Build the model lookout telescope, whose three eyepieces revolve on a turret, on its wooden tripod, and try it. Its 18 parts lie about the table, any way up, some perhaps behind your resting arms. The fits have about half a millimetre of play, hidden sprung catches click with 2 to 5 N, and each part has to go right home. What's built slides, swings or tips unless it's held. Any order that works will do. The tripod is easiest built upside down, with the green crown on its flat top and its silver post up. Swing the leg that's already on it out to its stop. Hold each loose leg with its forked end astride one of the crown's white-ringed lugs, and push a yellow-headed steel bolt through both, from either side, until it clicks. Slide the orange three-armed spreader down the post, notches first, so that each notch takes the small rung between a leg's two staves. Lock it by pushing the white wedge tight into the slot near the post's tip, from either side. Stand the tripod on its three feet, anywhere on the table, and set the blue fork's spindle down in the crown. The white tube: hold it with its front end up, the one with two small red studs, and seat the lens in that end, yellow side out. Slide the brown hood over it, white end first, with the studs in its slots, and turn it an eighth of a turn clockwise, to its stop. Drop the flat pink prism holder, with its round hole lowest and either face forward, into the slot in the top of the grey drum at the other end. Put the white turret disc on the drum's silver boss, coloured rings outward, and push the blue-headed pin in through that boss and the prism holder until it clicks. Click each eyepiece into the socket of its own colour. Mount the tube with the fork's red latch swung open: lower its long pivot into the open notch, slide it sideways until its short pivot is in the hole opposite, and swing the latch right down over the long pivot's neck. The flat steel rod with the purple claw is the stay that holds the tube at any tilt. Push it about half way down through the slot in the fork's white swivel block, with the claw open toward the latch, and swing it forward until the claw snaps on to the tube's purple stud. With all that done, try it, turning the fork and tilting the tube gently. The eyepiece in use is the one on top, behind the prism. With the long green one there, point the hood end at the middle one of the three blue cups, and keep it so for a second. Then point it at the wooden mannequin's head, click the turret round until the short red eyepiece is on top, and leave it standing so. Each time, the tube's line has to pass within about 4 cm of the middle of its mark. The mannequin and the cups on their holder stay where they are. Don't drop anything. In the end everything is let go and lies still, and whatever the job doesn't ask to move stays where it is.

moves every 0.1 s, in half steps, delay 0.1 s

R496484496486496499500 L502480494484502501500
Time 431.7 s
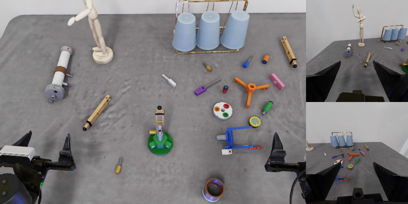C557 R584642314508520598600503491094 L432644321504523597600506494095

R492468492472492499500 L501460488468504501500
R488456491466490498500 L503448486460506504500
R487464489462490498500 L503458482456506504500
R489470486460490496500 L505462480454506504500
R487468487460488496500 L505460480454506502500
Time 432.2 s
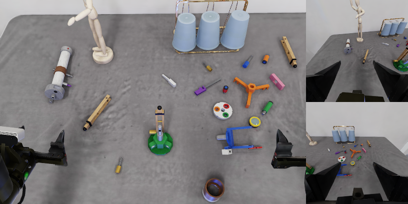C557 R581632312502544590600501497094 L433632318507550586599506489095

R479468487462488496500 L521460477454506502500
R471468485462490498500 L537460474454506502500
R463468484460492498500 L543460474454504504500
R461468484460494496500 L537460474454500504500
R461468484460494496500 L535462474456500504500
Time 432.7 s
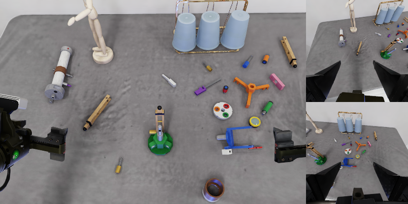C557 R571622310494571570600500509094 L443619313511578561598502479095

R461466484460496496500 L533464474458500504500
R471476485470498497500 L517480481474498503500
R485488487480500497500 L501498488488496503500
R496494490486500497500 L494502494496496502500
R496490494490500496500 L496500500
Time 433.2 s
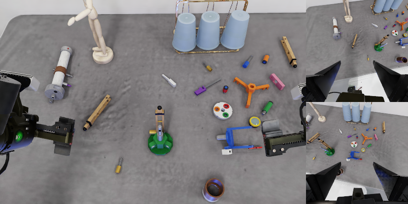C557 R565617308492582556599501512094 L447615310511587549598500479095

R492490496490500498500 L496500502
R492492496490500498500 L496500502
R494494496492500498500
R498496496
hold
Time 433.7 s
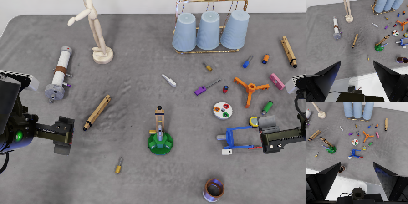C557 R563615307492586551599501513094 L446615310510587549598501479095

hold
hold
hold
hold
hold
hold
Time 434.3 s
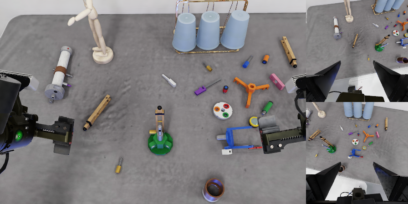C557 R563615307493586551599501513094 L446615310510587549598501479095

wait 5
L521504521500496502460
L542506542500492502460
L538506540502492500467
L542504538504492500486
L552506538504492500495
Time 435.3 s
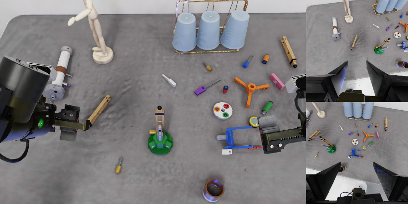C557 R564615307493586551599501513094 L454617317506587549599503483050

L564512545504490500500
L541508530504492500500
L543508526506492498500
L555510525508492500500
L571516531508492500500
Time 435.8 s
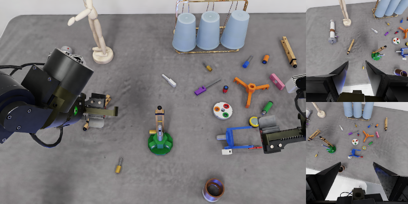C557 R564615307493586551599501513094 L466620324503586551599504488050

L545510522506494500500
L545508518508494498500
L557514515508494498500
L575524517508492498500
L547514512506494498500
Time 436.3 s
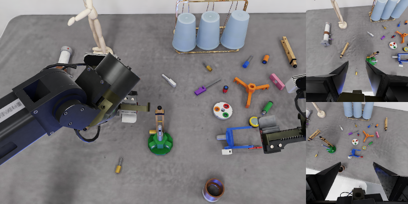C557 R564615307493586551599501513094 L480625328501584554600504492050

L546512508508494498500
L558516505510494498500
L572526503508494498500
L548518504506494498500
L536512502508494498500
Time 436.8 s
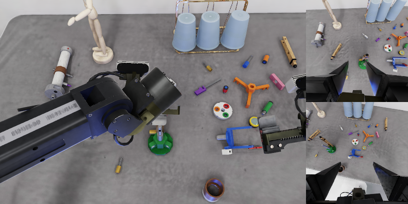C557 R564615307493586551599501513094 L492629328500582558600503495050

L536512498508496498500
L538514498506498500500
L532512499504498500500
L524508501506496500500
L514512501
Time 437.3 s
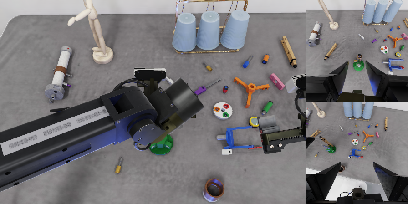C557 R564615307493586551599501513094 L500632328500579561600502497050

L506514504
L502518506
L502520506
L500520508
L500516506
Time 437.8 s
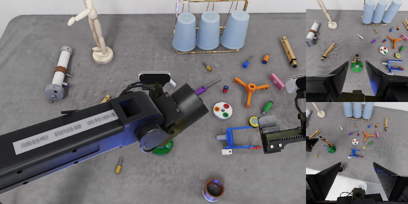C557 R564615307493586551599501513094 L501635329501579562600500498050

L500512504
L500508502
L498508500
L498506500
L498506500
L498506500
L498504500
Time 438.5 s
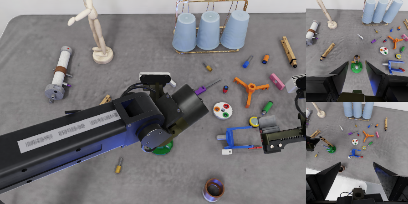C557 R564615307493586551599501513094 L501636329500578562600501499050

hold
hold
hold
L498518506
L499534514
L501542520
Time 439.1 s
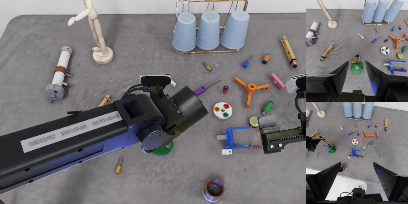C557 R564615307493586551599501513094 L501639330499578562600502499050

L505538520
L507526512
L506520510
L506518508
L504520508
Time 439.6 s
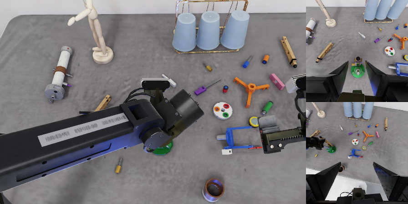C557 R564615307493586551599501513094 L501646334499578563600502499050

L504518506
L504510504
L504510504
L504512504
L504516506
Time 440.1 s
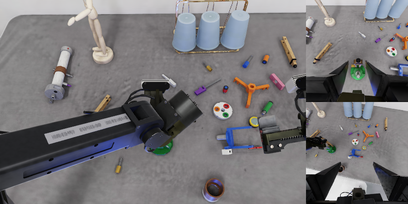C557 R564615307493586551599501513094 L501649335499578563600502499050

L504512504
L504506502
L504502500
L504502500498502498460
L504502500498502498460
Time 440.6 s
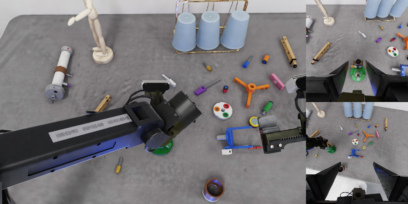C557 R564615307493586551599501513094 L501650335499578562600502499037

L502502500498502498464
L500502500500502498477
L500502498500500498477
L500502500500500500477
hold
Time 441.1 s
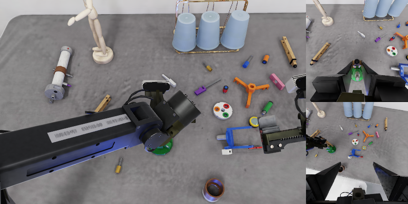C557 R564615307493586551599501513094 L501650335500578562600502497024

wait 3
L501504512484500501490
L501506524468500501490
L499506516474502501490
L498506510476502501490
L498508510474504503490
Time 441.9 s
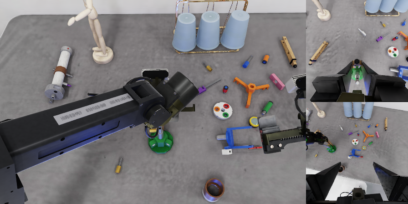C557 R564615307493586551599501513094 L502651340500588548600501499024

L498508510472502501490
L498506504482502501490
L500506502484504503490
L500508504482504503490
L498508506478502503490
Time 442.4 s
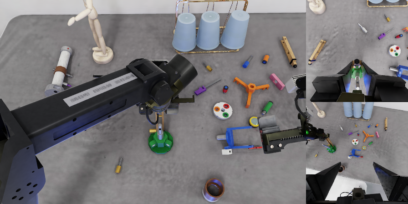C557 R564615307493586551599501513094 L502652342500593536600501498024

L498508506478502501490
L498506502484502501490
L500504496490504502490
L500502494496504502490
L500502492
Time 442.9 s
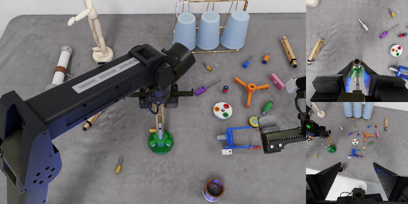C557 R564615307493586551599501513094 L502653344500596527600501498024

L500502492
L500502494
L500502494
L500502494
L500500496
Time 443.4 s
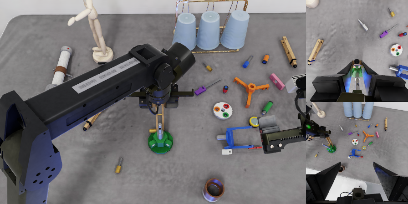C557 R564615307493586551599501513094 L502653344500596527600501498024

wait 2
L500502498500500500518
L500500500500500500518
L500500502500500500515
L505494512
L502462504506500498500
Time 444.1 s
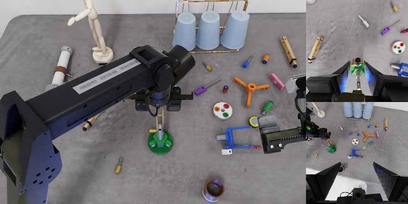C557 R564615307493586551599501513094 L501654342499597524600502497040

L502430494
L498444462488500501500
L495476438476498501500
L493502444476498503500
L496504454478498503500
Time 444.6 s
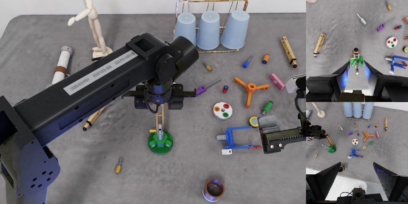C557 R564615307493586551599501513094 L501646334499599514600502495040

L496504458480498501500
L498506456480498501500
L498504462482498501500
L497502470486498501500
L497508482490498500500
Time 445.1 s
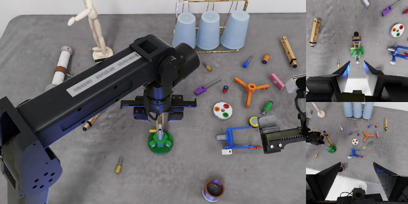C557 R564615307493586551599501513094 L501646326499600501600502496040

L500512490
L500516494
L502516496
L502516496498498500500
L502510498
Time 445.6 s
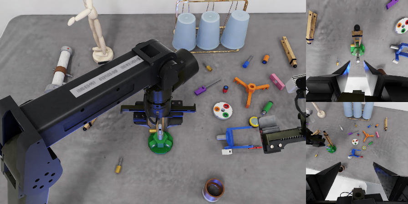C557 R564615307493586551599501513094 L501650324498600499600502496040

L500504500
hold
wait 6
L500518500
L502536502
L502544504500498498500
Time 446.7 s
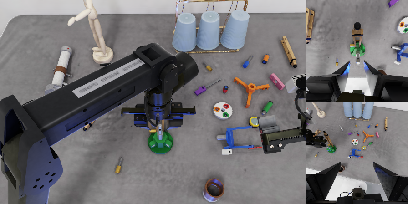C557 R564615307493586551599501513094 L501654324497600498600502497040

L504540508
L504528506
L504522504
L502520502502498500500
L502520502
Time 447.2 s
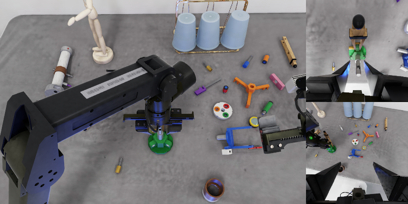C557 R564615307493586551599501513094 L501661325498600498600502498040

L502518504
L502510504
L502510502
L500512502
L500516502
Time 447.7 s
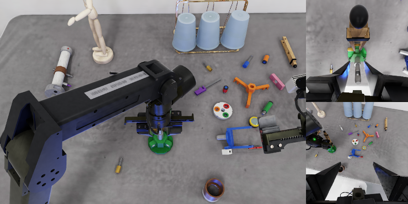C557 R564615307493586551599501513094 L501664325499600498600501499040

L500512502
L500506502
hold
L500500502502500500460
L498500502500500500460
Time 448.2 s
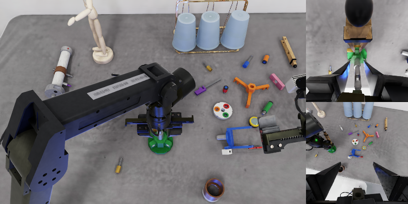C557 R564615307493586551599501513094 L501665325499600498600501499028

L498500502500500500473
L498498502500500500484
L498498502500500500484
L498498502500500500484
hold
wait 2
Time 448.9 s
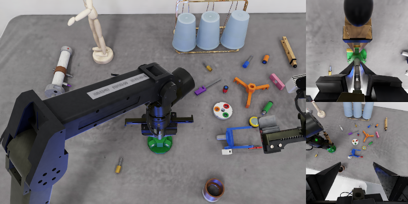C557 R564615307493586551599501513094 L501666325499600498600501499017

hold
L500470500
L498440500500502500490
L500452500500518500490
L500476500500534500490
L500496498500544502490
L504500500500546500490
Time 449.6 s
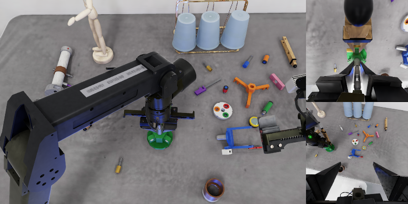C557 R564615307493586551599501513094 L501658326498600498599501484017

L504500502500548500490
L506500502502548500490
L506498502502548500490
L506498502500548500490
L508500502500548498490
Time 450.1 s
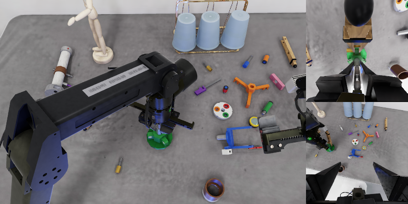C557 R564615307493586551599501513094 L501659327497600499587502451017

L508500500500548498490
L508500500500546498490
L508500502500546498490
L510500502500548498490
L510498500500548498490
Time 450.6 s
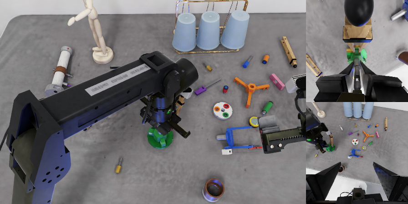C557 R564615307493586551599501513094 L501659327497600500562502421017

L508498500500548498490
L508498500500548498490
L510500500500548498490
L510500500500548498490
L510500498500548498490
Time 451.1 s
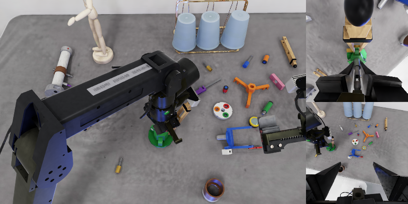C557 R564615307493586551599501513094 L501660328497600501534502406017

L510498498500548498490
L512500499498548498490
L512500499498548498490
L510500498498548498490
L510498496498548498490
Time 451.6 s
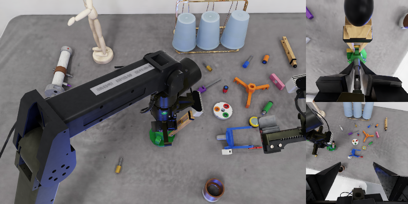C557 R564615307493586551599501513094 L502660329497600502499502400017

L510500496498548498490
L510500496498548498490
L510500498498548498490
L510500498498548498490
L510504496498546498490
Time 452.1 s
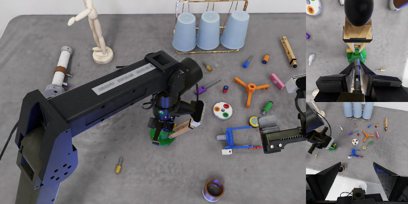C557 R564615307493586551599501513094 L503660331497600503461501408017

L510506496498544498490
L510512494496528496490
L508518494496514496490
L508520492496504496490
L508518492
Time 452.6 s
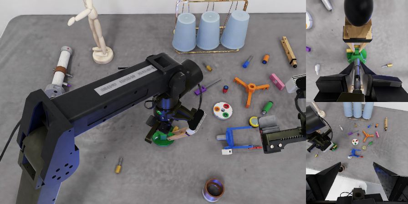C557 R564615307493586551599501513094 L503663331497600503448501415017

L508516492
L506516492
L506512492
L506506492
L508502494
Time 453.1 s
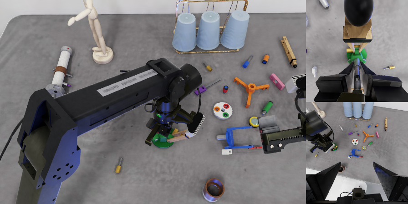C557 R564615307493586551599501513094 L503665331497600503448501415017

L508502494
L508502494
L508502494
L506502494
L504502496
hold
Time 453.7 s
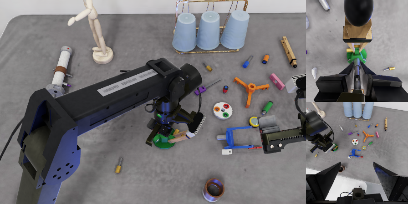C557 R564615307493586551599501513094 L504665330499600502448501415017

hold
hold
R493502528502502502460 L500500498500500500516
R489504559504502504460 L498500500500500500516
R487502555506502506460 L498500502500500500513
R489502557508500506475
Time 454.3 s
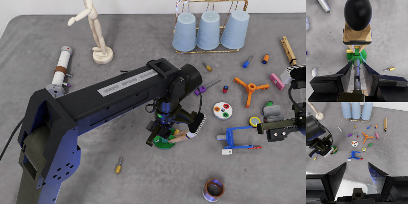C557 R562616314493586551599502510050 L504666330500600501448501415031

R493504566508500506488 L496500502
R492508578508500506500 L496500502
R494508580510500508500 L496478502
R500506580510500508500 L496458502
R502506582512500505500 L496444502
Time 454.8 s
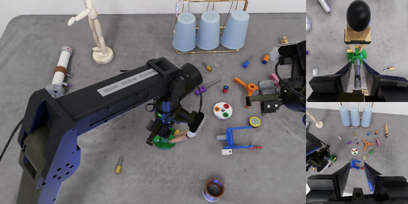C557 R563619331491582556600505507038 L505663330500600502447501415031

R506510580512500505500 L500432498504498500507
R512510580512500505500 L502422494506498498507
R514512579512500505500 L504418492508498498500
R518514577512498503500 L511430485512496493500
R521514575512498503500 L517444479517492487500
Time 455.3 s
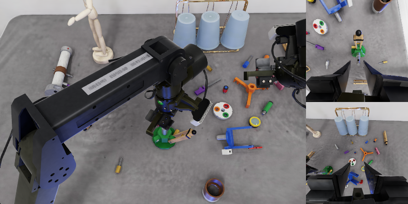C557 R567623349491578562600508505038 L506646329503600506448507415037

R523514575512498503500 L523450479521492483500
R527516573512498503500 L527452481523490481500
R529518569514498501500 L527456481521490479500
R533520567514500501500 L525458481521490479500
R535520566514500501500 L519462481519486479500
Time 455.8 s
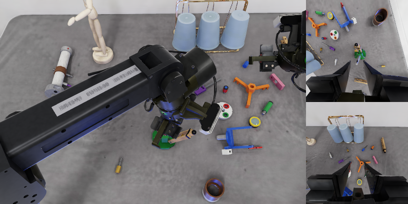C557 R576629366491572569600509504038 L512636321518596522455528415037

R541524562512500499500 L515466479517482479500
R543522562512498499500 L511470479515480479500
R545524558514498499500 L505478480513476479500
R547526554514498499500 L499484482511474481500
R546526552514498499500 L497486482511472481500
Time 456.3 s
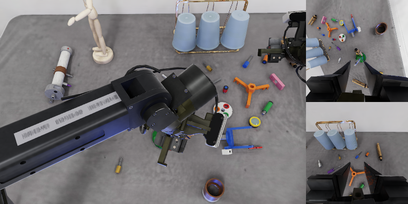C557 R586635377493566574600508502038 L513632315526591532469539413037

R550530548512498497500 L495490484509470482500
R554530546514498497500 L493494484507470482500
R554528546514498497500 L489496486507470484500
R556530541514498495500 L487500489507468484500
R556532535514498495500 L486502491507468484500
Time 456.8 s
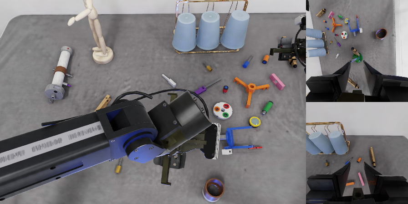C557 R600644387495560580600506501038 L511633309527587540491544411037

R558534533514498495500 L486502493505468484500
R558536531512498495500 L484502493505468484500
R557536527512498495500 L482504493505468484500
R557538525512498495500 L480506493505468484500
R549544528512498495500 L476510491507464480500
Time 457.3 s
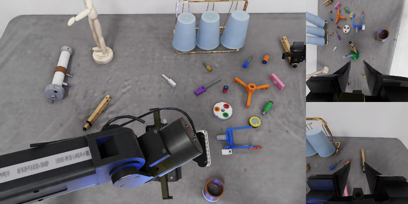C557 R617654393499553585600502499038 L505637305525584548516545412037

R542552532510498496500 L471514489507460478500
R520550533506496496500 L468514491509456476500
R503542532 L466514494509456476500
R495522520 L464516494509456474500
R494510508 L462516496509456472500
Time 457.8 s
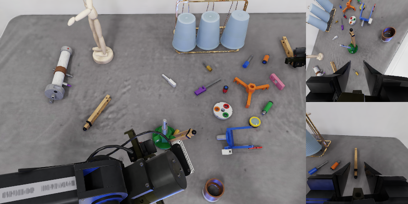C557 R621662399500551586600501500038 L497644300521580556543544421037

R496504504 L462516498511458469500
R496504502 L462514498513458469500
R496506502 L460514498513458469500
R496506502 L458514500513458467500
R496506502 L458514502514460465500
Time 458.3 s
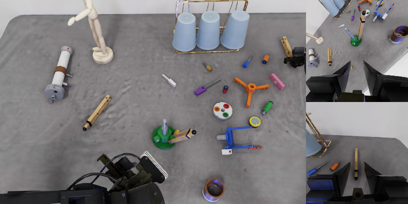C557 R621662399500550586600500500038 L487651297517574565571537440037

R496504500 L458512504514462465500
L458512504514464463500
L458510504514464463500
L458510506516466461500
L458510506516468461500
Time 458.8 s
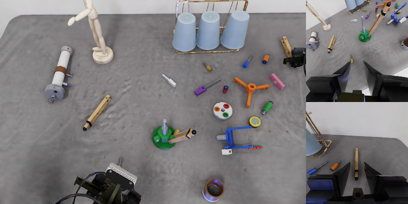C557 R620662399499550587600500501038 L476658296516564575591520464037

L474500507513478471500
L478496509513480473500
L476498509513482475500
L472500507513482477500
L482496507511486479500
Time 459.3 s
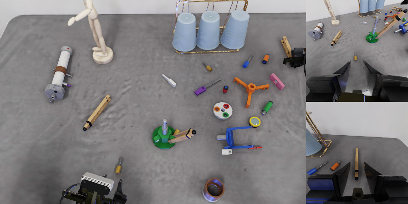C557 R620663399499550587600500501038 L470661296516559579596508475037

L493496512509490486500
L499498514508492490500
L499500516508494492500
L499500516508496494500
L499500516508496496500
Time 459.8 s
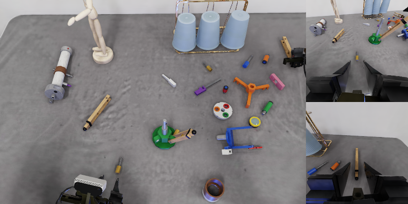C557 R620663399499550586600500501038 L469663297516557581598502479037

L501498512506498496500
L500494510506498496500
L500492506506498496500
L500492506504498498500
L498492506
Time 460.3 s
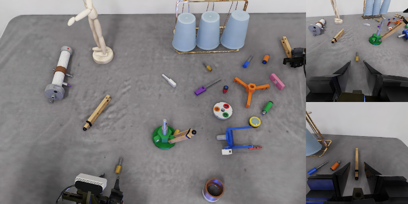C557 R620663399499550586600500501038 L469664298516556581598501479037

L498492506504498498500
L500492504
L498494504
L498496502
hold
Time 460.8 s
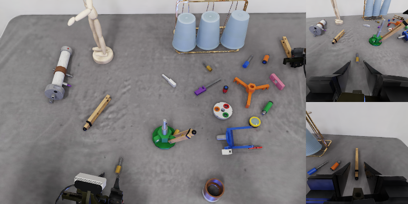C557 R620663399499550586600500501038 L469663299516555582598501480037

hold
hold
hold
R501514512 L502514510
R499528522 L505530520
R499536528 L511538524
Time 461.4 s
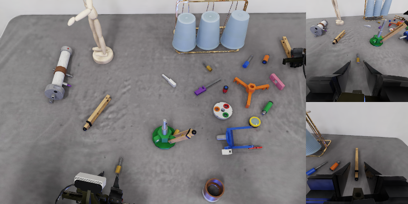C557 R620667401498551586600501502038 L469667301514554583598503482037

R501530528 L517534521
R505516522 L515522513500504494500
R505512518 L513518511500504496500
R505510516 L511518512
R505512514 L510518510
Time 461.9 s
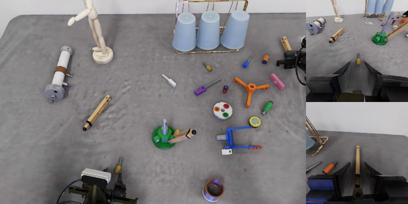C557 R619672405498551586600500503038 L470672305515553583598503481037

R505510512 L510514508
R504504510 L508508504
R504502510 L508508504
R505504512 L506514506
R505510512 L506516508
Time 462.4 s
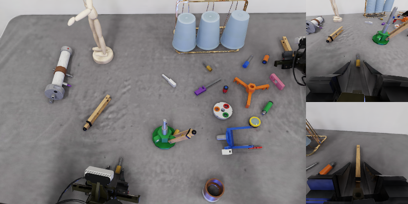C557 R619674407498550586600500503038 L470675306515554583598503481037

R504508508 L508510504498504496500
R504500506 L508504500498504496500
R504498504 L504502498
R504498502500504502462 L502504500498502498462
R504500502500504502462 L502504500498502498462
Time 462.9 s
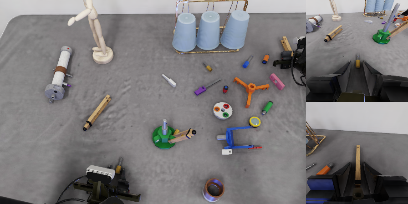C557 R619675408498550586600500502025 L471675307516553583598502480025

R504500502500504500476 L504502498498502498476
R504500502500502500490 L504502498498502500489
R502500500500500500490 L502502498498502500489
R502500500500500500490 L502502498500500500489
hold
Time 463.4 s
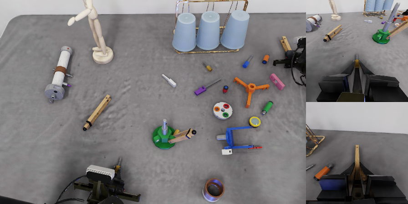C557 R620675408499550587600500501011 L471676307517554583598501479012

hold
hold
hold
R500466500 L500468500
R500432500 L502436502
R498392502 L504410506500500506490
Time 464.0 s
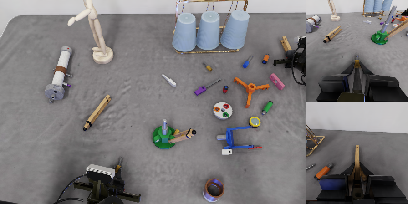C557 R620669408499551586600501501011 L473667307519554582598499478012

R498366508 L504408506495504516490
R488384503502500502490 L500444506491508522490
R480412495 L496482506489510527490
R474428493498498506490 L498502504487512525490
R480450495 L502494506493510514490
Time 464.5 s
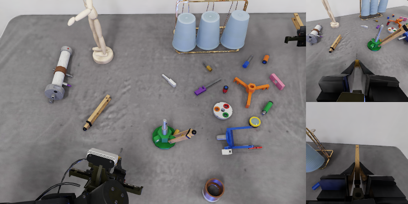C557 R618648409499550586600502501011 L474659308516562576595510472012

R474442495502498504490 L504496506493510512490
R466436492502498506490 L506498508491512514490
R460422492504498508490 L508500510489514517490
R470436495504500504490 L506498508495510512490
R468444491502500506490 L506500506494510510490
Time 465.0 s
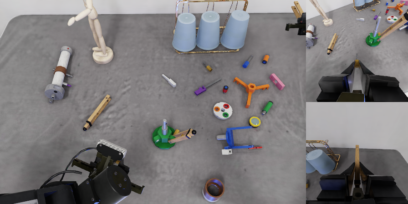C557 R612634408496548587600505502011 L475660308516571568591517461012

R465442486500500508490 L506500508490512510490
R457428482502498508490 L508502510489516513490
R469438489504498504490 L508500508492512510490
R467444485504498506490 L508500508492512508490
R463446480502500508490 L508502510490514508490
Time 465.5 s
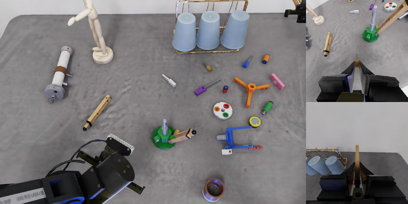C557 R605623405493548588599510502011 L476662309516579560585520451012

R455432476502500508490 L508504510488518511490
R465446484502498506490 L508500508492514506490
R463454480500498508490 L508500508492514506490
R457452474499500512490 L508502510488516507490
R446440468501500516490 L510504510486518507490
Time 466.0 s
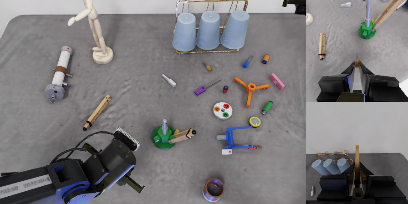C557 R597612400490548587599517502011 L477664309517586548577519439012

R459452478503498512490 L508502508492514504490
R455464476497498516490 L508502508490516502490
R445472471491500522490 L511504512488520503490
R434468469489500527490 L513504511486520503490
R427472469487500531490 L513506511484526501490
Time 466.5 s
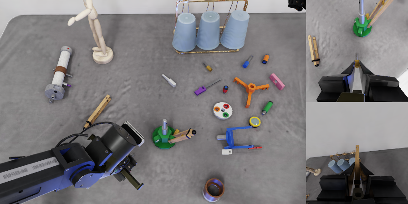C557 R584604395483549585595531501011 L479666310520592535567513427012

R426486467484502535490 L513508513480530499490
R449494476487500525490 L510504510486522499490
R451498478485502525490 L513502511486524495490
R443502477481504529490 L515504515484530491490
R433514473474504533490 L517504521481534485490
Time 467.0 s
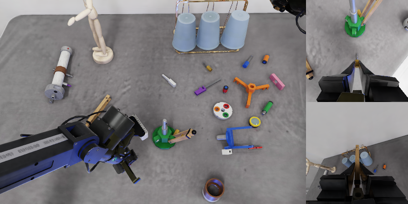C557 R570605389473557578585552491011 L481668313528595514550497414012

R429518473472504535490 L517502519481536481490
R435524475470506533490 L515496523483534475490
R437528477470508533490 L515494525485532471490
R439530475467508532490 L513490529490530466490
R439530475467510530490 L511488532492528464490
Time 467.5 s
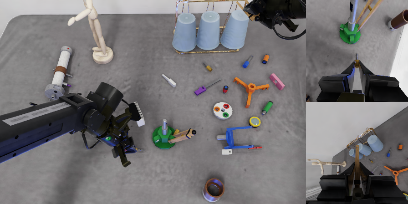C557 R556611384463565566570566474011 L484668318546589494530479407012

R441532473465510528490 L508486538496526460490
R441532473465512528490 L508486540498522458490
R443532471465512526490 L504484542502518458490
R445532471463512524490 L500482544506516456490
R446532468463514522490 L496486548510512455490
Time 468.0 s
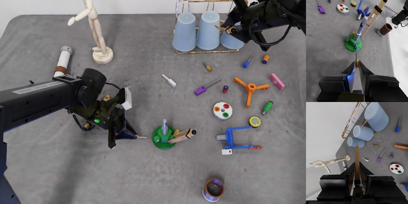C557 R543620378455574550554568449011 L484666329569570485509471405012

R446534466461514520490 L496490550512510455490
R448532464461514518490 L510514540510508463490
R448532462461514518490 L523536529511504471490
R450532460461516516490 L537532514507502486490
R452532462459518514490 L542518506504502492490
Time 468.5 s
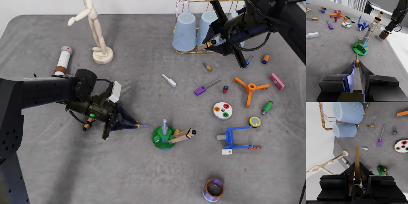C557 R531628371449580533538554425011 L486671337583554487499477403012

R452532460459518512490 L528504503
R454532458458518510490 L512502499
R456532456458518508490
R456530454458518506490
R458530452456520504490
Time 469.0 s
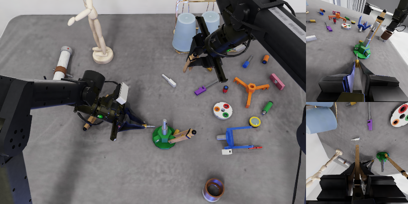C557 R520636362447584514523530407011 L490671337584552486498478402012

R460528450456520504490
R462526448456520502490
R464526448456520500490
R464526448456520496490
R466524448458520494490
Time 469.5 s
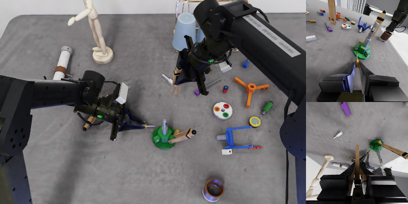C557 R511643352447585496508500400011 L490671337584552486498478403012

R478514461472514495490
R484510465474512497490
R484510465474512495490
R484514463474512493490
R486508467480508495490
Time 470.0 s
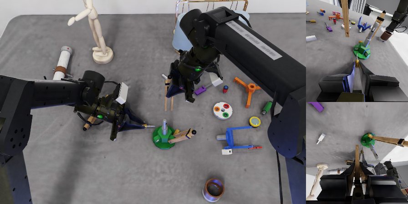C557 R506647346450585484497480402011 L490671337584552486498478403012

R493508476486506499490
R499514482490502498490
R501516486494502498490
R501514488
R501512488
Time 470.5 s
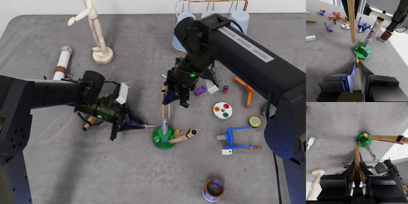C557 R505651343450585481495475403011 L490671337584552486498478403012

R501506488
R502502490
R500498492
R502496492
R502494490
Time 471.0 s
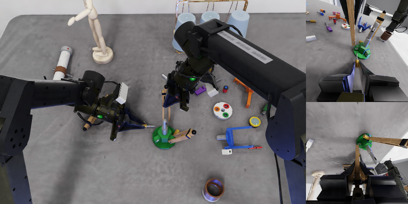C557 R505652343450585482495476403011 L490671337584552486498478403012

R502494490
R502496490
R502496492
R500498494
R500498496
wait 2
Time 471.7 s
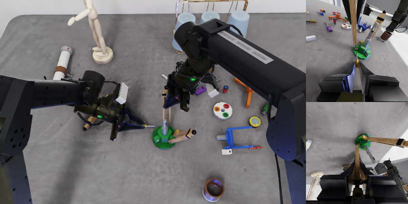C557 R505651342450585480495475403011 L490671337584552486498478403012

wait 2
R496500496500498502490 L506500500
R494502492500496502490 L512500499
R494502494 L512500497
R494504494500496500490 L512502497
R494504494502494500490 L512502497
R496504496 L508504498
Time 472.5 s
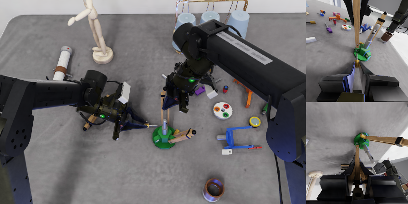C557 R504651340450584479497474403011 L492671337585551486497478403012

R498504498 L504504496
R500504500 L500504496
R502506500 L500504498
R502504500
R500504502 L500502498
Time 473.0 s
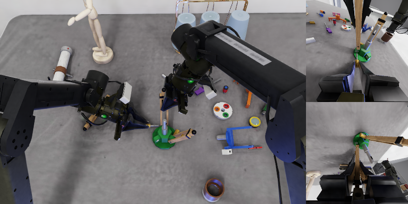C557 R503652339450584479498474403011 L493671337585551486498478403012

hold
hold
hold
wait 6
R502502500500502502490
R502506502
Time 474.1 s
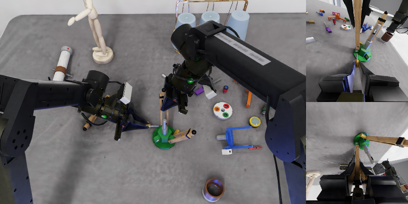C557 R503652340450584479498475403011 L493671337584552486498477403012

R502506500
hold
R500500498
R500500498
R500502498
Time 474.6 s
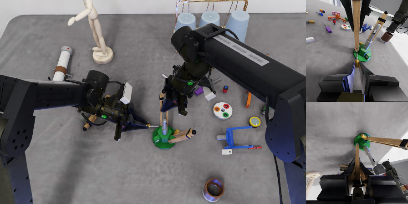C557 R503654340450584479498475403011 L493671337584552486498477403012

hold
hold
hold
hold
hold
hold
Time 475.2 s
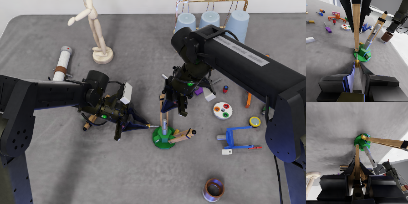C557 R503654340450584479498475403011 L493671337584552486498477403012

R500504496
R500510496
R500510498
R500510498
R498512498
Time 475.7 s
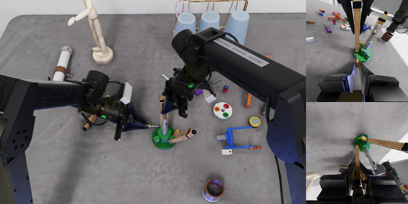C557 R503656339450584479498475403011 L493671337584552486498477403012

R498510498
R500512498
R500514496
R500510498
hold
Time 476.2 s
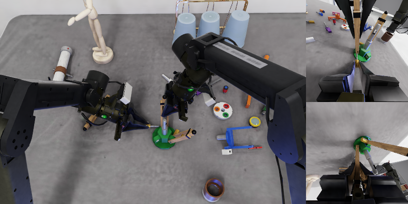C557 R504658339449584479498475403011 L493671337584552486498477403012

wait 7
L502500498
L504502498
L504500500
hold
hold
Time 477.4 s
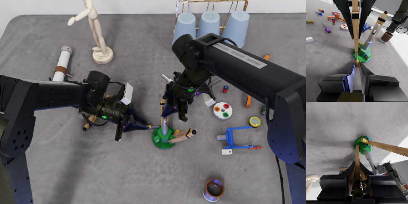C557 R504658339449584479498475403011 L493672336584552486497477403012

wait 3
L504500500502500500490
L506500500
L508500500
L508500500
L510500500
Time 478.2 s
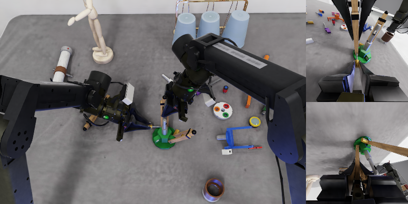C557 R504658339449584479498475403011 L495672336584552486497478402012

L510500500
L506500500
hold
hold
hold
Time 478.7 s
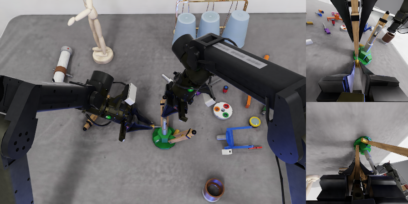C557 R504658339449584479498475403011 L496672336584552486498478402012

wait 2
L506500500492500500490
L510500500486500501490
R498500500 L514500499492500500490
L514500497500500500490
L516500499514500499490
R494500498 L518500501522500499490
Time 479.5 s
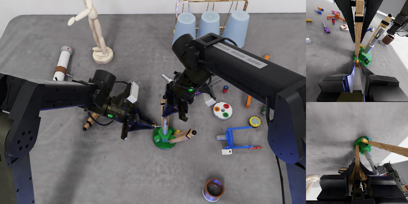C557 R504659339450584480497475403011 L498672336584552487498478402012

R494498498 L516500501512500499490
R494498498 L516500501500500500490
R492498498 L516500501488500501490
R490498498 L520500501484502501490
R492498498 L512500499488502501490
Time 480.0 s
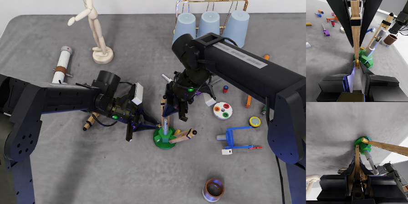C557 R504658339451585480497475403011 L501672336584552485498476403012

R494498498 L506500498
R494498498
R494498498
R494498498
R494498496
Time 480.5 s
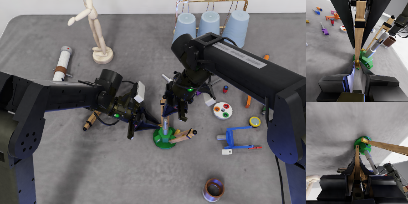C557 R504659339451585480497475403011 L501672336584552484499473404012

R494498498
R494498498
R494498498
R494498498
R494498498
R496498498
R494498498 L498500500
R494498498 L494500500
R496498498 L494500500500500498514
R496498498 L496500502502500498511
L498500502502500500508
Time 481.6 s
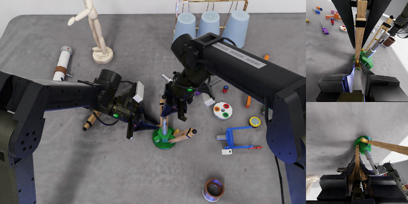C557 R502658338448583479499474403011 L501672336584552484499472404021

R510502504
R510502504
R510502504
R512504509492502494490
R515506513482502495490
R513506511478502495490
R513506511474500495490
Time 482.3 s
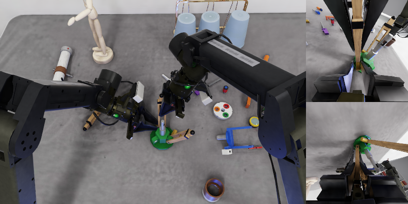C557 R502658340449581471498465406011 L501672337584552484498473404021

R513508511472500495490
R514506507478500497490
R514504503490500496490
R512502499
R510502500
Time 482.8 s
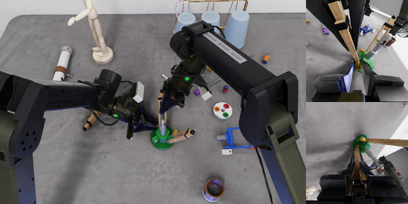C557 R502659341449576461498453412011 L501672336584552484499473404021

R510504500
R510504500
R510504500
R508504502
R506502500
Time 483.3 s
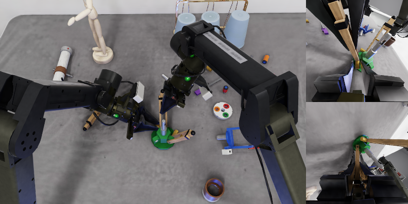C557 R503659341450577461497453412011 L501672336584552484498473404021

hold
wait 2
R500500500500500500516 L480478505
R500500500500500500516 L460456508
R500500500500500500513 L462458510
L474452505
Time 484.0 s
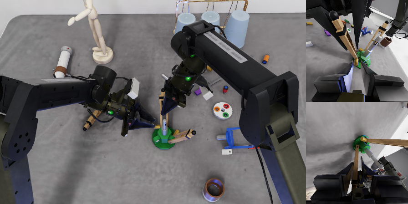C557 R503659341450577461497453412025 L496665338584552485499473404021

L482442501
L480424505
L486452503
R519482511502504496500 L494450498
R539464522504508492500 L498434496
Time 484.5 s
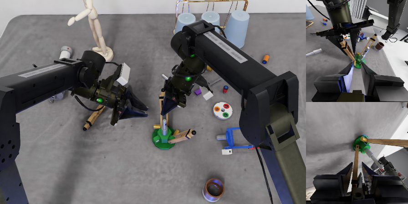C557 R504658342450577461497453412025 L493653338584552483498472404021

R559458529507516484513 L502428498
R567462525509522478513 L502444496
R549474516507518480508 L502470496
R547476518509520480500 L500486498
R555476519509522478500
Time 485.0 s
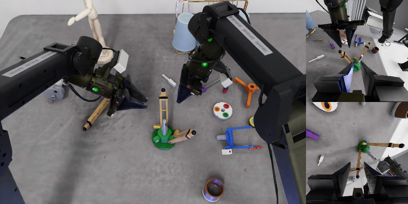C557 R516650347457586472479460411038 L494641338584551484497474404021

R547478518509520484500
R553476522511524483500
R557478525513528481500
R541482520511520485500
R543482526513524487500
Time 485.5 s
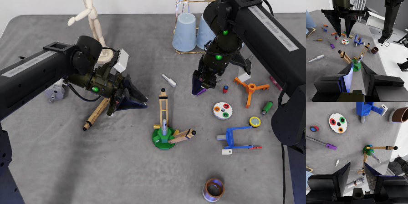C557 R529644352465593487459472413038 L494641337584551484498473404021

R550484532513528485500
R554482546519536487500
R555486554522538489500
R545494562524538495500
R537496566524538499500
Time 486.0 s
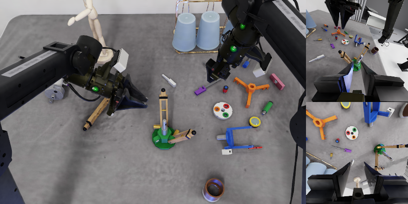C557 R540641360473596506437487424038 L494641338584552484498473404021

R531498575526538503500
R528500579526536505500
R528504581528536507500
R528506583528536509500
R522522579524532509500
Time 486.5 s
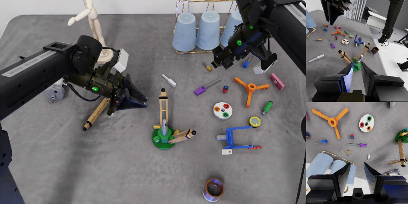C557 R547644375475592529418496443038 L494641338584552484498473404021

R513534573522526509500
R509538558516518507500
R500540542510510504500
R495536530508506502500
R493538522
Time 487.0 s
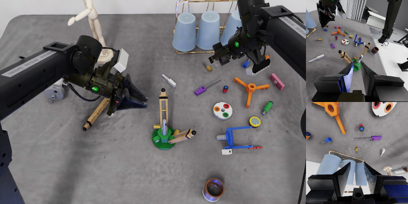C557 R550652386476588541411498454038 L494641338584552484498473404021

R493532518
R495522516
R495516514
R495516514
R493518512
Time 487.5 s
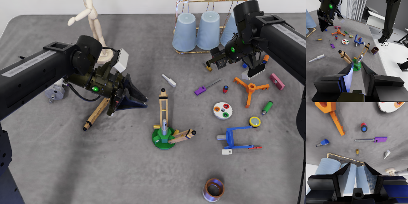C557 R549658388477588542411498454038 L494641338584552484498473404021

R493518512
R493516512
R495516512
R496510510
R496504508
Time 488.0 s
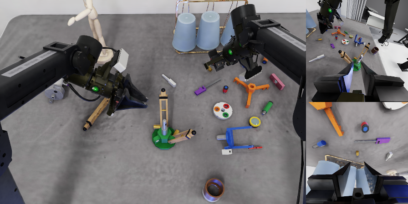C557 R549661389477588542411498454038 L494641338584552484498473404021

R496502506
R496502506
R496502506
R496500508
R498500506
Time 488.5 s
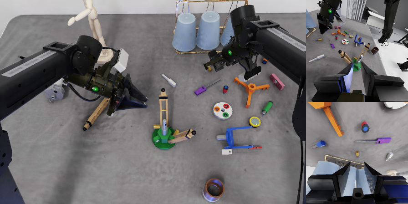C557 R548661389477587542411498454038 L494641338584552484498473404021

hold
hold
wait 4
R496518506500498500500
R492534510500496500500
R491544512500494500500
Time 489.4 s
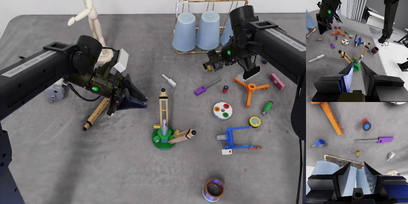C557 R548664390477587543411499454038 L494641338584552484498473404021

R489540513500494500500
R490526510
R490520508502494502500
R492516508
R492518506
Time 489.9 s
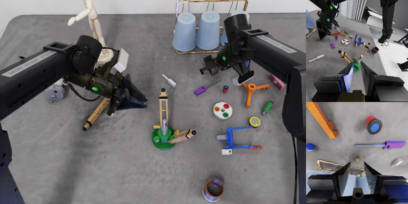C557 R547672393476587542412499452038 L494641338584552484498473404021

R492516504
R494510502
R494508502500496500500
R494510504
R494516504
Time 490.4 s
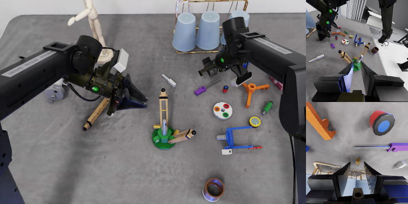C557 R546675394476587542413499451038 L494641338584552484498473404021

R494512502
R496506500
hold
R498502498500496502462
R498502498500496502462
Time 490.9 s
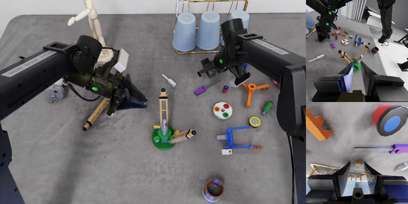C557 R546676394475587543413499451025 L494641338584552484498473404021

R496502496498496502476
R498502496498498500489
R498502496498498500489
R500502498498500500489
hold
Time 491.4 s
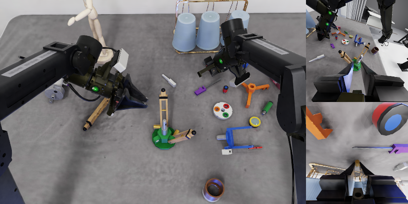C557 R545676394474587542414499450012 L494641338584552484498473404021

hold
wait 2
R504470498
R508438496
R531436485
R553444476
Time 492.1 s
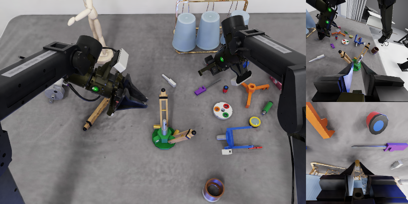C557 R546669392474588540414497449012 L494641338584552484498473404021

R571466467502502498490
R549482478
R541478474
R546476464
R556470457502500498490
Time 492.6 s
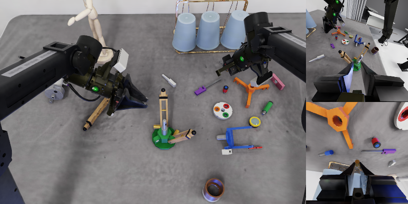C557 R559665383474588539413497450012 L494641338584552484498473404021

R547474476
R539480468
R542484454
R552478446
R541478468
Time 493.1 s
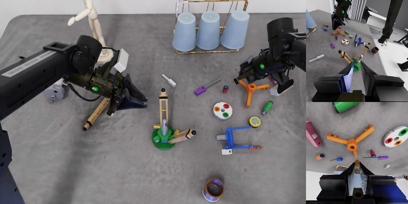C557 R571662372476589539412497452012 L494641338584552484498473404021

R532484464
R532488450
R543486440504502500490
R534484462
R526488461
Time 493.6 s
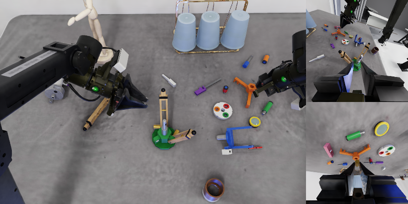C557 R579660361476589539412497453012 L494641338584552484498473404021

R528494447
R533494434
R526492457
R520496457
R519502443504500498490
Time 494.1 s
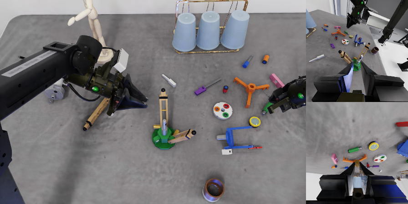C557 R583661349475588540412497452012 L494641338584552484498473404021

R525504431
R518498455
R512504455506500500490
R509512446506500500490
R513516435
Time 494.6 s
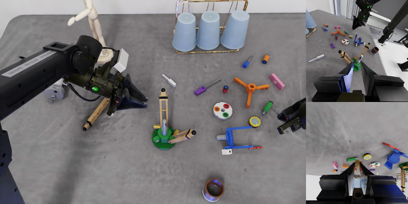C557 R587664334475588540411496454012 L494641338584552484498473404021

R510508455
R507516472506500498490
R505524480506500498490
R505528482
R506520490506500496490
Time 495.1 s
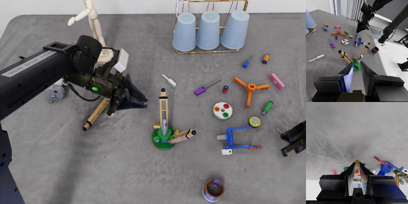C557 R588670324475588540411495454012 L494641338584552484498473404021

R506510496506500496490
R504508502506500498490
R504508504
R504510504
R504510504
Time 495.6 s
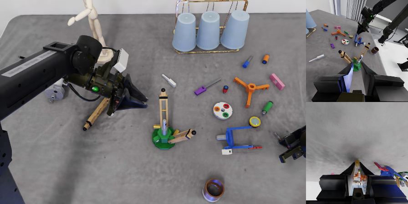C557 R588674323475588541411496454012 L494641338584552484498473404021

R504510504
R504510504
R504506504
R504502502
R506502498
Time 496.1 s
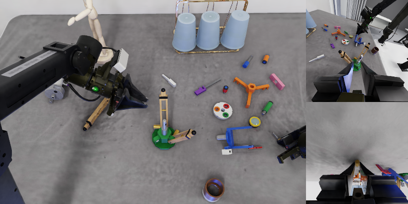C557 R588675324474587543411496454012 L494641338584552484498473404021

R506502496
R506502496
R506502496
R506502496
R506502498
R506502498
R504502498
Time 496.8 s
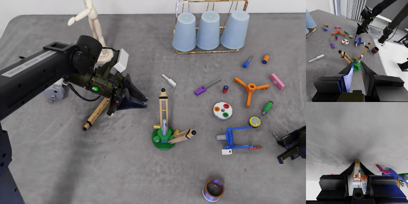C557 R588675324475586543412497454012 L494641338584552484498473404021

R504502498
hold
hold
hold
R500502500500500500516 L476512507504486506515
R500500500500500500516 L453522512509474512515
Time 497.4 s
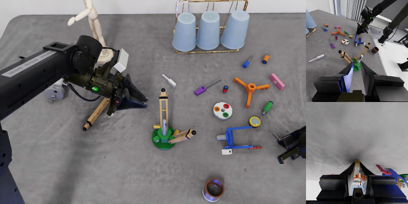C557 R588676324476587543411498454014 L493642337584553486500474404027

R498500500500500502513 L439526521511464514509
R490500498 L437528523513462513500
R494470490 L441526519511464512500
R499442482 L443522519510464510500
R504442492 L461514514508474506500
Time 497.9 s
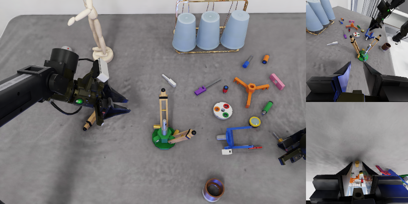C557 R589671321477588541411497455026 L477648340578561515531483406035

R506436498506496502512 L466510512508478504500
R508428494506494502512 L466510510508478504500
R512414493508492500507 L460512510508474504500
R506440496508494500500 L472508509506482502500
R502458498512480495500 L464508508508476502500
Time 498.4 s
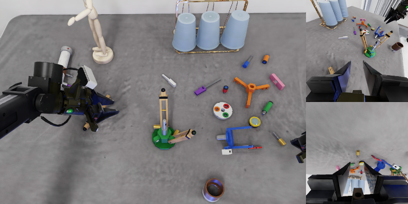C557 R592658318477588542412499453037 L471650341573562529545488411035

R502464500518468491500 L450512506510468504500
R502466506525460487500 L440514507512460503500
R500474508527458487500 L440512509514460501500
R501484512527458485500 L440510505516460499500
R501488512527458485500 L440508505516460497500
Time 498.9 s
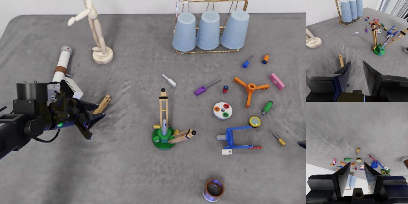C557 R593655316473585545427512433037 L458654341561560552567496426035

R501490512527458483500 L442506503516460497500
R503490516529458481500 L442506501516458495500
R503492516529460481500 L454516508516464495500
R505492516531460481500 L467526516516470495500
R505492516531460481500 L485528525512482497500
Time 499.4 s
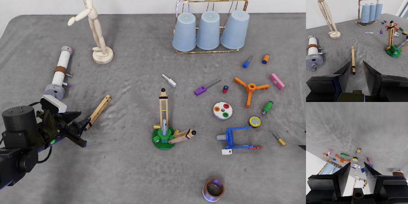C557 R593656316469582548452530418037 L448660340545554571585499447035

R505490516533460478500 L501524530508490500500
R503490516533462478500 L505508522508496500500
R505492516533462478500 L501496512506498500500
R505490518533462476500 L498492506
R505490518533462476500 L498496502
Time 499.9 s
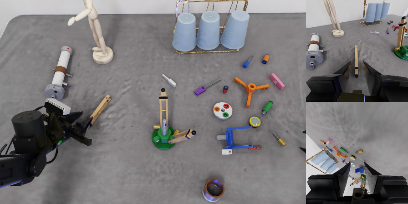C557 R594658316466578553481549415037 L448664343542552574587500450035

R505490516535462476500 L498496502
R505492516535464476500 L498496502
R505490516535464474500 L498496502
R505488516535464474500
R505488514537464472500
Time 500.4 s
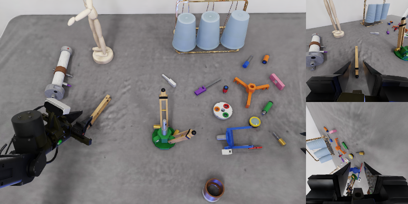C557 R594659316464573557511565424037 L448663344542551575587500450035

R505490514537464472500
R505488516537464472500
R505488516537466472500
R505488514537466472500
R505488514537466472500
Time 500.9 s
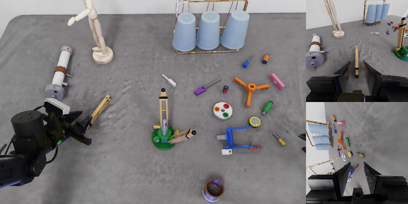C557 R594661316462569562540573444037 L448663344542551575587501451035

R505486514539468470500
R503486514539468470500
R505486514539468470500
R505484512539468470500
R503484512539468468500
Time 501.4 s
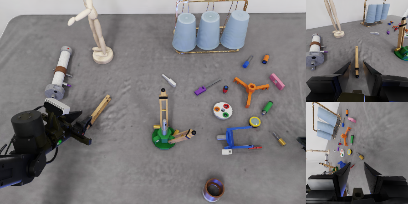C557 R595662316460563566564571470037 L448663344542551575587501451035

R503484512539470468500
R503484512539470468500
R504484510541470468500
R502484510541470468500
R502484510540472466500
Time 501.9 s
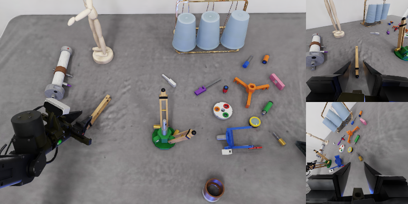C557 R595663315459558571581559499037 L448663344542551575587501451035

R502482510538472466500
R502482510538472466500
R500482508540474466500
R500482508540474466500
R502480508540474466500
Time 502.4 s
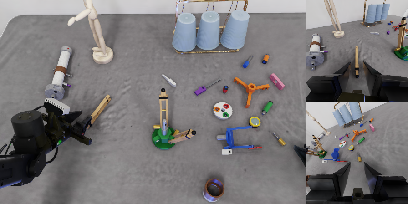C557 R595663315459552575590536524037 L448663344542551575587501451035

R500480508540474466500
R498480506538476464500
R500480506538476464500
R500484510531482475500
R497490514521490487500
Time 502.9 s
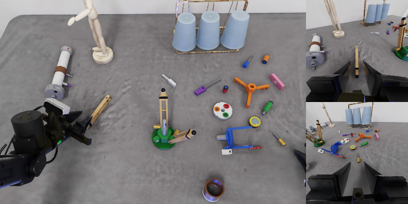C557 R594663314458547578590509543037 L448663344542551575587501451035

R497492518516494493500
R497492520514496495500
R499494520512496495500
R501492516512496497500
R503488512510498498500
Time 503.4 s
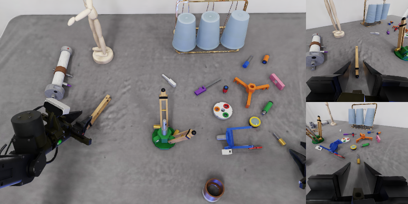C557 R593665316458545579589505545037 L448663344542551575587501451035

R502484510510498498500
R502482510510498498500
R502484508510496498500
R500484508508496498500
R500486508508498500500
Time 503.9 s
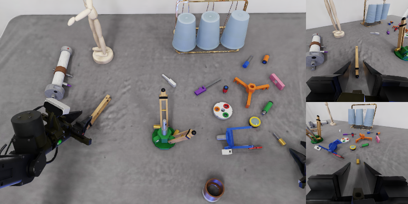C557 R593664317458544580589503545037 L448663344542551575587501451035

R500490506
R500494502
hold
hold
hold
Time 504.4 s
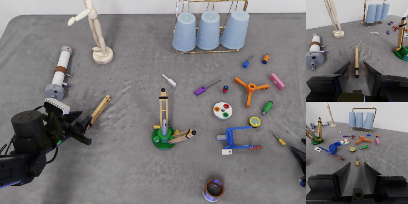C557 R593663317458542580589502546037 L448663344542551575587501451035

hold
R494514510 L504514510
R491530518 L511530520
R491536526 L513534525
R499532526 L513524527
R503522522 L511514522
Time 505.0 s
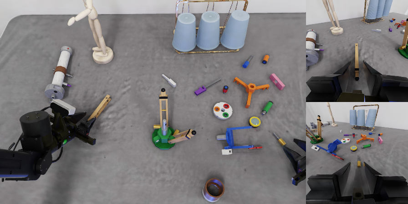C557 R590669320456542580588504547037 L450670347542552574587500451035

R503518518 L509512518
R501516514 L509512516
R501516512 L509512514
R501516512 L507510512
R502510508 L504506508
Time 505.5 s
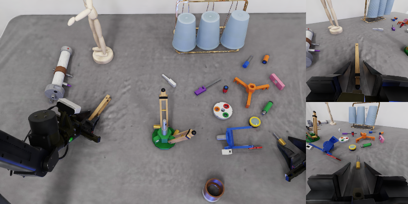C557 R590673323456541580588503547037 L451674350542552575587500451035

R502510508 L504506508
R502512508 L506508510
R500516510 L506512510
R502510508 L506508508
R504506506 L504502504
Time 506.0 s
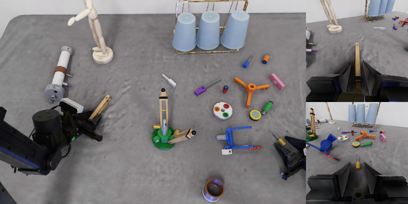C557 R589675325457541580588503547037 L452676351542552575587500451035

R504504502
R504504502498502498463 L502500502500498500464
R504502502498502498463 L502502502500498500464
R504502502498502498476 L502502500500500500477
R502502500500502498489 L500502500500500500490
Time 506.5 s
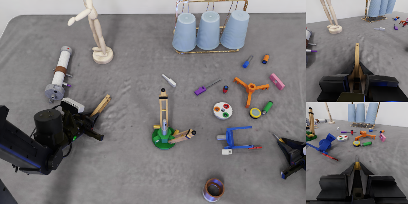C557 R589675325457542580589503546012 L452676352541551575587501451011

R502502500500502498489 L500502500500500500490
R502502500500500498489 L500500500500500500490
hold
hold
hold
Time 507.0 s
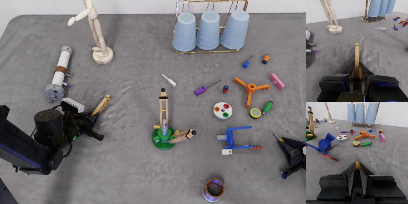C557 R590675325458542580589502546012 L452676352541551575587501451011

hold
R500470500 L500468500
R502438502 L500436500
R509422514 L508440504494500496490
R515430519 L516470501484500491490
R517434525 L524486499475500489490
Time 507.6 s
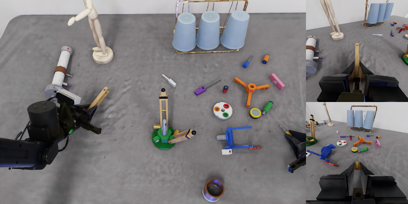C557 R593662328459543580589501545012 L454666353543554573588496452011

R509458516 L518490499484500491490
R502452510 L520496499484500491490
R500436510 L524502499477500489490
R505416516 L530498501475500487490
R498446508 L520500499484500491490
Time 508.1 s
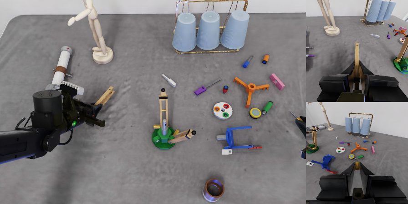C557 R595649331459543580589501545012 L459665353546561564587482454011

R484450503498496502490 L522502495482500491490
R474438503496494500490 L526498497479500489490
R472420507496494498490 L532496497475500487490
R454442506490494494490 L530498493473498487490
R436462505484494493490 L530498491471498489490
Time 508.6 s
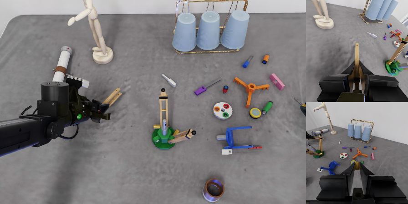C557 R589637332458548577588501548012 L463665352550567555586470459011

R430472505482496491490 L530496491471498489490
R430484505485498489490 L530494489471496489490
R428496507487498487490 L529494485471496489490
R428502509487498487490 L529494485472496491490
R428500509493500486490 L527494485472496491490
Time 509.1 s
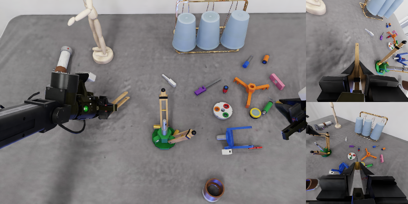C557 R571636333459563566585499553012 L470663349553574541585456470011

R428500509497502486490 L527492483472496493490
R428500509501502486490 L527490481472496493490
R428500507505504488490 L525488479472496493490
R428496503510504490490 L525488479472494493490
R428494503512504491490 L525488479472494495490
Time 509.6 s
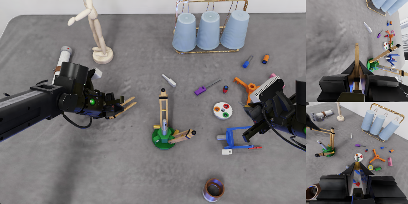C557 R553639332468569564583489554012 L475661345555579526584447485011

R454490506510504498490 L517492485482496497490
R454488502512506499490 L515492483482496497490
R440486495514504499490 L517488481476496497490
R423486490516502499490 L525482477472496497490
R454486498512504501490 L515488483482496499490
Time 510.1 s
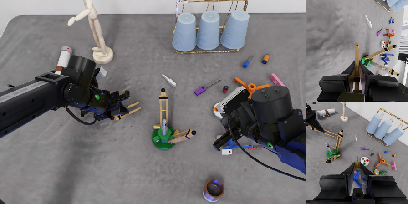C557 R539640329471567568582480554012 L480658341555582514583444498011

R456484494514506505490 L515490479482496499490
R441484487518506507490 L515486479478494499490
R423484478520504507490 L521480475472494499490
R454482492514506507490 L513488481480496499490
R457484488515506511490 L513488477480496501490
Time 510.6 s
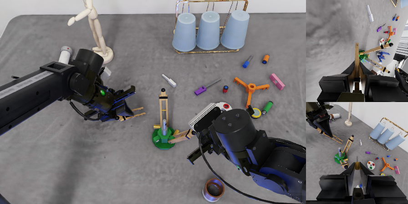C557 R526639324473560575583474550012 L483655336555584502583445511011

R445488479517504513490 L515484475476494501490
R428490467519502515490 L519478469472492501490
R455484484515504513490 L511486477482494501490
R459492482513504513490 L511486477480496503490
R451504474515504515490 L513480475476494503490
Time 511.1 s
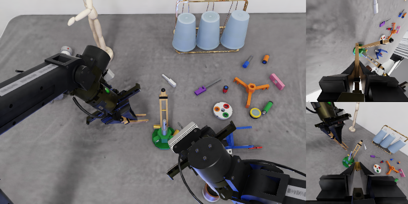C557 R516640318471552580584473548012 L486652331553584492583449523011

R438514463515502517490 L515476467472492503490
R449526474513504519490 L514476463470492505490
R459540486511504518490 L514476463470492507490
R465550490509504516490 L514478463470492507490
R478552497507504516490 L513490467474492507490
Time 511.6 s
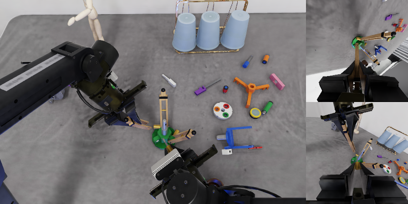C557 R507652311468545584585474546012 L489646324551583478583459537011

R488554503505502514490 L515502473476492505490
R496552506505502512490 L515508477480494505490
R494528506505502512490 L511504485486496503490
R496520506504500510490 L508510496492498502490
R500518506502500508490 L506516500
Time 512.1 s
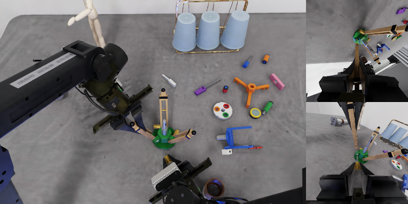C557 R507666311467542585586476545012 L492648321549582470583467545011

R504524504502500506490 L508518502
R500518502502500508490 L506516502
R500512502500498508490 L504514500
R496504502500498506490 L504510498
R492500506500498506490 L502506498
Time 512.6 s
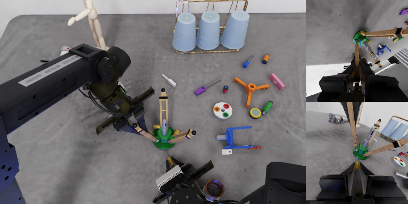C557 R509670312467542585586476545012 L493651321549582470583467545011

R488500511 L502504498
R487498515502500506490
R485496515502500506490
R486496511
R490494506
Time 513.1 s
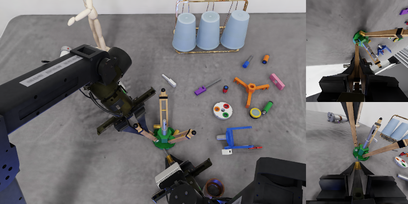C557 R508672314468541585587476544012 L493651321549582470583467545011

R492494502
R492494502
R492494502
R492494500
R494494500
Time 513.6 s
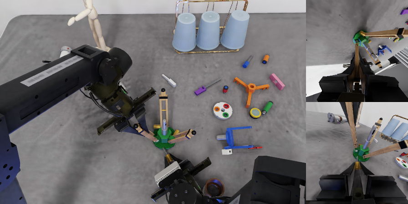C557 R507671314467541585587477544012 L493651321549582469583467545011

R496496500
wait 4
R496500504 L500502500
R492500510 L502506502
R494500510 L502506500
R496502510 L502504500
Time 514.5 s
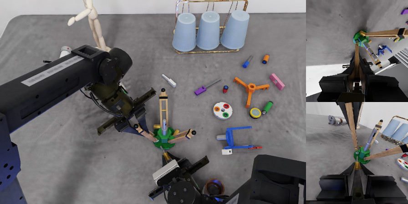C557 R506670316466540585587479544012 L493652321548582469583468545011

R494502510
R496504506
R500506502
R502506500
R502506500
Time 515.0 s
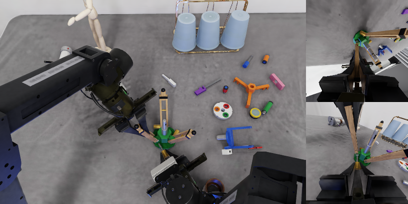C557 R505670317466540585587479545012 L494652321549582469583468545011

R502506500
R502504500
R502504500
hold
hold
hold
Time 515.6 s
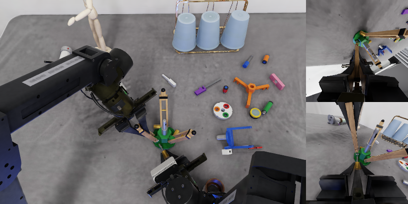C557 R505671317466540585587478545012 L494652321548582469583468545011

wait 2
L500504500500502500490
L500504502500504498490
L502504502
L502502502
L500502504
L500502504
L500502504
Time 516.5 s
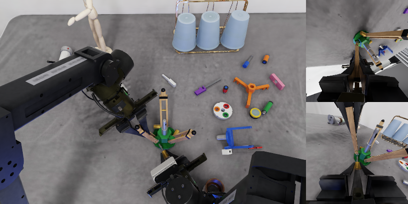C557 R505671317466540585587478545012 L494653321549581468584468544011

L502504504
L500502502
L500502502
hold
L500502504
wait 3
L502508504
L504514504
L502512504
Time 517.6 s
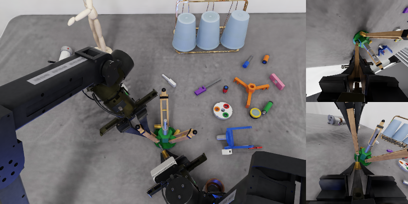C557 R505671317466540585587478545012 L495655322549581468583467544011

L502510500
L502508500
L502508500
L502508498
L502510500
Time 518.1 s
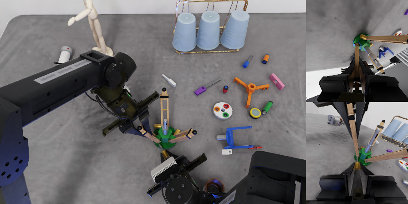C557 R505671317466540585587478545012 L495657322549581468584466543011

L502506498
L500502498
hold
hold
L500498496
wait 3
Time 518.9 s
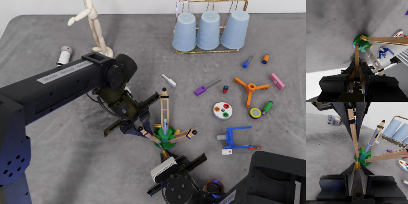C557 R505671317466540585587478545012 L496658323549581468584466543011

hold
R502500502 L500498500
R504500506 L502498500500502500490
R504500504
hold
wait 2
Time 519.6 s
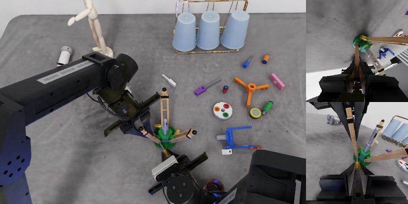C557 R506671318467540585587478544012 L496658322548582468584467543011

hold
hold
R496500502
R494500504
R494500508
R494502510
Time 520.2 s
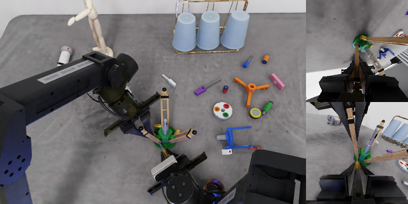C557 R505671318466540585587478545012 L496658322548582468584467543011

R494502510
R494500508
R496500506
hold
hold
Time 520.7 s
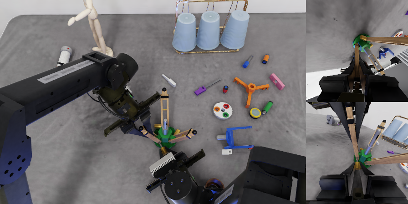C557 R504671320466540585587478545012 L496658323548581468584467543011

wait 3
R498500504504500492490
R496500508505500486490
R494500510504500492490
R494500510500500500490 L502500500
R493500512495500512490
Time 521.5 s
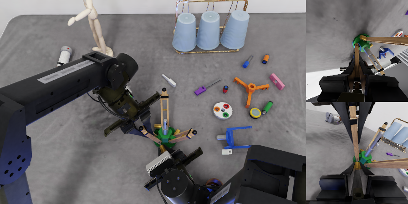C557 R503671322468540586586474544012 L496658322549581468584467543011

R493500512489500521490 L502500498
R493500512493500512490
R492500510500500500490
R492500510506500490490 L502500496
R494500510509500486490 L502500496
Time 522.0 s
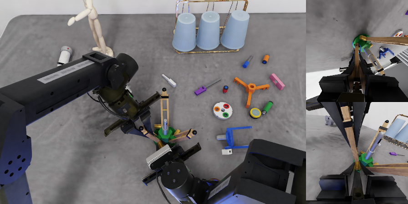C557 R502671325468540586587476544012 L496658323549582469584467543011

R496500508506500490490 L502500494
R496500504 L502500492
R496500502 L502498492
R496500502 L502498492
R496500502 L502500492
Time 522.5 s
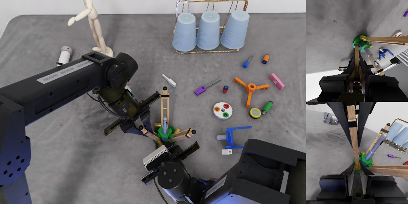C557 R502671325469540586586473543012 L496658323549582470584466543011

L502498492
R496500502 L502498492
R496500502 L502498492
R496500502 L502498492
L502500494
R496500502 L502500494
L502498494
R498500498 L502498494
R500500494 L502498494
R500500496500500500514 L502498494
R500500498500500500511 L502498496
R500500500500500500509
R504498504 L496502508
R504498504 L498502508
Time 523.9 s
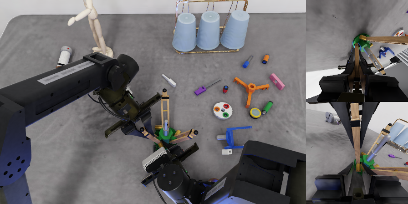C557 R501671324468540586585472545022 L496658322549581468584467543011

R502498504 L498502506
R502498504 L492504506510500492490
R502498504 L488506507515500483490
R502498502 L486506509517500479490
R502498502 L490504510513500487490
R502496502 L496502510510500496490
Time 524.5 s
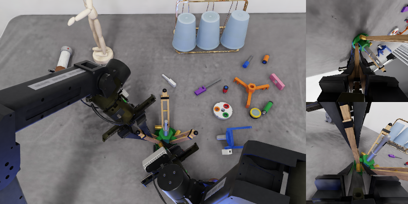C557 R501672324468540586585472545022 L495659321558576472579455542011

R502498502 L496502510508500502490
L496502510506500502490
L496502510506500502490
L496502510506500502490
L496502508506500502490
L496502506
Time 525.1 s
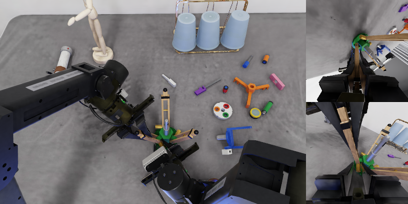C557 R501671325469539586586473543022 L495659321559576473579454541011

L496502506
L496502506
L496502506
L498502506
L498502504
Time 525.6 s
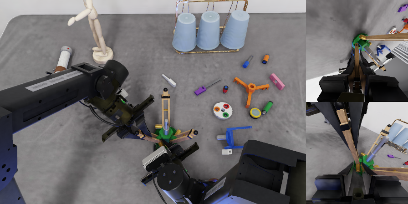C557 R502671325469539587586472543022 L495659322558577473579454540011

L498502504
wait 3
R509482478 L498500500500500502514
R514460457 L500500500
R508464466 L502500500500500500496
R493458476498498502532 L504496500500500496488
R485444485498498502532 L504496500500502496493
R477432485498498504520 L504498498
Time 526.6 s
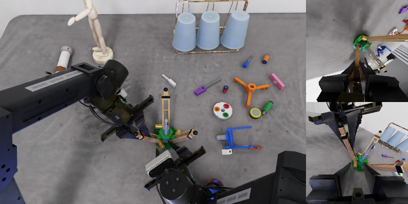C557 R504660319470539587586471542050 L494659322557578474580455540012

R479432489 L504498498500502498515
R484432493 L502498498500500498515
R484426495 L502500500500500500509
R488452495
R496454498496498498500
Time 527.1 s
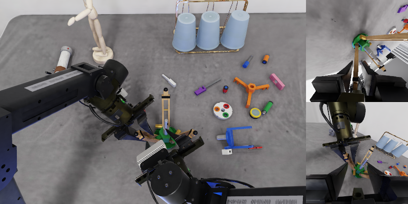C557 R501644318470538587587472541053 L495659322558577474579454540025

R502442502494500498500
R502422506
R500450502
R517458525488506497500 L482478507
R534446550478512493500 L465456514
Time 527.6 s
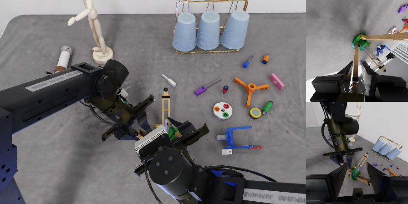C557 R503632321475542587587471540053 L494658322558577473580454540025

R545454564476516497500 L457440514
R545486556474514497500 L458436506
R538506548474512495500 L462436498
R536508548474512499500 L479438477
R538510550476514503500 L496438458
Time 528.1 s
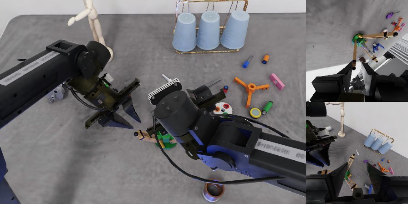C557 R517626338492559580592473528053 L486642323558578475579454540025

R536514546476514503500 L506440452
R538516544476514505500 L508448454
R540520544476516507500 L504458458
R540520540478516507500 L504464462
R540522538478516509500 L502472466
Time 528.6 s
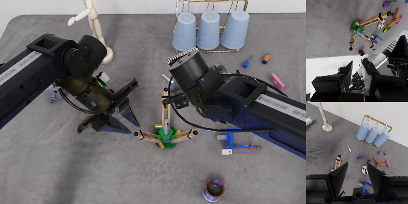C557 R529631349504572570596478517053 L488631313558578474580454539025

R544522538478516509500 L501476470
R542522534480516509500 L499480474
R543522530478516511500 L499490482
R547522530479516513500 L500498492
R545520528481516513500 L498502496
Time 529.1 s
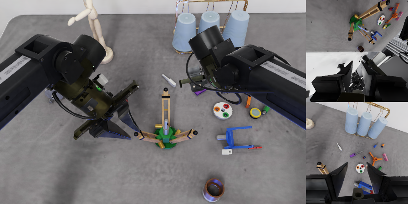C557 R544636358512582556599484503053 L488628310558577474579454540025

R547522524481518513500
R549524522481520513500
R545522518483518513500
R547522516483518513500
R551522516483520515500
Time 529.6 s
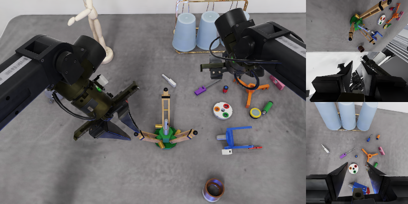C557 R558642363515589542599489488053 L488628309558577474580454540025

R547520512485518515500
R546522508485518517500
R548522508483520517500
R544520508485518517500
R534526504489514513500
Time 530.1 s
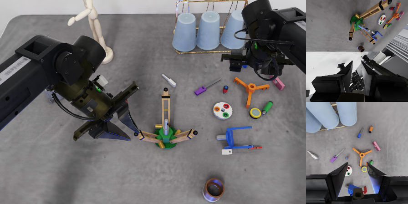C557 R571646365514594530596494473053 L488628309558577474580454540025

R520528505493510512500
R512528505492508510500
R508524506494506510500
R502514506498504508500
R496512506500502508500
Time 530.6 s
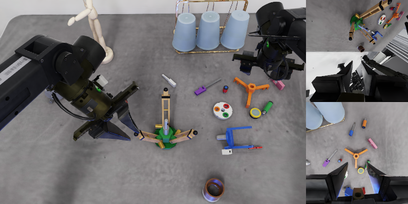C557 R577652365512596524594496466053 L488628309558577474580454540025

R490514506500500506500
R490518504500498506500
R490520504
R490518506
R490516508
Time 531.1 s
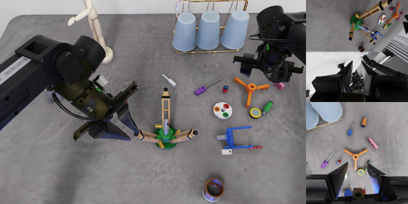C557 R577655365512596524594497466053 L488628309558577474580454540025

R490512506
R490506504
R490502502
R490502502
R490502502
R490502502
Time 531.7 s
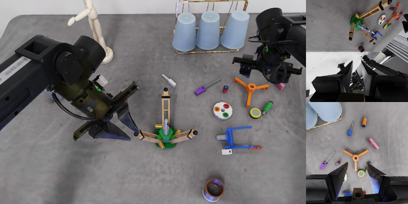C557 R577656366511596524594498466053 L488628309558577474580454540025

R492502502
R496502502
hold
hold
hold
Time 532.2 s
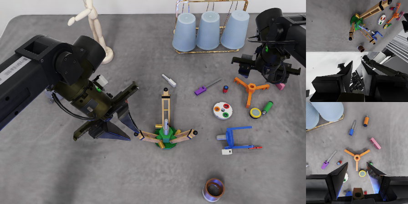C557 R576657366509597524594499466053 L488628309558577474580454540025

hold
R500518504
R500536506
R500548506
R502542506
R502528506
R502522504
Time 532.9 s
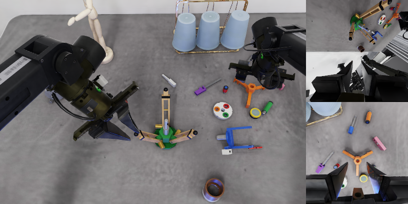C557 R577665367509597524594499466053 L488628309558577474580454540025

R502522504
R502522502
R502520502
R502512500
R502512500
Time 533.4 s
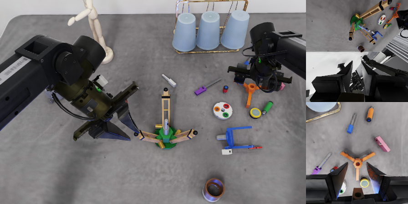C557 R577669368509597524594499466053 L488628309558577474580454540025

R502514500
R500518500
R502514500
R502508500
hold
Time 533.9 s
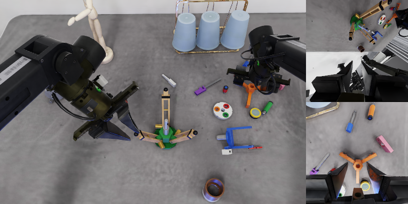C557 R577672368509597524594499466053 L488628309558577474580454540025

R500502498498500500460
R500502498498500500460
R500502498498500500460
R502504494496500500474
R502504496498500500474
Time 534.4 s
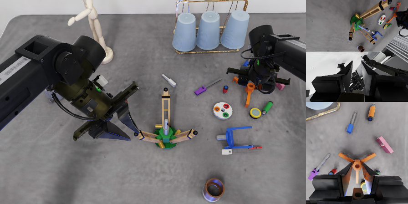C557 R577671369509596525594500466027 L488628309558577474580454540025

R502502496498500500474
hold
R502502496
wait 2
R500472500 L501484480
R498442500 L502470458
R496444504 L502474462
R474440507506490500490 L498480464
R454438504504480500490 L498482464
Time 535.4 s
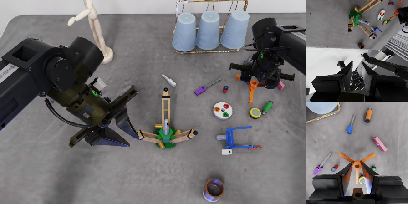C557 R577665367509597521594498467027 L488623303558577474579454539025

R446434504504476500490 L498476460
R438438501504474500490 L496480466
R434448495504470500490 L495486470
R438456495504472500490 L495490476
R434454493504470502490 L497494486
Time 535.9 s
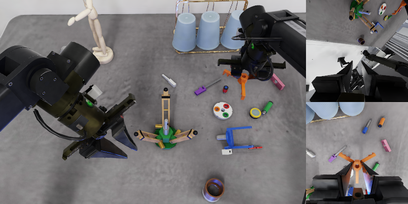C557 R563655366504597522599499487027 L488618295558577474579453539025

R432454491504468502490 L498500496
R440456491504472500490
R437456487504470500490
R433454483504468500490
R439458483504472502490
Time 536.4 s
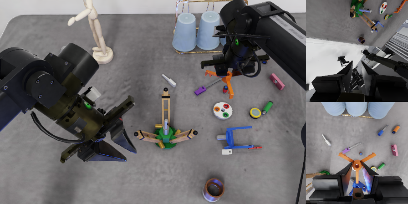C557 R548647362499598521599499512027 L487618294558577474579454540025

R439458481506470502490
R435456477506468502490
R443458481506472502490
R441456475506470502490
R438456469504468502490
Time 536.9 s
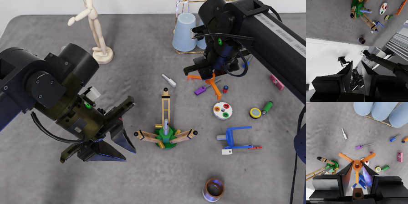C557 R536641357494598520595499532027 L487618294558577474580454540025

R447458474504472502490
R444458469506470504490
R442460463506468504490
R450462468504472504490
R446462464504470504490
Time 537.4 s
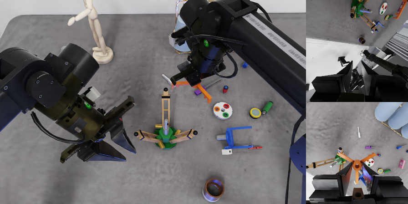C557 R524634349489598519585500553027 L487618294558577474580454540025

R446462458504468504490
R454468464504472502490
R452466458506470504490
R450466452506466504490
R458472462506472504490
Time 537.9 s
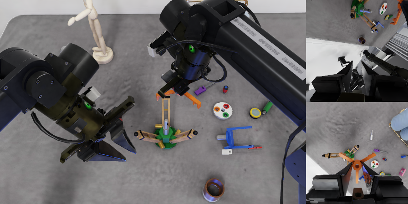C557 R513629339484597516569499573027 L487618294558577474580454540025

R456494458504470506490
R456508458504470506490
R462506468506476506490
R473514485506486506490
R488522499506496506490
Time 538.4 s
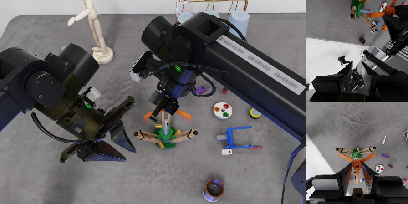C557 R507633331482598512556500583027 L487618294558577474580454540025

R492526502506498506490
R492518502506498508490
R490504504506498508490
R490500504506498508490
R488500505506498506490
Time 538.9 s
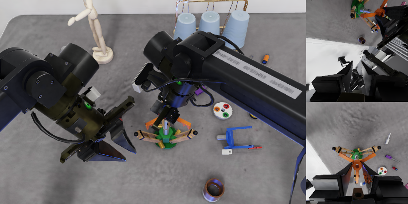C557 R507640330481597513556500583027 L487618294558577474580454540025

R490502504504500506490
R490502504504500506490
R490504504504500506490
R488500505506498506490
R488494505506498506490
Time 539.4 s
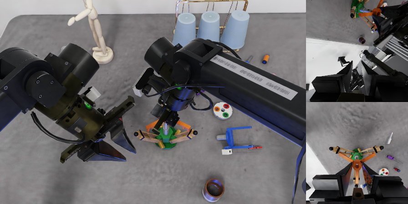C557 R507644331481597512556500583027 L487618294558577474580454540025

R490488504504498506490
R490486502504500506490
R490486502504500506490
R490486502504500506490
R490486502504500506490
R492488502
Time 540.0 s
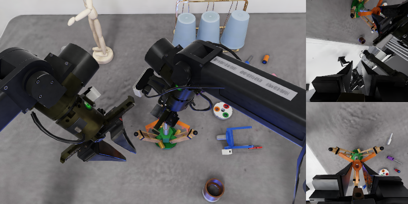C557 R507643331480597514556500583027 L487618294558577474580454540025

R496494500
R496496500
R496496500
hold
hold
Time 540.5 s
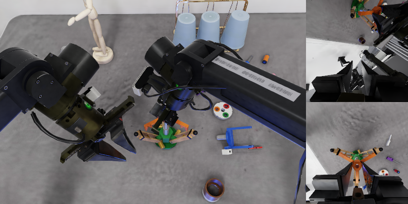C557 R506643331479597515556500583027 L487618294558577474580454540025

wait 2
R500506498
R498512496502500500490
R498512496
R498506500
hold
R502502502
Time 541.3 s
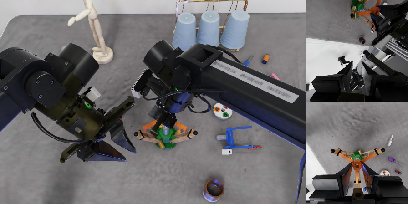C557 R505644330478596515555500583027 L487618294558577474580454540025

R502502502
R502502502
R504502500
R502502500
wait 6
R504502500
R506504500
R504504500
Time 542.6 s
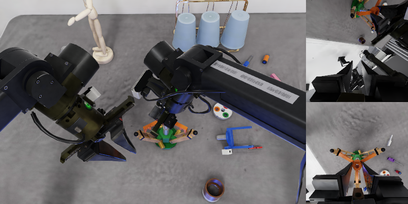C557 R506645330479597515556499583027 L487618294558577474580454540025

hold
R500502502
R502504502
R502504500
R502506500
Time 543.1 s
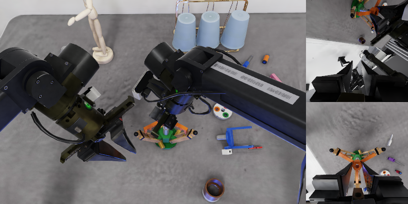C557 R506645330479597515556499583027 L487618294558577474580454540025

R500504500
R500506502
R500506502
R500508500
R500508500
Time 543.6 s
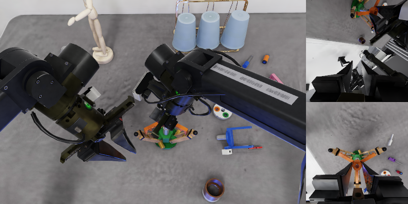C557 R506646330479596516556499583027 L487618294558577474580454540025

R500508500
R500506500
hold
hold
hold
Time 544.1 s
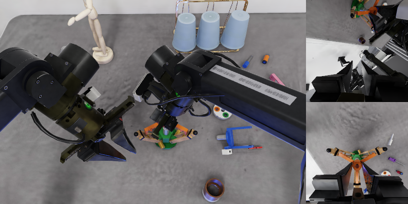C557 R506647331479596516556499583027 L487618294558577474580454540025

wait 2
R500508498
R500514498
R498518500
R498518500
R498518500
R500518500
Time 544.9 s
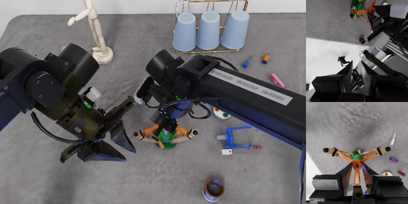C557 R506651331479596516556499583027 L487618294558577474580454540025

R498518500
R498520500
R498512500
R500512500
R500514500
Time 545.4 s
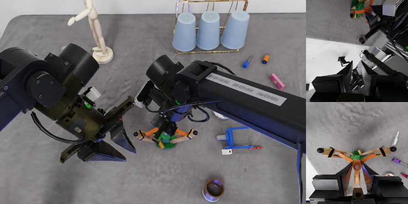C557 R506654331479596516556499583027 L487618294558577474580454540025

R500512500
R498512500
R500514498
R500512500
R500508500
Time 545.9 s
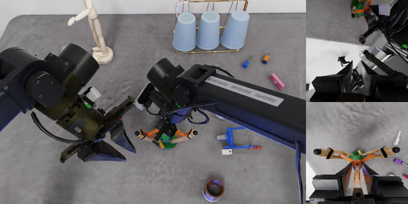C557 R506657331478596516556499583027 L487618294558577474580454540025

R500504500
R500504500
R500504500
hold
hold
hold
hold
R500498500
R500494498
R500496498
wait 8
R500498500500500500516
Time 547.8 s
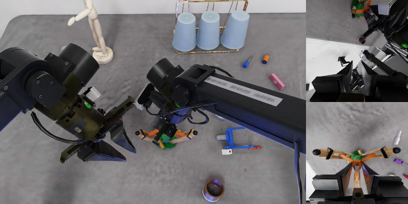C557 R506657330479596515556499583027 L487618294558577474580454540025

R500500500500500500516
R500500500500500500514
hold
R506468498
R514436491
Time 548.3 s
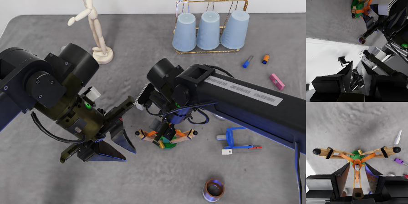C557 R507656330479597515556499583042 L487618294558577474580454540025

R518420503504504508480
R519424519509508514480
R516460545513514523488
R511488566517516531500
R510502578524518535500
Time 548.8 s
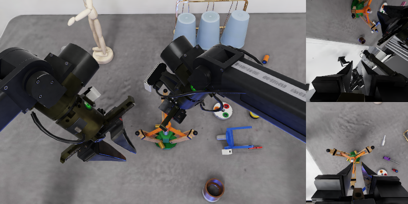C557 R511643337469592524562500578023 L487618294558577474580454540025

R510500580528518535500
R514490577530516535500
R518486577532516535500
R527488573532516535500
R531488571534514532500
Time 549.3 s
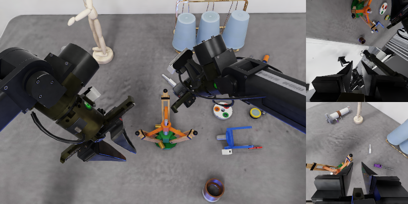C557 R517644353453575547573502569023 L487618294558577474580454540025

R535498568535512530500
R537506566537512530500
R522502543527508521500
R505522530519504513500
R495544522514500509500
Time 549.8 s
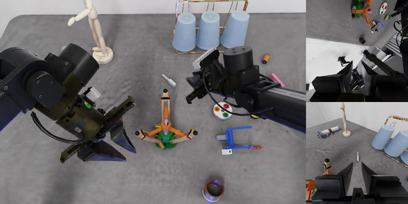C557 R525647365447554566578501562023 L487618294558577474580454540025

R499568520510502508500
R501540516508502506500
R497528512506500504500
R494530508506500504500
R496540502
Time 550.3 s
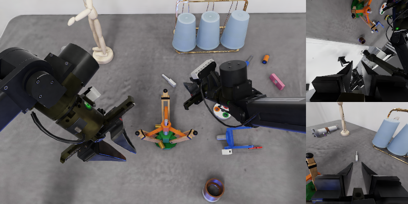C557 R524660368446551568579501562023 L487618294558577474580454540025

R496532502
R496520504
R494514506
R492512506
R490508510
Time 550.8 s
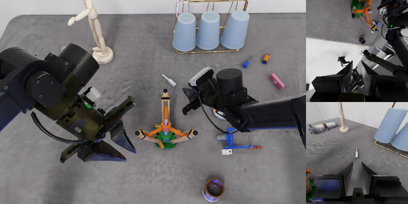C557 R524666368446551568579501562023 L487618294558577474580454540025

R491506512
R491506512
R492506510
R496502506
R498500504
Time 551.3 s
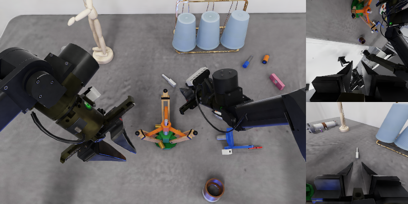C557 R522668370446550567578501562023 L487618294558577474580454540025

R498498504
R500498504
hold
hold
hold
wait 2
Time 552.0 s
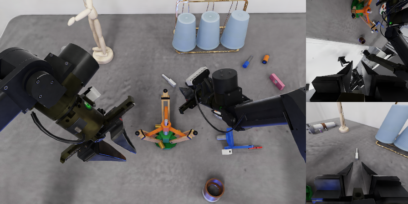C557 R522668371446549568579501562023 L487618294558577474580454540025

hold
R491510512
R479518525
R473522531
R475518529
R483512521
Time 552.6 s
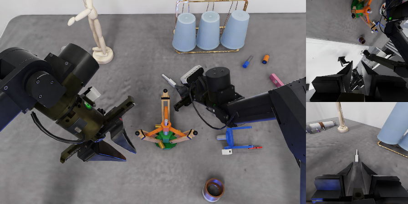C557 R518671376446549568579501562023 L487618294558577474580454540025

R487512515
R489512515
R489514513
R490512510
R494508506
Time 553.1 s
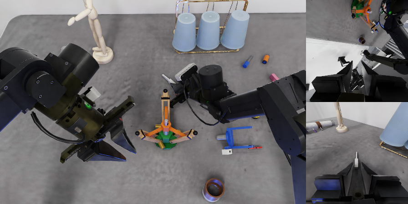C557 R515674379446549568579501562023 L487618294558577474580454540025

R494508506
R494508508
R492510508
R494510506
R496506502
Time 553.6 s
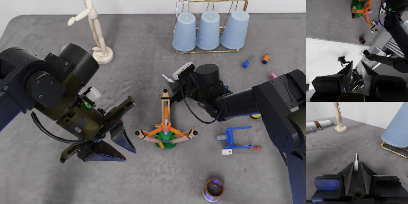C557 R513675381446549568579501562023 L487618294558577474580454540025

R498504500
R500504500498500498478
R500504498498500498478
R500504498498500500490
R500504498498500500492
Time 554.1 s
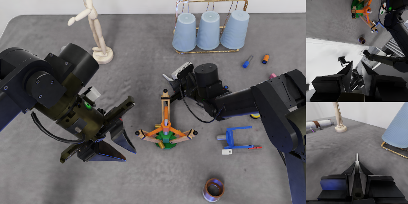C557 R513675382446549568579501562010 L487618294558577474580454540025

R500504498498500500492
R500504498498500500492
R500504498
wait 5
R500476500 L491496472
R500448500 L483492443
R498448502 L484490451500500502500
R489444519506508506491 L480496451
R481452527504514510491 L473502443
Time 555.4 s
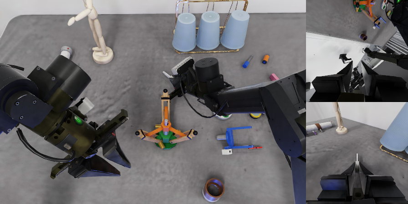C557 R513669382447551568579502561010 L484617285557578474580454539025

R476448533503520512491 L469498429
R483458527502514510491 L480498453
R481456529503518512491 L476504455
R474446533503524516491 L470508447
R480448533505522514491 L474504455
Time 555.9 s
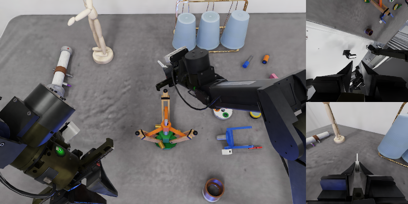C557 R507661388453547575587509549010 L478617271557578474580454538025

R475444529503522518491 L478506465
R473442529501526520491 L479510469
R483448525503522516491 L483506477
R479442521505522520491 L492504490
R475436521503526522491
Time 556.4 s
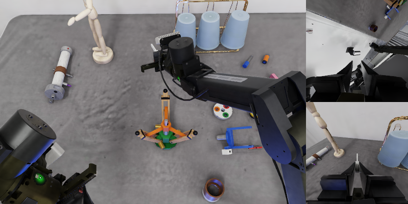C557 R501649394462541583592521532010 L474618265557578474580454539025

R483444521505522518491
R472458503505516514491
R462472492501516512491
R451486478500512506491
R442500465500506500491
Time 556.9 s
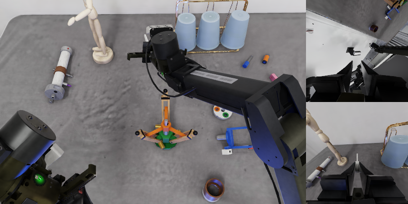C557 R491643391468539587594528522010 L474618265557578474580455539025

R465506476
R469508475500504496491
R463504470502504496491
R469502475
R458504466502500496491
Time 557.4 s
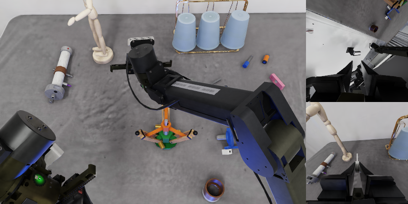C557 R481648383470542586595524522010 L474618265557578474580455539025

R460506464502502494491
R475502475504504496491
R466504466504502496491
R462504460504502496491
R475504471502504496491
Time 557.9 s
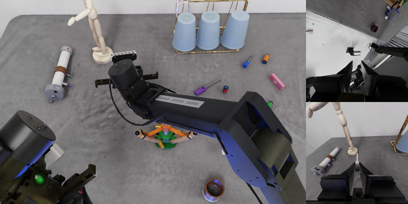C557 R474650375473543586596519521010 L474618265557578474580454539025

R468504463502502496491
R464502458504502494491
R477500471504504496491
R470502461504502496491
R468502455506502496491
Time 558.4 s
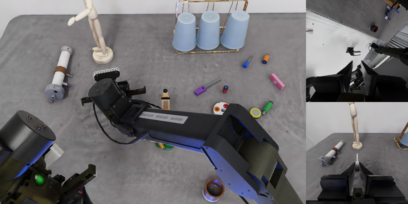C557 R466654364474545585597513522010 L474618265557578474580454539025

R479498469506504496491
R474504459504502494491
R476510455504504494491
R499536468502510492491
R513552479498510490491
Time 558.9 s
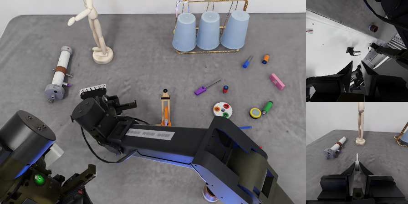C557 R460658353478546586597506522010 L474618265557578474580454539025

R522542495498510492491
R524534505500510494491
R518526503500508498491
R516528501500508498491
R514522501500508498491
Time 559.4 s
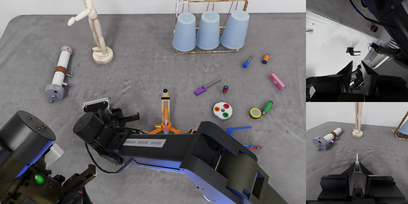C557 R464669352485550585599501517010 L474618265557578474580454539025

R510512504502506500491
R506510504
R502508506
R502508506
R502508506
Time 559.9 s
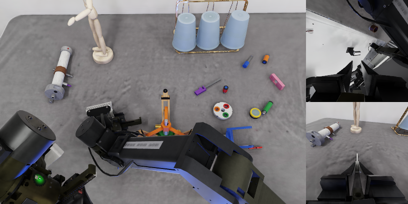C557 R465673351487551585599499515010 L474618265557578474580454539025

R502508506
R502506506
R502500506
R502498506
R502498506
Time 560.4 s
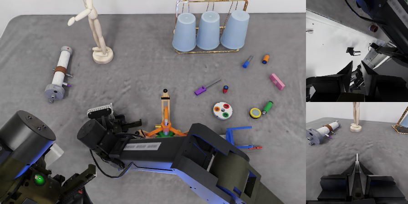C557 R465675351487550586599500515010 L474618265557578474580454539025

R502498506
R502496506
R502496504
R502498504
R502498504
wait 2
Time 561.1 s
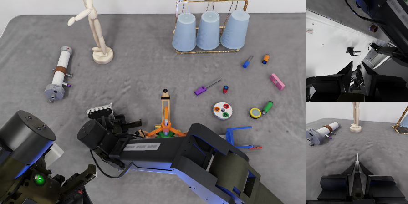C557 R465675352487550586599500514010 L474618265557578474580454539025

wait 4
R500500498500500500516
R498500498500498500516
R498500500500498500513
hold
R501476482
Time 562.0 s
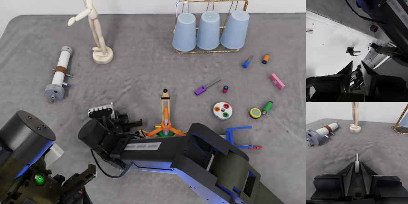C557 R466675352488549586599501514024 L474618265557578474580454539025

R504452464
R502452466
R497444476
R499440484
R501424484
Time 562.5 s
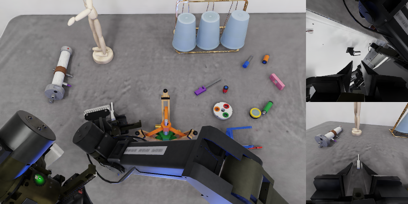C557 R466665346487550586599500515024 L474618265557578474580454539025

R498442490
R502446492
R508442496498502498500
R510420498
R506436500
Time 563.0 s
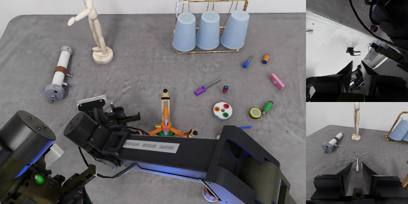C557 R466649345487550586599501514024 L474618265557578474580454539025

R520450505502504496500
R535452510500506494500
R543434516502508494500
R531444517504508498500
R539458518504508496500
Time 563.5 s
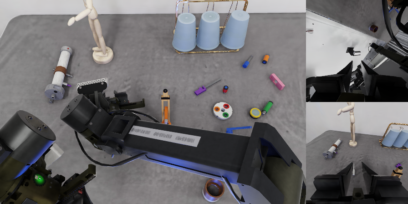C557 R472636348492548587600499510024 L474618265557578474580454539025

R551466522502508492500
R561456527502510492500
R547466522502508494500
R547474518502508492500
R553472520502508492500
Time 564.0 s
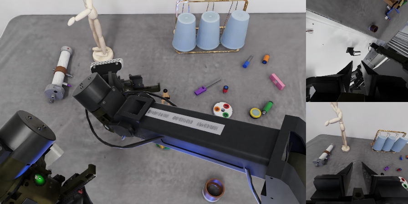C557 R483630353499548588600495504024 L474618265557578474580454539025

R567464527502510492500
R551472522502508494500
R551478518502508492500
R557480515502510490500
R571472523502512490500
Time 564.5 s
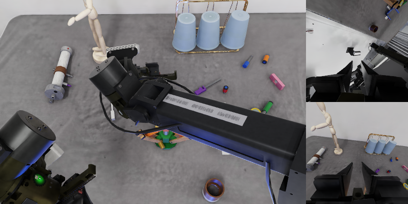C557 R495624358508546588599490496024 L474618265557578474580454539025

R555476517502510494500
R553480514502508494500 L503500520508500504511
R561482511500510492500 L506502540518500505511
R573474517502512490500 L506502554524500507506
R555478513502510492500 L506500538518500503500
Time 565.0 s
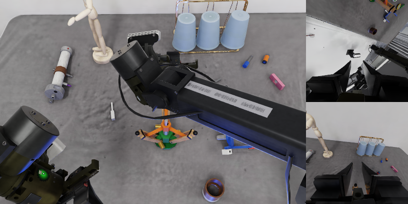C557 R510619363519545588598485487024 L474619270554582480581454536035

R552482510502508492500 L504498542520500505500
R562482507500510492500 L504498550524500507500
R577476512502512490500 L507498562528500509500
R556480509502510494500 L504498544520500505500
R552484506500508492500 L502498546520500505500
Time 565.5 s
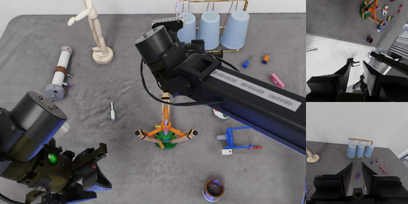C557 R525615366529542586595480478024 L476619280550586494584453529035

R562484503500510492500 L502496554522498507500
R578480504500514490500 L503496566526498509500
R558482503500510494500 L502496546520500507500
R554486496500510492500 L500494546520500509500
R564486493500510492500 L500492554523498511500
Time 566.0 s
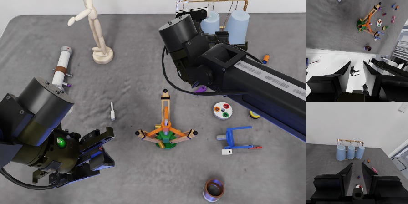C557 R538612367537541583592475471024 L476619290545589507586455523035

R578480492500514490500 L499492566527498511500
R556482495500510494500 L498494548518500507500
R551484486500510492500 L498492548518500509500
R561488477498510492500 L496492554521498511500
R577482474498514490500 L495492566527496515500
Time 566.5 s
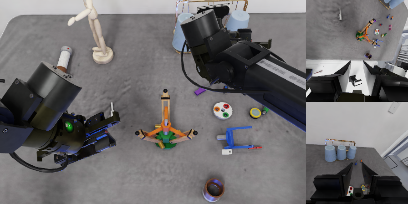C557 R552609364547539579588469463024 L476618302537591521590459517035

R555484483500510494500 L496492548518498509500
R530492463498504496500 L495490556521498511500
R519498437 L493488568525498515500
R517496435500502498500 L493488568525496517500
R488500447502498504500 L491490564523496517500
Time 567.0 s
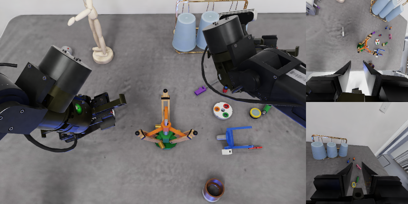C557 R562607355552538576585466460024 L475617315527590535594467513035

R456510452502490508500 L489488565523496517500
R440514451501486512500 L487490569525496517500
R462506466502492508500 L492492548517498511500
R462506468502492508500 L492492548517496513500
R450508464502488510500 L491492556519496515500
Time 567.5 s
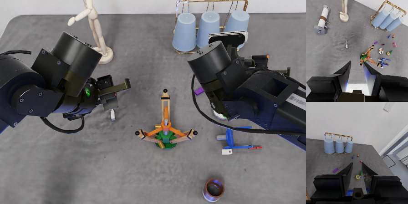C557 R551610346543540580589471466024 L473616327516586548596476511035

R436510457501484512500 L487492567521494519500
R459506470500490508500 L490492549517496513500
R460506468500490508500 L490498549517496513500
R452508460500488510500 L487504557517494515500
R440510451501484512500 L485510567519492521500
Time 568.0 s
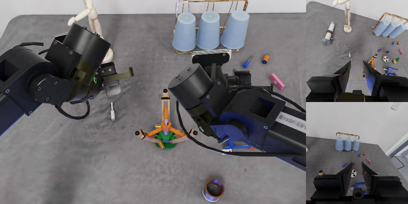C557 R538612337531543585595477477024 L470617339504581559598486512035

R462506466500490510500 L488506549513494515500
R466506464500490510500 L492522542513496513500
R458510456498486510500 L490540547513496513500
R445512444498482510500 L491552554513494515500
R464508462498490508500 L494532540510494510500
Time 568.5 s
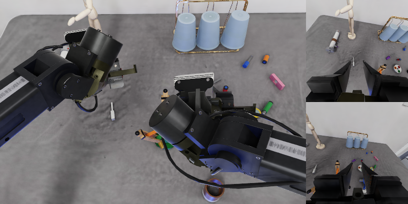C557 R526615328517545588598484489024 L468625349492575565599498515035

R468510459498490510500 L497538526508496506500
R462512452496486510500 L497554518508498504500
R451514440497482512500 L495572516506498504500
R468510459496488508500 L497546516504498502500
R470514457496488508500 L496542510
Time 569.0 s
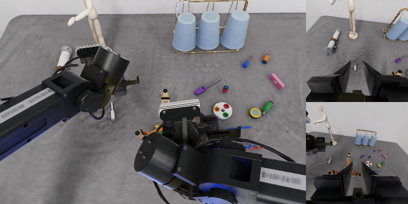C557 R516617317504547588600491500024 L467638352489573567599501516035

R466518450494486510500 L494554502
R457522440495482512500 L492570496
R470514459494488510500 L496546502
R477520485496492508500 L496536502
R480524503496494506500 L494534498
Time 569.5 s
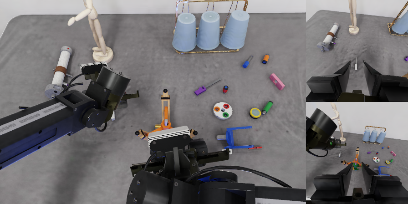C557 R509622308493549587599498510024 L466649351489573568599501516035

R478526509496492504500 L492538494
R480520507498492504500 L494530498
R486512505498494504500 L496518502
R492508508 L496516504
R499506512 L498516504
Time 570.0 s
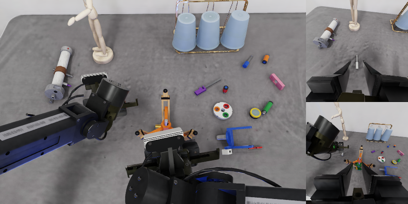C557 R505626310488550586599501513024 L464656349489572568599500516035

R499506514 L498518504
R497506512 L498516504
R497506512500498500500 L498514502
R499506512 L498514502
R498504508 L498510504
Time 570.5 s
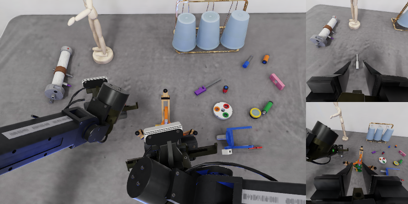C557 R505628314488550586599501513024 L464660349489572568599500516035

L498506504
L498502504
L498502504
L498502504
L498502504
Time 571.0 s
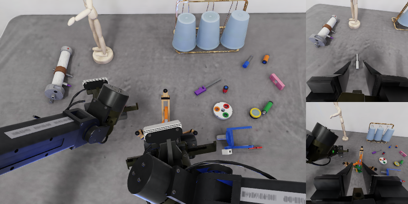C557 R505629314488550586599501514024 L464661349489572568599500516035

hold
hold
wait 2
L500516500
L500536502
L500548500
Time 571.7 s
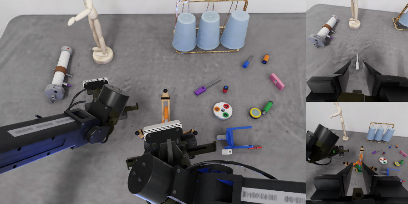C557 R505628314487550586599501514024 L464664350488572568599501516035

L502544500
L504528502
L502522502
L502520500
L500522498
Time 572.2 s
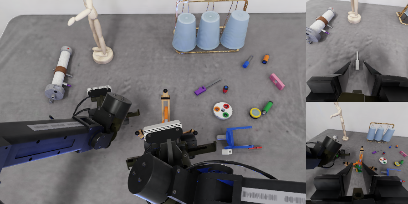C557 R505628314487550586599501514024 L464671350488572568599501517035

L500520498
L500512498
L502512498
L500514498
L500520498
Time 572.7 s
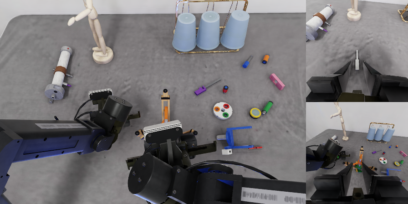C557 R505628314487550586599501514024 L464674350488572568599500517035

L500514498
L500508498
hold
L500504496500502502465
L500504496500500502465
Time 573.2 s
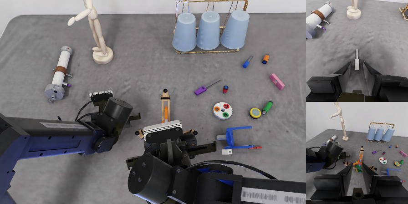C557 R505628314487550586599501514024 L464676351488572569599500516022

L500502496500500502478
L500502498500500500491
L500502498498500500491
L500502498500500500491
hold
hold
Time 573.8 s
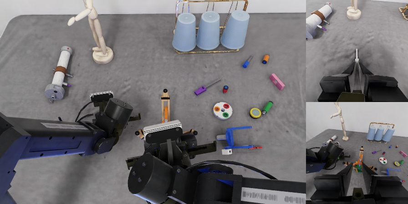C557 R505628314487550586599501514024 L464676350488571569599501516009

hold
hold
R498504506492506510530 L500472500
R497506512485512521530 L498442500
R494504510487512521518 L500442504
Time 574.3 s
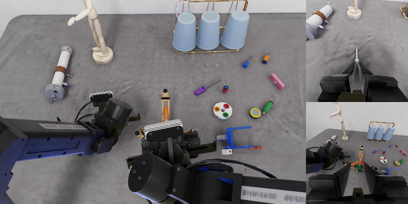C557 R505629315488553584599506511051 L464672350487572568599502516009

R494506508487514523500 L472462507
R495508512483518527500 L442480505
R496506510487514521500 L452484504
R494506510485516523500 L466490504
R494508510483520525500 L466496504
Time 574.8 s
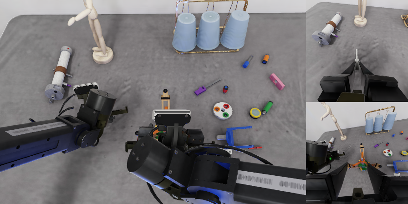C557 R504631317487560579597522499053 L455667350487572568599502517009

R497508514479524529500 L474494505
R497510512477526531500 L496492506
R497510512477526531500 L506492506
R499510512479526529500 L506492506
R501510512479528527500 L504492506
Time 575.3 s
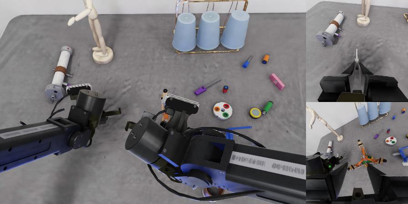C557 R504633320488569571587542475053 L451667350487572568599502517009

R498508510479528527500 L504492506
R500508508477530527500 L504494506
R500508510477530527500 L502496504
R502510510479530525500 L500496502
R502510508479530523500 L500496502
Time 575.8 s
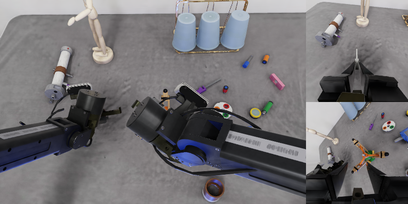C557 R504635322487578561569551449053 L452666350488572569599501516009

R502508506479532523500
R502506508477532523500
R504508508477534521500
R506508506479534521500
R506508504479534521500
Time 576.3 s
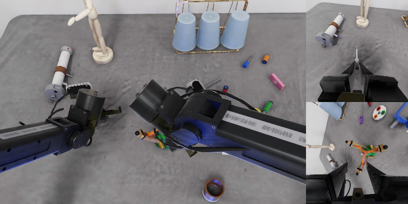C557 R504636324487585551544551426053 L452666351488571569599501516009

R504506506479534521500
R504506506479534519500
R506508504477534517500
R506506502477534517500
R506506502477536517500
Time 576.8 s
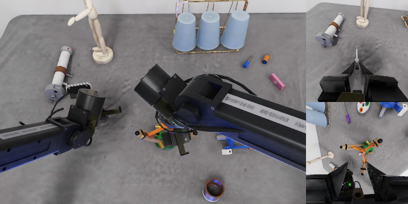C557 R505637326486590540515542411053 L452666351488571569599501516010

R506504502479536517500
R508506502477536515500
R508504502477536515500
R508504502477536515500
R506504500477538513500
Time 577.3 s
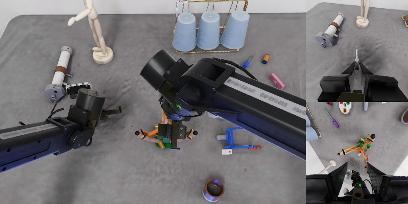C557 R506637327483594530484527405053 L452666351488571569599501516010

R506504500477538513500
R508504500477538513500
R508502500477538513500
R508500498474536511500
R506502498474536511500
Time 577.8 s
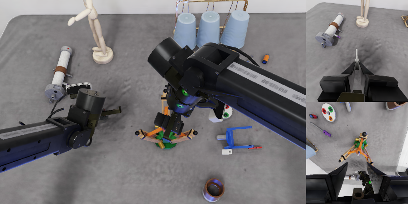C557 R507636328479596520456509411053 L452666351488571569599501516010

R504510496482526507500
R502516496490514502500
R500520496494506500500
R498520498
R496522498
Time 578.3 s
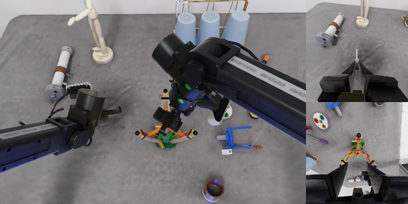C557 R508639328478596515446501416053 L452666351488571569599501516010

R498516498
R500510498
R500506498
R500506496
R500506496
R500504498
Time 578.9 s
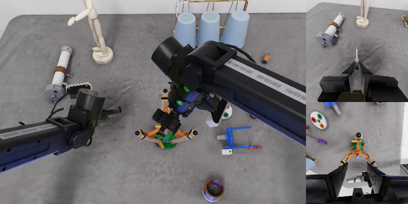C557 R507640328478596515445501416053 L452666351488571569599501516010

R500504498
hold
hold
hold
R498518500
R494536502
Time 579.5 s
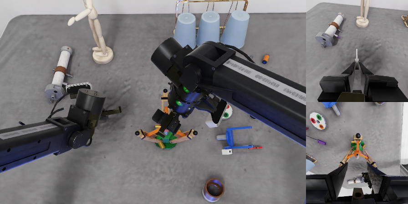C557 R507641328479597514445500416053 L452666351488571569599501516010

R492548504498500500500
R490544508
R492530506
R494524504
R494522504
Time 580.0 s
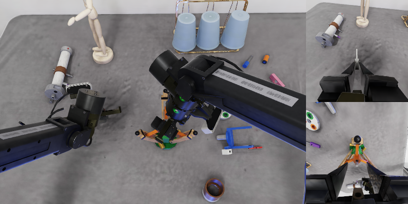C557 R506650328479597513445499416053 L452666351488571569599501516010

R494522504
R494518504
R496512504
R496512504
R496514502
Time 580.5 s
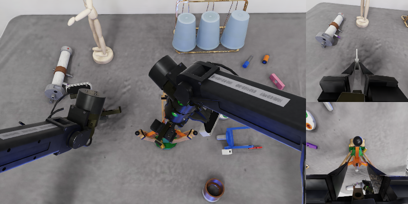C557 R506654329479597513445499416053 L452666351488571569599501516010

R496516502498502500500
R498512502
R498508502
R498502502
R498502502502500502460
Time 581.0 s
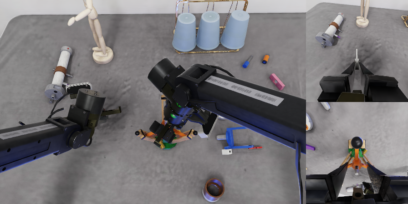C557 R505657329479597512444499417053 L452666351488571569599501516010

R498502502502500502460
R498500502500500502460
R498496502500500502474
R498496502502498502474
R498498502502498500474
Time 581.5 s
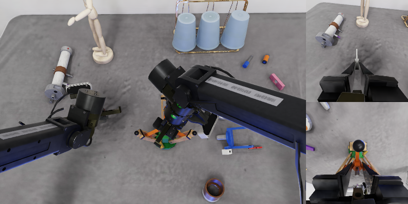C557 R506657329479597512445499416027 L452666351488571569599501516010

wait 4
R500498496500486500490
R500500490500470500490
R499500486500460500490
R501500484498456500490
R503502482498456500490
R503502482498456498490
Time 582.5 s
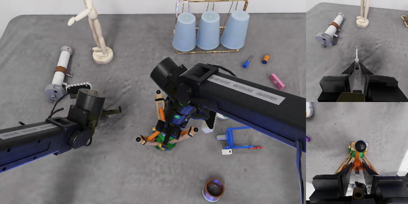C557 R505657327475596507469499405027 L452666351488571569599501516010

R503504480498456498490
R505506480498458496490
R505506480496458496490
R505506482498458496490
R507506482498456496490
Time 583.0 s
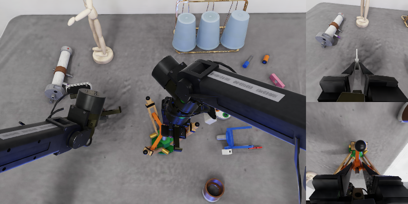C557 R505656324473596499501499400027 L452666351488571569599501516010

R507506482498456496490
R507506482498456496490
R507506482498458496490
R509506482498458496490
R509506482498456496490
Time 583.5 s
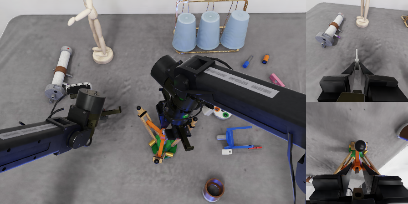C557 R505656321475596491533500406027 L452666351488571569599501516010

R507506482498456496490
R507506482498456496490
R507506484498458496490
R507506484498458496490
R507506486498472496490
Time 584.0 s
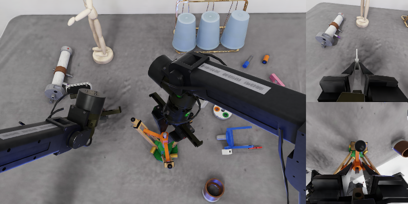C557 R506656319479596483561499421027 L452666351488571569599501516010

R508506490498486496490
R506506494498496496490
R506506494
R506506494
R506506496
R506506496
R506504496
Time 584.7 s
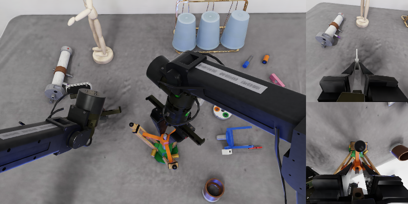C557 R506656318480596482566499424027 L452666351488571569599501516010

R506504496
R506504498
R504502500
hold
hold
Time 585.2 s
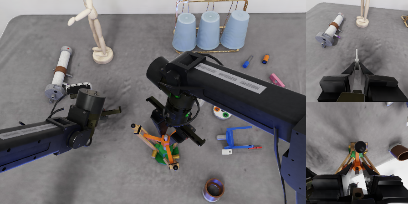C557 R506657318481596481566498425027 L452666351488571569599501516010

hold
L506470500500502500491
L512442497500504500491
L539424480500518500491
L560430459496530502491
L566448449494534502491
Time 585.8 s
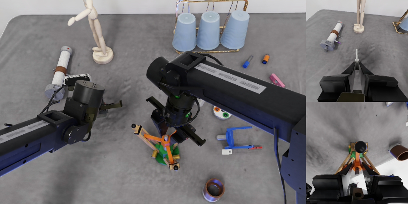C557 R507657318481596481566498425027 L458652348495571571600500507010

L558462449494532502491
L546474456496528504491
L546472454498528502491
L548468450498530502491
L542472454498528500491
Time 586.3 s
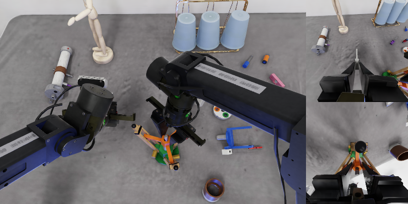C557 R507657318482596481566498425027 L470644337511572569599501483010

L538474450498528500491
L539474444498530502491
L536476450498528502491
L532476448498528502491
L531476440498532500491
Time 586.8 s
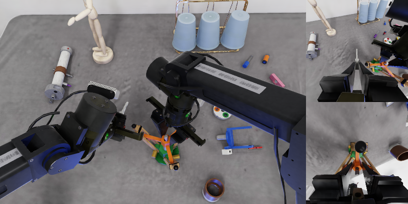C557 R507657318482597481566498425027 L478637326525573564593501462010

L528480449500526500491
L527484445500528500491
L527484437500532500491
L520488449500526500491
L522504447500528502491
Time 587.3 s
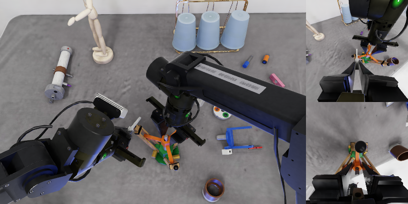C557 R507657318482597481566498425027 L485632313540571557582500442010

L525514437500534502491
L528540451500530502491
L523562475500520500491
L522566491500512498491
L518534495502508496491
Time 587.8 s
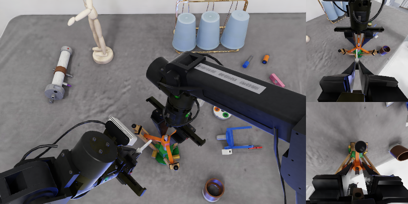C557 R507657318482597481566498425027 L489644304548573548570501428010

L514524501502504496491
L508528502
L504536502
L504528502
L506518504
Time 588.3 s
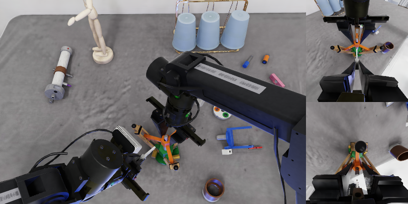C557 R507657318482597481566498425027 L490651304549573548569501428010

L510508506
L512502509
L515502511
L515498511
L517494511
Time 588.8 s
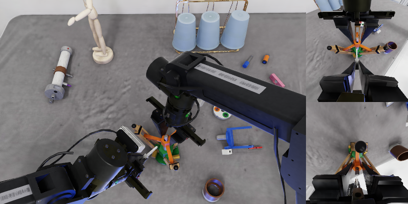C557 R507657318482597481566498425027 L492653306549573548569501428010

L514494507
L510496506
L506496502
L504496502
L504496500
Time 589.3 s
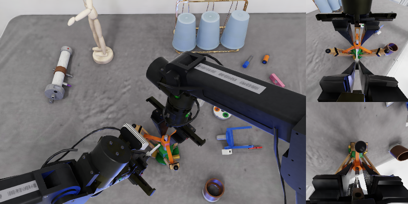C557 R507657318482597481566498425027 L493652307549573548569501428010

L504494500
L504496500
hold
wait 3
L504500504500504500491
L506500510
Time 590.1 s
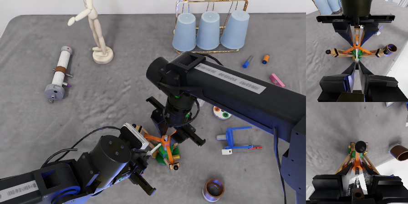C557 R507657318482597481566498425027 L494652308550572547568501427010

L506500510502504500491
L506500510502504500491
L508500510500506500491
L504500508
R496498498 L502498504
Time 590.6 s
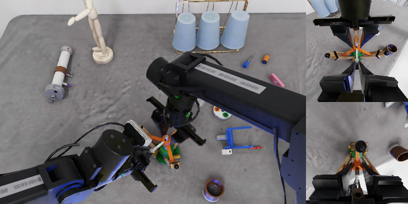C557 R507657318483597482566498425027 L495652309552573546565501424010

R496498498
R496498498
R496498498
R496498498
R496498498
R496500498
R496500498
R496498498
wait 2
L498504500
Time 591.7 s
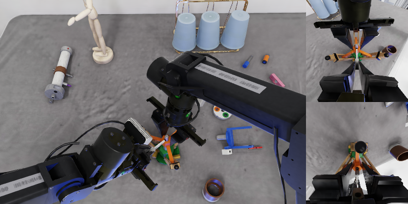C557 R507657318482596481566498425027 L496651310552572546565501424010

L498504498
L498504498
L498504498
L498504498
L498504498
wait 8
L500504500
L500504500
L500504500
hold
L502502500
L502502502
L504502502
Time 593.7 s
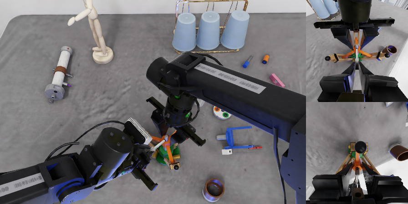C557 R507657318482597481566497425027 L496652310552572546565501424010

L504502504
L506500504
L506500504
L504500506
L506500506
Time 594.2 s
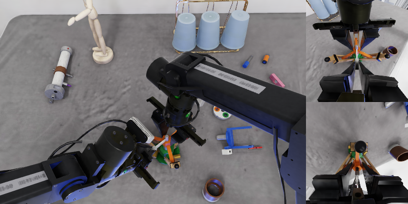C557 R507657318483597482566497425027 L497652311552572546565501424010

L504500504
hold
hold
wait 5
L504502502
L510502506
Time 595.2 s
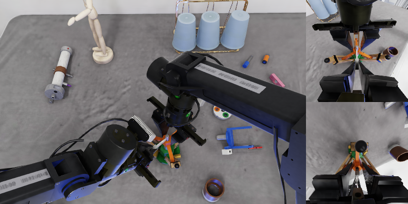C557 R507657318483597482566497425027 L498652312552572546565501424010

L512502509
L512502509
R494498494498498504490 L508498506
R492498490496498504490 L506496504
R487496489494498506490 L506496504502500498491
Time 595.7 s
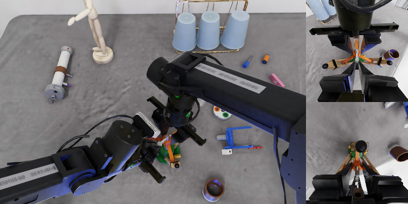C557 R507657318483597482566497425027 L500652313552572546565501424010

R485496485492498508490 L508492506
R481494483492498508490 L508490508504500496491
R479494479490498510490 L510488508504500494491
R475492477491496512490 L512486509506500494491
R473492473489496513490 L515482511506500492491
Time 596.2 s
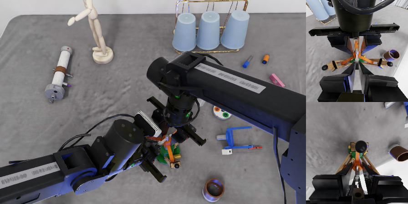C557 R507657318483597482566497425027 L500652314552572546565501424010

R469490469487496515490 L515480513508500492491
R466490468485496517490 L517478513508500490491
R466488468487496517490 L517478513508500490491
R466488468487496517490 L515476513508498490491
R466490468487496517490 L515476513508498490491
R466490468487496517490 L515478513508498492491
R467488470487496517490 L515478513508498492491
R468490467485496517490 L515478511508500490491
R466490468485496517490 L515478511508500490491
R466488468487496517490 L515478513508498492491
R468488467485496517490 L515476513508498492491
R467490470485496517490 L515478513508498490491
R466488468485496517490 L515478511506498490491
R466488468487496517490 L515478511508500490491
R473490473489496513490 L512482509506500492491
R477492479490498510490 L510484510506500494491
R481494483492498508490 L508488508504498496491
R485494485494498506490 L506490506
R490496490496498504490 L504494504502500498491
R494498494 L504496502
R494498494 L502496502
R494498492 L504496502502500498514
R494498492 L504496502502500498512
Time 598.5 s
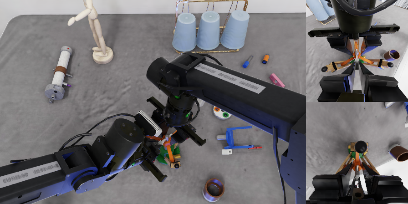C557 R506657317481596480566497425027 L501652314552572546565501424015

R494498494 L502496502502498498509
R508502506 L502492504
R515504511506500492490 L504492504
R512504509506502494490 L504492504
R508502504 L502494502
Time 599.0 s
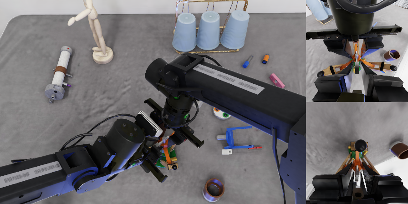C557 R505657317481596480567498426027 L501652314552572546565501424020

L500496502
hold
hold
hold
hold
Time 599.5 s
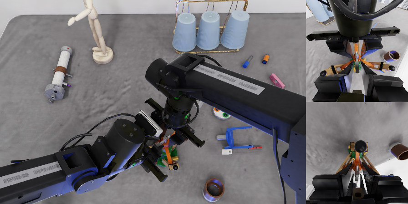C557 R506657317481596480567498426027 L501652314552571547565502424020

hold
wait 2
R498470500
R498440498498498502490
R479434513509496512490
R459444524519492519490
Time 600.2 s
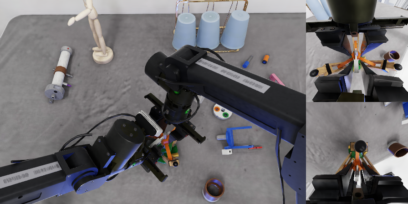C557 R505649318479596482566500425027 L501652314552571547565502424020

R461466524517494517490
R455466530521492523490
R446458541527490531490 L504500496
R436448551534490538490 L506500494
R429440557536490546490 L509504488496508498500
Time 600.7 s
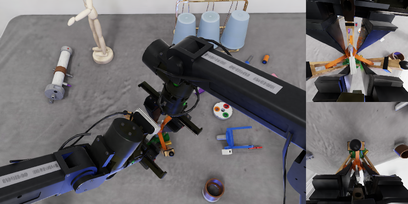C557 R501644323472596493570515430027 L499651317549570552569505428020

R429434565540490548490 L513506479492510498500
R429426575544490550490 L517508473490514498500
R456428580548494540490 L522512465488516497500
R482430589553500530490 L526516459484520497500
R494416580563502527490 L526520453482522497500
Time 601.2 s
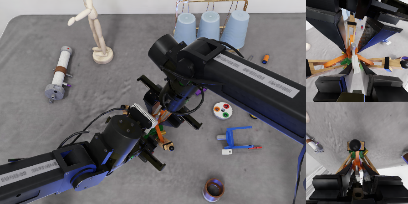C557 R500641326462592503572531438027 L498648322546566559573509432019

R497404574571502527490 L522524449480522499500
R501394566575504525490 L518532447480522501500
R507390562577506524490 L509542446478520505500
R513390557579508524490 L502552446476520511500
R516384553579508524490 L494560446475518515500
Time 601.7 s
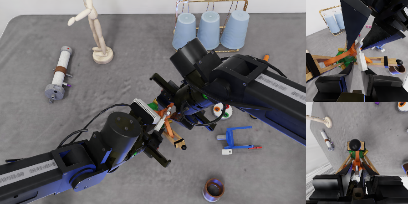C557 R507633326455585528570553453027 L503642322555559559571504430019

R516384539579506528490 L486568449475514519500
R510394508572498533490 L485548469483506515500
R509436468555490525490 L475484489
R518462463547494518490 L463454482
R513460485539498514490 L469462483
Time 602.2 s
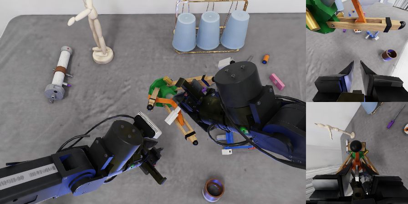C557 R514621323444558559560577481027 L499648311554571546564500423019

R510452494539500516490 L473460483500498504540
R514454489539500518490 L475446483500498504540
R519460479539500518490 L473428481502498502540
R508458492531498517490 L479456489502498504540
R510458492533500517490 L481458489494496504529
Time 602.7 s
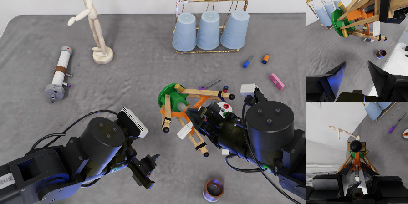C557 R519620317440543567556583496027 L494635307554570546564501423078

R517462483537500520490 L481446487488494503514
R525466477539502520490 L481432485486494499500
R524486491532502509490 L492448490476490499500
R526508505526506499490 L500464496466488500500
R518500509520506497490 L502482498472490501500
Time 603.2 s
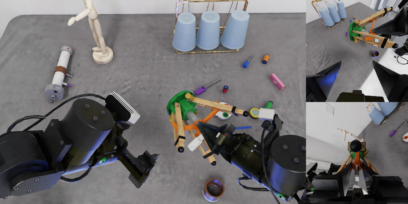C557 R526627312440532573555583508027 L493622305552577536568488428092

R516500509516504497490 L506488502472490499500
R515496511516504497490 L514486509466486498500
R508488510514502501490 L521486515462484496500
R498472510514500505490 L521492515460484496500
R494460510514500509490 L519494517460482496500
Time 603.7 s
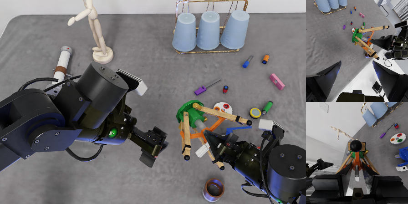C557 R529633312444535575560580508027 L497619307551583521574469440092

R492458508514500509490 L519494519460482498500
R492460508514500509490 L519498521460482498500
R492460508514500509490 L519500521460482498500
R494464508512500507490 L517502523460480496500
R498476506508500506490 L517500525460480496500
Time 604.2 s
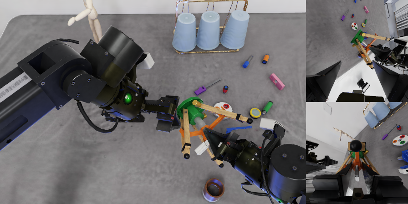C557 R528629313442530576558581512027 L503618313553585502580451465092

R500486504 L515502527460480498500
R500492502 L513504527460480498500
R498496500 L511508528460480498500
L511508530462480496500
L509508532462480496500
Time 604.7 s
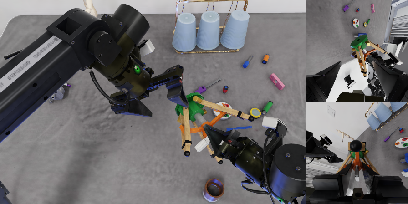C557 R528628314442528577557581513027 L508618320557580485581441495092

L508506534460478498500
L506508534460478498500
L505510532460480498500
L501508520474486499500
L499508516478488499500
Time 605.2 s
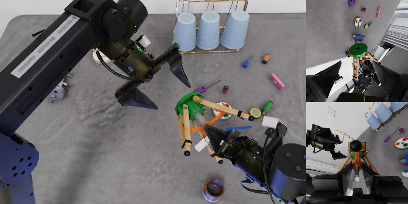C557 R528628314442528577557581513027 L510619328563572473577441524092

L501504516480490499500
L499508520478490499500
L497510514480490501500
L500510508484492501500
L506512506488494501500
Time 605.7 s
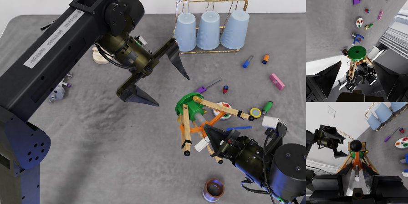C557 R528628314442528577557581513027 L511620332567567468574444538092

L508516504490496500500
L508516504492496500500
L504512502494498500500
L502510500
L500508500
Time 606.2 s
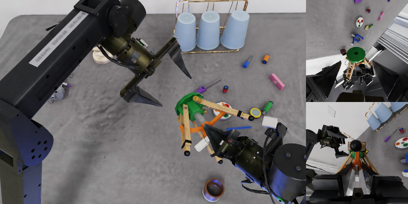C557 R528628314442528577557581513027 L512621332569565468572445542092

L498508500
L498508500
L498508498
L498506498
hold
hold
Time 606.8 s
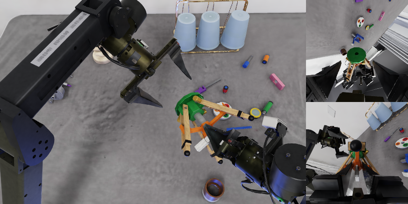C557 R528628314442528577557581513027 L512622332568565467572445542092

hold
L514518495498502498500
L526530491
L524522493
L524514493500500496500
L520512495498500494500
L520512495
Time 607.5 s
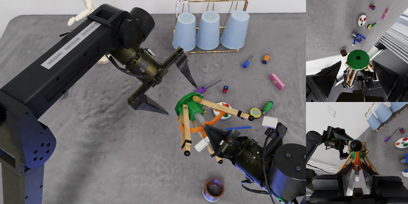C557 R528628314442528577557581513027 L516628330568564464573446542092

L518508495
L514506497
L512504497500500496500
L512504497
L512506495
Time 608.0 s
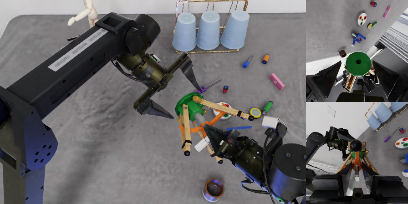C557 R528628314442528577557581513027 L519631329569562464572445542092

L514506495498500496500
L510502498
L506496500
L504498500
L502498500500500500460
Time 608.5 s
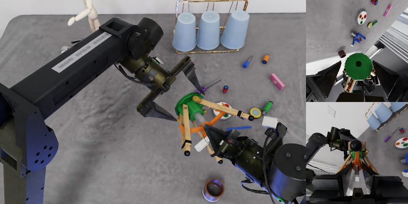C557 R528628314442528577557581513027 L520632329570561463571445543092

L502498500500500500460
L502498500500500500460
L502500498500500500460
L502500500500500500460
L500500500500500500460
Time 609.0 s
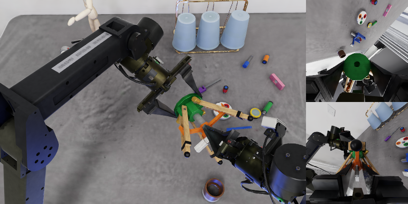C557 R528628313441528576557581513027 L521632329570561463571444543073

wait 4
R500500500500502500516 L500470500
R500500500500500500516 L498442500
R500504498498498498514 L483450525512496497490
R500532492492496492500 L470466545522492493490
R498536490490496490500 L470480551524492491490
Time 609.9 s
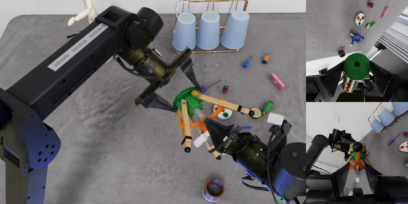C557 R528624315442523578554583516041 L518627333568566469572444541073

R511520475492498492500 L469476556530492491490
R524504463496498496500 L467472556532494489490
R526498467 L470472549530496489490
R527504471 L466472554532494491490
R527504469496502496500 L465472556536494494490
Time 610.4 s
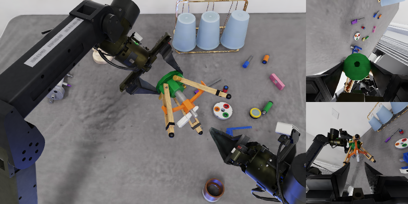C557 R532623308441525576555582516041 L508627345570570488570437534073

R521504477496502496500 L474470543530498493490
R512506491 L472468543534498494490
R506504500 L470470541540498496490
L468468544546500502490
L470464543550502504490
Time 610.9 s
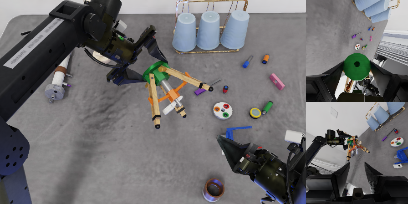C557 R534624305441528576557581514041 L499626355567574508571433520073

L481468529548504506490
L489468521548506506490
L497466514548510508490
L502466510549512510490
L506466504549512512490
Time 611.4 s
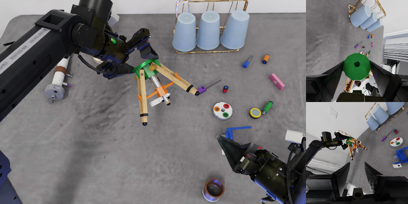C557 R534624305442528576557581514041 L495626358559576528579439497073

L510466500549512512490
L512464497549512512490
L514462495549512512490
L514460491549512512490
L514460489549512512490
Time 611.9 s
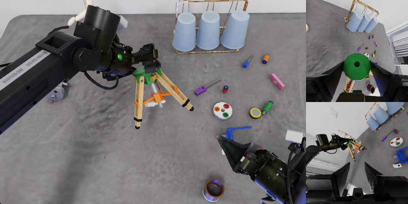C557 R534624305442528576557581514041 L496625353552574543586456473073

L513460487551512512490
L511460487551512512490
L509462488551510512490
L509464488551508512490
L507472486551508512490
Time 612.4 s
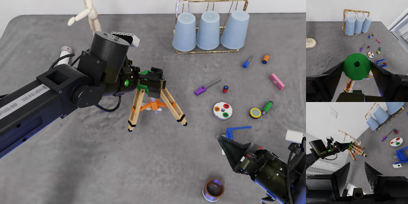C557 R534624305442528576557581514041 L497626345546567558587480454073

L503478486551506510490
L502500494544504506490
L502518504536500500490
L502522508530500497490
L502514510524498493490
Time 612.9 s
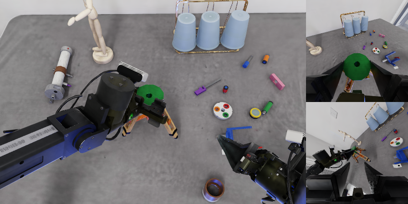C557 R534624305442528576557581514041 L496638340542559568585500447073

L505502514520498489490
L507494516516498489490
L507488516514498489490
L505480516514498489490
L505484514512496489490
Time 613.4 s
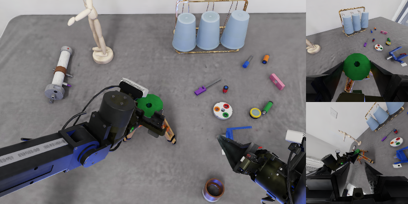C557 R534624305442528576557581514041 L496644340543556570585501447073

L503488514510496492490
L503492512510498494490
L502496510508498494490
L500500508506498496490
L500504506
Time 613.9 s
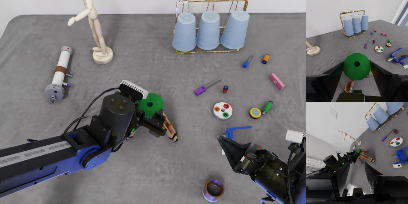C557 R534624305442528576557581514041 L497645341544552573585502447073

L498502504
hold
hold
hold
R519482511498500494500 L498502500500500500516
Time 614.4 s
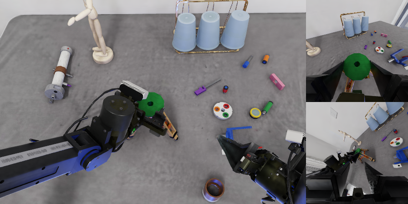C557 R534624305442528576557581514041 L497645342544551574585502447073

R539462522495498488500 L500502500500500500516
R533464519495494488500 L500502500500500502514
R528470507494490490500 L502492502
R536466500494492492500 L502490502
R544452502494492492500 L504488502
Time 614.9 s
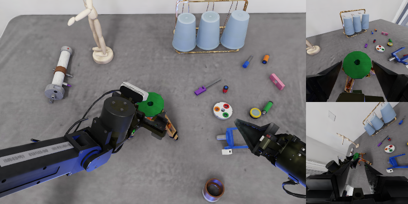C557 R545614310446533577561578510041 L496647341544553573585502447088

R526470497496492494500 L504488504
R529456487496490498500 L493462486
R545430480496492502500 L483438471
R545408474502494508500 L492428462502506504500
R528416465504492510500 L506436462499510512500
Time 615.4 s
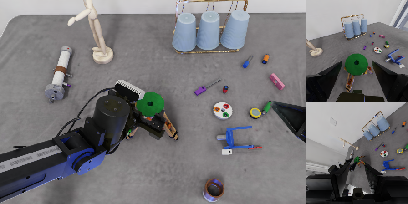C557 R558595308446533577561579509041 L496635336546551573584503445088

R513438469504492510500 L537466474499518522500
R505452476504492508500 L560490489499524528500
R499474484502494506500 L548508496499518522500
R496490490502494504500 L550510494501520520500
R494498496 L562508495503524522500
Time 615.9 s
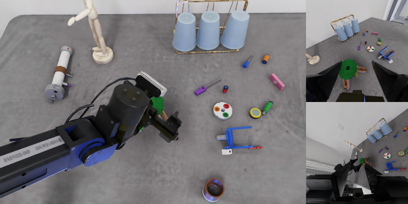C557 R560587305444529577557581511041 L506632334548558566574514434088

R494500498 L556506495503522518500
R496500498 L556512493503522518500
L564516491503524520500
R496500498 L556516491503522518500
L555518487503522520500
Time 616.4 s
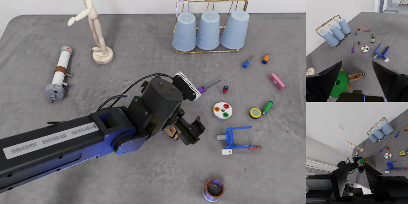C557 R560587304443528577557581513041 L521635332550564558558525422088

L563520485503524520500
L557522485503522518500
L555526481503524518500
L559528481503526520500
L555528481503524518500
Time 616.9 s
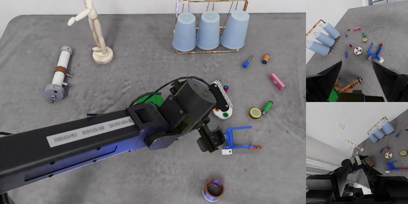C557 R560587304442528576557581513041 L535639330551569551539535415088

L553534476503524518500
L559536471503526518500
L553534476503524516500
L545532476503522514500
L537528478503518512500
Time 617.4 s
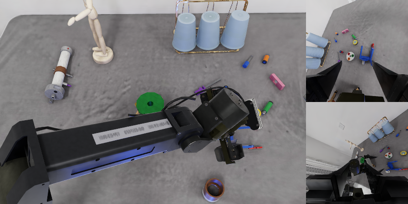C557 R560587304442528576557581513041 L547646324551574544518541410088

L533526480503516512500
L525524483500514510500
L519520487500510508500
L514520491498506504500
L510520496
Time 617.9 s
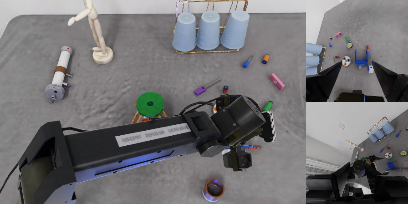C557 R560587304442528576557581513041 L553650321550576541508543410088

L508520500500504502500
L510518502
L510518502
L510518500
L506512500
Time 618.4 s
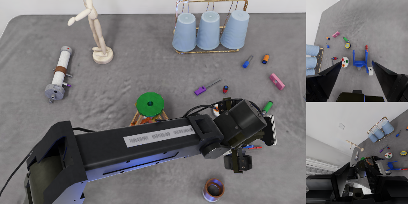C557 R560587304442528576557581513041 L554654322550577540506543410088

L504508500
L504504498
L502506498
L502506498
L502506498
L502506498
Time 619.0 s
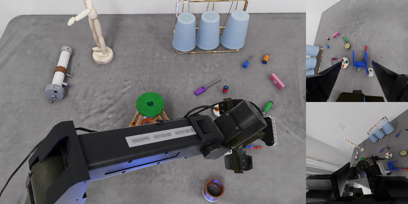C557 R560587304442528576557581513041 L554654322550577540506543410088

hold
hold
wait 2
L506516504
L512532509
L517540511
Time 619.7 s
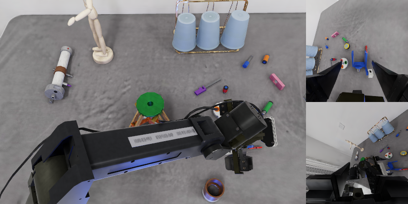C557 R560587304442528576557581513041 L556658322550577539505543410088

L515532513
L511518512
L509514512
L508514510
L508516508
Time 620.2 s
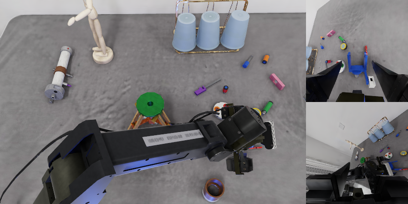C557 R560587304442528576557581513041 L558665324550577539505543410088

L506514508
L506510508
L506510508
L506512508
L502508506
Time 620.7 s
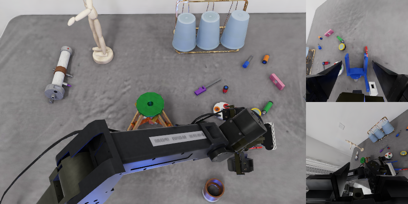C557 R560587304442528576557581513041 L560668324550577539505543410088

L500502506
L500498506
L500498504500500500460
L500498504500500500460
L498500502498500500460
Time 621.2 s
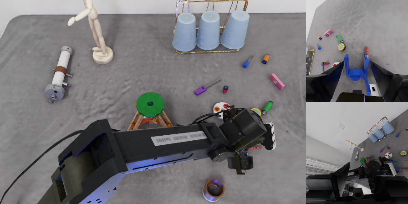C557 R560587304442528576557581513041 L560668325551577539505543410059

L498502502498500500460
L498502502500500500460
L498502500500500500460
hold
hold
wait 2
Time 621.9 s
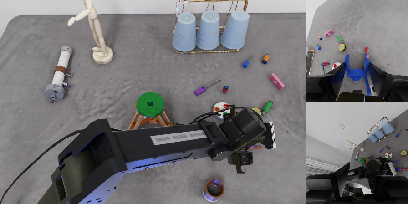C557 R560587304442528576557581513041 L560668325551577539505543410059

L498472500
L498442500
L489424517506490490490
L482414535513478475490
L470422547515470471490
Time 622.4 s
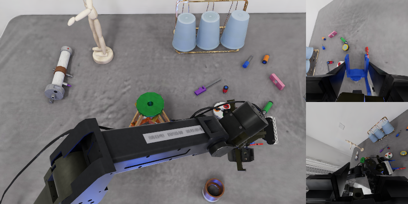C557 R560587304442528576557581513041 L557659327552574543511544411059

L466428550515468469490
L464424546515470467490
L462420542514470465490
L456420540514470465490
L452420536514470463490
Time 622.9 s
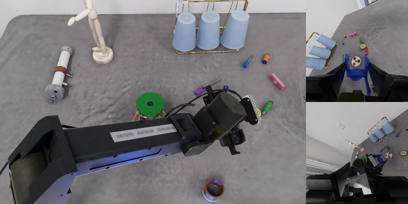C557 R560587304442528576557581513041 L547646336554558561540546421059

L447422532514470463490
L445424531514470463490
L441426527514470463490
L437426523514470461490
L433428519514472461490
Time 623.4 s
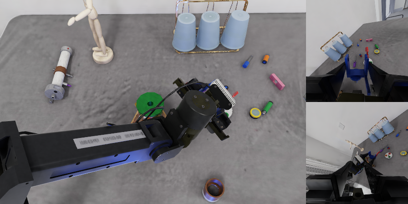C557 R560587304442528576557581513041 L532632342550537578568539438059

L431430517512472461490
L429436513512474461490
L428438509512474461490
L452452506509482472490
L450454502509482472490
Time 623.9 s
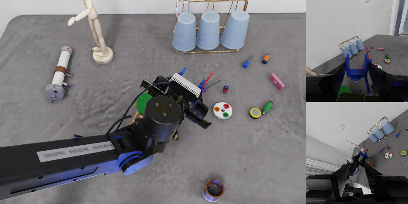C557 R560587304442528576557581513042 L518623344543521588584526452059

L438456499511480469490
L446462502509482474490
L444460501511482471490
L440466495509484472490
L444468497509484474490
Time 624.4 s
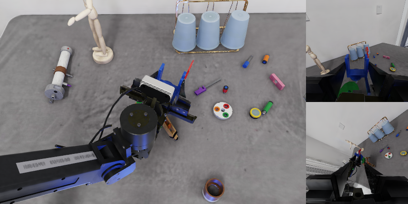C557 R560587304442528576557581513042 L506618343535510593592513464059

L456482498509488476490
L466498496507490482490
L468502495505492484490
L474496497505492486490
L484498499504494490490
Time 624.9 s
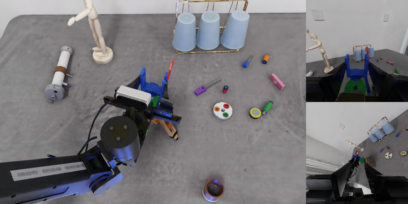C557 R560587304442528576557581513042 L498619342530503595595503470059

L492500500504496492490
L496504500502498494490
L496504500
L496502500
L498502500
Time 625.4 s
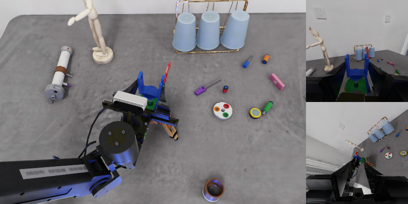C557 R560587304442528576557581513042 L498623342529503596596502471059

L498496500
L498492500
L498488500
L498488500
L498490500
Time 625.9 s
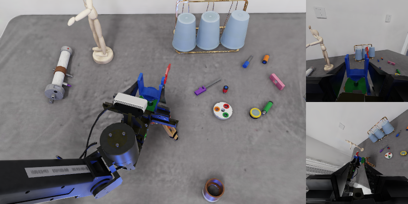C557 R560587304442528576557581513042 L498623342529502596596501471059

L498490500
L498490500
L498492500
L498496500
hold
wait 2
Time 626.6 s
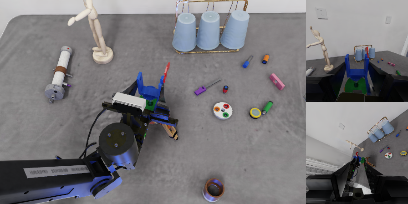C557 R560587304442528576557581513042 L497622342528501596596500472059

hold
L498504498
L496510496
L496512496498498502490
L498510496
L500508498
L502506498
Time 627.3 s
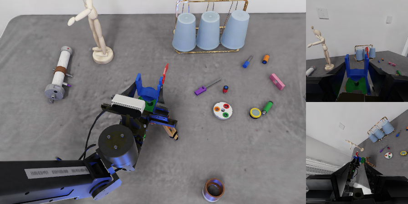C557 R560587304442528576557581513042 L497623342527501596596500473059

L502506498
L500506500
L500504500
hold
hold
hold
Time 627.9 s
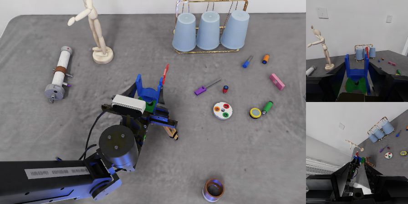C557 R560587304442528576557581513042 L497624342527502596596501473059

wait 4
L500506500
L500508500
L500508500
hold
L500504500
L500506500
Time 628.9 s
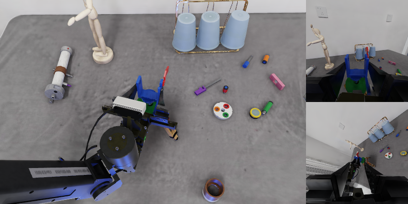C557 R560587304442528576557581513042 L497625342527502596596501473059

L500508500
L500508500
L498506500
L498504500
hold
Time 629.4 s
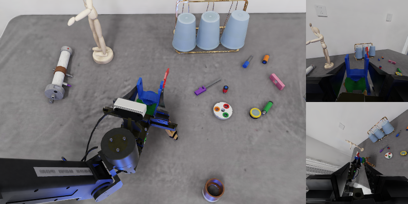C557 R560587304442528576557581513042 L497627342528502596596501472059

hold
hold
hold
hold
hold
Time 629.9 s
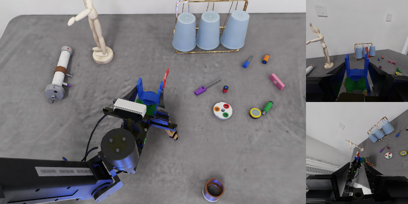C557 R560587304442528576557581513042 L497627342528502596596501472059

L500506500
L500514500
L500518500
L500516500
L500510500
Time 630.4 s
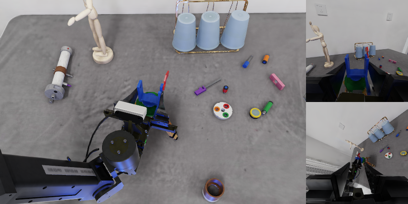C557 R560587304442528576557581513042 L497630342527502596596501473059

L500510500
L500512500
L500510500
L500510500
L500512500
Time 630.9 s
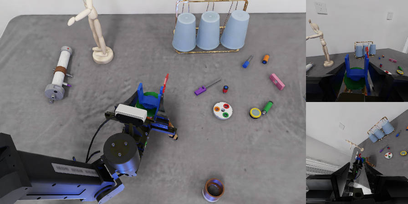C557 R560587304442528576557581513042 L497633342527502596596500473059

L500510500
L500508500
L500508500
L500508500
L500508500
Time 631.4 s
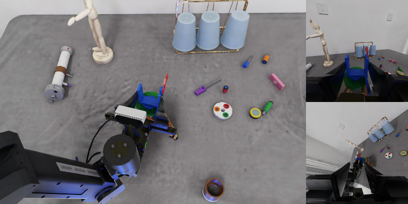C557 R560587304442528576557581513042 L497633342527501596596499473059

L500508500
L500508500
L500508500
L500506500
L500506500
L500506500
L500506500
L500504500
L500504500
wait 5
L500500500
L500496500
L500496500498502500514
L500496498500502500514
L500496498500500498512
L502484498504500494500
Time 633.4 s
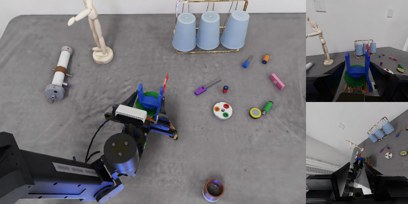C557 R560587304442528576557581513042 L496635342528504596596502472070

L502484498504500494500
L502484498504500494500
L502486500504500494500
L502486500504500496500
L502486500504500496500
L500490500
L500492500
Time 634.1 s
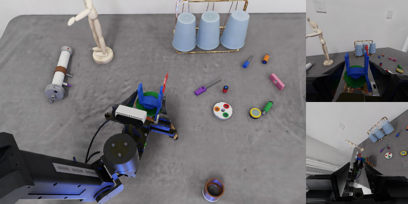C557 R560587304442528576557581513042 L497634341528503596596500472071

L500496500
hold
hold
R513520519502500490517 L493500476
R524540541503500480517 L486502449
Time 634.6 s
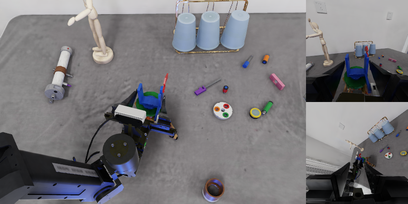C557 R560588305442528576557581514048 L496633340528502596596500472071

R526540541503500478510 L484502449
R528542541507500474500 L486480461500500500471
R528548541507498472500 L488458466500498502471
R532558547507498468500 L490450464498498502482
R521534531505498478500 L495478478496498506500
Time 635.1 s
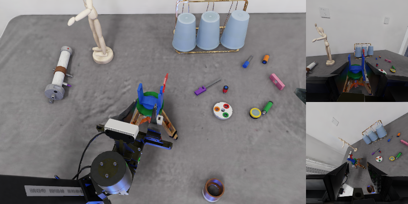C557 R566600315447538576571568515058 L494625329528501596596498472043

R519536527505496478500 L491476512494496504500
R519546531505496474500 L486466539492494502500
R526562537503496470500 L484452551492494500500
R526560535505494468500 L483466555490496500500
R524560533505492468500 L479478561488496501500
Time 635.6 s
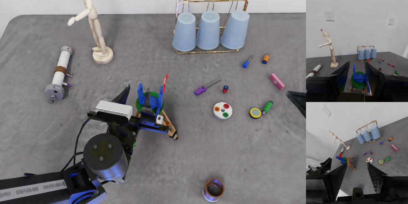C557 R571612322452546575582554519058 L490615338522504597597498478043

R521560529505492470500 L477480563488494499500
R515538519503496480500 L488488539492498498500
R513538517503494478500 L482490539492498498500
R513548517503492476500 L470488549490496496500
R517564519501492472500 L461478560490494494500
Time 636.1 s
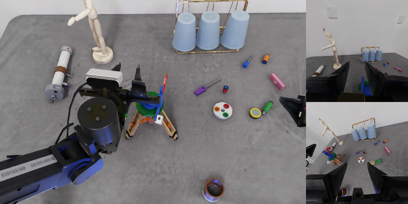C557 R574624327457554572589537525058 L483610350517510598598495483043

R513540513501494480500 L478490537492496496500
R513538513501494480500 L476494535490498496500
R513548511501490476500 L464490544490496494500
R515562511499490472500 L452482554490492492500
R510540510501492480500 L472490533492496496500
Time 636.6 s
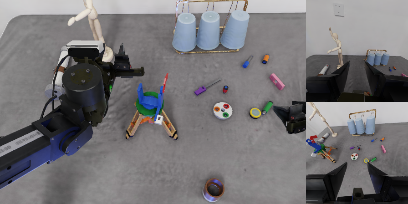C557 R577637330463563568593521532058 L473606362511516598599489491043

R508540508501492480500 L469494529490498494500
R508550508501490478500 L458490536490496492500
R510564506497488474500 L442484547490492490500
R508542506499492482500 L465494530492496494500
R504536508501492486500 L463498524490498494500
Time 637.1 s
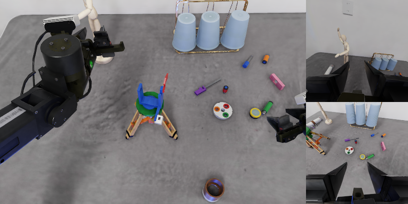C557 R578648330467568565592508538058 L463603369507521598599485497043

R500544510501492486500 L453494528488496493500
R500558510497492484500 L436488537488492491500
R502536508500496490500 L461496524490496492500
R500524510 L459502518488498493500
R497522514 L447500520486496493500
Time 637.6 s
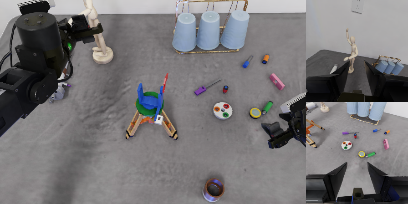C557 R578658332469571563590501543058 L451601376503529595598479503043

R495528514 L429496525486492491500
R498518510 L459500516490496492500
R500506506 L459506512488498493500
L447506514484498491500
L425506515481494489500
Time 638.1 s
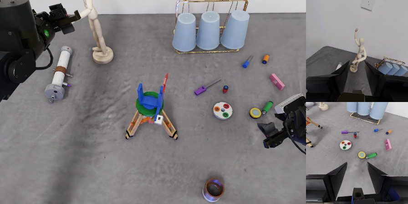C557 R577660334469571564590500543058 L438600380500537593596474510043

L454508508486498493500
L458516504484500491500
L448520504479502489500
L426522503477498487500
L456518500484500493500
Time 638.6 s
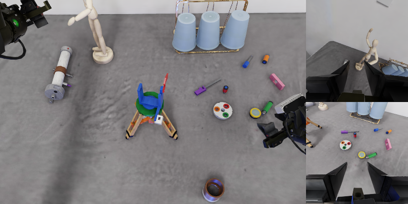C557 R577661334469571563590501543058 L423602382500550587593469517043

L464528496482504491500
L456538496475508487500
L448540494475508489500
L457552490471512487500
L467560487471518485500
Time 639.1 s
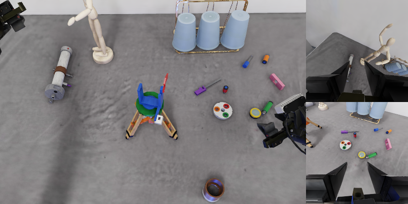C557 R577661334470571563590501543058 L412610381508563577591464520043

L475550489477514489500
L487556487477520489500
L495562488477526485500
L496550490483520489500
L499556486483520485500
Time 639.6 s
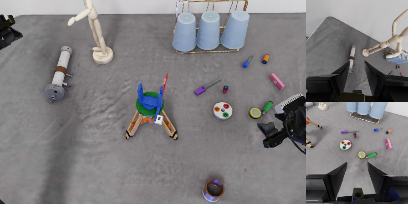C557 R577661334469571563590501543058 L407624378523575562590459516043

L499556486485526481500
L497548488487520485500
L499554486487518481500
L504556490491520474500
L499552488491516478500
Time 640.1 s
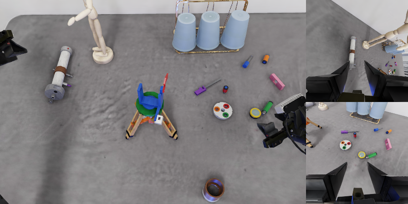C557 R577661334470571563590501543058 L405637375544576549584446508043

L504558492493512482500
L512558501499512486500
L512572503497510484500
L506552502497506488500
L508538504502504494500
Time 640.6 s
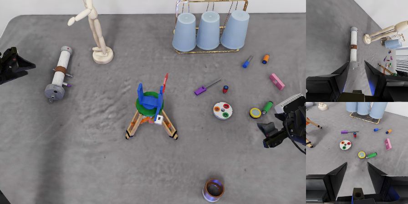C557 R577661334470571563590501543058 L406650375553573543579440506043

L512536505
L514540503
L512534505
L510526504
L510520504
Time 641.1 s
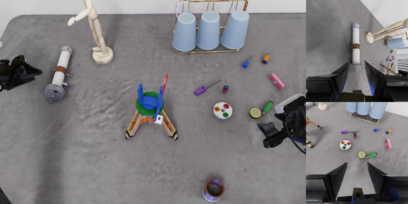C557 R577661334470571563590501543058 L408657376553572544580440504043

L512518505
L512518505
L512518505
L512518503
L510518504
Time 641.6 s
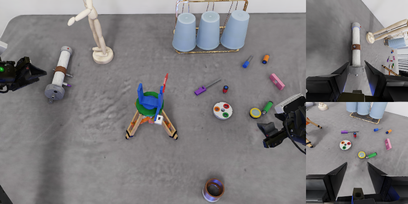C557 R577661334470571563590501543058 L410659377553572544579439503043

L506514502
L504510500
L504506498
L504506498
L502506498
L502506498
L502506498
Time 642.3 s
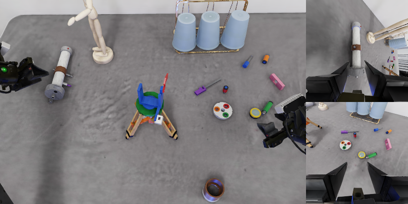C557 R577661334470571563590501543058 L411661378554572544579439504043

L502502498
hold
hold
R503498514492492490500
R505494528483484483500
R507492530479478479500
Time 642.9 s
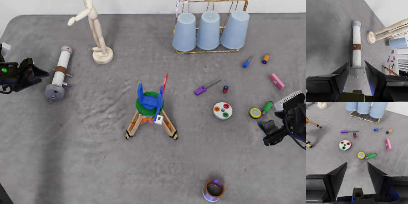C557 R578659338471575559589499546058 L411661377554572544579439504043

R505498522477474477500
R505500516475472479500
R503500514475472479500
R500498508475472481500
R500498504475470481500
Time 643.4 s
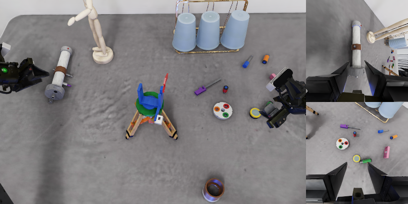C557 R579657344474588540577494563058 L411661377554572544579438504043

R500498502475470483500
R500498500475470485500
R500498496475468485500
R498498494475468487500
R498506490482478493500
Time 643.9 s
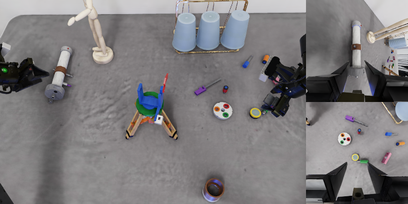C557 R579655347478596519560497580058 L411661377554572544579438504043

R497516488490490496500
R498520490494496500500
R496522494
R496522496
R496516496
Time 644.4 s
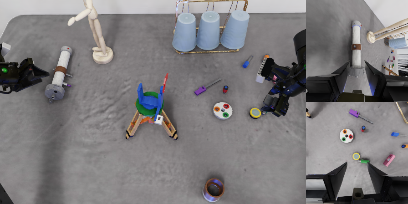C557 R579658347479597515557499582058 L411661377554572544579438504043

R496510496
R496506496
R496506494
R496504494
R498502496
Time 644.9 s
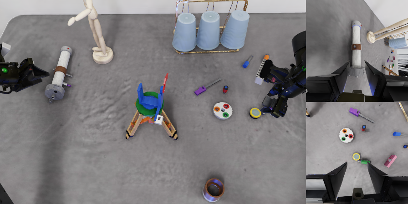C557 R579659347479597515556500583058 L411661377554572544579438504043

hold
hold
hold
hold
R496520502 L510514508
R494536502 L519526515
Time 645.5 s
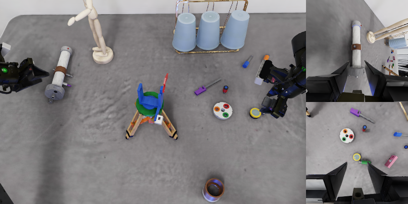C557 R578660346478597514556501583058 L411662378554572544579438504043

R494546504 L525534523
R494540508 L523532523
R494528510 L513522517
R496522508 L507518516
R498520506 L505516514500500502500
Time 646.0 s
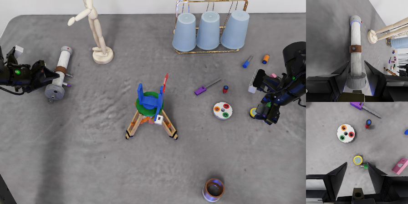C557 R577669347478597513555501583058 L417668381555571543578438503043

R498520504 L507516514
R496516504 L507512514
R498510504 L503506512
R498510504 L503506512
R498512504 L503508512
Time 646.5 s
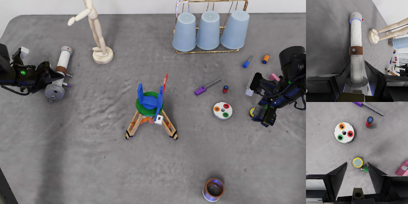C557 R576673347478597514555501583058 L419671383556571542578437503043

R498516502 L505510512
R498512502 L502508510
R500506502 L498504508
L496502506
R500500502502500498460 L496502504500498502460
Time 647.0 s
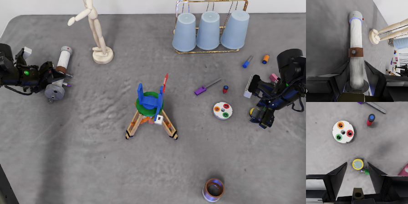C557 R576675347478597514555501583058 L420673383556571542578437503043

R500500502500500498460 L496500504500498502460
R502500502500502498460 L496500506500498502469
R502498502500502498469 L496500506500500502469
R502498502502502498469 L496500504500500502469
R502498502500500498469
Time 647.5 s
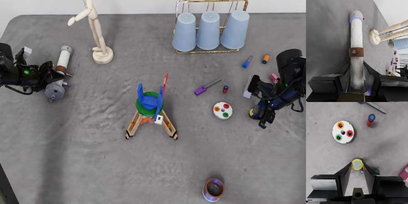C557 R576675347478597514556501583032 L420673384556572542578437504032

hold
hold
hold
hold
hold
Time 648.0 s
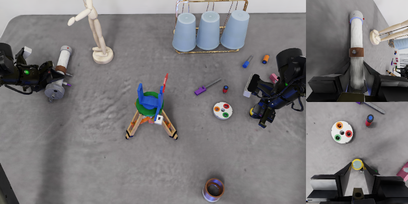C557 R576675348479597514556500583032 L420673384555572542578438503032

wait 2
R500470500 L500468500
R498438500 L502438500
R462420508508494504490 L498398500502498498490
R427422513512488507490 L494370504508498494490
R404426512513484511490 L460382494516488493490
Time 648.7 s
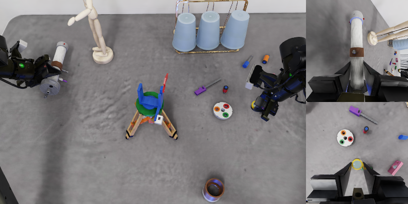C557 R570662349478596517553497585032 L417660384552574542580441506032

R402426509513484513490 L431406479518478493490
R418432502511488512490 L421440472518474493490
R430440497509490512490 L431456477520478493490
R438446493507490512490 L443460479522482495490
R460466496504494508490 L472464491518490495490
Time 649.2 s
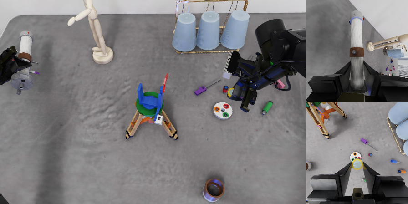C557 R552648350468592521543494590032 L399649378541570558579440516032

R460464494506494508490 L469462487520490495490
R451456490506492510490 L461464478522486497490
R437442487509490512490 L444464467524482497490
R458460492506492510490 L461466484520488499490
R461464488504492510490 L473466483522490499490
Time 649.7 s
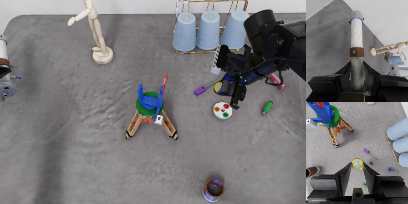C557 R540639348462589523537492593032 L386647371530565569577440523032

R455456484504492510490 L473466471524490501490
R439442479507490512490 L460464460526486501490
R457458486504492510490 L469466477522490503490
R465464482504494510490 L497464482524498505490
R459458476504492510490 L513462475528502509490
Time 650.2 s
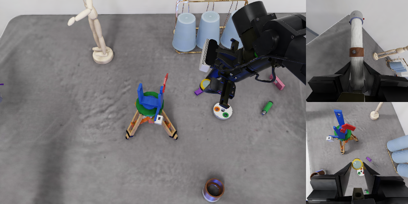C557 R532631345456587523532491594032 L380645363520559578576440525032

R444444469507488512490 L515456467533502511490
R463460480504492510490 L507460484526504509490
R467462478504492510490 L526460493524512509490
R463454472505492512490 L548464492527518511490
R448440462505488514490 L560462489529520515490
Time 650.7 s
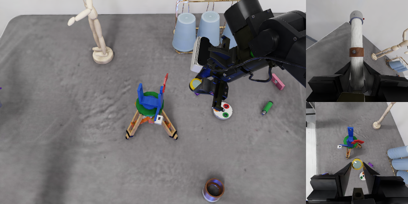C557 R522622339449583523525490596032 L383642357517549586580443517032

R467458476504492510490 L544462498525516511490
R471462473502492510490 L546462502523518511490
R466456466502492510490 L558466501523522513490
R456442456505488514490 L574466499523528513490
R471458471503492512490 L550468500518522509490
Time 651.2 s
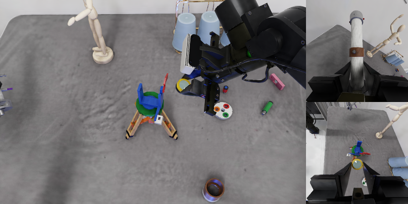C557 R512610330440578520518488598032 L395638355524540588586449500032

R475462469502492510490 L550468500519522511490
R472456461502490510490 L560472497521524513490
R462442450505486514490 L576470496523528513490
R476458467503492512490 L554470498518522507490
R480462465500492510490 L552470496518520509490
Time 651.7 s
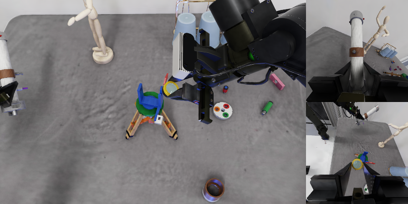C557 R506602322434574517511488599032 L405637355533535588588455485032

R478456457500490510490 L560472493521524511490
R471444443503486514490 L574472491523528511490
R480460463503490512490 L552474494518522507490
R484464465500492510490 L558472489518524509490
R484460459500492510490 L571472487521528511490
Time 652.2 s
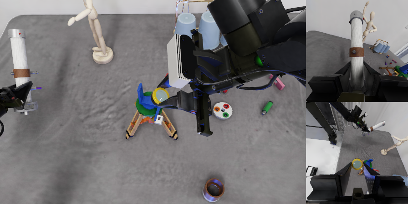C557 R502594314429570512505488599032 L416635354541530586588462471032

R484458457501490512490 L573474485520528509490
R485482475500494508490 L575474481522530509490
R482506493 L575474477525530511490
R482514501 L571474477522530509490
R488504505 L571472473522530509490
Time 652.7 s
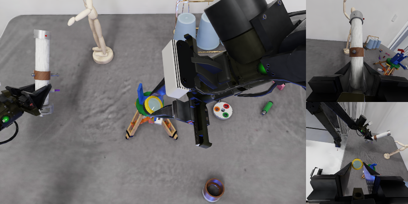C557 R498592307426567508500489599032 L432633350556524580582473450032

R494498506 L575474469522530509490
R498494504 L567476469520528507490
R498496504 L566478465522530507490
R498496504 L570478461524532507490
R498496504 L564478463522530505490
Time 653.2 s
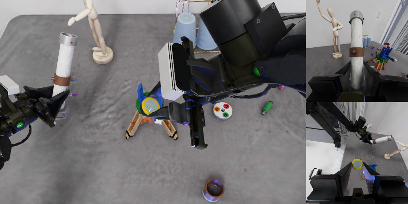C557 R498592308426567508501489599032 L446631344568519571573485433032

R500496502 L562478459522530505490
L566480455524530507490
L560482457520528505490
L558482453522528503490
L560482447524530503490
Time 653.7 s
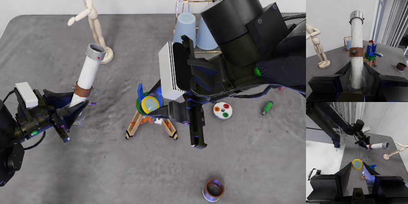C557 R497592308426566509501488599032 L459629336580514559560498420032

L550482452520528503490
L550482448522528503490
L553486439522530503490
L546488446520526501490
L538486450520524501490
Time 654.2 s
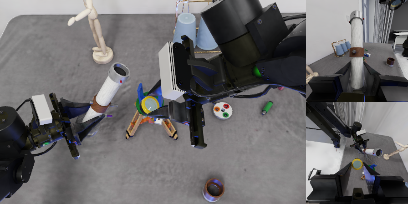C557 R498592308426566509501488599032 L471628325590509543542513410032

L532488452518522499490
L530488453516522499490
L526488459514520499490
L519490471510514500490
L515492473510512500490
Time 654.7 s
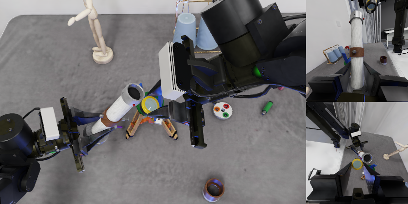C557 R498592308426566509501488599032 L476627318594506534532521408032

L513494473508510500490
L513492473508510498490
L511492475508510498490
L511492475508510498490
L511492475506512500490
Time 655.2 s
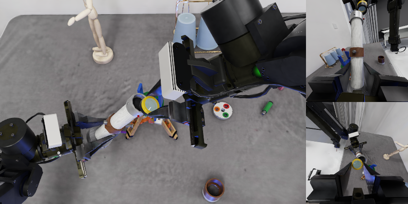C557 R498592308426566509501488599032 L478627315595504530528525407032

L509494478506512500490
L507494484504508500490
L503492488502506498490
L502492490
L502494492
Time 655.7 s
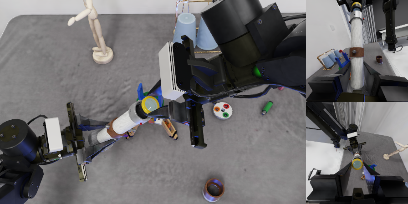C557 R498592308426566509501488599032 L479627313596504527525527407032

L502494490
L502496492
L502498494
hold
hold
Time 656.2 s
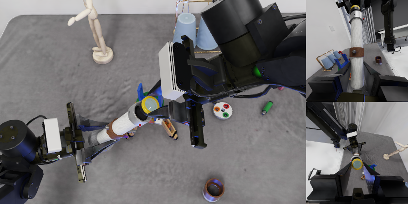C557 R498592308426566509501488599032 L479626312597503525524528407032

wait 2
R496504500502500502490
R494508498
R492508498
R492506498
R494504498
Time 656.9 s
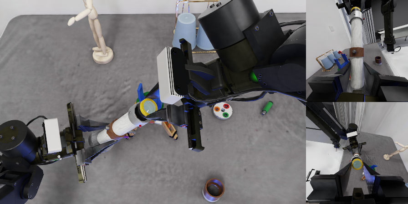C557 R496594308425566510501487599032 L479626312597503525523527407032

hold
hold
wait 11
R502500498
hold
hold
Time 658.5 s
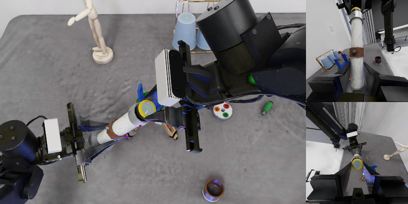C557 R496594307425565510501487599032 L479626312597503525523527407032

R498504500
R498504500
R498504500
R498504500
R496504500
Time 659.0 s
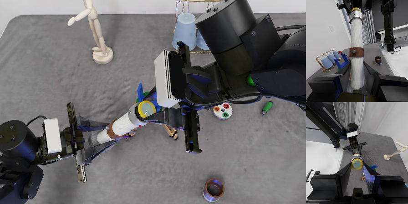C557 R496595307425566510501487599032 L479626312597503525523527407032

R496504500
R496506500
R496506502
R498504502
hold
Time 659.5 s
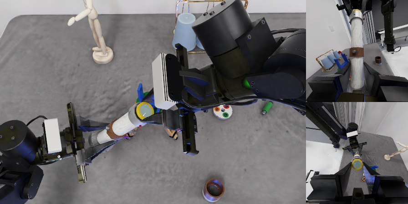C557 R495595307425565510501487599032 L479626312597503525523527407032

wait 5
R500500500
R500500498500502500514
R500500500500502500505
hold
hold
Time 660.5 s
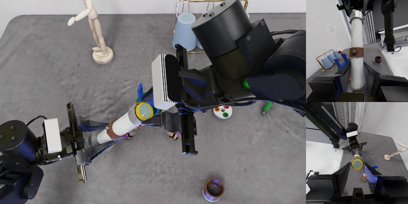C557 R495596307425565511502486599037 L479626312597503525524527407032

hold
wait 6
R524480497
R548462494
R560488495500498496537
R558528493500496490537
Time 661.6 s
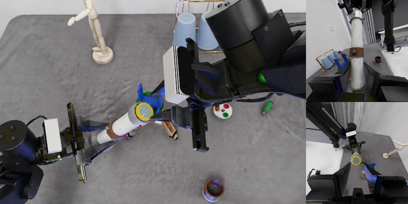C557 R502591307425565512504486599049 L479626312597503525523527407032

R538540496497496488524
R530546497498494490506
R532556497500494490500
R536568496499494488500
R520538497502496494500
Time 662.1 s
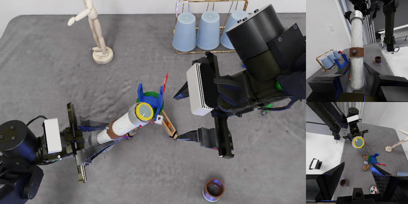C557 R511605307433574509501489599073 L479626312597503525523527407032

R520536495502496496500
R528548495500496494500
R538566492498496490500
R522540493500494494500
R522536489500494496500
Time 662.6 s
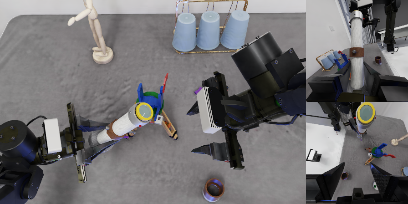C557 R518617305438578506498491600073 L479626312597503525523527407032

R529548487500494494500
R537562482496494490500
R522538489498496496500
R521536487500496496500
R527546481500494496500
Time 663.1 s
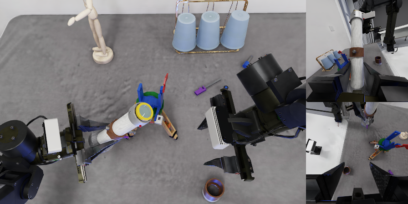C557 R524627302442582504496493600073 L479626312597503525523527407032

R537560474496494492500
R523538485498496496500
R521536483498494496500
R527546475498494496500
R535556468494494494500
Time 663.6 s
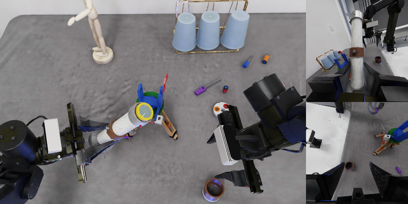C557 R532640297447585499494497600073 L479626312597503525523527407032

R523536479498496496500
R517528481498496498500
R515526481498496498500
R517528479
R515524483498496498500
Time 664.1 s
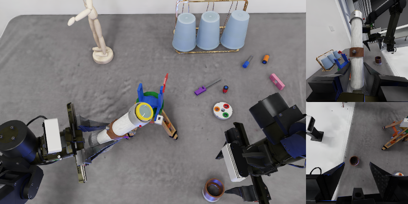C557 R537648292450587496492500600073 L479626312597503525523527407032

R511518487
R504516492
R498514494
R496514496
R496514496
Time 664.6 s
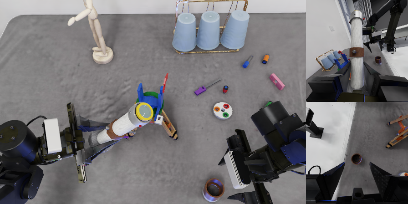C557 R538652291451587495491500600073 L479626312597503525523527407032

R498514496
R498512496
R498508496
R498502496
R500500496
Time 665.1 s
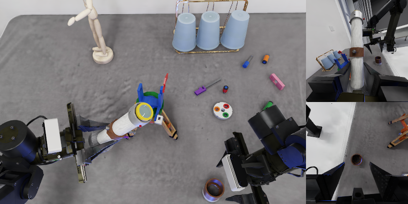C557 R538654291451587495491500600073 L479626312597503525523527407032

hold
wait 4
R494518498
R488534499
R484542503
R486538505
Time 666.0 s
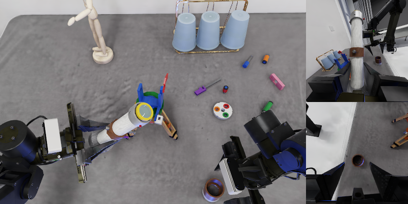C557 R536660289451587493490502599073 L479626312597503525523527407032

R490526506502504500500
R490520506
R492520506
R494520504
R494516504
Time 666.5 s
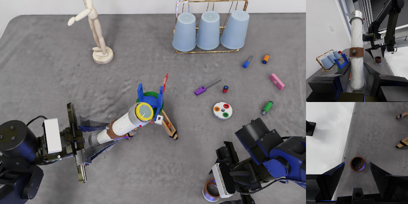C557 R534665289451587494491502600073 L479626312597503525523527407032

R496510504
R496510504
R496512504
R494516504
R496510504
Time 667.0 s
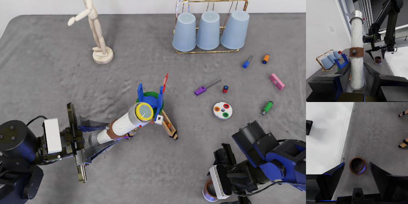C557 R533669289451587494491502600073 L479626312597503525523527407032

R498504504
hold
R500502502502502500460
R500502502502502500460
R500500502500500500460
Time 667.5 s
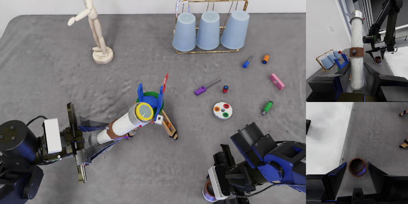C557 R533669290451587495492501600047 L479626312597503525523527407032

R498500502500500500460
R498500500500500502460
R500500500500500502460
hold
hold
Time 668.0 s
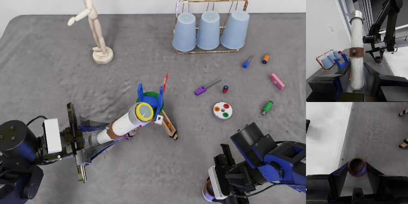C557 R533669290450587495492501600047 L479626312597503525523527407032

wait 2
R500470500
R500440502
R483414527502514500490
R468412544502528500490
R462408554502538500490
R464406552502542502490
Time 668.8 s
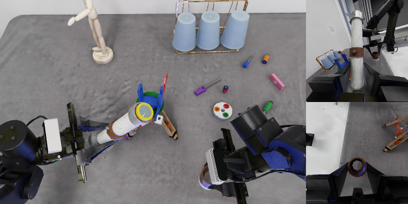C557 R528651297449586504504498600047 L479626312597503525523527407032

R464402546500542504490
R466400542500542508490
R468398536500542510490
R471394531499544512490
R473394525499542516490
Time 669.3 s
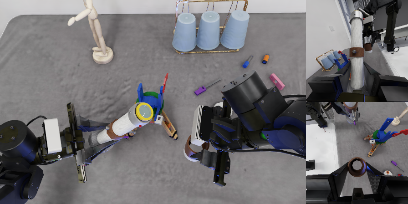C557 R518624307445581522536499593047 L479626312597503525523527407032

R477396521497542518490
R481396515497540520490
R483396513497540522490
R488400509495540524490
R490402506495538526490
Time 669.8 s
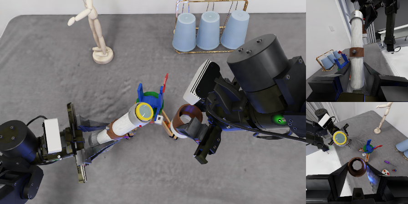C557 R513602309440572535557509582047 L479626312597503525523527407032

R494406502493536526490
R494406500493534528490
R496414498491534530490
R498418498491534530490
R490436500491532530490
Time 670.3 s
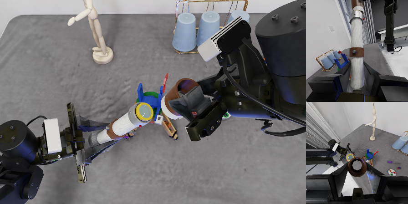C557 R510581307434560545570529565047 L479626312597503525523527407032

R482452503491530532490
R476490507495520522490
R478512511499514512490
R481522513502508504490
R485514513504508504490
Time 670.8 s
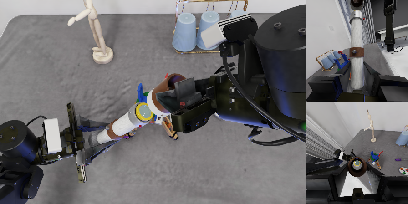C557 R505581306432555548572541555047 L479626312597503525523527407032

R491504512504506504490
R493500512504506504490
R492502510504506504490
R492504510504506504490
R494504510504506504490
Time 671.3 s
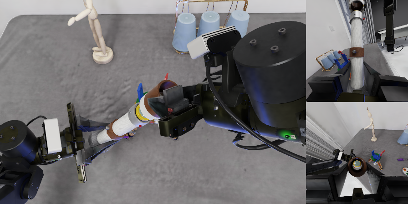C557 R502585306432554549572542555047 L479626312597503525523527407032

R495502512506506504490
R494500510506504502490
R498494510504504502490
R500492510504504502490
R500492508504504502490
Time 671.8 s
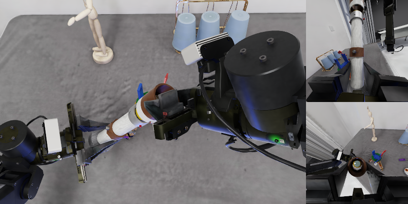C557 R501586307432554549572542555047 L479626312597503525523527407032

R500490506504504502490
R500490508504504502490
R502492508504504502490
R500492506
R500494504
R502496502
hold
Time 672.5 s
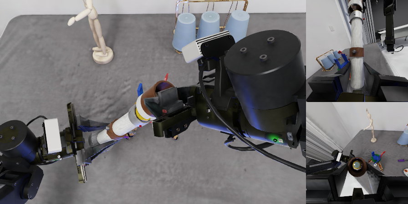C557 R501586308432553551573541555047 L479626312597503525523527407032

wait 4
R496504500
R494510500
R494512500
R494516498
R492516498500498502490
R494512498
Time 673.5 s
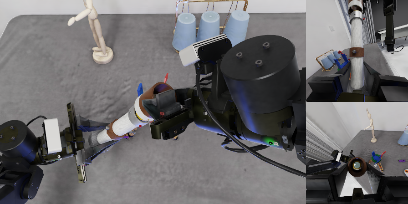C557 R500587307432552551573541555047 L479626312597503525523527407032

R496506498
R496502498
R496504496
R498506496
R498504498
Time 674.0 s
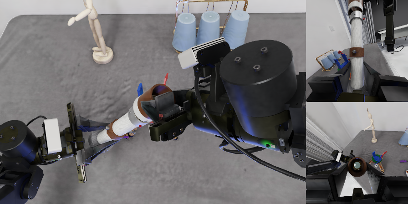C557 R500588307431551551572541555047 L479626312597503525523527407032

hold
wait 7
R500502500
R500506500
R500504500
hold
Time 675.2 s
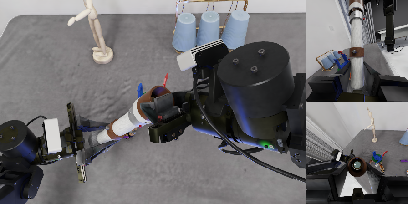C557 R500589307431552551572542556047 L479626312597503525523527407032

R500502500
R498504500
R498506500
R498506500
R496506500
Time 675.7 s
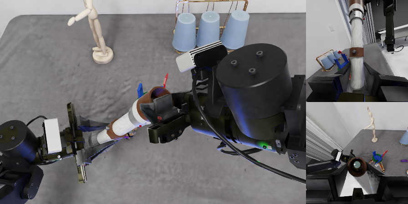C557 R499589307431552551572542555047 L479626312597503525523527407032

R496506500
R496506502
R496508504
R498506502
R500504502
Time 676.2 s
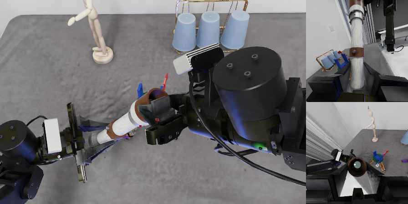C557 R499590307431552550572542556047 L479626312597503525523527407032

hold
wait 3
R498506502
R496508502
R494514500498502500490 L500498500
R494518498 L500494498504502500490
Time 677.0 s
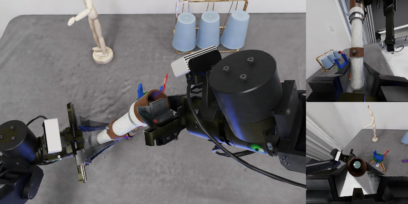C557 R498592307431552550572542555047 L479626312597503525523527407032

R498514500 L500496498
R500516500498500498490 L502494498
R498520498 L502492498
R496522494 L502492498506502500490
R496520494498498494490 L502490498506502500490
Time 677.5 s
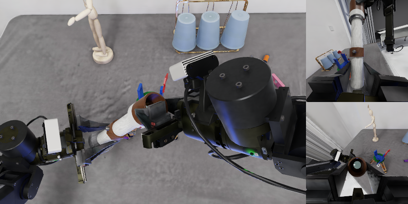C557 R497594307430551551571543555047 L479626311597504525523527407032

R498514496498500492490 L502490498506502500490
R498514496498500490490 L502492498
R500512498500500490490 L502492500
R500512498498498490490 L502492500
R500512498496496492490 L502490498
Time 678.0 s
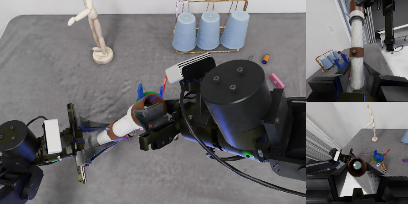C557 R497593307432552552573541555047 L479626312597503525523528407032

R500512498494494492490 L502492498
R498514498492494492490 L502494498
R500518496492494494490 L500496498
R500518494494494498490 L500498498
R500520494494494500490 L502496496
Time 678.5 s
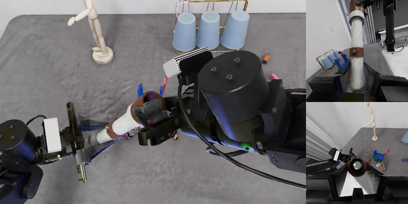C557 R497593308432553550573542555047 L479626312597503525524527407032

R500522494494494500490 L502496496
R498520492494496498490 L502496496
R498520492496498494490 L502498496
R498520494498500492490
R500520494498500492490
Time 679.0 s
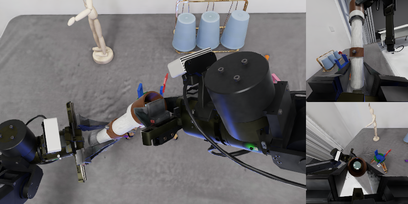C557 R497593308430551550571543556047 L479625312597503525523528407032

R500520494498500492490
R500520496496500494490
R500522496496498494490
R500520496496498494490
R500518494496498494490
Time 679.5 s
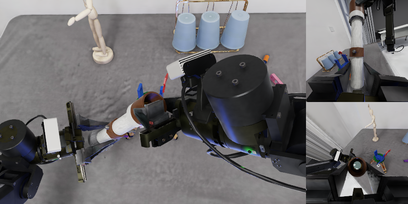C557 R497593307431551550572542555047 L479625312597503525523528407032

R500518494496498494490
R500518494496498494490
R500518496496498494490
R500518496496498494490
R500518494496498494490
R500518494496498494490
R500518496496498494490
R500516496490512496490 L500498498
R500512496484524497490 L502496498
R500512498478532499490 L502496498504502500490
R502514498474534501490 L502496498
R502514500474534503490 L502496498
R502514498474534503490 L500496498
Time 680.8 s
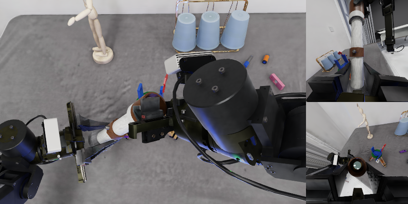C557 R497593307442558557581549532047 L479625312597503525523528407032

R500514498474534503490
R500514498474534503490
R498514498474532505490
R500514498474532505490
R498514498474534505490
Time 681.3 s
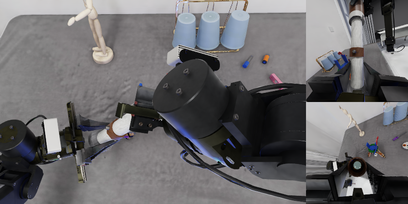C557 R497593307454566560583556502047 L479625312597503525523528407032

R498514498474534503490
R498512498474534503490
R498512496474532505490
R498512496482520503490
R498512498490512502490 L500496502
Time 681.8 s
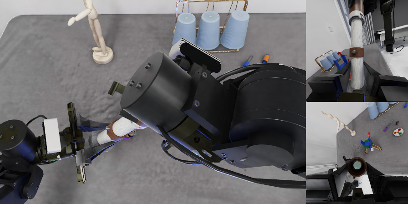C557 R498593306466574558579555475047 L480625311597503523521526406032

R498512500494506502490 L498494504508498500490
R496510500496504502490 L498494504508498500490
R496510500 L498494504506498500490
R496510500 L498496504
R496512500496504500490 L498498504
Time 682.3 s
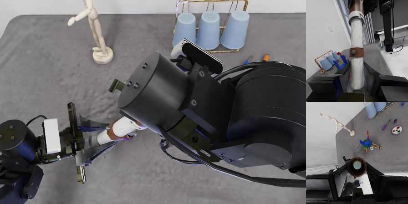C557 R498593306466574558578556473047 L480625311597503523522528406032

R496512500494504500490
R496512500494504500490
R496512500
R498512500
R498512500
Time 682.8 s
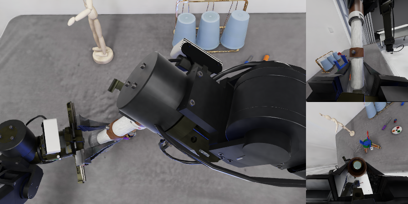C557 R498593306467574558578556473047 L479625311597502524522530407032

R496512500
R498508500498502500490
R500502500 L500500498
R498504500500502500514
R498506500498500500509
R498508502498502498507
R502496502 L495524512478494501490
R504492502 L493526518476490501490
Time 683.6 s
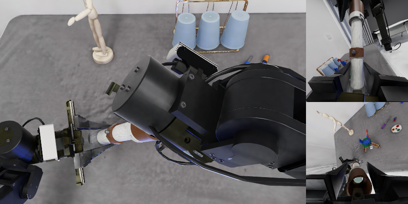C557 R497595306468576556579555472056 L480622309598500519517538409032

R504492504 L495520514482492501490
R504494504 L498512506490496500490
R504494502 L500506502
R502496502
hold
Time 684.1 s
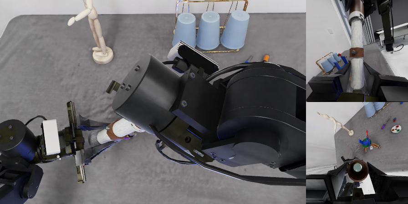C557 R497594306468575557579555472056 L480624311597502523521531407032

hold
hold
R511478481 L508506498484504501490
R520456465 L516512497470508499490
R519464471 L512510499474506499490
R534476498502496494480 L512508499476506501490
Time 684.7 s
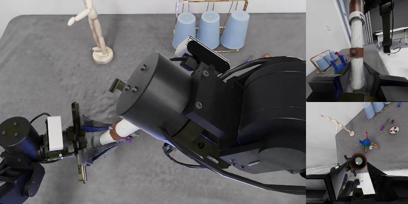C557 R500588302467574558578556472056 L481627311598505520518518403032

R551482522503488488480 L514506497474506501490
R553478522503486488489 L514504497474506501490
R549484528503482486500 L514506497474506501490
R548498538503478482500 L516506495474506501490
R550502544505476480500 L516506493474508501490
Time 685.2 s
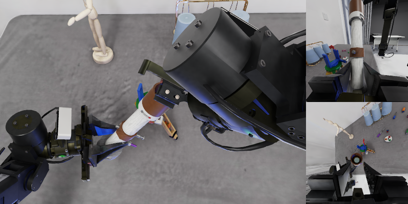C557 R512584310470576558585549480037 L485629310598510514515497401032

R542512548503476480500 L514504493474508501490
R533522555503476478500 L514504493474508501490
R527530557501478476500 L516504489474508501490
R523534557499480478500 L516502489476508503490
R521538559499482480500 L516502489476508503490
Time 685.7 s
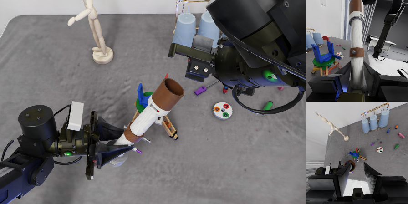C557 R523588323477580556594533492037 L488631308599515507511474404032

R521538559499482482500 L514502489476508503490
R508524538499486488500 L510500492486506501490
R510524536498488490500 L510498492486506501490
R518532543496488490500 L512498489482508501490
R529540557495488486500 L513498487476508503490
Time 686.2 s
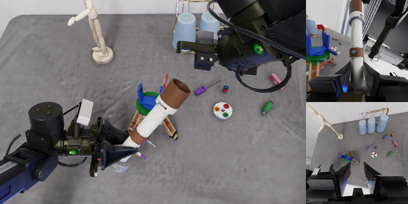C557 R529596334483583553598521499037 L490634306598519502510457410032

R512528535498488492500 L510496490486506501490
R514530533496488492500 L510496490486506501490
R522534541496488492500 L512496489482508501490
R534544552494488490500 L513498487478508503490
R516528533496490494500 L510494490488508501490
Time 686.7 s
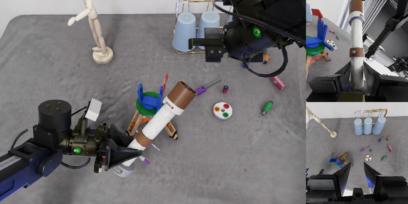C557 R537604345488587548599511504037 L492635304597523496510442419032

R517528529496490496500 L509494488486508501490
R526534537496488494500 L511494485482508501490
R540544548494488492500 L513496483478508503490
R519532531496490496500 L508494490486506501490
R521530527496490498500 L508492490486506501490
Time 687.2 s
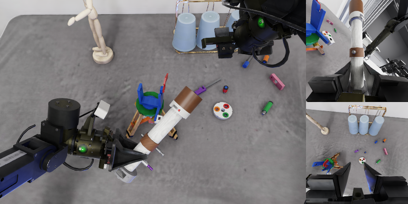C557 R546612353492590544599504510037 L494637302596527490512429431032

R529534531496488496500 L509492488484506501490
R544546540494490494500 L511494485478508503490
R525532527496492496500 L508492490486506501490
R523530525496490500500 L507492488486506501490
R533536526494488500500 L509490486484508501490
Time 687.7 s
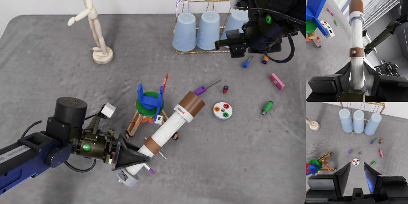C557 R554618358494591540599500514037 L496638300594529485515420442032

R550548534492488498500 L511490485478508503490
R529534523496492498500 L507490488486506501490
R525530519496490500500 L507490488486506501490
R535536520496490500500 L509488488482506501490
R551548526494490500500 L509488486478506503490
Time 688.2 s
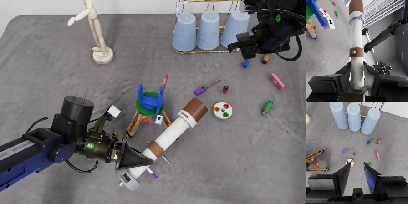C557 R566628364496594535598497520037 L497638297592532478521412457032

R531532519496492500500 L508488490486506501490
R527530517496490502500 L506488490486504501490
R537536516496488502500 L508486490482504503490
R555546519496490502500 L507486488478504505490
R535532514496492502500 L506486490486504501490
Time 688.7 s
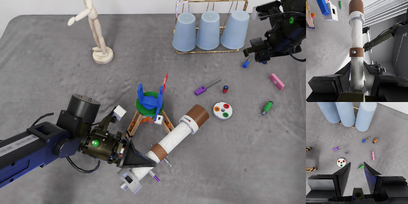C557 R577636367497595531597495524037 L498638296590535473527408471032

R529532511496490504500 L506486492486504501490
R537536510496488506500 L506484494482504503490
R555546511496490504500 L506484492478502505490
R534534508498492504500 L506486492486502503490
R528532507498490506500 L506484492486502503490
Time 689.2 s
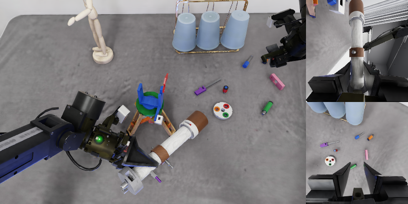C557 R590644368497596527596495528037 L499638295587538470535408485032

R536536506498490506500 L504482496482502503490
R554548504496490506500 L504480494476500505490
R536534502498492504500 L504484494484502503490
R530532501498492506500 L502480496482500505490
R534534500498490508500 L502478496478498507490
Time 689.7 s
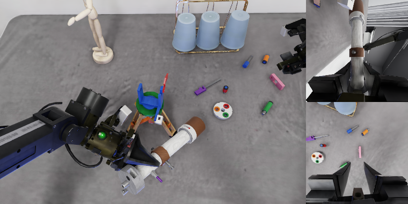C557 R599650368495597525594496533037 L499637295585541466543410499032

R534534500498492508500 L502478496478498507490
R518538503500496506500 L500478498474496509490
R496538508502496506500 L498474498471494513490
R486532509502496506500 L500478496478496507490
R488516509502496506500 L498476498476496509490
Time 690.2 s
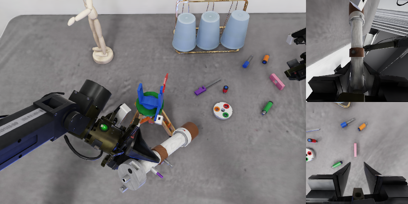C557 R605658368494597523593497535037 L498634295581546463555419520032

R488506507502496506500 L496472500471492513490
R488504505500498508500 L492466500469490515490
R490504504500498508500 L492470496471492513490
R490504504500498508500 L494474496474494511490
R492504500 L494476494476494509490
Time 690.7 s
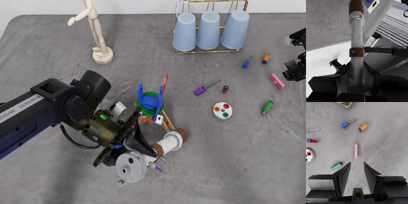C557 R604659369492597524593499536037 L497630296577549460563432537032

L494476494478494507490
L494474494478494507490
L496476496480496507490
L498482496488498503490
L500486494492500498490
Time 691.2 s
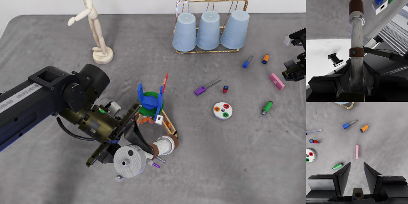C557 R604659369490597524593500537037 L495627296574552457567444548032

L502488496496500494490
L504486496496502494490
L504488496498502492490
L504488496498502492490
L504488496498502492490
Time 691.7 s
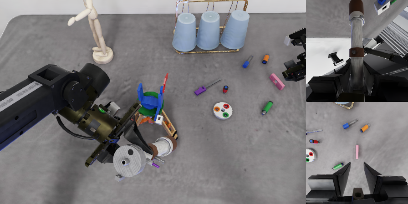C557 R604659369490597524593500537037 L495627296574551457567444549032

L502490496
L502494498
hold
hold
hold
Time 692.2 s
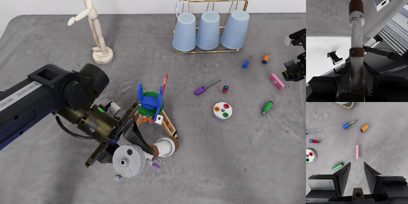C557 R604659369490597524593500537037 L495626295575549456566443549032

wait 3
R500518504
R498536506
R498546510
R499540512
R499526512
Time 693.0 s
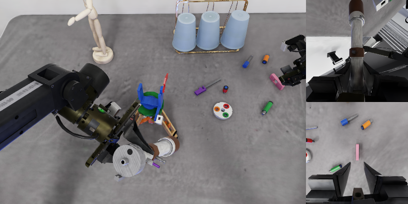C557 R604667369490597523593501537037 L495626295575549456566443549032

R498520510
R496520508
R496520506
R496518506
R498508506
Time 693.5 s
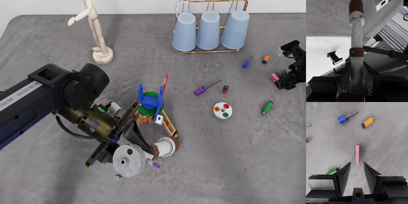C557 R603671370490597523593501537037 L495626295575549456566443549032

R498508506
R498512506
R498516506
R498512504
R498504504
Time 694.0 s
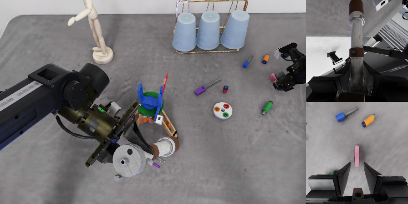C557 R603674370490597523593501537037 L495626295575549456566443549032

R498500504
R498500504502502498463
R498500502502502498463
R500498502502502498477
R502496502500502498491
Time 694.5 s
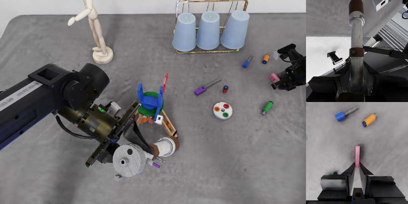C557 R603675371490597523593500537010 L495626295575549456566443549032

R502496502500500498491
R502496502500500498491
hold
hold
hold
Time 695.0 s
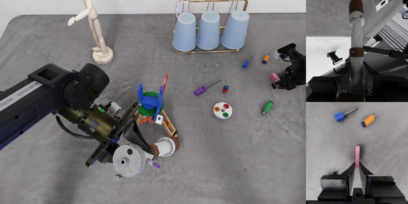C557 R603674371491597523593500537010 L495626295575549456566443549032

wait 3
R500470500
R498438500
R474434505508486498491
R450446510514470495491
R437460513516462495491
R435462515518460495491
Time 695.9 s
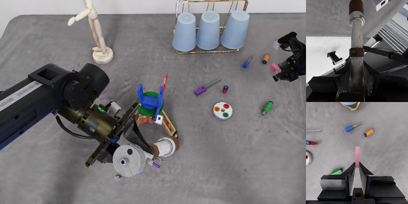C557 R596662373490596528587494549010 L495626295575549456566443549032

R435458515520460497491
R437456513522460497491
R432456509522460495491
R432456507522460495491
R434456505522460495491
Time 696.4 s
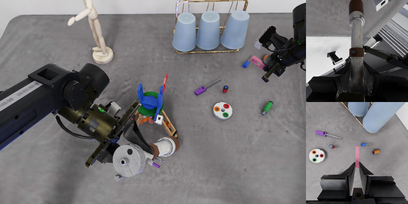C557 R581652375485591538569482570010 L495626295575549456566443549032

R434456503522460495491
R434456499522460495491
R432454499524460495491
R432454495524460495491
R434454493524460495491
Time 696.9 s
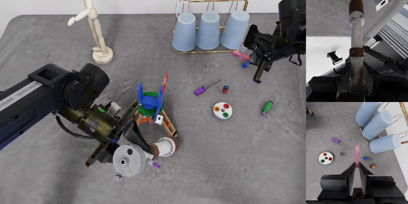C557 R566642375476585547544466583010 L495626295575549456566443549032

R433454489524462495491
R433454487524462495491
R435454485524462495491
R437454483524462497491
R437454479526462497491
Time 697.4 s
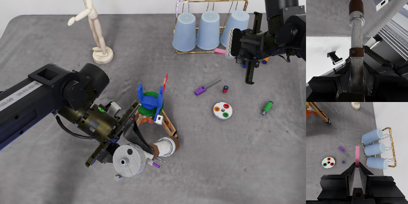C557 R551632371466578552516450585010 L495626295575549456566443549032

R437454477526462495491
R437454475528462495491
R437454473528462495491
R441454471528464495491
R442452469528464495491
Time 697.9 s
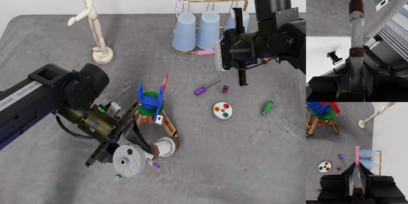C557 R537622365454569556490434574010 L495626295575549456566443549032

R444454465528464497491
R444454463530464497491
R444454461530466497491
R446454458530466497491
R450454456530466497491
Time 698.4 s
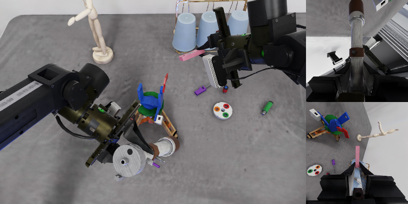C557 R523611355441558556468420550010 L495626295575549456566443549032

R452456454532466497491
R454456452532468497491
R454456450532468497491
R456456448532468499491
R459458446532468499491
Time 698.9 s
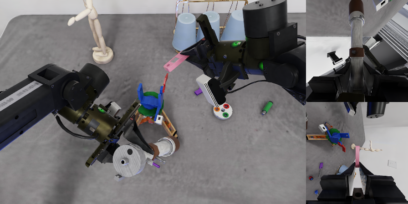C557 R513602345430549553457413524010 L495626295575549456566443549032

R461460444534470498491
R463460444536470498491
R465460442536470500491
R467462439536470500491
R469466437536472500491
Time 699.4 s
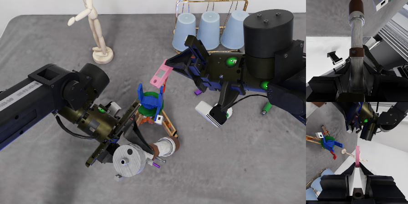C557 R505594331419537546454412490010 L495626295575549456566443549032

R471468435536472500491
R473480431536474502491
R475488431534474504491
R484492457524484503491
R491508474514492503491
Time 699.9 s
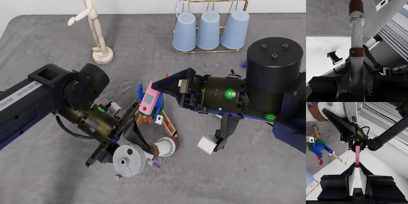C557 R498591316411527537459417461010 L495626295575549456566443549032

R493524480508496504491
R495530482506498502491
R495520488506500502491
R498508494506500504491
R498506492
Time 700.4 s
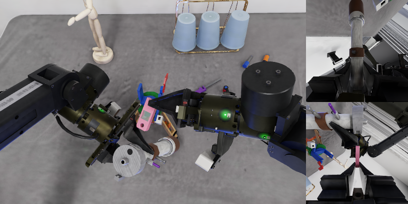C557 R497597312410526535460419458010 L495626295575549456566443549032

R496504490
R496502490
R496504492
R496504490
R496504490
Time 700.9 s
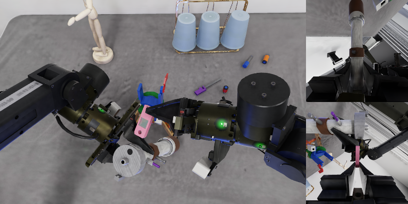C557 R496600310410525535460419456010 L495626295575549456566443549032

R500498496
R502496500
R502494502
R502494502
R502494502
R502496502
R502496502
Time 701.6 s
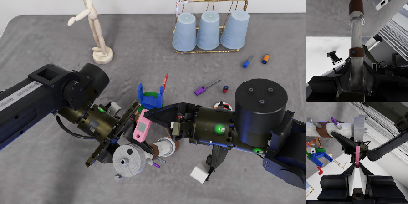C557 R495600309410524535461419456010 L495626295575549456566443549032

hold
hold
hold
R498504494
R496506490
R495508488
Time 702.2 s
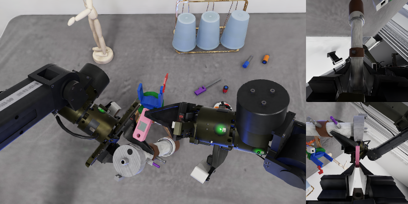C557 R495600308410524536461419456010 L495626295575549456566443549032

R495506488
R498504492
hold
hold
hold
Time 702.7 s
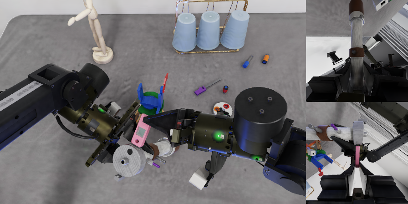C557 R495601307410524536461419456010 L495626295575549456566443549032

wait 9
R500500500500500502491
R500498498500500504491
hold
hold
R498502500
R498502498
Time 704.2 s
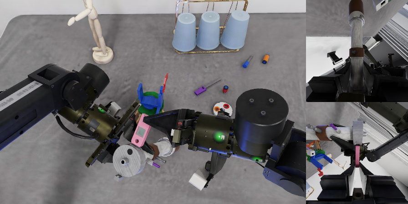C557 R495601307409522536462418456010 L495626295575549456566443549032

R498504496
R498504496
R498504496
R498504496
R498504496
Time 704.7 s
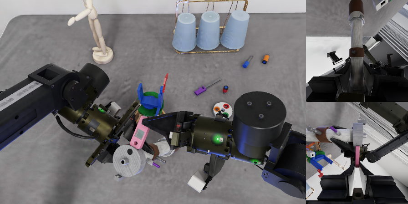C557 R494602306409523536462418456010 L495626295575549456566443549032

R498504494
R498504494
R498504494
R498504496
R498504496
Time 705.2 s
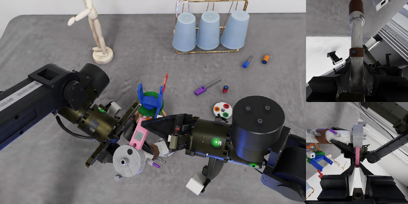C557 R494602305410522537462419456010 L495626295575549456566443549032

R500504496
R500502496
R500504496
R500504498
R500502498
hold
R498502496
R498504498
R500502498
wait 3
R496506494
R493510488
R491512486
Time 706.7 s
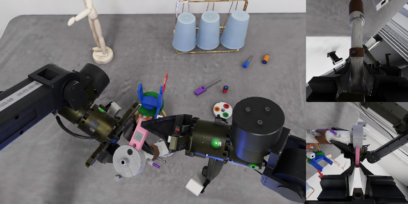C557 R493603304409522536463418456010 L495626295575549456566443549032

R493510488
R494510490
R494510490
R498506494
R498506494
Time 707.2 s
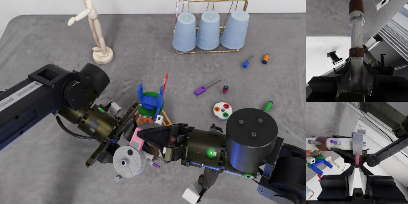C557 R492605301409522536463418456010 L495626295575549456566443549032

R496508492
R496508492
R496506492
R496508492
R496506494
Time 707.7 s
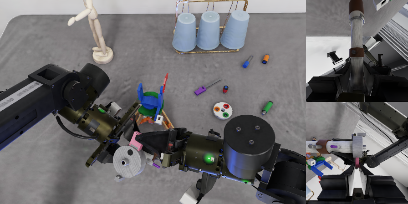C557 R491606300409522536462418456010 L495626295575549456566443549032

R498504496
hold
hold
hold
hold
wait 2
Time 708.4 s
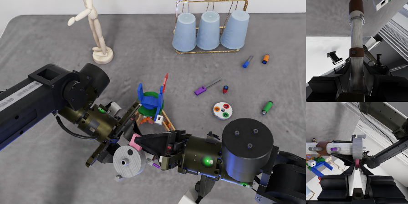C557 R491607299410522536462418456010 L495626295575549456566443549032

R500500500
R502500502
R502500502500500500514
R502500502500498500508
R500498502500500500506
R500490508 L502500496
R503490512504506502500 L500500496
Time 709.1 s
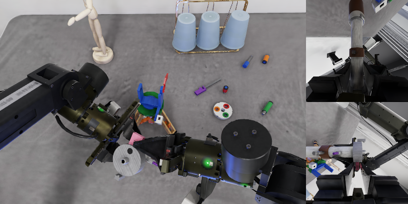C557 R490608298409524534463418456018 L495626296576549456566443549032

R503490512504506502500 L500500496
R502490510
R502490508
R500492504
R500494502
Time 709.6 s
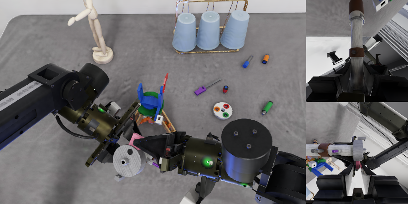C557 R491607299409523535462418456018 L495626295575549456566443549032

hold
hold
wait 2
R528494489
R555488479
R545496482
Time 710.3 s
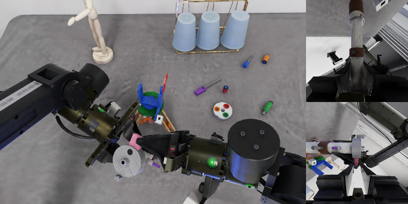C557 R496603298409520537463419455018 L495626295575549456566443549032

R543512488490502498540
R552518492482508499540
R544522506470516505540
R525528521464520508534
R515540531460522508522
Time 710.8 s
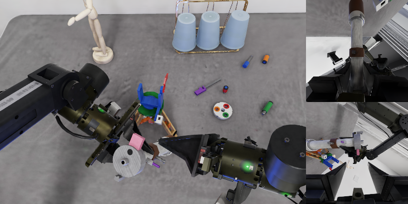C557 R505605298412522542463412469075 L495626295575549456566443549032

R514536533462526510509
R514534533463526512500
R514532533465528514500
R516530533465528516500
R516530533465528516500
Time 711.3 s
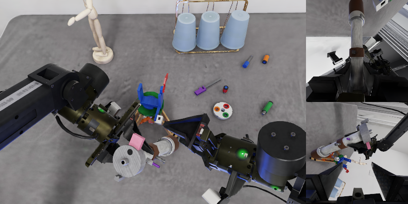C557 R508612306419528552467405501084 L495626295575549456566443549032

R518530533467528518500
R517532531467528518500
R517532531467528520500 L496514496506508510490
R517530531469528519500 L492526492513516519490
R519530531471528519500 L486536493517522527490
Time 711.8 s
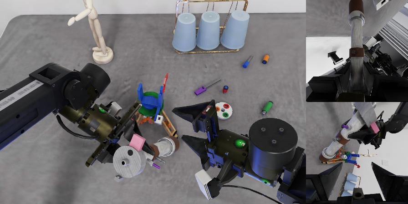C557 R512619315429533562485407532084 L495628294569555453572445542032

R521530529471530521500 L482538493519524529490
R521530529471530521500 L478536493517526527490
R523530529471530521500 L474534493517528527490
R523530527473530523500 L478524497511518520490
R525530525473532523500 L484514499507508512490
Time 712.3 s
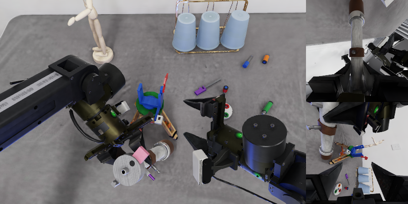C557 R517625321438537570506414550084 L492633293552568449585453523032

R525530525475532523500 L490508502504502506490
R525528525475532525500 L492506502502502506490
R527530525477532525500 L492506502502502506490
R527530523477532525500 L492508502502500506490
R529528523479532527500 L494506502
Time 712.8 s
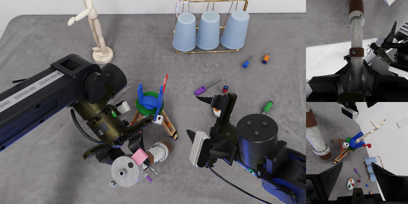C557 R523633327450541576533427560084 L492634293551570449586454522032

R529528523479532527500 L498504500
R531528521481534527500
R531528519481534527500
R533528519483534527500
R533528519483534527500
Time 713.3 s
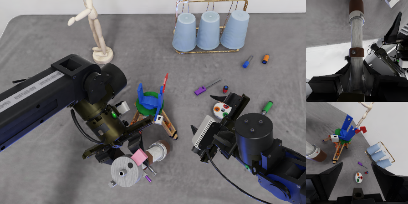C557 R530639332462544581560445558084 L491634293550570450586455522032

R533528517485534527500
R535528516485534529500
R535528514487534529500
R535528514487534529500
R537528514489536529500
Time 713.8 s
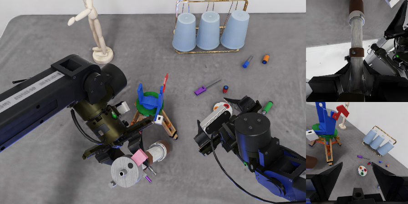C557 R538646335475547585583465544084 L491634293550571450586455522032

R539528512491536528500
R539528510491536528500
R539528510491536528500
R539530510493536528500
R539532510495536528500
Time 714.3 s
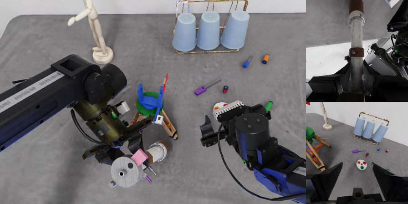C557 R547653338490550586598489518084 L491634293550571450586455522032

R533532513497532524500
R527530515499524518500
R521526513499518514500
R514520509500512510500
R508516510500508506500
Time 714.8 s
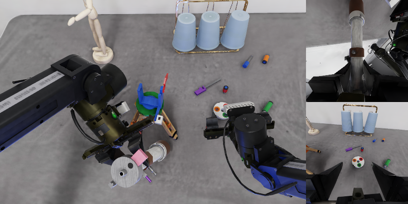C557 R552659341497550586600500504084 L491634293550571450586455522032

R506516508
R504514508
R502512510
R502512510
R500514510
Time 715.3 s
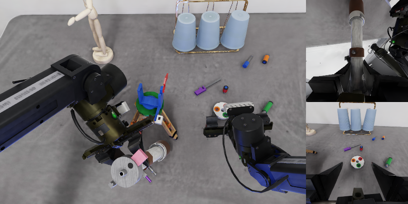C557 R552662343498550586600501501084 L491634293550571450586455522032

R500508506
hold
hold
hold
hold
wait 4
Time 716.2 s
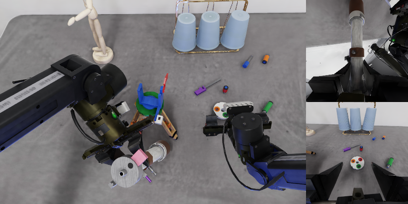C557 R552663344498550587600501502084 L491634293550571450586455522032

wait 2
R498516508
R499530520
R499536526
R497526528
R497514522
R497512518504498500500
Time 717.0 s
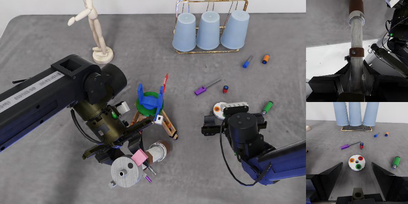C557 R553671348498551586600501502084 L491634293550571450586455522032

R497512516
R499514514
R499510514
R498506508
R498506508
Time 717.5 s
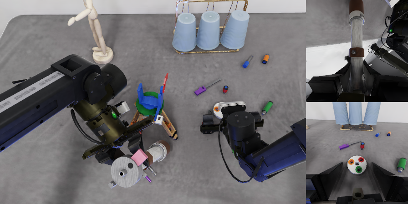C557 R552674350498550587600501502084 L491634293550571450586455522032

R498508510
R498512510
R498508508
R500502504
hold
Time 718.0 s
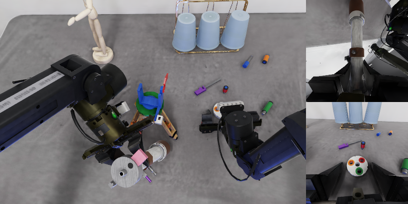C557 R552676352498550587600501502084 L491634293550571450586455522032

R500500500500500500460
R498500500500500500460
R500500500500500500460
R500500500500500500460
R498500500500500500460
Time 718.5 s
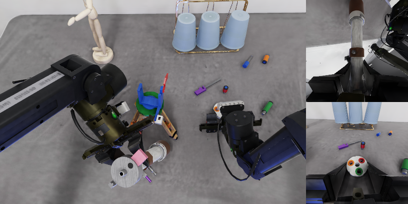C557 R552676352498550587600501502058 L491634293550571450586455522032

R498500500500500500460
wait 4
R500470502
R498438502
R494404510
R493396514
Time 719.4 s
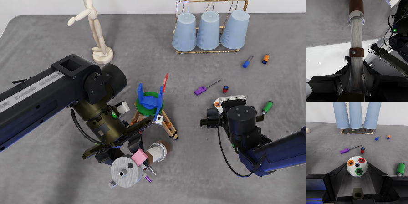C557 R551664354497548587600501503058 L491634293550571450586455522032

R486394509496496498490
R480398499494492496490
R459404490494482494490
R443408485494474492490
R427416477496466490490
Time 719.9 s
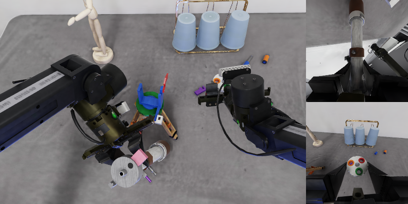C557 R544638355490549587599500512058 L491634293550571450586455522032

R421422474496462490490
R416428466495460488490
R414428462497458488490
R416430456500458490490
R418432452500458490490
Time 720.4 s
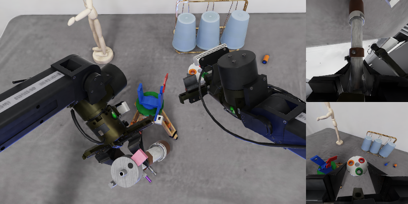C557 R524620348468552579591493541058 L491634293550571450586455522032

R421436446502458490490
R425438443502456492490
R429442437502456492490
R431442435504456492490
R441452437504460492490
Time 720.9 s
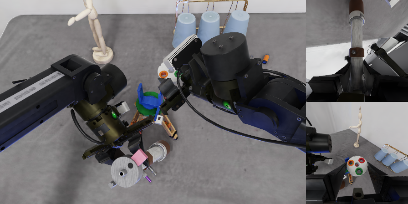C557 R505604336446552566572487569058 L491634293550571450586455522032

R451460438504464492490
R464468450504472492490
R466470450504472492490
R463470444504468492490
R470474449502472494490
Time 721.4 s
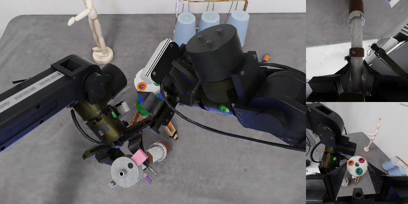C557 R495596323435555553552481583058 L491634293550571450586455522032

R471476445504470494490
R471476437504466492490
R476480449504472494490
R478486447504470492490
R475490439505468488490
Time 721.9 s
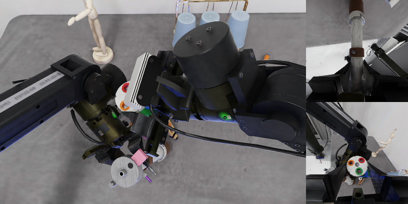C557 R489592312428557540532476592058 L491634293550571450586455522032

R473496429507460484490
R475504431507460482490
R479520437507462480490
R481530441507462480490
R484536447507462478490
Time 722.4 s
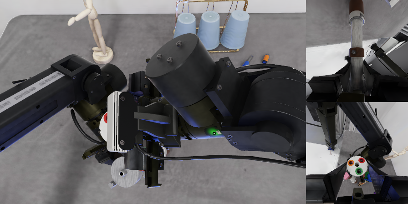C557 R482594297428566522500469595058 L491634293550571450586455522032

R484540451507462478490
R488546453507464476490
R490546456507466478490
R495530470503476486490
R497524474501478488490
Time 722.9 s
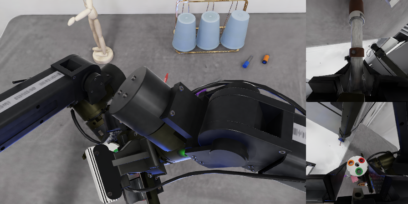C557 R479605287438578508469466589058 L491634293550571450586455522032

R497522472502478490490
R497524472502480490490
R497520474502482490490
R499514484500488494490
R502512494498494496490
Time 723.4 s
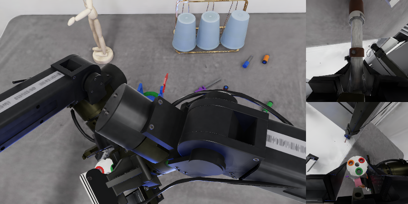C557 R478610283443582503457467584058 L491634293550571450586455522032

R504508500
R504512500
R504512500
R504508500498496502490
R502506500
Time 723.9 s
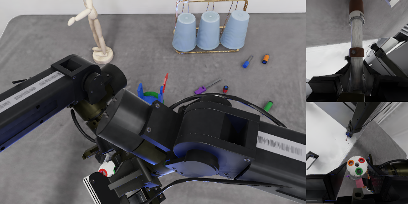C557 R480613284445583503456468584058 L491634293550571450586455522032

hold
R500498496
R500496496
R500496496
R500496494
R500496494
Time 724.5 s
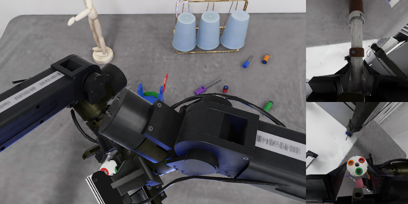C557 R480614285444583503455468583058 L491634293550571450586455522032

R500498496
hold
hold
hold
R504504502
R506508506
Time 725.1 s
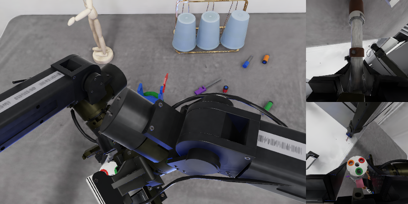C557 R480614284444583501455468583058 L491634293550571450586455522032

R504508506
R504508504502498500490
R504508504
R504506504
hold
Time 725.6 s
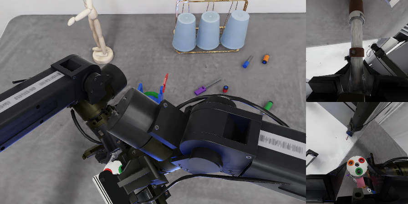C557 R481616285444583502454468583058 L491634293550571450586455522032

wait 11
R500502500500500498490
R500504502
R500504502
R502504504
R502506504
R502506504
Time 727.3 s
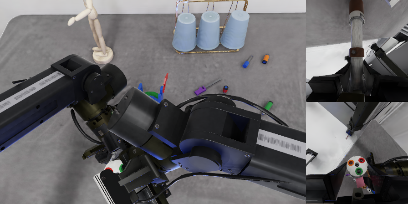C557 R481616286445583502454468583058 L491634293550571450586455522032

R502506504
R502506504
R500504502
hold
hold
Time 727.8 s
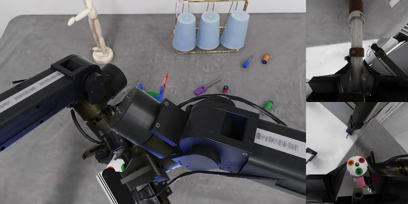C557 R482617286445583502454468583058 L491634293550571450586455522032

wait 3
R502504504
R502508506
R504510506
R504510506
R502506504
R502504502
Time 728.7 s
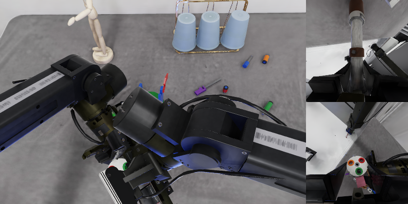C557 R482619287444583501454468583058 L491635293550571450586455522032

R502504502
R502504502
R502504502
R502504502
R502504502
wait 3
R502500502
R500500500
R500500500500502498514
R500500500500502498510
R500500500500502498508
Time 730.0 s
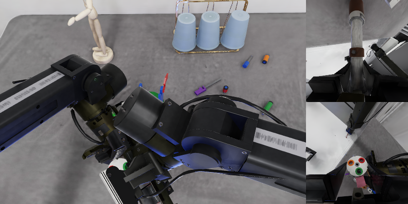C557 R483620288445584502454468583067 L491634293550570449586455523032

R500494498
R498494498
R498496500
R498496500
hold
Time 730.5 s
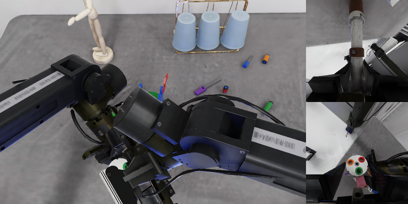C557 R483619288445584502455468583067 L491634293550570449586455523032

hold
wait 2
R516474497
R534450498 L498500500
R530454497
R532454501498500498474
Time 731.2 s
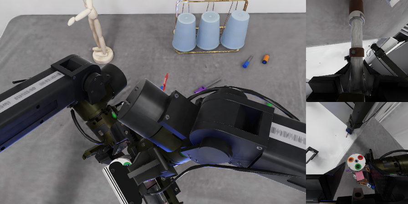C557 R486612288444583503456467584067 L491634293550570450586455522032

R536450502498502496474
R544438506498504498485
R532462503
R527478523498514496500
R526482545498530496500
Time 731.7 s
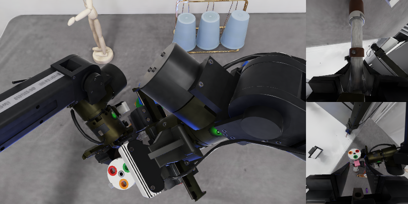C557 R493601290446584504459469586042 L491634293550571450586455522032

R527486565498542496500
R525492567498544496500
R521500569498544498500
R521502569498544498500
R521502569498546500500
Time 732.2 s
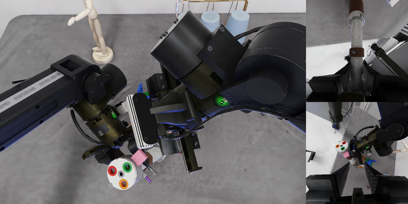C557 R498599306452585521489471595042 L491634293550571450586455522032

R521502569500546502500
R521502569500546502500
R521500569502546504500
R525502569502546504500
R527500569502546504500
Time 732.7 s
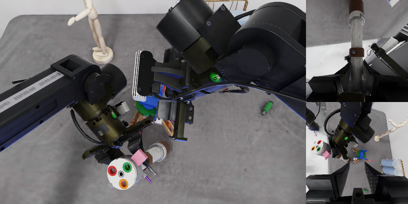C557 R504600321461585536523471593042 L491634293550571450586455522032

R529500569502546506500
R531502567504546506500
R535500566504546506500
R535500566504546506500
R539500566506546508500
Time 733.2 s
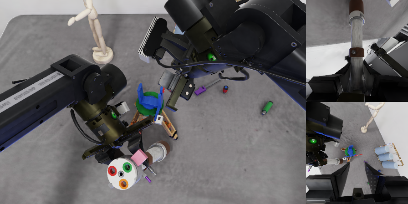C557 R512601336473583548555472579042 L491634293550571450586455522032

R539500564506546508500
R541500564508546508500
R543502562508546508500
R545500560508544508500
R547500560508544508500
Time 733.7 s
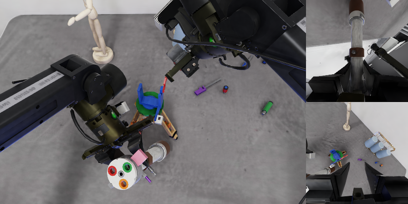C557 R521602349487580559579473554042 L491634293550571450586455522032

R549502560510546508500
R551502558512546509500
R551502554512542509500 L516474501500498494490
R548502550510540508500 L532448505499494488490
R536504538508530504500 L536446504497494488490
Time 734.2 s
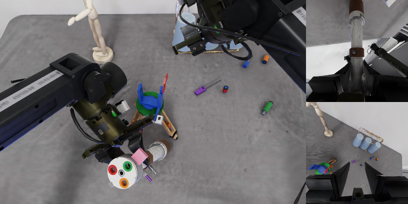C557 R533603361503575566595476522042 L494629294553570452584451522032

R534504532508526504500 L538440496495494486490
R536502532510526506500 L536436494495494486490
R540504536510530506500 L540426492493494482490
R529506527506522502500 L532444495495494486490
R529506527508522502500 L530444491493496486490
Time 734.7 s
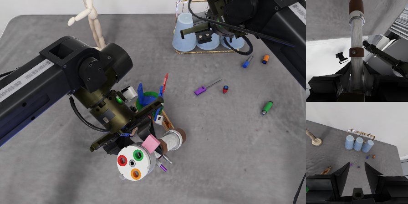C557 R539604367512573567598480505042 L500617293560564453579445526032

R533504528510524504500 L530436489493496484490
R542506534512528503500 L533420484493498480490
R531506527508522502500 L525442487493498484490
R531508525508522502500 L521442483493498484490
R535508528508524504500 L523434481493498484490
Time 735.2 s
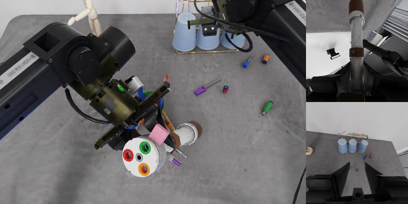C557 R545606372520570569598483489042 L505605291566558452574440530032

R544508532512528503500 L527416477493500480490
R533508524508520502500 L521434481493502482490
R531508525510520502500 L515440479493502484490
R537514528510524504500 L515434477493502484490
R548518532512528503500 L517418471491502480490
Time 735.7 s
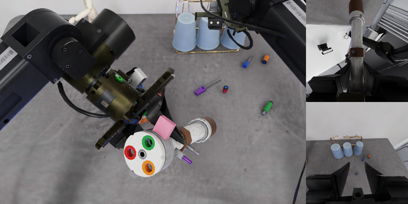C557 R553608378528566569595489472042 L508590287572550451568434531032

R535514522508522502500 L513436477493502482490
R533522524510520500500 L509438478493502484490
R539532530512524501500 L509432476493504484490
R548540536512528503500 L509418470491506480490
R539528526510522502500 L507440476491504484490
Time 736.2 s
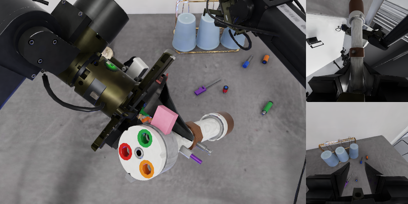C557 R561615384538563568589495455042 L510575281576540449561428534032

R531538523508516500500 L505440482493502484490
R531550525510516500500 L505428486495500482490
R535564528510518500500 L505410482497502476490
R531544521508514500500 L505436486495504482490
R523544515506510498500 L515466523499494488490
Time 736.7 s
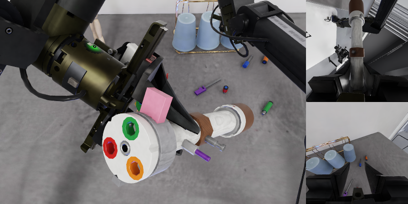C557 R568627388544561566584498446042 L509560277580530448553423537032

R521554513506508498500 L525486557504484492490
R523574513504508498500 L532486579510476492490
R520552509504506498500 L525488557510484494490
R518550505504504498500 L521498557510484496490
R516556503 L519510567510484498490
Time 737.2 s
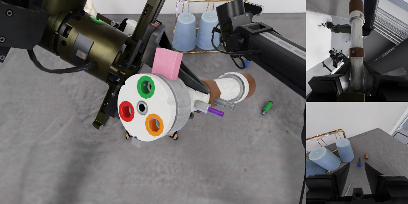C557 R570640390546560566582500443042 L513559289586530459548423542032

R518574499 L522516583512478497490
R512552499 L519512563510484498490
R510544498 L515510559512486497490
R512542495 L513514565512484499490
R516554491 L514522583514480501490
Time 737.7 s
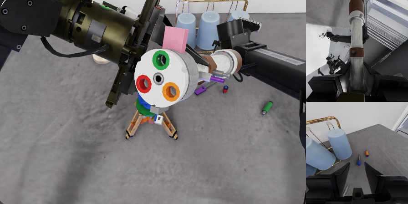C557 R573653389546559566582501442042 L515564303590534472544423545032

R512540495 L511514564512484499490
R510528504 L509516562512486499490
R510524510 L507518568512484499490
R514530509 L506526584514480501490
R512524503 L507520566512484499490
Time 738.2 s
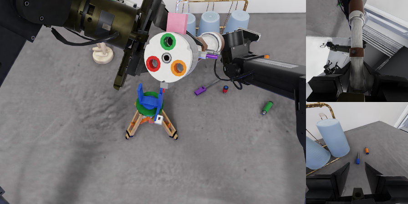C557 R575660389546559566582501442042 L516571318591539485541422548032

R508512502 L503518562512486499490
R504504500 L501518568514486499490
R504506500 L498524584516480501490
R504506500 L501520566514484501490
R504506500 L499518562512486501490
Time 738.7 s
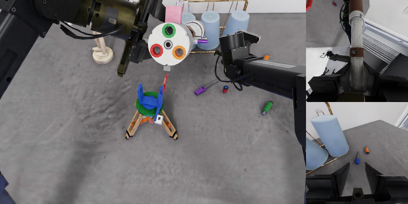C557 R575662390546559566582501442042 L514579331590544498539423550032

R504502498 L495518568514486501490
R504500498 L492528582514480503490
R504500500 L495520566514484501490
L493518562514486501490
L491518566514486501490
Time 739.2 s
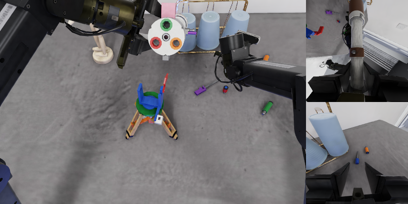C557 R576662389547559566582500442042 L512585342588547508537423551032

L484530583514480503490
L489522565514484501490
L489520563514486501490
L487520567514486501490
L482530579514482503490
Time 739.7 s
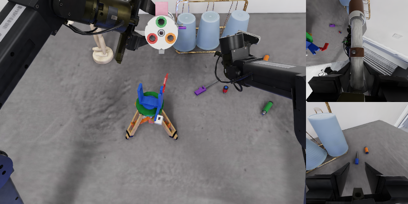C557 R576662389547559566582500442042 L508592355584550519534422553032

L485524563514484503490
L489526559514486503490
L489528561514486501490
L485538571516484503490
L487530559514486503490
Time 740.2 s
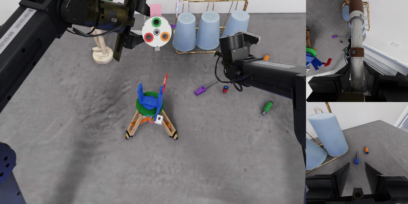C557 R576662389547559566582500442042 L503603366579554529532423555032

L498526544512490499490
L508524534512494497490
L509524532512494497490
L509520532512494499490
L507510528512496499490
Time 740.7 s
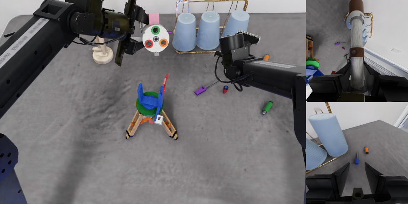C557 R576662389547559566582500442042 L503612371577555532531423556032

L509506524512496497490
L509504520512498497490
L509504520512498497490
L509500518512498497490
L511502518512498497490
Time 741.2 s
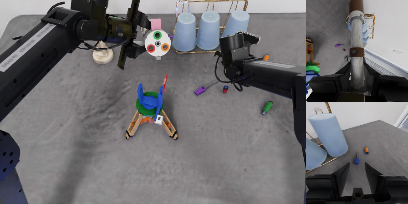C557 R576662389547559566582500442042 L503616371577555533531423555032

L511504518510496498490
L509498520512496497490
L507494520510496498490
L505488518512496497490
L505488518510498498490
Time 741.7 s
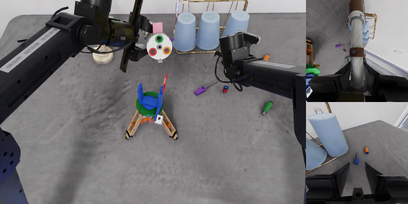C557 R576662389547559566582500442042 L504619371577555533531423555032

L505488518510498498490
L505486516510498498490
L503488514510498500490
L502492510506498500490
L502496504
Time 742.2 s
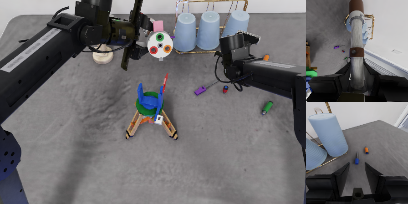C557 R576662389547559566582500442042 L505617373577553536530421553032

hold
hold
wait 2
R504516508500502500500
R511530516500504500500
R515540517
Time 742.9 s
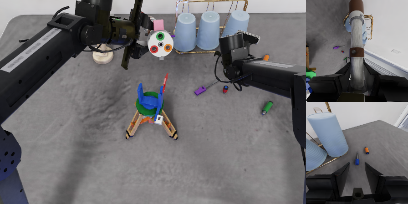C557 R577665391548559565581500441042 L505617373577553536530420552032

R515536517500506500500
R509522514
R505518512
R505516512
R506516510502504502500
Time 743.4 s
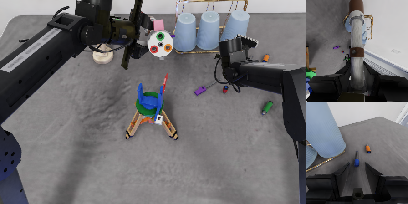C557 R579671394549559564580499440042 L505617373577553536530420552032

R506514508
R502508506
R502508506
R504512506
R504514506
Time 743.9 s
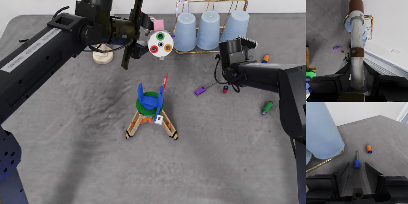C557 R580674395550559564579500438042 L505617373577553536530420552032

R504512506
R500504504
hold
R498500500500502500460
R498500500500502500460
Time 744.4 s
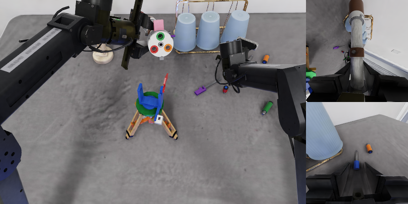C557 R581675396551558564578500438028 L505617373577553536530420552032

R498502498500500500472
R498504498498500500486
R498504498500500500486
R498504498498500500486
hold
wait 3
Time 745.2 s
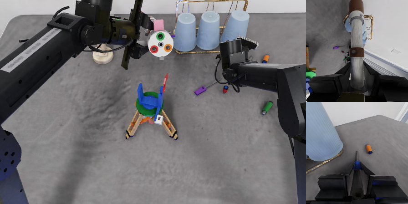C557 R581675396551558563578500437015 L505617373577553536530420552032

R500468498
R500432498
R496392500
R490364504506498504490
R471372485505496516490
R456388466499492526490
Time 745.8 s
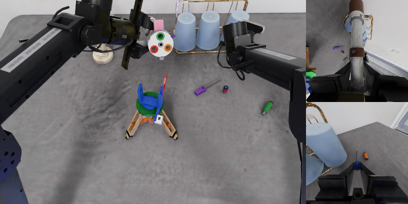C557 R578651394548561563579502438015 L505617373577553536530420552032

R439406445496490536490
R433416433496490540490
R430426423494492542490
R430434417492492542490
R437448427494494536490
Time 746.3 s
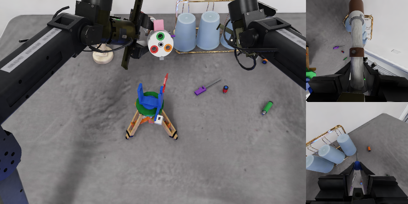C557 R564635380525574562579521443015 L505617373577553536530420552032

R443454441495496530490
R448460448497496528490
R464468466499496520490
R463462470503496518490
R454460464503496520490
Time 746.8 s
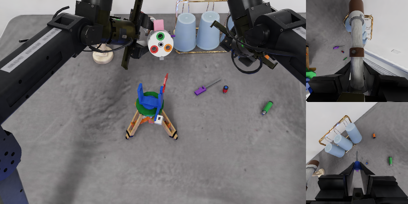C557 R554628369509580560575533443015 L505617373577553536530420552032

R444450457503494524490
R461462470503496520490
R461466472503496518490
R454458468505496520490
R440448461505492524490
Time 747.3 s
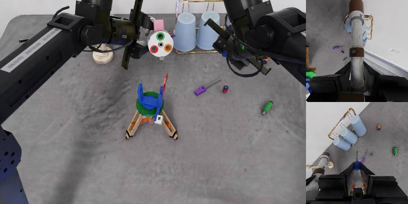C557 R543620360496580560572544446015 L505617373577553536530420552032

R459460474505494518490
R461462474505494518490
R455456470505494520490
R440446463507492524490
R457458474507494518490
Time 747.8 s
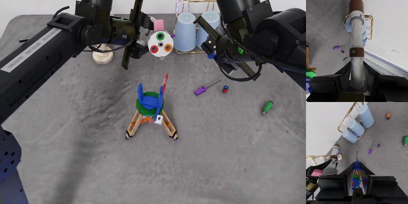C557 R531613353482577561567555450015 L505617373577553536530420552032

R448448464505492522490
R430434451505490530490
R413420432506486538490
R417418428504484540490
R434440455504488534490
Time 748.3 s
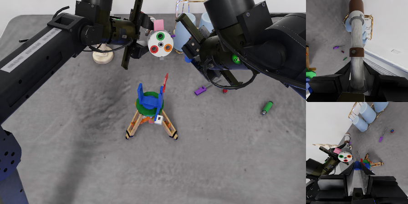C557 R514601340461571559559568457015 L505617373577553536530420552032

R451458480503490526490
R466472498503494518490
R476478499503494514490
R486484507504496510490
R490488510504498508490
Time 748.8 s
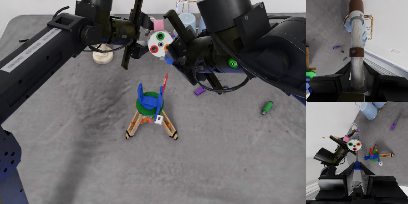C557 R507598338450566556553574458015 L505617373577553536530420552032

R495492514504498504490
R497494516
R497492516506498504490
R495488514506498506490
R496486510506498504490
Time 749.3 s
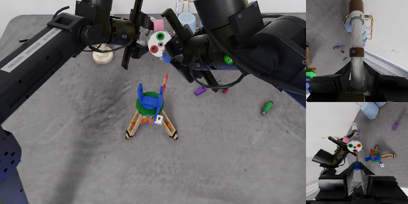C557 R506599341450566556552575458015 L505617373577553536530420552032

R498488506506498504490
R498486502506498504490
R498484502506498504490
R498484500506498504490
R500484500506498504490
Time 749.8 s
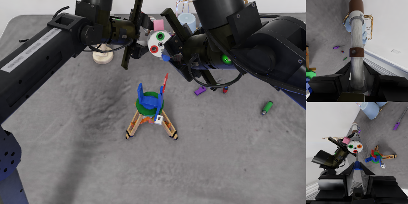C557 R506600342450566556552575458015 L505617373577553536530420552032

R500486500
R500492500
hold
hold
R500502506
R500504510
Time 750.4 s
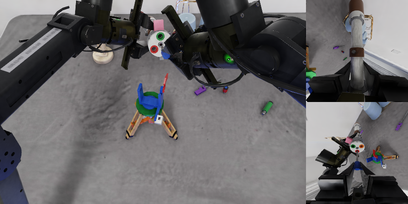C557 R506598342449564557551576460015 L505617373577553536530420552032

R499508512
R496510510
R498508506
R500506504
R500504502
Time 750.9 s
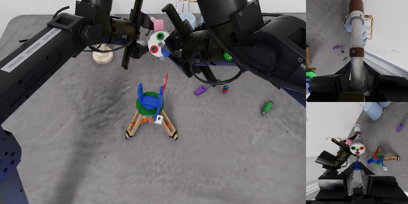C557 R506599344448564557551577461015 L505617373577553536530420552032

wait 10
R500502500500498500490
hold
hold
hold
R498500502
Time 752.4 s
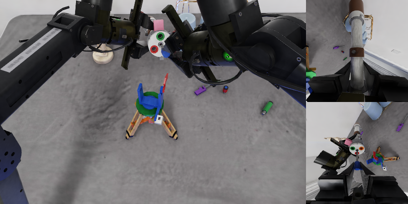C557 R506600344448564557551576461015 L505617373577553536530420552032

R498502504
R498502504
R500502504
R500502506
R498502508
R498504508
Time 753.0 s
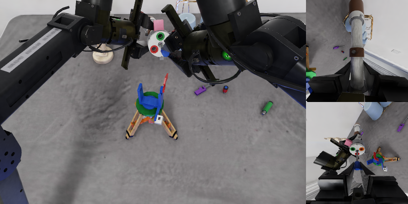C557 R506601345448564557551576461015 L505617373577553536530420552032

R498502506
R500502506
R498502506
R498502504
hold
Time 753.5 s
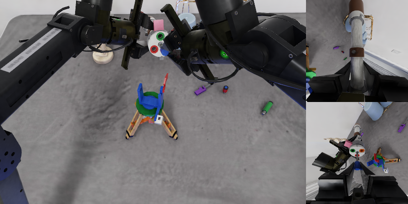C557 R505601346448564557551577461015 L505617374577553536530420552032

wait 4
R500504504500498496490
R498506510502496494490
R499508514502496492490
R499508514502494492490
R499508512
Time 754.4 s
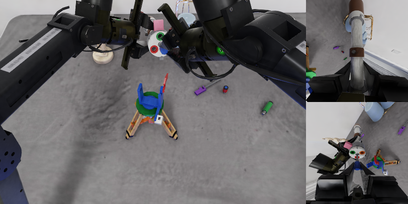C557 R505603349450566556555574463015 L505617374577553536530420552032

R499508514500500500490
R497508514498504506490
R497508516499508512490
R497508516499508514490
R497508514497508516490
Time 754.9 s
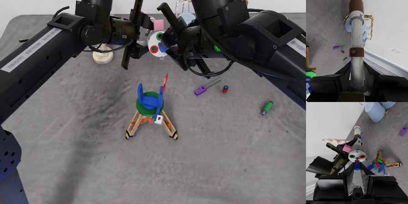C557 R505605352448564557551577461015 L505617373577553536530420552032

R501506512498506508490 L504496498500502498490
R504506510500504500490 L506494494500504498490
R506506510 L510490490500506496490
R509508514502504494490 L513488485500508494490
R511510516502504492490 L515486481500510494490
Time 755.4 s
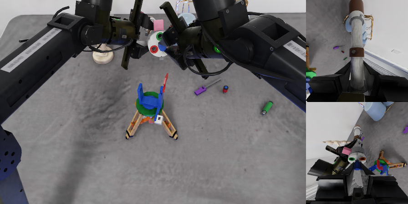C557 R504606354447562557549578460015 L505617373577553536530420552032

R513512515502506490490 L515484481500510492490
R513512515502506490490 L515484479498510492490
R515514519502508490490 L519480475498512492490
R515512517502508492490 L519480475498514492490
R517512517502508492490 L519480475498514492490
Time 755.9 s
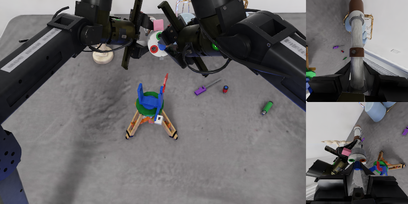C557 R504606354448564557551576461015 L505617373577552535530420553032

R517512517502508492490 L521480473500514492490
R517512517502510494490 L521480473500514492490
R517512515502510494490 L521480475500514492490
R517512517502510494490 L519480475500514492490
R517512517502510494490 L519482475500512492490
R517512517502510494490 L519482475500512492490
R517512517502510494490 L519482477500512492490
R517512517502510494490 L519482477500512492490
R517512517502510494490 L519482477500512492490
R517512517502510494490 L519482477500512492490
R513510513502508496490 L515486481500510494490
R510508510502506496490 L511488485500508496490
R506506508502504496490 L510492490500506496490
R504504506500502498490 L506494494500504498490
R502502504 L504496496500502498490
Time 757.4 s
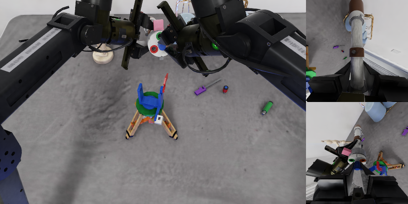C557 R504606354448564556552576461015 L505617373578552535530420553032

R502504504500502498514 L504496496
R502504504500502498508 L504496496
R502504504500502498506 L502496498
R504506504
R504506506
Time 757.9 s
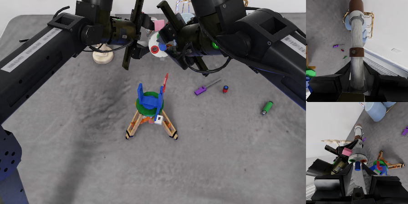C557 R504605354448564556552576461023 L506617373578552534530420553032

R504506506
R504506506
R504506506
R504506504
R504504504
R504504504
R504504502
R504504502
R504504502
R517484483 L496502504498498502490
R530464465500500500500 L490506510496494504490
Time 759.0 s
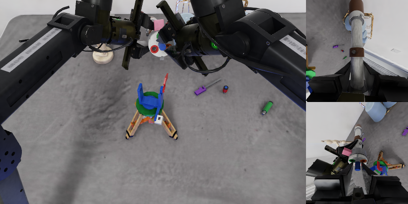C557 R506605354450565557553575460023 L506616372579551533530420553032

R526460465 L489508513496492506490
R526454457498494502500 L483514519498490508490
R528450451496494502500 L479522521498488510490
R535436444498494504500 L481524521500490508490
R520448457498494506500 L483522521500490508490
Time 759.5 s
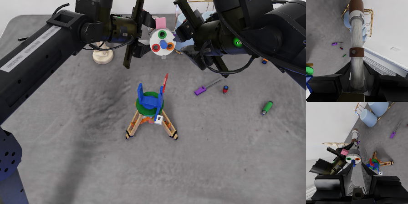C557 R515597347454567558554573458023 L507615371580551532529420553032

R519492485490500498518 L483522521500490508490
R524530509481506489518 L483522519498490508490
R523530511484508491511 L485520517498492508490
R519532511484508491500 L490514510498494506490
R515534517484508493500 L498506504
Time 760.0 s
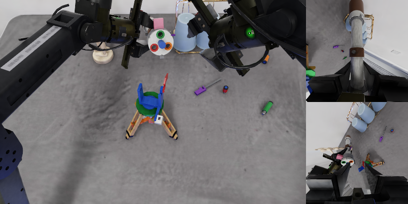C557 R524603351467578554557562446040 L504618374576554535530422555032

R517544523482510491500
R517550521481510489500
R519548521484510491500
R521550523484512491500
R523550521484512491500
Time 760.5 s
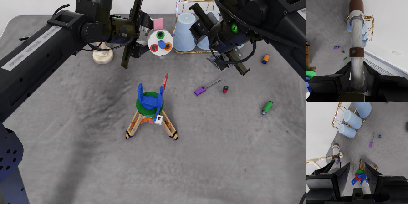C557 R531617358483587546557547433040 L505617374576554536530422555032

R521552519481512489500
R523552517481512489500
R510530506488506497500
R512530503488506497500
R516538509488510495500
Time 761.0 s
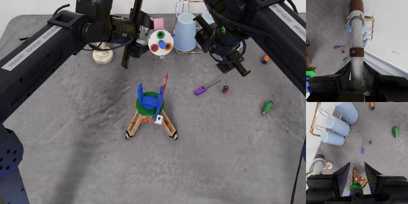C557 R538628363498593537556532423040 L505617374576554536530422555032

R527558513481512489500
R514536503486508495500
R514532501488508495500
R520538503488510493500
R528556505481510489500
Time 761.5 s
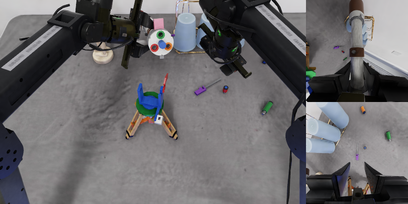C557 R545641366512596527552517416040 L505617374576554536530422555032

R520538499486508495500
R516528497488506497500
R512524497490506496500
R512532495488506497500
R510526494490506498500
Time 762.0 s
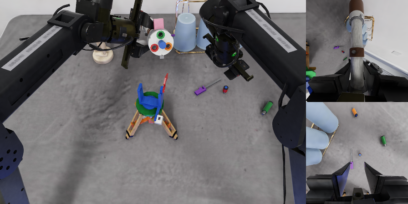C557 R553651367523596516548503412040 L505617374576554536530422555032

R504516496492506500500
R498512496496504502500
R494512494496502504500
R492512494498502506500
R490510496498502506500
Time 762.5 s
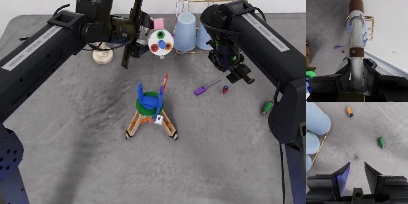C557 R556656367527596512546499411040 L505617374576554536530422555032

R490512496498502506500
R490510496498502506500
R488508497498502506500
R488502495498500506500
R486498495498500508500
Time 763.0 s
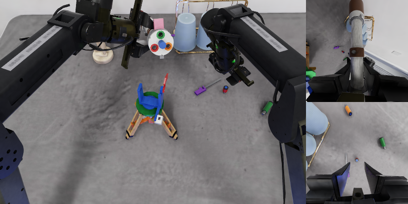C557 R557658368527595512546498411040 L505617374576554536530422555032

R486496495498500508500
R486496495500502508500
R484496495500502508500
R486496495500500508500
R490494496
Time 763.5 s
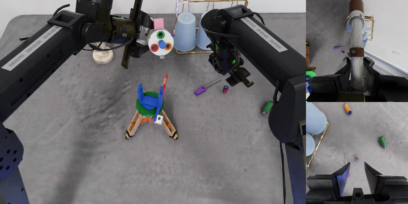C557 R556658367526596511545498411040 L505617374576554536530422555032

R494496498
hold
hold
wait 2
R500518500
R502536502
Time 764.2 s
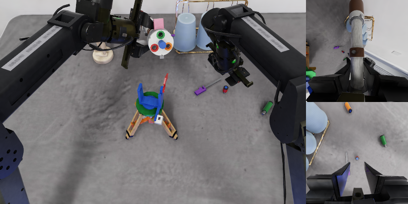C557 R555659367524596512545499411040 L505617374576554536530422555032

R502546504
R502544506
R500532506
R502528504
R504526502
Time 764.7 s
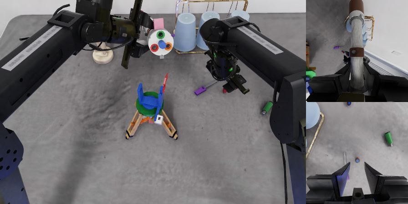C557 R555667367524596512545500411040 L505617374576554536530422555032

R504526502
R502524504
R502518502
R504518500
R504520500
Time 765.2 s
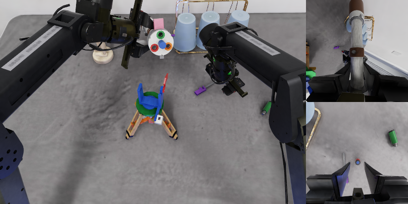C557 R555670367524596512545500411040 L505617374576554536530422555032

R504522500
R502518502
R504512500
R504508500
R504506500498500498460
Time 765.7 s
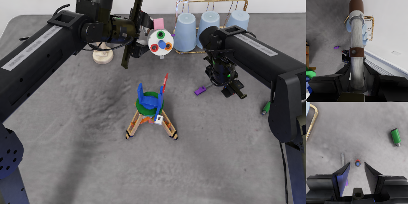C557 R555673367524596512545500411040 L505617374576554536530422555032

R502504500498500498460
R502504500498500498474
R502504500498500498486
R502504500498500500486
R502504500498500500486
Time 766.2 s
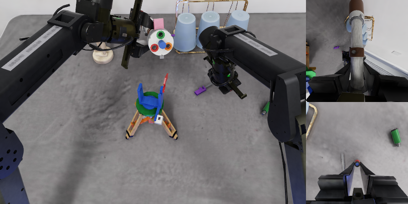C557 R555673367524596512545500411015 L505617374576554536530422555032

hold
hold
hold
hold
R498468500500500500490
R496434500502500500490
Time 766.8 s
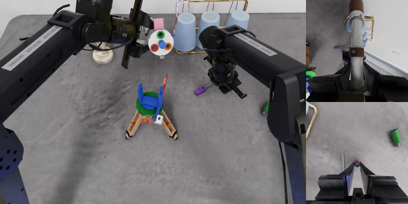C557 R556672368524596511545499411015 L505617374576554536530422555032

R470400505518498499490
R446384510534498498490
R430376511542498500490
R430378511544500502490
R438378505544502506490
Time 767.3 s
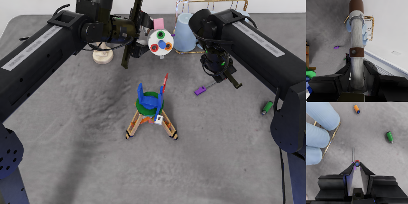C557 R543647369523592533547519414015 L505617374576554536530422555032

R444374501546504508490
R446372493545504510490
R447374486545504512490
R451376478543504514490
R453374474543504516490
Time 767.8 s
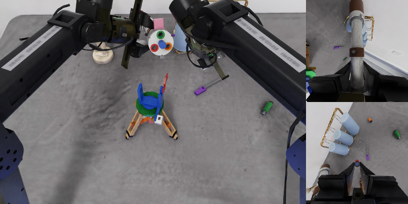C557 R531624367517580558544546423015 L505617374576554536530422555032

R456374466541504518490
R460374462541504520490
R464376454541506524490
R468376449539506524490
R459388440541502522490
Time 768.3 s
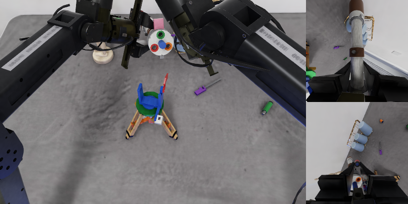C557 R520595356507559580533575442015 L505617374576554536530422555032

R453400434541500520490
R450454450530498505490
R453506472520500489490
R457540484513498479490
R473522489509498486490
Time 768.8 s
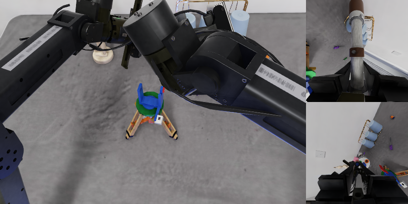C557 R508594348506546589538581456015 L505617374576554536530422555032

R480512491508498490490
R484514493507500488490
R482524491505498486490
R484518491503498488490
R490506494504500492490
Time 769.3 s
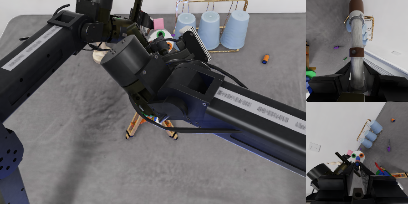C557 R504601346509543590548577458015 L505617374576554536530422555032

R496498494
R498496500
R498494506
R496496510504498500490
R498498510
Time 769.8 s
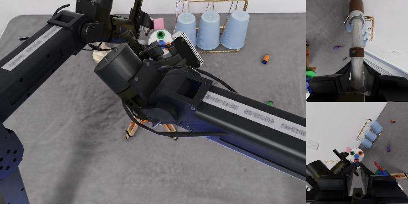C557 R502604347511542590550576458015 L505617374576554536530422555032

R496498510
R494498508
R496494502
R498490498
R498488496
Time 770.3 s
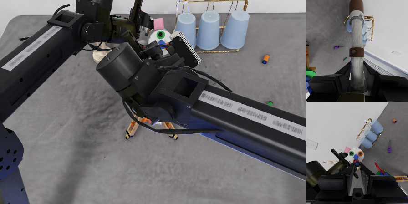C557 R502605349511542590551575459015 L505617374576554536530422555032

R498488496
R498488498
R498490498
R498492498
R500496498
hold
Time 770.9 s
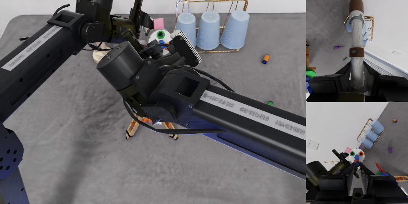C557 R502604349510541590551576459015 L505617374576554536530422555032

hold
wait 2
R496504502
R492506506
R490508508
R490508508
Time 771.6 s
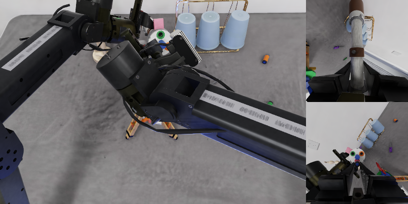C557 R501605349510541590551576460015 L505617374576554536530422555032

R496504506
R498500504
hold
hold
hold
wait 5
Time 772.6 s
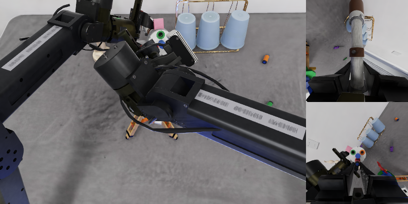C557 R500605350510541591550576460015 L505617374576554536530422555032

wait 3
R502504500500498500490
R502504502
hold
hold
R502500500
R502500502
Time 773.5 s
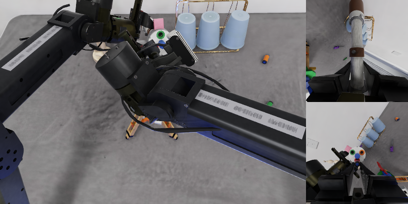C557 R501606350509541591551576460015 L505617374576554536530422555032

R500502504
R500502504
R498504506
R498506508
R498506506
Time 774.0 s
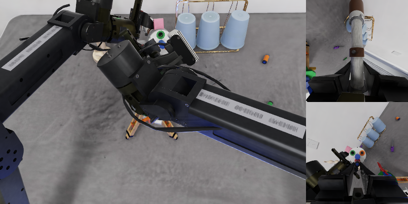C557 R501606351509541591551577460015 L505617374576554536530422555032

R498502502
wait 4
R500502504500502504490
R498504506500504508490
R498506508498502506490 L504496494500504498490
R498510508498500500490 L508492490500506496490
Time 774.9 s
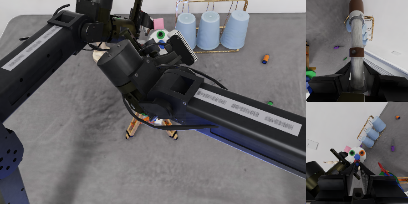C557 R500607352509541591549578460015 L505617374576554536530422555032

R500508504 L508492490500506496490
R498510504 L511490485498508494490
R498512504498498496490 L513488483498508494490
R498512504 L511488485498506494490
R498514506498496496490 L513486481498508494490
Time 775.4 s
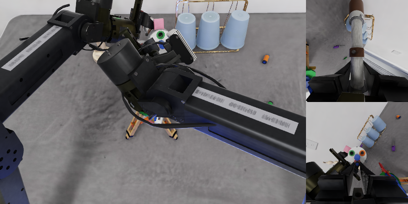C557 R500607353509541591550577460015 L505617374577554535530422555032

R498518506496496496490 L517484477498510492490
R498518506496496496490 L519482475498512492490
R500516506 L519482475498512492490
R500516506 L519482475498512492490
R500516506 L519482475498512492490
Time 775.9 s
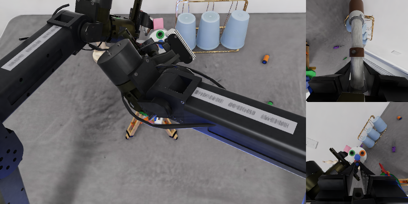C557 R500607353509541591552576461015 L505617374577554535530422555032

R500516504 L519482475498512492490
R500516504 L519482475498512492490
R500516506 L517484475498512492490
R500516506 L517484475498512492490
R500516504 L517484475498512492490
R500516504 L517484475498512492490
R500516506 L517486475498512492490
R500516506 L517484475498512492490
R500516504 L517484475498512492490
R500514504 L515488481498510494490
R500510502 L511490485498508494490
R500508502498498500490 L508492490500506496490
R500506500 L504496494500504498490
R500506500500500500490 L502496496
R500506500500500500514 L502496496
R498506500498498500508 L502498496
R500508502498498498505 L502498496
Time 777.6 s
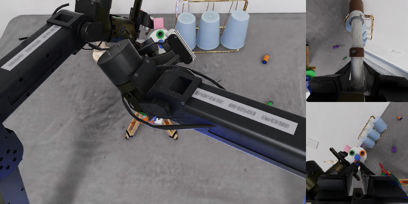C557 R500607353508541591552576461023 L506616373578552533530421554032

R500506502 L496502502
R500506502 L496502502
R502504502 L496502502
R502504502 L496502502
L496502502
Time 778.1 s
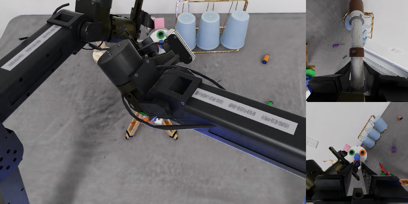C557 R500608353508541591552576461022 L506616373578552533530421554032

hold
hold
hold
R499488472
R496476446
R496476450
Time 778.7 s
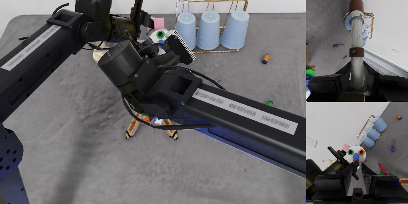C557 R499607349508542590554575460022 L506616372579552532530421554032

R498444454502500500519 L494504506
R504414458502502500519 L494506508500494504490
R528428489500504492512 L494506508500494504490
R547468524497504482500 L496504506
R558496547493504476500
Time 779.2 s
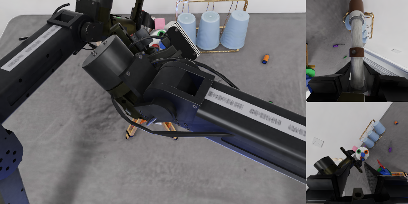C557 R503596346511543590556572459040 L506616373578553534530421554032

R552500548493500478500
R548502546493498480500
R546506548493498480500
R550508548493498482500
R550510546493498482500
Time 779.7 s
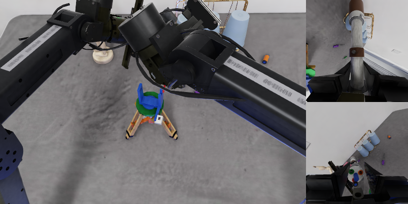C557 R517599359520546586566558453040 L506616373578553534530422554032

R550508544493496482500
R552506542495496484500
R552508542495496484500
R554506542495498484500
R529496525498498490500
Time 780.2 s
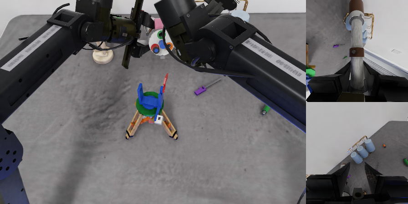C557 R532603370527549583574545450040 L506616373577553534530422554032

R531500523498496490500
R541504526495496488500
R560504535495498486500
R562504533497498486500
R558508531497496486500
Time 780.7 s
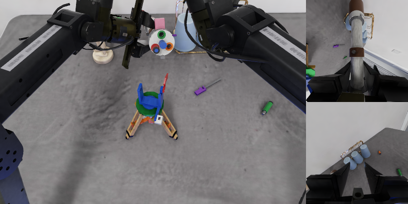C557 R545606377532550580578534448040 L506616373577553534530422554032

R558508531495494486500
R560504531497496486500
R559508529497496486500
R557512527497496486500
R531504519500496492500
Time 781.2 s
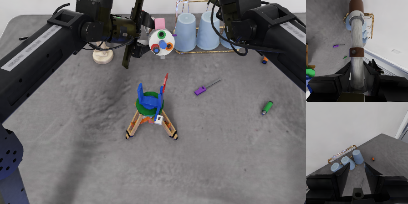C557 R564611384537551577582521447040 L506616373577553534530422554032

R531506519500496492500
R541510522498494490500
R559518525497496488500
R559524525497496486500
R551526524499496488500
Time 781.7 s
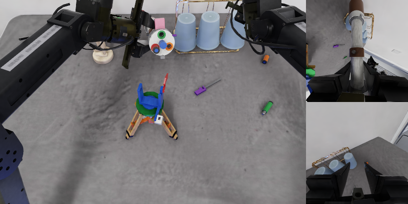C557 R576616388540552576584511447040 L506616373577553534530422554032

R549528524499496488500
R545536524500496490500
R539544522502496492500
R533548522502496492500
R523550519504496494500
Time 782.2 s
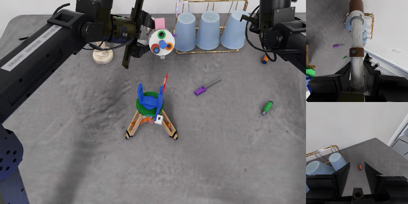C557 R589629391544552574586502448040 L506616373577553534530422554032

R515554517504496496500
R509558516
R503560512506498500500
R498562508506498500500
R494558506508498502500
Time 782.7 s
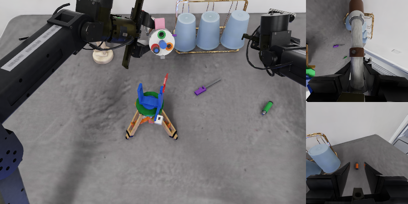C557 R593649392544552573586498449040 L506616373577553534530422554032

R494532506508500502500
R494522506508500502500
R492520504508500502500
R494526500506500502500
R494520500
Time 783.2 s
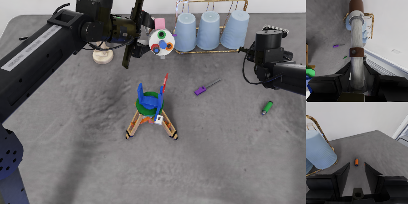C557 R593658391544552573586498449040 L506616373577553534530422554032

R494508504506500502500
R494504510506500502500
R497504512506500502500
R497504512506498502500
R495502514506498502500
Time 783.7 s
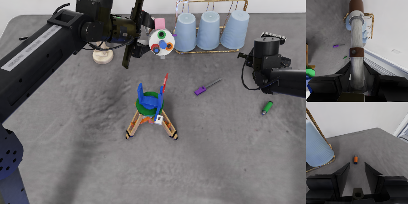C557 R594662391544551574586499449040 L506616373577553534530422554032

R495502516506498502500
R495502514
R493492512506500500500
R490486510506500500500
R490486510506500500500
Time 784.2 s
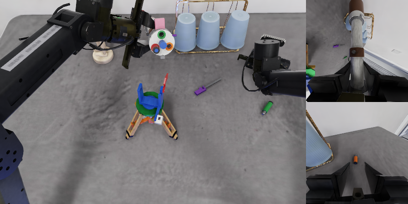C557 R595664392544551574586499449040 L506616373577553534530422554032

R492486508506500500500
R492488508
R494490506
R496492504
hold
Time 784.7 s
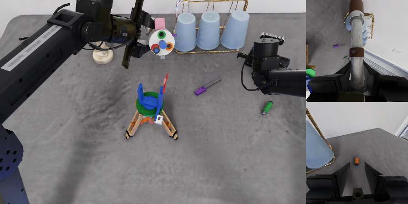C557 R594663393544550575586500450040 L506616373577553534530422554032

hold
hold
hold
R504514510
R509528520
R513540523
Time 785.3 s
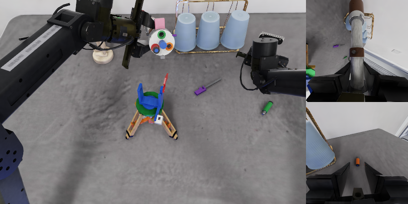C557 R595666396544549575586500449040 L506616373577553534530422554032

R513538521
R507524518
R505520514
R503518514
R503520512
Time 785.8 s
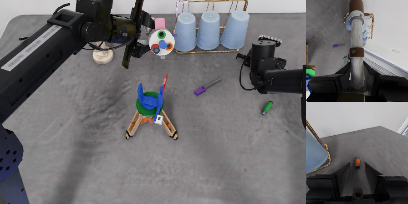C557 R597671399545549575586500448040 L506616373577553534530422554032

R502518510
R500512506
R502512506
R502514508
R502518510
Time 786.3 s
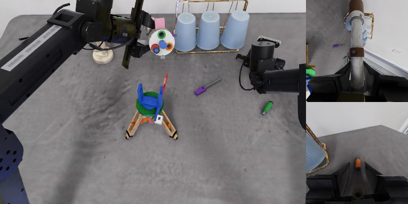C557 R598673401545549575586500449040 L506616373577553534530422554032

R500514506
R498508504
R498504502
R498506500500498502460
R498506500498498502460
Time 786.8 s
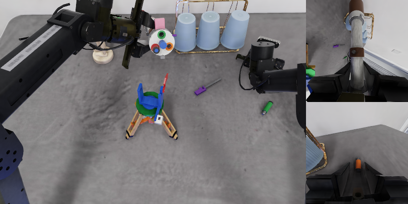C557 R598674402545549575586500449027 L506616373577553534530422554032

R498506500498498502473
R500506498498500502486
R500506498498500500487
R500506498498500500487
R500506498
R500506498
R500504498
R500504498
R500504498
R500504498
R500504498
R500504498
R500504498
R500504498
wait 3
R500468500
R500432502
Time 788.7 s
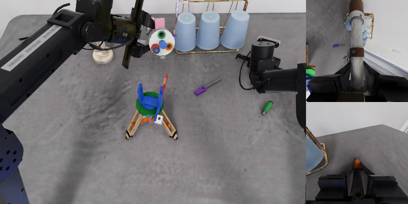C557 R598674402544550575586500449015 L506616373577553534530422554032

R480400499506498508490
R460372502517496513490
R430376493523494525490
R409398482523490531490
R401412473522490537490
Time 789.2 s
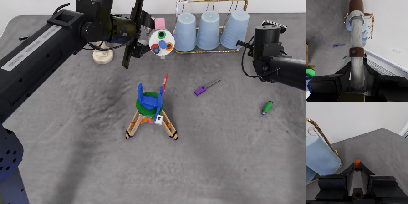C557 R587655398534552578587513453015 L506616373577553534530422554032

R403410470522492541490
R405406472522492543490
R407408474520494543490
R409410474516494543490
R411410470514494545490
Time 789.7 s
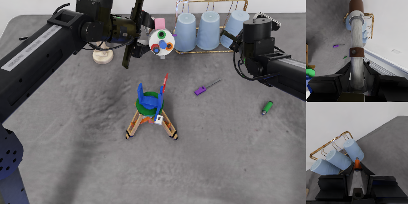C557 R562638390510552585579547461015 L506616373577553534530422554032

R412406468512494545490
R414404466510494546490
R418404462508494546490
R420402458506494546490
R424400453504494546490
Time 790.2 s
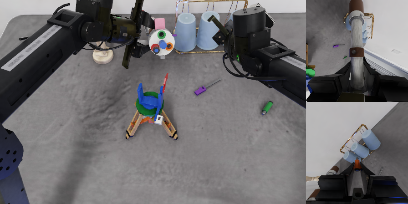C557 R544624381490552585563569465015 L506616373577553534530422554032

R426400449502494546490
R429402443500496546490
R433402439498496546490
R439404435494494546490
R443406433494494544490
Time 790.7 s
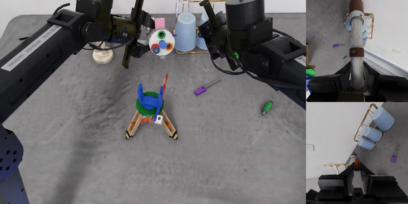C557 R525606365467551579537584461015 L506616373577553534530422554032

R449412428492494544490
R452414424490494545490
R461422428490494541490
R467428431490496537490
R476442447493496528490
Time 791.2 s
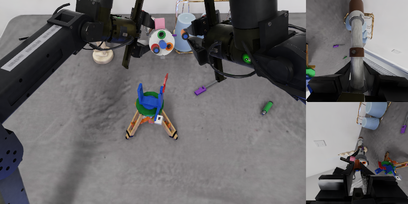C557 R515595350451550571517586452015 L506616373577553534530422554032

R478466453491496530490
R472486451488494535490
R481506473493498526490
R490508496503500516490
R499504512510502510490
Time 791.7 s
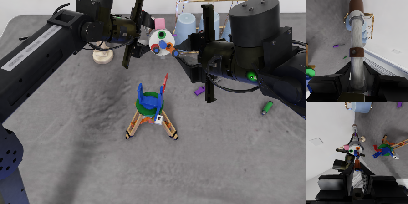C557 R510600341441550564505581441015 L506616373577553534530422554032

R501494514512500507490
R500486510512500507490
R499480512512500505490
R499480514512500505490
R499478518512500505490
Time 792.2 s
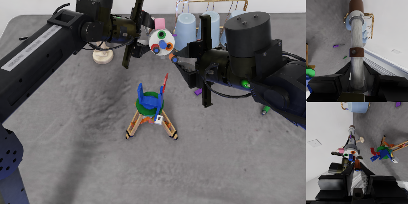C557 R510604344441549564504581442015 L506616373577553534530422554032

R499478516510500506490
R499478516510500504490
R497476514512500503490
R499470512512500505490
R498464508512500505490
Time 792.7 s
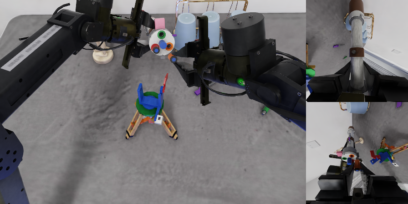C557 R510607346441549564504581441015 L506616373577553534530422554032

R500466506512500505490
R500466504512500505490
R500466504512500505490
R500468504510500504490
R500476502508500504490
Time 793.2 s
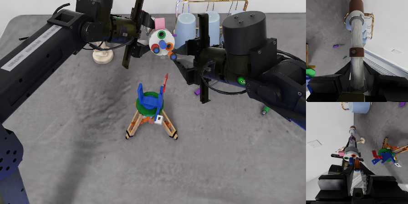C557 R510604347440547565503582444015 L506616373577553534530422554032

R500484502506500502490
R500490502
hold
hold
hold
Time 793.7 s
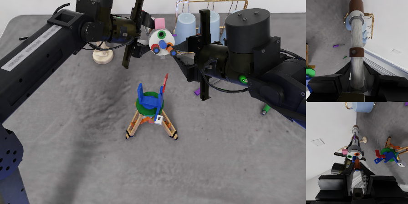C557 R510603347440545566503584446015 L506616373577553534530422554032

R500500506502504500490
R499502512504506500490
R499504516506508500490
R498506510
R500506504
R500504500
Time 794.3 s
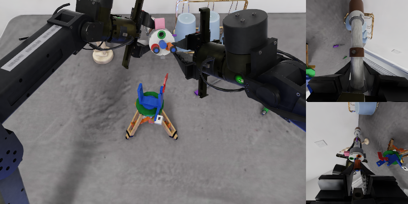C557 R510602349442542570501586449015 L506616373577553534530422554032

R500506500
R500506500
R500504500
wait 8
R498506498498500500490
R496510498496500500490
R496508498
hold
hold
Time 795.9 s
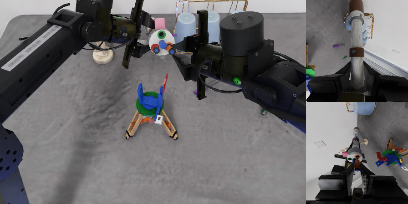C557 R509604349442544569501585447015 L506616373577553534530422554032

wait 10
R502498500
R502498502498500498490
hold
hold
R498498502
R498498504
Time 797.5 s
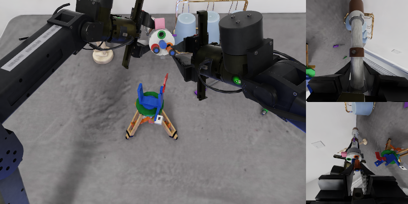C557 R510604349443546568502584445015 L506616373577553534530422554032

R498498506
R498498506
R498498508
R498500508
R498498506
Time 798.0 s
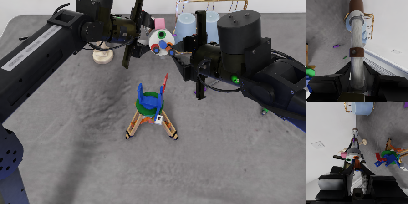C557 R509605350443546568502584445015 L505616373577554535530422554032

R500498504
R500498504 L502498496
R500498504 L502498496
R500498504 L502498498
R500498504 L502498498
L502498496
L502498498
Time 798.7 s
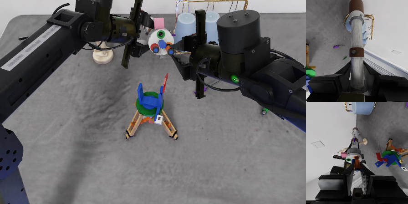C557 R509605350442545568502584446015 L505616373577554535530422554032

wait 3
R502502504500504504490
R502504508498506508490
R502508508498506504490 L504498494500502498490
R502510504 L502498498502502500490
R502510504498502498490 L504496496500502498490
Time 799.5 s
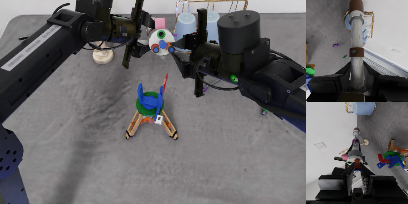C557 R509605352443543570498584446015 L506616372579553533530421554032

R504512504498502496490 L506494492500504498490
R506514504498504494490 L508492490500506496490
R510516506498504494490 L509490486500506494490
R512518507496504492490 L513488481500508494490
R512520509496506492490 L515486479500510492490
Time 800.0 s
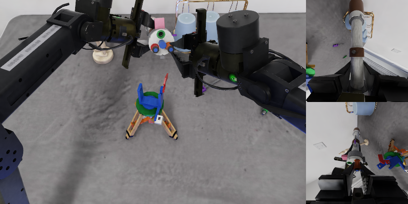C557 R509605352443544570500584446015 L506616373579552533530421554032

R515520511496506492490 L517482475498512492490
R517522513498508490490 L521480471498514490490
R517522511498508492490 L521480471498514490490
R517522511498508492490 L523480471498514490490
R519520511496510492490 L523480471498514490490
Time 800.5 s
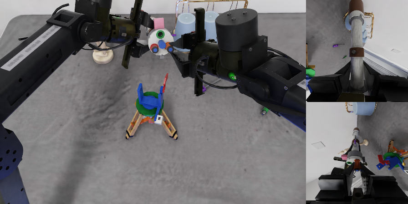C557 R509605352443545569501584447015 L505616373578552533530421554032

R519520511496510494490 L523480471498514492490
R519522511496510494490 L523480471498514492490
R519522511498510494490 L523480471498514492490
R519522511498510494490 L523480471498514490490
R519522511496510494490 L523480471498514490490
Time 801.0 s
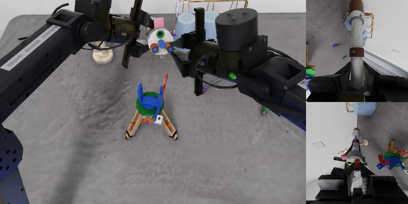C557 R509605352443544569501585447015 L505616373578553533530421554032

R519522511496510492490 L523480471498514490490
R519522511496510492490 L523480471498514490490
R519522511496510492490 L523480471498514490490
R519522511496510494490 L523480471498514490490
R514518509498508494490 L519484475498512492490
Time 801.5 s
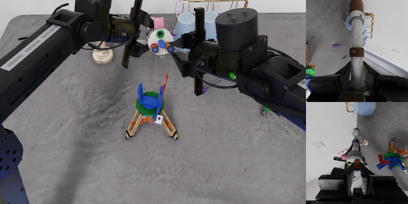C557 R509605352443544569501585447015 L505616373578552533530421554032

R512514507498506496490 L515486479500510494490
R510512506498506496490 L511488483500508494490
R508510504498504498490 L509492488500506496490
R506508504 L506494492500504498490
R504504502498502500490 L504496494
R504506502498502498514 L504496494
R504506502498502498508 L504494494
R504506502498502498506 L504494494
R498504496
R498504496
R498504496
R500504496
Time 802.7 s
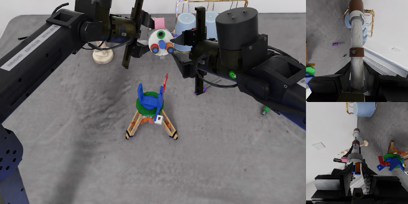C557 R510606353444545569501584446023 L506615372580552531530421554032

R500504498
R500504498
hold
R517488477
R534474458 L498500500
R528472467
R532500495498498490518
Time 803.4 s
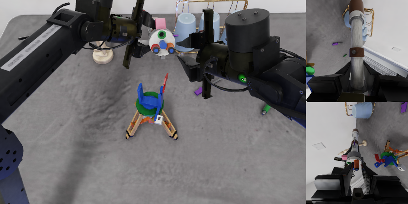C557 R514602348444545570501584446023 L507615371580551531530421553032

R539532516493498476518 L498504502
R547546530491498468512 L498504502
R544546536490496466500 L498504502
R533538530491496472500 L498504502
R535540526491494474500
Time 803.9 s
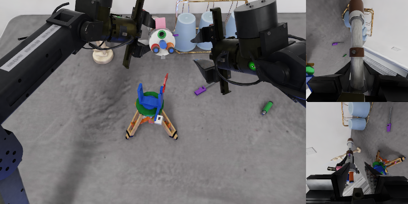C557 R525613355456563564520576438041 L507615371580551531530421553032

R541542528489494474500
R539540526489494476500
R541542522487492477500 L504480496500504502490
R547544522485492475500 L510458490500506504490
R547542520487492477500 L511450487500508504490
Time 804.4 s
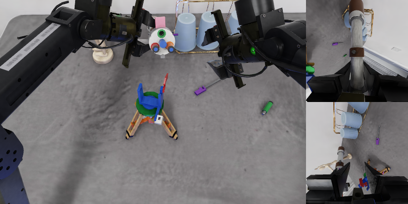C557 R534622361467576556535565432041 L507611371580552531531421553032

R549544514485490479500 L524478467500516510490
R553544514483490479500 L538510448499522516490
R553542514483490481500 L537524444497524518490
R552544508479488481500 L537522442501526518490
R556544505479488483500 L533520442503528518490
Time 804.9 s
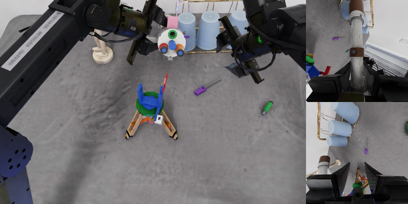C557 R547632364477588542549548427041 L514609362578559520546424546032

R554544502479488483500 L530522449503524516490
R556544497477488485500 L527526445501526516490
R558544495475486487500 L525528443503526518490
R560542493475488489500 L523524443503526516490
R559542487476486491500 L523522441503528516490
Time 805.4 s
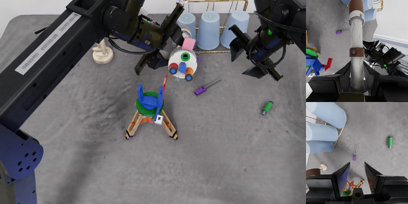C557 R561643364484596523559528424041 L521613350574567507562429532032

R559542483474484493500 L521522439501530516490
R557540483474486493500 L517524441501528516490
R557540477474486497500 L513524437501528514490
R559538473472484499500 L513524435501528514490
R557534473472486499500 L511522439501528514490
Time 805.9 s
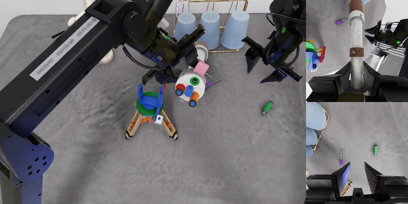C557 R575652361487599503568511427041 L525616337567574494574434515032

R551530470474486501500 L507520442499526514490
R541524470476488503500 L504518446499524514490
R537520472480490505500 L502516452499522512490
R531518477484492505500 L502516458498520510490
R519512483488494503500 L499512470498514508490
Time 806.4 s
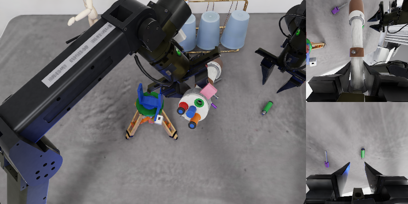C557 R586657356486598486573501432041 L527619326560579485580440500032

R510510490492496502500 L497512472496510506490
R506512490494498502500 L497510472496510506490
R506512490494498502500 L497510472496510506490
R506512492494500502500 L497508472496512506490
R504512492494500502500 L497506472496510506490
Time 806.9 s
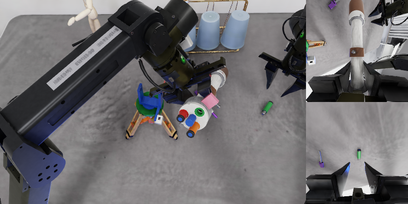C557 R588659354485597482575500434041 L528620323557580482581441493032

R504512492494500502500 L497508472496510508490
R504510492494500502500 L497510474496508508490
R502508492 L495508480494506506490
R500504492 L493508486494504504490
R500502494 L494506490494502504490
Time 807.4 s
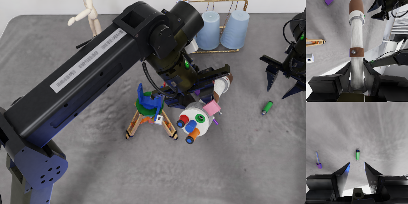C557 R589661354484597480575499434041 L528620320554582480582443489032

R500502494 L496506490494502504490
R500502494 L496506490494502504490
R498502496 L494506490494502504490
R498500496 L496504492
L498502494
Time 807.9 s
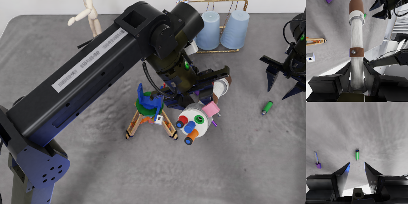C557 R589661353484597479575498434041 L527621319552582478583445490032

hold
hold
hold
hold
hold
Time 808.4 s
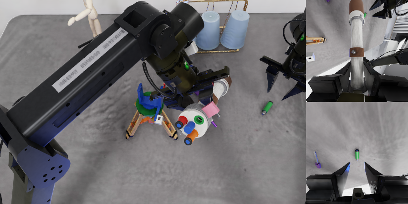C557 R589661353484596479575498434041 L527621319552582477583444490032

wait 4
R498518498
R496536496
R494546496
R494540500
R496524504
R496520504
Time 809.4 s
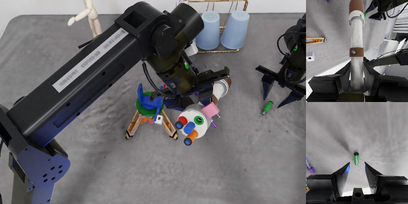C557 R588670351484596478575497434041 L527621319552582477583444490032

R496518502
R496518500
R498514502
R498506502
R498506502
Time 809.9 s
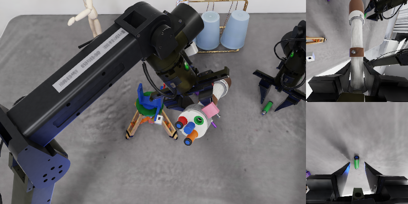C557 R587674351484596478575498434041 L527621319552582477583444490032

R498510500
R496512500
R496508502
R498504502
R498502504
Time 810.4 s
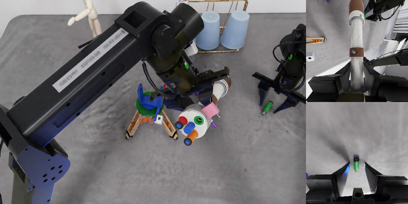C557 R587676350484596478575498434041 L527621319552582477583444490032

R498502504502498500460
R498502502502498500460
R498502502502498500473
R498502502502500500486
R500502502502500500486
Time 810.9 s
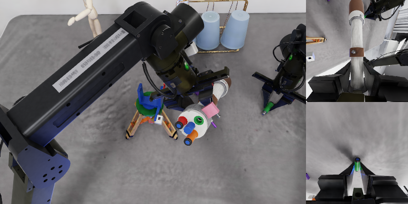C557 R587676350484596479575498434015 L527621319552582477583444490032

R500502502500500500486
hold
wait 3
R498470500
R498440498500498502490
R486426495504484502490
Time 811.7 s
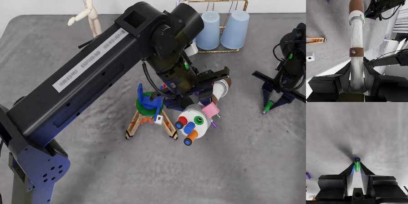C557 R587673352484597480575499434015 L527621319552582477583444490032

R474428491510468504490
R470436491514460503490
R470440491514458503490
R473442487514458501490
R475442485514458501490
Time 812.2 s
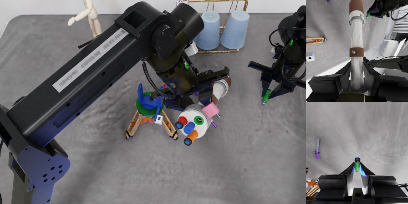C557 R580659352485598487590508457015 L527621319552582477583444490032

R475442485514456501490
R475444483514456501490
R475444481514456499490
R475444481516458499490
R475444479516458499490
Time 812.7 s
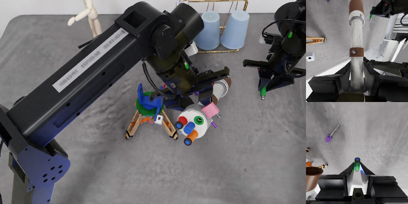C557 R573647350487599495599512490015 L527621319552582477583444490032

R477446477516458499490
R477446477516456497490
R477446475514456497490
R479448473514456497490
R479448473516458497490
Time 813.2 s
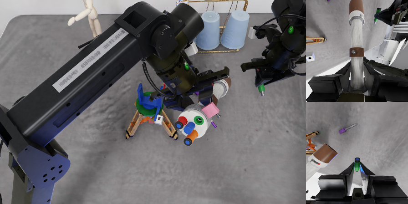C557 R566635346488599504596511527015 L527621319552582477583444490032

R479448471516458497490
R477450471516458497490
R479452469516456497490
R478452467516456497490
R480454467516458495490
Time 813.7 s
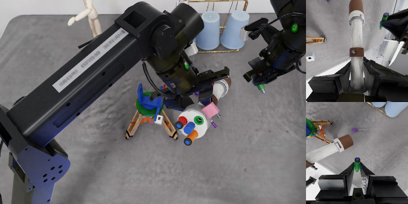C557 R561625341487598512583505555015 L527621319552582477583444490032

R480454465516458495490
R482456465516458495490
R482456463518458495490
R480458463518458495490
R480458463518458495490
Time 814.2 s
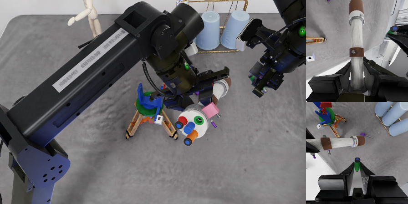C557 R556615334485597520562493578015 L527621319552582477583444490032

R482460463516458495490
R484460461516458495490
R482462459518458495490
R480462459518458495490
R480466459518458497490
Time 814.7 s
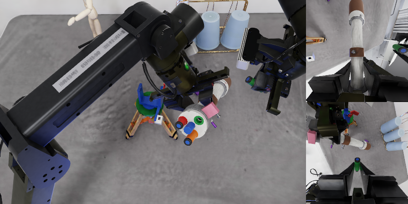C557 R549606325479594528530479593015 L527621319552582477583444490032

R480466459518458497490
R478466457518458497490
R474468457516458497490
R474472457516458497490
R472472457516458497490
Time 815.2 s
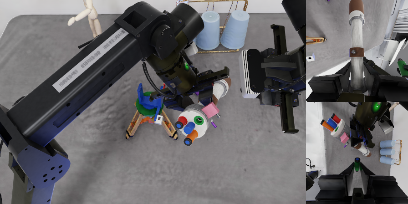C557 R544600318473591531502468595015 L527621319552582477583444490032

R468474457516458499490
R464476456514458501490
R454476454512458503490
R444478455510456506490
R434484455506460508490
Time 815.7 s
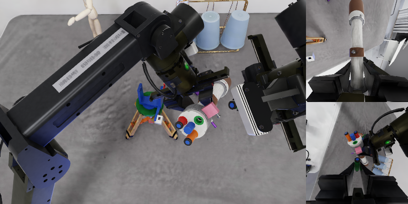C557 R533596308463588529471459586015 L527621319552582477583444490032

R430488457502464508490
R438490461500470508490
R442490459500472508490
R446490456500472508490
R450490458498474508490
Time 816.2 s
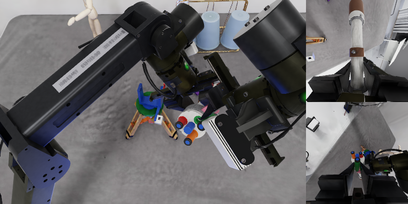C557 R518596299454587519451457576015 L527621319552582477583444490032

R467492470498482508490
R477500481500482508490
R481508489500480508490
R484510491498480506490
R494504498498488506490
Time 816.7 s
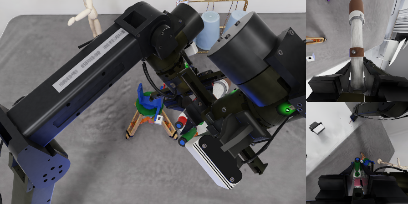C557 R511598296450586511442457569015 L527621319552582477583444490032

R502502504500494506490
R508500506
R508498504
R508498504
R508500506
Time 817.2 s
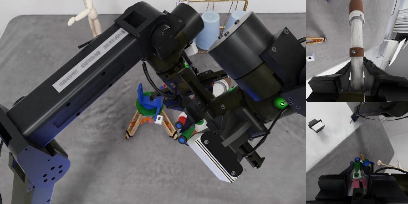C557 R512600298449585511441456568015 L527621319552582477583444490032

R506498500
R502494496
R502492492
R502492492
R502492494
R502492494
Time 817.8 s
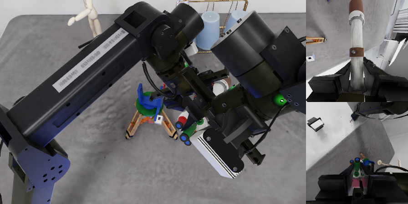C557 R513600299448585510441456567015 L527621319552582477583444490032

R502494494
R500496496
hold
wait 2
R504504504
R506508508
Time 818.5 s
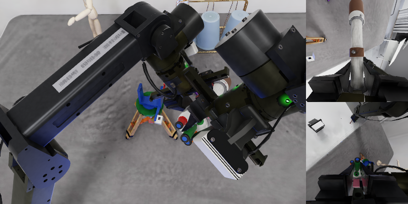C557 R513600298447584510441455567015 L527621319552582477583444490032

R506508508500500498490
R506506508
R506508510502500498490
R506508508
R502504504
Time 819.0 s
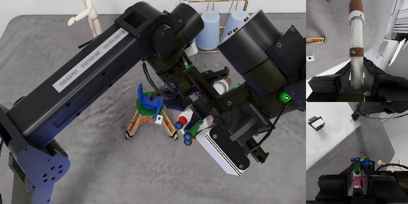C557 R515602300448585510440456567015 L527621319552582477583444490032

hold
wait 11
R500500502
R500500504502500500490
R500500502
R500500502
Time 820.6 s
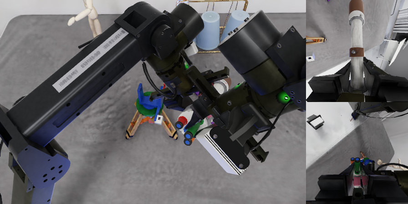C557 R515602301448585511440455567015 L527621319552582477583444490032

R502500502
R502502502
R502502504
hold
R502502504
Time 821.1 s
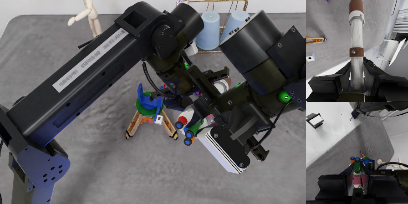C557 R515602301449585512440455567015 L527621319552582477583444490032

R502504506
R500502504
R500500502
hold
hold
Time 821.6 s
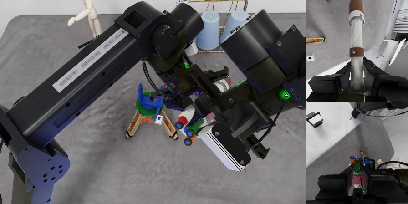C557 R516603302448585511440455567015 L527621319552582477583444490032

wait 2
R500502502502502504490
R502504506504504506490
R504504508504504504490 L500498498
R504502508502504500490 L500496496498500498490
R506504510502504496490 L500496494
R509504512502504494490 L502494490
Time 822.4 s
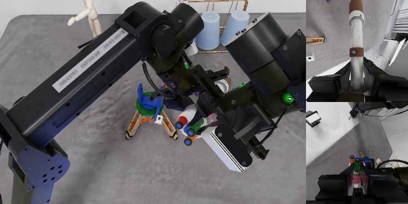C557 R516603303447584513442453566015 L527621319553582477582444490032

R511506514504504492490 L501494488496502498490
R513506513504504492490 L501492488496502498490
R513506513504504492490 L501492486494504498490
R515508517504506490490 L501492484494504496490
R517510519503506488490 L501492482492504496490
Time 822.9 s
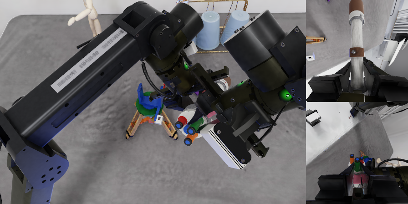C557 R516603303448584513442454567015 L527621319553582477582444490032

R521512521505506488490 L501492478492504496490
R523512523507508488490 L501488476490504496490
R523512525507510486490 L501486472490506496490
R523512525507510486490 L499486472490506496490
R523512525507510486490 L501486474490506496490
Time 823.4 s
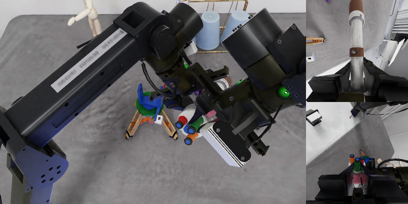C557 R516604304449585512440455566015 L527621319553582478582444490032

R523512525507510488490 L501488474490506496490
R523512525507510488490 L501488472490506496490
R523514525507510486490 L501488472490506496490
R523514525507510486490 L501488472490506496490
R523514525509510486490 L501488474490506496490
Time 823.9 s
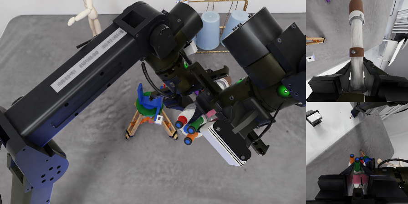C557 R516603304448585511440455566015 L527621319553582478582444490032

R525514525509510486490 L501488474490504496490
R525514525509510486490 L501488474490504496490
R525514525509510486490 L503488476490504496490
R523514525509510486490 L503488476492506496490
R523514527509512486490 L501488476492504496490
R523514527507512486490 L501490476490504496490
R525514527507510486490 L501490476490506496490
R525514525509510486490 L501488476492506496490
R525514525509512486490 L501488476492504496490
R525514527509512486490 L503488476492504496490
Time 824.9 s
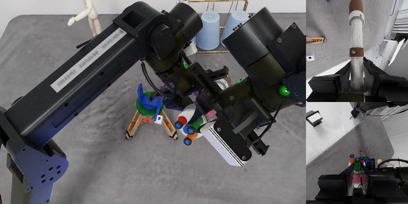C557 R516603303448585511440455566015 L527621319553582477582444490032

R525514527509512484490 L503488478492504496490
R525514527509510484490 L503488478492504496490
R525514527509510484490 L503488478492504496490
R525514527509512486490 L503488478492504496490
R525514527509512486490 L503488480492504496490
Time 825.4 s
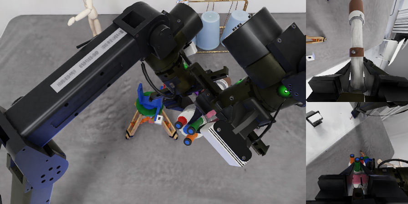C557 R516603303448585511440455566015 L527621318553582477582444490032

R521512523507510488490 L501490482494504496490
R517510519508508490490 L501494486494502498490
R513508515506506492490 L502496490496502498490
R509506512504504494490 L502498494
R506504510504502496490 L502498500500500498490
R506504510504502496490 L502498500
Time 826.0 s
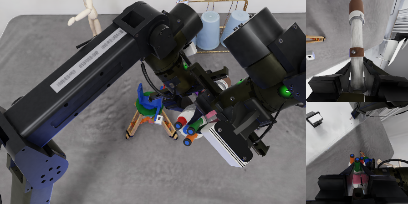C557 R516603303447584510440455566015 L527621318553582476582444491032

R509506512504504496514
R509506512504504494508
R509506512504504494505
L501504512
L500506510
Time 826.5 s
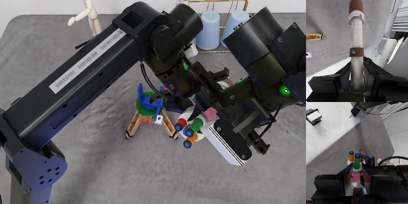C557 R517604304449585512440455566023 L527620316554580474581443491032

L500504508
L498502508
L498502506
L500502506
L500500504
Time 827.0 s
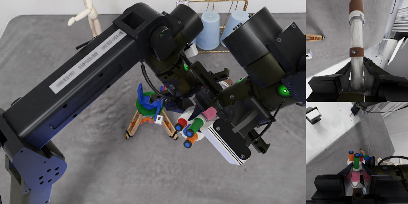C557 R517604305450586513440455566023 L527620317553581476582443490032

hold
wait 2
R512476495 L487492529504492496490
R528452493 L477484555508486490490
R528454493 L475482557507484488490
R516472495496506504508 L475482555507484488490
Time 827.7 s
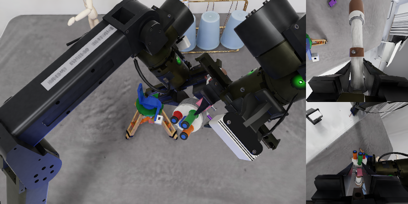C557 R521597305449585514441454566023 L523618325558580484580440494032

R504480502494512508508 L474480553507484488490
R500476506495516512505 L471476557509484486490
R500482504494512510500 L478480545508488490490
R496486506495514512500 L476480543507488488490
R492484510493518514500 L470476545509486488490
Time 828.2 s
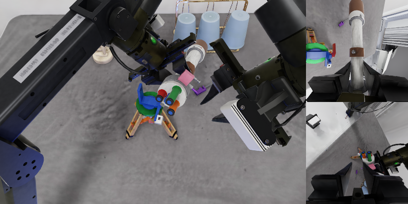C557 R522593306446583517450453573029 L517615337565576496576435499032

R491480514493522518500 L463468558511484483490
R493486512495516514500 L474474547511488487490
R493484512495516514500 L474474539511488487490
R491482514493520516500 L468468538511486483490
R491478516493522520500 L458458546515484481490
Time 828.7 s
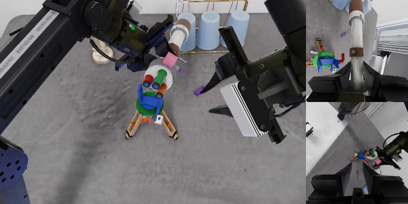C557 R521590309441578521466452581029 L508609347571570510570428503032

R491472520491526524500 L454444538519482473490
R491468522489530529500 L459436518520486467490
R493478514491522520500 L482450505515494473490
R493476514491520520500 L499452480515502471490
R493474516489522523500 L504458452513506467490
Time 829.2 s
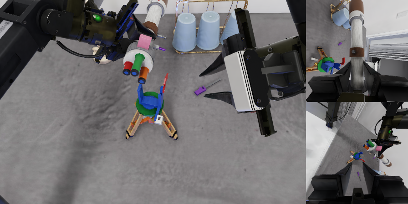C557 R520585313434570529489454588029 L499600351580554526556417502032

R495476516493518520500 L502460454511506469490
R495474514493518522500 L506468452515508469490
R497472516491518524500 L505492444513510469490
R497470516491518524500 L503504440509510472490
R497472514491516522500 L506520462509508480490
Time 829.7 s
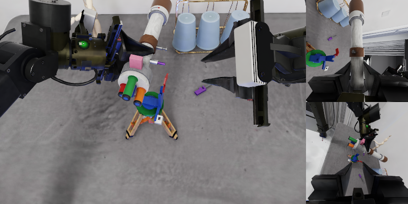C557 R520579317429561535510459591029 L498599336591535523537407497032

R497472512491516522500 L505540482511506487490
R497470514491518522500 L504560492510504492490
R496478510493512516500 L504540496508502494490
R499474512491514520500 L504534496510502494490
R501466514489516527500 L504540496512502493490
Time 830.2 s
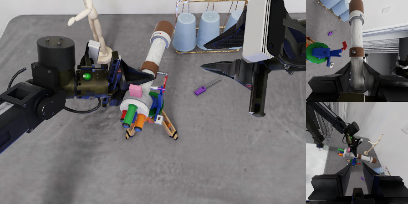C557 R520574319425554539525469591029 L498611333593530522532405495032

R501468514493514524500 L502540496508502496490
R501466514489516527500 L502536500506502498490
R501462516485518533500 L504530504508502496490
R503454516484520537500 L504518504508502498490
R505450516484518539500 L502502502506502498490
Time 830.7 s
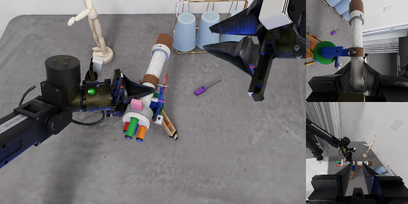C557 R521566323420539546545488588029 L498623332593530522532405495032

R507450516484516539500 L502490502508502498490
R507452514482516541500 L502488502508502498490
R507454512480514541500 L502488502508502498490
R509454512480512539500 L502488502508502498490
R509456512480510539500 L502490502506502498490
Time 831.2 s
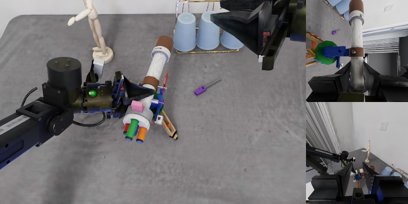C557 R523557326417525551554513583029 L498622332593529522531405494032

R510458510478510539500 L502494502
R510462510478508539500 L502496502
R510464510478506539500
R509470512476502539500
R509474512474500537500
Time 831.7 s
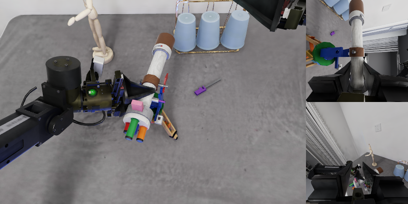C557 R526551328415510552551544574029 L499621332593528522531405492032

R509480512474498535500
R509486512472498535500
R509494514470498533500
R509500516469496531500
R507508516469494529500
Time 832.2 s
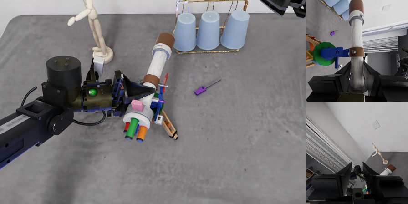C557 R528551332413500550533575558029 L499621332593528522531405492032

R507514518469492527500
R507522518467492526500
R507526520465492524500
R507534520465492522500
R507538520465492522500
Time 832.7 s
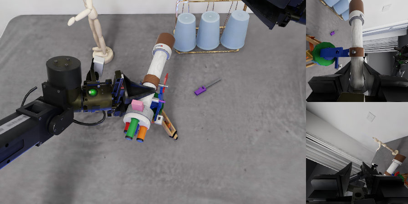C557 R529559337411498545515593534029 L499621332593528522531405492032

R507546520465492520500
R507550518465492518500
R507554516465492516500
R507558516463492516500
R507560514463492516500
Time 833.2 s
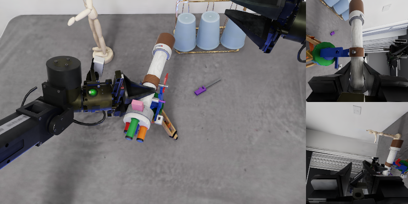C557 R531572340408500540502600506029 L499621332593528522531405492032

R507562514463492516500
R507566512465492516500
R506568510465492516500
R502568508467492514500
R500568506468494511500
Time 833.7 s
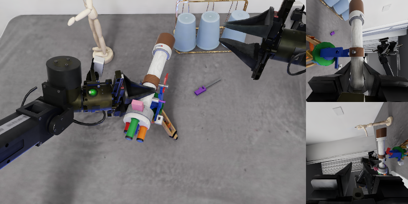C557 R532590343406501534492596474029 L499621332593528522531405492032

R498550504478496509500
R494550504482496507500
R488558507484498507500
R484572507482496507500
R488544505490498504500
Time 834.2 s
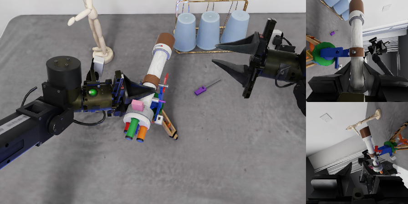C557 R530606343405502530488588455029 L499621332593528522531405492032

R482538505498500504500
R472548507502502502500
R466564510498502502500
R478542509
R482530505
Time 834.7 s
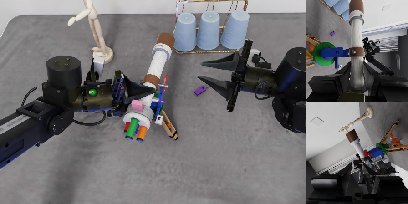C557 R524618344404502528487586450029 L499621332593528522531405492032

R482528503506504502500
R480532503
R484526503
R488518503
R494510502
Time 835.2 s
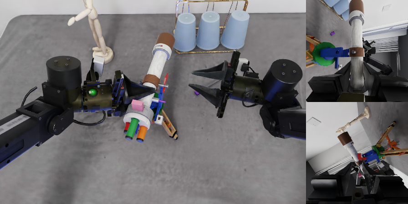C557 R520625344404501529486586451029 L499621332593528522531405492032

R492504504
R488504505
R486506507
R486504507
R488502507
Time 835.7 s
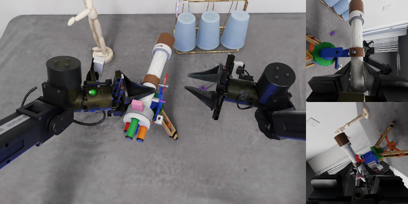C557 R518627344404501529486586451029 L499621332593528522531405492032

R490500506
R496498506
R498498506
R500498504
R500496504
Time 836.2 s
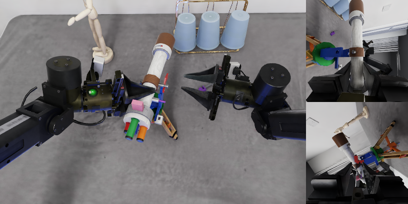C557 R516627344404501529486586451029 L499621332593528522531405492032

R500496504
R500496504
R500496504
hold
hold
hold
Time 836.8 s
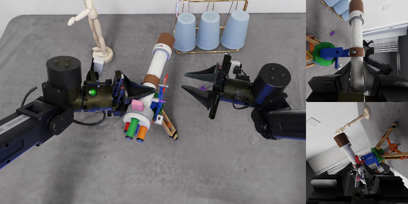C557 R516627345405501530486587453029 L499621332593528522531405492032

hold
R482498505502498498500
R468498507504498498500
R472500505
R478502507502498498500
R480500509
R480500507502498498500
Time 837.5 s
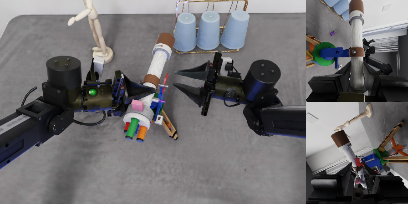C557 R510626347404501528487589456029 L499621332593528522531405492032

R482502503
R488502503
R490502504500500498500
R488502505
R484502505502500498500
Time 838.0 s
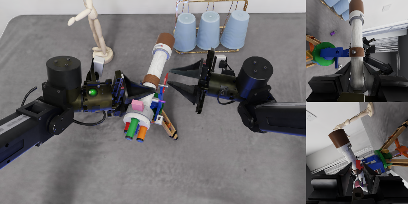C557 R507625347404501528489589457029 L499621332593528522531405492032

R486502503
R494502502
hold
R500502500500500500471
R500502500500500500471
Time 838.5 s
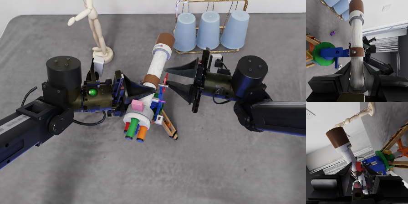C557 R505625348404501527489590458017 L499621332593528522531405492032

R500502500500500500484
R500500500500500500488
R500500500500500500488
R500500500500500500488
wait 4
L500508500502498500490
L500514500
L500518500500496502490
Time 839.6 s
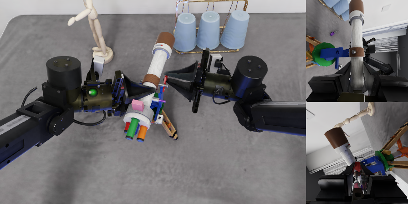C557 R505626348404501527489590458013 L499622332593528523531405491032

L500520500
L500520500498494502490
L500520500
L500514500
L500508500
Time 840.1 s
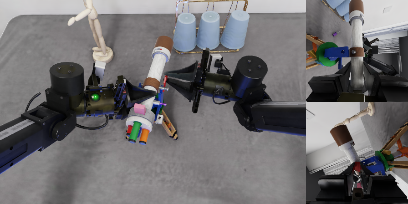C557 R505626348404501527489590458013 L499625333592529525532406492032

L500506498
L500506498
L498506498
L498506498
L500504500
L500502500
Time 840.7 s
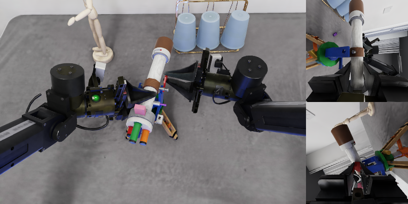C557 R505626348404501527489590458014 L499626332592529525532406492032

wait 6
L500500500500498502490
hold
hold
L500500500
L500502500
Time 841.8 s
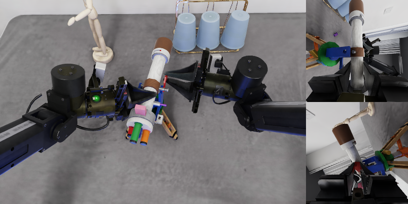C557 R505626348404501527489590458014 L499626332592530526533406493032

L500504500
L500506500
L500506500
L502506502
L502508502
L500510502
L500510502
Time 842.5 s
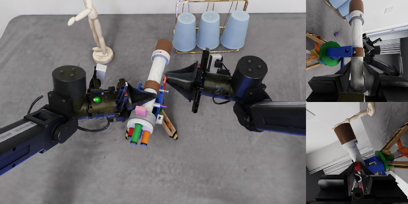C557 R505626348404501527489590458014 L499628332592530526533406493032

L500508502
L500508502
L500508502
L500504502
hold
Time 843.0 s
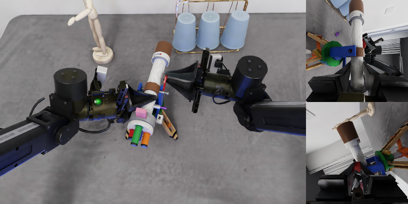C557 R505626348404501527489590458014 L499629332592530526533406493032

hold
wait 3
L500506500
L500508500
L500506500
hold
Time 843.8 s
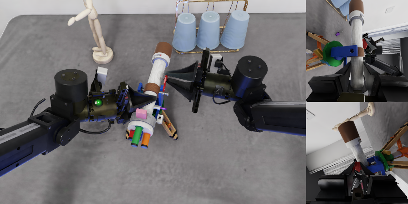C557 R505626348404502527489590457014 L499630332592530526533406493032

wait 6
L496502500
L494502502500502500490
L492502502
L490502504
L490500502
L488498501
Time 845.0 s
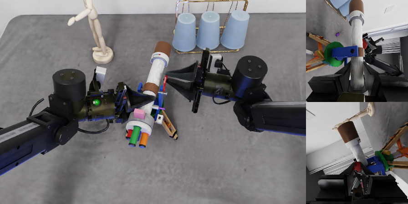C557 R505626348404502527489590457014 L498630333592529525532406491032

L488500503
L486502505
R504502502 L488502507
L494502504
L494502504
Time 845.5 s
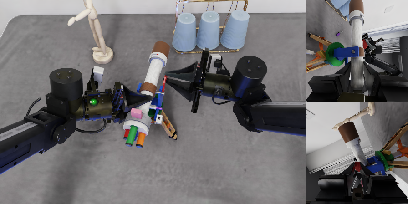C557 R505626347404501527489590458014 L497630333592529525532406491032

L494502504
L494502504
L494502504
L496502504
L496502504
L496502504
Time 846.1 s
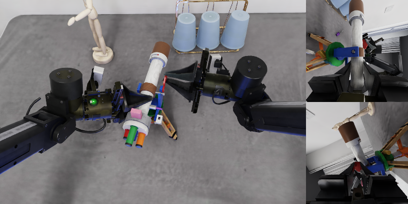C557 R505626347404501527489590458014 L497630333593529524532406491032

L496502504
L496502504
L496502504
R500496500514500495490 L496502504
R500494498530500491490 L496502504
R500492496541502488490 L496502504
R500490496545502488490 L496500504
R500490496547502486490 L496500504
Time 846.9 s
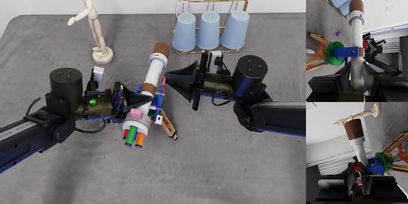C557 R505625346404501526495597476014 L497630332593529523532406492032

R500490494547502486490 L496500504
R500492494547504486490 L498500504
R498492494547504488490 L496502504
R498494494547504488490 L496502506
R498494494547502488490 L498500504
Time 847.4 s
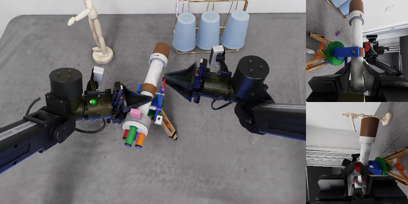C557 R504623344404501527505599514014 L497630332593529523532406492032

R498494494549502486490 L498500504
R498494494549504486490 L498502504
R498496492547504486490 L498502504
R498496492547504488490 L498500504
R498498494547504488490 L498500504
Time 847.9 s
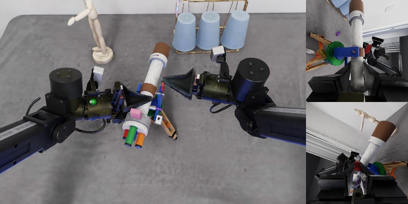C557 R503622342404501527514588546014 L497630332593529524532406492032

R498498492549502488490 L498502504
R500498492549502486490 L498500504
R500498492547504486490 L498500504
R498500492547504486490 L498500504
R500502494547504488490 L498502504
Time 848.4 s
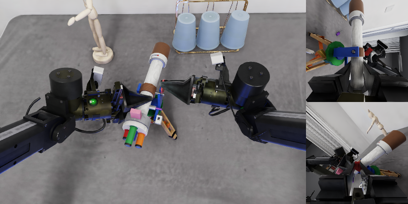C557 R503622340404501527521567571014 L497630332593530524532406492032

R500502494547502488490 L498502504
R500502494547504488490 L498500504
R500502494547504486490 L498500504
R500504494547504486490
R500506496547504488490 L498502504
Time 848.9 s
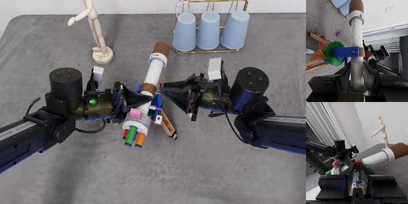C557 R502623338404500527525537589014 L497630332593530524532406492032

R500506496547502488490 L498500504
R500504496549502488490 L498500504
R500506496549504488490
R500506496549504488490
R500506498547504488490
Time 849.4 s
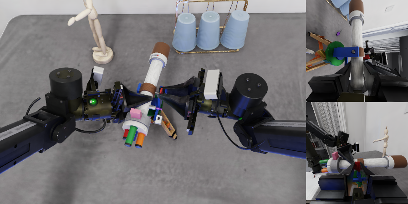C557 R502624336404500527527502596014 L497630332593529524532406492032

R502502500532502493490
R502502502518502495490 L498500504
R502502502510502498490 L498502504
R502502502508502498490 L498502504
R502502502508502498490 L498502504
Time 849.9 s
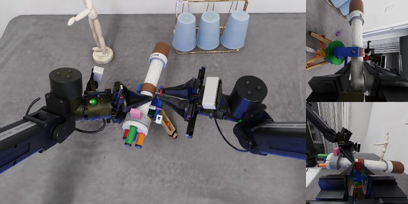C557 R501624336404499527527491596014 L497630332593529524532406492032

R502502502508502498490 L498502504
R502502504508502498490 L498502504
R502502504508502498490 L498502504
R502502502508502498490 L498502504
R502502502506502498490 L498502504
L498502504
R502502502 L498502504
R502502504 L498502504
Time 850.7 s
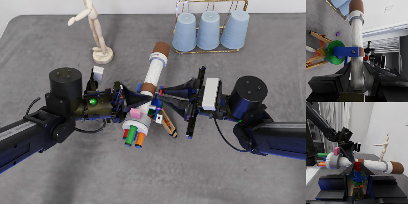C557 R501624336404499527527489596014 L497630332593529524532406492032

R502502504 L502502502
R502502502 L508502500
R502502502502502498514 L508502502
R500502502502502498512 L506502500
R498504500498502500509 L504502498
R494502492494498500500 L509500488498508498490
R494502494494498502500 L511500483498510498490
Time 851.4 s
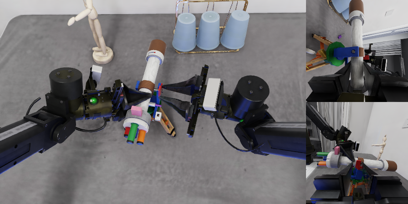C557 R503624337404499530529485594024 L496630335591531529534406493032

R496500496494498500500 L511498483498510498490
R496500498 L509498484498508498490
L509498486498508498490
L507500488498508498490
L506500490498506498490
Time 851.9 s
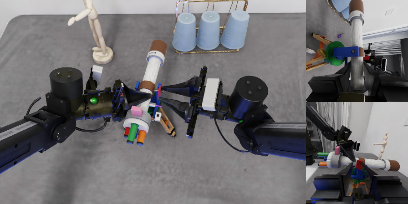C557 R502625336404500529529488595024 L496630334591531528534406493032

L506498490
L506498490
L506500492
L506500492
R530500491 L504498492
R557500483 L504498492
R551500486 L502500496
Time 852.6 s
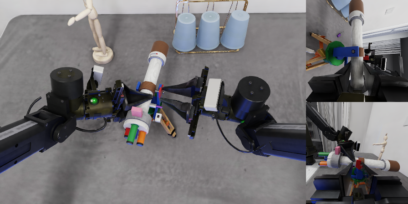C557 R507624335404500529529488595024 L498630332593530523532406493032

R541508516500504492516 L494500510502494502490
R542516542499510486516 L493500514504492502490
R538516542499512486510 L493500514504492502490
R518522549501510484500 L495500512502494502490
R505524562501512480500 L496500508
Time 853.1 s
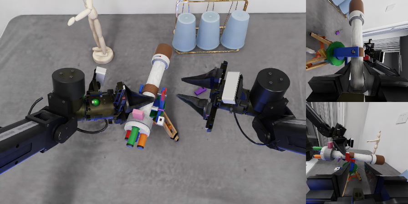C557 R514626342406506534533485593040 L498630332593530523532406493032

R504530576501516476500 L496500506
R506526550499512482500 L496500506
R506530548499510478500 L498500506
R505532560501510472500 L498500504
R507534562501512472500
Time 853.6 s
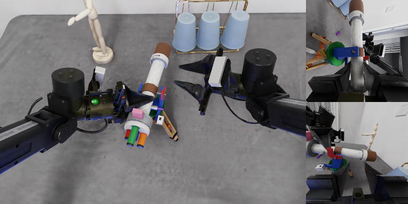C557 R514630357412521542538478590040 L498630332592530524533406493032

R511544558498510466500
R513548559498508460500
R517552557498506454500
R518556547496502454500
R522554535494498454500
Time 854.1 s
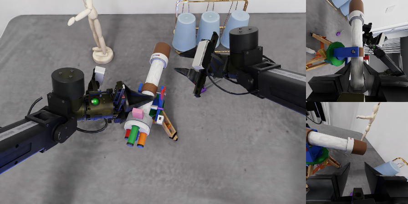C557 R517639372426548547534467588040 L498630333592530524533406493032

R523552529494496454500
R527548519492492454500
R529548511492490454500
R532544501490486454500
R532542497490484454500
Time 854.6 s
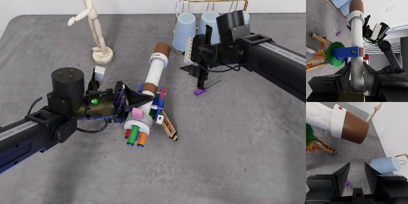C557 R521646377442570541518462591040 L498630333592530524533406493032

R534540490488482457500
R535538484488482459500
R537534478486478461500
R539530476484476461500
R539526470482476463500
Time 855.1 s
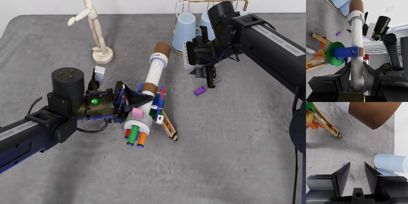C557 R528651376462588528493466594040 L498630333592530524533406493032

R540526466482474463500
R540522462480472465500
R542520460480472467500
R542516458478472467500
R540514458479470469500
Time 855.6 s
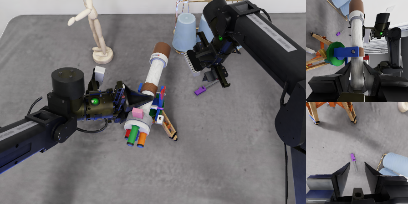C557 R536653370482598513467482593040 L498630333592530524533406493032

R526514467483480479500
R523522471483482483500
R517528477483482485500
R515526477485484487500
R509524484490490492500
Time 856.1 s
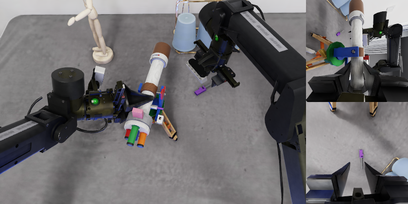C557 R540657365495600502452496588040 L498630333592530524533406493032

R502522492492496496500
R500526494494498498500
R500526494494498498500
R498522496
R498522498
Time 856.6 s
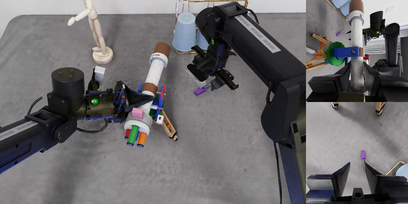C557 R539660365496600501451497587040 L498630333592530524533406493032

R500518496
R502512496
R504510494
R504510494
R504510492
R506510492
R504508494
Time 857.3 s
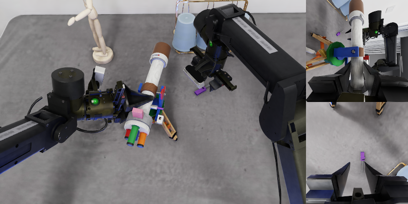C557 R539662365497600500450498587040 L498630333592530524533406493032

R502504496
R502502496
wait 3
R492516504
R486532511
R481544517
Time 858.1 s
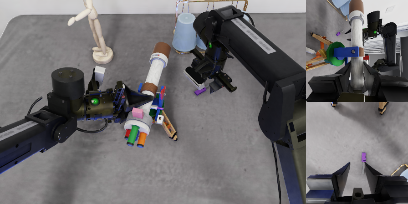C557 R539665365497600498450500587040 L498630333592530524533406493032

R481542517
R485526513502498502500
R486520511
R488520511
R488522511
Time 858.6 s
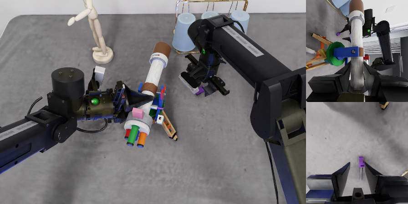C557 R536672367497600498449500586040 L498630333592530524533406493032

R488518509
R490510506
R492510506
R490512506
R490516508
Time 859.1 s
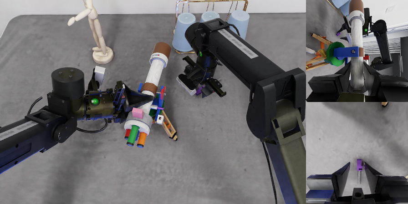C557 R535675368497600498449500586040 L498630333592530524533406493032

R492512506
R494506504
R496502504
R496502502500500500460
R496502502500500500460
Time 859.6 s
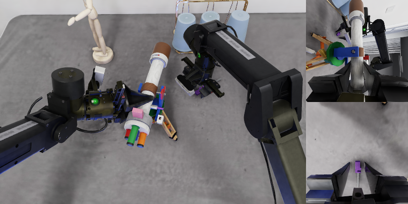C557 R534676369497600499449499586027 L498630333592530524533406493032

R498502498500500500474
R500500498500500500487
R500500498500500500488
R500500498498500500488
hold
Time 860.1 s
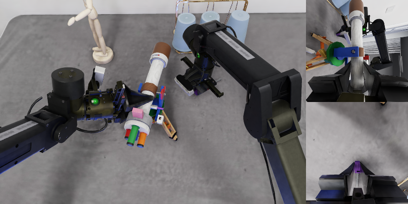C557 R534676369497600499449499586014 L498630333592530524533406493032

hold
hold
hold
R512470493
R523440485
R519406485504504506490
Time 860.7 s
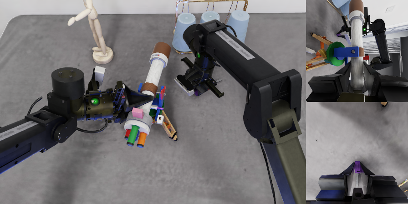C557 R535673367497600497449501586014 L498630333592530524533406493032

R514390493511510512490
R490400502517516519490
R470412511519520525490
R459420518521522531490
R455422518522522533490
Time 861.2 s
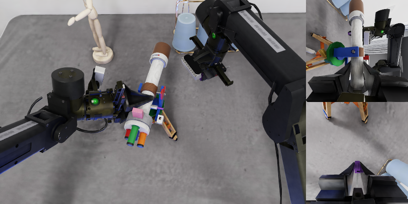C557 R533651368482598510461484590014 L498630333592530524533406493032

R453414516522522535490
R451410514522520537490
R452406510520518539490
R454404508520518541490
R456400502518516541490
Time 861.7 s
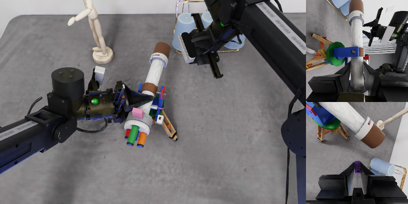C557 R523632369459587527482464591014 L498630333592530524533406493032

R456394500518514543490
R458392492516512543490
R459390486516510545490
R459390478514508545490
R461388472514506547490
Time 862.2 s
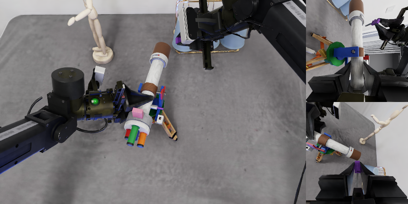C557 R513609366437567539504453588014 L498630333592530524533406493032

R462390464512504547490
R464392458510502548490
R465398446508498548490
R467406437506496548490
R471422433504496544490
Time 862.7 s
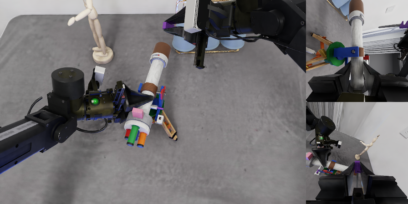C557 R504588351416538540521455587014 L498630333592530524533406493032

R475436435502496540490
R482450447501498532490
R483466445501496530490
R485480437499496532490
R485484437497494532490
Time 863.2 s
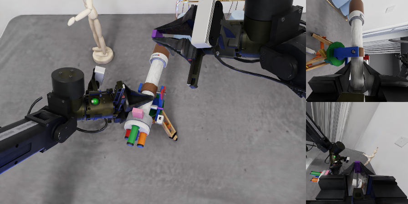C557 R499585336408520534526465590014 L498630333592530524533406493032

R489490438497494530490
R493502438497494530490
R495510436495494530490
R498524454499496524490
R503534472501498520490
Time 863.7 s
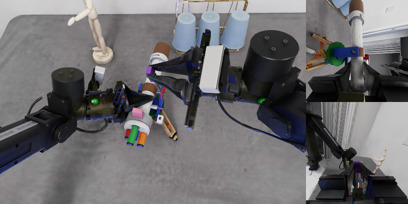C557 R497591322404506527525476594014 L498630333592530524533406493032

R505544484503500516490
R506520490505500512490
R506512496508502510490
R506514500508502508490
R506524502506504506490
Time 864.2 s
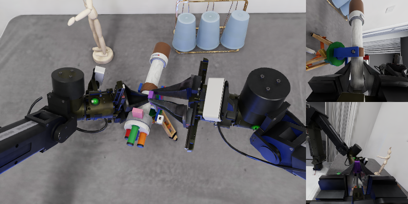C557 R498603319403502525524479595014 L498630333592530524533406493032

R508514504506504506490
R508502506508504506490
R506498506506504504490
R504500506506504504490
R504500508506504504490
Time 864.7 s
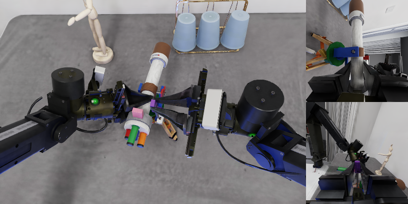C557 R498609319403502526525479595014 L498630333592530524533406493032

R506500510506504504490
R506498508508502506490
R504498508508502506490
R504492506506502504490
R504486504506504504490
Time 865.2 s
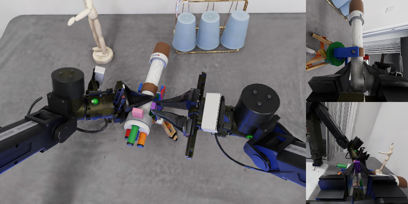C557 R498612320403502525524478595014 L498630333592530524533406493032

R504484504506504504490
R504484504506504504490
R504484504506504504490
R504484504506504504490
R502488504504504504490
R502494504
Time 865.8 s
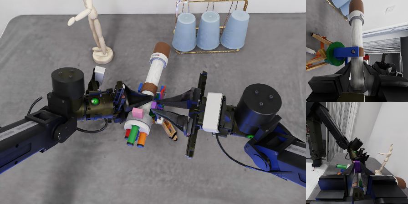C557 R499611320403500526525477594014 L498630333592530524533406493032

R502498502
hold
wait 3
R500506502
R502510504500502498490
R502510502
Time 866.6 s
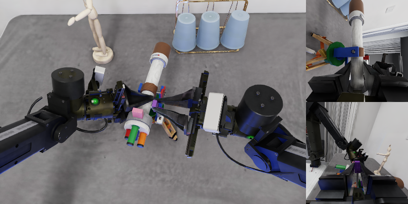C557 R499611320404499527526477594014 L498630333592530524533406493032

R504512504
R504516504
R502512504
R500504500
hold
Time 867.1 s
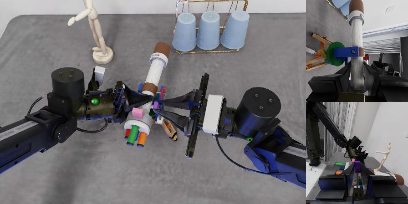C557 R500613321404500528527477593014 L498630333592530524533406493032

hold
hold
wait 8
R500502500500502498490
R500504500
R500508502
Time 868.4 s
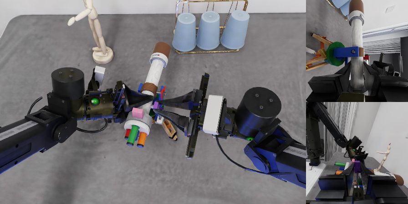C557 R500613321404500528527476593014 L498630333592530524533406493032

R500508504
R500508504
R500506502
R500508504
R502510504
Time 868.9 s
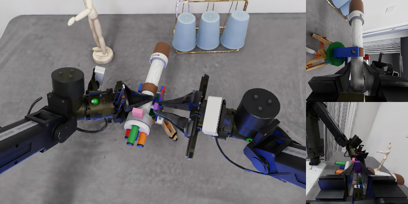C557 R500615321404500528527476593014 L498630333592530524533406493032

R502512504
R502510504
R502510504
R502508502
R502508502
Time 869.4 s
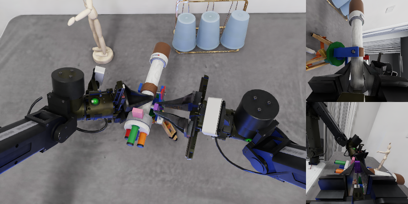C557 R500615321404500528527476593014 L498630333592530524533406493032

R502508502
R500508502
R500506502
R500506502
R500506502
R500506502
R500504502
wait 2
R502508502
R502514504
R502518504
R502518504
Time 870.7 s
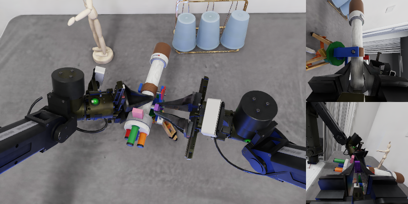C557 R500617322404500529528475593014 L498630333592530524533406493032

R502518504
R502520504
R502518504
R502518504
R500512500
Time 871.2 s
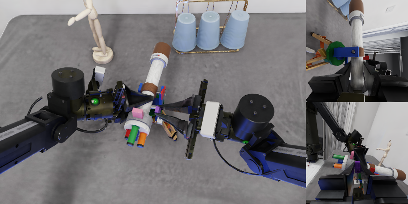C557 R500622323404501529528476593014 L498630333592530524533406493032

R500510500
R500512500
R500510500
R500504498
hold
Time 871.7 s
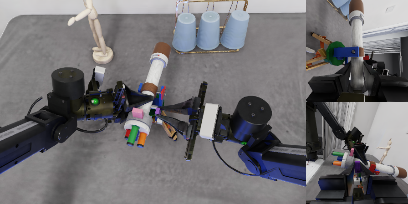C557 R500624324404501530528476593014 L498630333592530524533406493032

hold
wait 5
R502498502494498502490
R502496504490498504490
R502496508482498507490
R505496512480498507490
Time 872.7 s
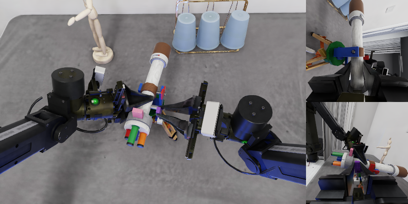C557 R501624325404500529529481594014 L498630333592530524533406493032

R505494512478498507490
R503496514476498507490
R503496514476500507490
R503496514478500507490
R505498514482500505490
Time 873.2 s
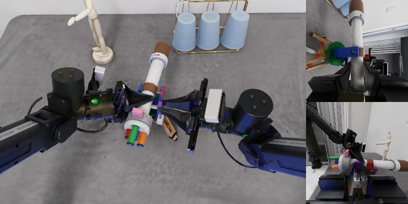C557 R502623328404500529529499596014 L498630333592530525533406493032

R505498514486500505490
R505500514490500502490
R505498516494500502490
R505498514
R505498514
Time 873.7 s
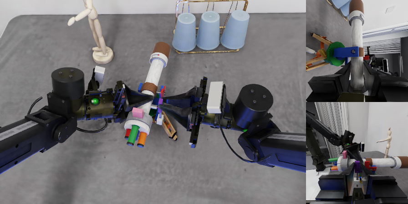C557 R502623329403500526525507596014 L497630333592530525533406493032

R505498512
R505500512498506500490
R505500512498506500490
R505498512498506500490
R505498512498506500490
R505500512
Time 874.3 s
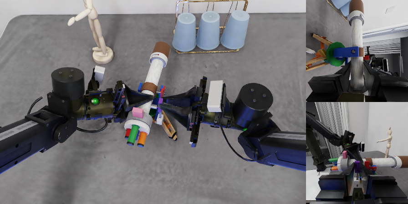C557 R502623329403500525525508596014 L497630333592530525533406493032

R504498510
R504498510
R502500510
R502500510
R505500512
R505500514
R505500514 L502500496
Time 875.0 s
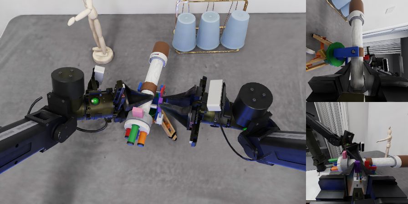C557 R502624330403500526526509596014 L497630334592531526533406493032

R505500512 L502500494
R506500510 L502500494
R506500510 L502500494
R506500510 L502500494
R506500510 L502500494
R506500510 L502500494
R506500510 L502500492
R506500510 L502500494
R506500510 L502500494
R506500510 L502500494
R506500510 L502500494
R507500514 L502500492
R507500518 L502500494
R507500516 L502500494
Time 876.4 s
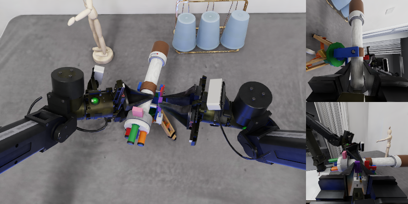C557 R502624330403500525525509596014 L497630334591531526534406493032

R509500514502506500490 L504500492
R509500514502506500490 L504500490
R509500514502506500490 L504500490
R509500514502506500490 L504500490
R509500514502506500490 L504500490
R509500514502506500490 L504500492
R509500514502506500490 L504500492
R509500514502506500490 L504500490
R509500514502506500490 L504500490
R509500514502506500490 L504500490
R509500514502508500490 L504500490
R502498510502508500490 L504500490
R498496506502508500490 L504500490
R496496504502508500490 L504500490
R496496504502506500490 L504500490
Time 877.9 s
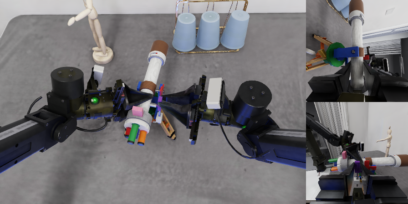C557 R502624330403500526526509596014 L497630334591531527534406493032

R496496504 L504500490
R498498504504502500514 L504500490
R498496504504502500506 L504500490
R498496504 L504500492
R496496498 L504500494
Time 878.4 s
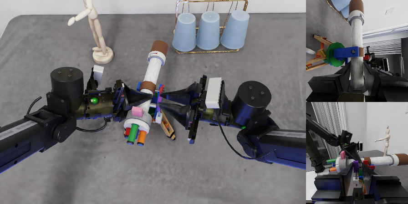C557 R502624331404501528527510596021 L497630334591531527534406493032

R498496500 L504500494
R498496500 L504500494
R498496500 L502500496
R498496498 L502500496
R498496498 L504500496
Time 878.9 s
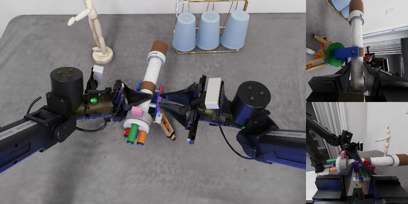C557 R502624331404501527527509596021 L497630334591531526534406493032

R498496496 L504500496
R498496496 L502500496
R500496496 L502500496
R500498496
hold
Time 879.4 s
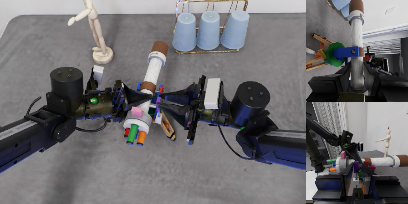C557 R501624331404501527527509596021 L497630334592530526533406493032

hold
R514498495
R524498491
R528498493
R522500497 L496500506
R520500499 L496500506
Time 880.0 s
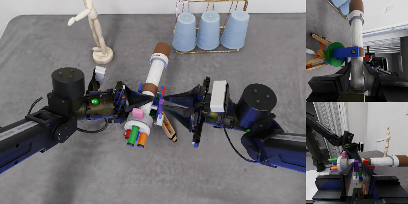C557 R504623329404500527527508596021 L498630333592530524533406493032

R520500499 L496500506
R509502476498490500500 L495500514504492502490
R505502468498486500500 L495500514504492502490
R505502468498484500500 L495500514504492502490
R501502468498482500500 L495500514502492502490
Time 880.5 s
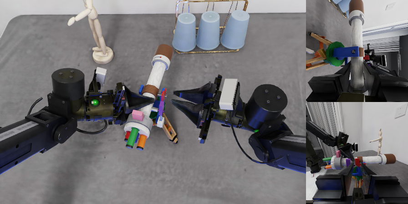C557 R510623332406500535535507593020 L498630331593529522532405493032

R495504470498484500500 L497500512502494502490
R491504470498484500500 L497500512502494502490
R489502472498484500500 L496500508
R489502472498484500500 L498500508
R489502472498484500500 L498500506
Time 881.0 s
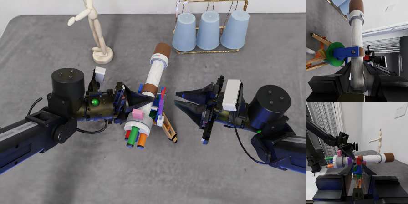C557 R511623331406500534534508594020 L498630332592530524533406493032

R493502478498486500500
R495502486500492500500
R498502492
hold
hold
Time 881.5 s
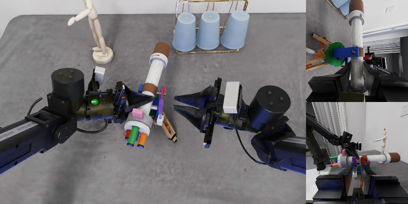C557 R510623329404500529529508595020 L498630333592530524533406493032

hold
hold
hold
L498498498490512504490
L494496498480524507490
L492496492474532509490
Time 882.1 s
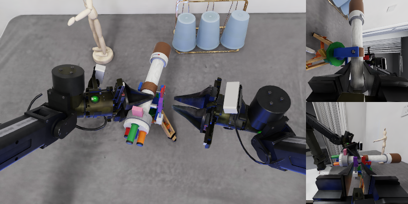C557 R510623329404500529529508595020 L497630335592534519535406496032

L493496482470538509490
L495498476468540511490
L495498474468540509490
L497498470476528503490
L499500468482516499490
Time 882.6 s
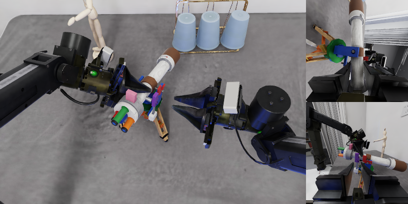C557 R510623328404500529529508595020 L495628336589544492544410501032

L503500472486508497490
L507498474486506495490
L507498474486506495490
L507498476486506495490
L505498480488504495490
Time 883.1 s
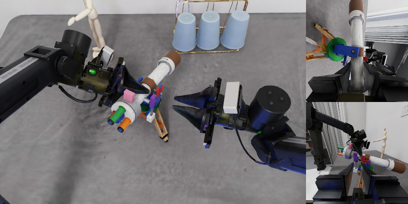C557 R510623328404500529529508595020 L494628335589544490544410502032

L503498486492502496490
L504498490
L502498494
hold
hold
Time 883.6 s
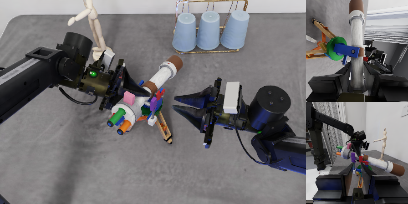C557 R510623328404500529529508595020 L495628333590542487543410505032

hold
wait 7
R482496497510510496540
R466492496522522491540
R464492496527530487540
R470496499527532485524
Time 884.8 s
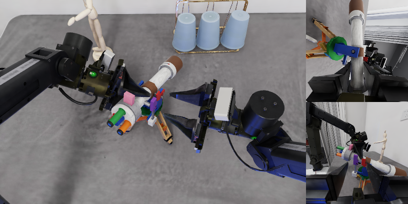C557 R504621326407500536536497593064 L495628333590542487543410505032

R476498497527532483512
R482498495527534483500
R487498489527532481500
R493498488525532479500
R499498486525532477500
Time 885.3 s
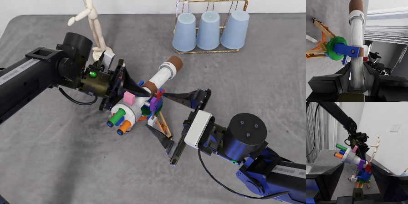C557 R499620322417502556554473580075 L495628333590542487543410505032

R503498484525532477500
R511500479523532475500
R515500479521532475500
R521500477521530473500
R525502475521530471500
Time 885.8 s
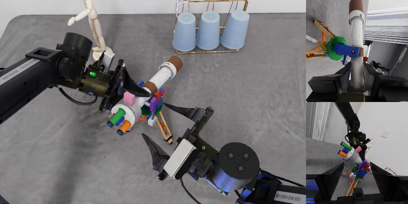C557 R499619315432504573561449561075 L495628333590542487543410505032

R531502475521530471500
R535502472519530471500
R539504472517530469500
R541504470517530469500
R547508470517530467500
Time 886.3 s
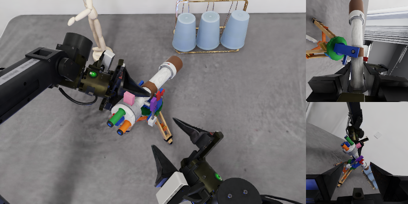C557 R507620306450506587556426537075 L495628333590542487543410505032

R551510468515530469500
R535506482509522480500
R528512489507516486500
R526518489505512488500
R525520487506512490500
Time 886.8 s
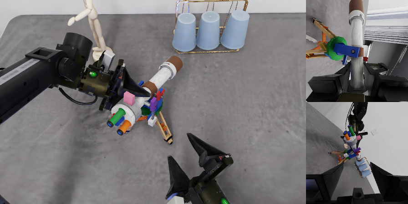C557 R513624301463507593547415525075 L495628333590542487543410505032

R522514491504512492500
R514512495502508496500
R510512500
R506512502
R504512502
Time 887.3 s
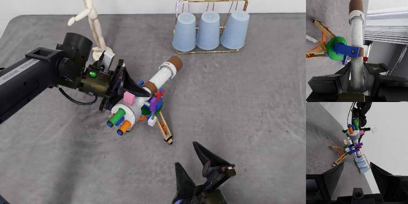C557 R515627300466507594544413522075 L495628333590542487543410505032

R504512500
R504510500
R504502502
hold
hold
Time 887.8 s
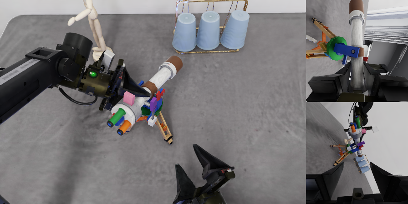C557 R516630300466507594545413522075 L495628333590542487543410505032

hold
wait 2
L502502500504486498490
L504504500508472496490
L506506506512462495490
L507506518514456497490
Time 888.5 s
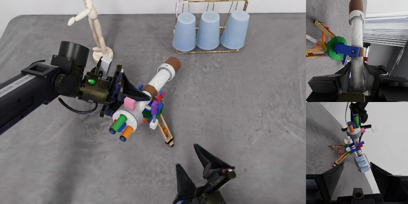C557 R516629300467506594545414522075 L496628330592538498538408507032

L505506526514452499490
L505506528514450501490
L505506530516448501490
L503506532516448501490
L502504536516446501490
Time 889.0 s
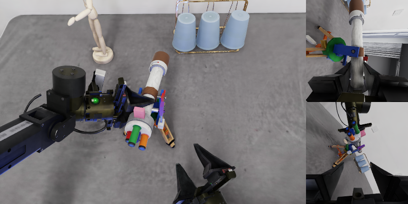C557 R516629300467506594545414522075 L499629329590535527533406509032

L498506538516444503490
L494506538516442503490
L490504539516442503490
L488504539514440505490
L486504539514440505490
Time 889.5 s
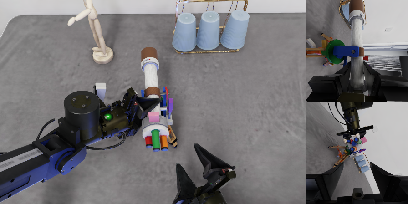C557 R516629300467506594545414522075 L503630331577531555531406510032

L482506539514440505490
L478504539516440505490
L476504537514440507490
L474502535514438507490
L469502531510452508490
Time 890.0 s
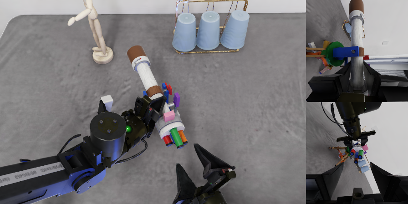C557 R516629300467506594545414522075 L506630334555527579531405511032

L467502528506468506490
L465502524504476504490
L467500524504476504490
L467500524504476504490
L467500524504476504490
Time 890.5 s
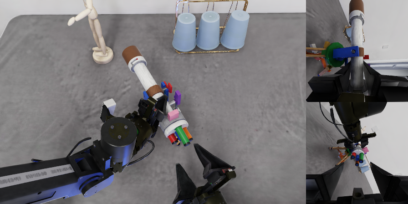C557 R516629300467506594545414522075 L505631334552526581531406511032

L467500522504478504490
L471500517504482504490
L477500515502486504490
L482498511502490502490
L486500507502492502490
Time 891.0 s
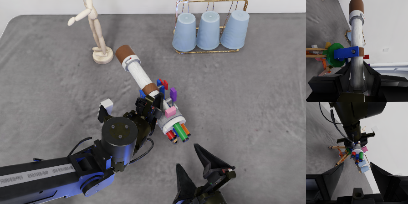C557 R516629300467506594545414522075 L502631336546526585531406512032

L490500504502494502490
L496498502
hold
hold
hold
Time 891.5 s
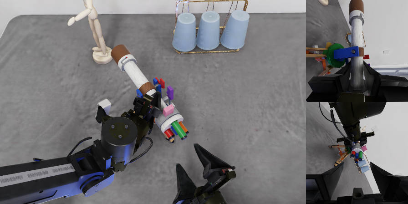C557 R516629300467506594545414522075 L501631337544526586532406512032

R495502516
R488504535502502502500
R480502543
R478498543
R480498543
R480502539
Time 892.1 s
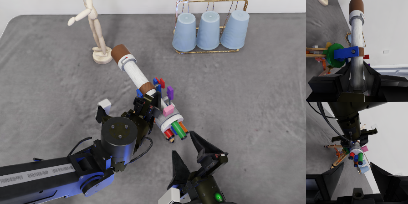C557 R514630310470506595547414520075 L501631337544526586532406512032

R483502527
R485502521502498502500
R489502519
R489500519
R489498517
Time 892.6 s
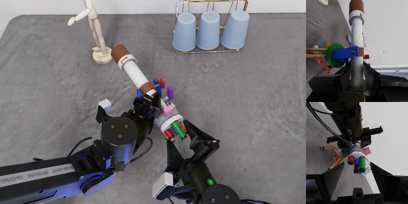C557 R512631316470505595547414519075 L501631337544526586532406512032

R490500508
R492502508
R492502510
R491500514
R490500510
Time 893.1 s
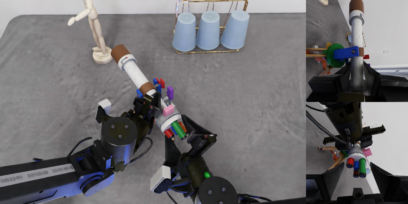C557 R511631319470505595547414519075 L501631337544526586532406512032

R492502504
R494502500
R496502498500498500460
R496500498500498500460
R496500500500498500460
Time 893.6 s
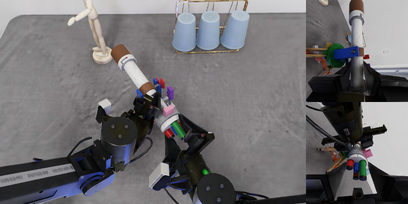C557 R510631320469505595547414520058 L501631337544526586532406512032

R498500500500498500460
R498500500500498500460
R498498500500500500460
hold
hold
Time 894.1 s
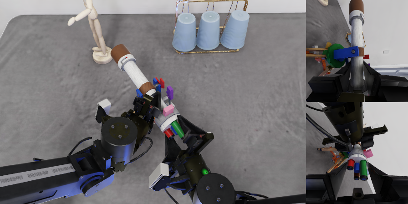C557 R510631320469505595547414520058 L501631337543526586532406512032

hold
hold
R500500500493498514490
R498500500483498529490
R496500500478496537490
R496500500476496541490
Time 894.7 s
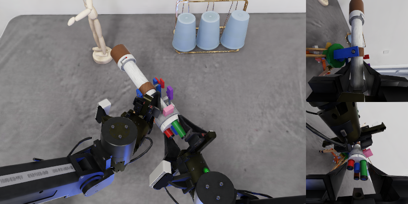C557 R510631320467508594556422527058 L501631337543526586532406512032

R496500502476496541490
R496500502476496541490
R496500500476496541490
R496498500476498541490
R496498500476498541490
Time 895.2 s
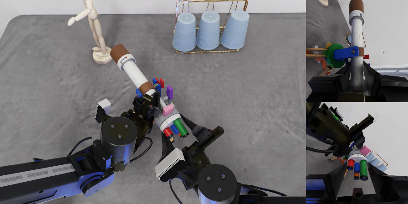C557 R510632320462515591575448540058 L501631337543526586532406512032

R496498500476496541490
R498498500476496541490
R498498500476498541490
R498498500476498541490
R498496500476498541490
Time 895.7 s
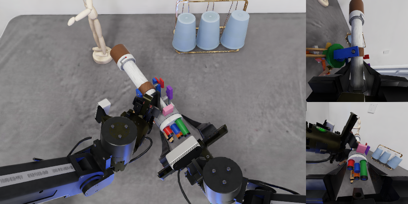C557 R509632320455520587585480549058 L501631337543526586532406512032

R498496500478498541490
R498498502478498541490
R498496502476498543490
R500494500476498543490
R500496500476498541490
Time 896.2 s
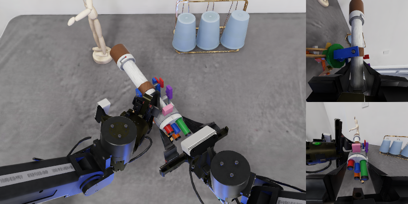C557 R509632320447521582584515551058 L501631337543526586532406512032

R500496500478498539490
R500496502478498539490
R500494502478498541490
R500494502476498541490
R502494502476498541490
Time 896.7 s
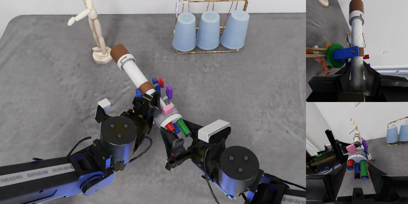C557 R508633319439519577574548547058 L501631337543526586532406512032

R502494502478498541490
R502494502478500539490
R502494502478500539490
R502496502478500539490
R502494502478500539490
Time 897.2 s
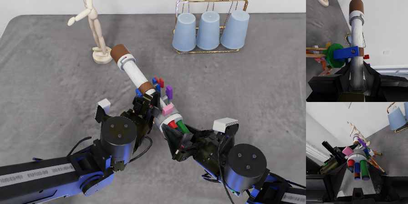C557 R508633319432513572554576537058 L501631337543526586532406512032

R504494502476498539490
R504496502485500527490
R504496502495502512490
R504496504
R504498504
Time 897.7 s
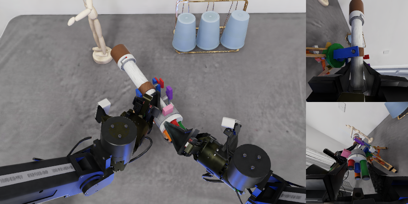C557 R508632319429510570540587528058 L501631337543526586532406512032

R504498504
R504498504
R504498504
R504498504
R504498504
R504498502
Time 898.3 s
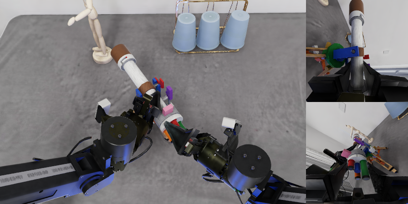C557 R508632319430509571540587528058 L501631337544526586532406512032

R502498502
R502498504
R502498504
R502498502
hold
R502498504
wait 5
R502500500500500500515
R500500500500500500515
R500500500500500500513
R485510485496490498500
R502512462496488496500
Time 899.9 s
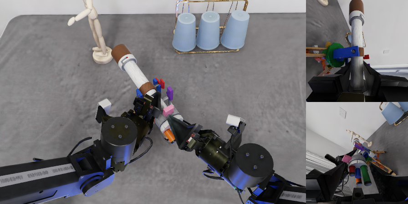C557 R510630321434507575540587528071 L501631337544526586532406512032

R521510443496488496500
R537504434496490496500
R539502434494490494500
R530508447494492492500
R505482472492492492500
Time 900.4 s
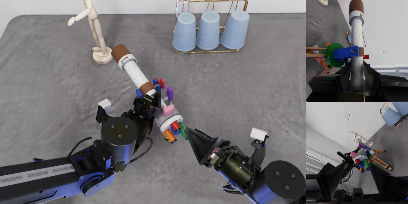C557 R519625310432504574538588530071 L501631337544526586532406512032

R486450493492492490500
R482430497496492494500
R486444491494492494500
R489466488494492492500
R491472488496492494500
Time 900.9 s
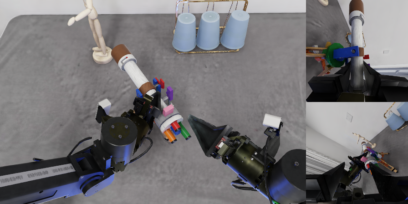C557 R519608311433506574539587529071 L501631337544526586532406512032

R491492488496492494500
R491506488496492494500
R489512488496492496500
R489510488496492496500
R489508488498492498500
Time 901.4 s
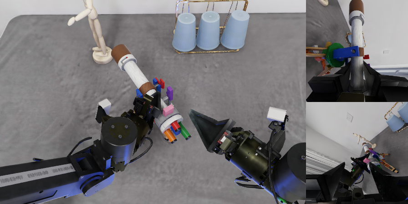C557 R519607310433508574541587528071 L501631337544526586532406512032

R489508488498492498500
R492508490498492498500
R494508492498494498500
R496506496
hold
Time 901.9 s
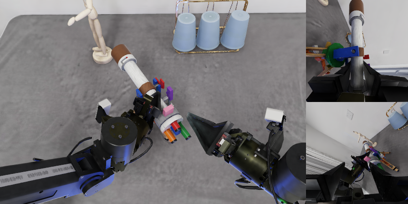C557 R518608309431509571541587529071 L501631337544526586532406512032

hold
L500504500510498508490
L498508500523498515490
L496508502531496521490
L496510502533498524490
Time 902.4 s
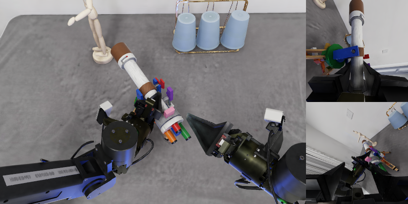C557 R518608309430509571541587529071 L501631337542519589537407502032

L496506502523498517490
L498502500510500510490
L498502500502500506490
hold
hold
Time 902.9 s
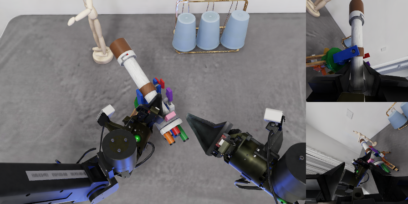C557 R518608309430509571541587529071 L501632338540513591542410494032

hold
hold
hold
hold
hold
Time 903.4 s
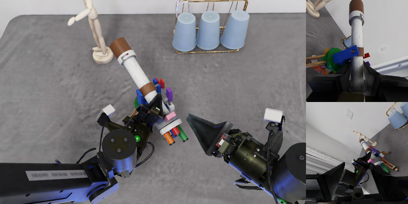C557 R518608309430509571541587529071 L501632338540513591544410494032

L500500500500500500514
L500500500500500500514
L500500500500500500512
L500510500
L491508476
L480506453
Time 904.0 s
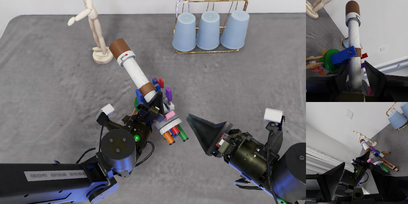C557 R518608309430509571541587529071 L501631337540511591543410492044

L473490437
L475476435
L480450457
L487434477494498504500
L496434494494498504500
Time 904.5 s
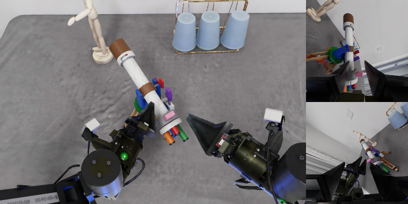C557 R518608309430509571541587529071 L496618325540510591541409492044

L500448504496500504500
L502466508496500504500
L502472508
L504486504
hold
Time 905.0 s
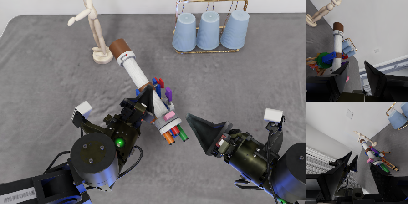C557 R518608309430509571541587529071 L496607326539511591542409493044

L502508498
L502506498
L502504498
L502504500
hold
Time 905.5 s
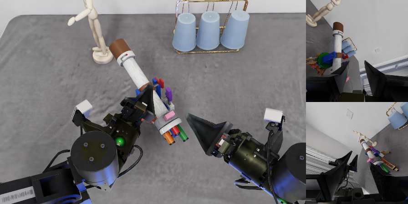C557 R518608309430509571541587529071 L496608326540512591543410493044

hold
hold
hold
hold
hold
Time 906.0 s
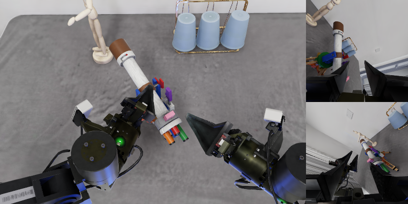C557 R518608309430509571541587529071 L496608326540512591543410494044

hold
hold
hold
hold
hold
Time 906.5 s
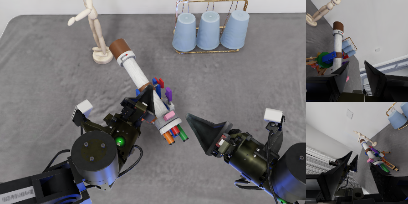C557 R518608309430509571541587529071 L496608326540512591543410494044

hold
hold
hold
hold
hold
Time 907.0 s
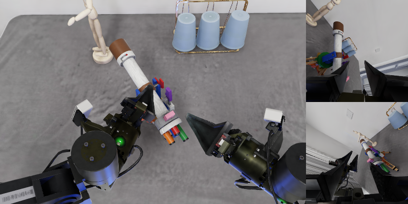C557 R518608309430509571541587529071 L496608326540512591543410494044

done
